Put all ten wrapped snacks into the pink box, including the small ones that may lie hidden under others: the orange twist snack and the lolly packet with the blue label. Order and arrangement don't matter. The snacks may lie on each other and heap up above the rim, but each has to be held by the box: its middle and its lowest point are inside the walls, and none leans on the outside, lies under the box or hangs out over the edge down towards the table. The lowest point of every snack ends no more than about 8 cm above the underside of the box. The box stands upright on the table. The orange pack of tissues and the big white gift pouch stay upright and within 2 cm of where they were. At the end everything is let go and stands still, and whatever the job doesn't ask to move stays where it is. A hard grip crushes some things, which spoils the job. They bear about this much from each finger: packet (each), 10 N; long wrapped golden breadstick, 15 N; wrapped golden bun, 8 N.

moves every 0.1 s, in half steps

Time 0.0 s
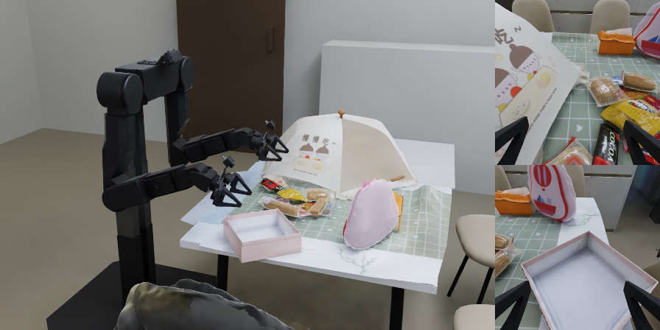C520 R500672633588537469467499405099e387683661 L538671738588535469467500406099e433683789

R495498470503498509500 L493512492504510511495
R491494441506496521500 L484526485509518524495
R495482440498500511500 L494510496507510512495
R495480434499498513500 L500500494507510508495
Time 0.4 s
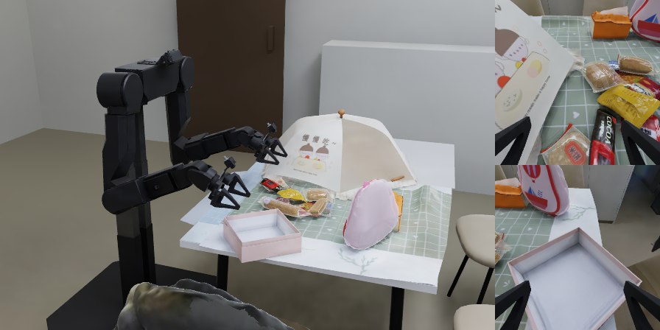C520 R499671626584545471468499405099e389682655 L536675738582546465460501408094e435683791

R491498440508494529500 L492510484509518518495
R494488432499498520500 L498504490509514512495
R496478427498500518500 L502506495511512513495
R488498438507494531500 L491518486515520522495
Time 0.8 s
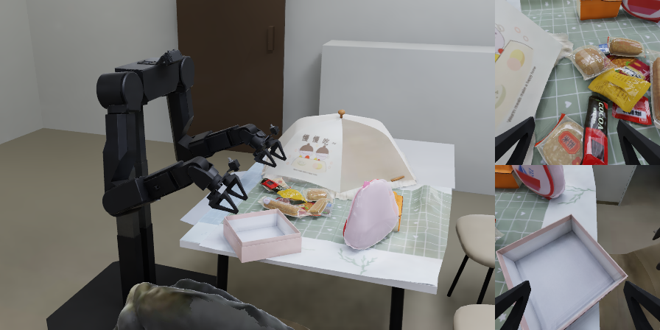C520 R497672617575563480473501404099e393678642 L534679735569560459449500414086e441681795

R490492416506496534500 L495516487516522520495
R491482405504498533500 L498516490518520519495
R490488416506496534500 L495520487520522520495
R487492418506496534500e512424393 L495520487520522520495
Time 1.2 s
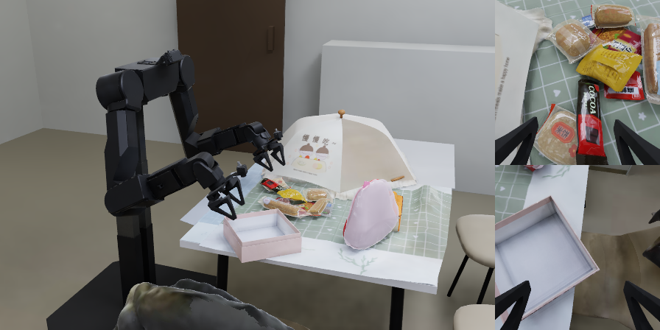C520 R495670605560579487477501403099e398671628 L532682733554573458437502423079e449679798

R487492413504498535500e506410389 L498522490521522518495
R481494407500496540500 L498526488521522518495
R487494419506496534500 L500530489516516513495e551474522
R486498426502498529500e497392411 L503528490512510508495e541476523
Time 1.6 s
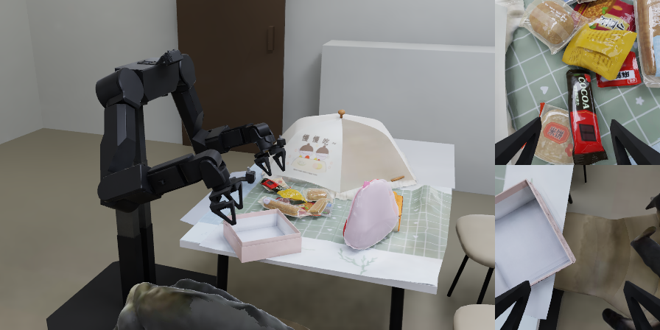C520 R493668591540591495482502402099e400652607 L531688730538584461425503434071e459675800

R479500431497502527500 L500530500513508506495
R484500451499500520500 L500520494506504504495
R492500467502500512500 L500508494503502503495
R487498464499502509500e495448470 L500500496501500502495e521484516
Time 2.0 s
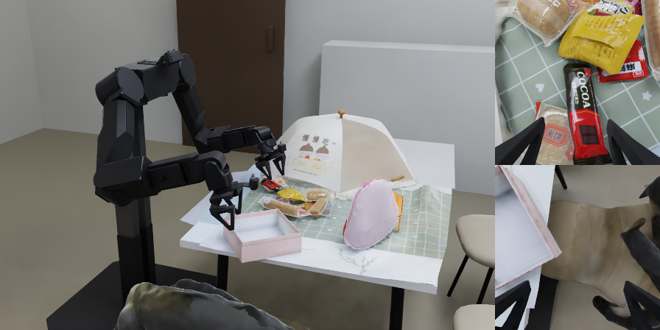C520 R492668584531595496483502402099e400641599 L530691729534586463424503435064e462673802

R486496462498502507500e491444469 L502496495500500500495e524482519
R484492461497502510500 L504498505506502498495
R489494470500502506500 L502496499502500499495
R491498476e497458480 L500496496
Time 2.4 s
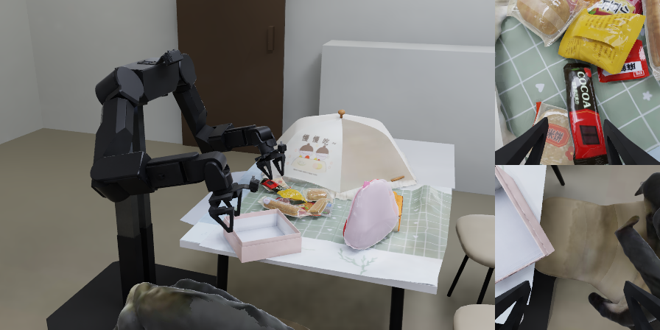C520 R492668580529596497483502401099e400634595 L531691730534587464424504436057e464671805

R488498474500502506500e494448477 L500496496e518484515
R481492465495502510500 Le520482520
R489492476 L502500506
R491500488 L501498504
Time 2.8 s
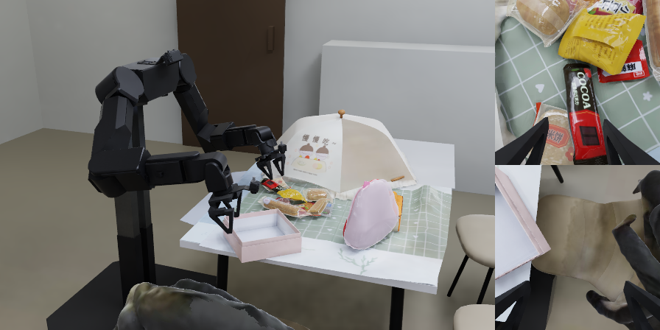C520 R491667577527596496483501402099e400629593 L531691729534587465423504436057e466670806

R492500490
R492498490
R494496489
R497494492
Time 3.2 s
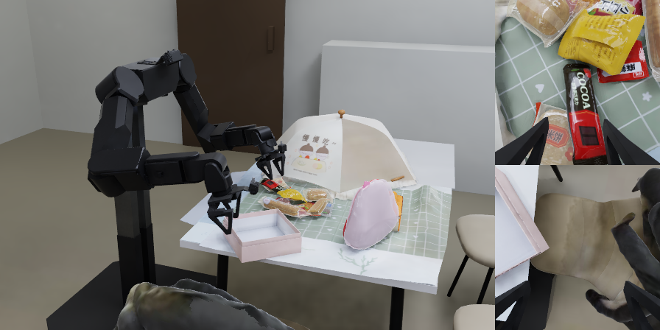C520 R490667576526596496482500402099e400628593 L531691729534587464424504435057e466669806

hold
hold
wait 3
L506508487506498504500
L510516475512496510500
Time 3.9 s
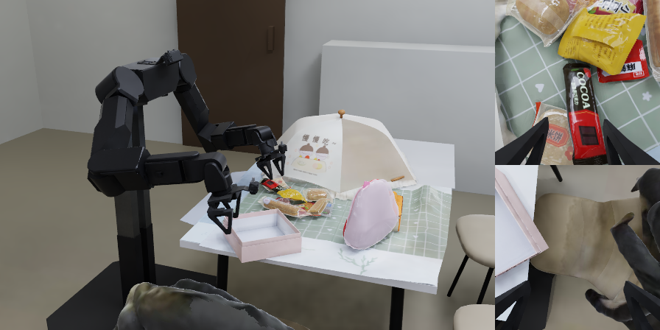C520 R490667576526596496482500402099e400628593 L531691729533588467424504435057e468669806

L510534471516494515500
L502552471518494519500e539494460
L494564483512496515500e524492485
L498558494507500506500
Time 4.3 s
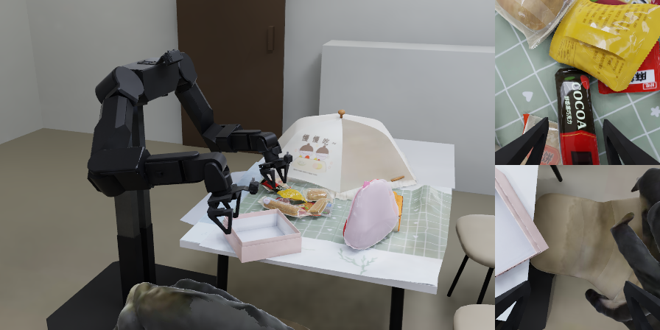C520 R490667576526596496482500402099e400628593 L533699724528593476426505433057e474668800

L495548504
L494540507
L492528503501500504495
L489522504502500506495e500496506
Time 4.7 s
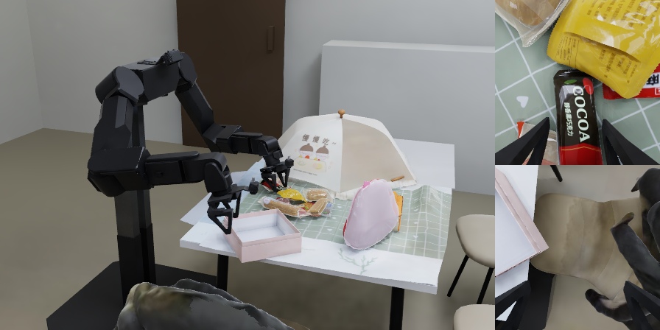C520 R490667576526596496482500402099e400628593 L534702724527593476426504433053e475668800

L489520504501498504495e502496506
L494516507503500503495
L496512508503500503495
L498510505503500501495
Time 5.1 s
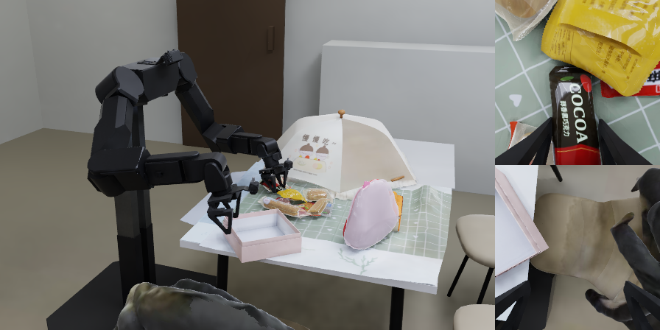C520 R490667576526596496482500402099e400628593 L533704725526593476426504433047e475667801

L497508503501498502495
L496504501501498502495
L498504501500500500495
L498504501500500500495
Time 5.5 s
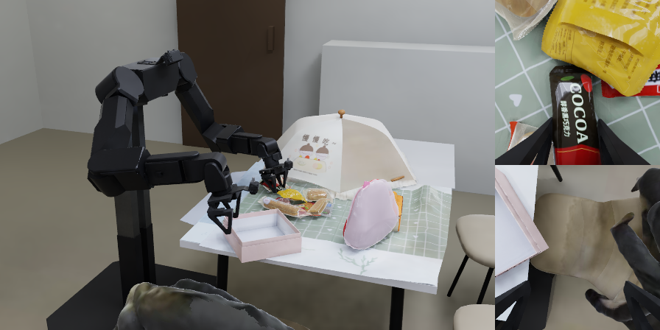C520 R490667576526596496482500402099e400628593 L533704725526593476426504433045e475667801

L499488503503500501508
L496474501
L501442491499506498500
L505416483496512495500
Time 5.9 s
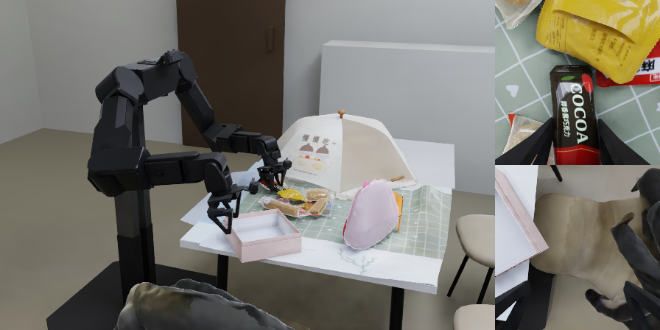C520 R490667576526596496482500402099e400628593 L530701725522595479425503434045e477666801

L514398467493524492500e564450511
L509402456495532491500e576438508
L514438480502520489500
L504472488498506494500
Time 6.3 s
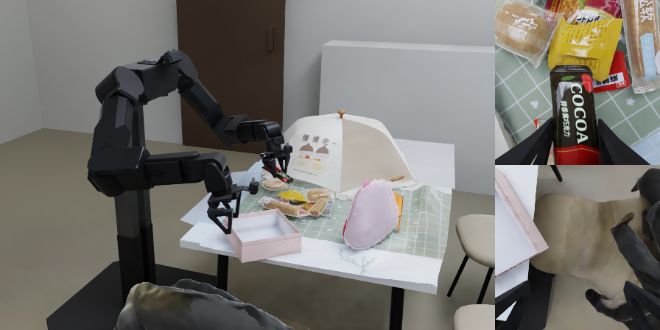C520 R490667576526596496482500402099e400628593 L533686720522594473416504445045e486658802

L494496496
L492498496
L492498496
L495498498
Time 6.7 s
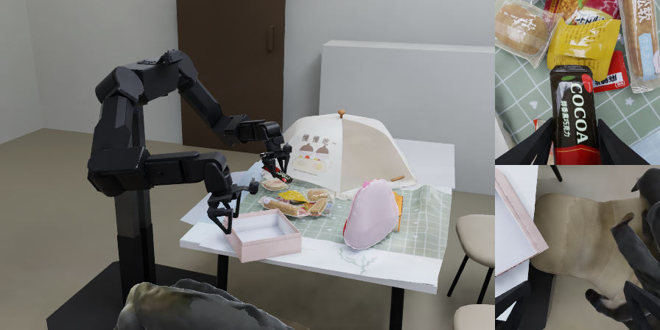C520 R490667576526596496482500402099e400628593 L532686720522594473416504446045e486658802

L495498498
hold
hold
hold
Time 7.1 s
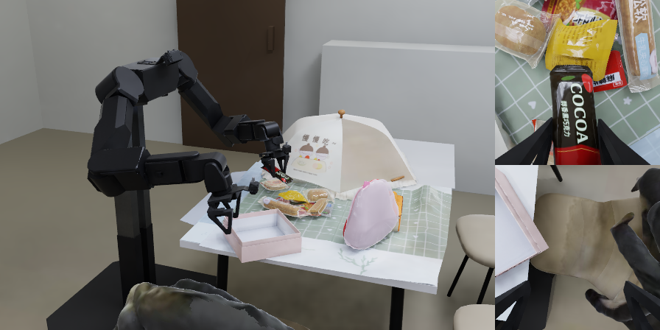C520 R490667576526596496482500402099e400628593 L532686719522594473416504446045e486658802

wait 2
L498496471497502499500
L493490441495504498500
L494488436493506498500e532486465
L496482425490508497500e541480460
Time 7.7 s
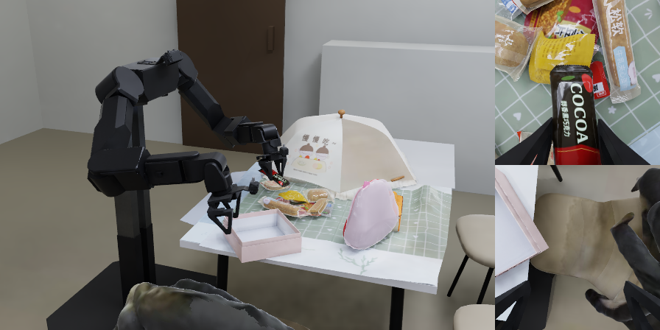C520 R490667576526596496482500402099e400628593 L529686711521593469414502449045e488658797

L503478428495506493500
L504484424493504494500
L496486431492506496500
L497484435492506496500e530480461
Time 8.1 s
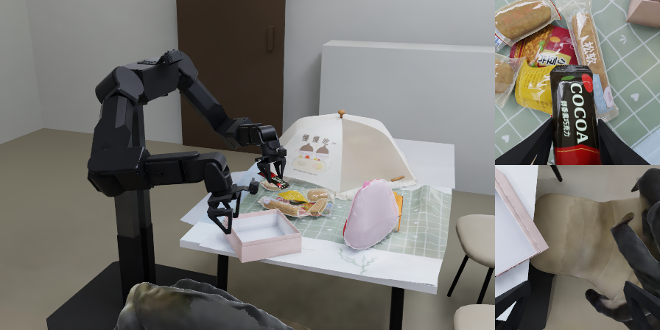C520 R490667576526596496482500402099e400628593 L527684699522591464413502452045e492657789

L502482431492506495500e536474459
L503478422493508492500
L501484440492504496500
L495488436492506496500
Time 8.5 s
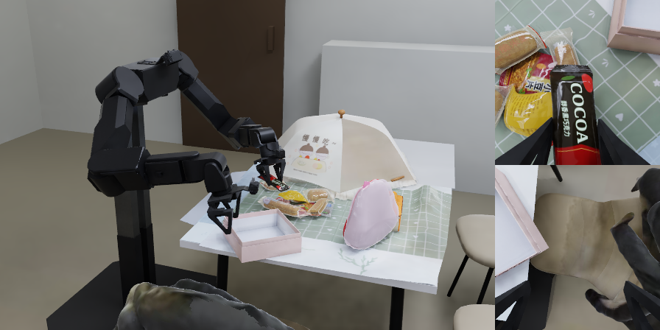C520 R490667576526596496482500402099e400628593 L526682689522589459411502455045e496655783

L500486430490506495500e521484452
L498480413489508493500e523482440
L498480437494508496500
L498486437492506496500
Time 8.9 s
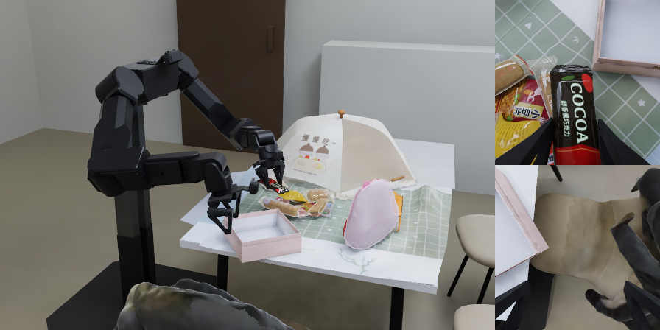C520 R490667576526596496482500402099e400628593 L525680676523585452409502459045e498653774

L502490429490506495500
L494488415488508496500
L497486435492506496500
L501490440494504496500
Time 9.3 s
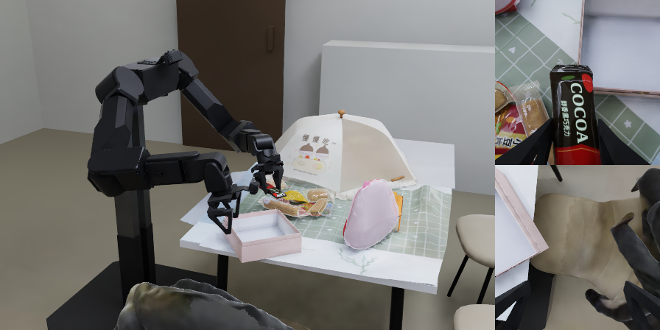C520 R490667576526596496482500402099e400628593 L523680664521581446407500464045e498653765

L504490430492504495500
L496488414490508495500
L495486436492506496500
L502490442495504498500
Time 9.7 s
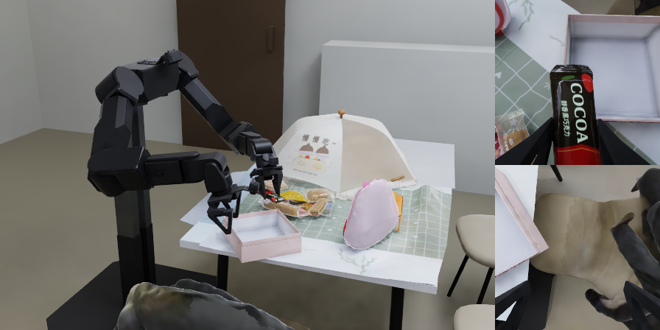C520 R490667576526596496482500402099e400628593 L522680652520577440405499468045e498652756

L502490431494504496500
L496488414492506496500
L492484433494506496500
L500498442497504497500
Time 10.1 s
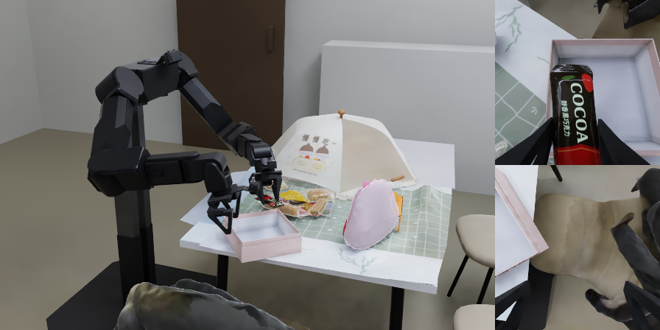C520 R490667576526596496482500402099e400628593 L520679639518574435404499472045e497650747

L501504434494504496500
L498508420494504496500
L492498439497504497500
L502526471
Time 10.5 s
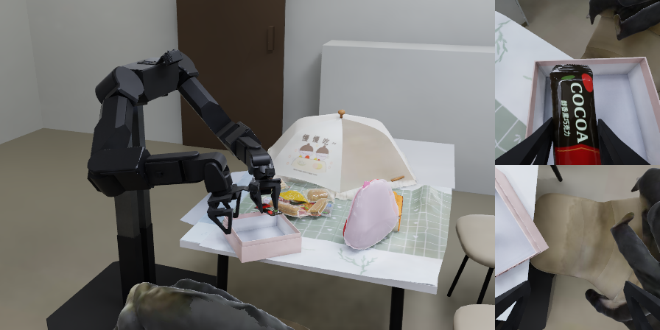C520 R490667576526596496482500402099e400628593 L519681628517570431403499475045e496647738

L508546488
L509562497e498492484
L498550490e497490480
L493526488
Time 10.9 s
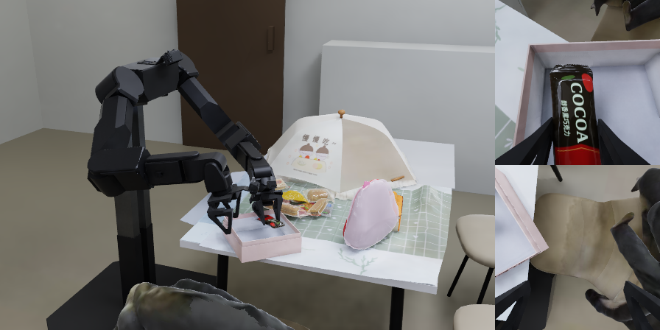C520 R490667576526596496482500402099e400628593 L521692628519571432403501474045e495647736

L498514488
L495514487
L494518489
L496514489
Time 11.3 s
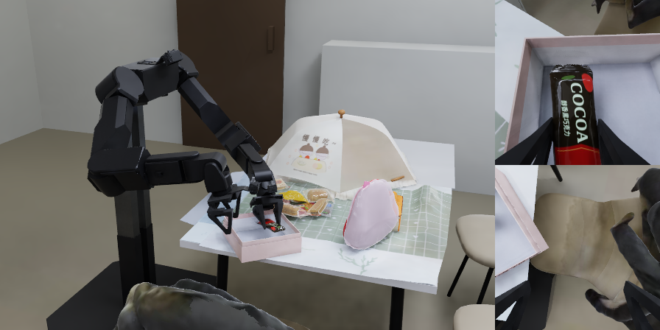C520 R490667576526596496482500402099e400628593 L521695628519571432404501474045e495647735

L494514489
L492514490
L493514492e501490487
L490516491e501488487
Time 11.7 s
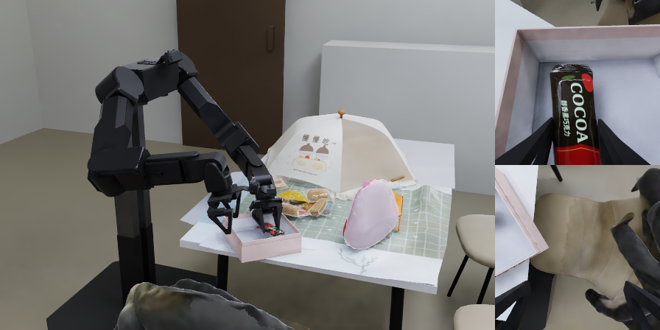C520 R490667576526596496482500402099e400628593 L520699628518571432403500474045e494646734

L497508492
L505494492
L505494492
L505492492
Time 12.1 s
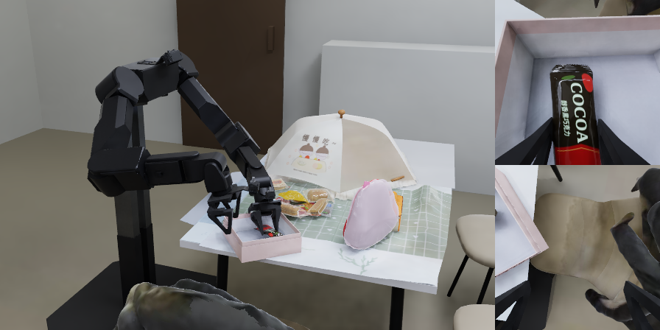C520 R490667576526596496482500402099e400628593 L519700628518571432403500475045e494646734

L505492492
L504492492
L502492493
L499492492
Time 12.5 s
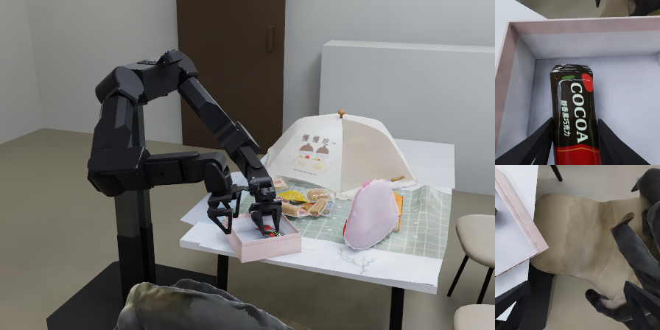C520 R490667576526596496482500402099e400628593 L520700627518572433403500474045e494646733

L498494494
L501496497
L500498500
hold
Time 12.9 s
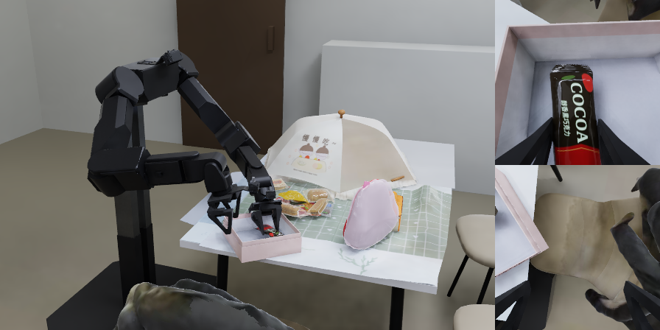C520 R490667576526596496482500402099e400628593 L520700627518571432403500474045e494645733

L500498500498500501514
L500498500498500501512
L503500501500500500507
hold
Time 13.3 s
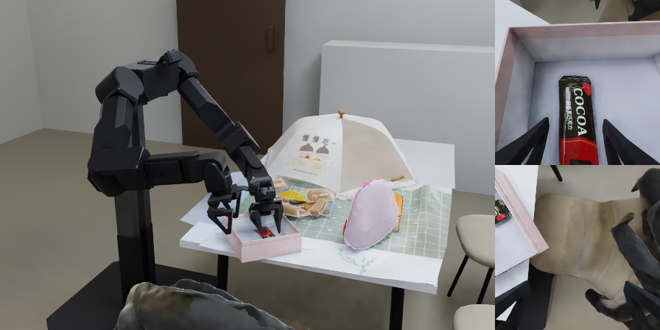C520 R490667576526596496482500402099e400628593 L520699627518571432403501474056e495645733

hold
hold
L497476516
L492452531
L498420529
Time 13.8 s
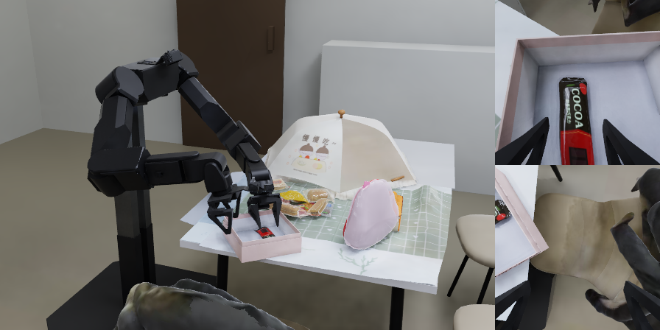C520 R490667576526596496482500402099e400628593 L519694628519572433403502475056e496645735

L513410529
L528434536497504499530
L546454545496506495530
L559484561501500497518
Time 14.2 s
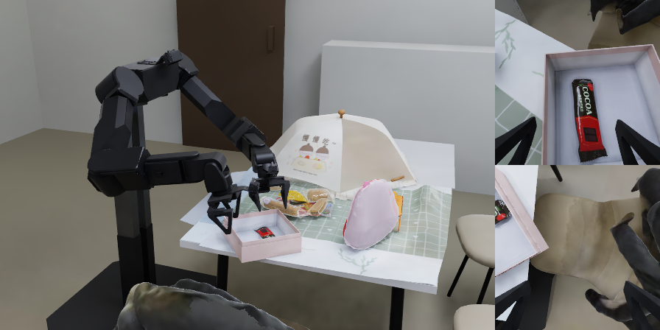C520 R490667576526596496482500402099e400628593 L523682636517571432402502478084e502643745

L561502567504498499500
L557500562503502497500
L556496558
L559496561501502497500
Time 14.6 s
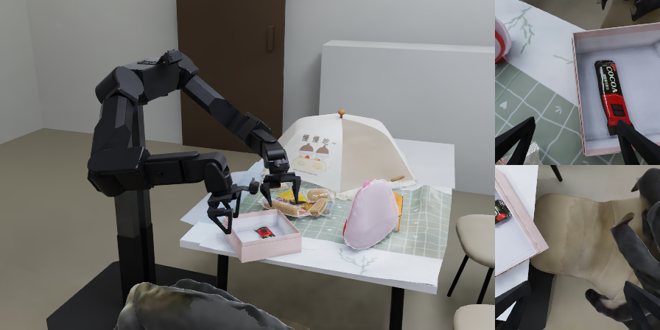C520 R490667576526596496482500402099e400628593 L532682647516573433402504482085e506641754

L560500565503504497500
L562502565
L565504568504498499500
L563508568506500498500
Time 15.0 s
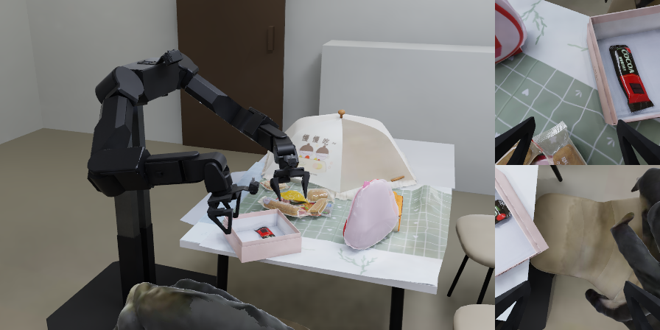C520 R490667576526596496482500402099e400628593 L540682656514573433401506486085e509638761

L565506568505500496500
L565504568505500496500
L564508570506500498500
L563508568
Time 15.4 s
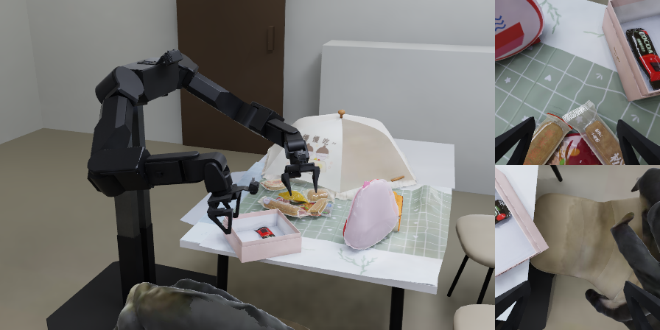C520 R490667576526596496482500402099e400628593 L551682668513574434401509490085e512632768

L561514567506498498500e506488528
L553516562
L549514552502496499500
L543508548
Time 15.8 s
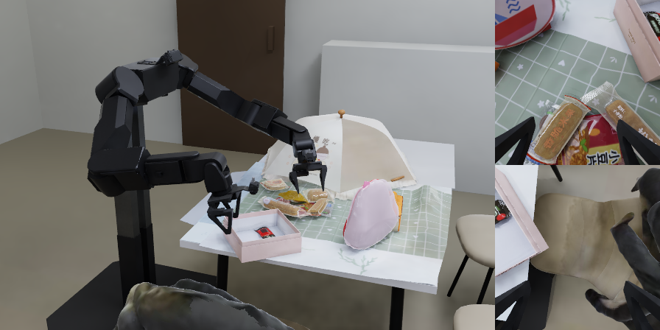C520 R490667576526596496482500402099e400628593 L558683676512575434401509492085e513630770

L535506538
L526514529
L521520522
L518522521504498499500
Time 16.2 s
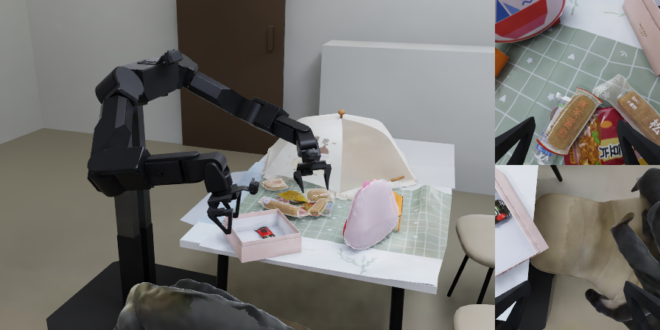C520 R490667576526596496482500402099e400628593 L562685680513574434401510491085e514629771

L514520516
L511518513
L513518512
L512518510
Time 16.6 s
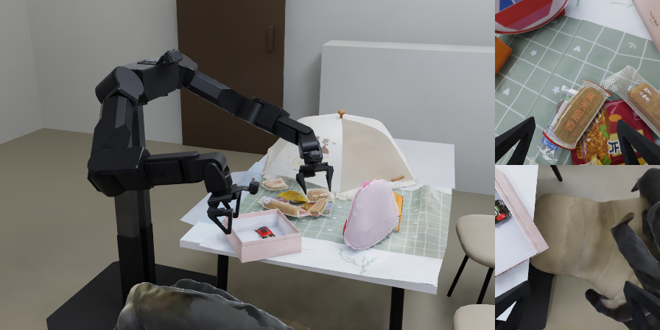C520 R490667576526596496482500402099e400628593 L565687682514575435401510490085e514628771

L506514504
L499508498
L497504497
L497504497
L497504497
L497504497
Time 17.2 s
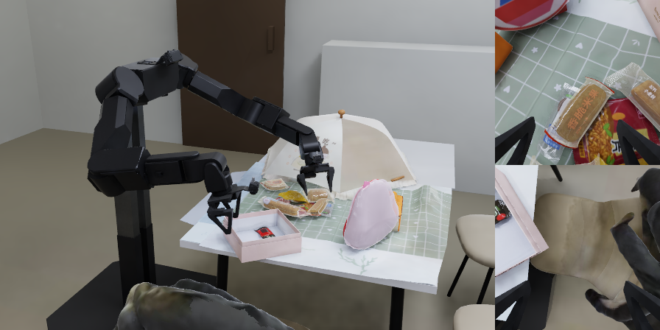C520 R490667576526596496482500402099e400628593 L566688683514575436401510490085e514628770

L497504499
hold
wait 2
L504518488503498501500
L507534472503494501500
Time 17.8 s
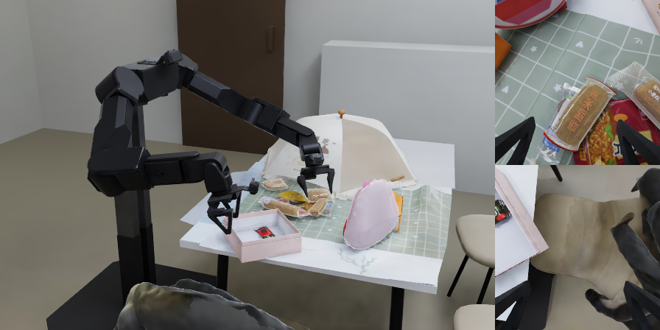C520 R490667576526596496482500402099e400628593 L566691681515576436401511490085e514628767

L503552473503492501500
L500564487503494501500
L503560508503494503500
L504552516503494503500
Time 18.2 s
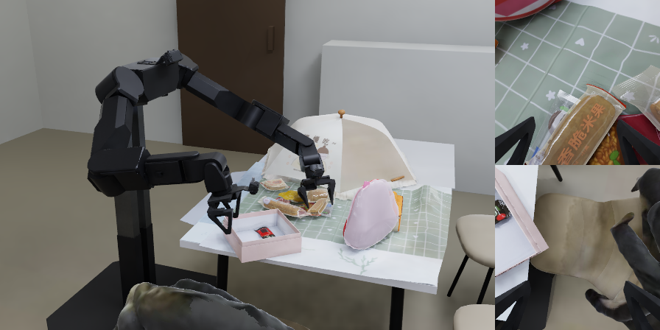C520 R490667576526596496482500402099e400628593 L567699677517575437402511487085e513629758

L500530511503498501495
L494518507503498503495
L494510502501500502495
L493508498499500503495
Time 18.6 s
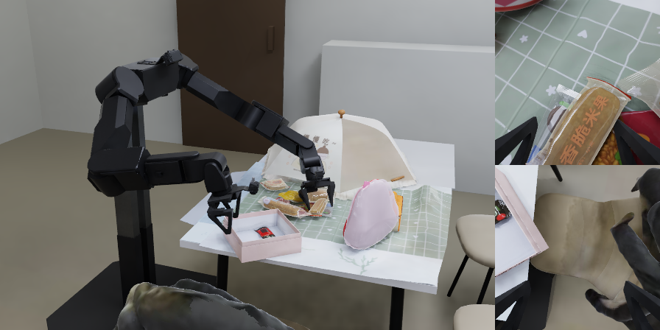C520 R490667576526596496482500402099e400628593 L567701679518576438402511486079e512629757

L494508500499500503495
L494508500498500501495
L496508501500500500495
L494508502501500502495
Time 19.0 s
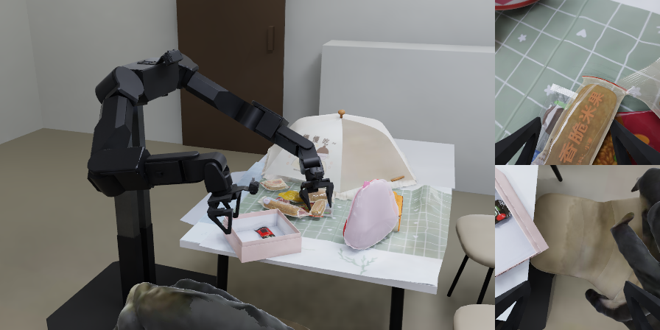C520 R490667576526596496482500402099e400628593 L567702678517576438402511486073e512629757

L496504501501500502495
L497502499498500501495
L497502499500500500495
L498502501500500500495
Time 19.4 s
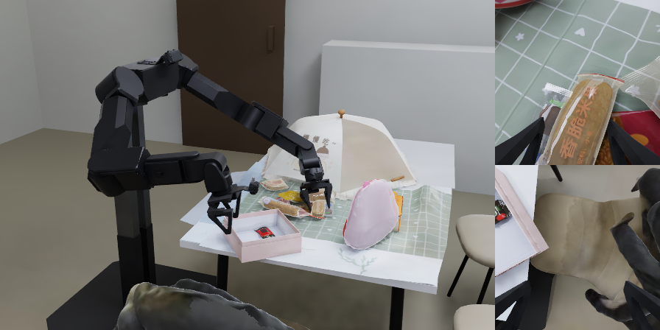C520 R490667576526596496482500402099e400628593 L567702678517576437402511486066e512629757

L500498500500500500495
L500498500500500500495
L502498499500500500495
L503498501500500500495
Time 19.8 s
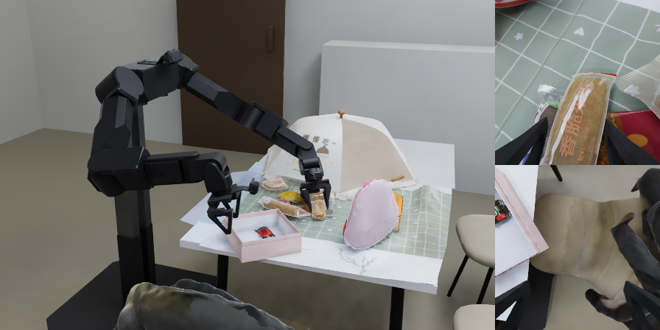C520 R490667576526596496482500402099e400628593 L566702678517576438402511486057e512630757

L503498501500498500495
L502498499500500500495
L501500502500500500495
L503498501500498500495
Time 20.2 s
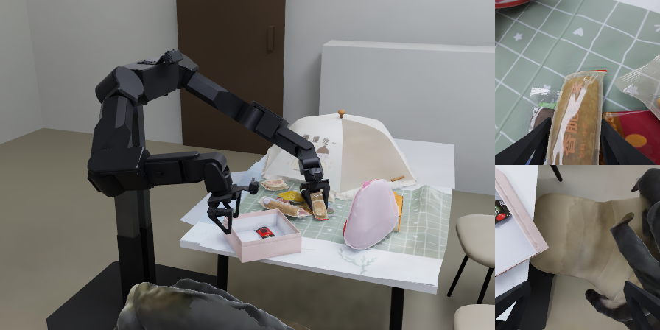C520 R490667576526596496482500402099e400628593 L566702678517576438401511486050e512630757

L503498501500500500495
L501500502500500500495
L503500501500500500495
hold
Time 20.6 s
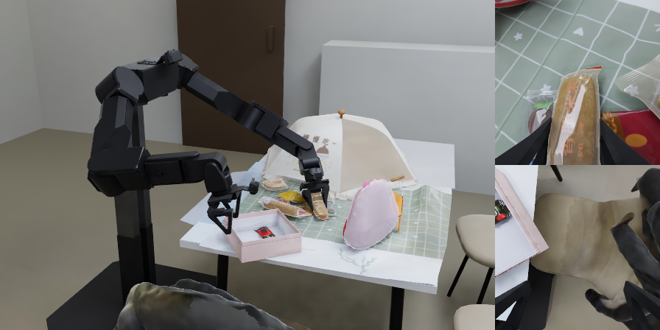C520 R490667576526596496482500402099e400628593 L566702678517576438401510486046e512630757

hold
hold
L502500499500500500508
hold
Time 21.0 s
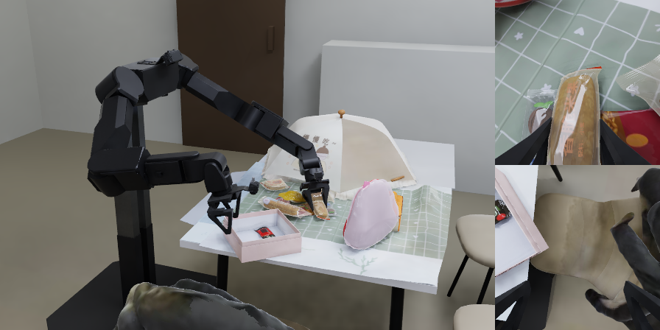C520 R490667576526596496482500402099e400628593 L566702679517576437401510486046e512630757

L499486498
L499470498
L495444493497496499500
L496422495495488498500
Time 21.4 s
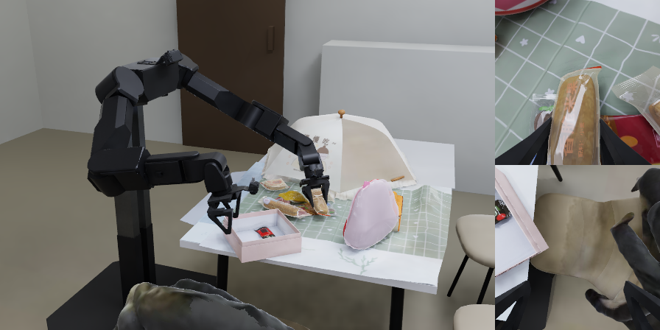C520 R490667576526596496482500402099e400628593 L566698677518578440402511484046e512629759

L480420486493482498500
L462428471493476498500
L459454468493490498500
L470474477491506499500
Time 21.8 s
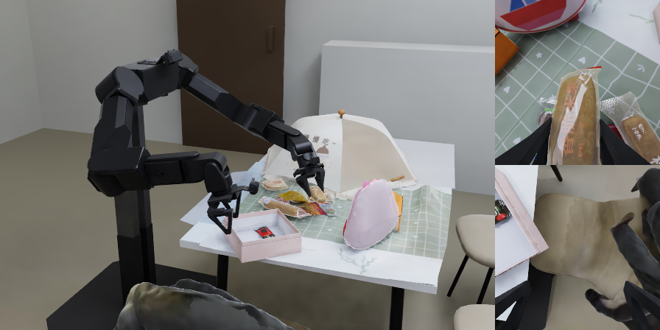C520 R490667576526596496482500402099e400628593 L562685673527577442405512470046e511635768

L501492502
L505498509e496510506
L505498509e496510506
L503502508
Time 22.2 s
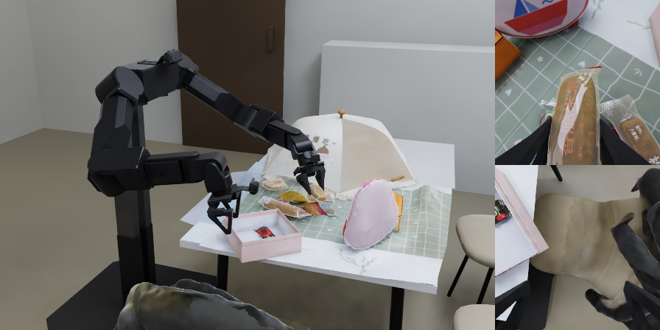C520 R490667576526596496482500402099e400628593 L562684673527576441405511470046e511635768

L498504505
L500502504
L502502506
L501500504
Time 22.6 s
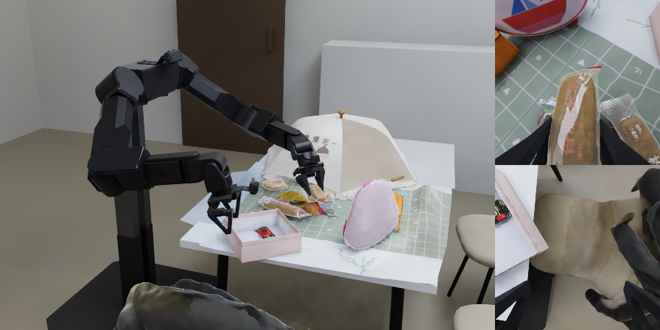C520 R490667576526596496482500402099e400628593 L562685673527576441405510470046e510636768

L503500503
L503498503
hold
hold
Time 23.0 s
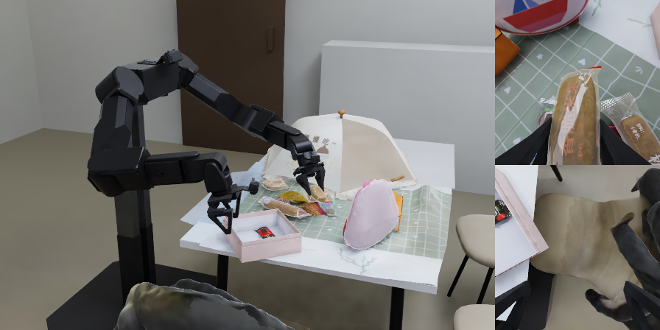C520 R490667576526596496482500402099e400628593 L562685674527576441405510470046e510636768

hold
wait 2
L477496479501498502500
L455494459
L450494452
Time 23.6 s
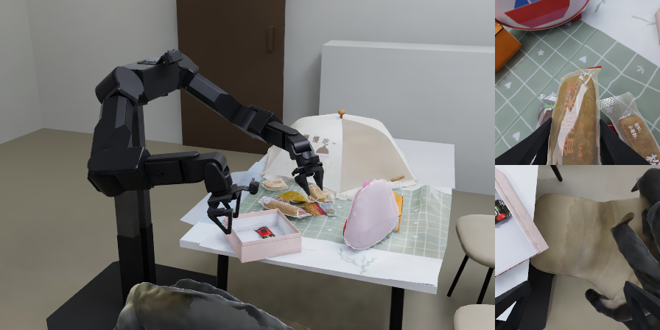C520 R490667576526596496482500402099e400628593 L560685673529577443406511467046e509637768

L440492441499506503500
L435490434500502504500
L426488425498504505500
L420492423498504507500
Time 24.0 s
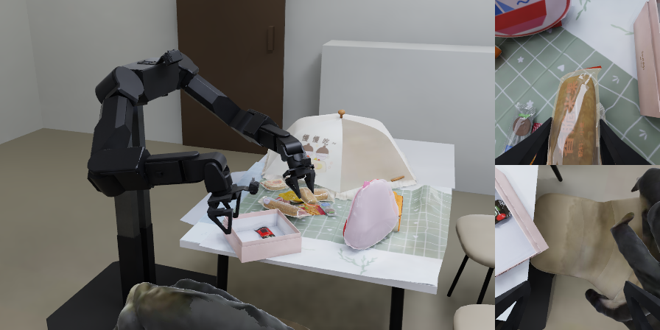C520 R490667576526596496482500402099e400628593 L551684664527579445407508465046e507641763

L424492428500502504500
L426490431500502504500
L421492429498504507500
L421494429500504506500
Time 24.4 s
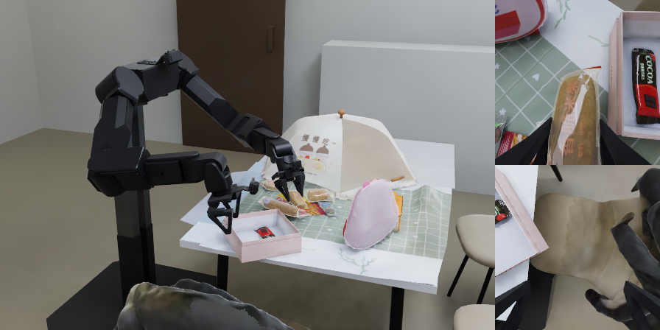C520 R490667576526596496482500402099e400628593 L542682655526580446407505463046e505643756

L423494430500504504500
L423492430500504504500
L423496435500502506500
L423496435e470512441
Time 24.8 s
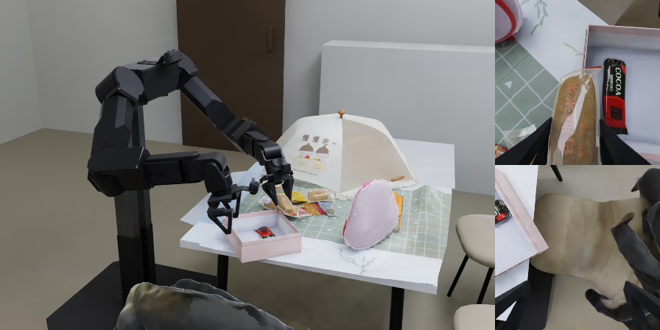C520 R490667576526596496482500402099e400628593 L530681644525581447408503461046e500645746

L432518444500504504500
L445536454
L461546470
L470542481
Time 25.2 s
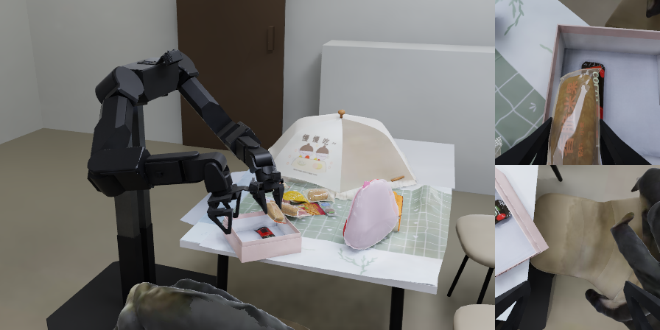C520 R490667576526596496482500402099e400628593 L522687637523582447408501462046e496648740

L477534485
L482528485
L486526490e500492487
L484524491e501490487
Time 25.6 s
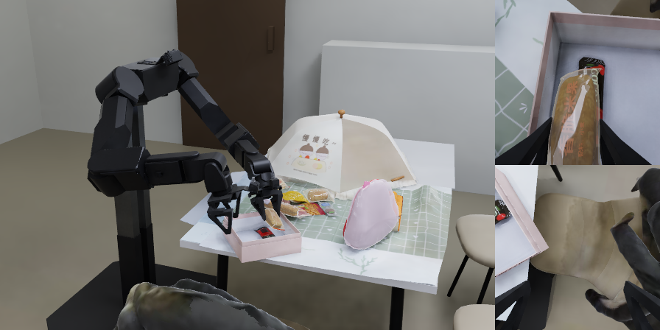C520 R490667576526596496482500402099e400628593 L520692636523582447408501462046e495648739

L488518492
L497512492
L495514493
L493512492
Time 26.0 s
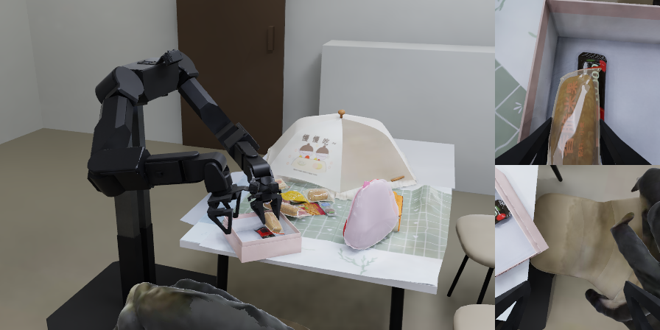C520 R490667576526596496482500402099e400628593 L521695637523582447408501461046e495648738

L490506491
L490502489
L490500489
L488500490
L487498488
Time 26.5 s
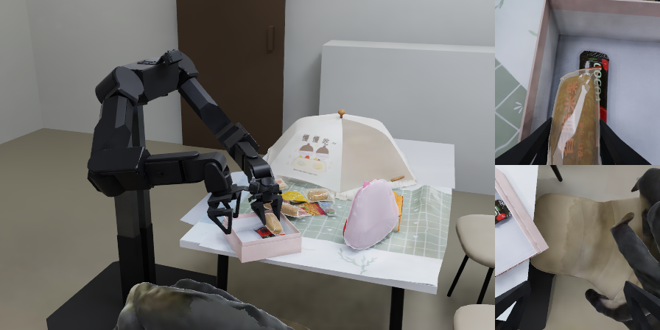C520 R490667576526596496482500402099e400628593 L521696637523582448408501461046e495648738

L487498488
L490496489
L495498493
hold
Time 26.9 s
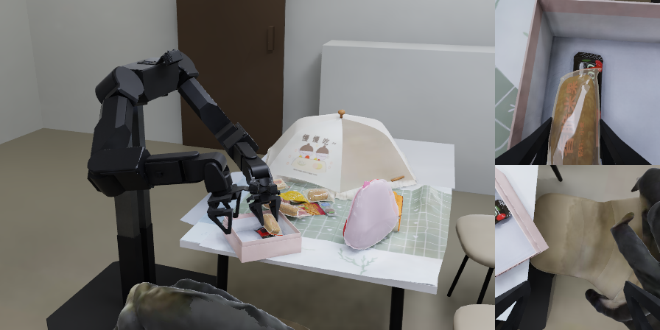C520 R490667576526596496482500402099e400628593 L520696636523582447407501462046e495648737

hold
hold
hold
L499498498500500500514
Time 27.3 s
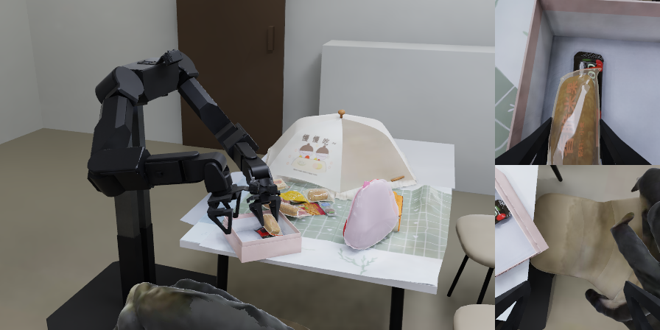C520 R490667576526596496482500402099e400628593 L520696636523582447407501462046e495648737

L500498500500500500512
L500500500500500500507
hold
hold
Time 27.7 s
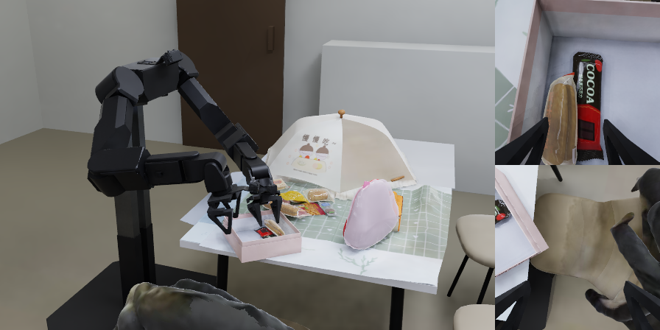C520 R490667576526596496482500402099e400628593 L520696636523582447407501462057e495648737

hold
L496472512
L491444522
Re496474489 L492446512
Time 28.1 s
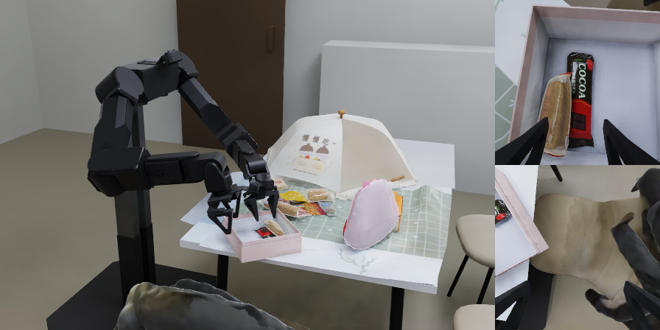C520 R490667577526596497482501402099e400628592 L516690636521582447407501463057e495648739

R508504521500498500495e500472489 L509452531495496498540
R509504535494496502495 L516450549497490499540
R523506556499494498495 L515440552495494498529
R531510574501490497495 L511456558493494498509
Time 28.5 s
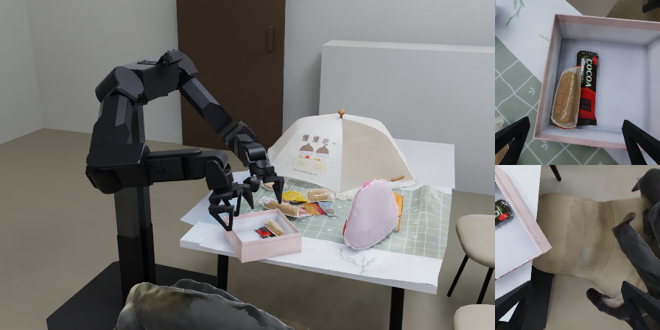C520 R491667579525597494482498402094e400625591 L517682642523582448408501460097e498649745

R535516583502490499495e528494500 L510470569492490496500
R542520602504486499500e537494501 L510484584495488498500
R530508570502486499500 L502494559496494500500
R530506566501490497500 L505488554495492498500
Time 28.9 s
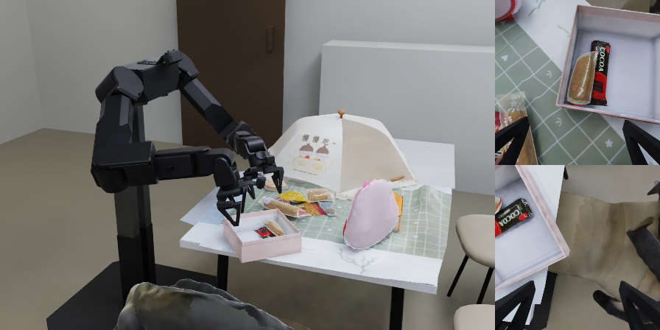C520 R494669590524597494486498401089e404624591 L518679654527580447411501455098e498652756

R534512575501492497500 L508482567495488498500
R542516602505484496500e545502507 L508484585495488498500
R531510578506486498500e537486501 L510494562497490499500
R526504565500488500500 L506488556495492498500
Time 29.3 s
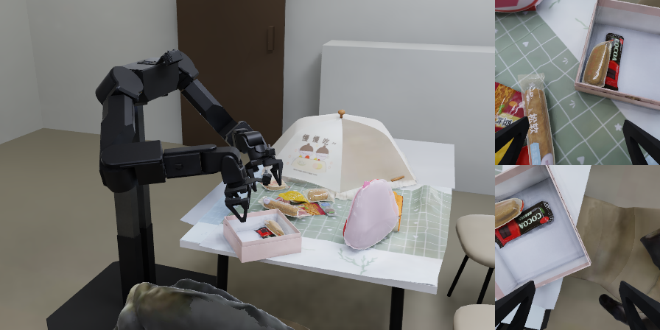C520 R499671601525597494490497401089e410624592 L519676666533579447414501448098e497655768

R530508570501492497500 L508484567495488498500
R538516597504486499500 L506484587495486498500
R530512581504486499500e541496508 L511494564497490497500
R527508573503488497500e541486506 L504488558495490498500
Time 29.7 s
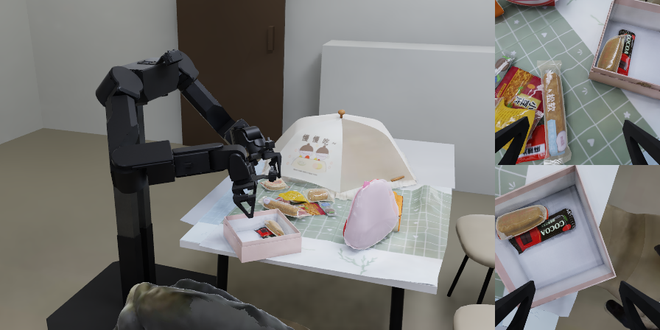C520 R504673612525597496494498400089e416625594 L520674677537577448418501443098e496656776

R528504571499490498500 L506484568495486498500
R529512583500488500500 L506484585496486495500e490498576
R526512578504488500500 L508492563499490496500e497492556
R526508578506488498500e545494513 L504488558497490497500
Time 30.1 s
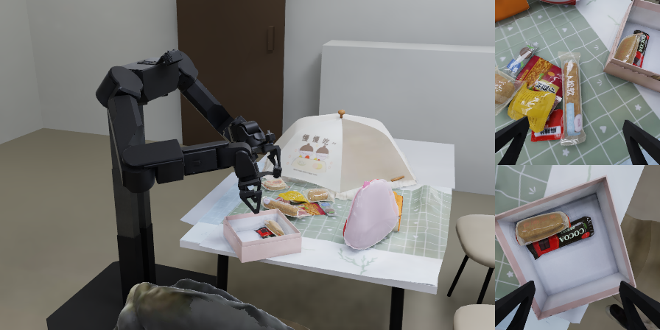C520 R508675622526597496498496400089e424626597 L521671689543575449424500436098e494656787

R528506571501490497500e550488514 L503486567494488496500
R529508585500486500500 L503486584496486495500
R524510576504488499500 L509492565499488496500
R521510575504488499500 L506484556496490495500
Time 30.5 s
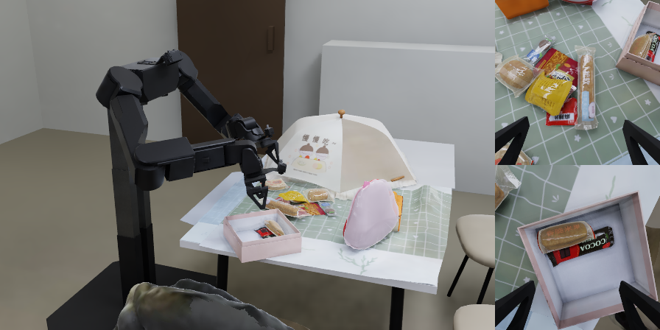C520 R513676632526596497503496400089e431625600 L521669700548572451429500430098e491656797

R524510572500490500500e551492522 L504484569496486495500
R531512591502486499500e567490531 L505484590498484494500
R524506572502488499500 L505488560499490496500
R518512561503492501500 L504484556497490497500
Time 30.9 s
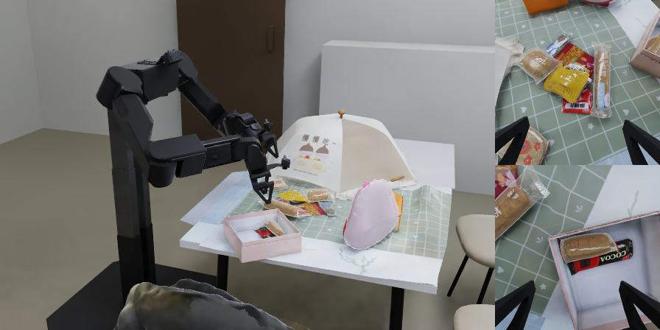C520 R517676643527596498509495400089e440624604 L522667711553571453434500425098e488655806

R520516567501492502500 L506482568496488495500
R532516588500490500500e565496542 L505484588498486494500e473474576
R523508568502490499500e552486530 L504488563500490496500
R521506556500492500500 L501484555499492496500
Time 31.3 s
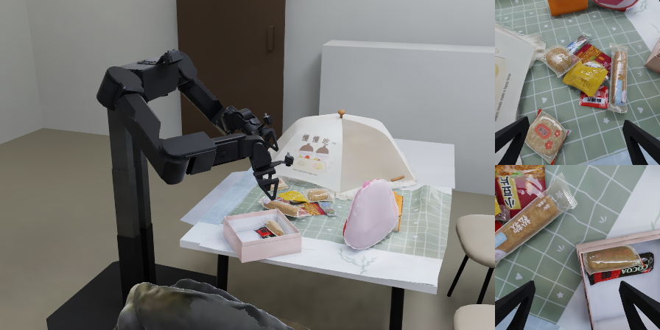C520 R521678655527596499514495401089e448624609 L523664723559568457440501420098e484651816

R524512559500494500500 L503482567496488495500
R528518581501490502500 L502484587499486496500
R521510569503490501500 L501488561501490497500
R521508558500494500500e544486537 L502484557499492496500
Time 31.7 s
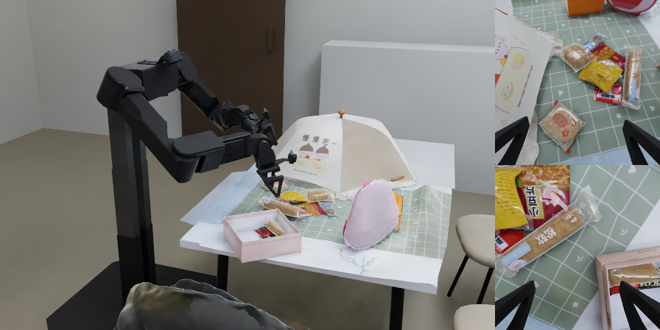C520 R525680665526596501518496402089e454625615 L523662734563567460446501416098e480648824

R526512559498496501500e547484542 L503482567496490495500
R531512574498492501500 L503482590502486495500
R519510570502490499500 L502486559503492497500
R516512560500492500500 L500482551500494494500e464478541
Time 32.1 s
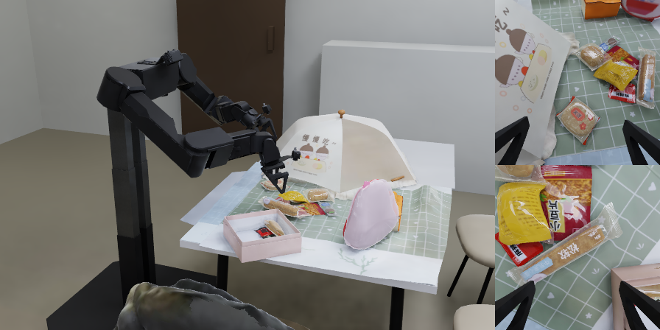C520 R529681675527596501522495403089e462624623 L524659746568564463452500412098e473642835

R523516562498494501500 L501482566498492494500e453470551
R531516578498494501500 L499484585501488497500
R529514591502490499500 L506478574502490495500
R528514575499492498500 L503478554500496496500
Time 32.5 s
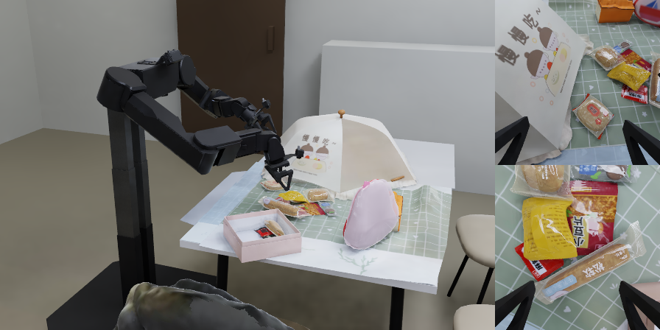C520 R534683688527596501526494404089e468625633 L525657758570562466457499410098e466636843

R521518552e532490552 L501486542
R517516545498498501500e527490545 L501486538
R511506534 L501488525503498497500
R510510528 L499490515e488496507
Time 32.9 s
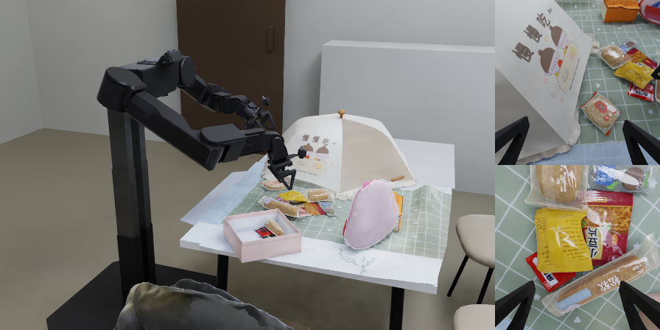C520 R537686694526596501527493404089e472624639 L525656763571562467458500409098e462630848

R509518524500498500500 L497492503e490504502
R507520525 L499494503
R503518526 L497496499
R501520525500496500500 L498496501
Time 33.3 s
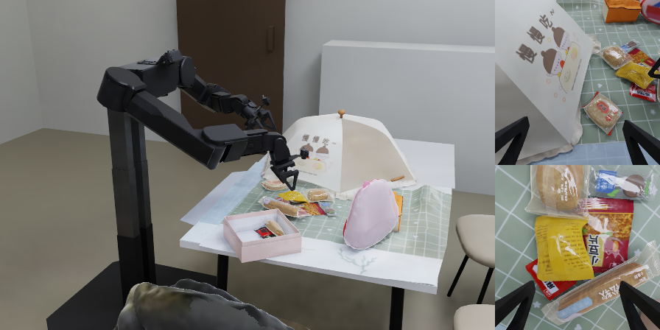C520 R539687695527596500527492404089e473624642 L525656764571562467458501409098e462630848

R497524527 L498496501
R497526527
R497522527
R496516523
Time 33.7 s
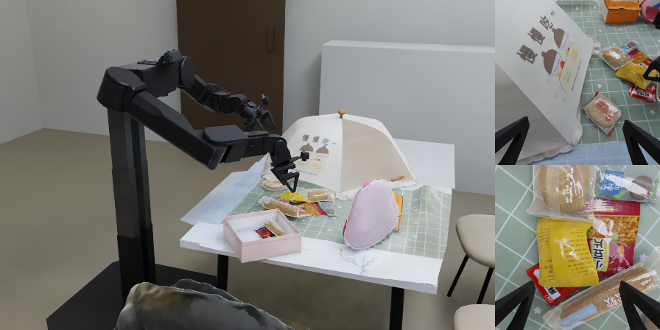C520 R540689696527596500528492404089e474625644 L525655764572562467458501409098e461630848

R494512519
R494510519
R494510517
R494510517
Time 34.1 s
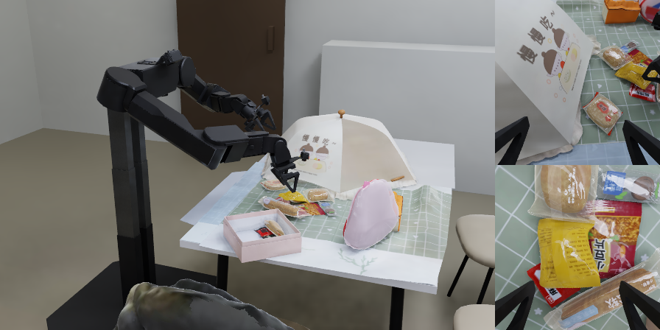C520 R540690697528596500528492404089e474625644 L525655764572562467458501409098e461630848

R493508515
R497504510
R500502504
hold
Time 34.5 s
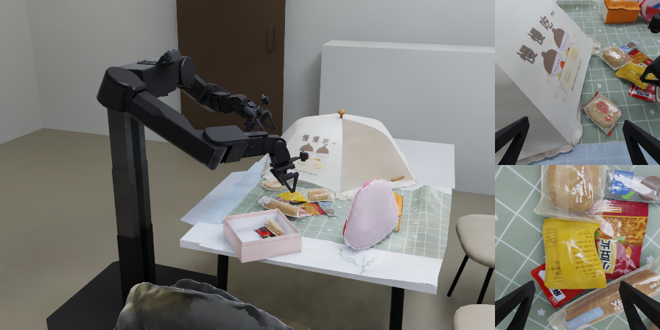C520 R539690699527596500529492405089e474626646 L525655764572562467458501409098e461631848

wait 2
R512508508
R524514514
R532530516503502501500
R529542510
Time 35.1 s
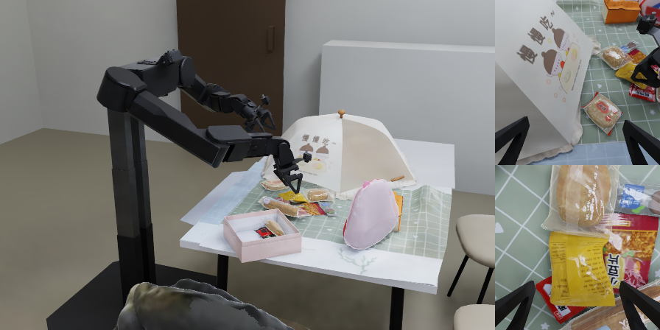C520 R544694702528596502530493405089e476627651 L525655764572562467458501409098e461631848

R516552496500504504500
R507550489
R503536490
R500528494
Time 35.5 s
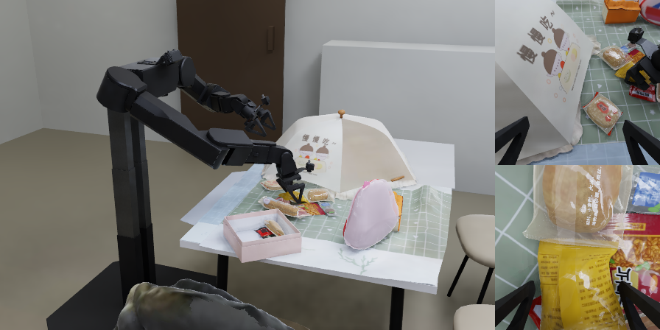C520 R546703702526596502529494404089e476630656 L525655764572562467458501409098e461631848

R500512500500500500495
R500504500500500500495
R500500500500500500495
R499500498500500500495
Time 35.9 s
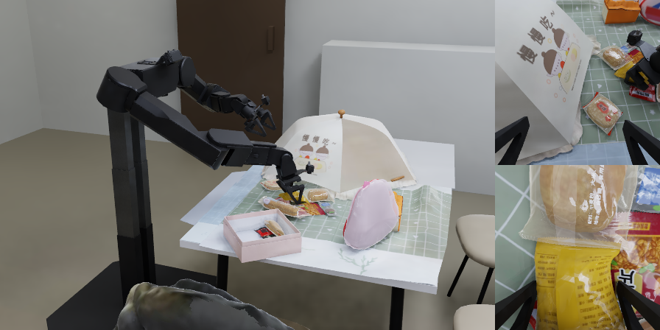C520 R546704702526596502529494404082e476630656 L525655764572562467458501409098e461631848

R500500500500500500495
R500500500500500500495
R500500500500500500495
R500500500500500500495
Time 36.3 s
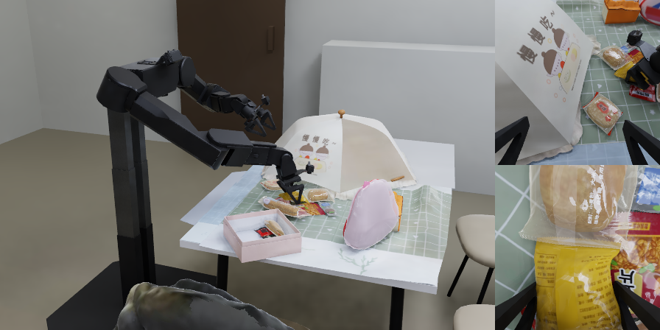C520 R546704702526596502529494404076e476630656 L525655764572562467458501409098e461631848

R500500500500500500495
R500500500500500500495
R500500500500500500495
R500486500500500500508
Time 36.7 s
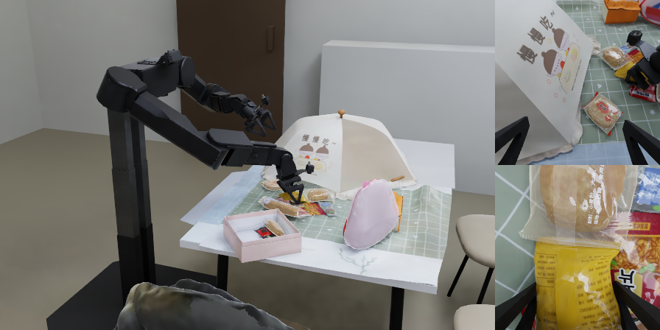C520 R546704702526596502529494404075e476630656 L525655764572562467458501409098e461631848

R500474500
R501446497
R504422492
R500406472502496493500
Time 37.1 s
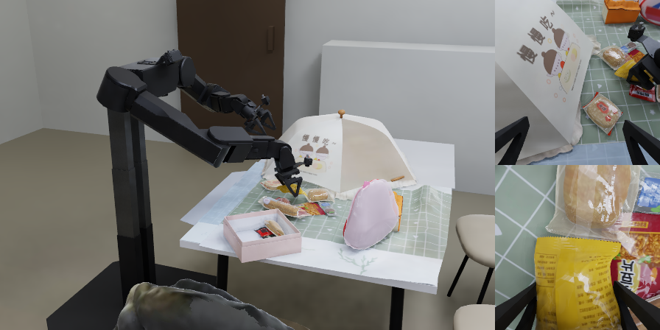C520 R544695704525597502531494405075e476627654 L525655764572562467458501409098e461631848

R491410448502498495500e486470422
R492446456e485486442
R503474480
R504486494
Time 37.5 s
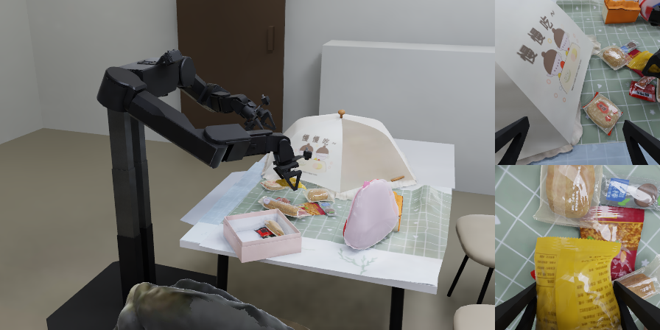C520 R542688698525597503530495405075e475625645 L525655764572562467458501409098e461631848

R505486496
R505486496
R504486494
R506488498
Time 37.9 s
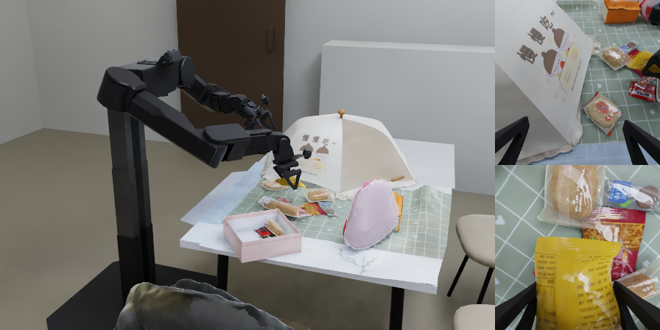C520 R542688699525597503531495405075e475625645 L525655764572562467458501409098e461631848

R506490498
R503496497
hold
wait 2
R485494471
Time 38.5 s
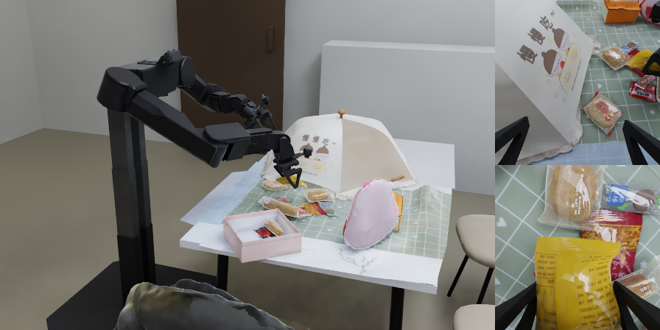C520 R542686699526596504531495405075e474624644 L525655764572562467458501409098e461631848

R470490447504498499500
R472494442
R469498439504500500500
R461496451506496500500
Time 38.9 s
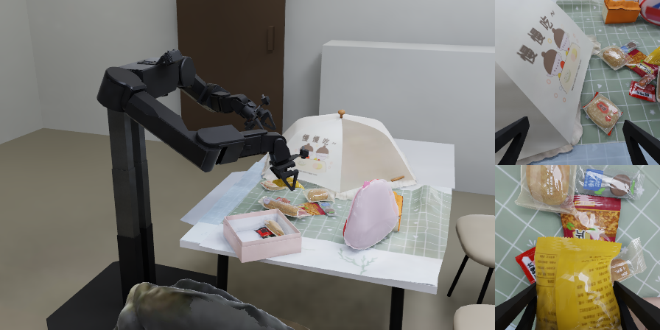C520 R538683687528596505532496405075e469624633 L525655764572562467458501409098e461631848

R452494445509496501500
R464506454
R465508457505498502500
R459504458507494502500
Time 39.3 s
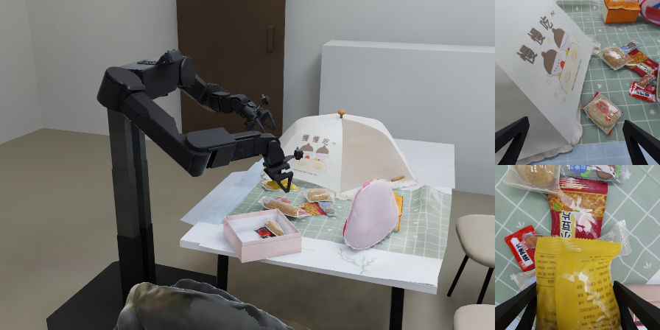C520 R533682679529595508533498406075e463623623 L525655764572562467458501409098e461631848

R450500440509496501500
R465506445505502502500
R466508453505500502500
R461506457509496501500
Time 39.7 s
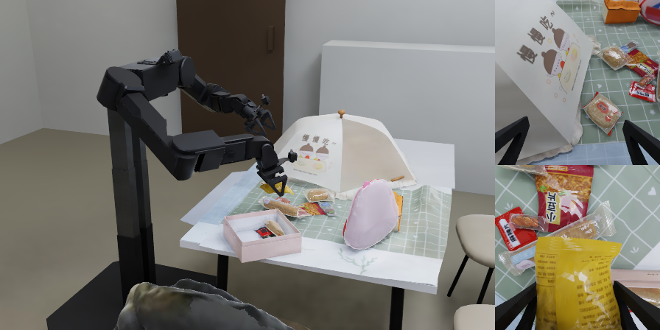C520 R527681668529595512535501406075e454622613 L525655764572562467458501409098e461631848

R451506443509496501500
R464512443505502502500
R465510451505502502500
R459508458510496503500
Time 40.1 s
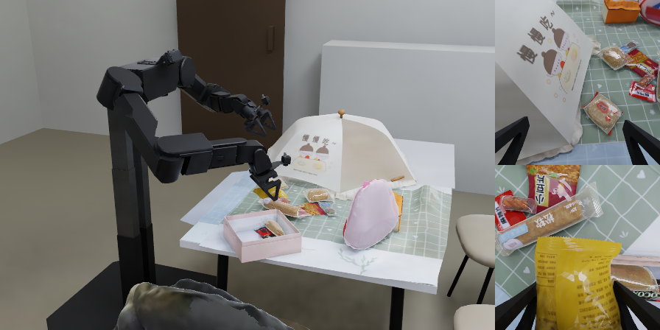C520 R521680658530594517536505407075e444621605 L525655764572562467458501409098e461631848

R451508443510496503500
R467512440e447506471
R467512446503502503500e449508476
R461510452509496501500
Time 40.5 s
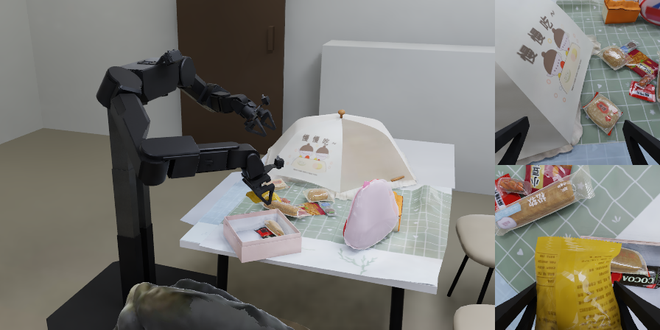C520 R514679649530592524541510409075e433621599 L525655764572562467458501409098e461631848

R454512432507500502500
R465512434501506504500
R468514448503504503500
R463518452507498502500
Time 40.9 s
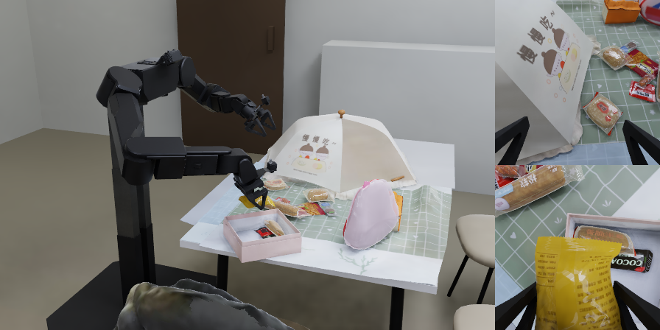C520 R508679640531591528543512411075e424618594 L525655764572562467458501409098e461631848

R453524430506500504500
R465524428502508506500
R483546455501508504500
R491564488
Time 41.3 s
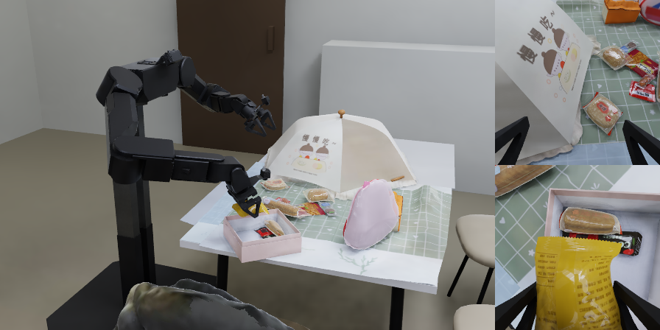C520 R503683630532590529542514410075e418617592 L525655764572562467458501409098e461631848

R485576488501502508500
R488566496501502508500e504536511
R495544504e503528509
R497538510
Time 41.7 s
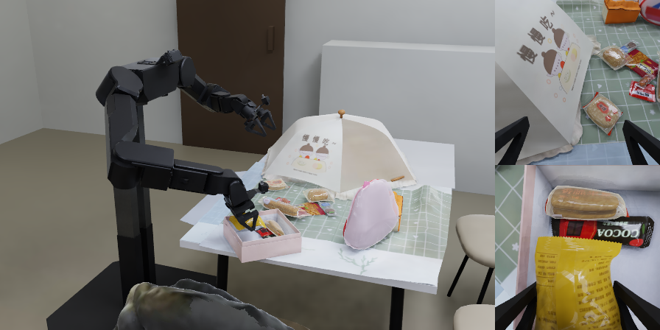C520 R501692628529591528541514410075e417621593 L525655764572562467458501409098e461631848

R501532504
R500534504
R496536506
R495536508
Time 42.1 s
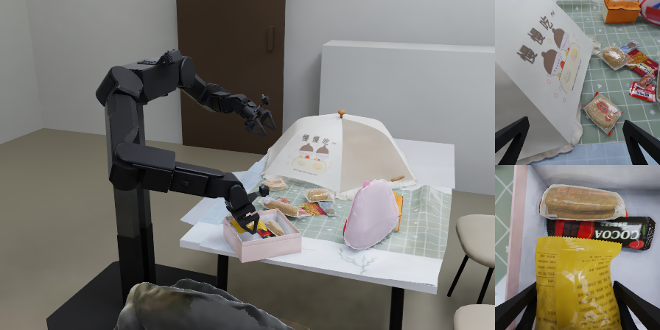C520 R502695628531591528541514410075e418623594 L525655764572562467458501409098e461631848

R496534508
R495534508
R493534509
R493530509
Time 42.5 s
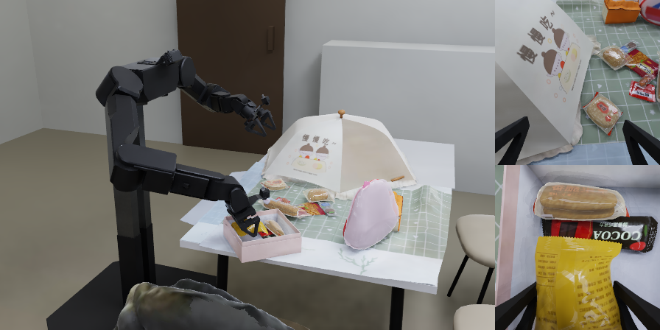C520 R503697627531591528541514410075e419624594 L525655764572562467458501409098e461631848

R493526509
R493522509
R493520509
R493520511
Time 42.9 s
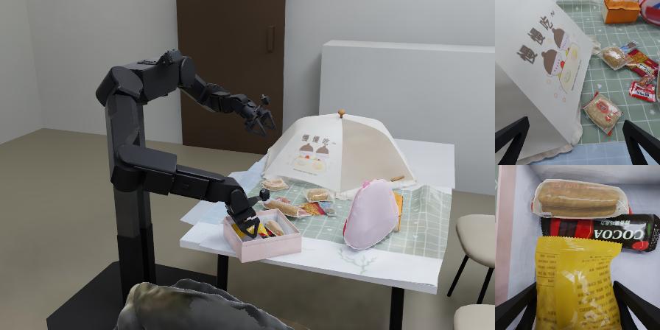C520 R502698628530591528541514410075e419624594 L525655764572562467458501409098e461631848

R495516508
R497508503
hold
hold
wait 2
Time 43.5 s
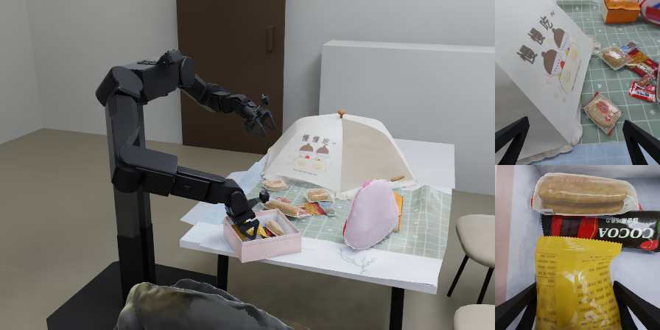C520 R502700629529591529541515410075e419625595 L525655764572562467458501409098e461631848

R498502501500500500514
R500500500500500500512
R500500500500500500507
hold
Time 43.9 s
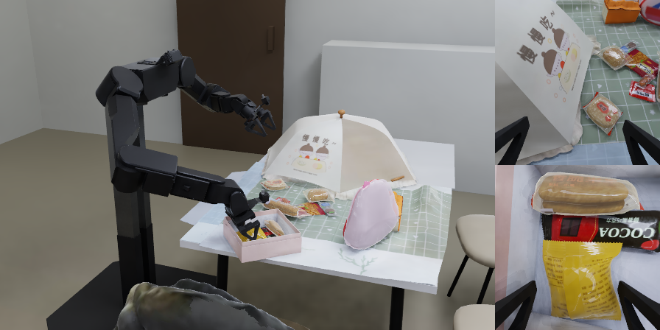C520 R502700629529591529541515410086e419625595 L525655764572562467458501409098e461631848

hold
hold
R493470494
R487440488
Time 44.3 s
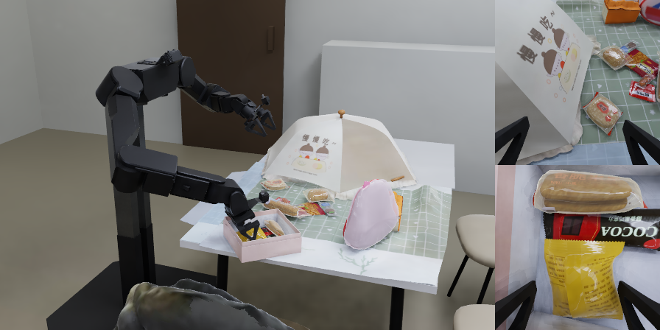C520 R501699630527592530541517411086e419624595 L525655764572562467458501409098e461631848

R500406506500494496500
R518384508496492495500
R537412537496484495495
R542454561494476496495
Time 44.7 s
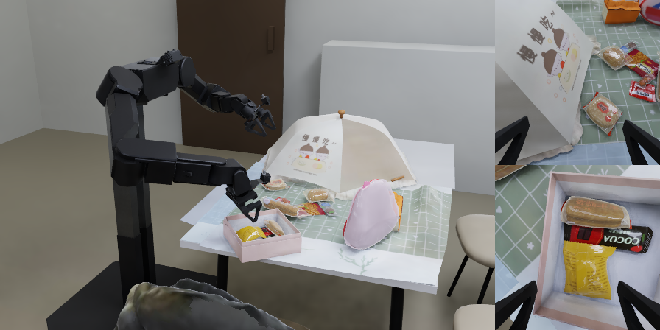C520 R503684632525593528547514413083e420619593 L525655764572562467458501409098e461631848

R540482568496476500495
R541492577496472500495e565520532
R543492559492472501495e566516533
R537492542496482500495
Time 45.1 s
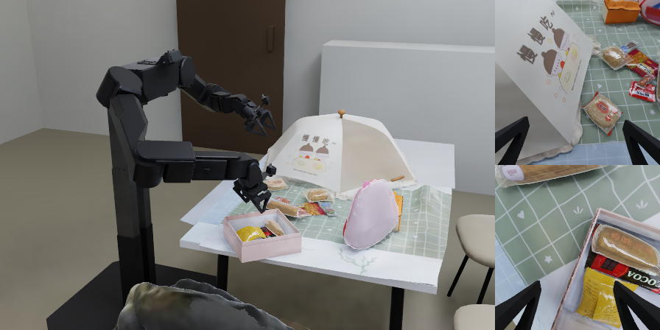C520 R508685647516594529564512424076e432622599 L525655764572562467458501409098e461631848

R543488542493480498495
R541492547489474500495
R536494540493482498495
R532494548494478500495
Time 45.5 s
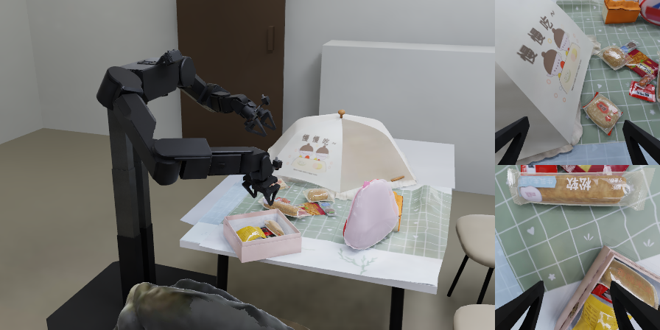C520 R514684657511596527575509435068e443623606 L525655764572562467458501409098e461631848

R533496543489472500495
R536494534493484498495
R536490546493480498495
R536496544489472498495
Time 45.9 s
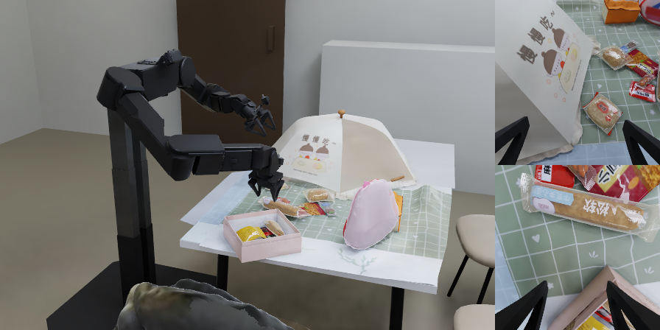C520 R519685665506597522586506449061e453622612 L525655764572562467458501409098e461631848

R533494533492482496495
R533490543495480498495
R535498543489474498495e557470551
R535496532490486497495e548470544
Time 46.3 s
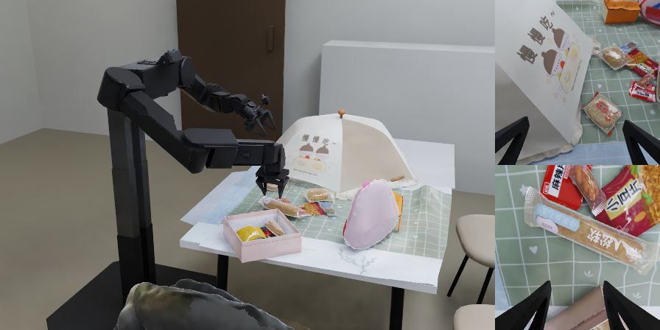C520 R524686674504598517593503463054e463619622 L525655764572562467458501409098e461631848

R534488547492480496495
R534494547492474496495
R537498537492482496495
R536494546494484496495
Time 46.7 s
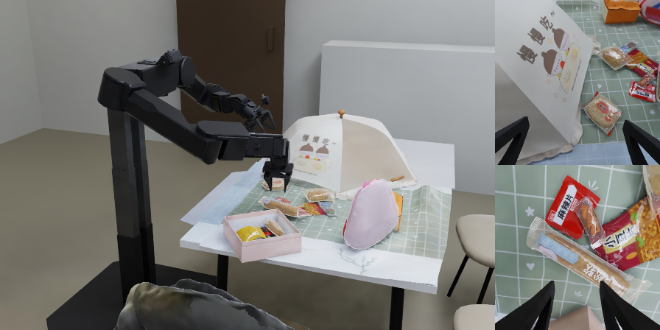C520 R529686684503599514598500479046e471616633 L525655764572562467458501409098e461631848

R534498534492484495500
R534500534492486496500
R528494535495488498500
R523492515497496497500
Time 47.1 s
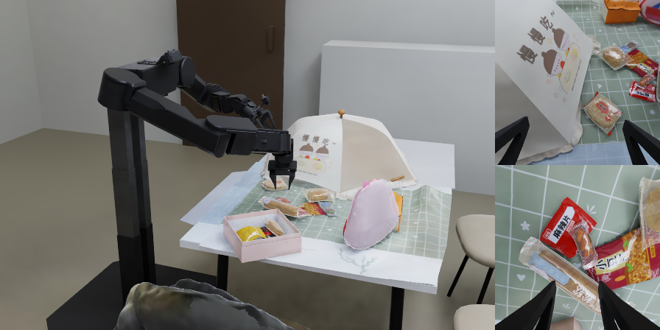C520 R533688692503599511599499489044e477615643 L525655764572562467458501409098e461631848

R517500505497498497500
R515506499
R512506508499498498500
R509506514499496498500
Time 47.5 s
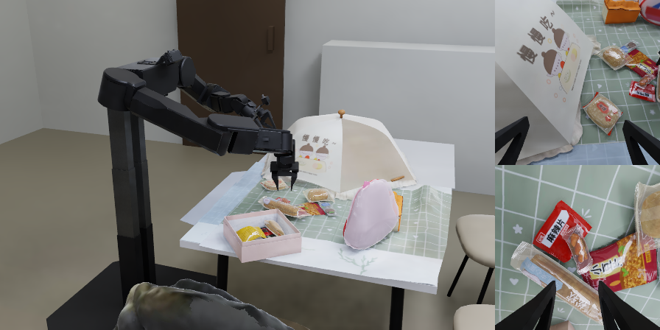C520 R535689693504599510600497491044e478614646 L525655764572562467458501409098e461631848

R508506510
R509506507497498499500
R509508507
R507506508499498498500
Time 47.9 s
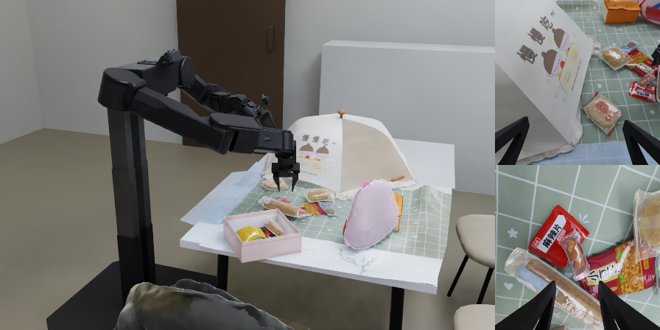C520 R537691694504600509600496493044e479614650 L525655764572562467458501409098e461631848

R503502503
hold
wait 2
R498520507500502500500
R498540511498506501500
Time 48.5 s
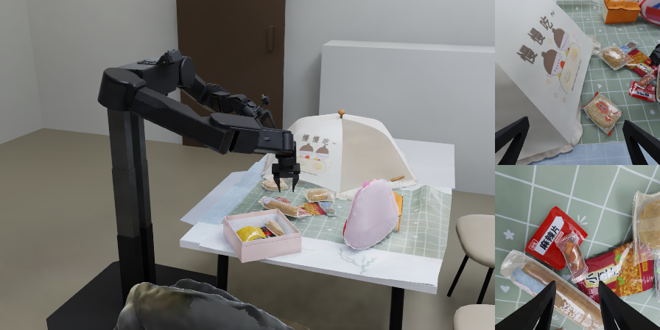C520 R537692695505599509600495493044e480615650 L525655764572562467458501409098e461631848

R494558513499506503500
R495564510501504502500
R500548500
R500536494
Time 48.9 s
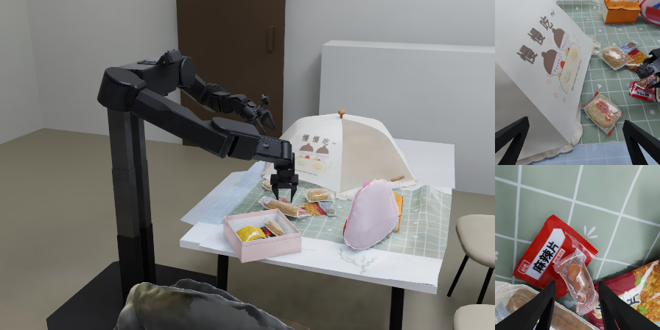C520 R536703697504600509600497491044e480620656 L525655764572562467458501409098e461631848

R503516497498502501495
R503506501498502501495
R503500503500500500495
R501500502500500500495
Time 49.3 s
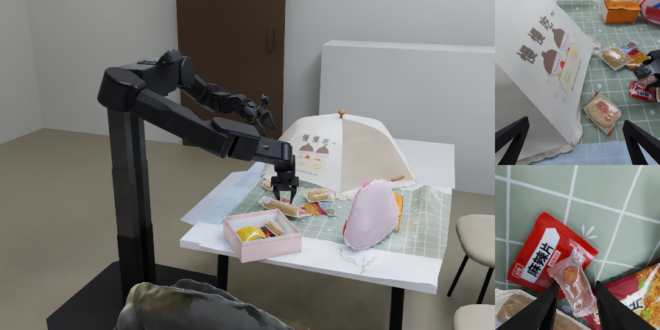C520 R537705696504600508599497490038e480620658 L525655764572562467458501409098e461631848

R502498499500502500495
R501498502502500499495
R501498502502500499495
R500498500500500500495
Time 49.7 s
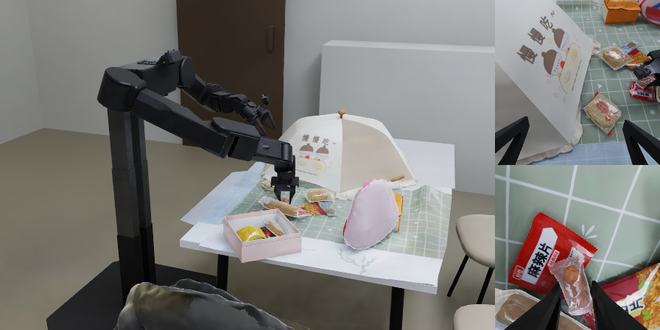C520 R537705696504600508599497490030e480620658 L525655764572562467458501409098e461631848

R500498500500500500495
R501498502500500500495
R501498502500500500495
R500500500500500500495
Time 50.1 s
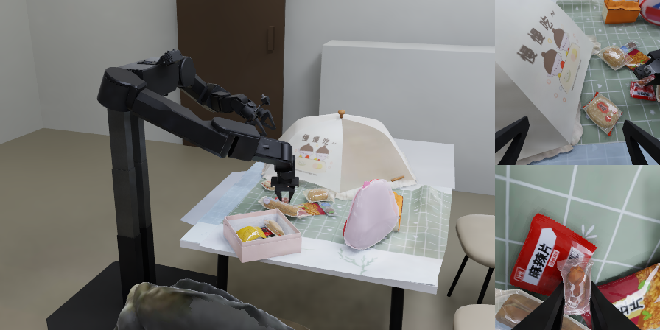C520 R537705696504600508599497490024e480620658 L525655764572562467458501409098e461631848

hold
hold
hold
R501484502500500500508
R501468502
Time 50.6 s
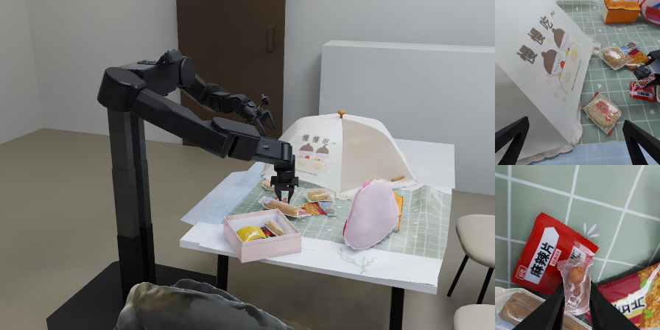C520 R536705696503600507599498489024e480620658 L525655764572562467458501409098e461631848

R499442498504504499500
R503418486503510497500
R503412456500522496500
R496418448500532496500e466496408
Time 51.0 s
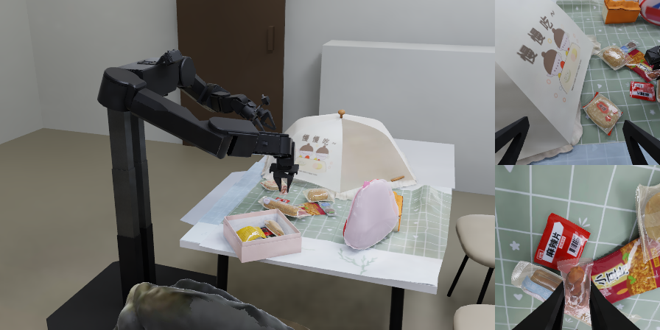C520 R535691694504600506597498477024e478618648 L525655764572562467458501409098e461631848

R493452470503516497500e476504441
R494480496506500498500
R495500498
R495502498
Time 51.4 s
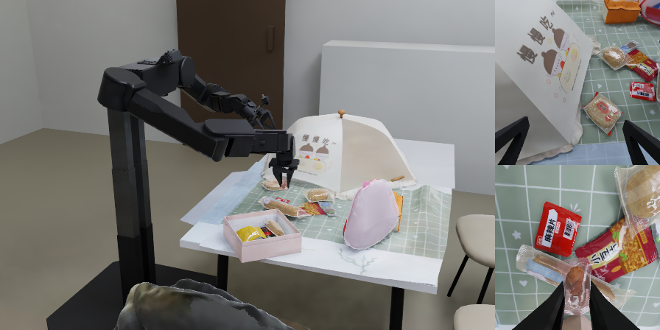C520 R535686691506600507596496472024e475618642 L525655764572562467458501409098e461631848

R496502500
R496504500
R497502499
hold
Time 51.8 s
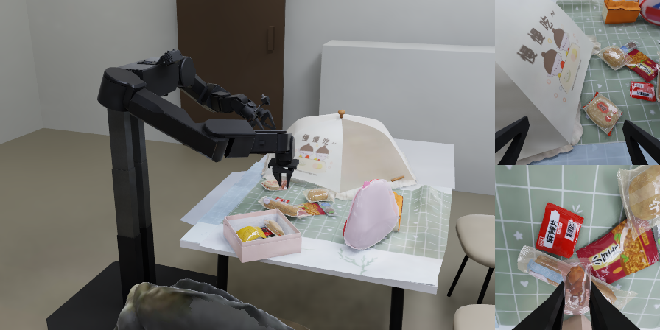C520 R535686692505600507596497472024e475618642 L525655764572562467458501409098e461631848

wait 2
R490500472500504500500
R479498444498506501500
R480500441498506501500
R484500433498512501500
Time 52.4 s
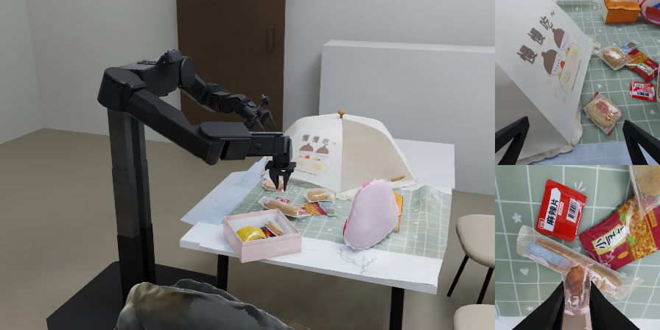C520 R532686684505600506595497470024e471618634 L525655764572562467458501409098e461631848

R482496439500510500500
R474496431500510500500e468484442
R475498415498514501500e465478438
R474496412494512500500
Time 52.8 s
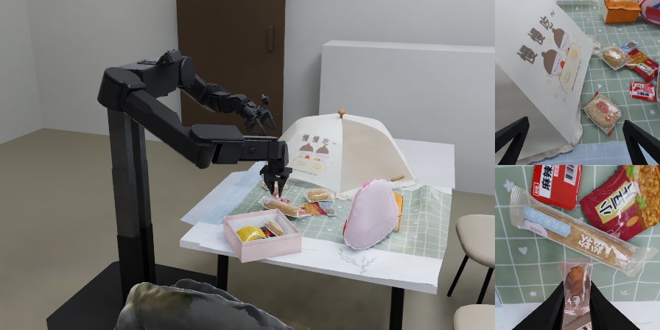C520 R526687672504600506593498463024e466617625 L525655764572562467458501409098e461631848

R480488422497512499500
R481488424498512501500
R480490422496514501500
R479490420496514500500
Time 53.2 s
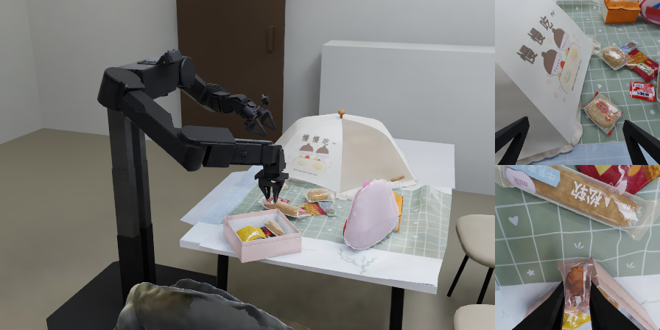C520 R521686658503600504590499456024e459616616 L525655764572562467458501409098e461631848

R479490418497514499500e464470456
R479490418498514501500e465468457
R479488414494514500500
R479490418496516501500
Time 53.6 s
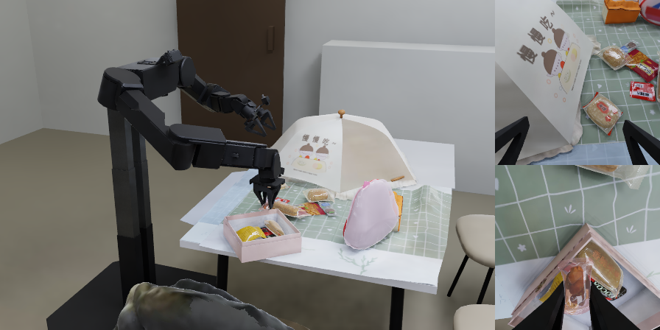C520 R517686644503600503586499448024e452612608 L525655764572562467458501409098e461631848

R475492420496514501500
R477492421496514500500
R476490417496514501500
R476490417498512501500
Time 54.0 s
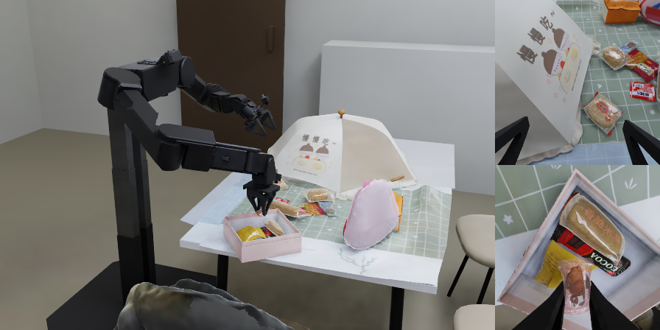C520 R512685633501600501582500443024e446611603 L525655764572562467458501409098e461631848

R480490416497514499500
R479498410496516500500
R479504408496516501500e473482480
R480508411496514501500e477486485
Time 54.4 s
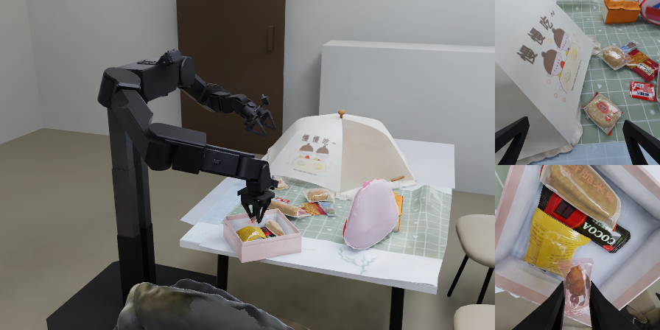C520 R507686619500600502578501438024e440609599 L525655764572562467458501409098e461631848

R488530432494510500500
R494548455494508500500
R492556479499506503500
R490552484498504505500
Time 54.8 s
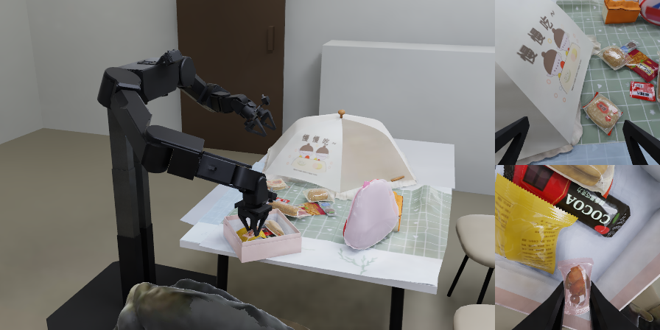C520 R505694611501600500575499434024e438611599 L525655764572562467458501409098e461631848

R500530494
R506522500
R506522498
R500526496
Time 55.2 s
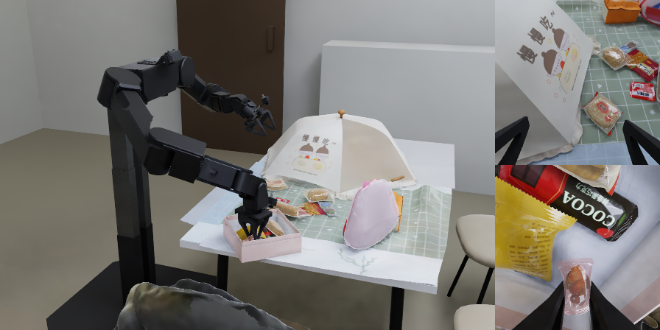C520 R505698611501600500575499434024e440613600 L525655764572562467458501409098e461631848

R500524496
R501522497
R503522497
R501522497
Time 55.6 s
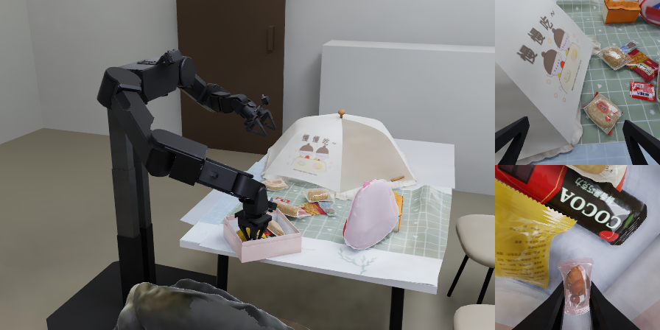C520 R505701611501600500575500434024e441614601 L525655764572562467458501409098e461631848

R501518497
R501512497
R503508497
R503504497
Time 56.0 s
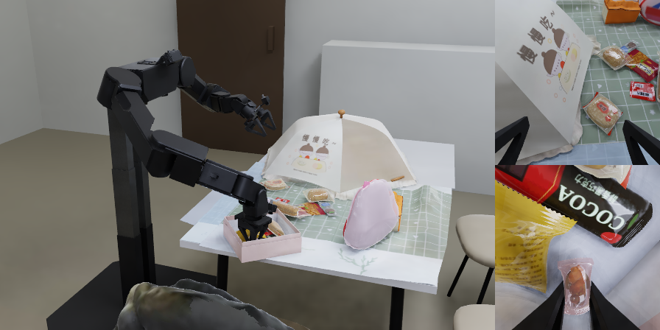C520 R505703611501600500575500434024e441615601 L525655764572562467458501409098e461631848

R502504499
R502504499
R504504499
R502504499
hold
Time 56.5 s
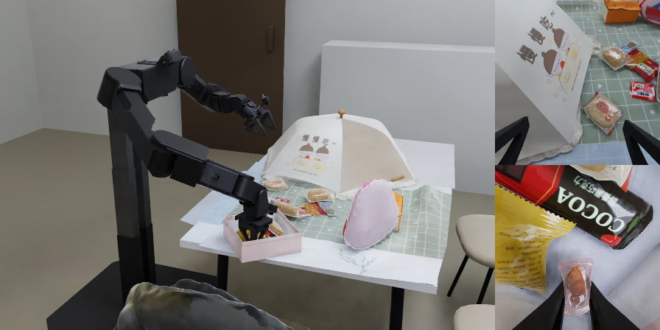C520 R506703611500600500575500434024e442615602 L525655764572562467458501409098e461631848

hold
hold
R500500500500500500514
R500500500500500500512
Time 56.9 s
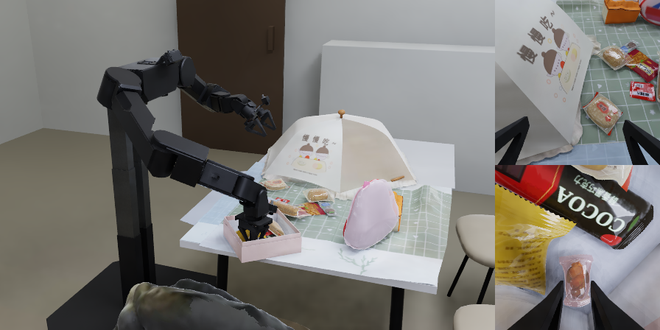C520 R506703611500600500575500434028e442615602 L525655764572562467458501409098e461631848

R500500500500500500507
hold
hold
hold
R500470500
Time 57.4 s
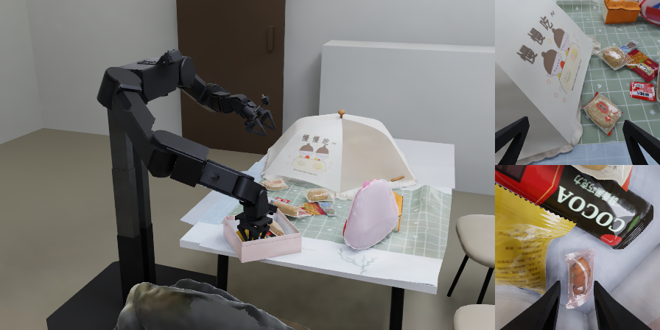C520 R505703611499600499575500434035e441614601 L525655764572562467458501409098e461631848

R500438500
R508400510
R510376505502498493500
R517410524501500491540
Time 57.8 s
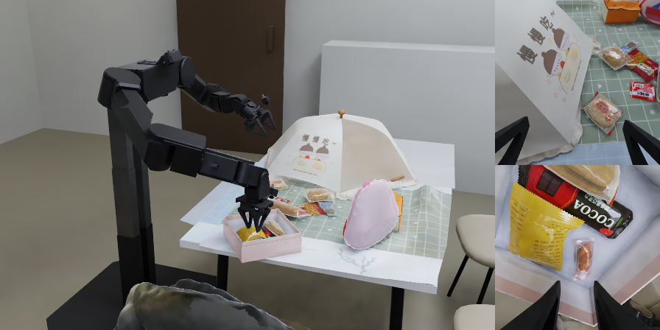C520 R505690614497600500576502435035e440609599 L525655764572562467458501409098e461631848

R522452554500498494540
R516478577504494499527
R521486586503492497508
R526492593503490497500
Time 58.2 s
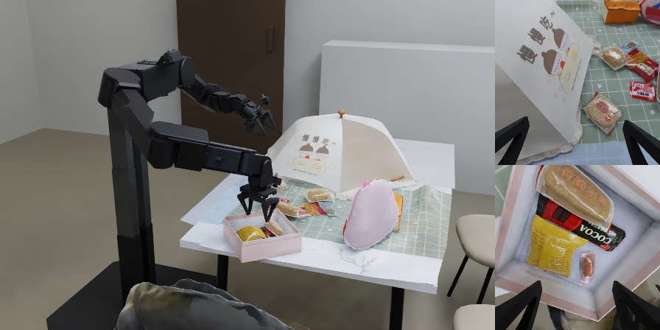C520 R510684624500600498575499434075e442608600 L525655764572562467458501409098e461631848

R523496592504492499500
R511498560504494499500
R509500559504494499500
R514500561e532492522
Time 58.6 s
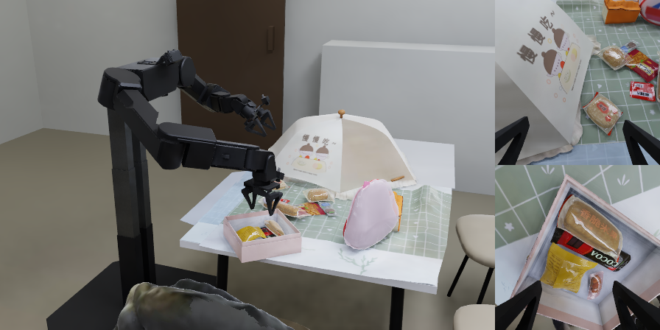C520 R513684635500600499575499434075e447609604 L525655764572562467458501409098e461631848

R519500587504492499500e546490532
R513494564500488500500
R517486558502494499500
R519490557502498499500
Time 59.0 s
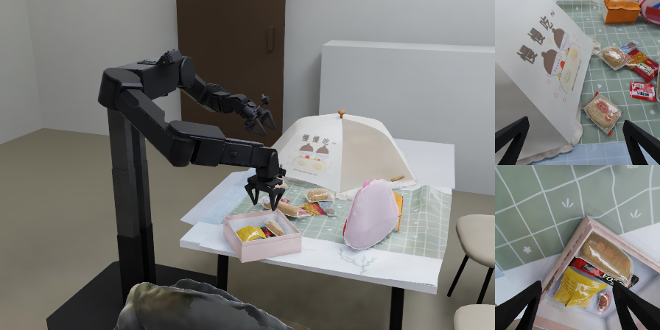C520 R516685647500600499577500437075e454609609 L525655764572562467458501409098e461631848

R523494579503494497500
R515494558502494499500e534484528
R510494552e532480529
R519492551497496499500
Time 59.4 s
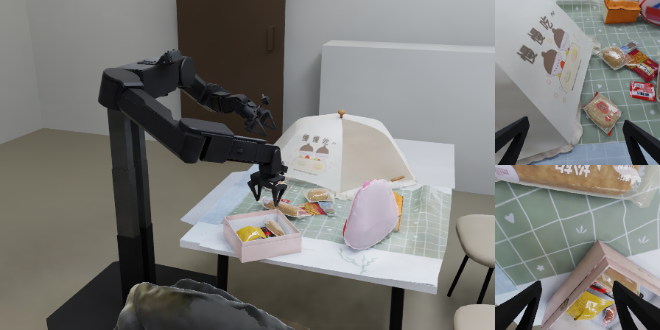C520 R518686658499600499579500438075e460609615 L525655764572562467458501409098e461631848

R526490578501494497500
R516494556
R515496546
R518498549500500500500e531486538
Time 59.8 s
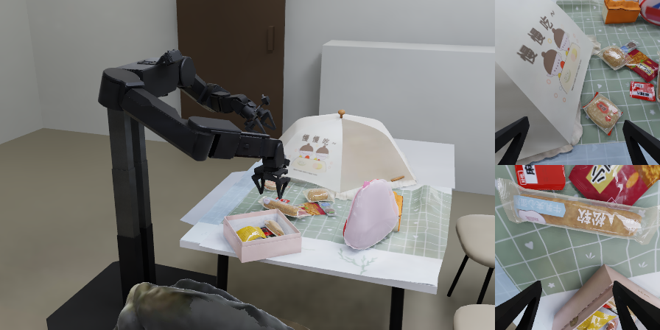C520 R521686670500600500580500440075e466609622 L525655764572562467458501409098e461631848

R522500566e541486553
R517492553
R522490547
R524494547499500498500
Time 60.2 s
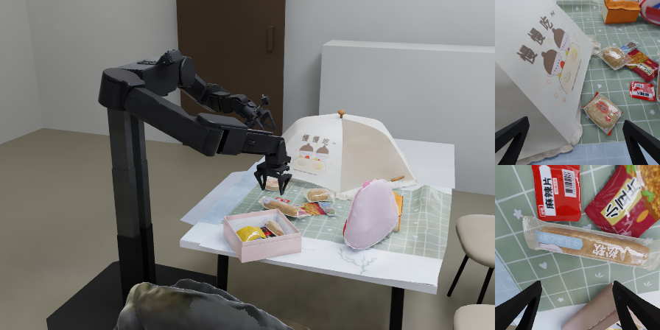C520 R524687681500600500581500442075e472609631 L525655764572562467458501409098e461631848

R527498562
R516496554
R513500546e524486542
R516506539501502502500e522488543
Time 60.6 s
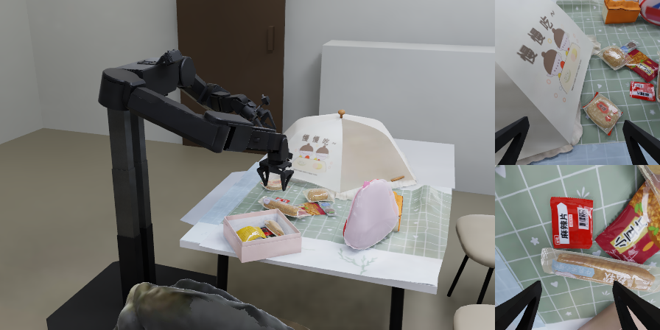C520 R526687692500600501582501443075e476609639 L525655764572562467458501409098e461631848

R522504537
R521494546
R512496527502500499500
R511504513
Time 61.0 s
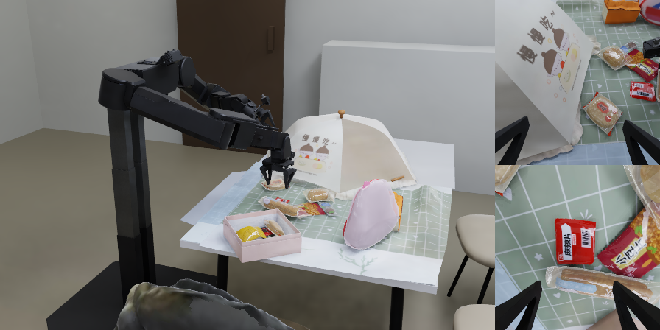C520 R530688699500600499582499443075e480609647 L525655764572562467458501409098e461631848

R509510507
R505514513e507496519
R499516515e507496519
R503510508
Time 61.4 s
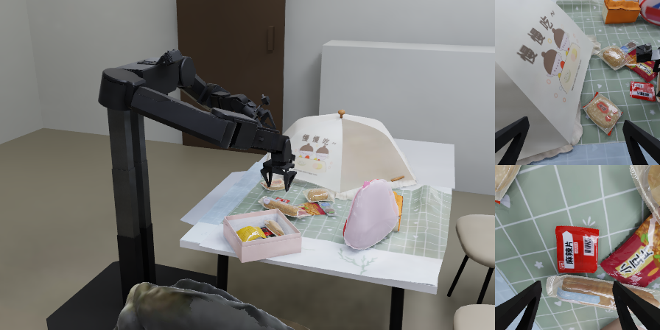C520 R530692701500600500582500443075e481610650 L525655764572562467458501409098e461631848

R507506508501500497500
R507508508
R503508508
R500506504
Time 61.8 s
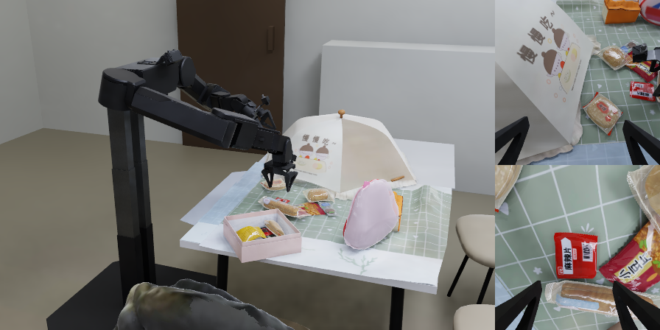C520 R531693702501600500582500443075e481610652 L525655764572562467458501409098e461631848

hold
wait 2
R501522502
R501540504499498503500
R498536505
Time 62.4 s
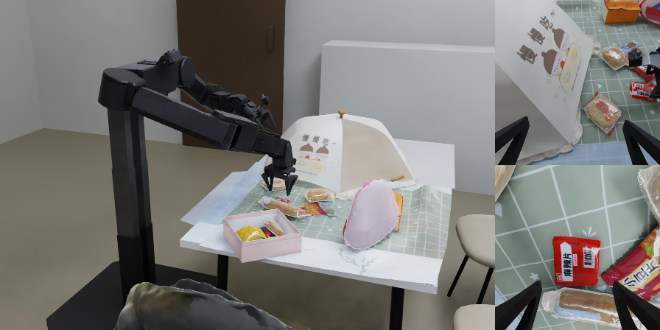C520 R531697703500600500583500444075e481612654 L525655764572562467458501409098e461631848

R501530504
R504526500
R503528497
R498526501
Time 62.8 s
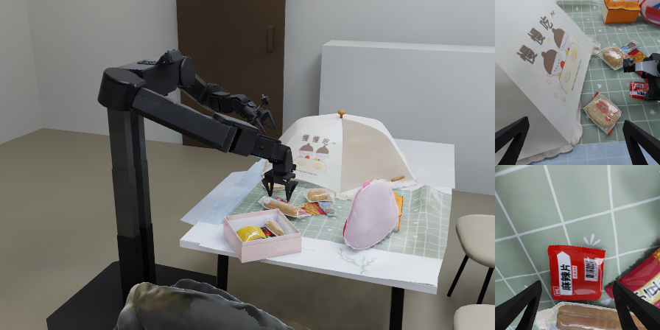C520 R531703703500600500582500443075e481616657 L525655764572562467458501409098e461631848

R501518502e495520504
R501512502e496518500
R498512507
R501508504
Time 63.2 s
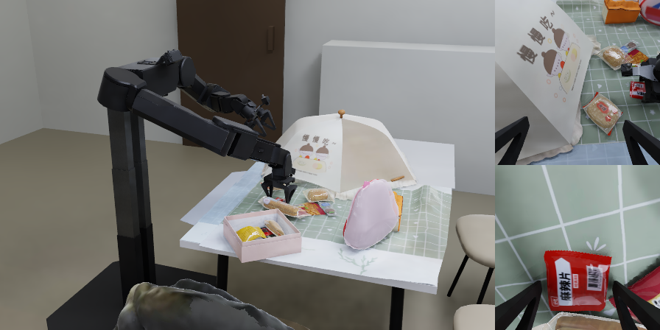C520 R531706702500600499583500444075e481619658 L525655764572562467458501409098e461631848

R503508503
R502510506
R500508506
R500506506
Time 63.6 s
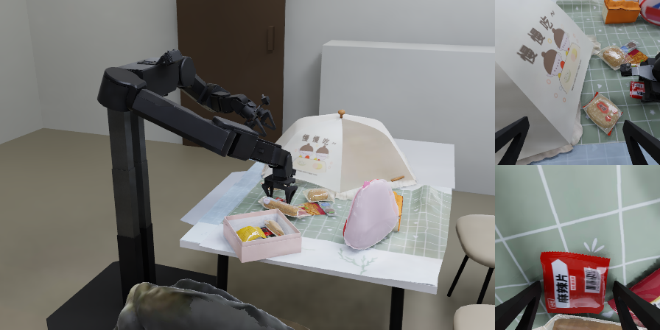C520 R531707702499600499583500444075e481619659 L525655764572562467458501409098e461631848

R498506507
R498506507
R498506507
R498506507
R498506507
R498506507
R498506507
R498506507
R498506507
R498506507
R498506507
R498508507
R498510507
R498510507
R498510507
R498510507
R498510507
R498510507
R498510507
R498510507
R498510507
R498510507
R498510507
R498510507
R498510507
R498510507
R498510507502502499495
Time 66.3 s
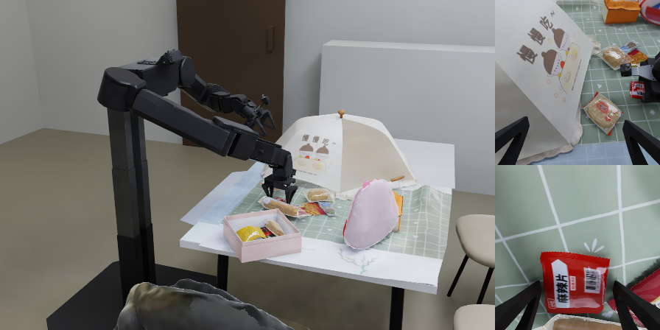C520 R531707702499600499583500445075e481619659 L525655764572562467458501409098e461631848

R498510507502502499495
R498510507502502499495
R498510505502502499495
R500510504502502499495
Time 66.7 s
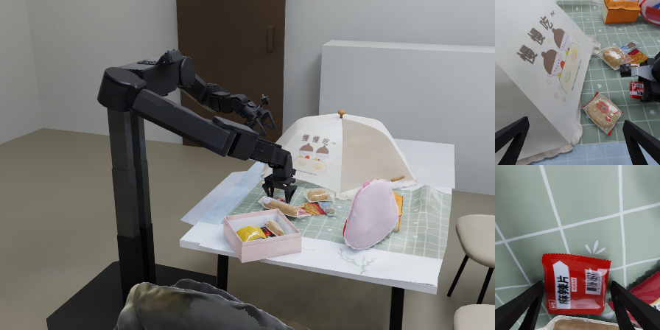C520 R531707703500600499584500445069e481619659 L525655764572562467458501409098e461631848

R499510503502504499495
R498510501502504499495
R498510501502504499495
R498508501500504500495
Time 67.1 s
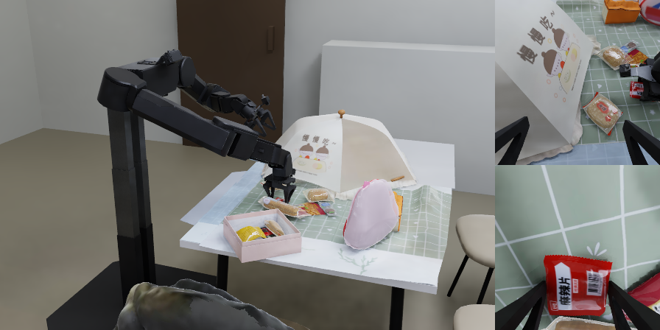C520 R531707703500600499584500445064e481619659 L525655764572562467458501409098e461631848

R497508499500504500495
R497508499502502499495
R499508498502502499495
R499508496502504499508
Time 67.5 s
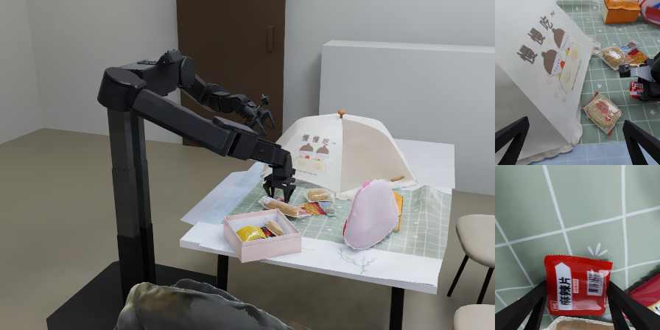C520 R531707703500600499584500445062e481619660 L525655764572562467458501409098e461631848

R499508498
R499504498
R499502498
R499486498
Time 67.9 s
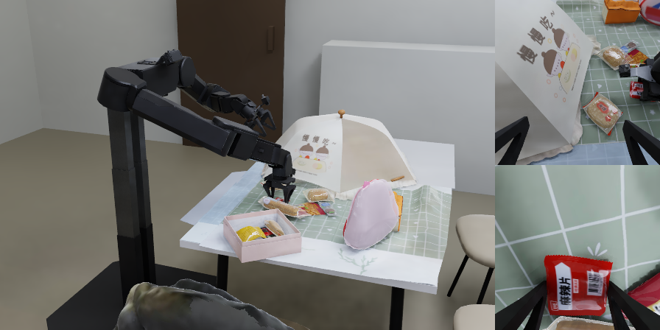C520 R531707703500600499583499444062e481619659 L525655764572562467458501409098e461631848

R497470499
R496440495503504501500
R500412483504512499500
R504402460502522495500
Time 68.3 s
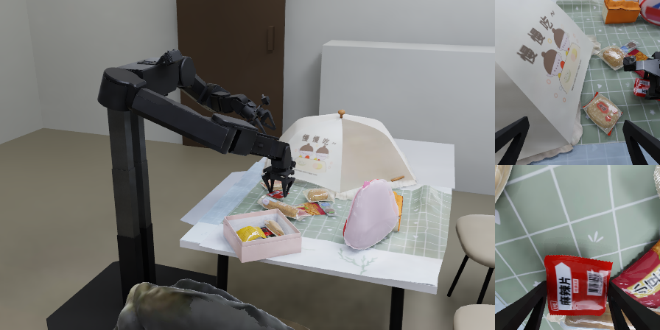C520 R531697703500600498579499438062e480615654 L525655764572562467458501409098e461631848

R495406457503528497500
R490444478504516500500
R495472498
R498488501
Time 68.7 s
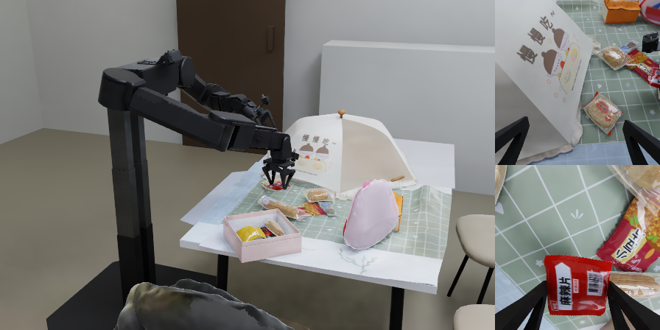C520 R530689699500600499572499430062e479611647 L525655764572562467458501409098e461631848

R498490501
R498490501
R501492497
R504494492
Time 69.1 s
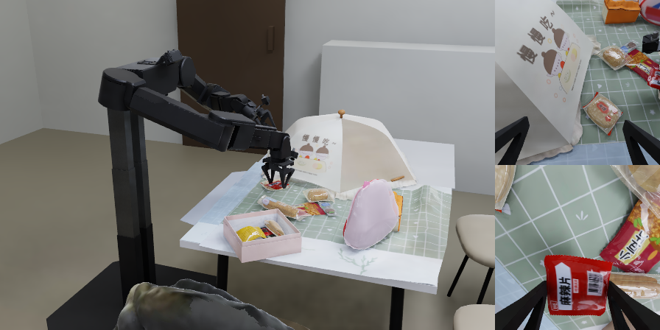C520 R529688700500600500572500431062e479611646 L525655764572562467458501409098e461631848

R503496490
R504496492
hold
hold
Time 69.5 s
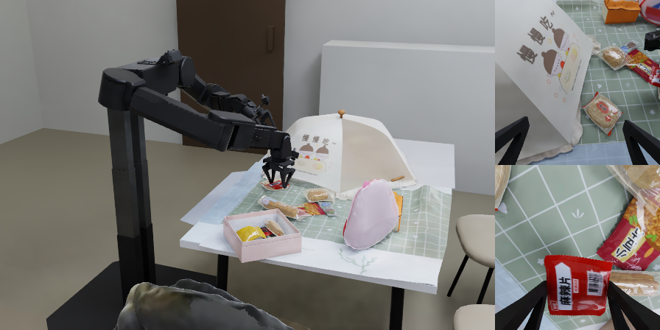C520 R530688699500600500572500430062e479610646 L525655764572562467458501409098e461631848

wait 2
R492498471501504497500
R483498442501506497500
R484498444
R486498445499506498500
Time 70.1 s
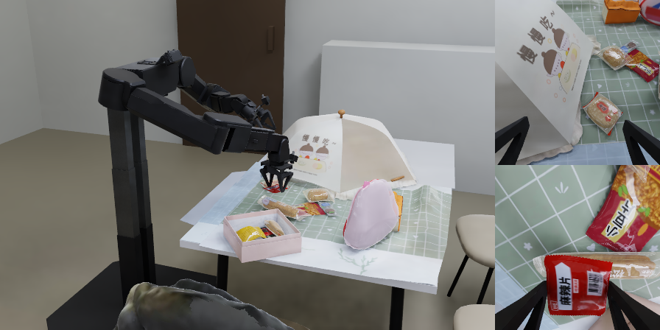C520 R527687689500600500569500427062e475610636 L525655764572562467458501409098e461631848

R481496449501506497500
R474496441503506497500e472480446
R478498423501510497500e467480440
R477498421497508499500
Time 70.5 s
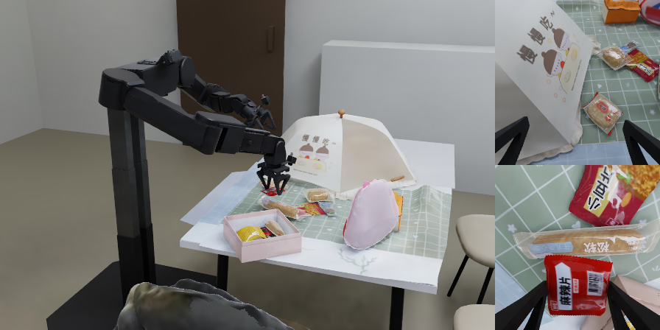C520 R524685677502600503564500424062e469607626 L525655764572562467458501409098e461631848

R473504433499508498500
R471504434501510497500
R473502431501510497500
R474502429501510497500
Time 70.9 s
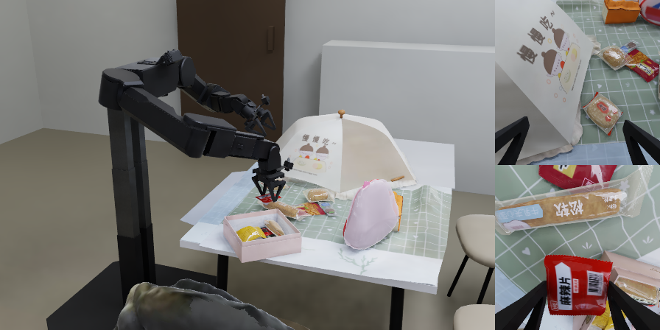C520 R519685663504600503558500419062e461605616 L525655764572562467458501409098e461631848

R474502431501510497500
R475500432501510497500
R476500434501510497500
R477500432501510497500
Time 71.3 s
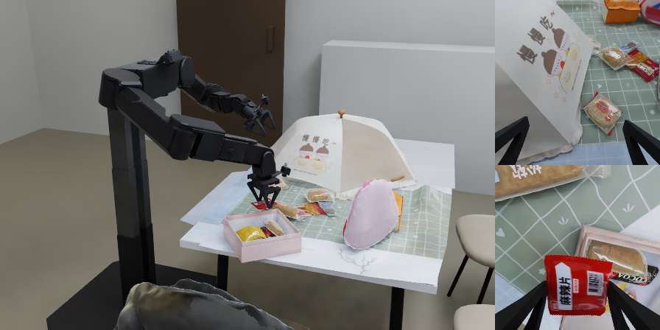C520 R515685649507600504552500414062e452604607 L525655764572562467458501409098e461631848

R477498432501510497500
R476498430501512497500
R476498430501512497500e446506464
R476500430501510497500e448508468
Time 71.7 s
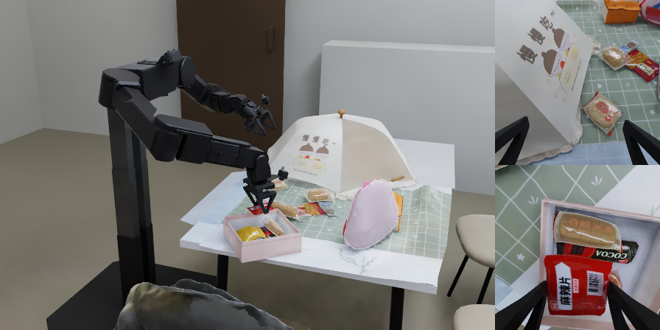C520 R512683636510599504545499411062e444603601 L525655764572562467458501409098e461631848

R474506435503510497500
R469514428500510500500
R472512425500510500500
R475512422500512500500
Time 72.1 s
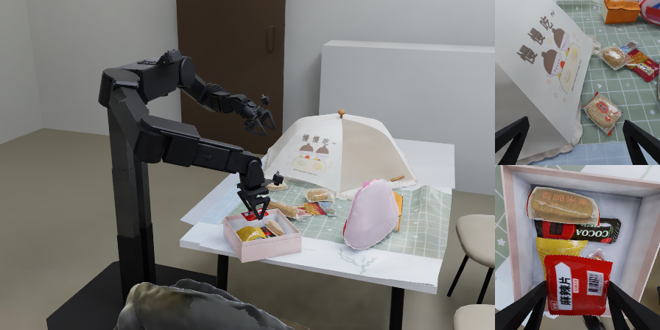C520 R507682623512599505541500409062e435602596 L525655764572562467458501409098e461631848

R480534433498512501500
R482552451498508501500
R482558468
R484548474500504504500e494530502
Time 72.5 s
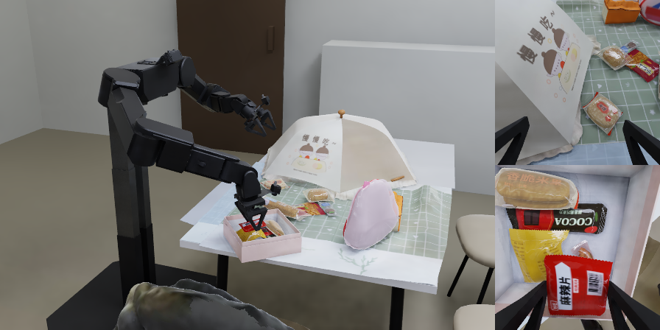C520 R505688615514599505538500407062e432604594 L525655764572562467458501409098e461631848

R490542478497504503500e497528503
R494540489
R496532495
R499528496
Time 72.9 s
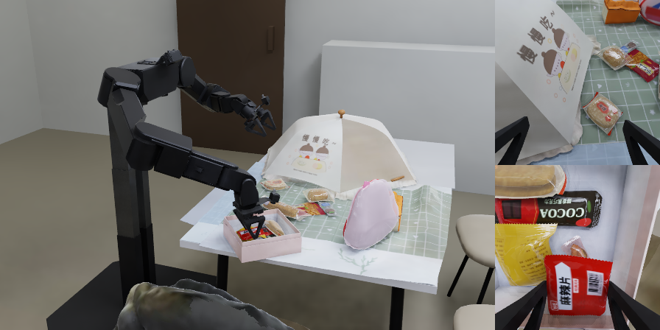C520 R504693612514599504536499407062e431607594 L525655764572562467458501409098e461631848

R496530500
R496532501
R498532505
R498528507
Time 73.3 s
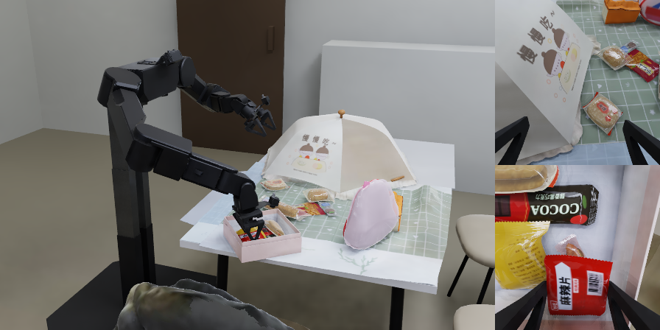C520 R504695611514599504535499406062e431608595 L525655764572562467458501409098e461631848

R500524511
R500520511
R502518510
R502516510
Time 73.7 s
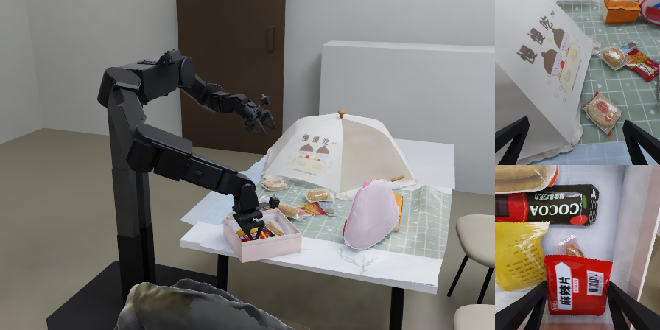C520 R504696611514599504535499406062e431609595 L525655764572562467458501409098e461631848

R500516511
R499514509
R497508503
R497504499
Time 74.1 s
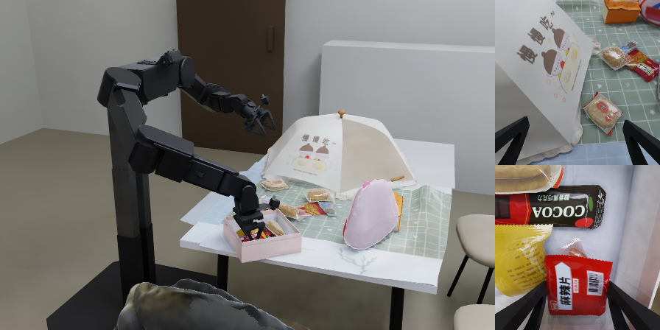C520 R504698612513599504536499407062e432610595 L525655764572562467458501409098e461631848

hold
hold
R500502500500500500514
R500502500500500500512
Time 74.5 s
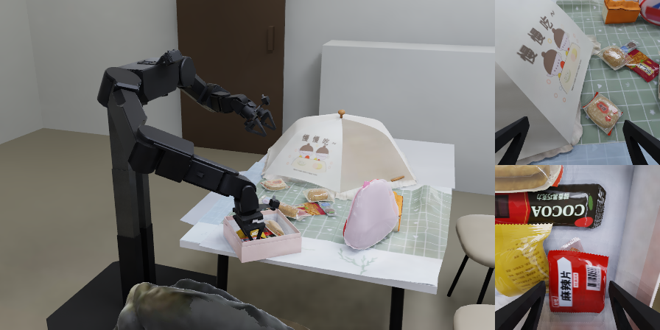C520 R504698612513599504536499407070e432610595 L525655764572562467458501409098e461631848

R500500500500500500507
hold
hold
hold
R498466501
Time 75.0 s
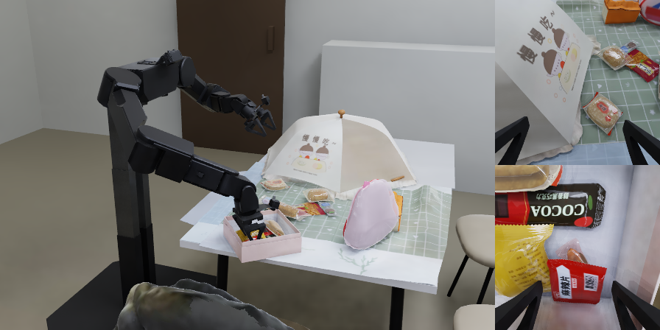C520 R504698612512599504536499407073e432609595 L525655764572562467458501409098e461631848

R496434500
R511406524503508497500
R523396534500516496500
R532430558503518497495
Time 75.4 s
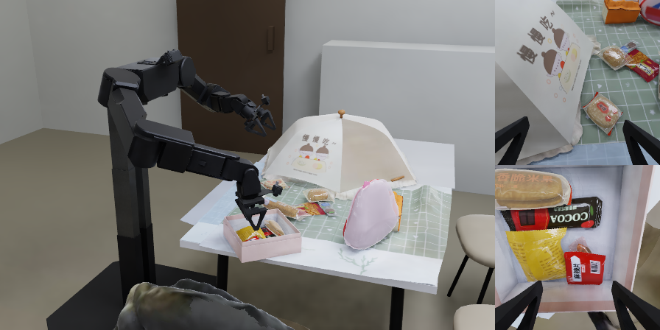C520 R505687616510599502529499404073e432605594 L525655764572562467458501409098e461631848

R536466574504520499495
R535488579502518499495e541526523
R535492589504518500495e545530528
R531498584506524500495
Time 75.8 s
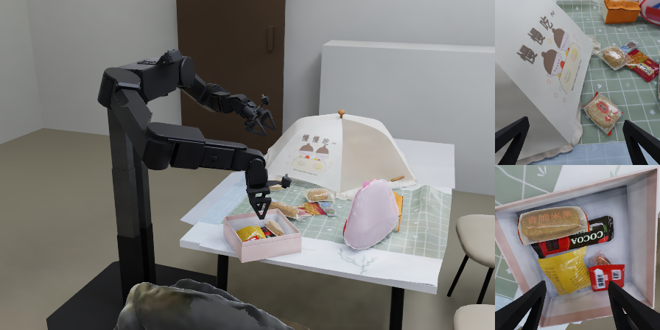C520 R512683628510600499507498400065e440609599 L525655764572562467458501409098e461631848

R524496566504518500495
R525494568505520502495
R527496569505530502500
R525498561506518500500
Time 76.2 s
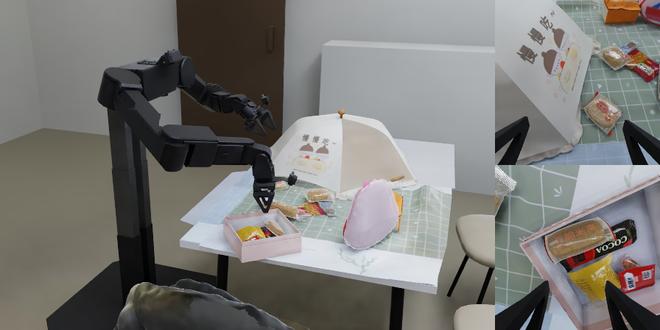C520 R516683638508600498490499401059e448612605 L525655764572562467458501409098e461631848

R525500561507518502500
R526500552503534503500e547506542
R525498546503522503500e541500536
R529494555503516501500
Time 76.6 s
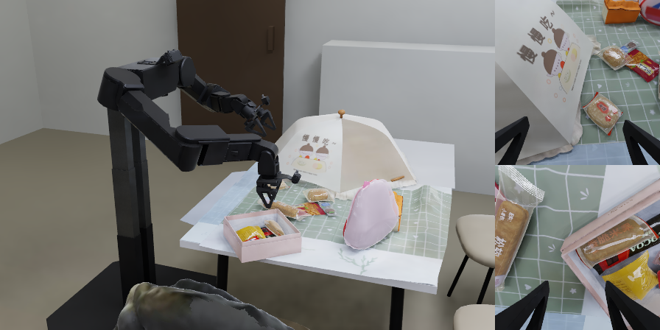C520 R521685652505600500473502404059e458615615 L525655764572562467458501409098e461631848

R532494546503532501500
R529496543504524500500
R529496555504520500500
R526502554503530503500
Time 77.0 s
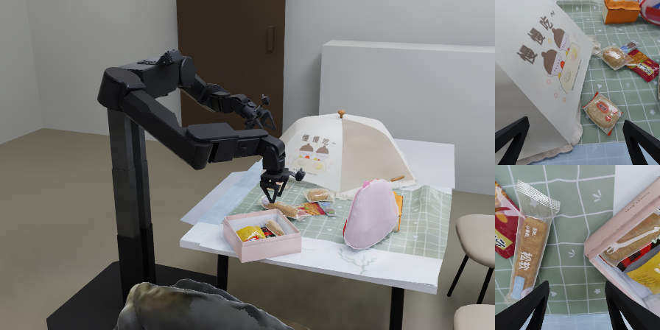C520 R525684659504600500458501409059e464617622 L525655764572562467458501409098e461631848

R528502552505524502500
R528502558507520502500
R525506544505524502500
R522508543505522502500
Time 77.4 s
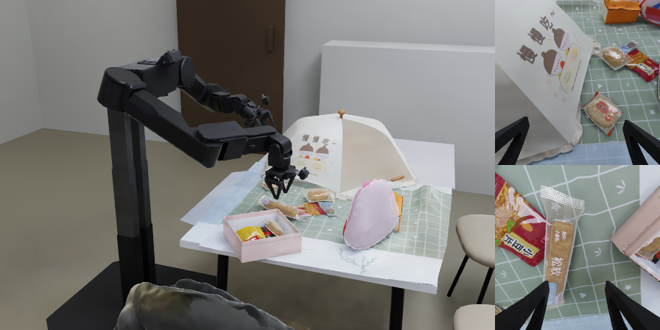C520 R531685671503600501442502418059e471620634 L525655764572562467458501409098e461631848

R519504540505518502500
R512500521504510500500
R509508512503508501500
R505514509503508501500
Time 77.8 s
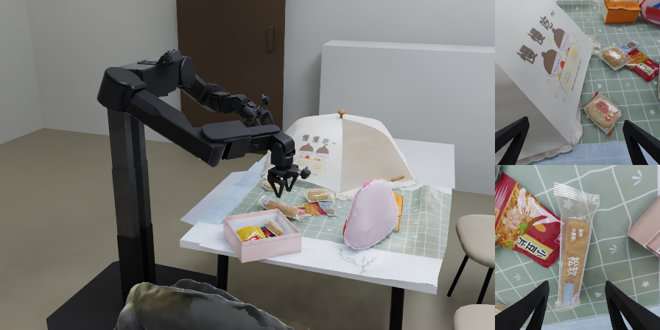C520 R533687675503600501437503422059e473622640 L525655764572562467458501409098e461631848

R506516515503508501500
R506510515503506501500
R506508511503506501500
R507508506503506501500
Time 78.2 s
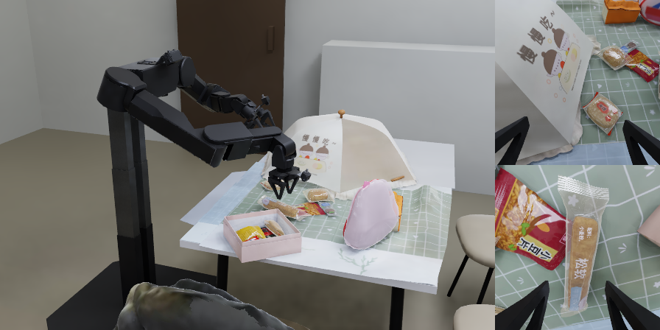C520 R534689678502600502435503424059e474624644 L525655764572562467458501409098e461631848

R505510507504504500500
R505508509502504499500
R502504506
R502500506
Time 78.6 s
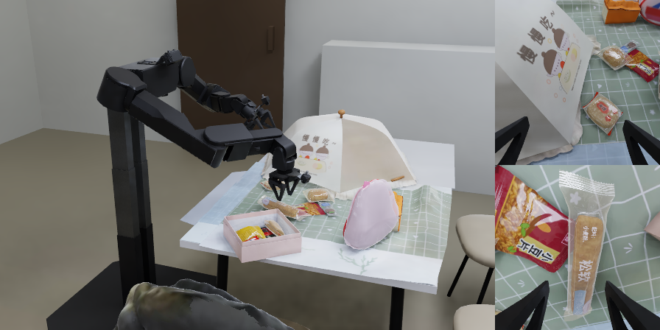C520 R534691680502600502434503425059e474625646 L525655764572562467458501409098e461631848

R502496499
R502496499
R504496499
R504496499
hold
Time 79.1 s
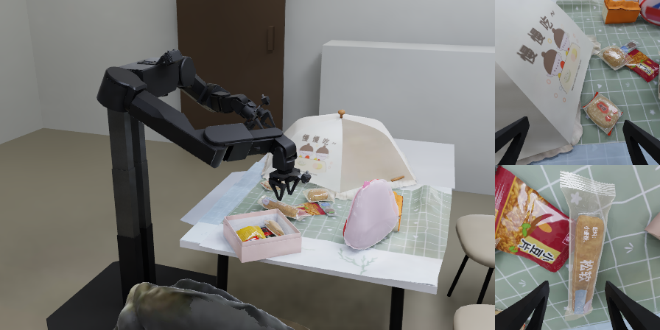C520 R535691680502600503433503426059e474626646 L525655764572562467458501409098e461631848

hold
hold
R487514500501506502500
R474528503497510503500
R473554508498508505500
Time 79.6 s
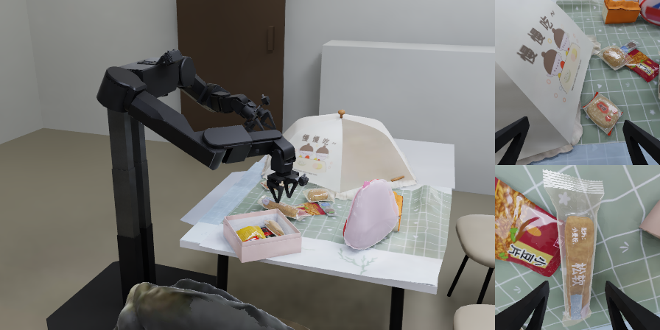C520 R532695678502600500429501430059e473628646 L525655764572562467458501409098e461631848

R486566514501502504500
R495552510
R496538501
R499518496498502501495
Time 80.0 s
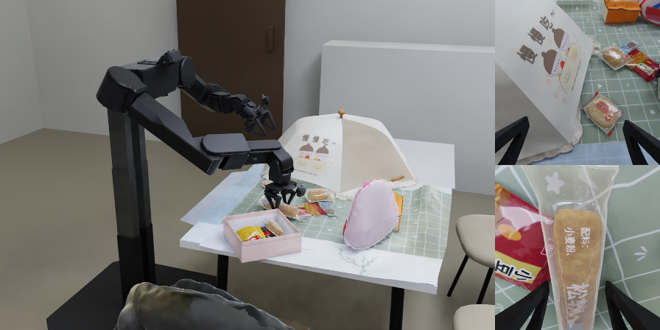C520 R531704680500600501428501430058e472634649 L525655764572562467458501409098e461631848

R498508501501502502495
R500502506500500500495
R500500504500500500495
R500500504500498500495
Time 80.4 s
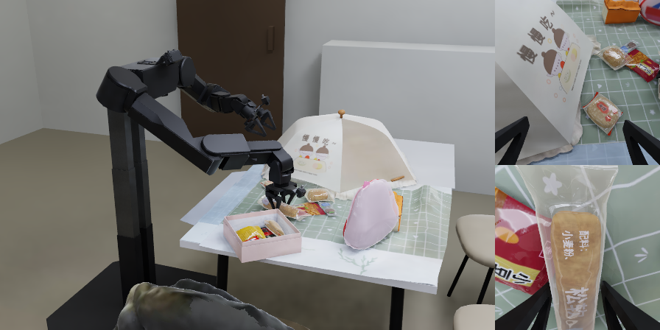C520 R531704680500600501428501431051e472634650 L525655764572562467458501409098e461631848

R499502503500500500495
R499502503500500500495
R499502503500498500495
R499500503500500500495
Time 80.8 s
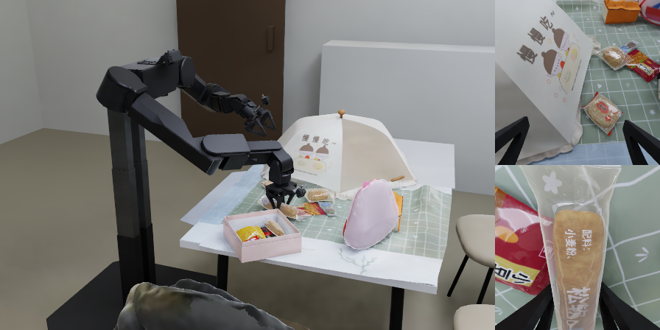C520 R531704680500600501428501431044e472634650 L525655764572562467458501409098e461631848

R500500500500500500495
R501500502500498500495
hold
hold
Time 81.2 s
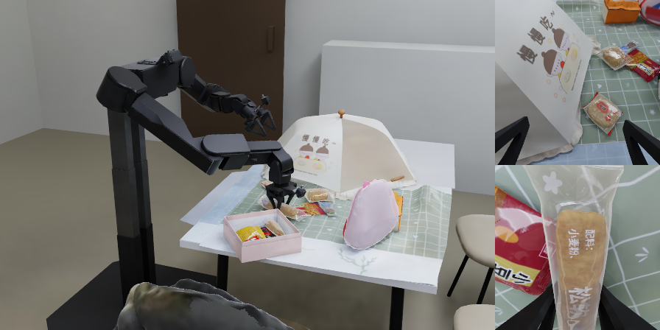C520 R531704680500600501428501431039e472634650 L525655764572562467458501409098e461631848

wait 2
R500484500
R500470500
R502442495501492497500
R509418484500486496500
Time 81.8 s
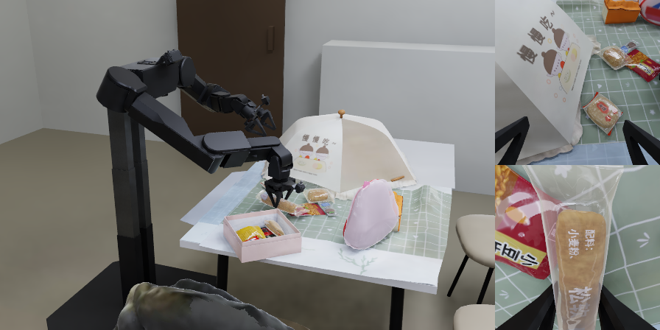C520 R530701683498600502430500429039e473633650 L525655764572562467458501409098e461631848

R508410457498478494500
R501422434495472498500
R497456446495482498500
R500482470497496497500
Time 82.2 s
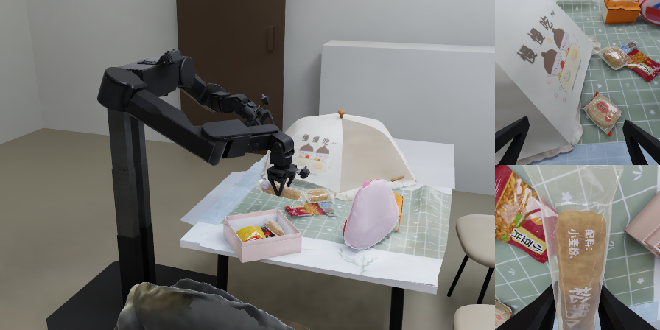C520 R531686676500600501441501419039e474620639 L525655764572562467458501409098e461631848

R495498493
R496502495
R496502495
R496502495
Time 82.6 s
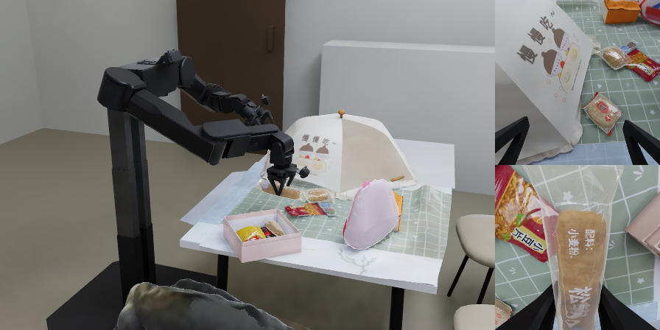C520 R531686676500600501441501419039e474620639 L525655764572562467458501409098e461631848

R496502495
R497502492
R497502492
R499500492
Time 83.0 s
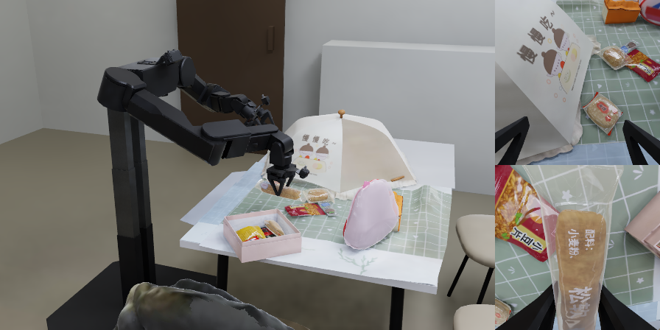C520 R531686676500600501441501419039e473620639 L525655764572562467458501409098e461631848

R499500496
hold
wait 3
R497486474497490499500
R493472447496478495500
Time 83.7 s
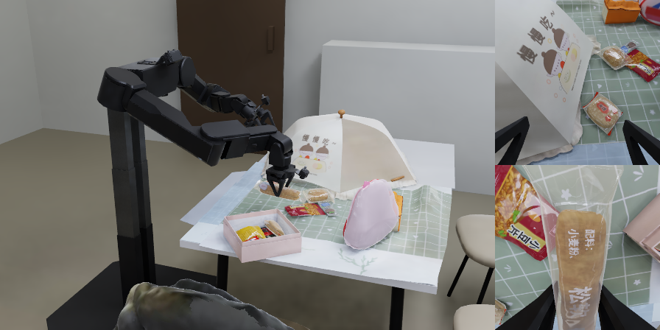C520 R530686674500600501446501416039e472619636 L525655764572562467458501409098e461631848

R498470443495486493500
R501470440495484491500
R500478447495470491500
R495482453495478493500
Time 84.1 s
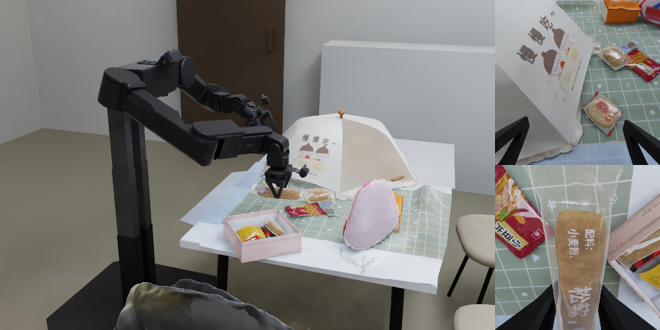C520 R529683664504600500459502409039e468616627 L525655764572562467458501409098e461631848

R497484433495480491500
R499488434494468489500
R497488452495482493500e479472465
R499486445495484491500
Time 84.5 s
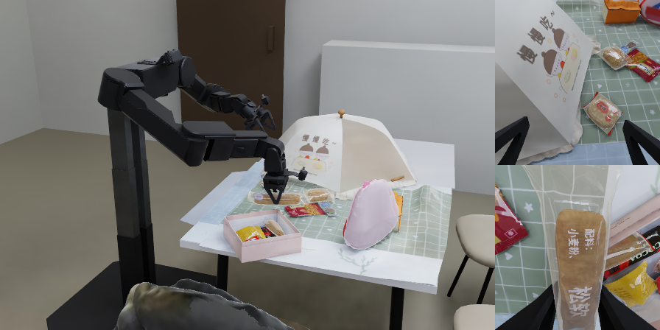C520 R526683652508600499473501404039e461612617 L525655764572562467458501409098e461631848

R503484444496468489500
R496488425496466489500
R493492407494472489500
R496488414496470489500
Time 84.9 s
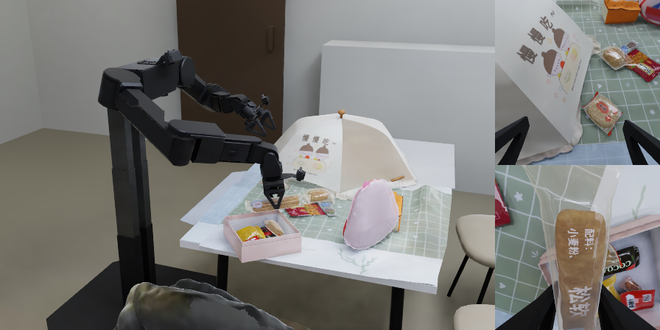C520 R525682641515599501499502400039e453609608 L525655764572562467458501409098e461631848

R499486417498470488500
R504488435497488492500
R503492427495490493500e469496479
R504492430498476490500e468496478
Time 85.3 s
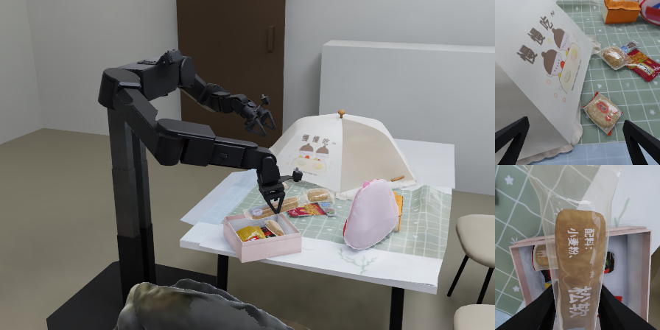C520 R524681629521598506523501403039e445606602 L525655764572562467458501409098e461631848

R502494429499488492500
R497516422496496495500
R499528445499492496500
R497536452499494498500
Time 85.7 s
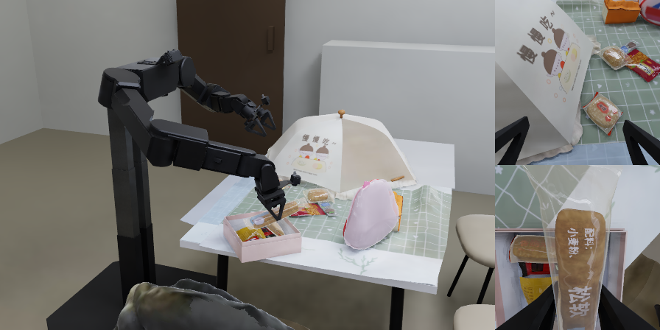C520 R523683620525596509533501406039e441606599 L525655764572562467458501409098e461631848

R496532455497498499500
R498530465
R500526477
R500526489
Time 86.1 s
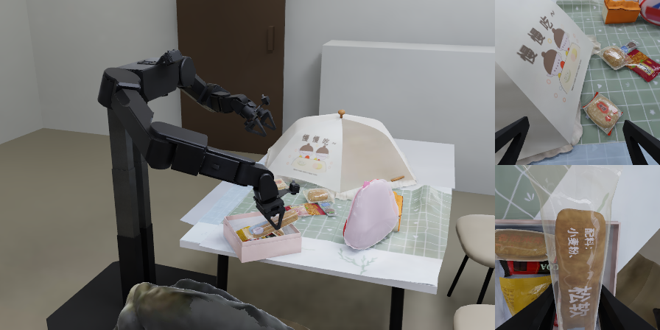C520 R523688615525596509533500405039e441608600 L525655764572562467458501409098e461631848

R502522495
R505520496
R505518496
R506520498
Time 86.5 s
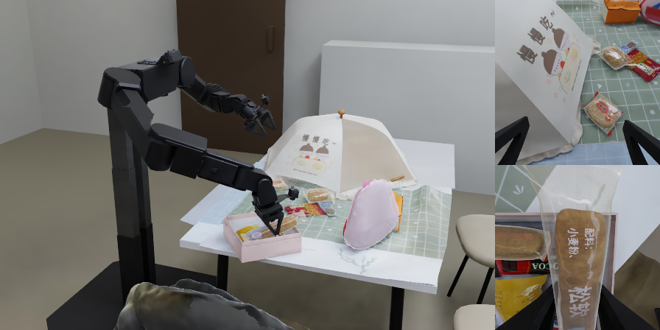C520 R522691613525596508531500405039e441609600 L525655764572562467458501409098e461631848

R508518505
R509512507
R510506511
R510504511
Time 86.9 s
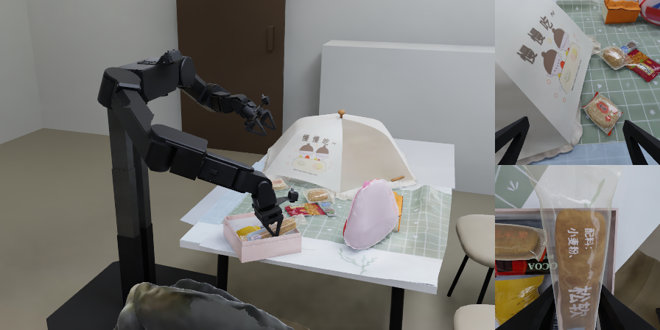C520 R521693612525597508531500405039e441610600 L525655764572562467458501409098e461631848

R510504511
R510504511
R510504511
R508502510
R503502503
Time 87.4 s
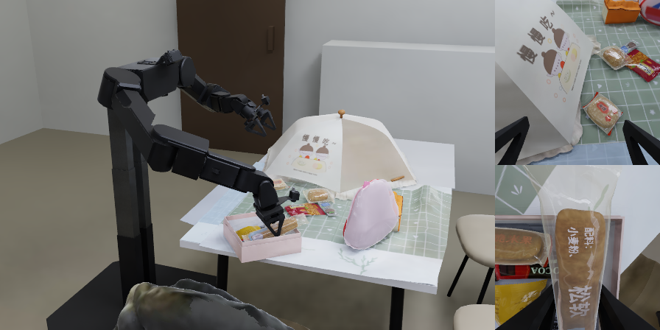C520 R523693614525597508532500405039e442610601 L525655764572562467458501409098e461631848

hold
hold
hold
hold
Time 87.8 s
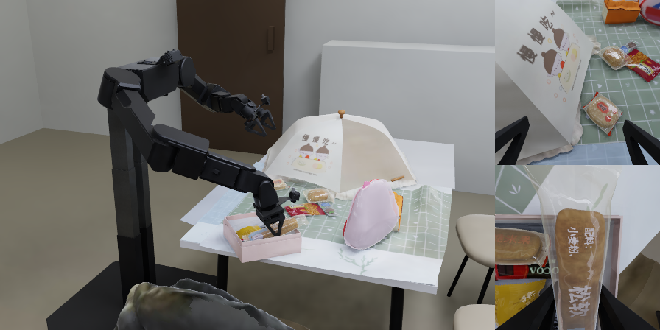C520 R523693613525597508532499405039e442610601 L525655764572562467458501409098e461631848

R501500502500498500512
R501500502500498500512
R502500499500500500508
hold
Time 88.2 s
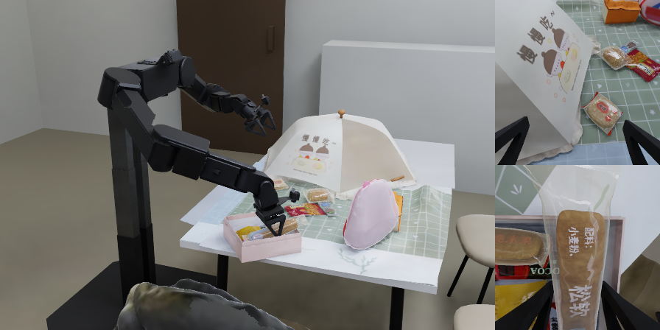C520 R523693614525597508532499405049e442610601 L525655764572562467458501409099e461631848

hold
hold
R493468498
R488436496
R502402516
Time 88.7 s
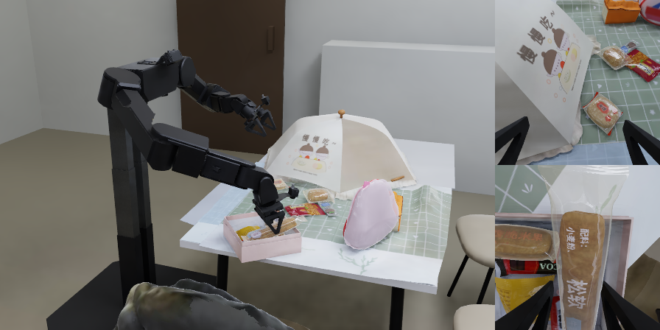C520 R521689616522597508534500406049e442609600 L525655764572562467458501409099e461631848

R513386519
R523420545502502495540
R527460567503500497540
R523488575502498499536e526520518
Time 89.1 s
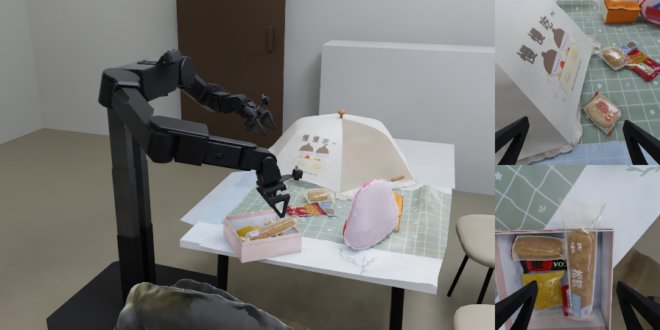C520 R524677619524597506529498404083e441603599 L525655764572562467458501409099e461631848

R520492567502494499516e521520516
R519496570504494499507
R520498561
R526496578502500499500
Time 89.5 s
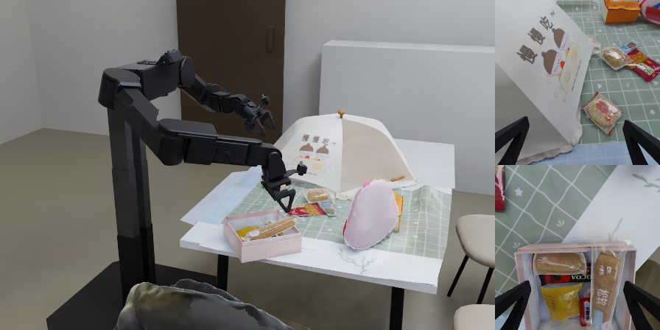C520 R529677632523597505529498404098e447607604 L525655764572562467458501409099e461631848

R518496566
R515498565
R519500557501500502500
R526500576
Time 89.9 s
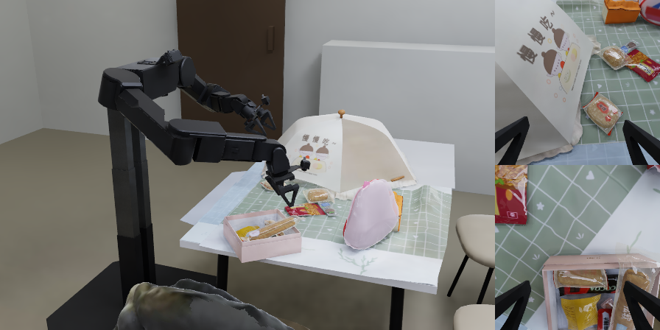C520 R533677644522597506530499405098e454608609 L525655764572562467458501409099e461631848

R520498559
R517504547501502502500e525518527
R521508546499506503500
R527512567
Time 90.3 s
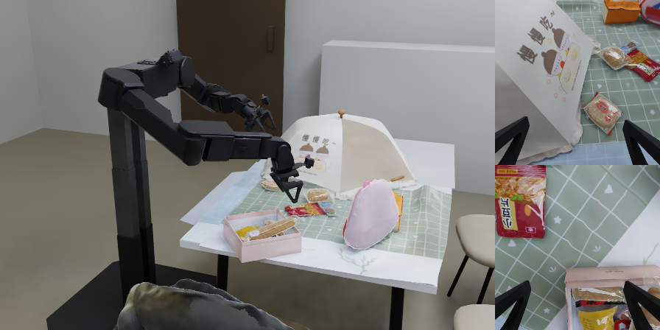C520 R537679655521598505528499404098e460611616 L525655764572562467458501409099e461631848

R519502557
R517506547501500502500
R522514541499506503500
R527520556499506503500
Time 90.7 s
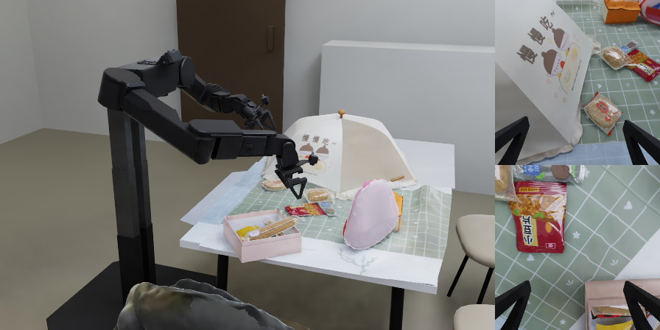C520 R542680665521598505527499404098e466613624 L525655764572562467458501409099e461631848

R516512554
R515518546
R520524537499504503500
R524534547498506505500
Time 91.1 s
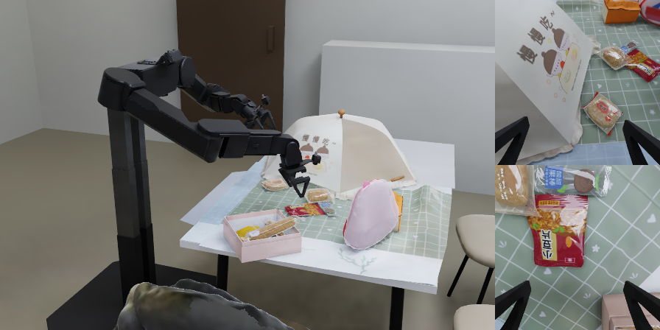C520 R545684676519598505527500404098e472615633 L525655764572562467458501409099e461631848

R513520546
R509532531
R510544511
R509556501498506505500
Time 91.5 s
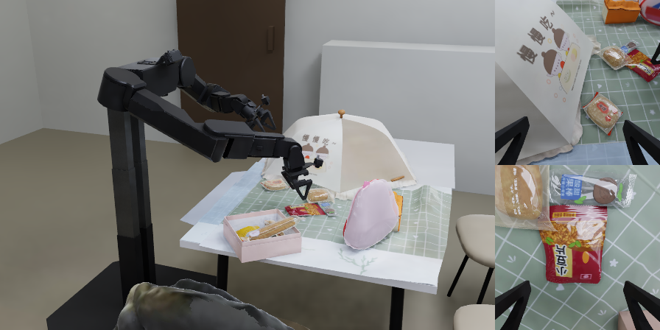C520 R548691682518598505527500404098e475618642 L525655764572562467458501409099e461631848

R504544518
R506520515
R503518501
R503522490
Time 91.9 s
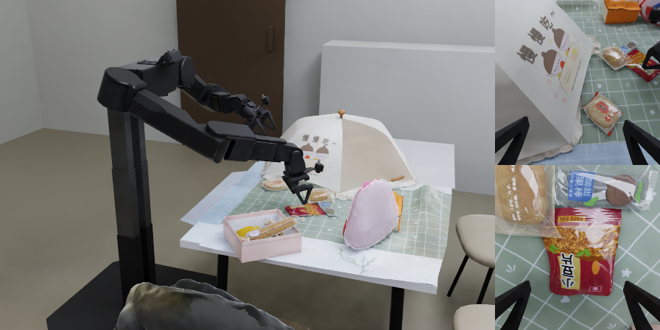C520 R549695685517598505527500404098e477621647 L525655764572562467458501409099e461631848

R499526492
R497522499
R500516500
R500516500
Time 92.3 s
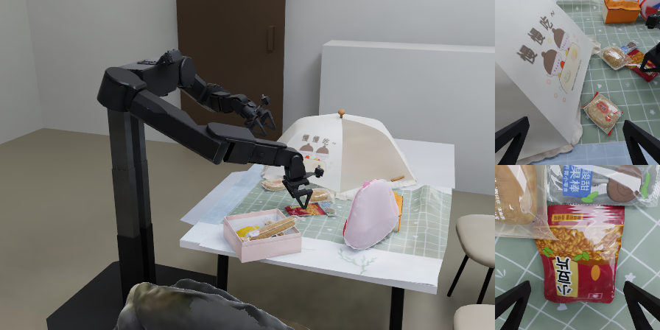C520 R549699685517598505526500404098e477622648 L525655764572562467458501409099e461631848

R499518498498502501500
R497518499
R498510501
hold
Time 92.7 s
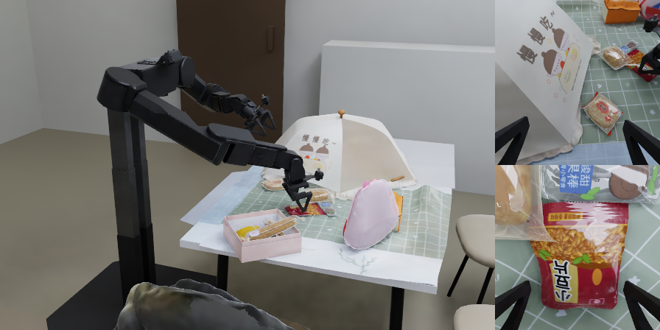C520 R548702685517599504526500403098e477624650 L525655764572562467458501409099e461631848

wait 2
R500504496500502500500
R502508493
R500510494
R499512498
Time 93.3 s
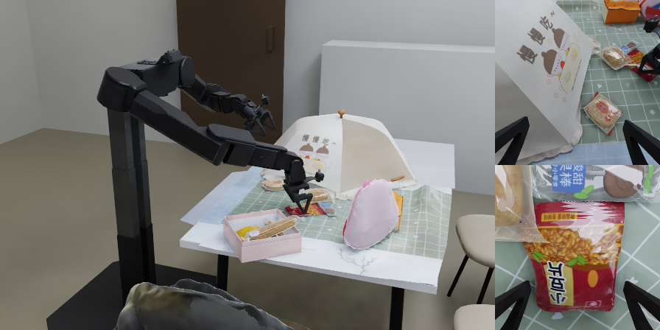C520 R549703683517598504525500403098e477624650 L525655764572562467458501409099e461631848

R499514503
R499516503
R498514501
R497512499
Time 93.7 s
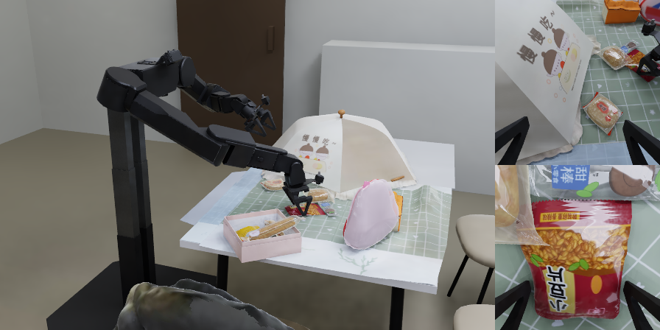C520 R549705684517598504525500403098e477625651 L525655764572562467458501409099e461631848

R499512498
R498510501
R498506501
R497504499
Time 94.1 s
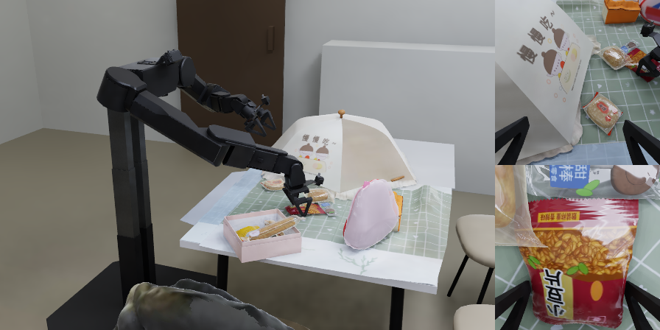C520 R549706684517598504525500403098e477626652 L525655764572562467458501409099e461631848

hold
hold
hold
hold
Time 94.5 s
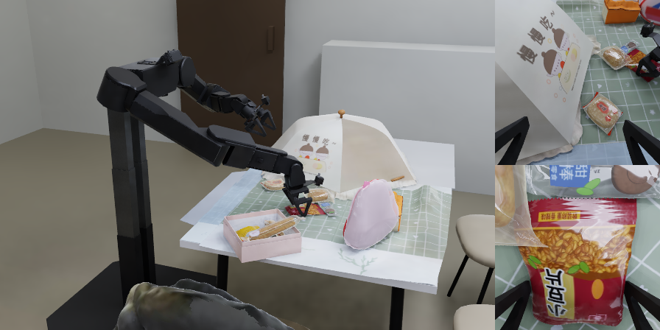C520 R549707684517599504525500403098e477626652 L525655764572562467458501409099e461631848

hold
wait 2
R500500500503500501495
R502500499502500499495
R501500497500502500495
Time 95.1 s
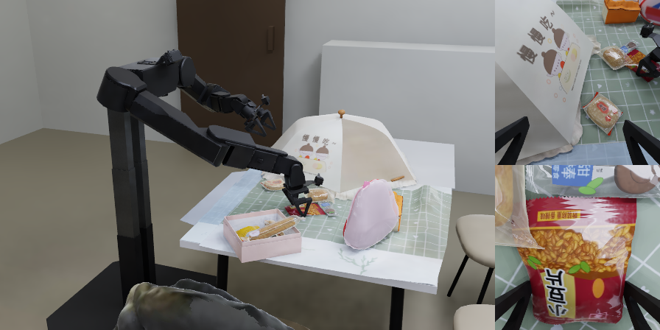C520 R549707684517598505526500403096e477626652 L525655764572562467458501409099e461631848

R499500498501502502495
R500500500501502502495
R502500499500500500495
R501500497500500500508
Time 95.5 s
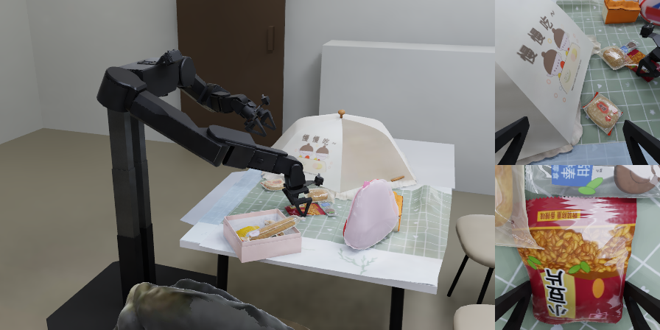C520 R549707684517599504526500403095e477626652 L525655764572562467458501409099e461631848

hold
R501496497
R501494497
R493490492
R484488487
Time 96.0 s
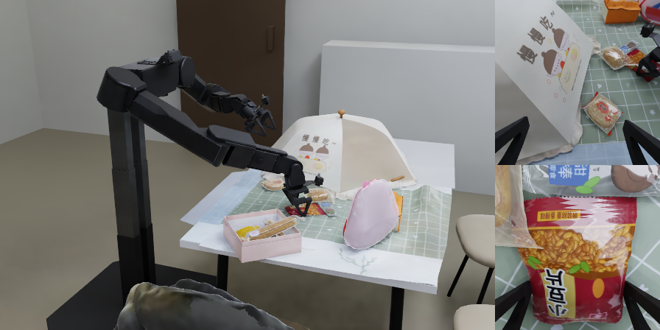C520 R548706684517599504525500403095e476626651 L525655764572562467458501409099e461631848

R477470489
R475458479
R481434483501486497500
R492406490502474495500
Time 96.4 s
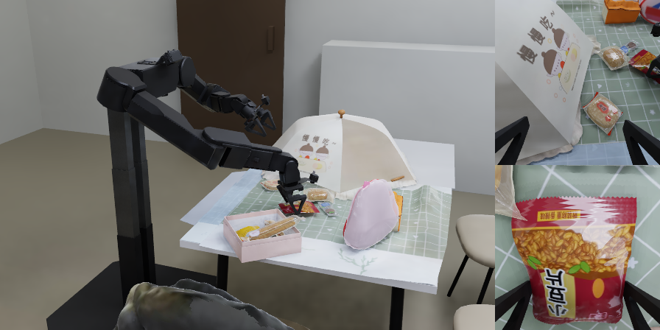C520 R543700681514599504528500404095e473624642 L525655764572562467458501409099e461631848

R496400484502472493500
R488412473502474495500
R486450480501484497500
R496474489501496497500
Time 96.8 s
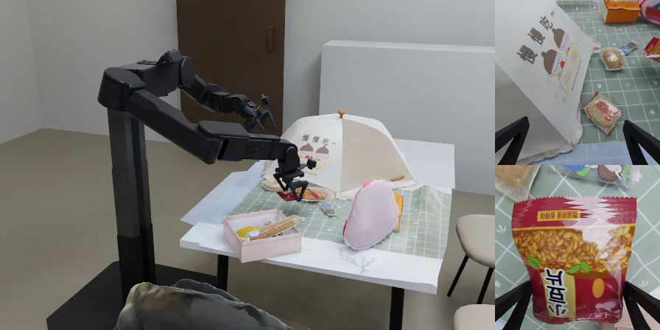C520 R541688676515599507540500408095e471616633 L525655764572562467458501409099e461631848

R500486504e495504493
R498486507e495504493
R499490509
R495496508
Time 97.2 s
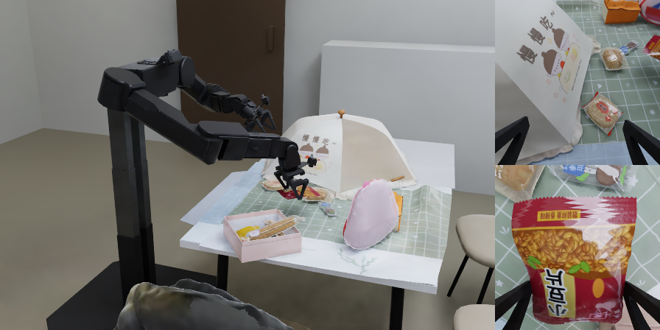C520 R542687677516599507540500408095e471616633 L525655764572562467458501409099e461631848

R495498504
hold
R499500496
R500500494
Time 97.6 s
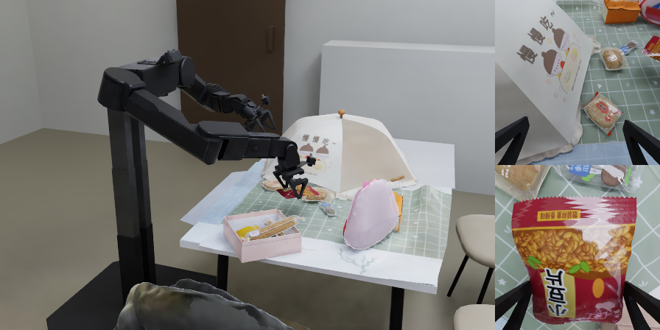C520 R541687678516598508542500409095e471617632 L525655764572562467458501409099e461631848

R500500494
hold
hold
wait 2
R485476478499498498500
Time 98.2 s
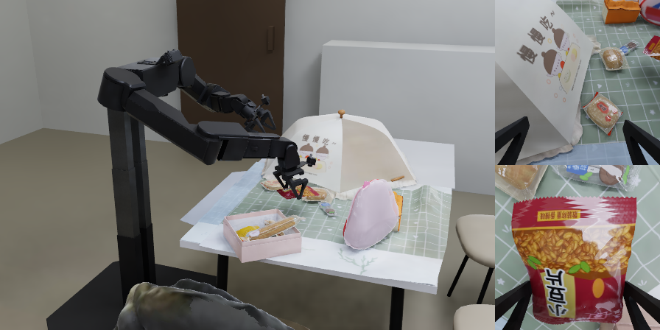C520 R540686677516598508542501409095e470616631 L525655764572562467458501409099e461631848

R471454455497496499500
R461456435497496497500
R470462434497496492500
R465474445498494494500
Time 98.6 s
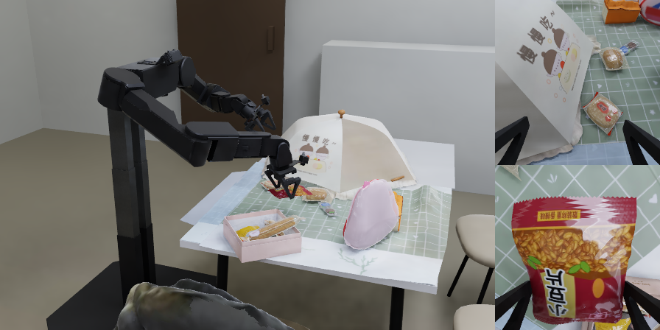C520 R532681665516599507543499410095e462614619 L525655764572562467458501409099e461631848

R475482467497494497500
R476486464497494497500
R471486455497492497500
R461488434495496498500
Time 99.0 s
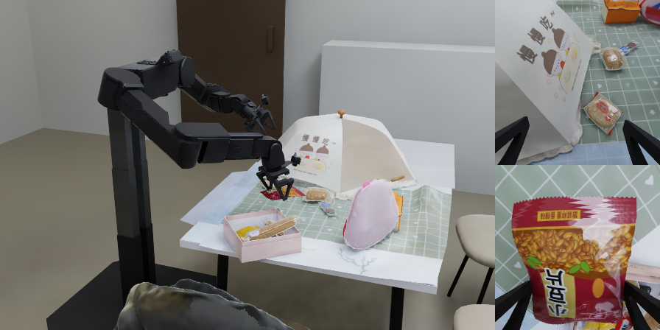C520 R526680657516599507547498412095e455612611 L525655764572562467458501409099e461631848

R478490446494500496500
R478492457496496495500
R469492456497492497500
R456492439495494498500e454474462
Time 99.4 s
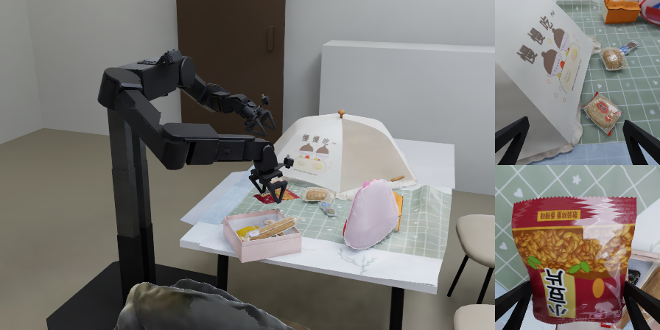C520 R519679648518598506550496413095e448610604 L525655764572562467458501409099e461631848

R470496443493500498500
R474494452496496500500
R471492455497492497500
R461494440495496498500
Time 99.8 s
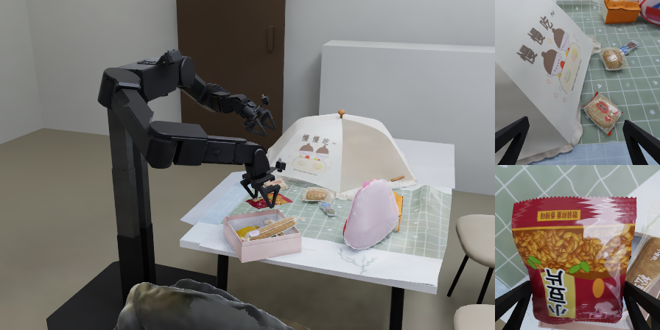C520 R513679638519598505552494415095e440607599 L525655764572562467458501409099e461631848

R471496445
R480514458496500500500
R483526472497494497500
R478534470
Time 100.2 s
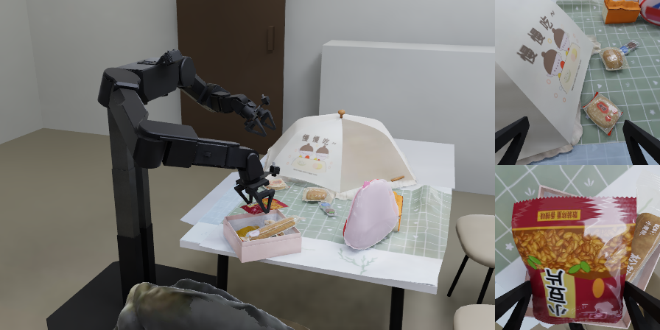C520 R509681630521598504554491416095e434606595 L525655764572562467458501409099e461631848

R473536461
R484536474e489520498
R496532484e499522503
R500530494
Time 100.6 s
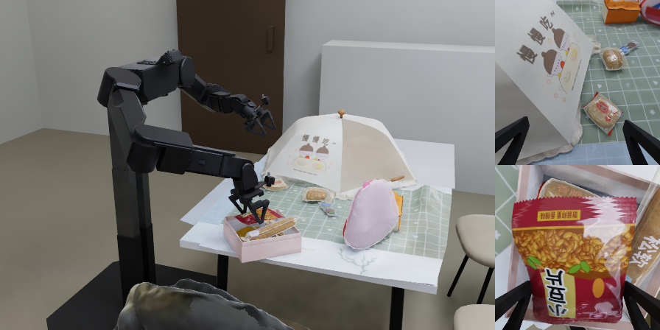C520 R505687627519598503554492416095e431609595 L525655764572562467458501409099e461631848

R506520493
R509516495
R507518495
R506520498
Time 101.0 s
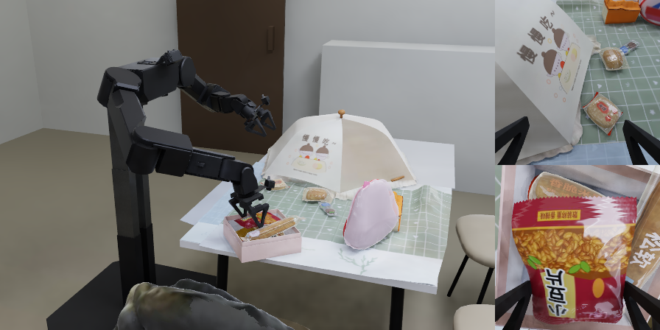C520 R505689625520598502553491415095e430610595 L525655764572562467458501409099e461631848

R504522500
R505518502
R506516504
R506514504
R504514505
R504514505
R504514505
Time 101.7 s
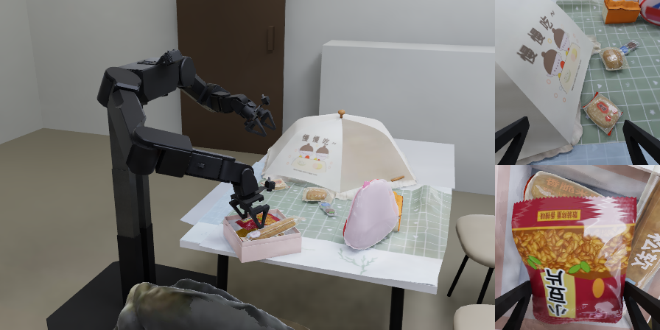C520 R505690625521598502552491415095e430610595 L525655764572562467458501409099e461631848

R504512505
R504512505
R502512506
R502512506
R502512506
R502512506
R502512506
R502512506
R502512506499498503514
R502512506499498503505
R502512506
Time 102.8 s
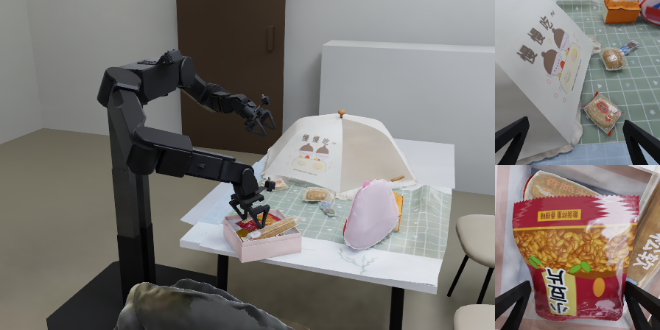C520 R506690625521598502553491415098e431610595 L525655764572562467458501409099e461631848

R502512506
R502512506
R502512506
R498480507
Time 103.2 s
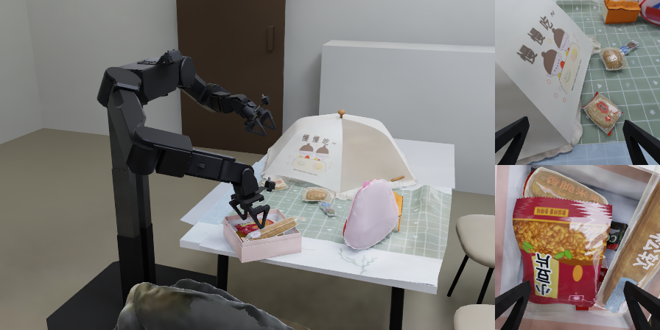C520 R506690625521598502553490415098e431610595 L525655764572562467458501409099e461631848

R493448505
R502438533503500497500
R516440556505500490500
R513456559505498492500
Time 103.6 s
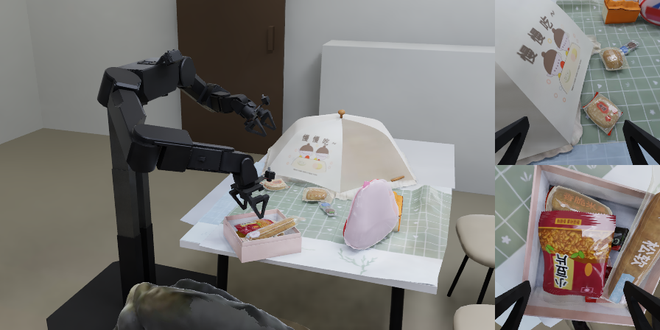C520 R505683630520598503551491415098e430609594 L525655764572562467458501409099e461631848

R513474570505498492500
R519486580507498491500
R520494599509494490500e529538521
R509500576507494495500e519534517
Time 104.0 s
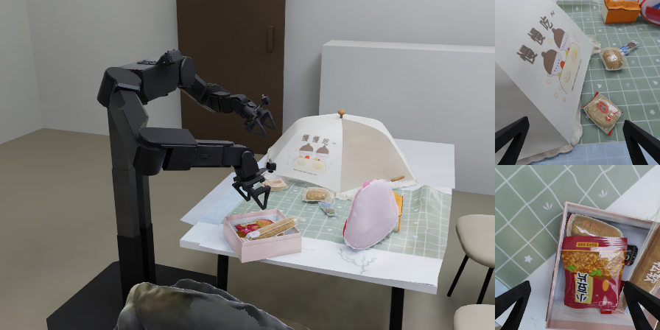C520 R508681643526596506549492413098e434612597 L525655764572562467458501409099e461631848

R505502571509496495500
R515496569507500491500
R517498592509498490500
R509498576506494493500
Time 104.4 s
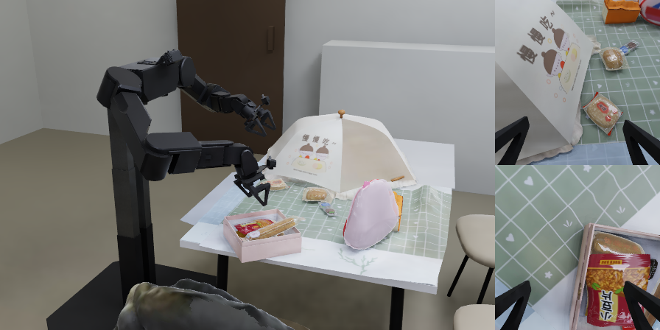C520 R509682654530595509547493412098e438618600 L525655764572562467458501409099e461631848

R507498570506494493500
R512498568507500489500
R511502594509498490500
R505498577509494495500
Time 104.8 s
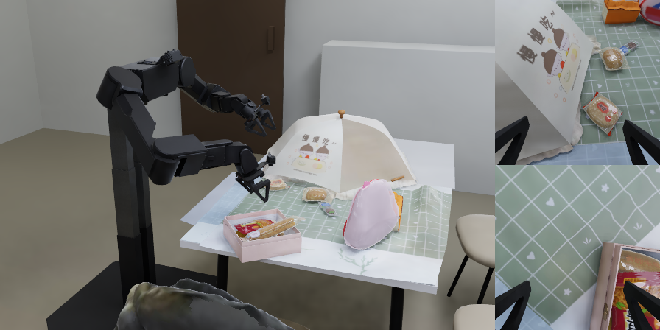C520 R511683665535593512546494411098e442623605 L525655764572562467458501409099e461631848

R509494571508494493500e519536529
R514496567507502489500e521542533
R511504594511500490500
R503498578508494493500
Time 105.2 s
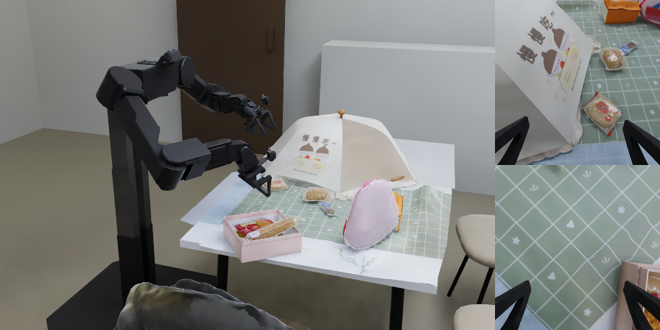C520 R514684675541590514543495410098e445629610 L525655764572562467458501409099e461631848

R503498567506496493500
R510500567505500492500
R507506593509498490500
R503506571506496493500
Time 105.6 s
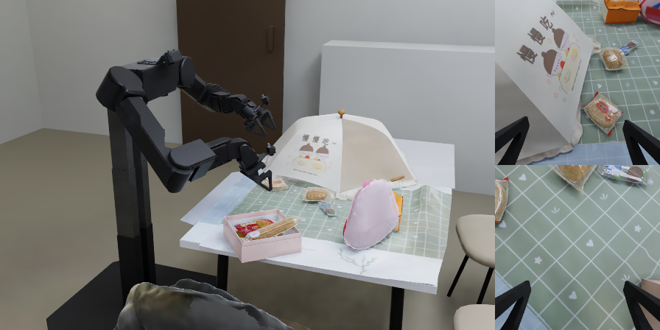C520 R516683689547586518542496409098e450635618 L525655764572562467458501409099e461631848

R499508562505496496500
R511504564505502492500
R510506590507500491500e525544563
R502508570505496496500e516534549
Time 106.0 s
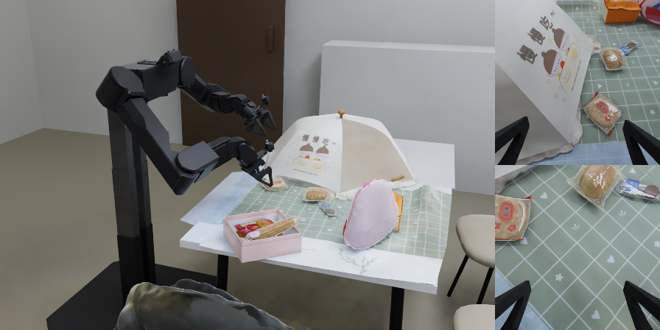C520 R517684702552582522542497409098e454641626 L525655764572562467458501409099e461631848

R504510558506500498500
R519502557505504492500
R520504578505502490500
R504504569505498496500
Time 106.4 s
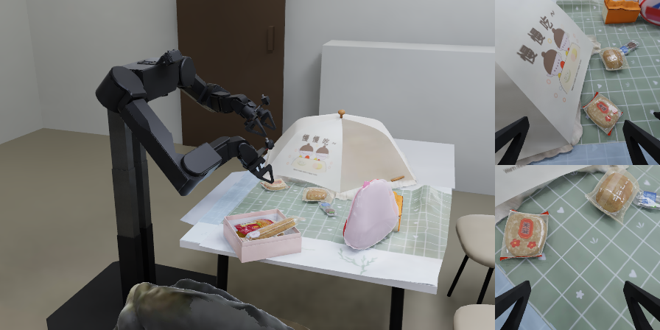C520 R520685713557579524540499408098e457646635 L525655764572562467458501409099e461631848

R505508560503498497500
R513508559504502492500
R512512579504502492500
R501506568
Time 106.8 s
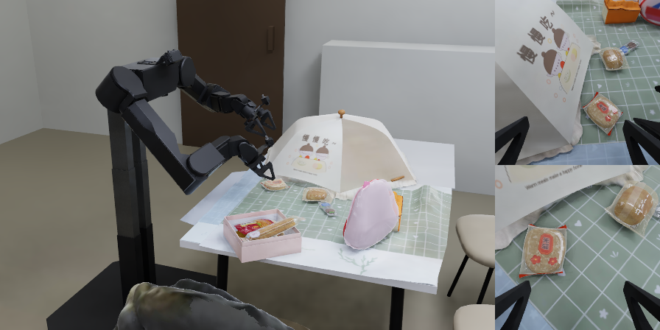C520 R522686722561576524538499408098e459649643 L525655764572562467458501409099e461631848

R506510557503498497500e506522551
R514512548502502493500e502522552
R510518556
R509504559503500497500
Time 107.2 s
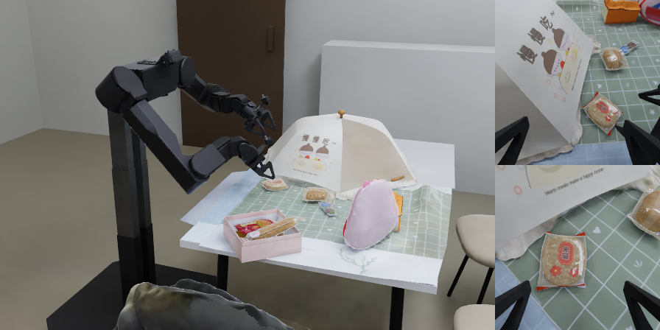C520 R523688733563573526538500408098e460653653 L525655764572562467458501409099e461631848

R511500534
R508514521
R509518518
R508516521499500498500
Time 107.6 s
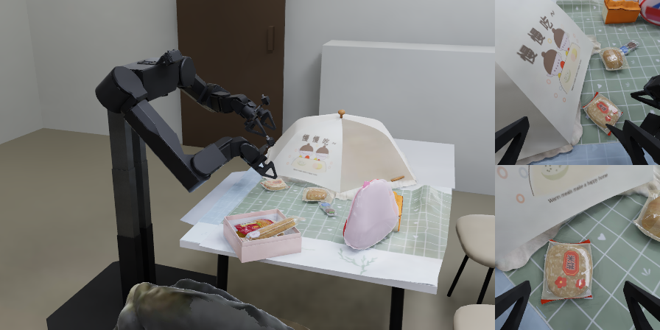C520 R525690736564572525537500407098e461654657 L525655764572562467458501409099e461631848

R504512522
R501514521
R503512520
R504510522
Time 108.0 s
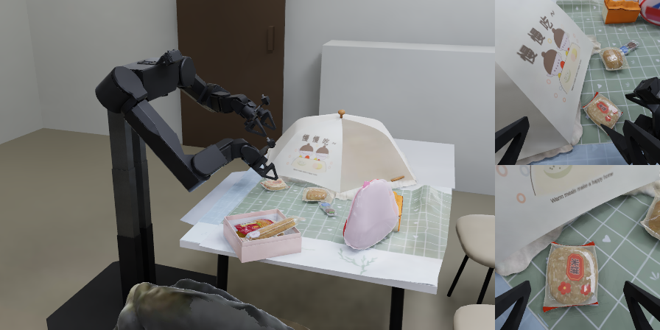C520 R526692738565572525536500407098e461655660 L525655764572562467458501409099e461631848

R503508520
R501506515
R500502511
R498500511
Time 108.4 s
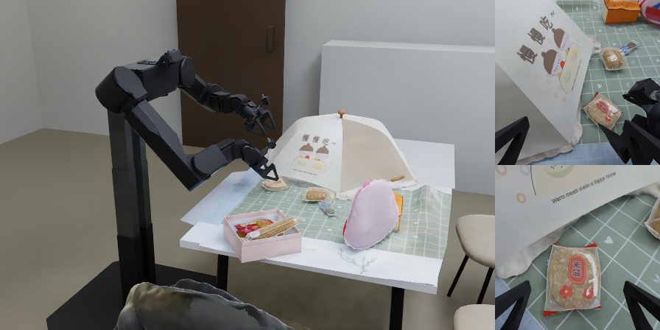C520 R527693739565572525536500407098e461655661 L525655764572562467458501409099e461631848

R498500511
R498500511
R499500509
R500500504
hold
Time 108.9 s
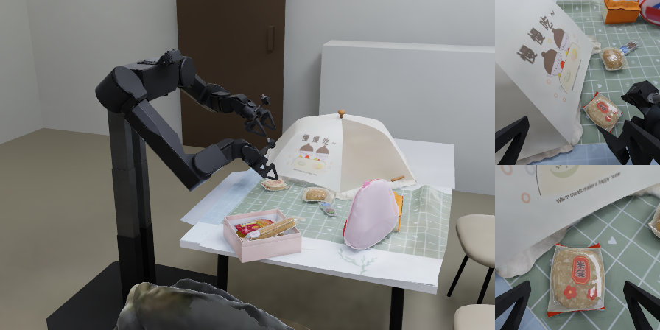C520 R526693740565572526537500407098e461655662 L525655764572562467458501409099e461631848

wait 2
R515512505501502497495
R530526512503504497495
R522550507500506500495
R512562498500506500500
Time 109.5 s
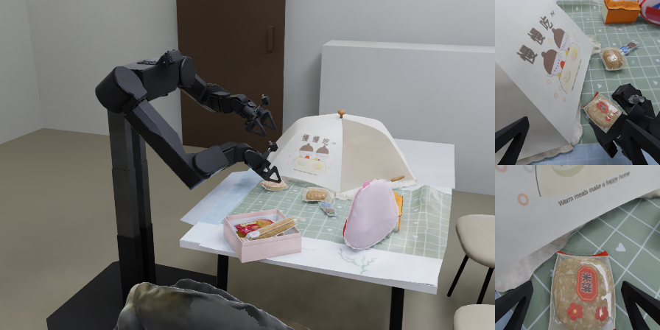C520 R530699744567569526537499407093e461656666 L525655764572562467458501409099e461631848

R505556490
R502544489500504504500
R504516494501502502495
R506502498501502502495
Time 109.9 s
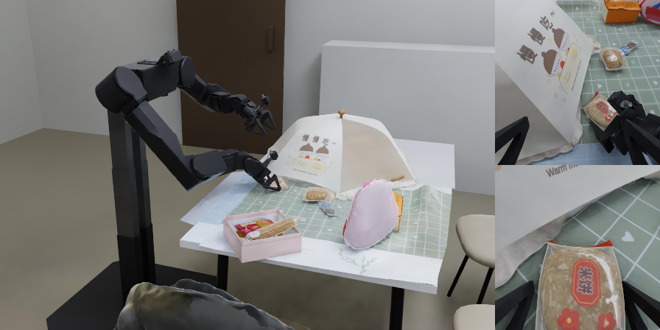C520 R530706743567570525536499407089e459658668 L525655764572562467458501409099e461631848

R504498499500502500495
R503498497500502500495
R503498497500502500495
R503496497502502499495
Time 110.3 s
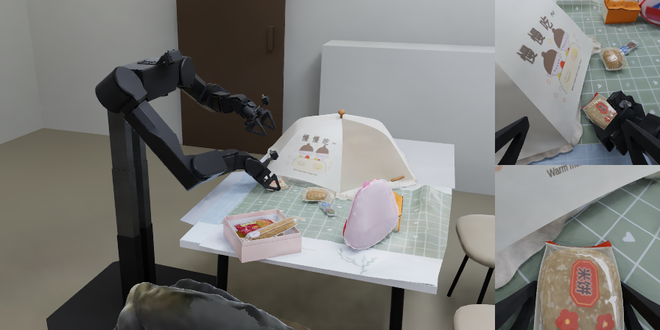C520 R530706743567570525536499407082e459658668 L525655764572562467458501409099e461631848

R503498497502502499495
R501500497500500500495
R499502498500500500495
R499500498500502500495
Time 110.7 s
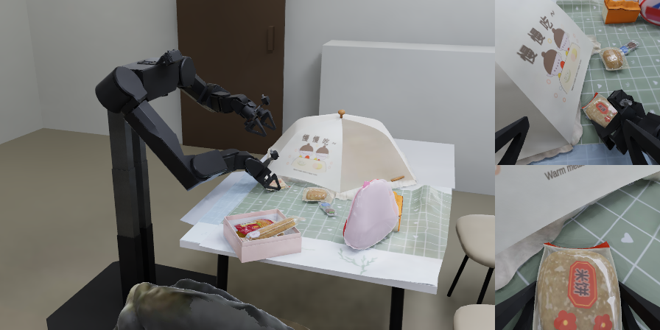C520 R530705743567570525536500407079e459658668 L525655764572562467458501409099e461631848

hold
R500484500500500500508
R500468500
R500436496501504497500
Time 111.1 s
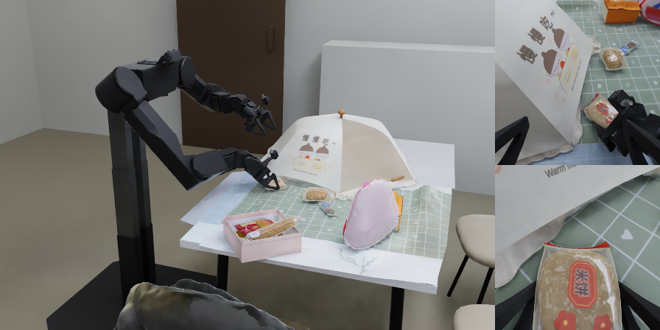C520 R529704742565572524534500406079e459658668 L525655764572562467458501409099e461631848

R505408490500510496500
R506394481502518493500
R503398469502526493500
R499438485502514495500
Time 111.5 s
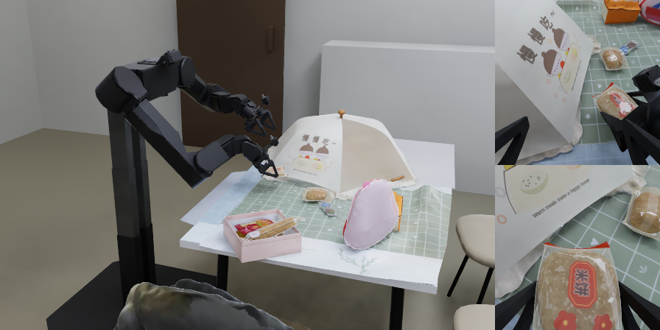C520 R529688737569572513518500402079e462654667 L525655764572562467458501409099e461631848

R501468504502498493500
R501490497
R500492496
R501490497
R502492499
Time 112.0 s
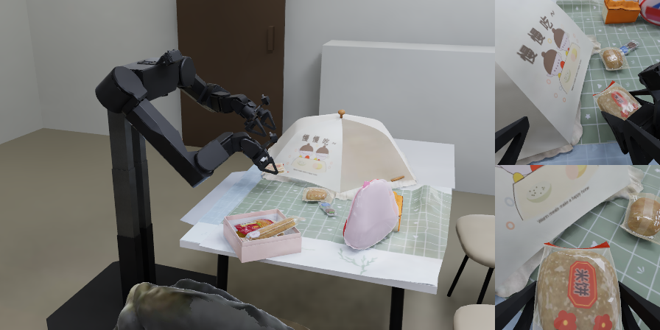C520 R529686738569571513518501402079e463654666 L525655764572562467458501409099e461631848

R504492499
R503494497
R501496497
hold
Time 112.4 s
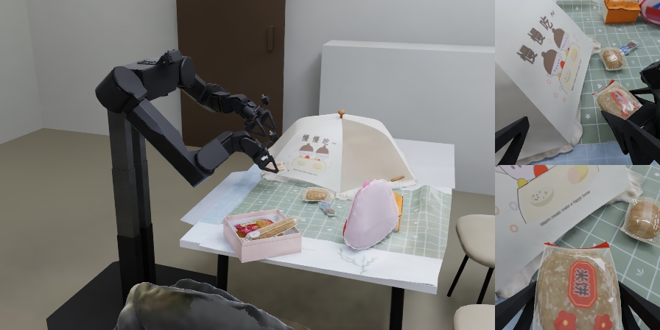C520 R529685738570570514519501402079e463653666 L525655764572562467458501409099e461631848

R500502496
R500502496
R500502496
R500502496
R500502496
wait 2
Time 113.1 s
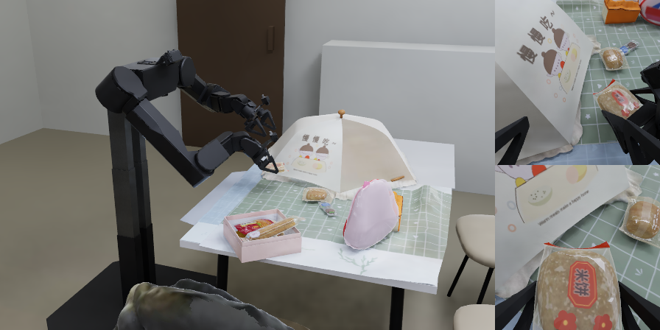C520 R529685737570570514519500402079e463653665 L525655764572562467458501409099e461631848

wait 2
R496498472
R491498441502498499500
R493498441
R491498440502498499500
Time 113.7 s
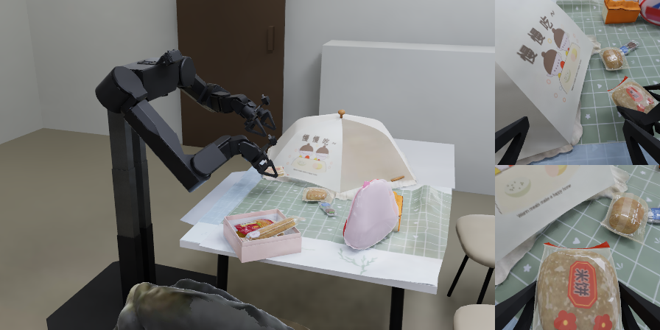C520 R528686728570570514521499402079e460654656 L525655764572562467458501409099e461631848

R489488447504494499500
R488486432504496499500
R496492444
R495490451504498499500
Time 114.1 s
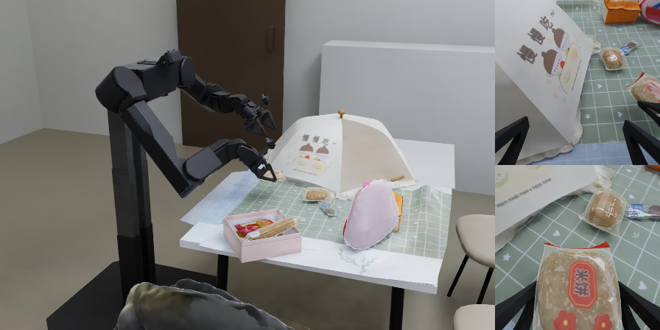C520 R526685716570569516524499403079e455653643 L525655764572562467458501409099e461631848

R490488450506494498500
R488488426503496497500
R495498440
R493494451e465504462
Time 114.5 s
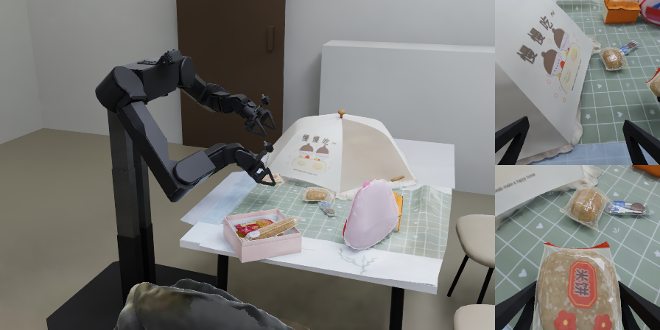C520 R524684704571568518527498404079e449651632 L525655764572562467458501409099e461631848

R491488452506494498500e458502456
R485490435506494498500
R487510435
R489504447503500501500
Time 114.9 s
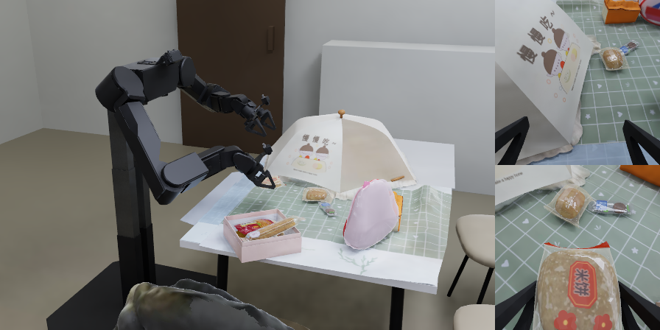C520 R522683692571567521530498405079e442649622 L525655764572562467458501409099e461631848

R485496454506494500500
R483494432504496499500
R491504435
R491504446503500501500
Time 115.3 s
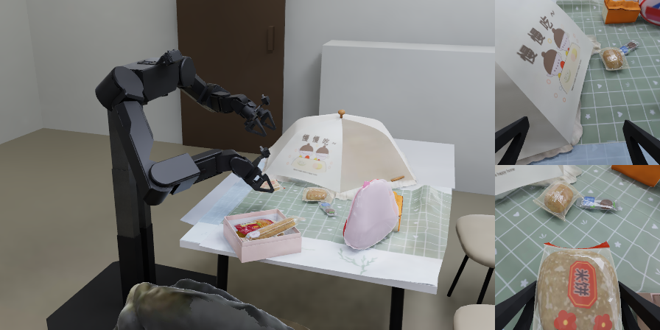C520 R520682682571566525534499406079e435645613 L525655764572562467458501409099e461631848

R486498452504494499500
R487498424502498499500e444484459
R492504433e455492470
R494504443503502501500
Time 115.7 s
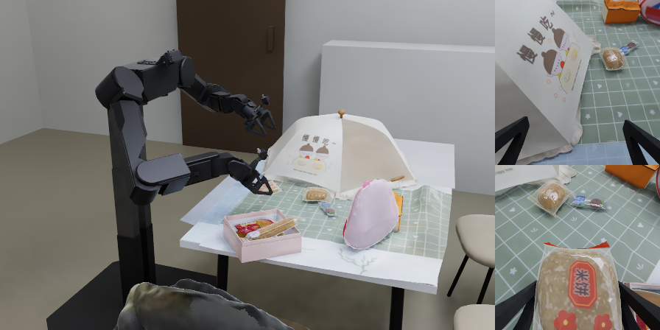C520 R518680672571565529539499408079e427641606 L525655764572562467458501409099e461631848

R488506445504496500500
R490506414500500500500
R497510422
R499508432501504502500
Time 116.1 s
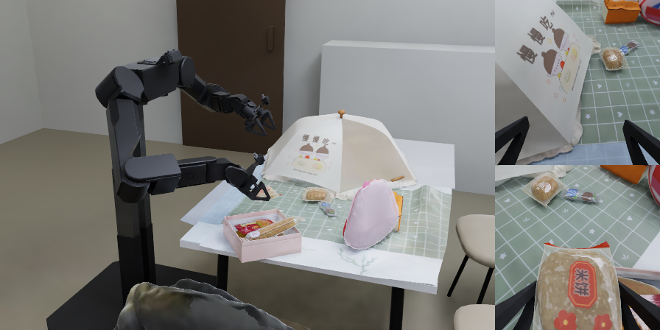C520 R515681661569564532543500409079e420636600 L525655764572562467458501409099e461631848

R494500438504496499500
R494500408499500498500
R501502416498506501500
R503500428
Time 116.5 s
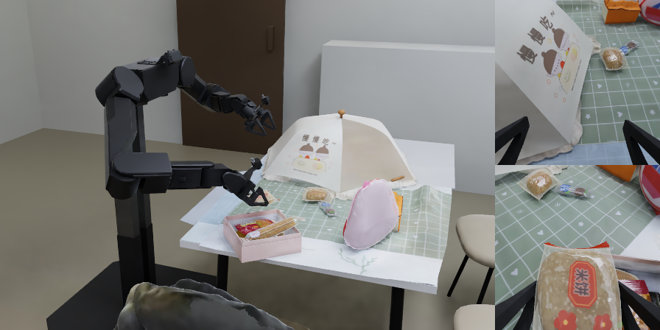C520 R513680650569563535546500411079e414631596 L525655764572562467458501409099e461631848

R498496437504498499500e472488489
R495496412499500498500e467480485
R501504415498508501500
R495512427
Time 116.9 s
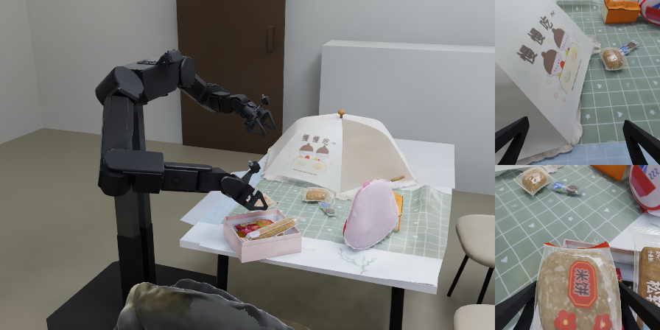C520 R511679639568563538549500413079e409627593 L525655764572562467458501409099e461631848

R495502436504500499500
R495496410501502497500
R499500417498508501500
R501512427500506500500
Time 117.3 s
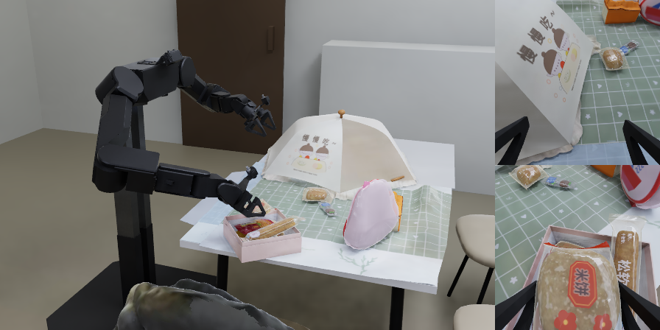C520 R509679628567562541552500414079e406623591 L525655764572562467458501409099e461631848

R500520447
R499528434
R499524439499506503500
R501524461
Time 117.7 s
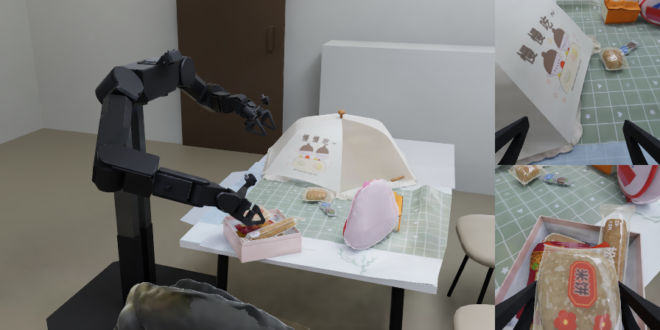C520 R508682621567561543553501415079e407623591 L525655764572562467458501409099e461631848

R504526475
R503530490
R502530499
R500528500
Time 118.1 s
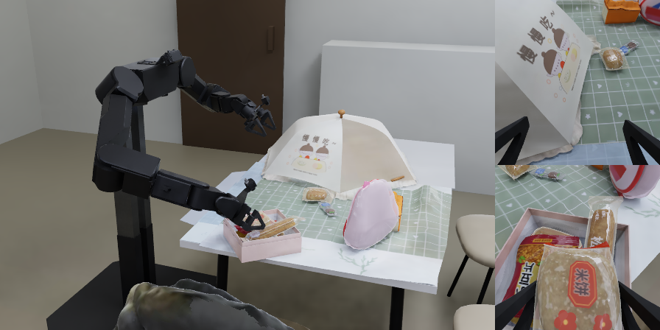C520 R509685616569561540551499414079e407623591 L525655764572562467458501409099e461631848

R500530506e505526509
R502534510e506528511
R507530512
R504524511
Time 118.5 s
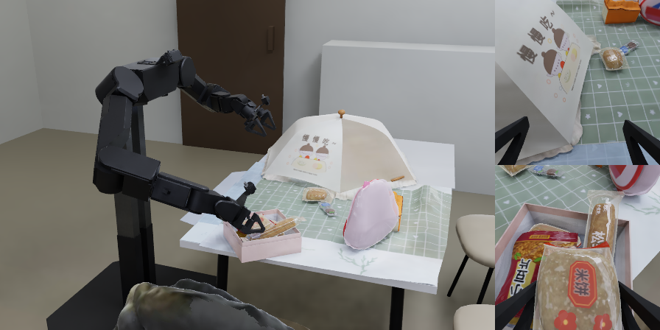C520 R508687615569561539551498414079e407625592 L525655764572562467458501409099e461631848

R503522514
R501522515
R501522515
R501522515
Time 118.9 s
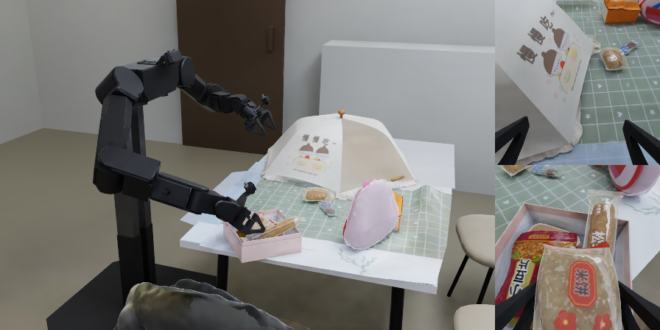C520 R509687615569560539550498414079e407625592 L525655764572562467458501409099e461631848

R503520514
R501518515
R499516513
R497512510
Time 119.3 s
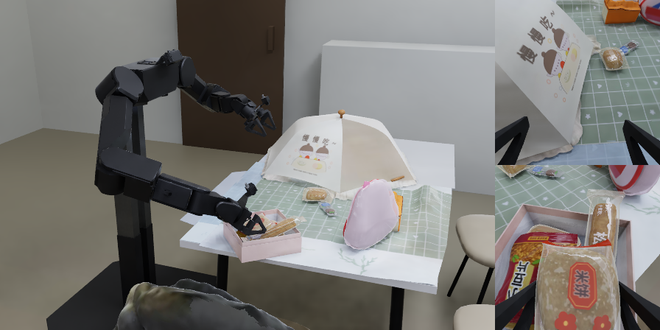C520 R509688616570560540550499413079e407626593 L525655764572562467458501409099e461631848

R496512508
R496510508
R496510508
R496510508
R496510508
R496510508
R496510508
R496510508
R496510508
R496510508
R496510508501498502514
R496510508501498502512
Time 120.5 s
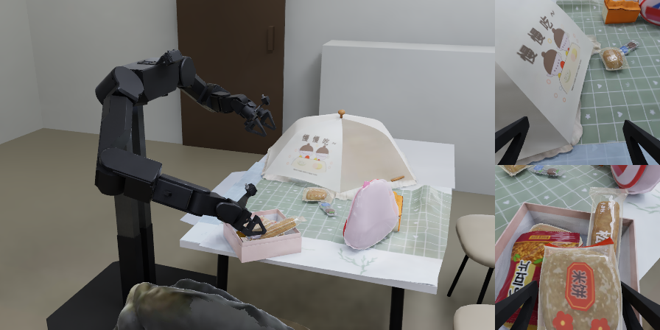C520 R509689617569560541551500414086e408626593 L525655764572562467458501409099e461631848

R499506503500500500507
R504494492
R504492492
R502492493
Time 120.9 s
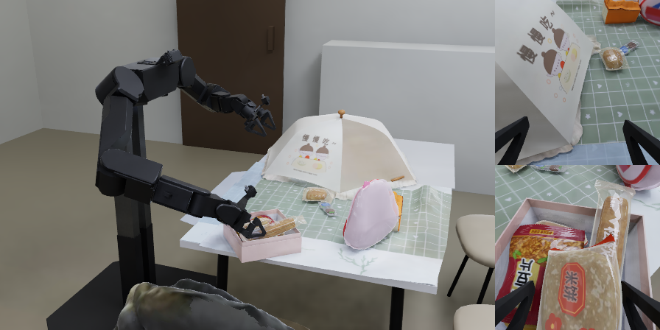C520 R508691618568561541551501414090e407627593 L525655764572562467458501409099e462631847

R488470485 L517510477501504502495
R475448477 L532520454502508506495
R476452481 L534514460499504503495
R484450474496506501510 L536516463501504502495
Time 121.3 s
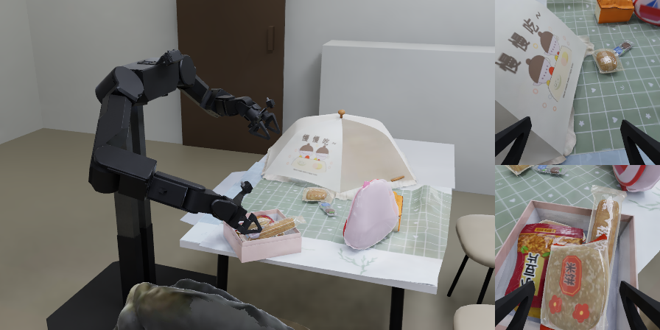C520 R505687616568561541551501414090e404624591 L529657758569563464454500411094e466636843

R493448481496510506510 L537524455506510504495
R496432484493510505506 L549524442504510505495
R500444487496508500500 L533516467503504503495
R496458482496508501500 L533518467503506503495
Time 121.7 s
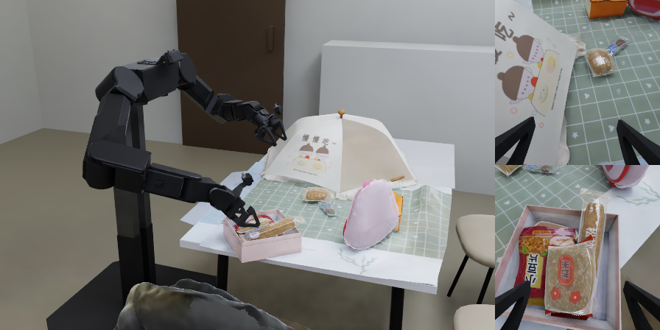C520 R504680613566568533544502410098e401619590 L535662748564567462447501415085e474641835

R490472474495514510500 L537524455507512506495
R488466462491516510500 L550524443505512507495
R495466474494510502500 L534516466503506503495
R494470479497510503500 L533520467504506505495e525514463
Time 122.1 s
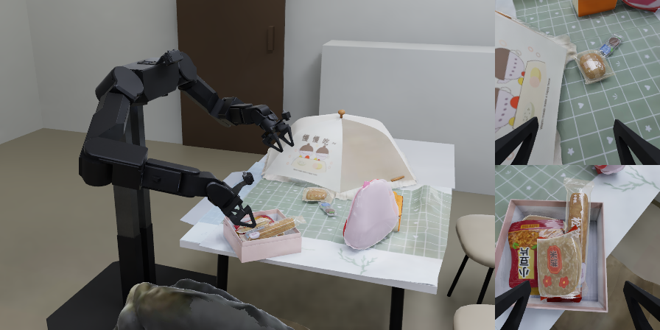C520 R502678608563574525535501406098e399617589 L541666740558570459441503420078e481643828

R490476474495514510500 L536526453507512508495
R489470466493516511500 L547524438505512507495
R495472476495510504500 L534514466506506504495
R494474479497510503500 L531520469507508506495
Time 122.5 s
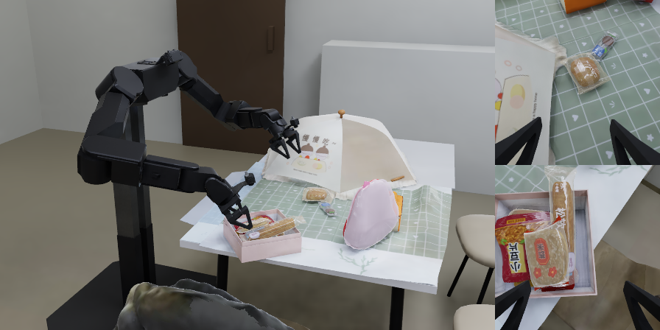C520 R500677603558580517526501403098e398615588 L547670731552574458434504425070e487645819

R490478474497514510500 L537526455507514506495
R490472467495516510500 L548526440507514506500
R495472476497510503500 L534516464506506504500
R495474481498510505500 L533518469506506504500
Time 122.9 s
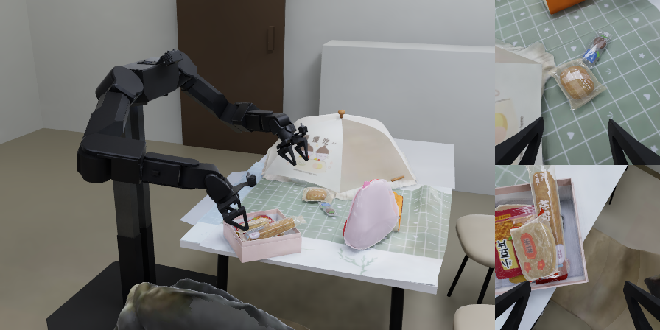C520 R498676598552585510517501401098e398614588 L553674722546578456427504432067e494644810

R490478472498516511500e494498500 L537524456508512505500
R493472469497516510500e496496500 L546526440509512507500
R500476483499510503500 L532514460506506504500
R496486484500510506500 L533518469506506504500
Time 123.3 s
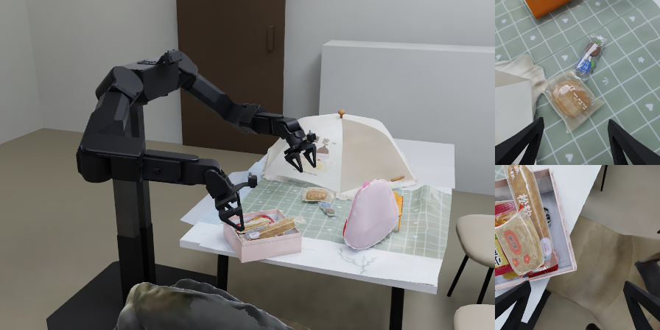C520 R496673593546588504508500400098e397614588 L559677713540580456422505437067e500643802

R491484476500516513500 L538526458508510504500
R495478468500518513500 L549526442508510504500e535486421
R500482477500510506500 L532512459505506502500
R496486472500512506500 L534520470505504502500
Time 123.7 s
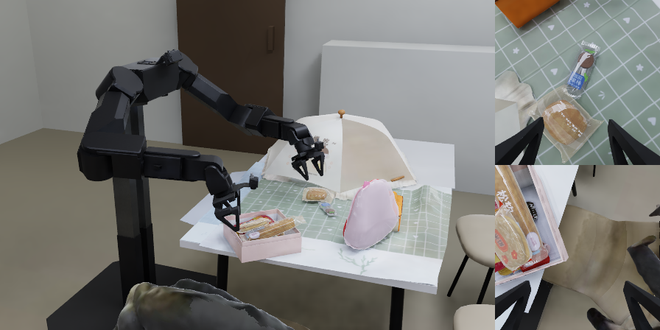C520 R493671588537593499497500400098e398612588 L564682703533583456416504446067e505641789

R491490469502516510500 L535526468507508502500
R495486468501514508500 L541524468510502503500
R495488476501512508500 L529516464505504502500
R500492487501508504500 L518512480
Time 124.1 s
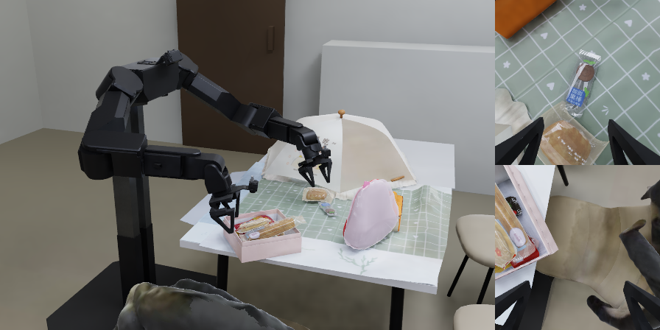C520 R491670582530595496488500401098e399611588 L570686697530585457414504449067e509637780

R502492489503504501500 L518518496504500500500
R498492484501504504500 L515518494
R499490479501506502500 L512514487
R501492485501504502500 L510508486504502499500
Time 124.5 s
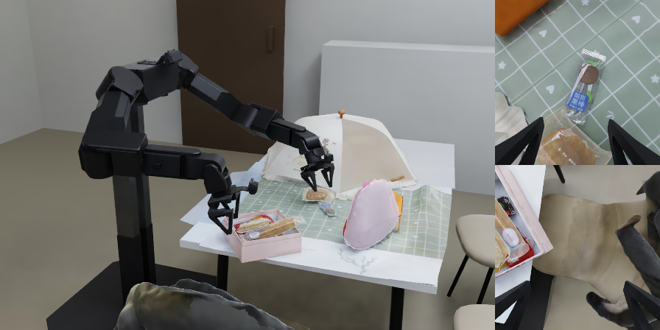C520 R490669580528596496485500401098e399611587 L571689696529586458414504450067e510637777

R498494488 L511506490
R500492487503504501500 L512506491
R499492485 L512508491
R500490483500504500500 L510508492
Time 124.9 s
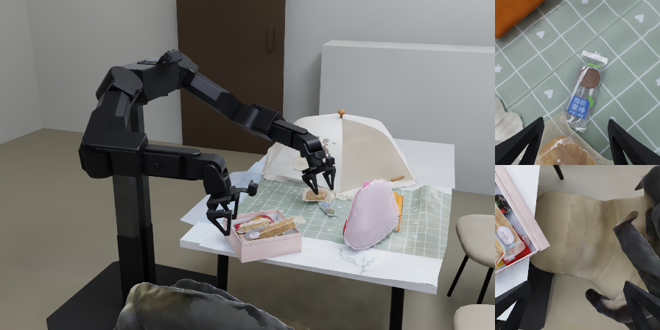C520 R489669577526597496484500401098e399610587 L573692694529586458413505450067e510636774

R500492489 L507502495
R503492497 L505496496
R501494497 L506494498
R502494499 L506494498
R501494497 L506494498
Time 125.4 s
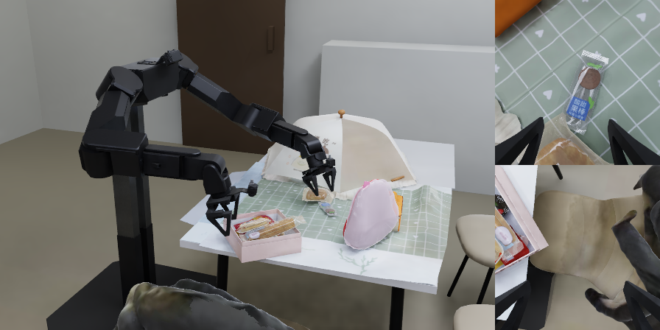C520 R489669577525597496483500401098e399610587 L573693694529586459414505450067e510636773

R502494499 L506492498
R502494499 L503494497
L501498497
hold
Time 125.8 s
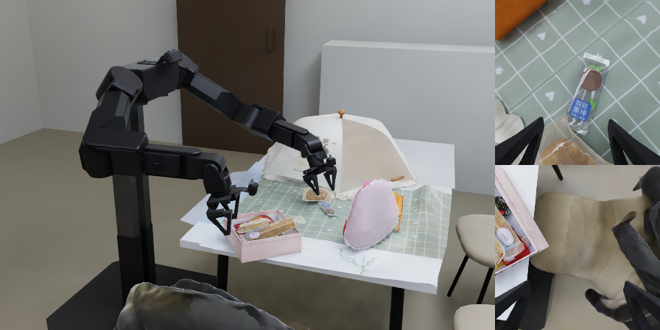C520 R489668577526597496483500401098e399610587 L573692693529586459413506450067e511635772

hold
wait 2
L503508486500502500500
L506516470
L506532459503504501500
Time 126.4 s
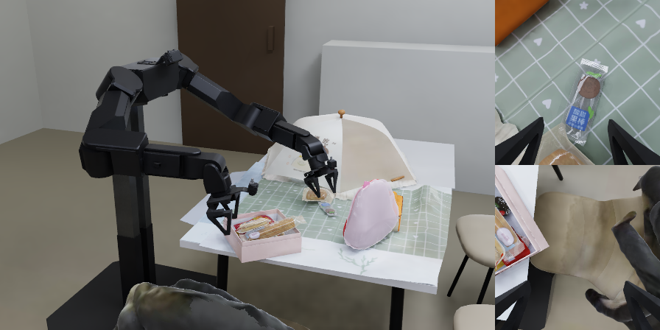C520 R489668577526597496483500401098e399610587 L574694689529586458412506452067e511634767

L506544459
L508546486
L505540509504496505500
L506534517
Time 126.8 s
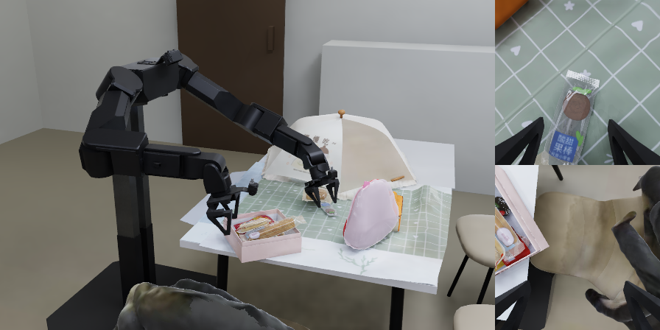C520 R489668577526597496483500401098e399610587 L575701684527586457411505454067e511632757

L508530516
L501524502
L497524497
L501516502502500499495
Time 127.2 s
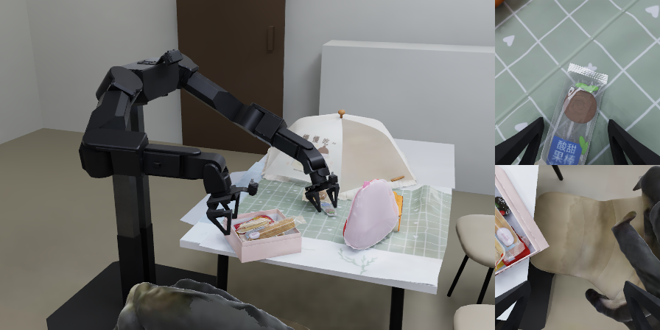C520 R489668577526597496483500401098e399610587 L575705685527586458412505454066e511631753

L502506506502498499495
L500504506500498500495
L499504503500500500495
L499504503501500502495
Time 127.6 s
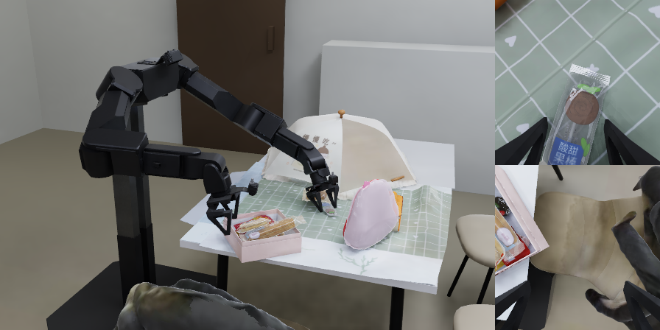C520 R489668577526597496483500401098e399610587 L575705685528586458412506453058e511631753

L498506505501500502495
L500504504500498500495
L499502503500500500495
L497500499498502501495
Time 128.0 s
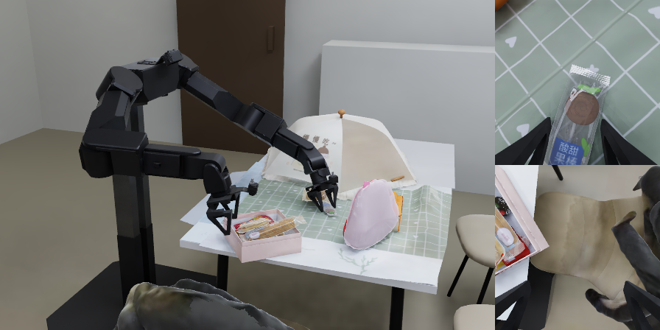C520 R489668577526597496483500401098e399610587 L575705685528586458412506453052e511631753

L498502501500500500495
L501502504501498502495
L498502501500500500495
L501502504500500500495
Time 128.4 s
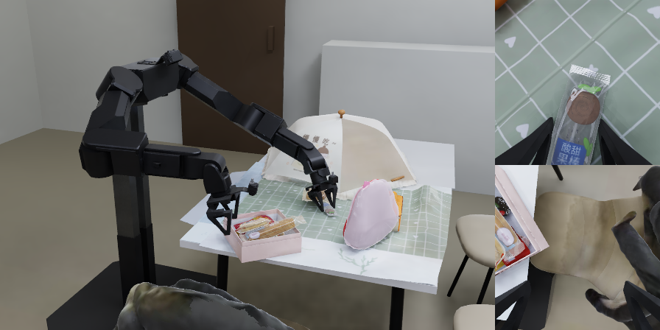C520 R489668577526597496483500401098e399610587 L575705684528586458412506453047e511631753

L498502501500500500495
L501502502501500502508
L497498499
L505496507
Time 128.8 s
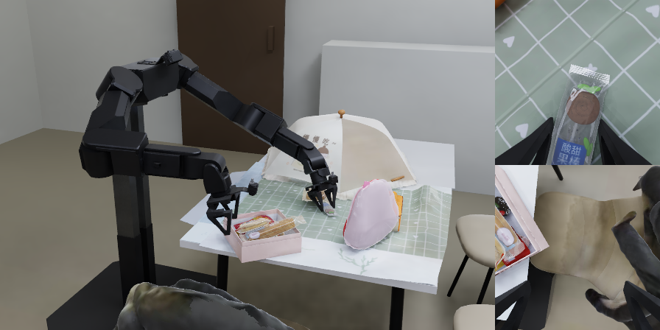C520 R489668577526597496483500401098e399610587 L575705685527587458411506454047e511631753

L501480502
L499466498
L497438492495506498500
L493422492495512498500
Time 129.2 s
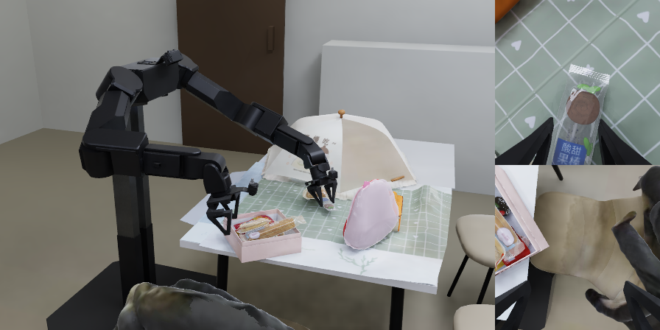C520 R489668577526597496483500401098e399610587 L574699685526588460411507456046e512631757

L483412476495524498500
L476412468495532498500
L491436476494520496500
L512458491495506493500
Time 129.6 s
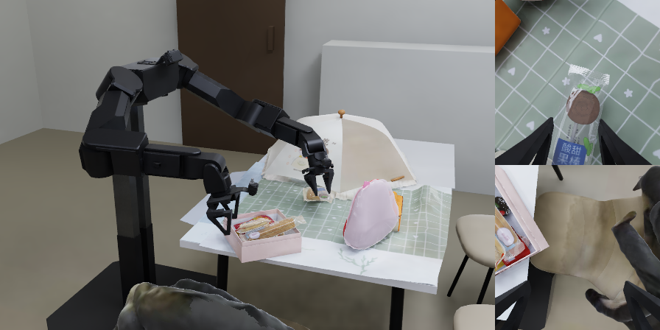C520 R489668577526597496483500401098e399610587 L569688680519587455405506470046e513629761

L510486505
L508494510
L507492506
L508492504
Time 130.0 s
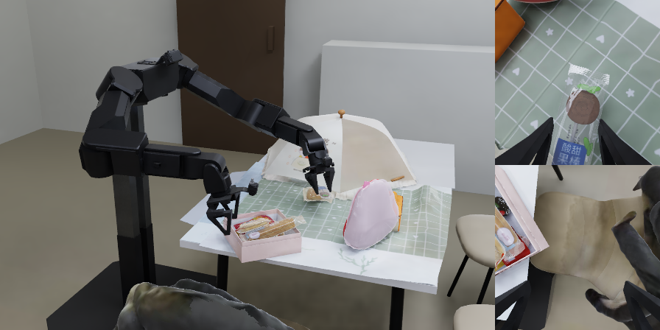C520 R489668577526597496483500401098e399610587 L570687681520587455405506470046e513628762

L505494502
L503496503
L505496502
L502496499
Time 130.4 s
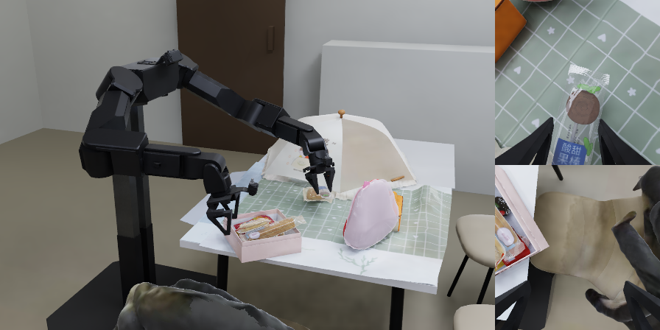C520 R489668577526597496483500401098e399610587 L570687682520587455405506470046e513628762

L502496499
L501496497
L502496499
L501496497
hold
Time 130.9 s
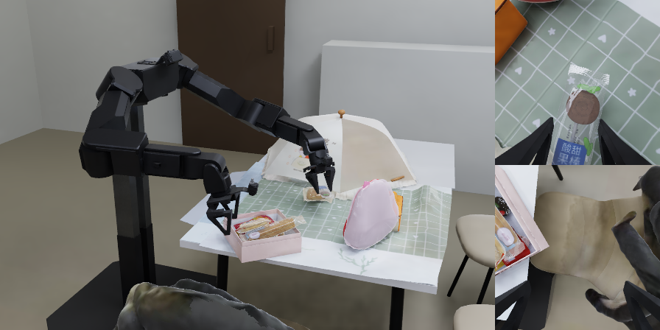C520 R489668577526597496483500401098e399610587 L570687681520587455405507470046e513628762

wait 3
L476494481498502501500
L453488464497506499500
L449490461493510498500
L442506464496510501500
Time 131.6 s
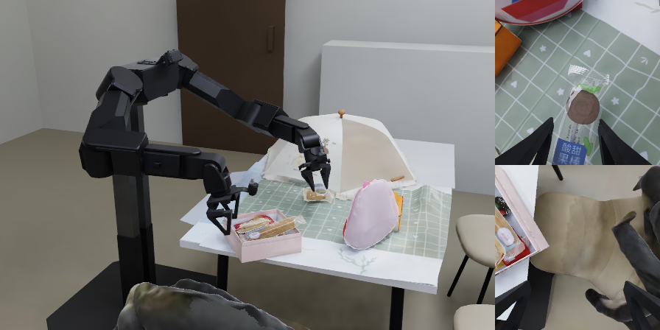C520 R489668577526597496483500401098e399610587 L565682675521585452404509473046e513630763

L440506465496508501500
L427498452494512500500
L423496447493514498500
L425496447493514498500
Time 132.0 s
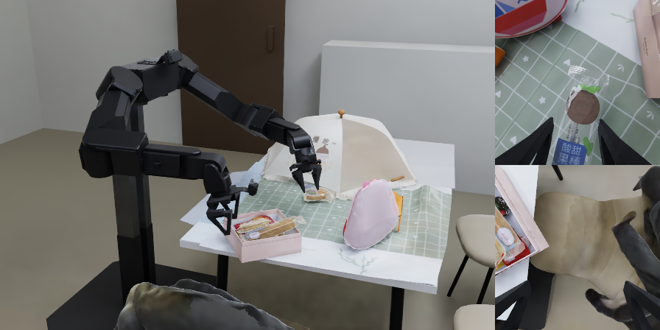C520 R489668577526597496483500401098e399610587 L556680669520583448403509477046e511634763

L422498445496516500500
L440504458498512501500
L439506456496512501500
L433512457496512500500
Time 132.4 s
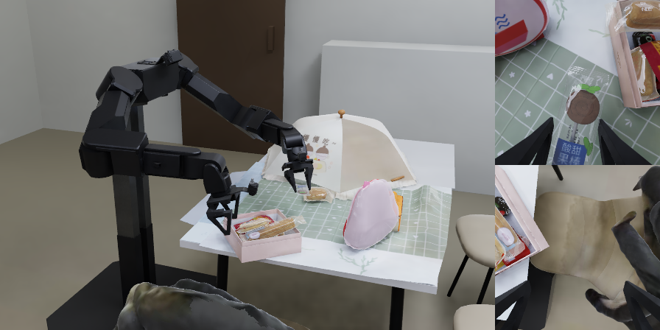C520 R489668577526597496483500401098e399610587 L548678662518581445402510482046e510636761

L417512448496516500500e476536475
L431512457496514501500
L435508456494512502500
L440504458496512500500
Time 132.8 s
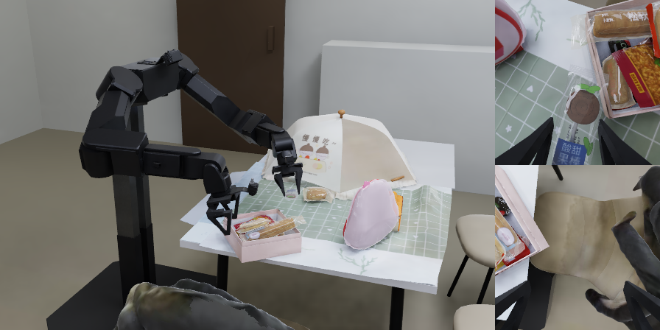C520 R489668577526597496483500401098e399610587 L539678656516580442401511489046e507640758

L422506445494514500500
L435510458494512502500
L432514461497512503500
L434514460496512501500
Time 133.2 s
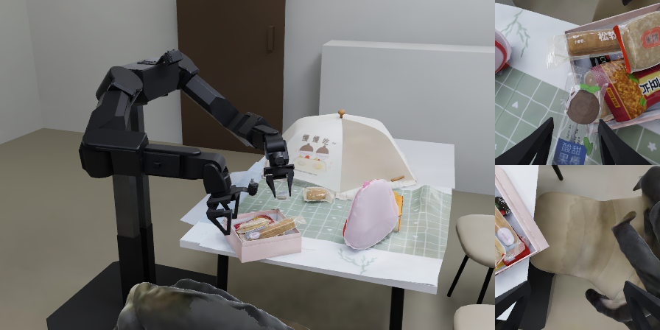C520 R489668577526597496483500401098e399610587 L530677648513577438401512494046e505642754

L418512445496516500500
L432512459496512501500
L435510462496510501500
L434512460498510501500
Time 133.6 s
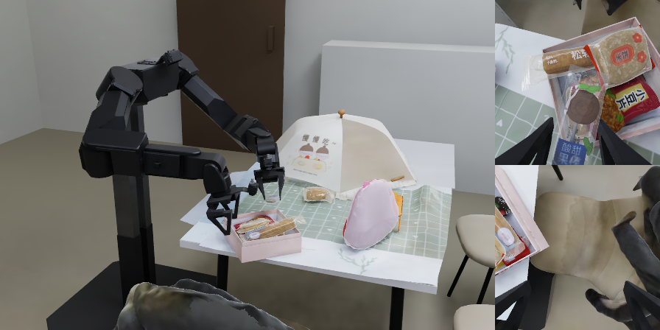C520 R489668577526597496483500401098e399610587 L521677641510575435401513500046e503643749

L417512448496514501500
L432510459497512503500
L441520466499508503500
L446528469498506501500
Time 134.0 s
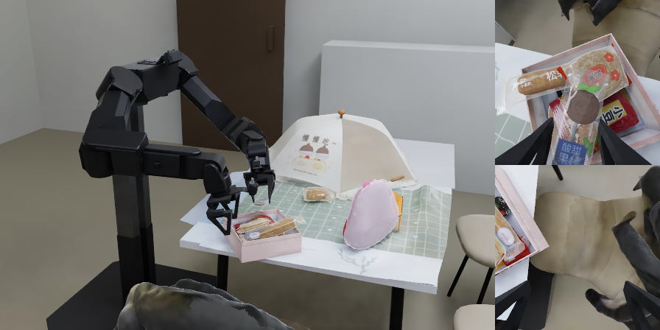C520 R489668577526597496483500401098e399610587 L513676634507573432401514504046e501644744

L436532466499508503500
L437530468500510504500
L461524482501506502500e493498481
L479532495e498498490
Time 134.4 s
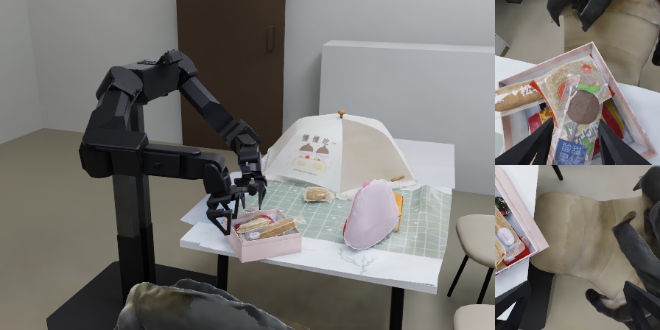C520 R489668577526597496483500401098e399610587 L505679629504572430401514508046e498646740

L485536499
L493532498
L494532500
L487530500
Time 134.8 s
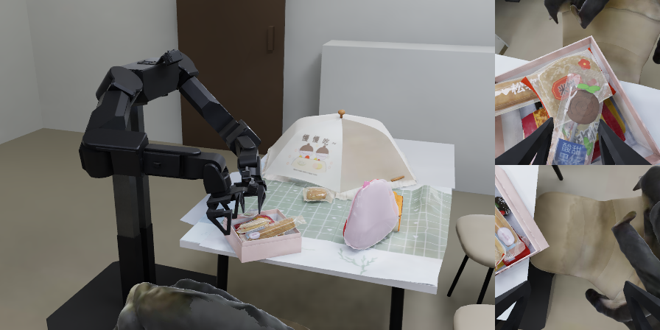C520 R489668577526597496483500401098e399610587 L505683629504572430401513508046e498645740

L487528499
L484530497
L482532498
L480526497e497498492
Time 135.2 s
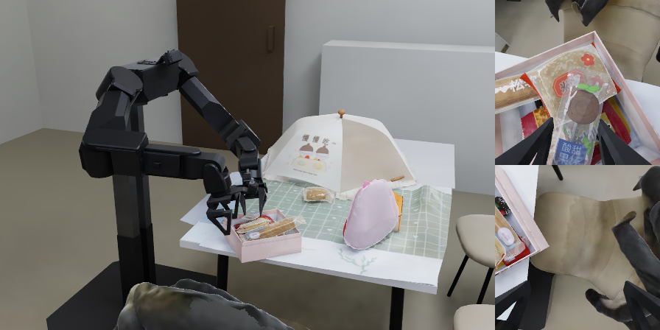C520 R489668577526597496483500401098e399610587 L505686629505572431401514507046e498646740

L477520496e499498492
L482514498
L493506498
L493506498
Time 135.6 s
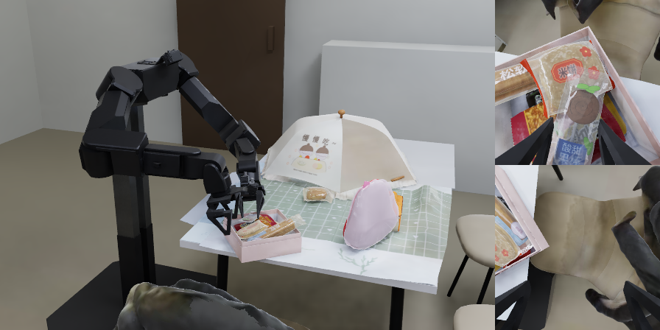C520 R489668577526597496483500401098e399610587 L503688629504572431401513508046e498645739

L493506498
L493504498
L495502498
L495502498
L495502498
L495500498
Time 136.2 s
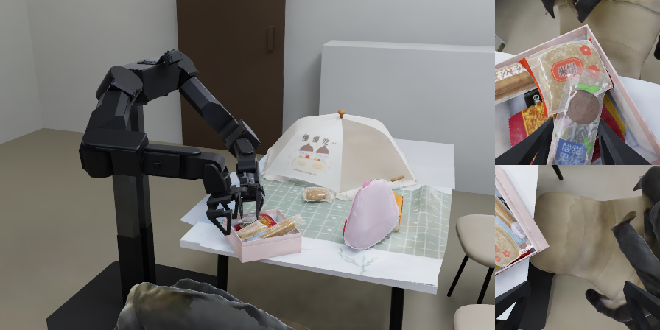C520 R489668577526597496483500401098e399610587 L503688629504573432401513509046e498645739

hold
hold
hold
hold
L498502501501500502514
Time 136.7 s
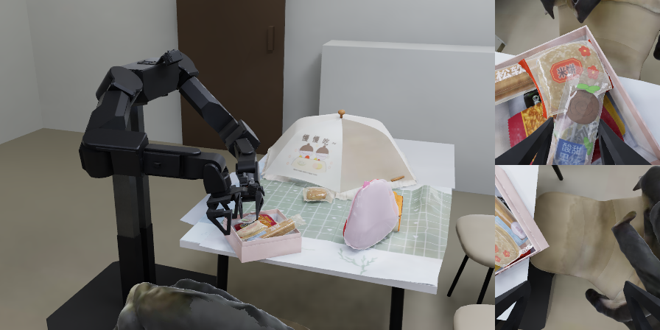C520 R489668577526597496483500401098e399610587 L503688628504573431401513509048e498645739

L500500500501500502512
L500500500500500500507
hold
hold
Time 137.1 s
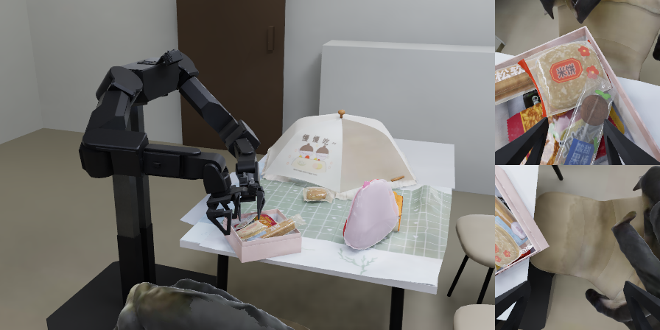C520 R489668577526597496483500401098e399610587 L502688628503573431401513509057e498645739

hold
L501472515
L500444530
L516438543498490501538
L552454560500476500538
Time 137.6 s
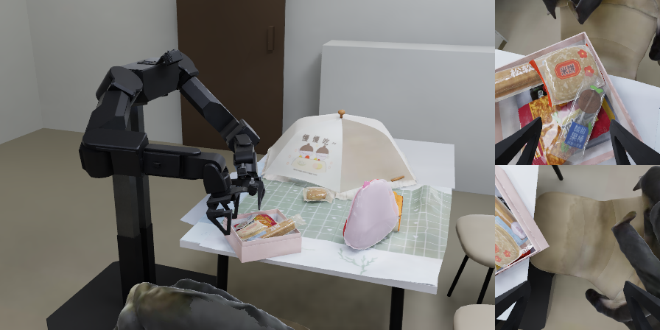C520 R489668577526597496483500401098e399610587 L503680633507574433401513504080e499646743

L552470560501474502524
L543488559501474502506
L537500561503474503500
L536506557503478503500
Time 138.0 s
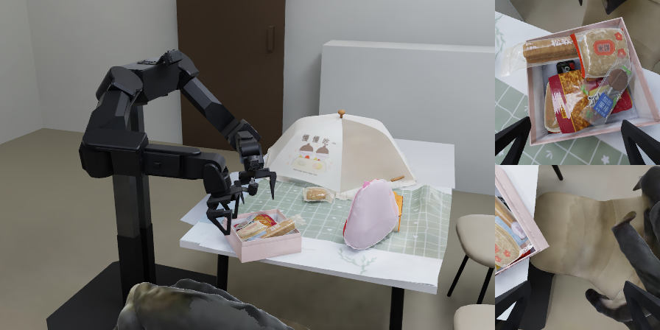C520 R489668577526597496483500401098e399610587 L510678642516576437401511488094e500648751

L547504559503474501500
L549504565505468502500
L536504551503476503500
L536506551501476504500
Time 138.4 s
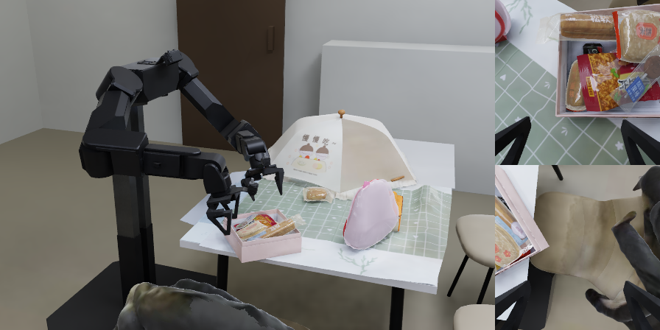C520 R489668577526597496483500401098e399610587 L519679653527579444406510469094e499651757

L546504560504468505500
L536506551503476503500
L538506552503474503500
L541504559504466505500
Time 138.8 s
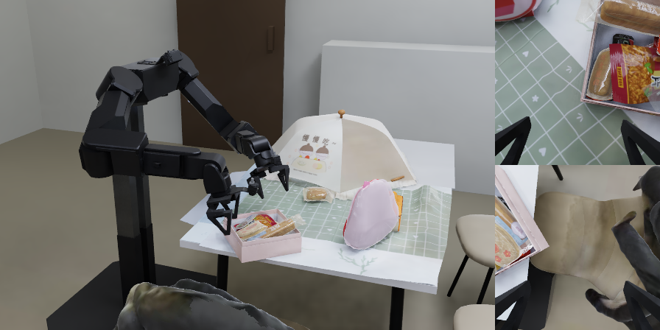C520 R489668577526597496483500401098e399610587 L526680662535581453414508450094e498653760

L532504546501478502500
L536506551501478504500
L544506563505466507500
L537504548503476503500
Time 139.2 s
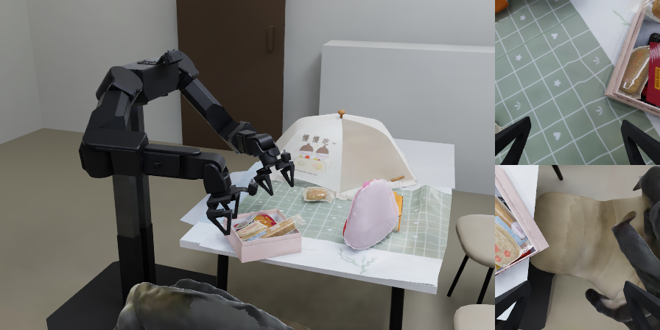C520 R489668577526597496483500401098e399610587 L532680669539583461423507437094e498654763

L535506549501478504500
L542510561502466506500
L536508553503474503500
L536510553502476506500
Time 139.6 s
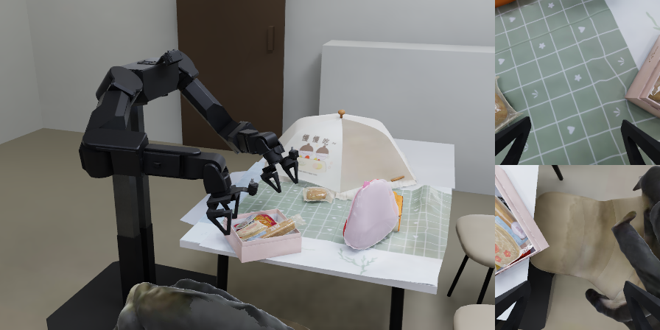C520 R489668577526597496483500401098e399610587 L537680677543584468434505425094e498654765

L547512564503466508500
L542510555503474503500e510490522
L540512558504476505500e513486525
L548510566504470505500
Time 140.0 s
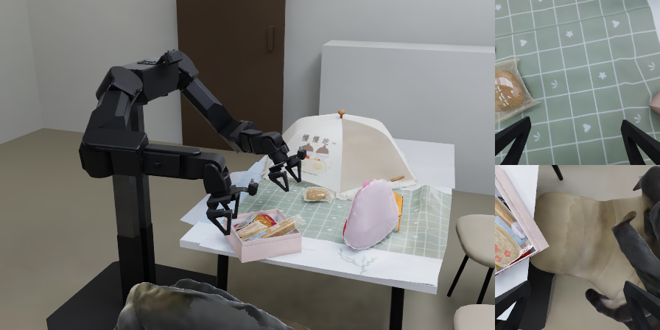C520 R489668577526597496483500401098e399610587 L544683686544587478451503413094e498654767

L546498551503476501500
L546498556501476504500
L555498567500468504500
L556498565501472502500e520476525
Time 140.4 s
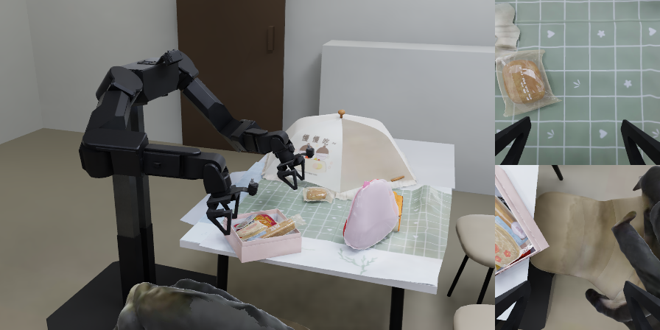C520 R489668577526597496483500401098e399610587 L550684695543589485466500406094e499653769

L555500563503474501500e522472526
L552500560503476501500
L543506554501478504500
L538506552501482504500
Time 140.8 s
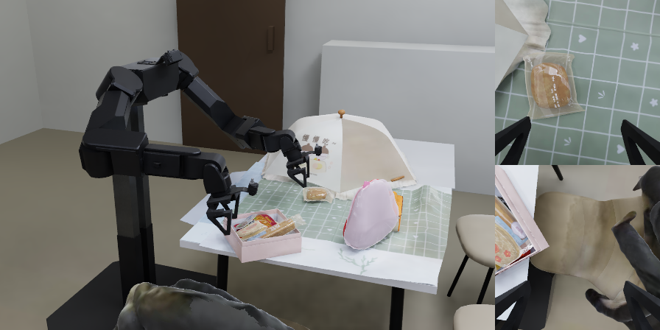C520 R489668577526597496483500401098e399610587 L556685702543590491478501402094e501650771

L529500538500488500500
L528502530499490498500
L524506525500492500500e513482512
L522512526501492502500e514480514
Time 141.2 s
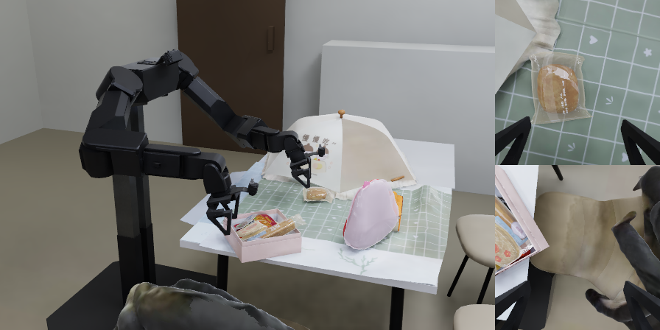C520 R489668577526597496483500401098e399610587 L560688706541591492485498401094e502649772

L528502530505494496500
L522506526502492499500
L517508524502494499500
L517508524502494499500
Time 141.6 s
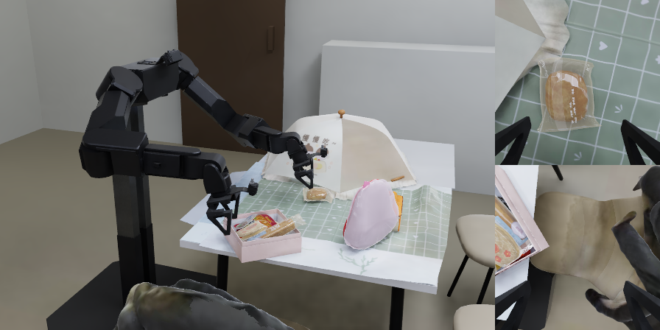C520 R489668577526597496483500401098e399610587 L562689708542590495487500401094e503648773

L514508520
L511506519
L510502516e506490511
L509498514e507490508
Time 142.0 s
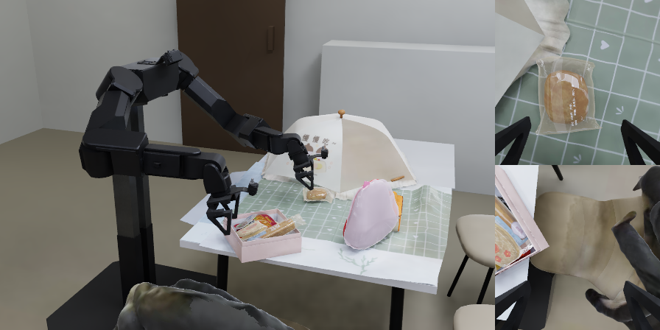C520 R489668577526597496483500401099e399610587 L562690708541591494488499401094e503648773

L513494519
L513492519
L513494519
L511496513
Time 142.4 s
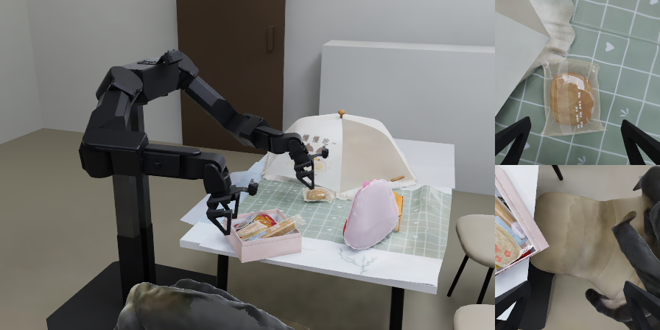C520 R489668577526597496483500401099e399610587 L563690710542591495489500401094e503647774

L504496505
hold
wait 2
L513510501498496501500
L524520502500494500500
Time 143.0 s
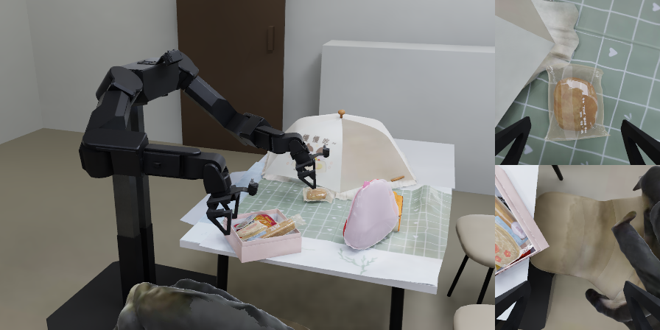C520 R489668577526597496483500401099e399610587 L566691712544590497490501400094e503647774

L524538502501490502500
L519548495499490503500
L503554484498496505500
L491554488498498507500
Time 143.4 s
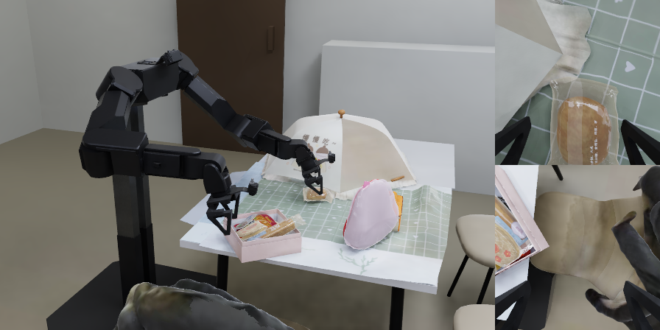C520 R489668577526597496483500401099e399610587 L571697713545589499495502400094e503648771

L488546492498498505500
L484542491498498505500
L479534489498500507495
L480522486498502507495
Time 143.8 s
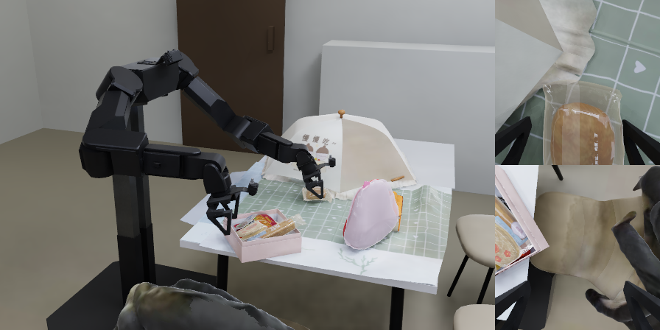C520 R489668577526597496483500401099e399610587 L572701714545589500496502400092e502649769

L483516487498502505495
L484514487497500503495
L484514487498500505495
L483516487498502505495
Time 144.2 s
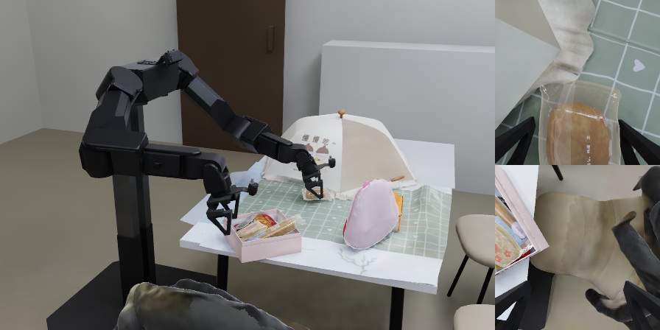C520 R489668577526597496483500401099e399610587 L571702713544590499495501400085e502649769

L488512490499500503495
L492508495499500503495
L496502495500500500495
L500500500500500500495
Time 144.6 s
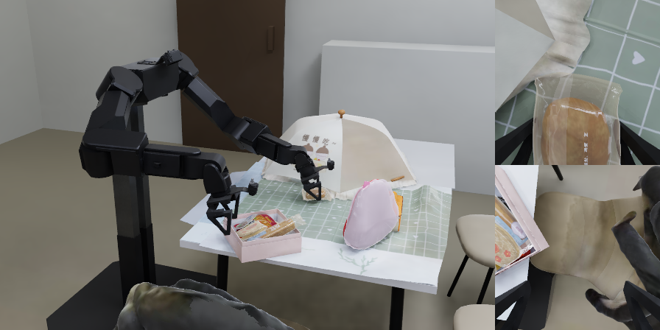C520 R489668577526597496483500401099e399610587 L570703712543590499495501400078e501650768

hold
hold
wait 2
L500486500
L500470500
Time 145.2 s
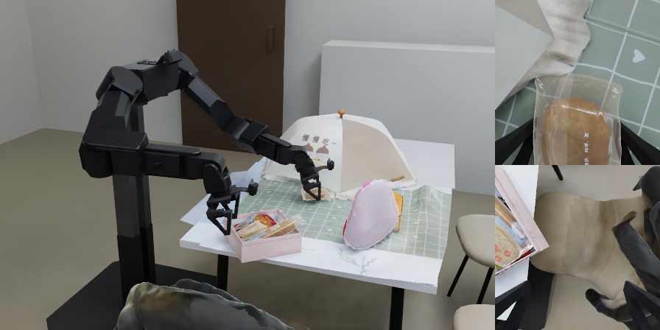C520 R489668577526597496483500401099e399610587 L569703712541591498496500400077e501650769

L502442493499506498500
L503420490500514494500
L506406483501524491500
L503406480499532492500
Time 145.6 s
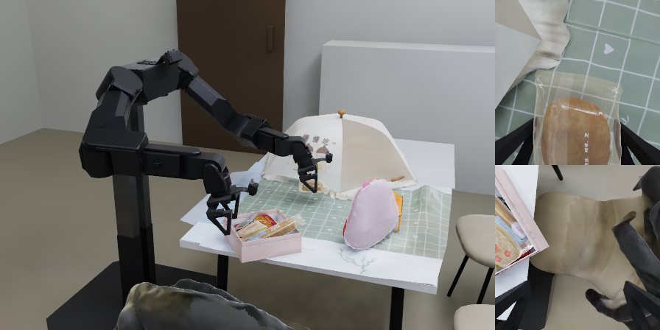C520 R489668577526597496483500401099e399610587 L566694708539592494487499401077e503647771

L503438486499520492500
L509470501501506491500
L508492510
L509494512
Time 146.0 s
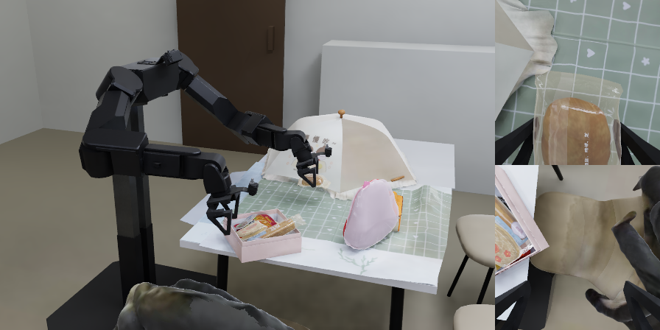C520 R489668577526597496483500401099e399610587 L565687705540591489478498403077e505645773

L509494512
L509494512
L508492510
L506492504
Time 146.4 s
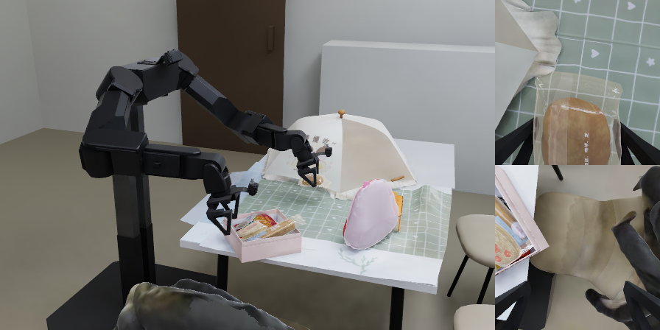C520 R489668577526597496483500401099e399610587 L566687707541591491478500402077e505645773

L504492500
L501496497
hold
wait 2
L485492476499508498500
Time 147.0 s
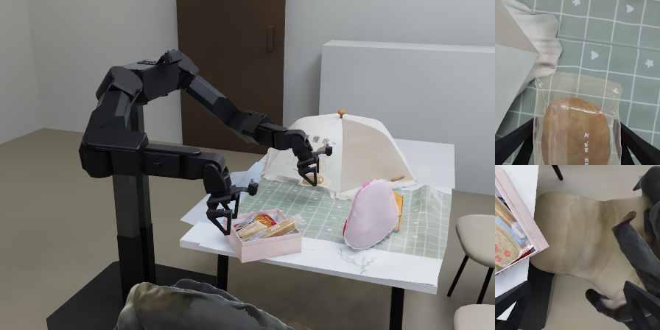C520 R489668577526597496483500401099e399610587 L566686706541591490477500403077e505644773

L469486450499514496500
L471486451497514497500
L468486442497516497500
L459484430496522495500
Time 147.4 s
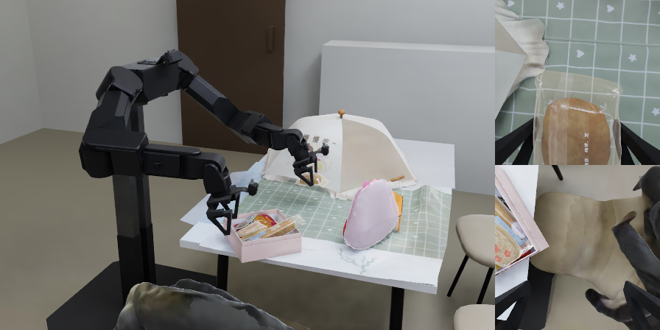C520 R489668577526597496483500401099e399610587 L563684702543589488471501404077e505644772

L452480415495526493500
L450478416493528494500
L451480420494528496500
L457482430494524496500
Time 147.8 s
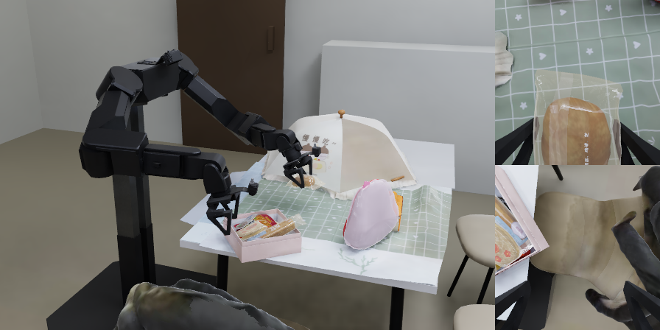C520 R489668577526597496483500401099e399610587 L554681687544587478453501412077e505645768

L458482426493526494500
L455480423493530494500
L458482432494526496500
L458484432492524496500
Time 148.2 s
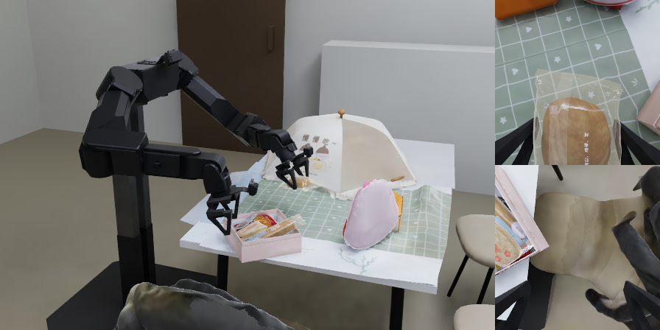C520 R489668577526597496483500401099e399610587 L549678677544584469440502420077e505644764

L454488427492528496500
L454490434495524498500
L456490433493524498500
L457490429492528496500
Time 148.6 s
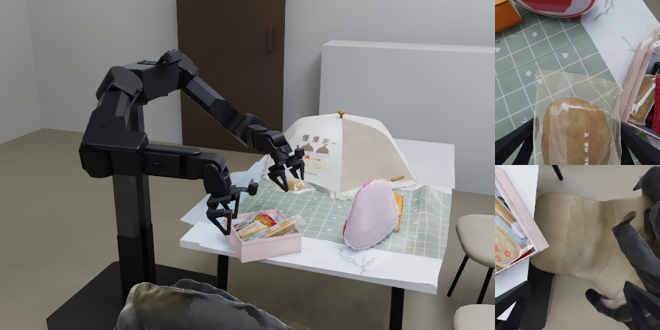C520 R489668577526597496483500401099e399610587 L541676664539581457425501434077e505644759

L460494438495522498500
L458498437495520498500
L458500432493524498500
L456502433494524500500
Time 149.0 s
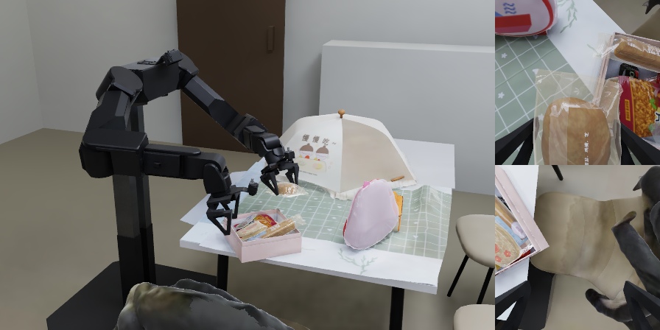C520 R489668577526597496483500401099e399610587 L534675652534578447415501448077e504643754

L461502434496520500500
L458502432496520500500
L454502427494522500500
L458520437496518501500
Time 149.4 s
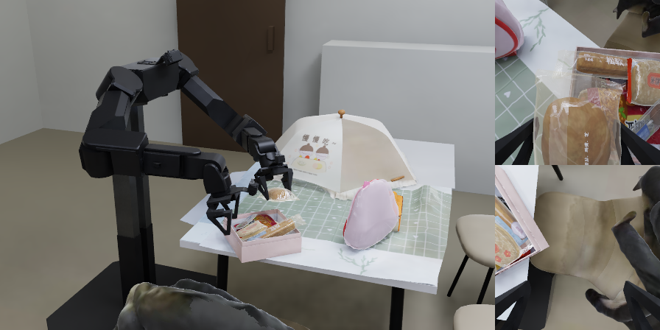C520 R489668577526597496483500401099e399610587 L526675640527574439408501461077e503642747

L469534452498510501500
L476542464501508502500
L477538472501506504500
L483536483
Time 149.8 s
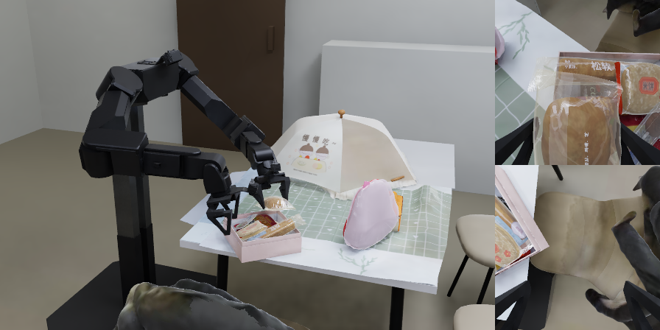C520 R489668577526597496483500401099e399610587 L524679634524574437406502466077e501642742

L485532488
L487534494
L483536495
L480532492
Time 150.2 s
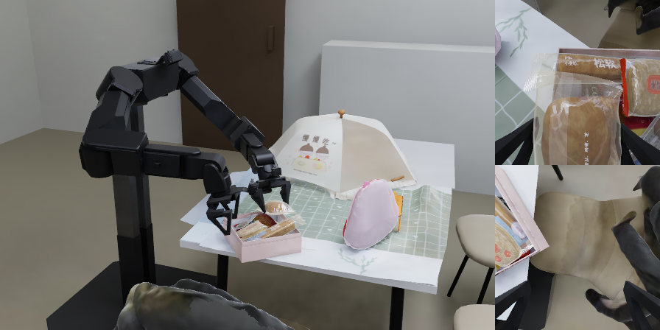C520 R489668577526597496483500401099e399610587 L524683634524574437406502466077e501642741

L479530491
L479528491
L480528492
L481524494e495502493
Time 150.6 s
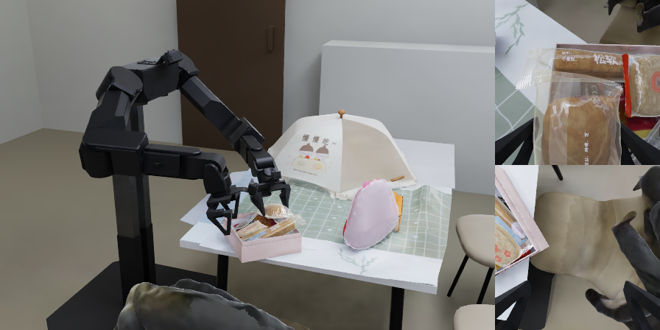C520 R489668577526597496483500401099e399610587 L524686634524574437406502466077e500643741

L481518494e497500492
L485510495
L492504495
L491504493
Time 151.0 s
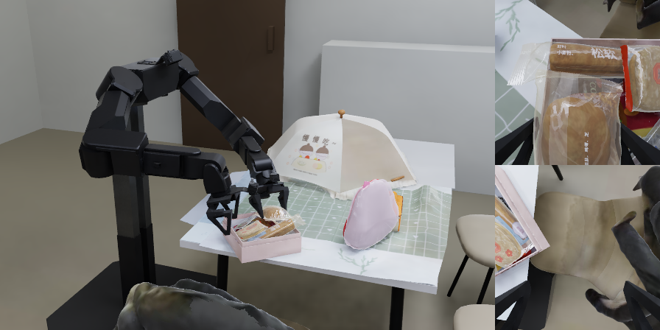C520 R489668577526597496483500401099e399610587 L523687634523574437406501466077e500643740

L492504495
L492504495
L491502493
L492502495
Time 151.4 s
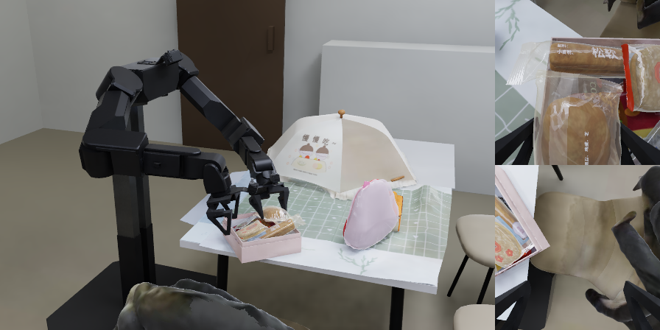C520 R489668577526597496483500401099e399610587 L523688634523574437406501466077e500643740

L492500495
L494500496
L497498497
hold
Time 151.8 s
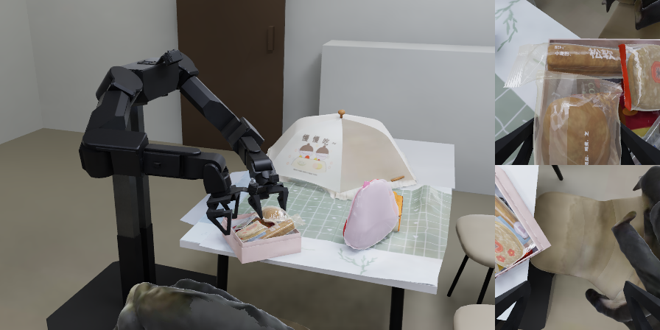C520 R489668577526597496483500401099e399610587 L522687633523574437406501467077e500643740

hold
hold
L500500500500500500512
L500500500498500501512
L501500502500500500508
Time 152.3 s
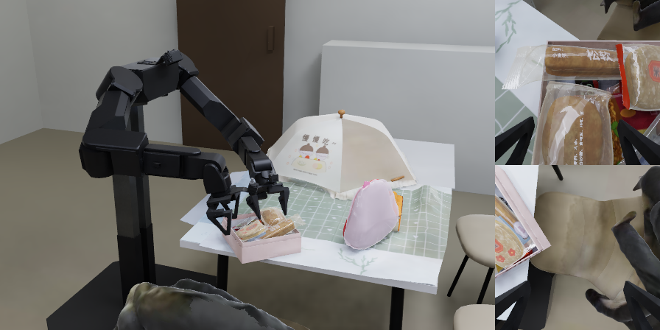C520 R489668577526597496483500401099e399610587 L522687632522574436406500467087e500643739

L503502503
L503502503
L503502503
L497474516
L494446530
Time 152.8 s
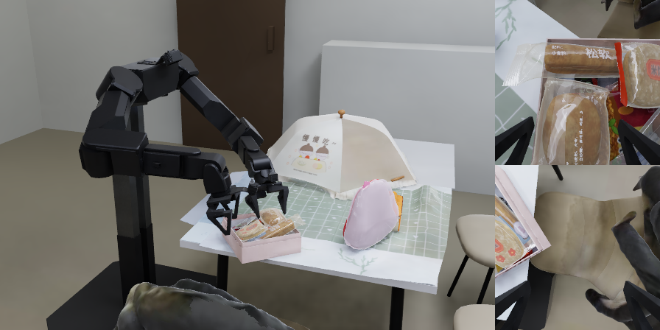C520 R489668577526597496483500401099e399610587 L520685633522575438406500467088e500643740

L485406529495502498500
L491392533
L477386541492502496512
L460392553492502496512
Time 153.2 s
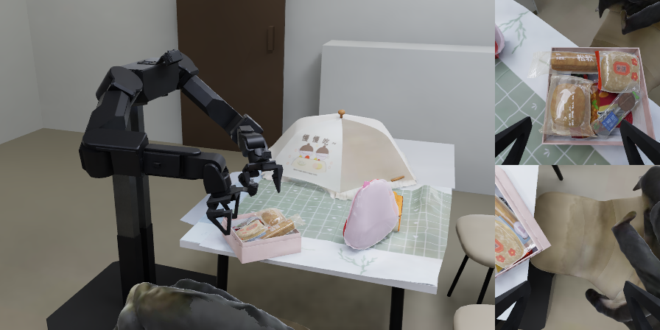C520 R489668577526597496483500401099e399610587 L516670639522576438406500467093e503641746

L457422556495502498507
L464436547494502496500
L481464528
L497484514
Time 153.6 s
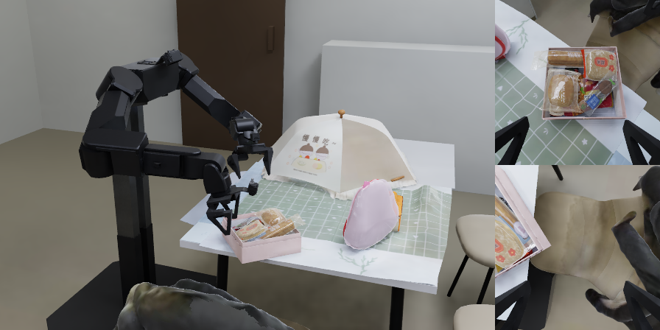C520 R489668577526597496483500401099e399610587 L507658647521574436405500469099e505641753

L510500509
L512502510
L512504510
L512502510
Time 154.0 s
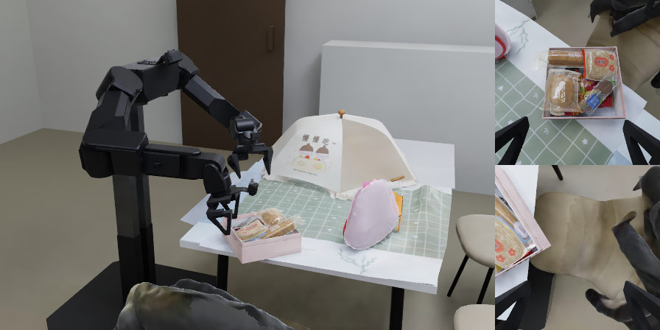C520 R489668577526597496483500401099e399610587 L507658647521574436405500469099e505641753

L510502509
L504502505
hold
hold
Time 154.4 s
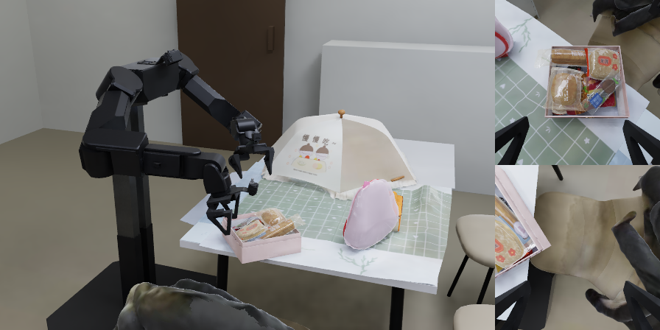C520 R489668577526597496483500401099e399610587 L508658648522574436405500467099e505641754

hold
hold
hold
hold
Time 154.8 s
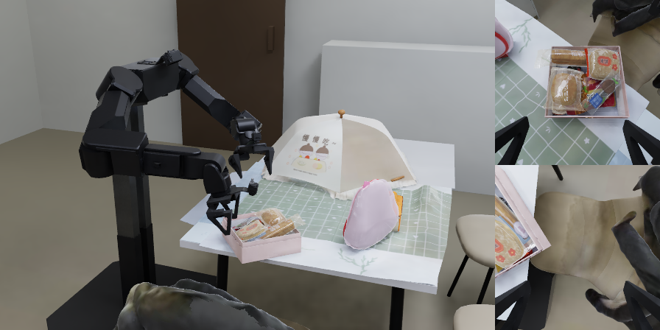C520 R489668577526597496483500401099e399610587 L508658648522574436405500467099e505641754

hold
hold
hold
hold
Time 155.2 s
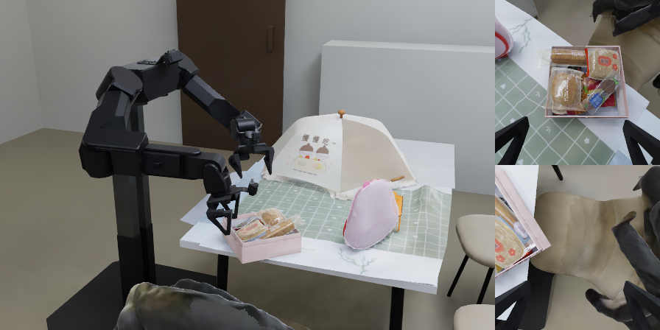C520 R489668577526597496483500401099e399610587 L508658648522574436405500467099e505641754

hold
hold
hold
hold
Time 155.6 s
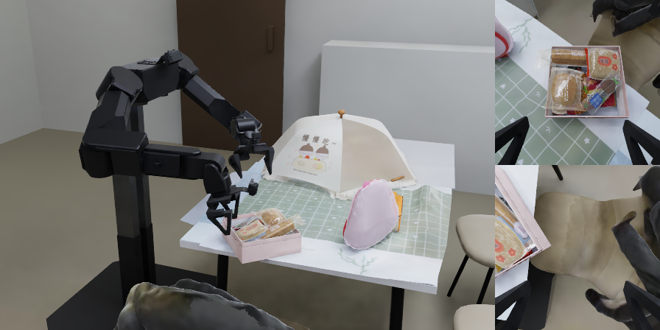C520 R489668577526597496483500401099e399610587 L508658648522574436405500467099e505641754

done
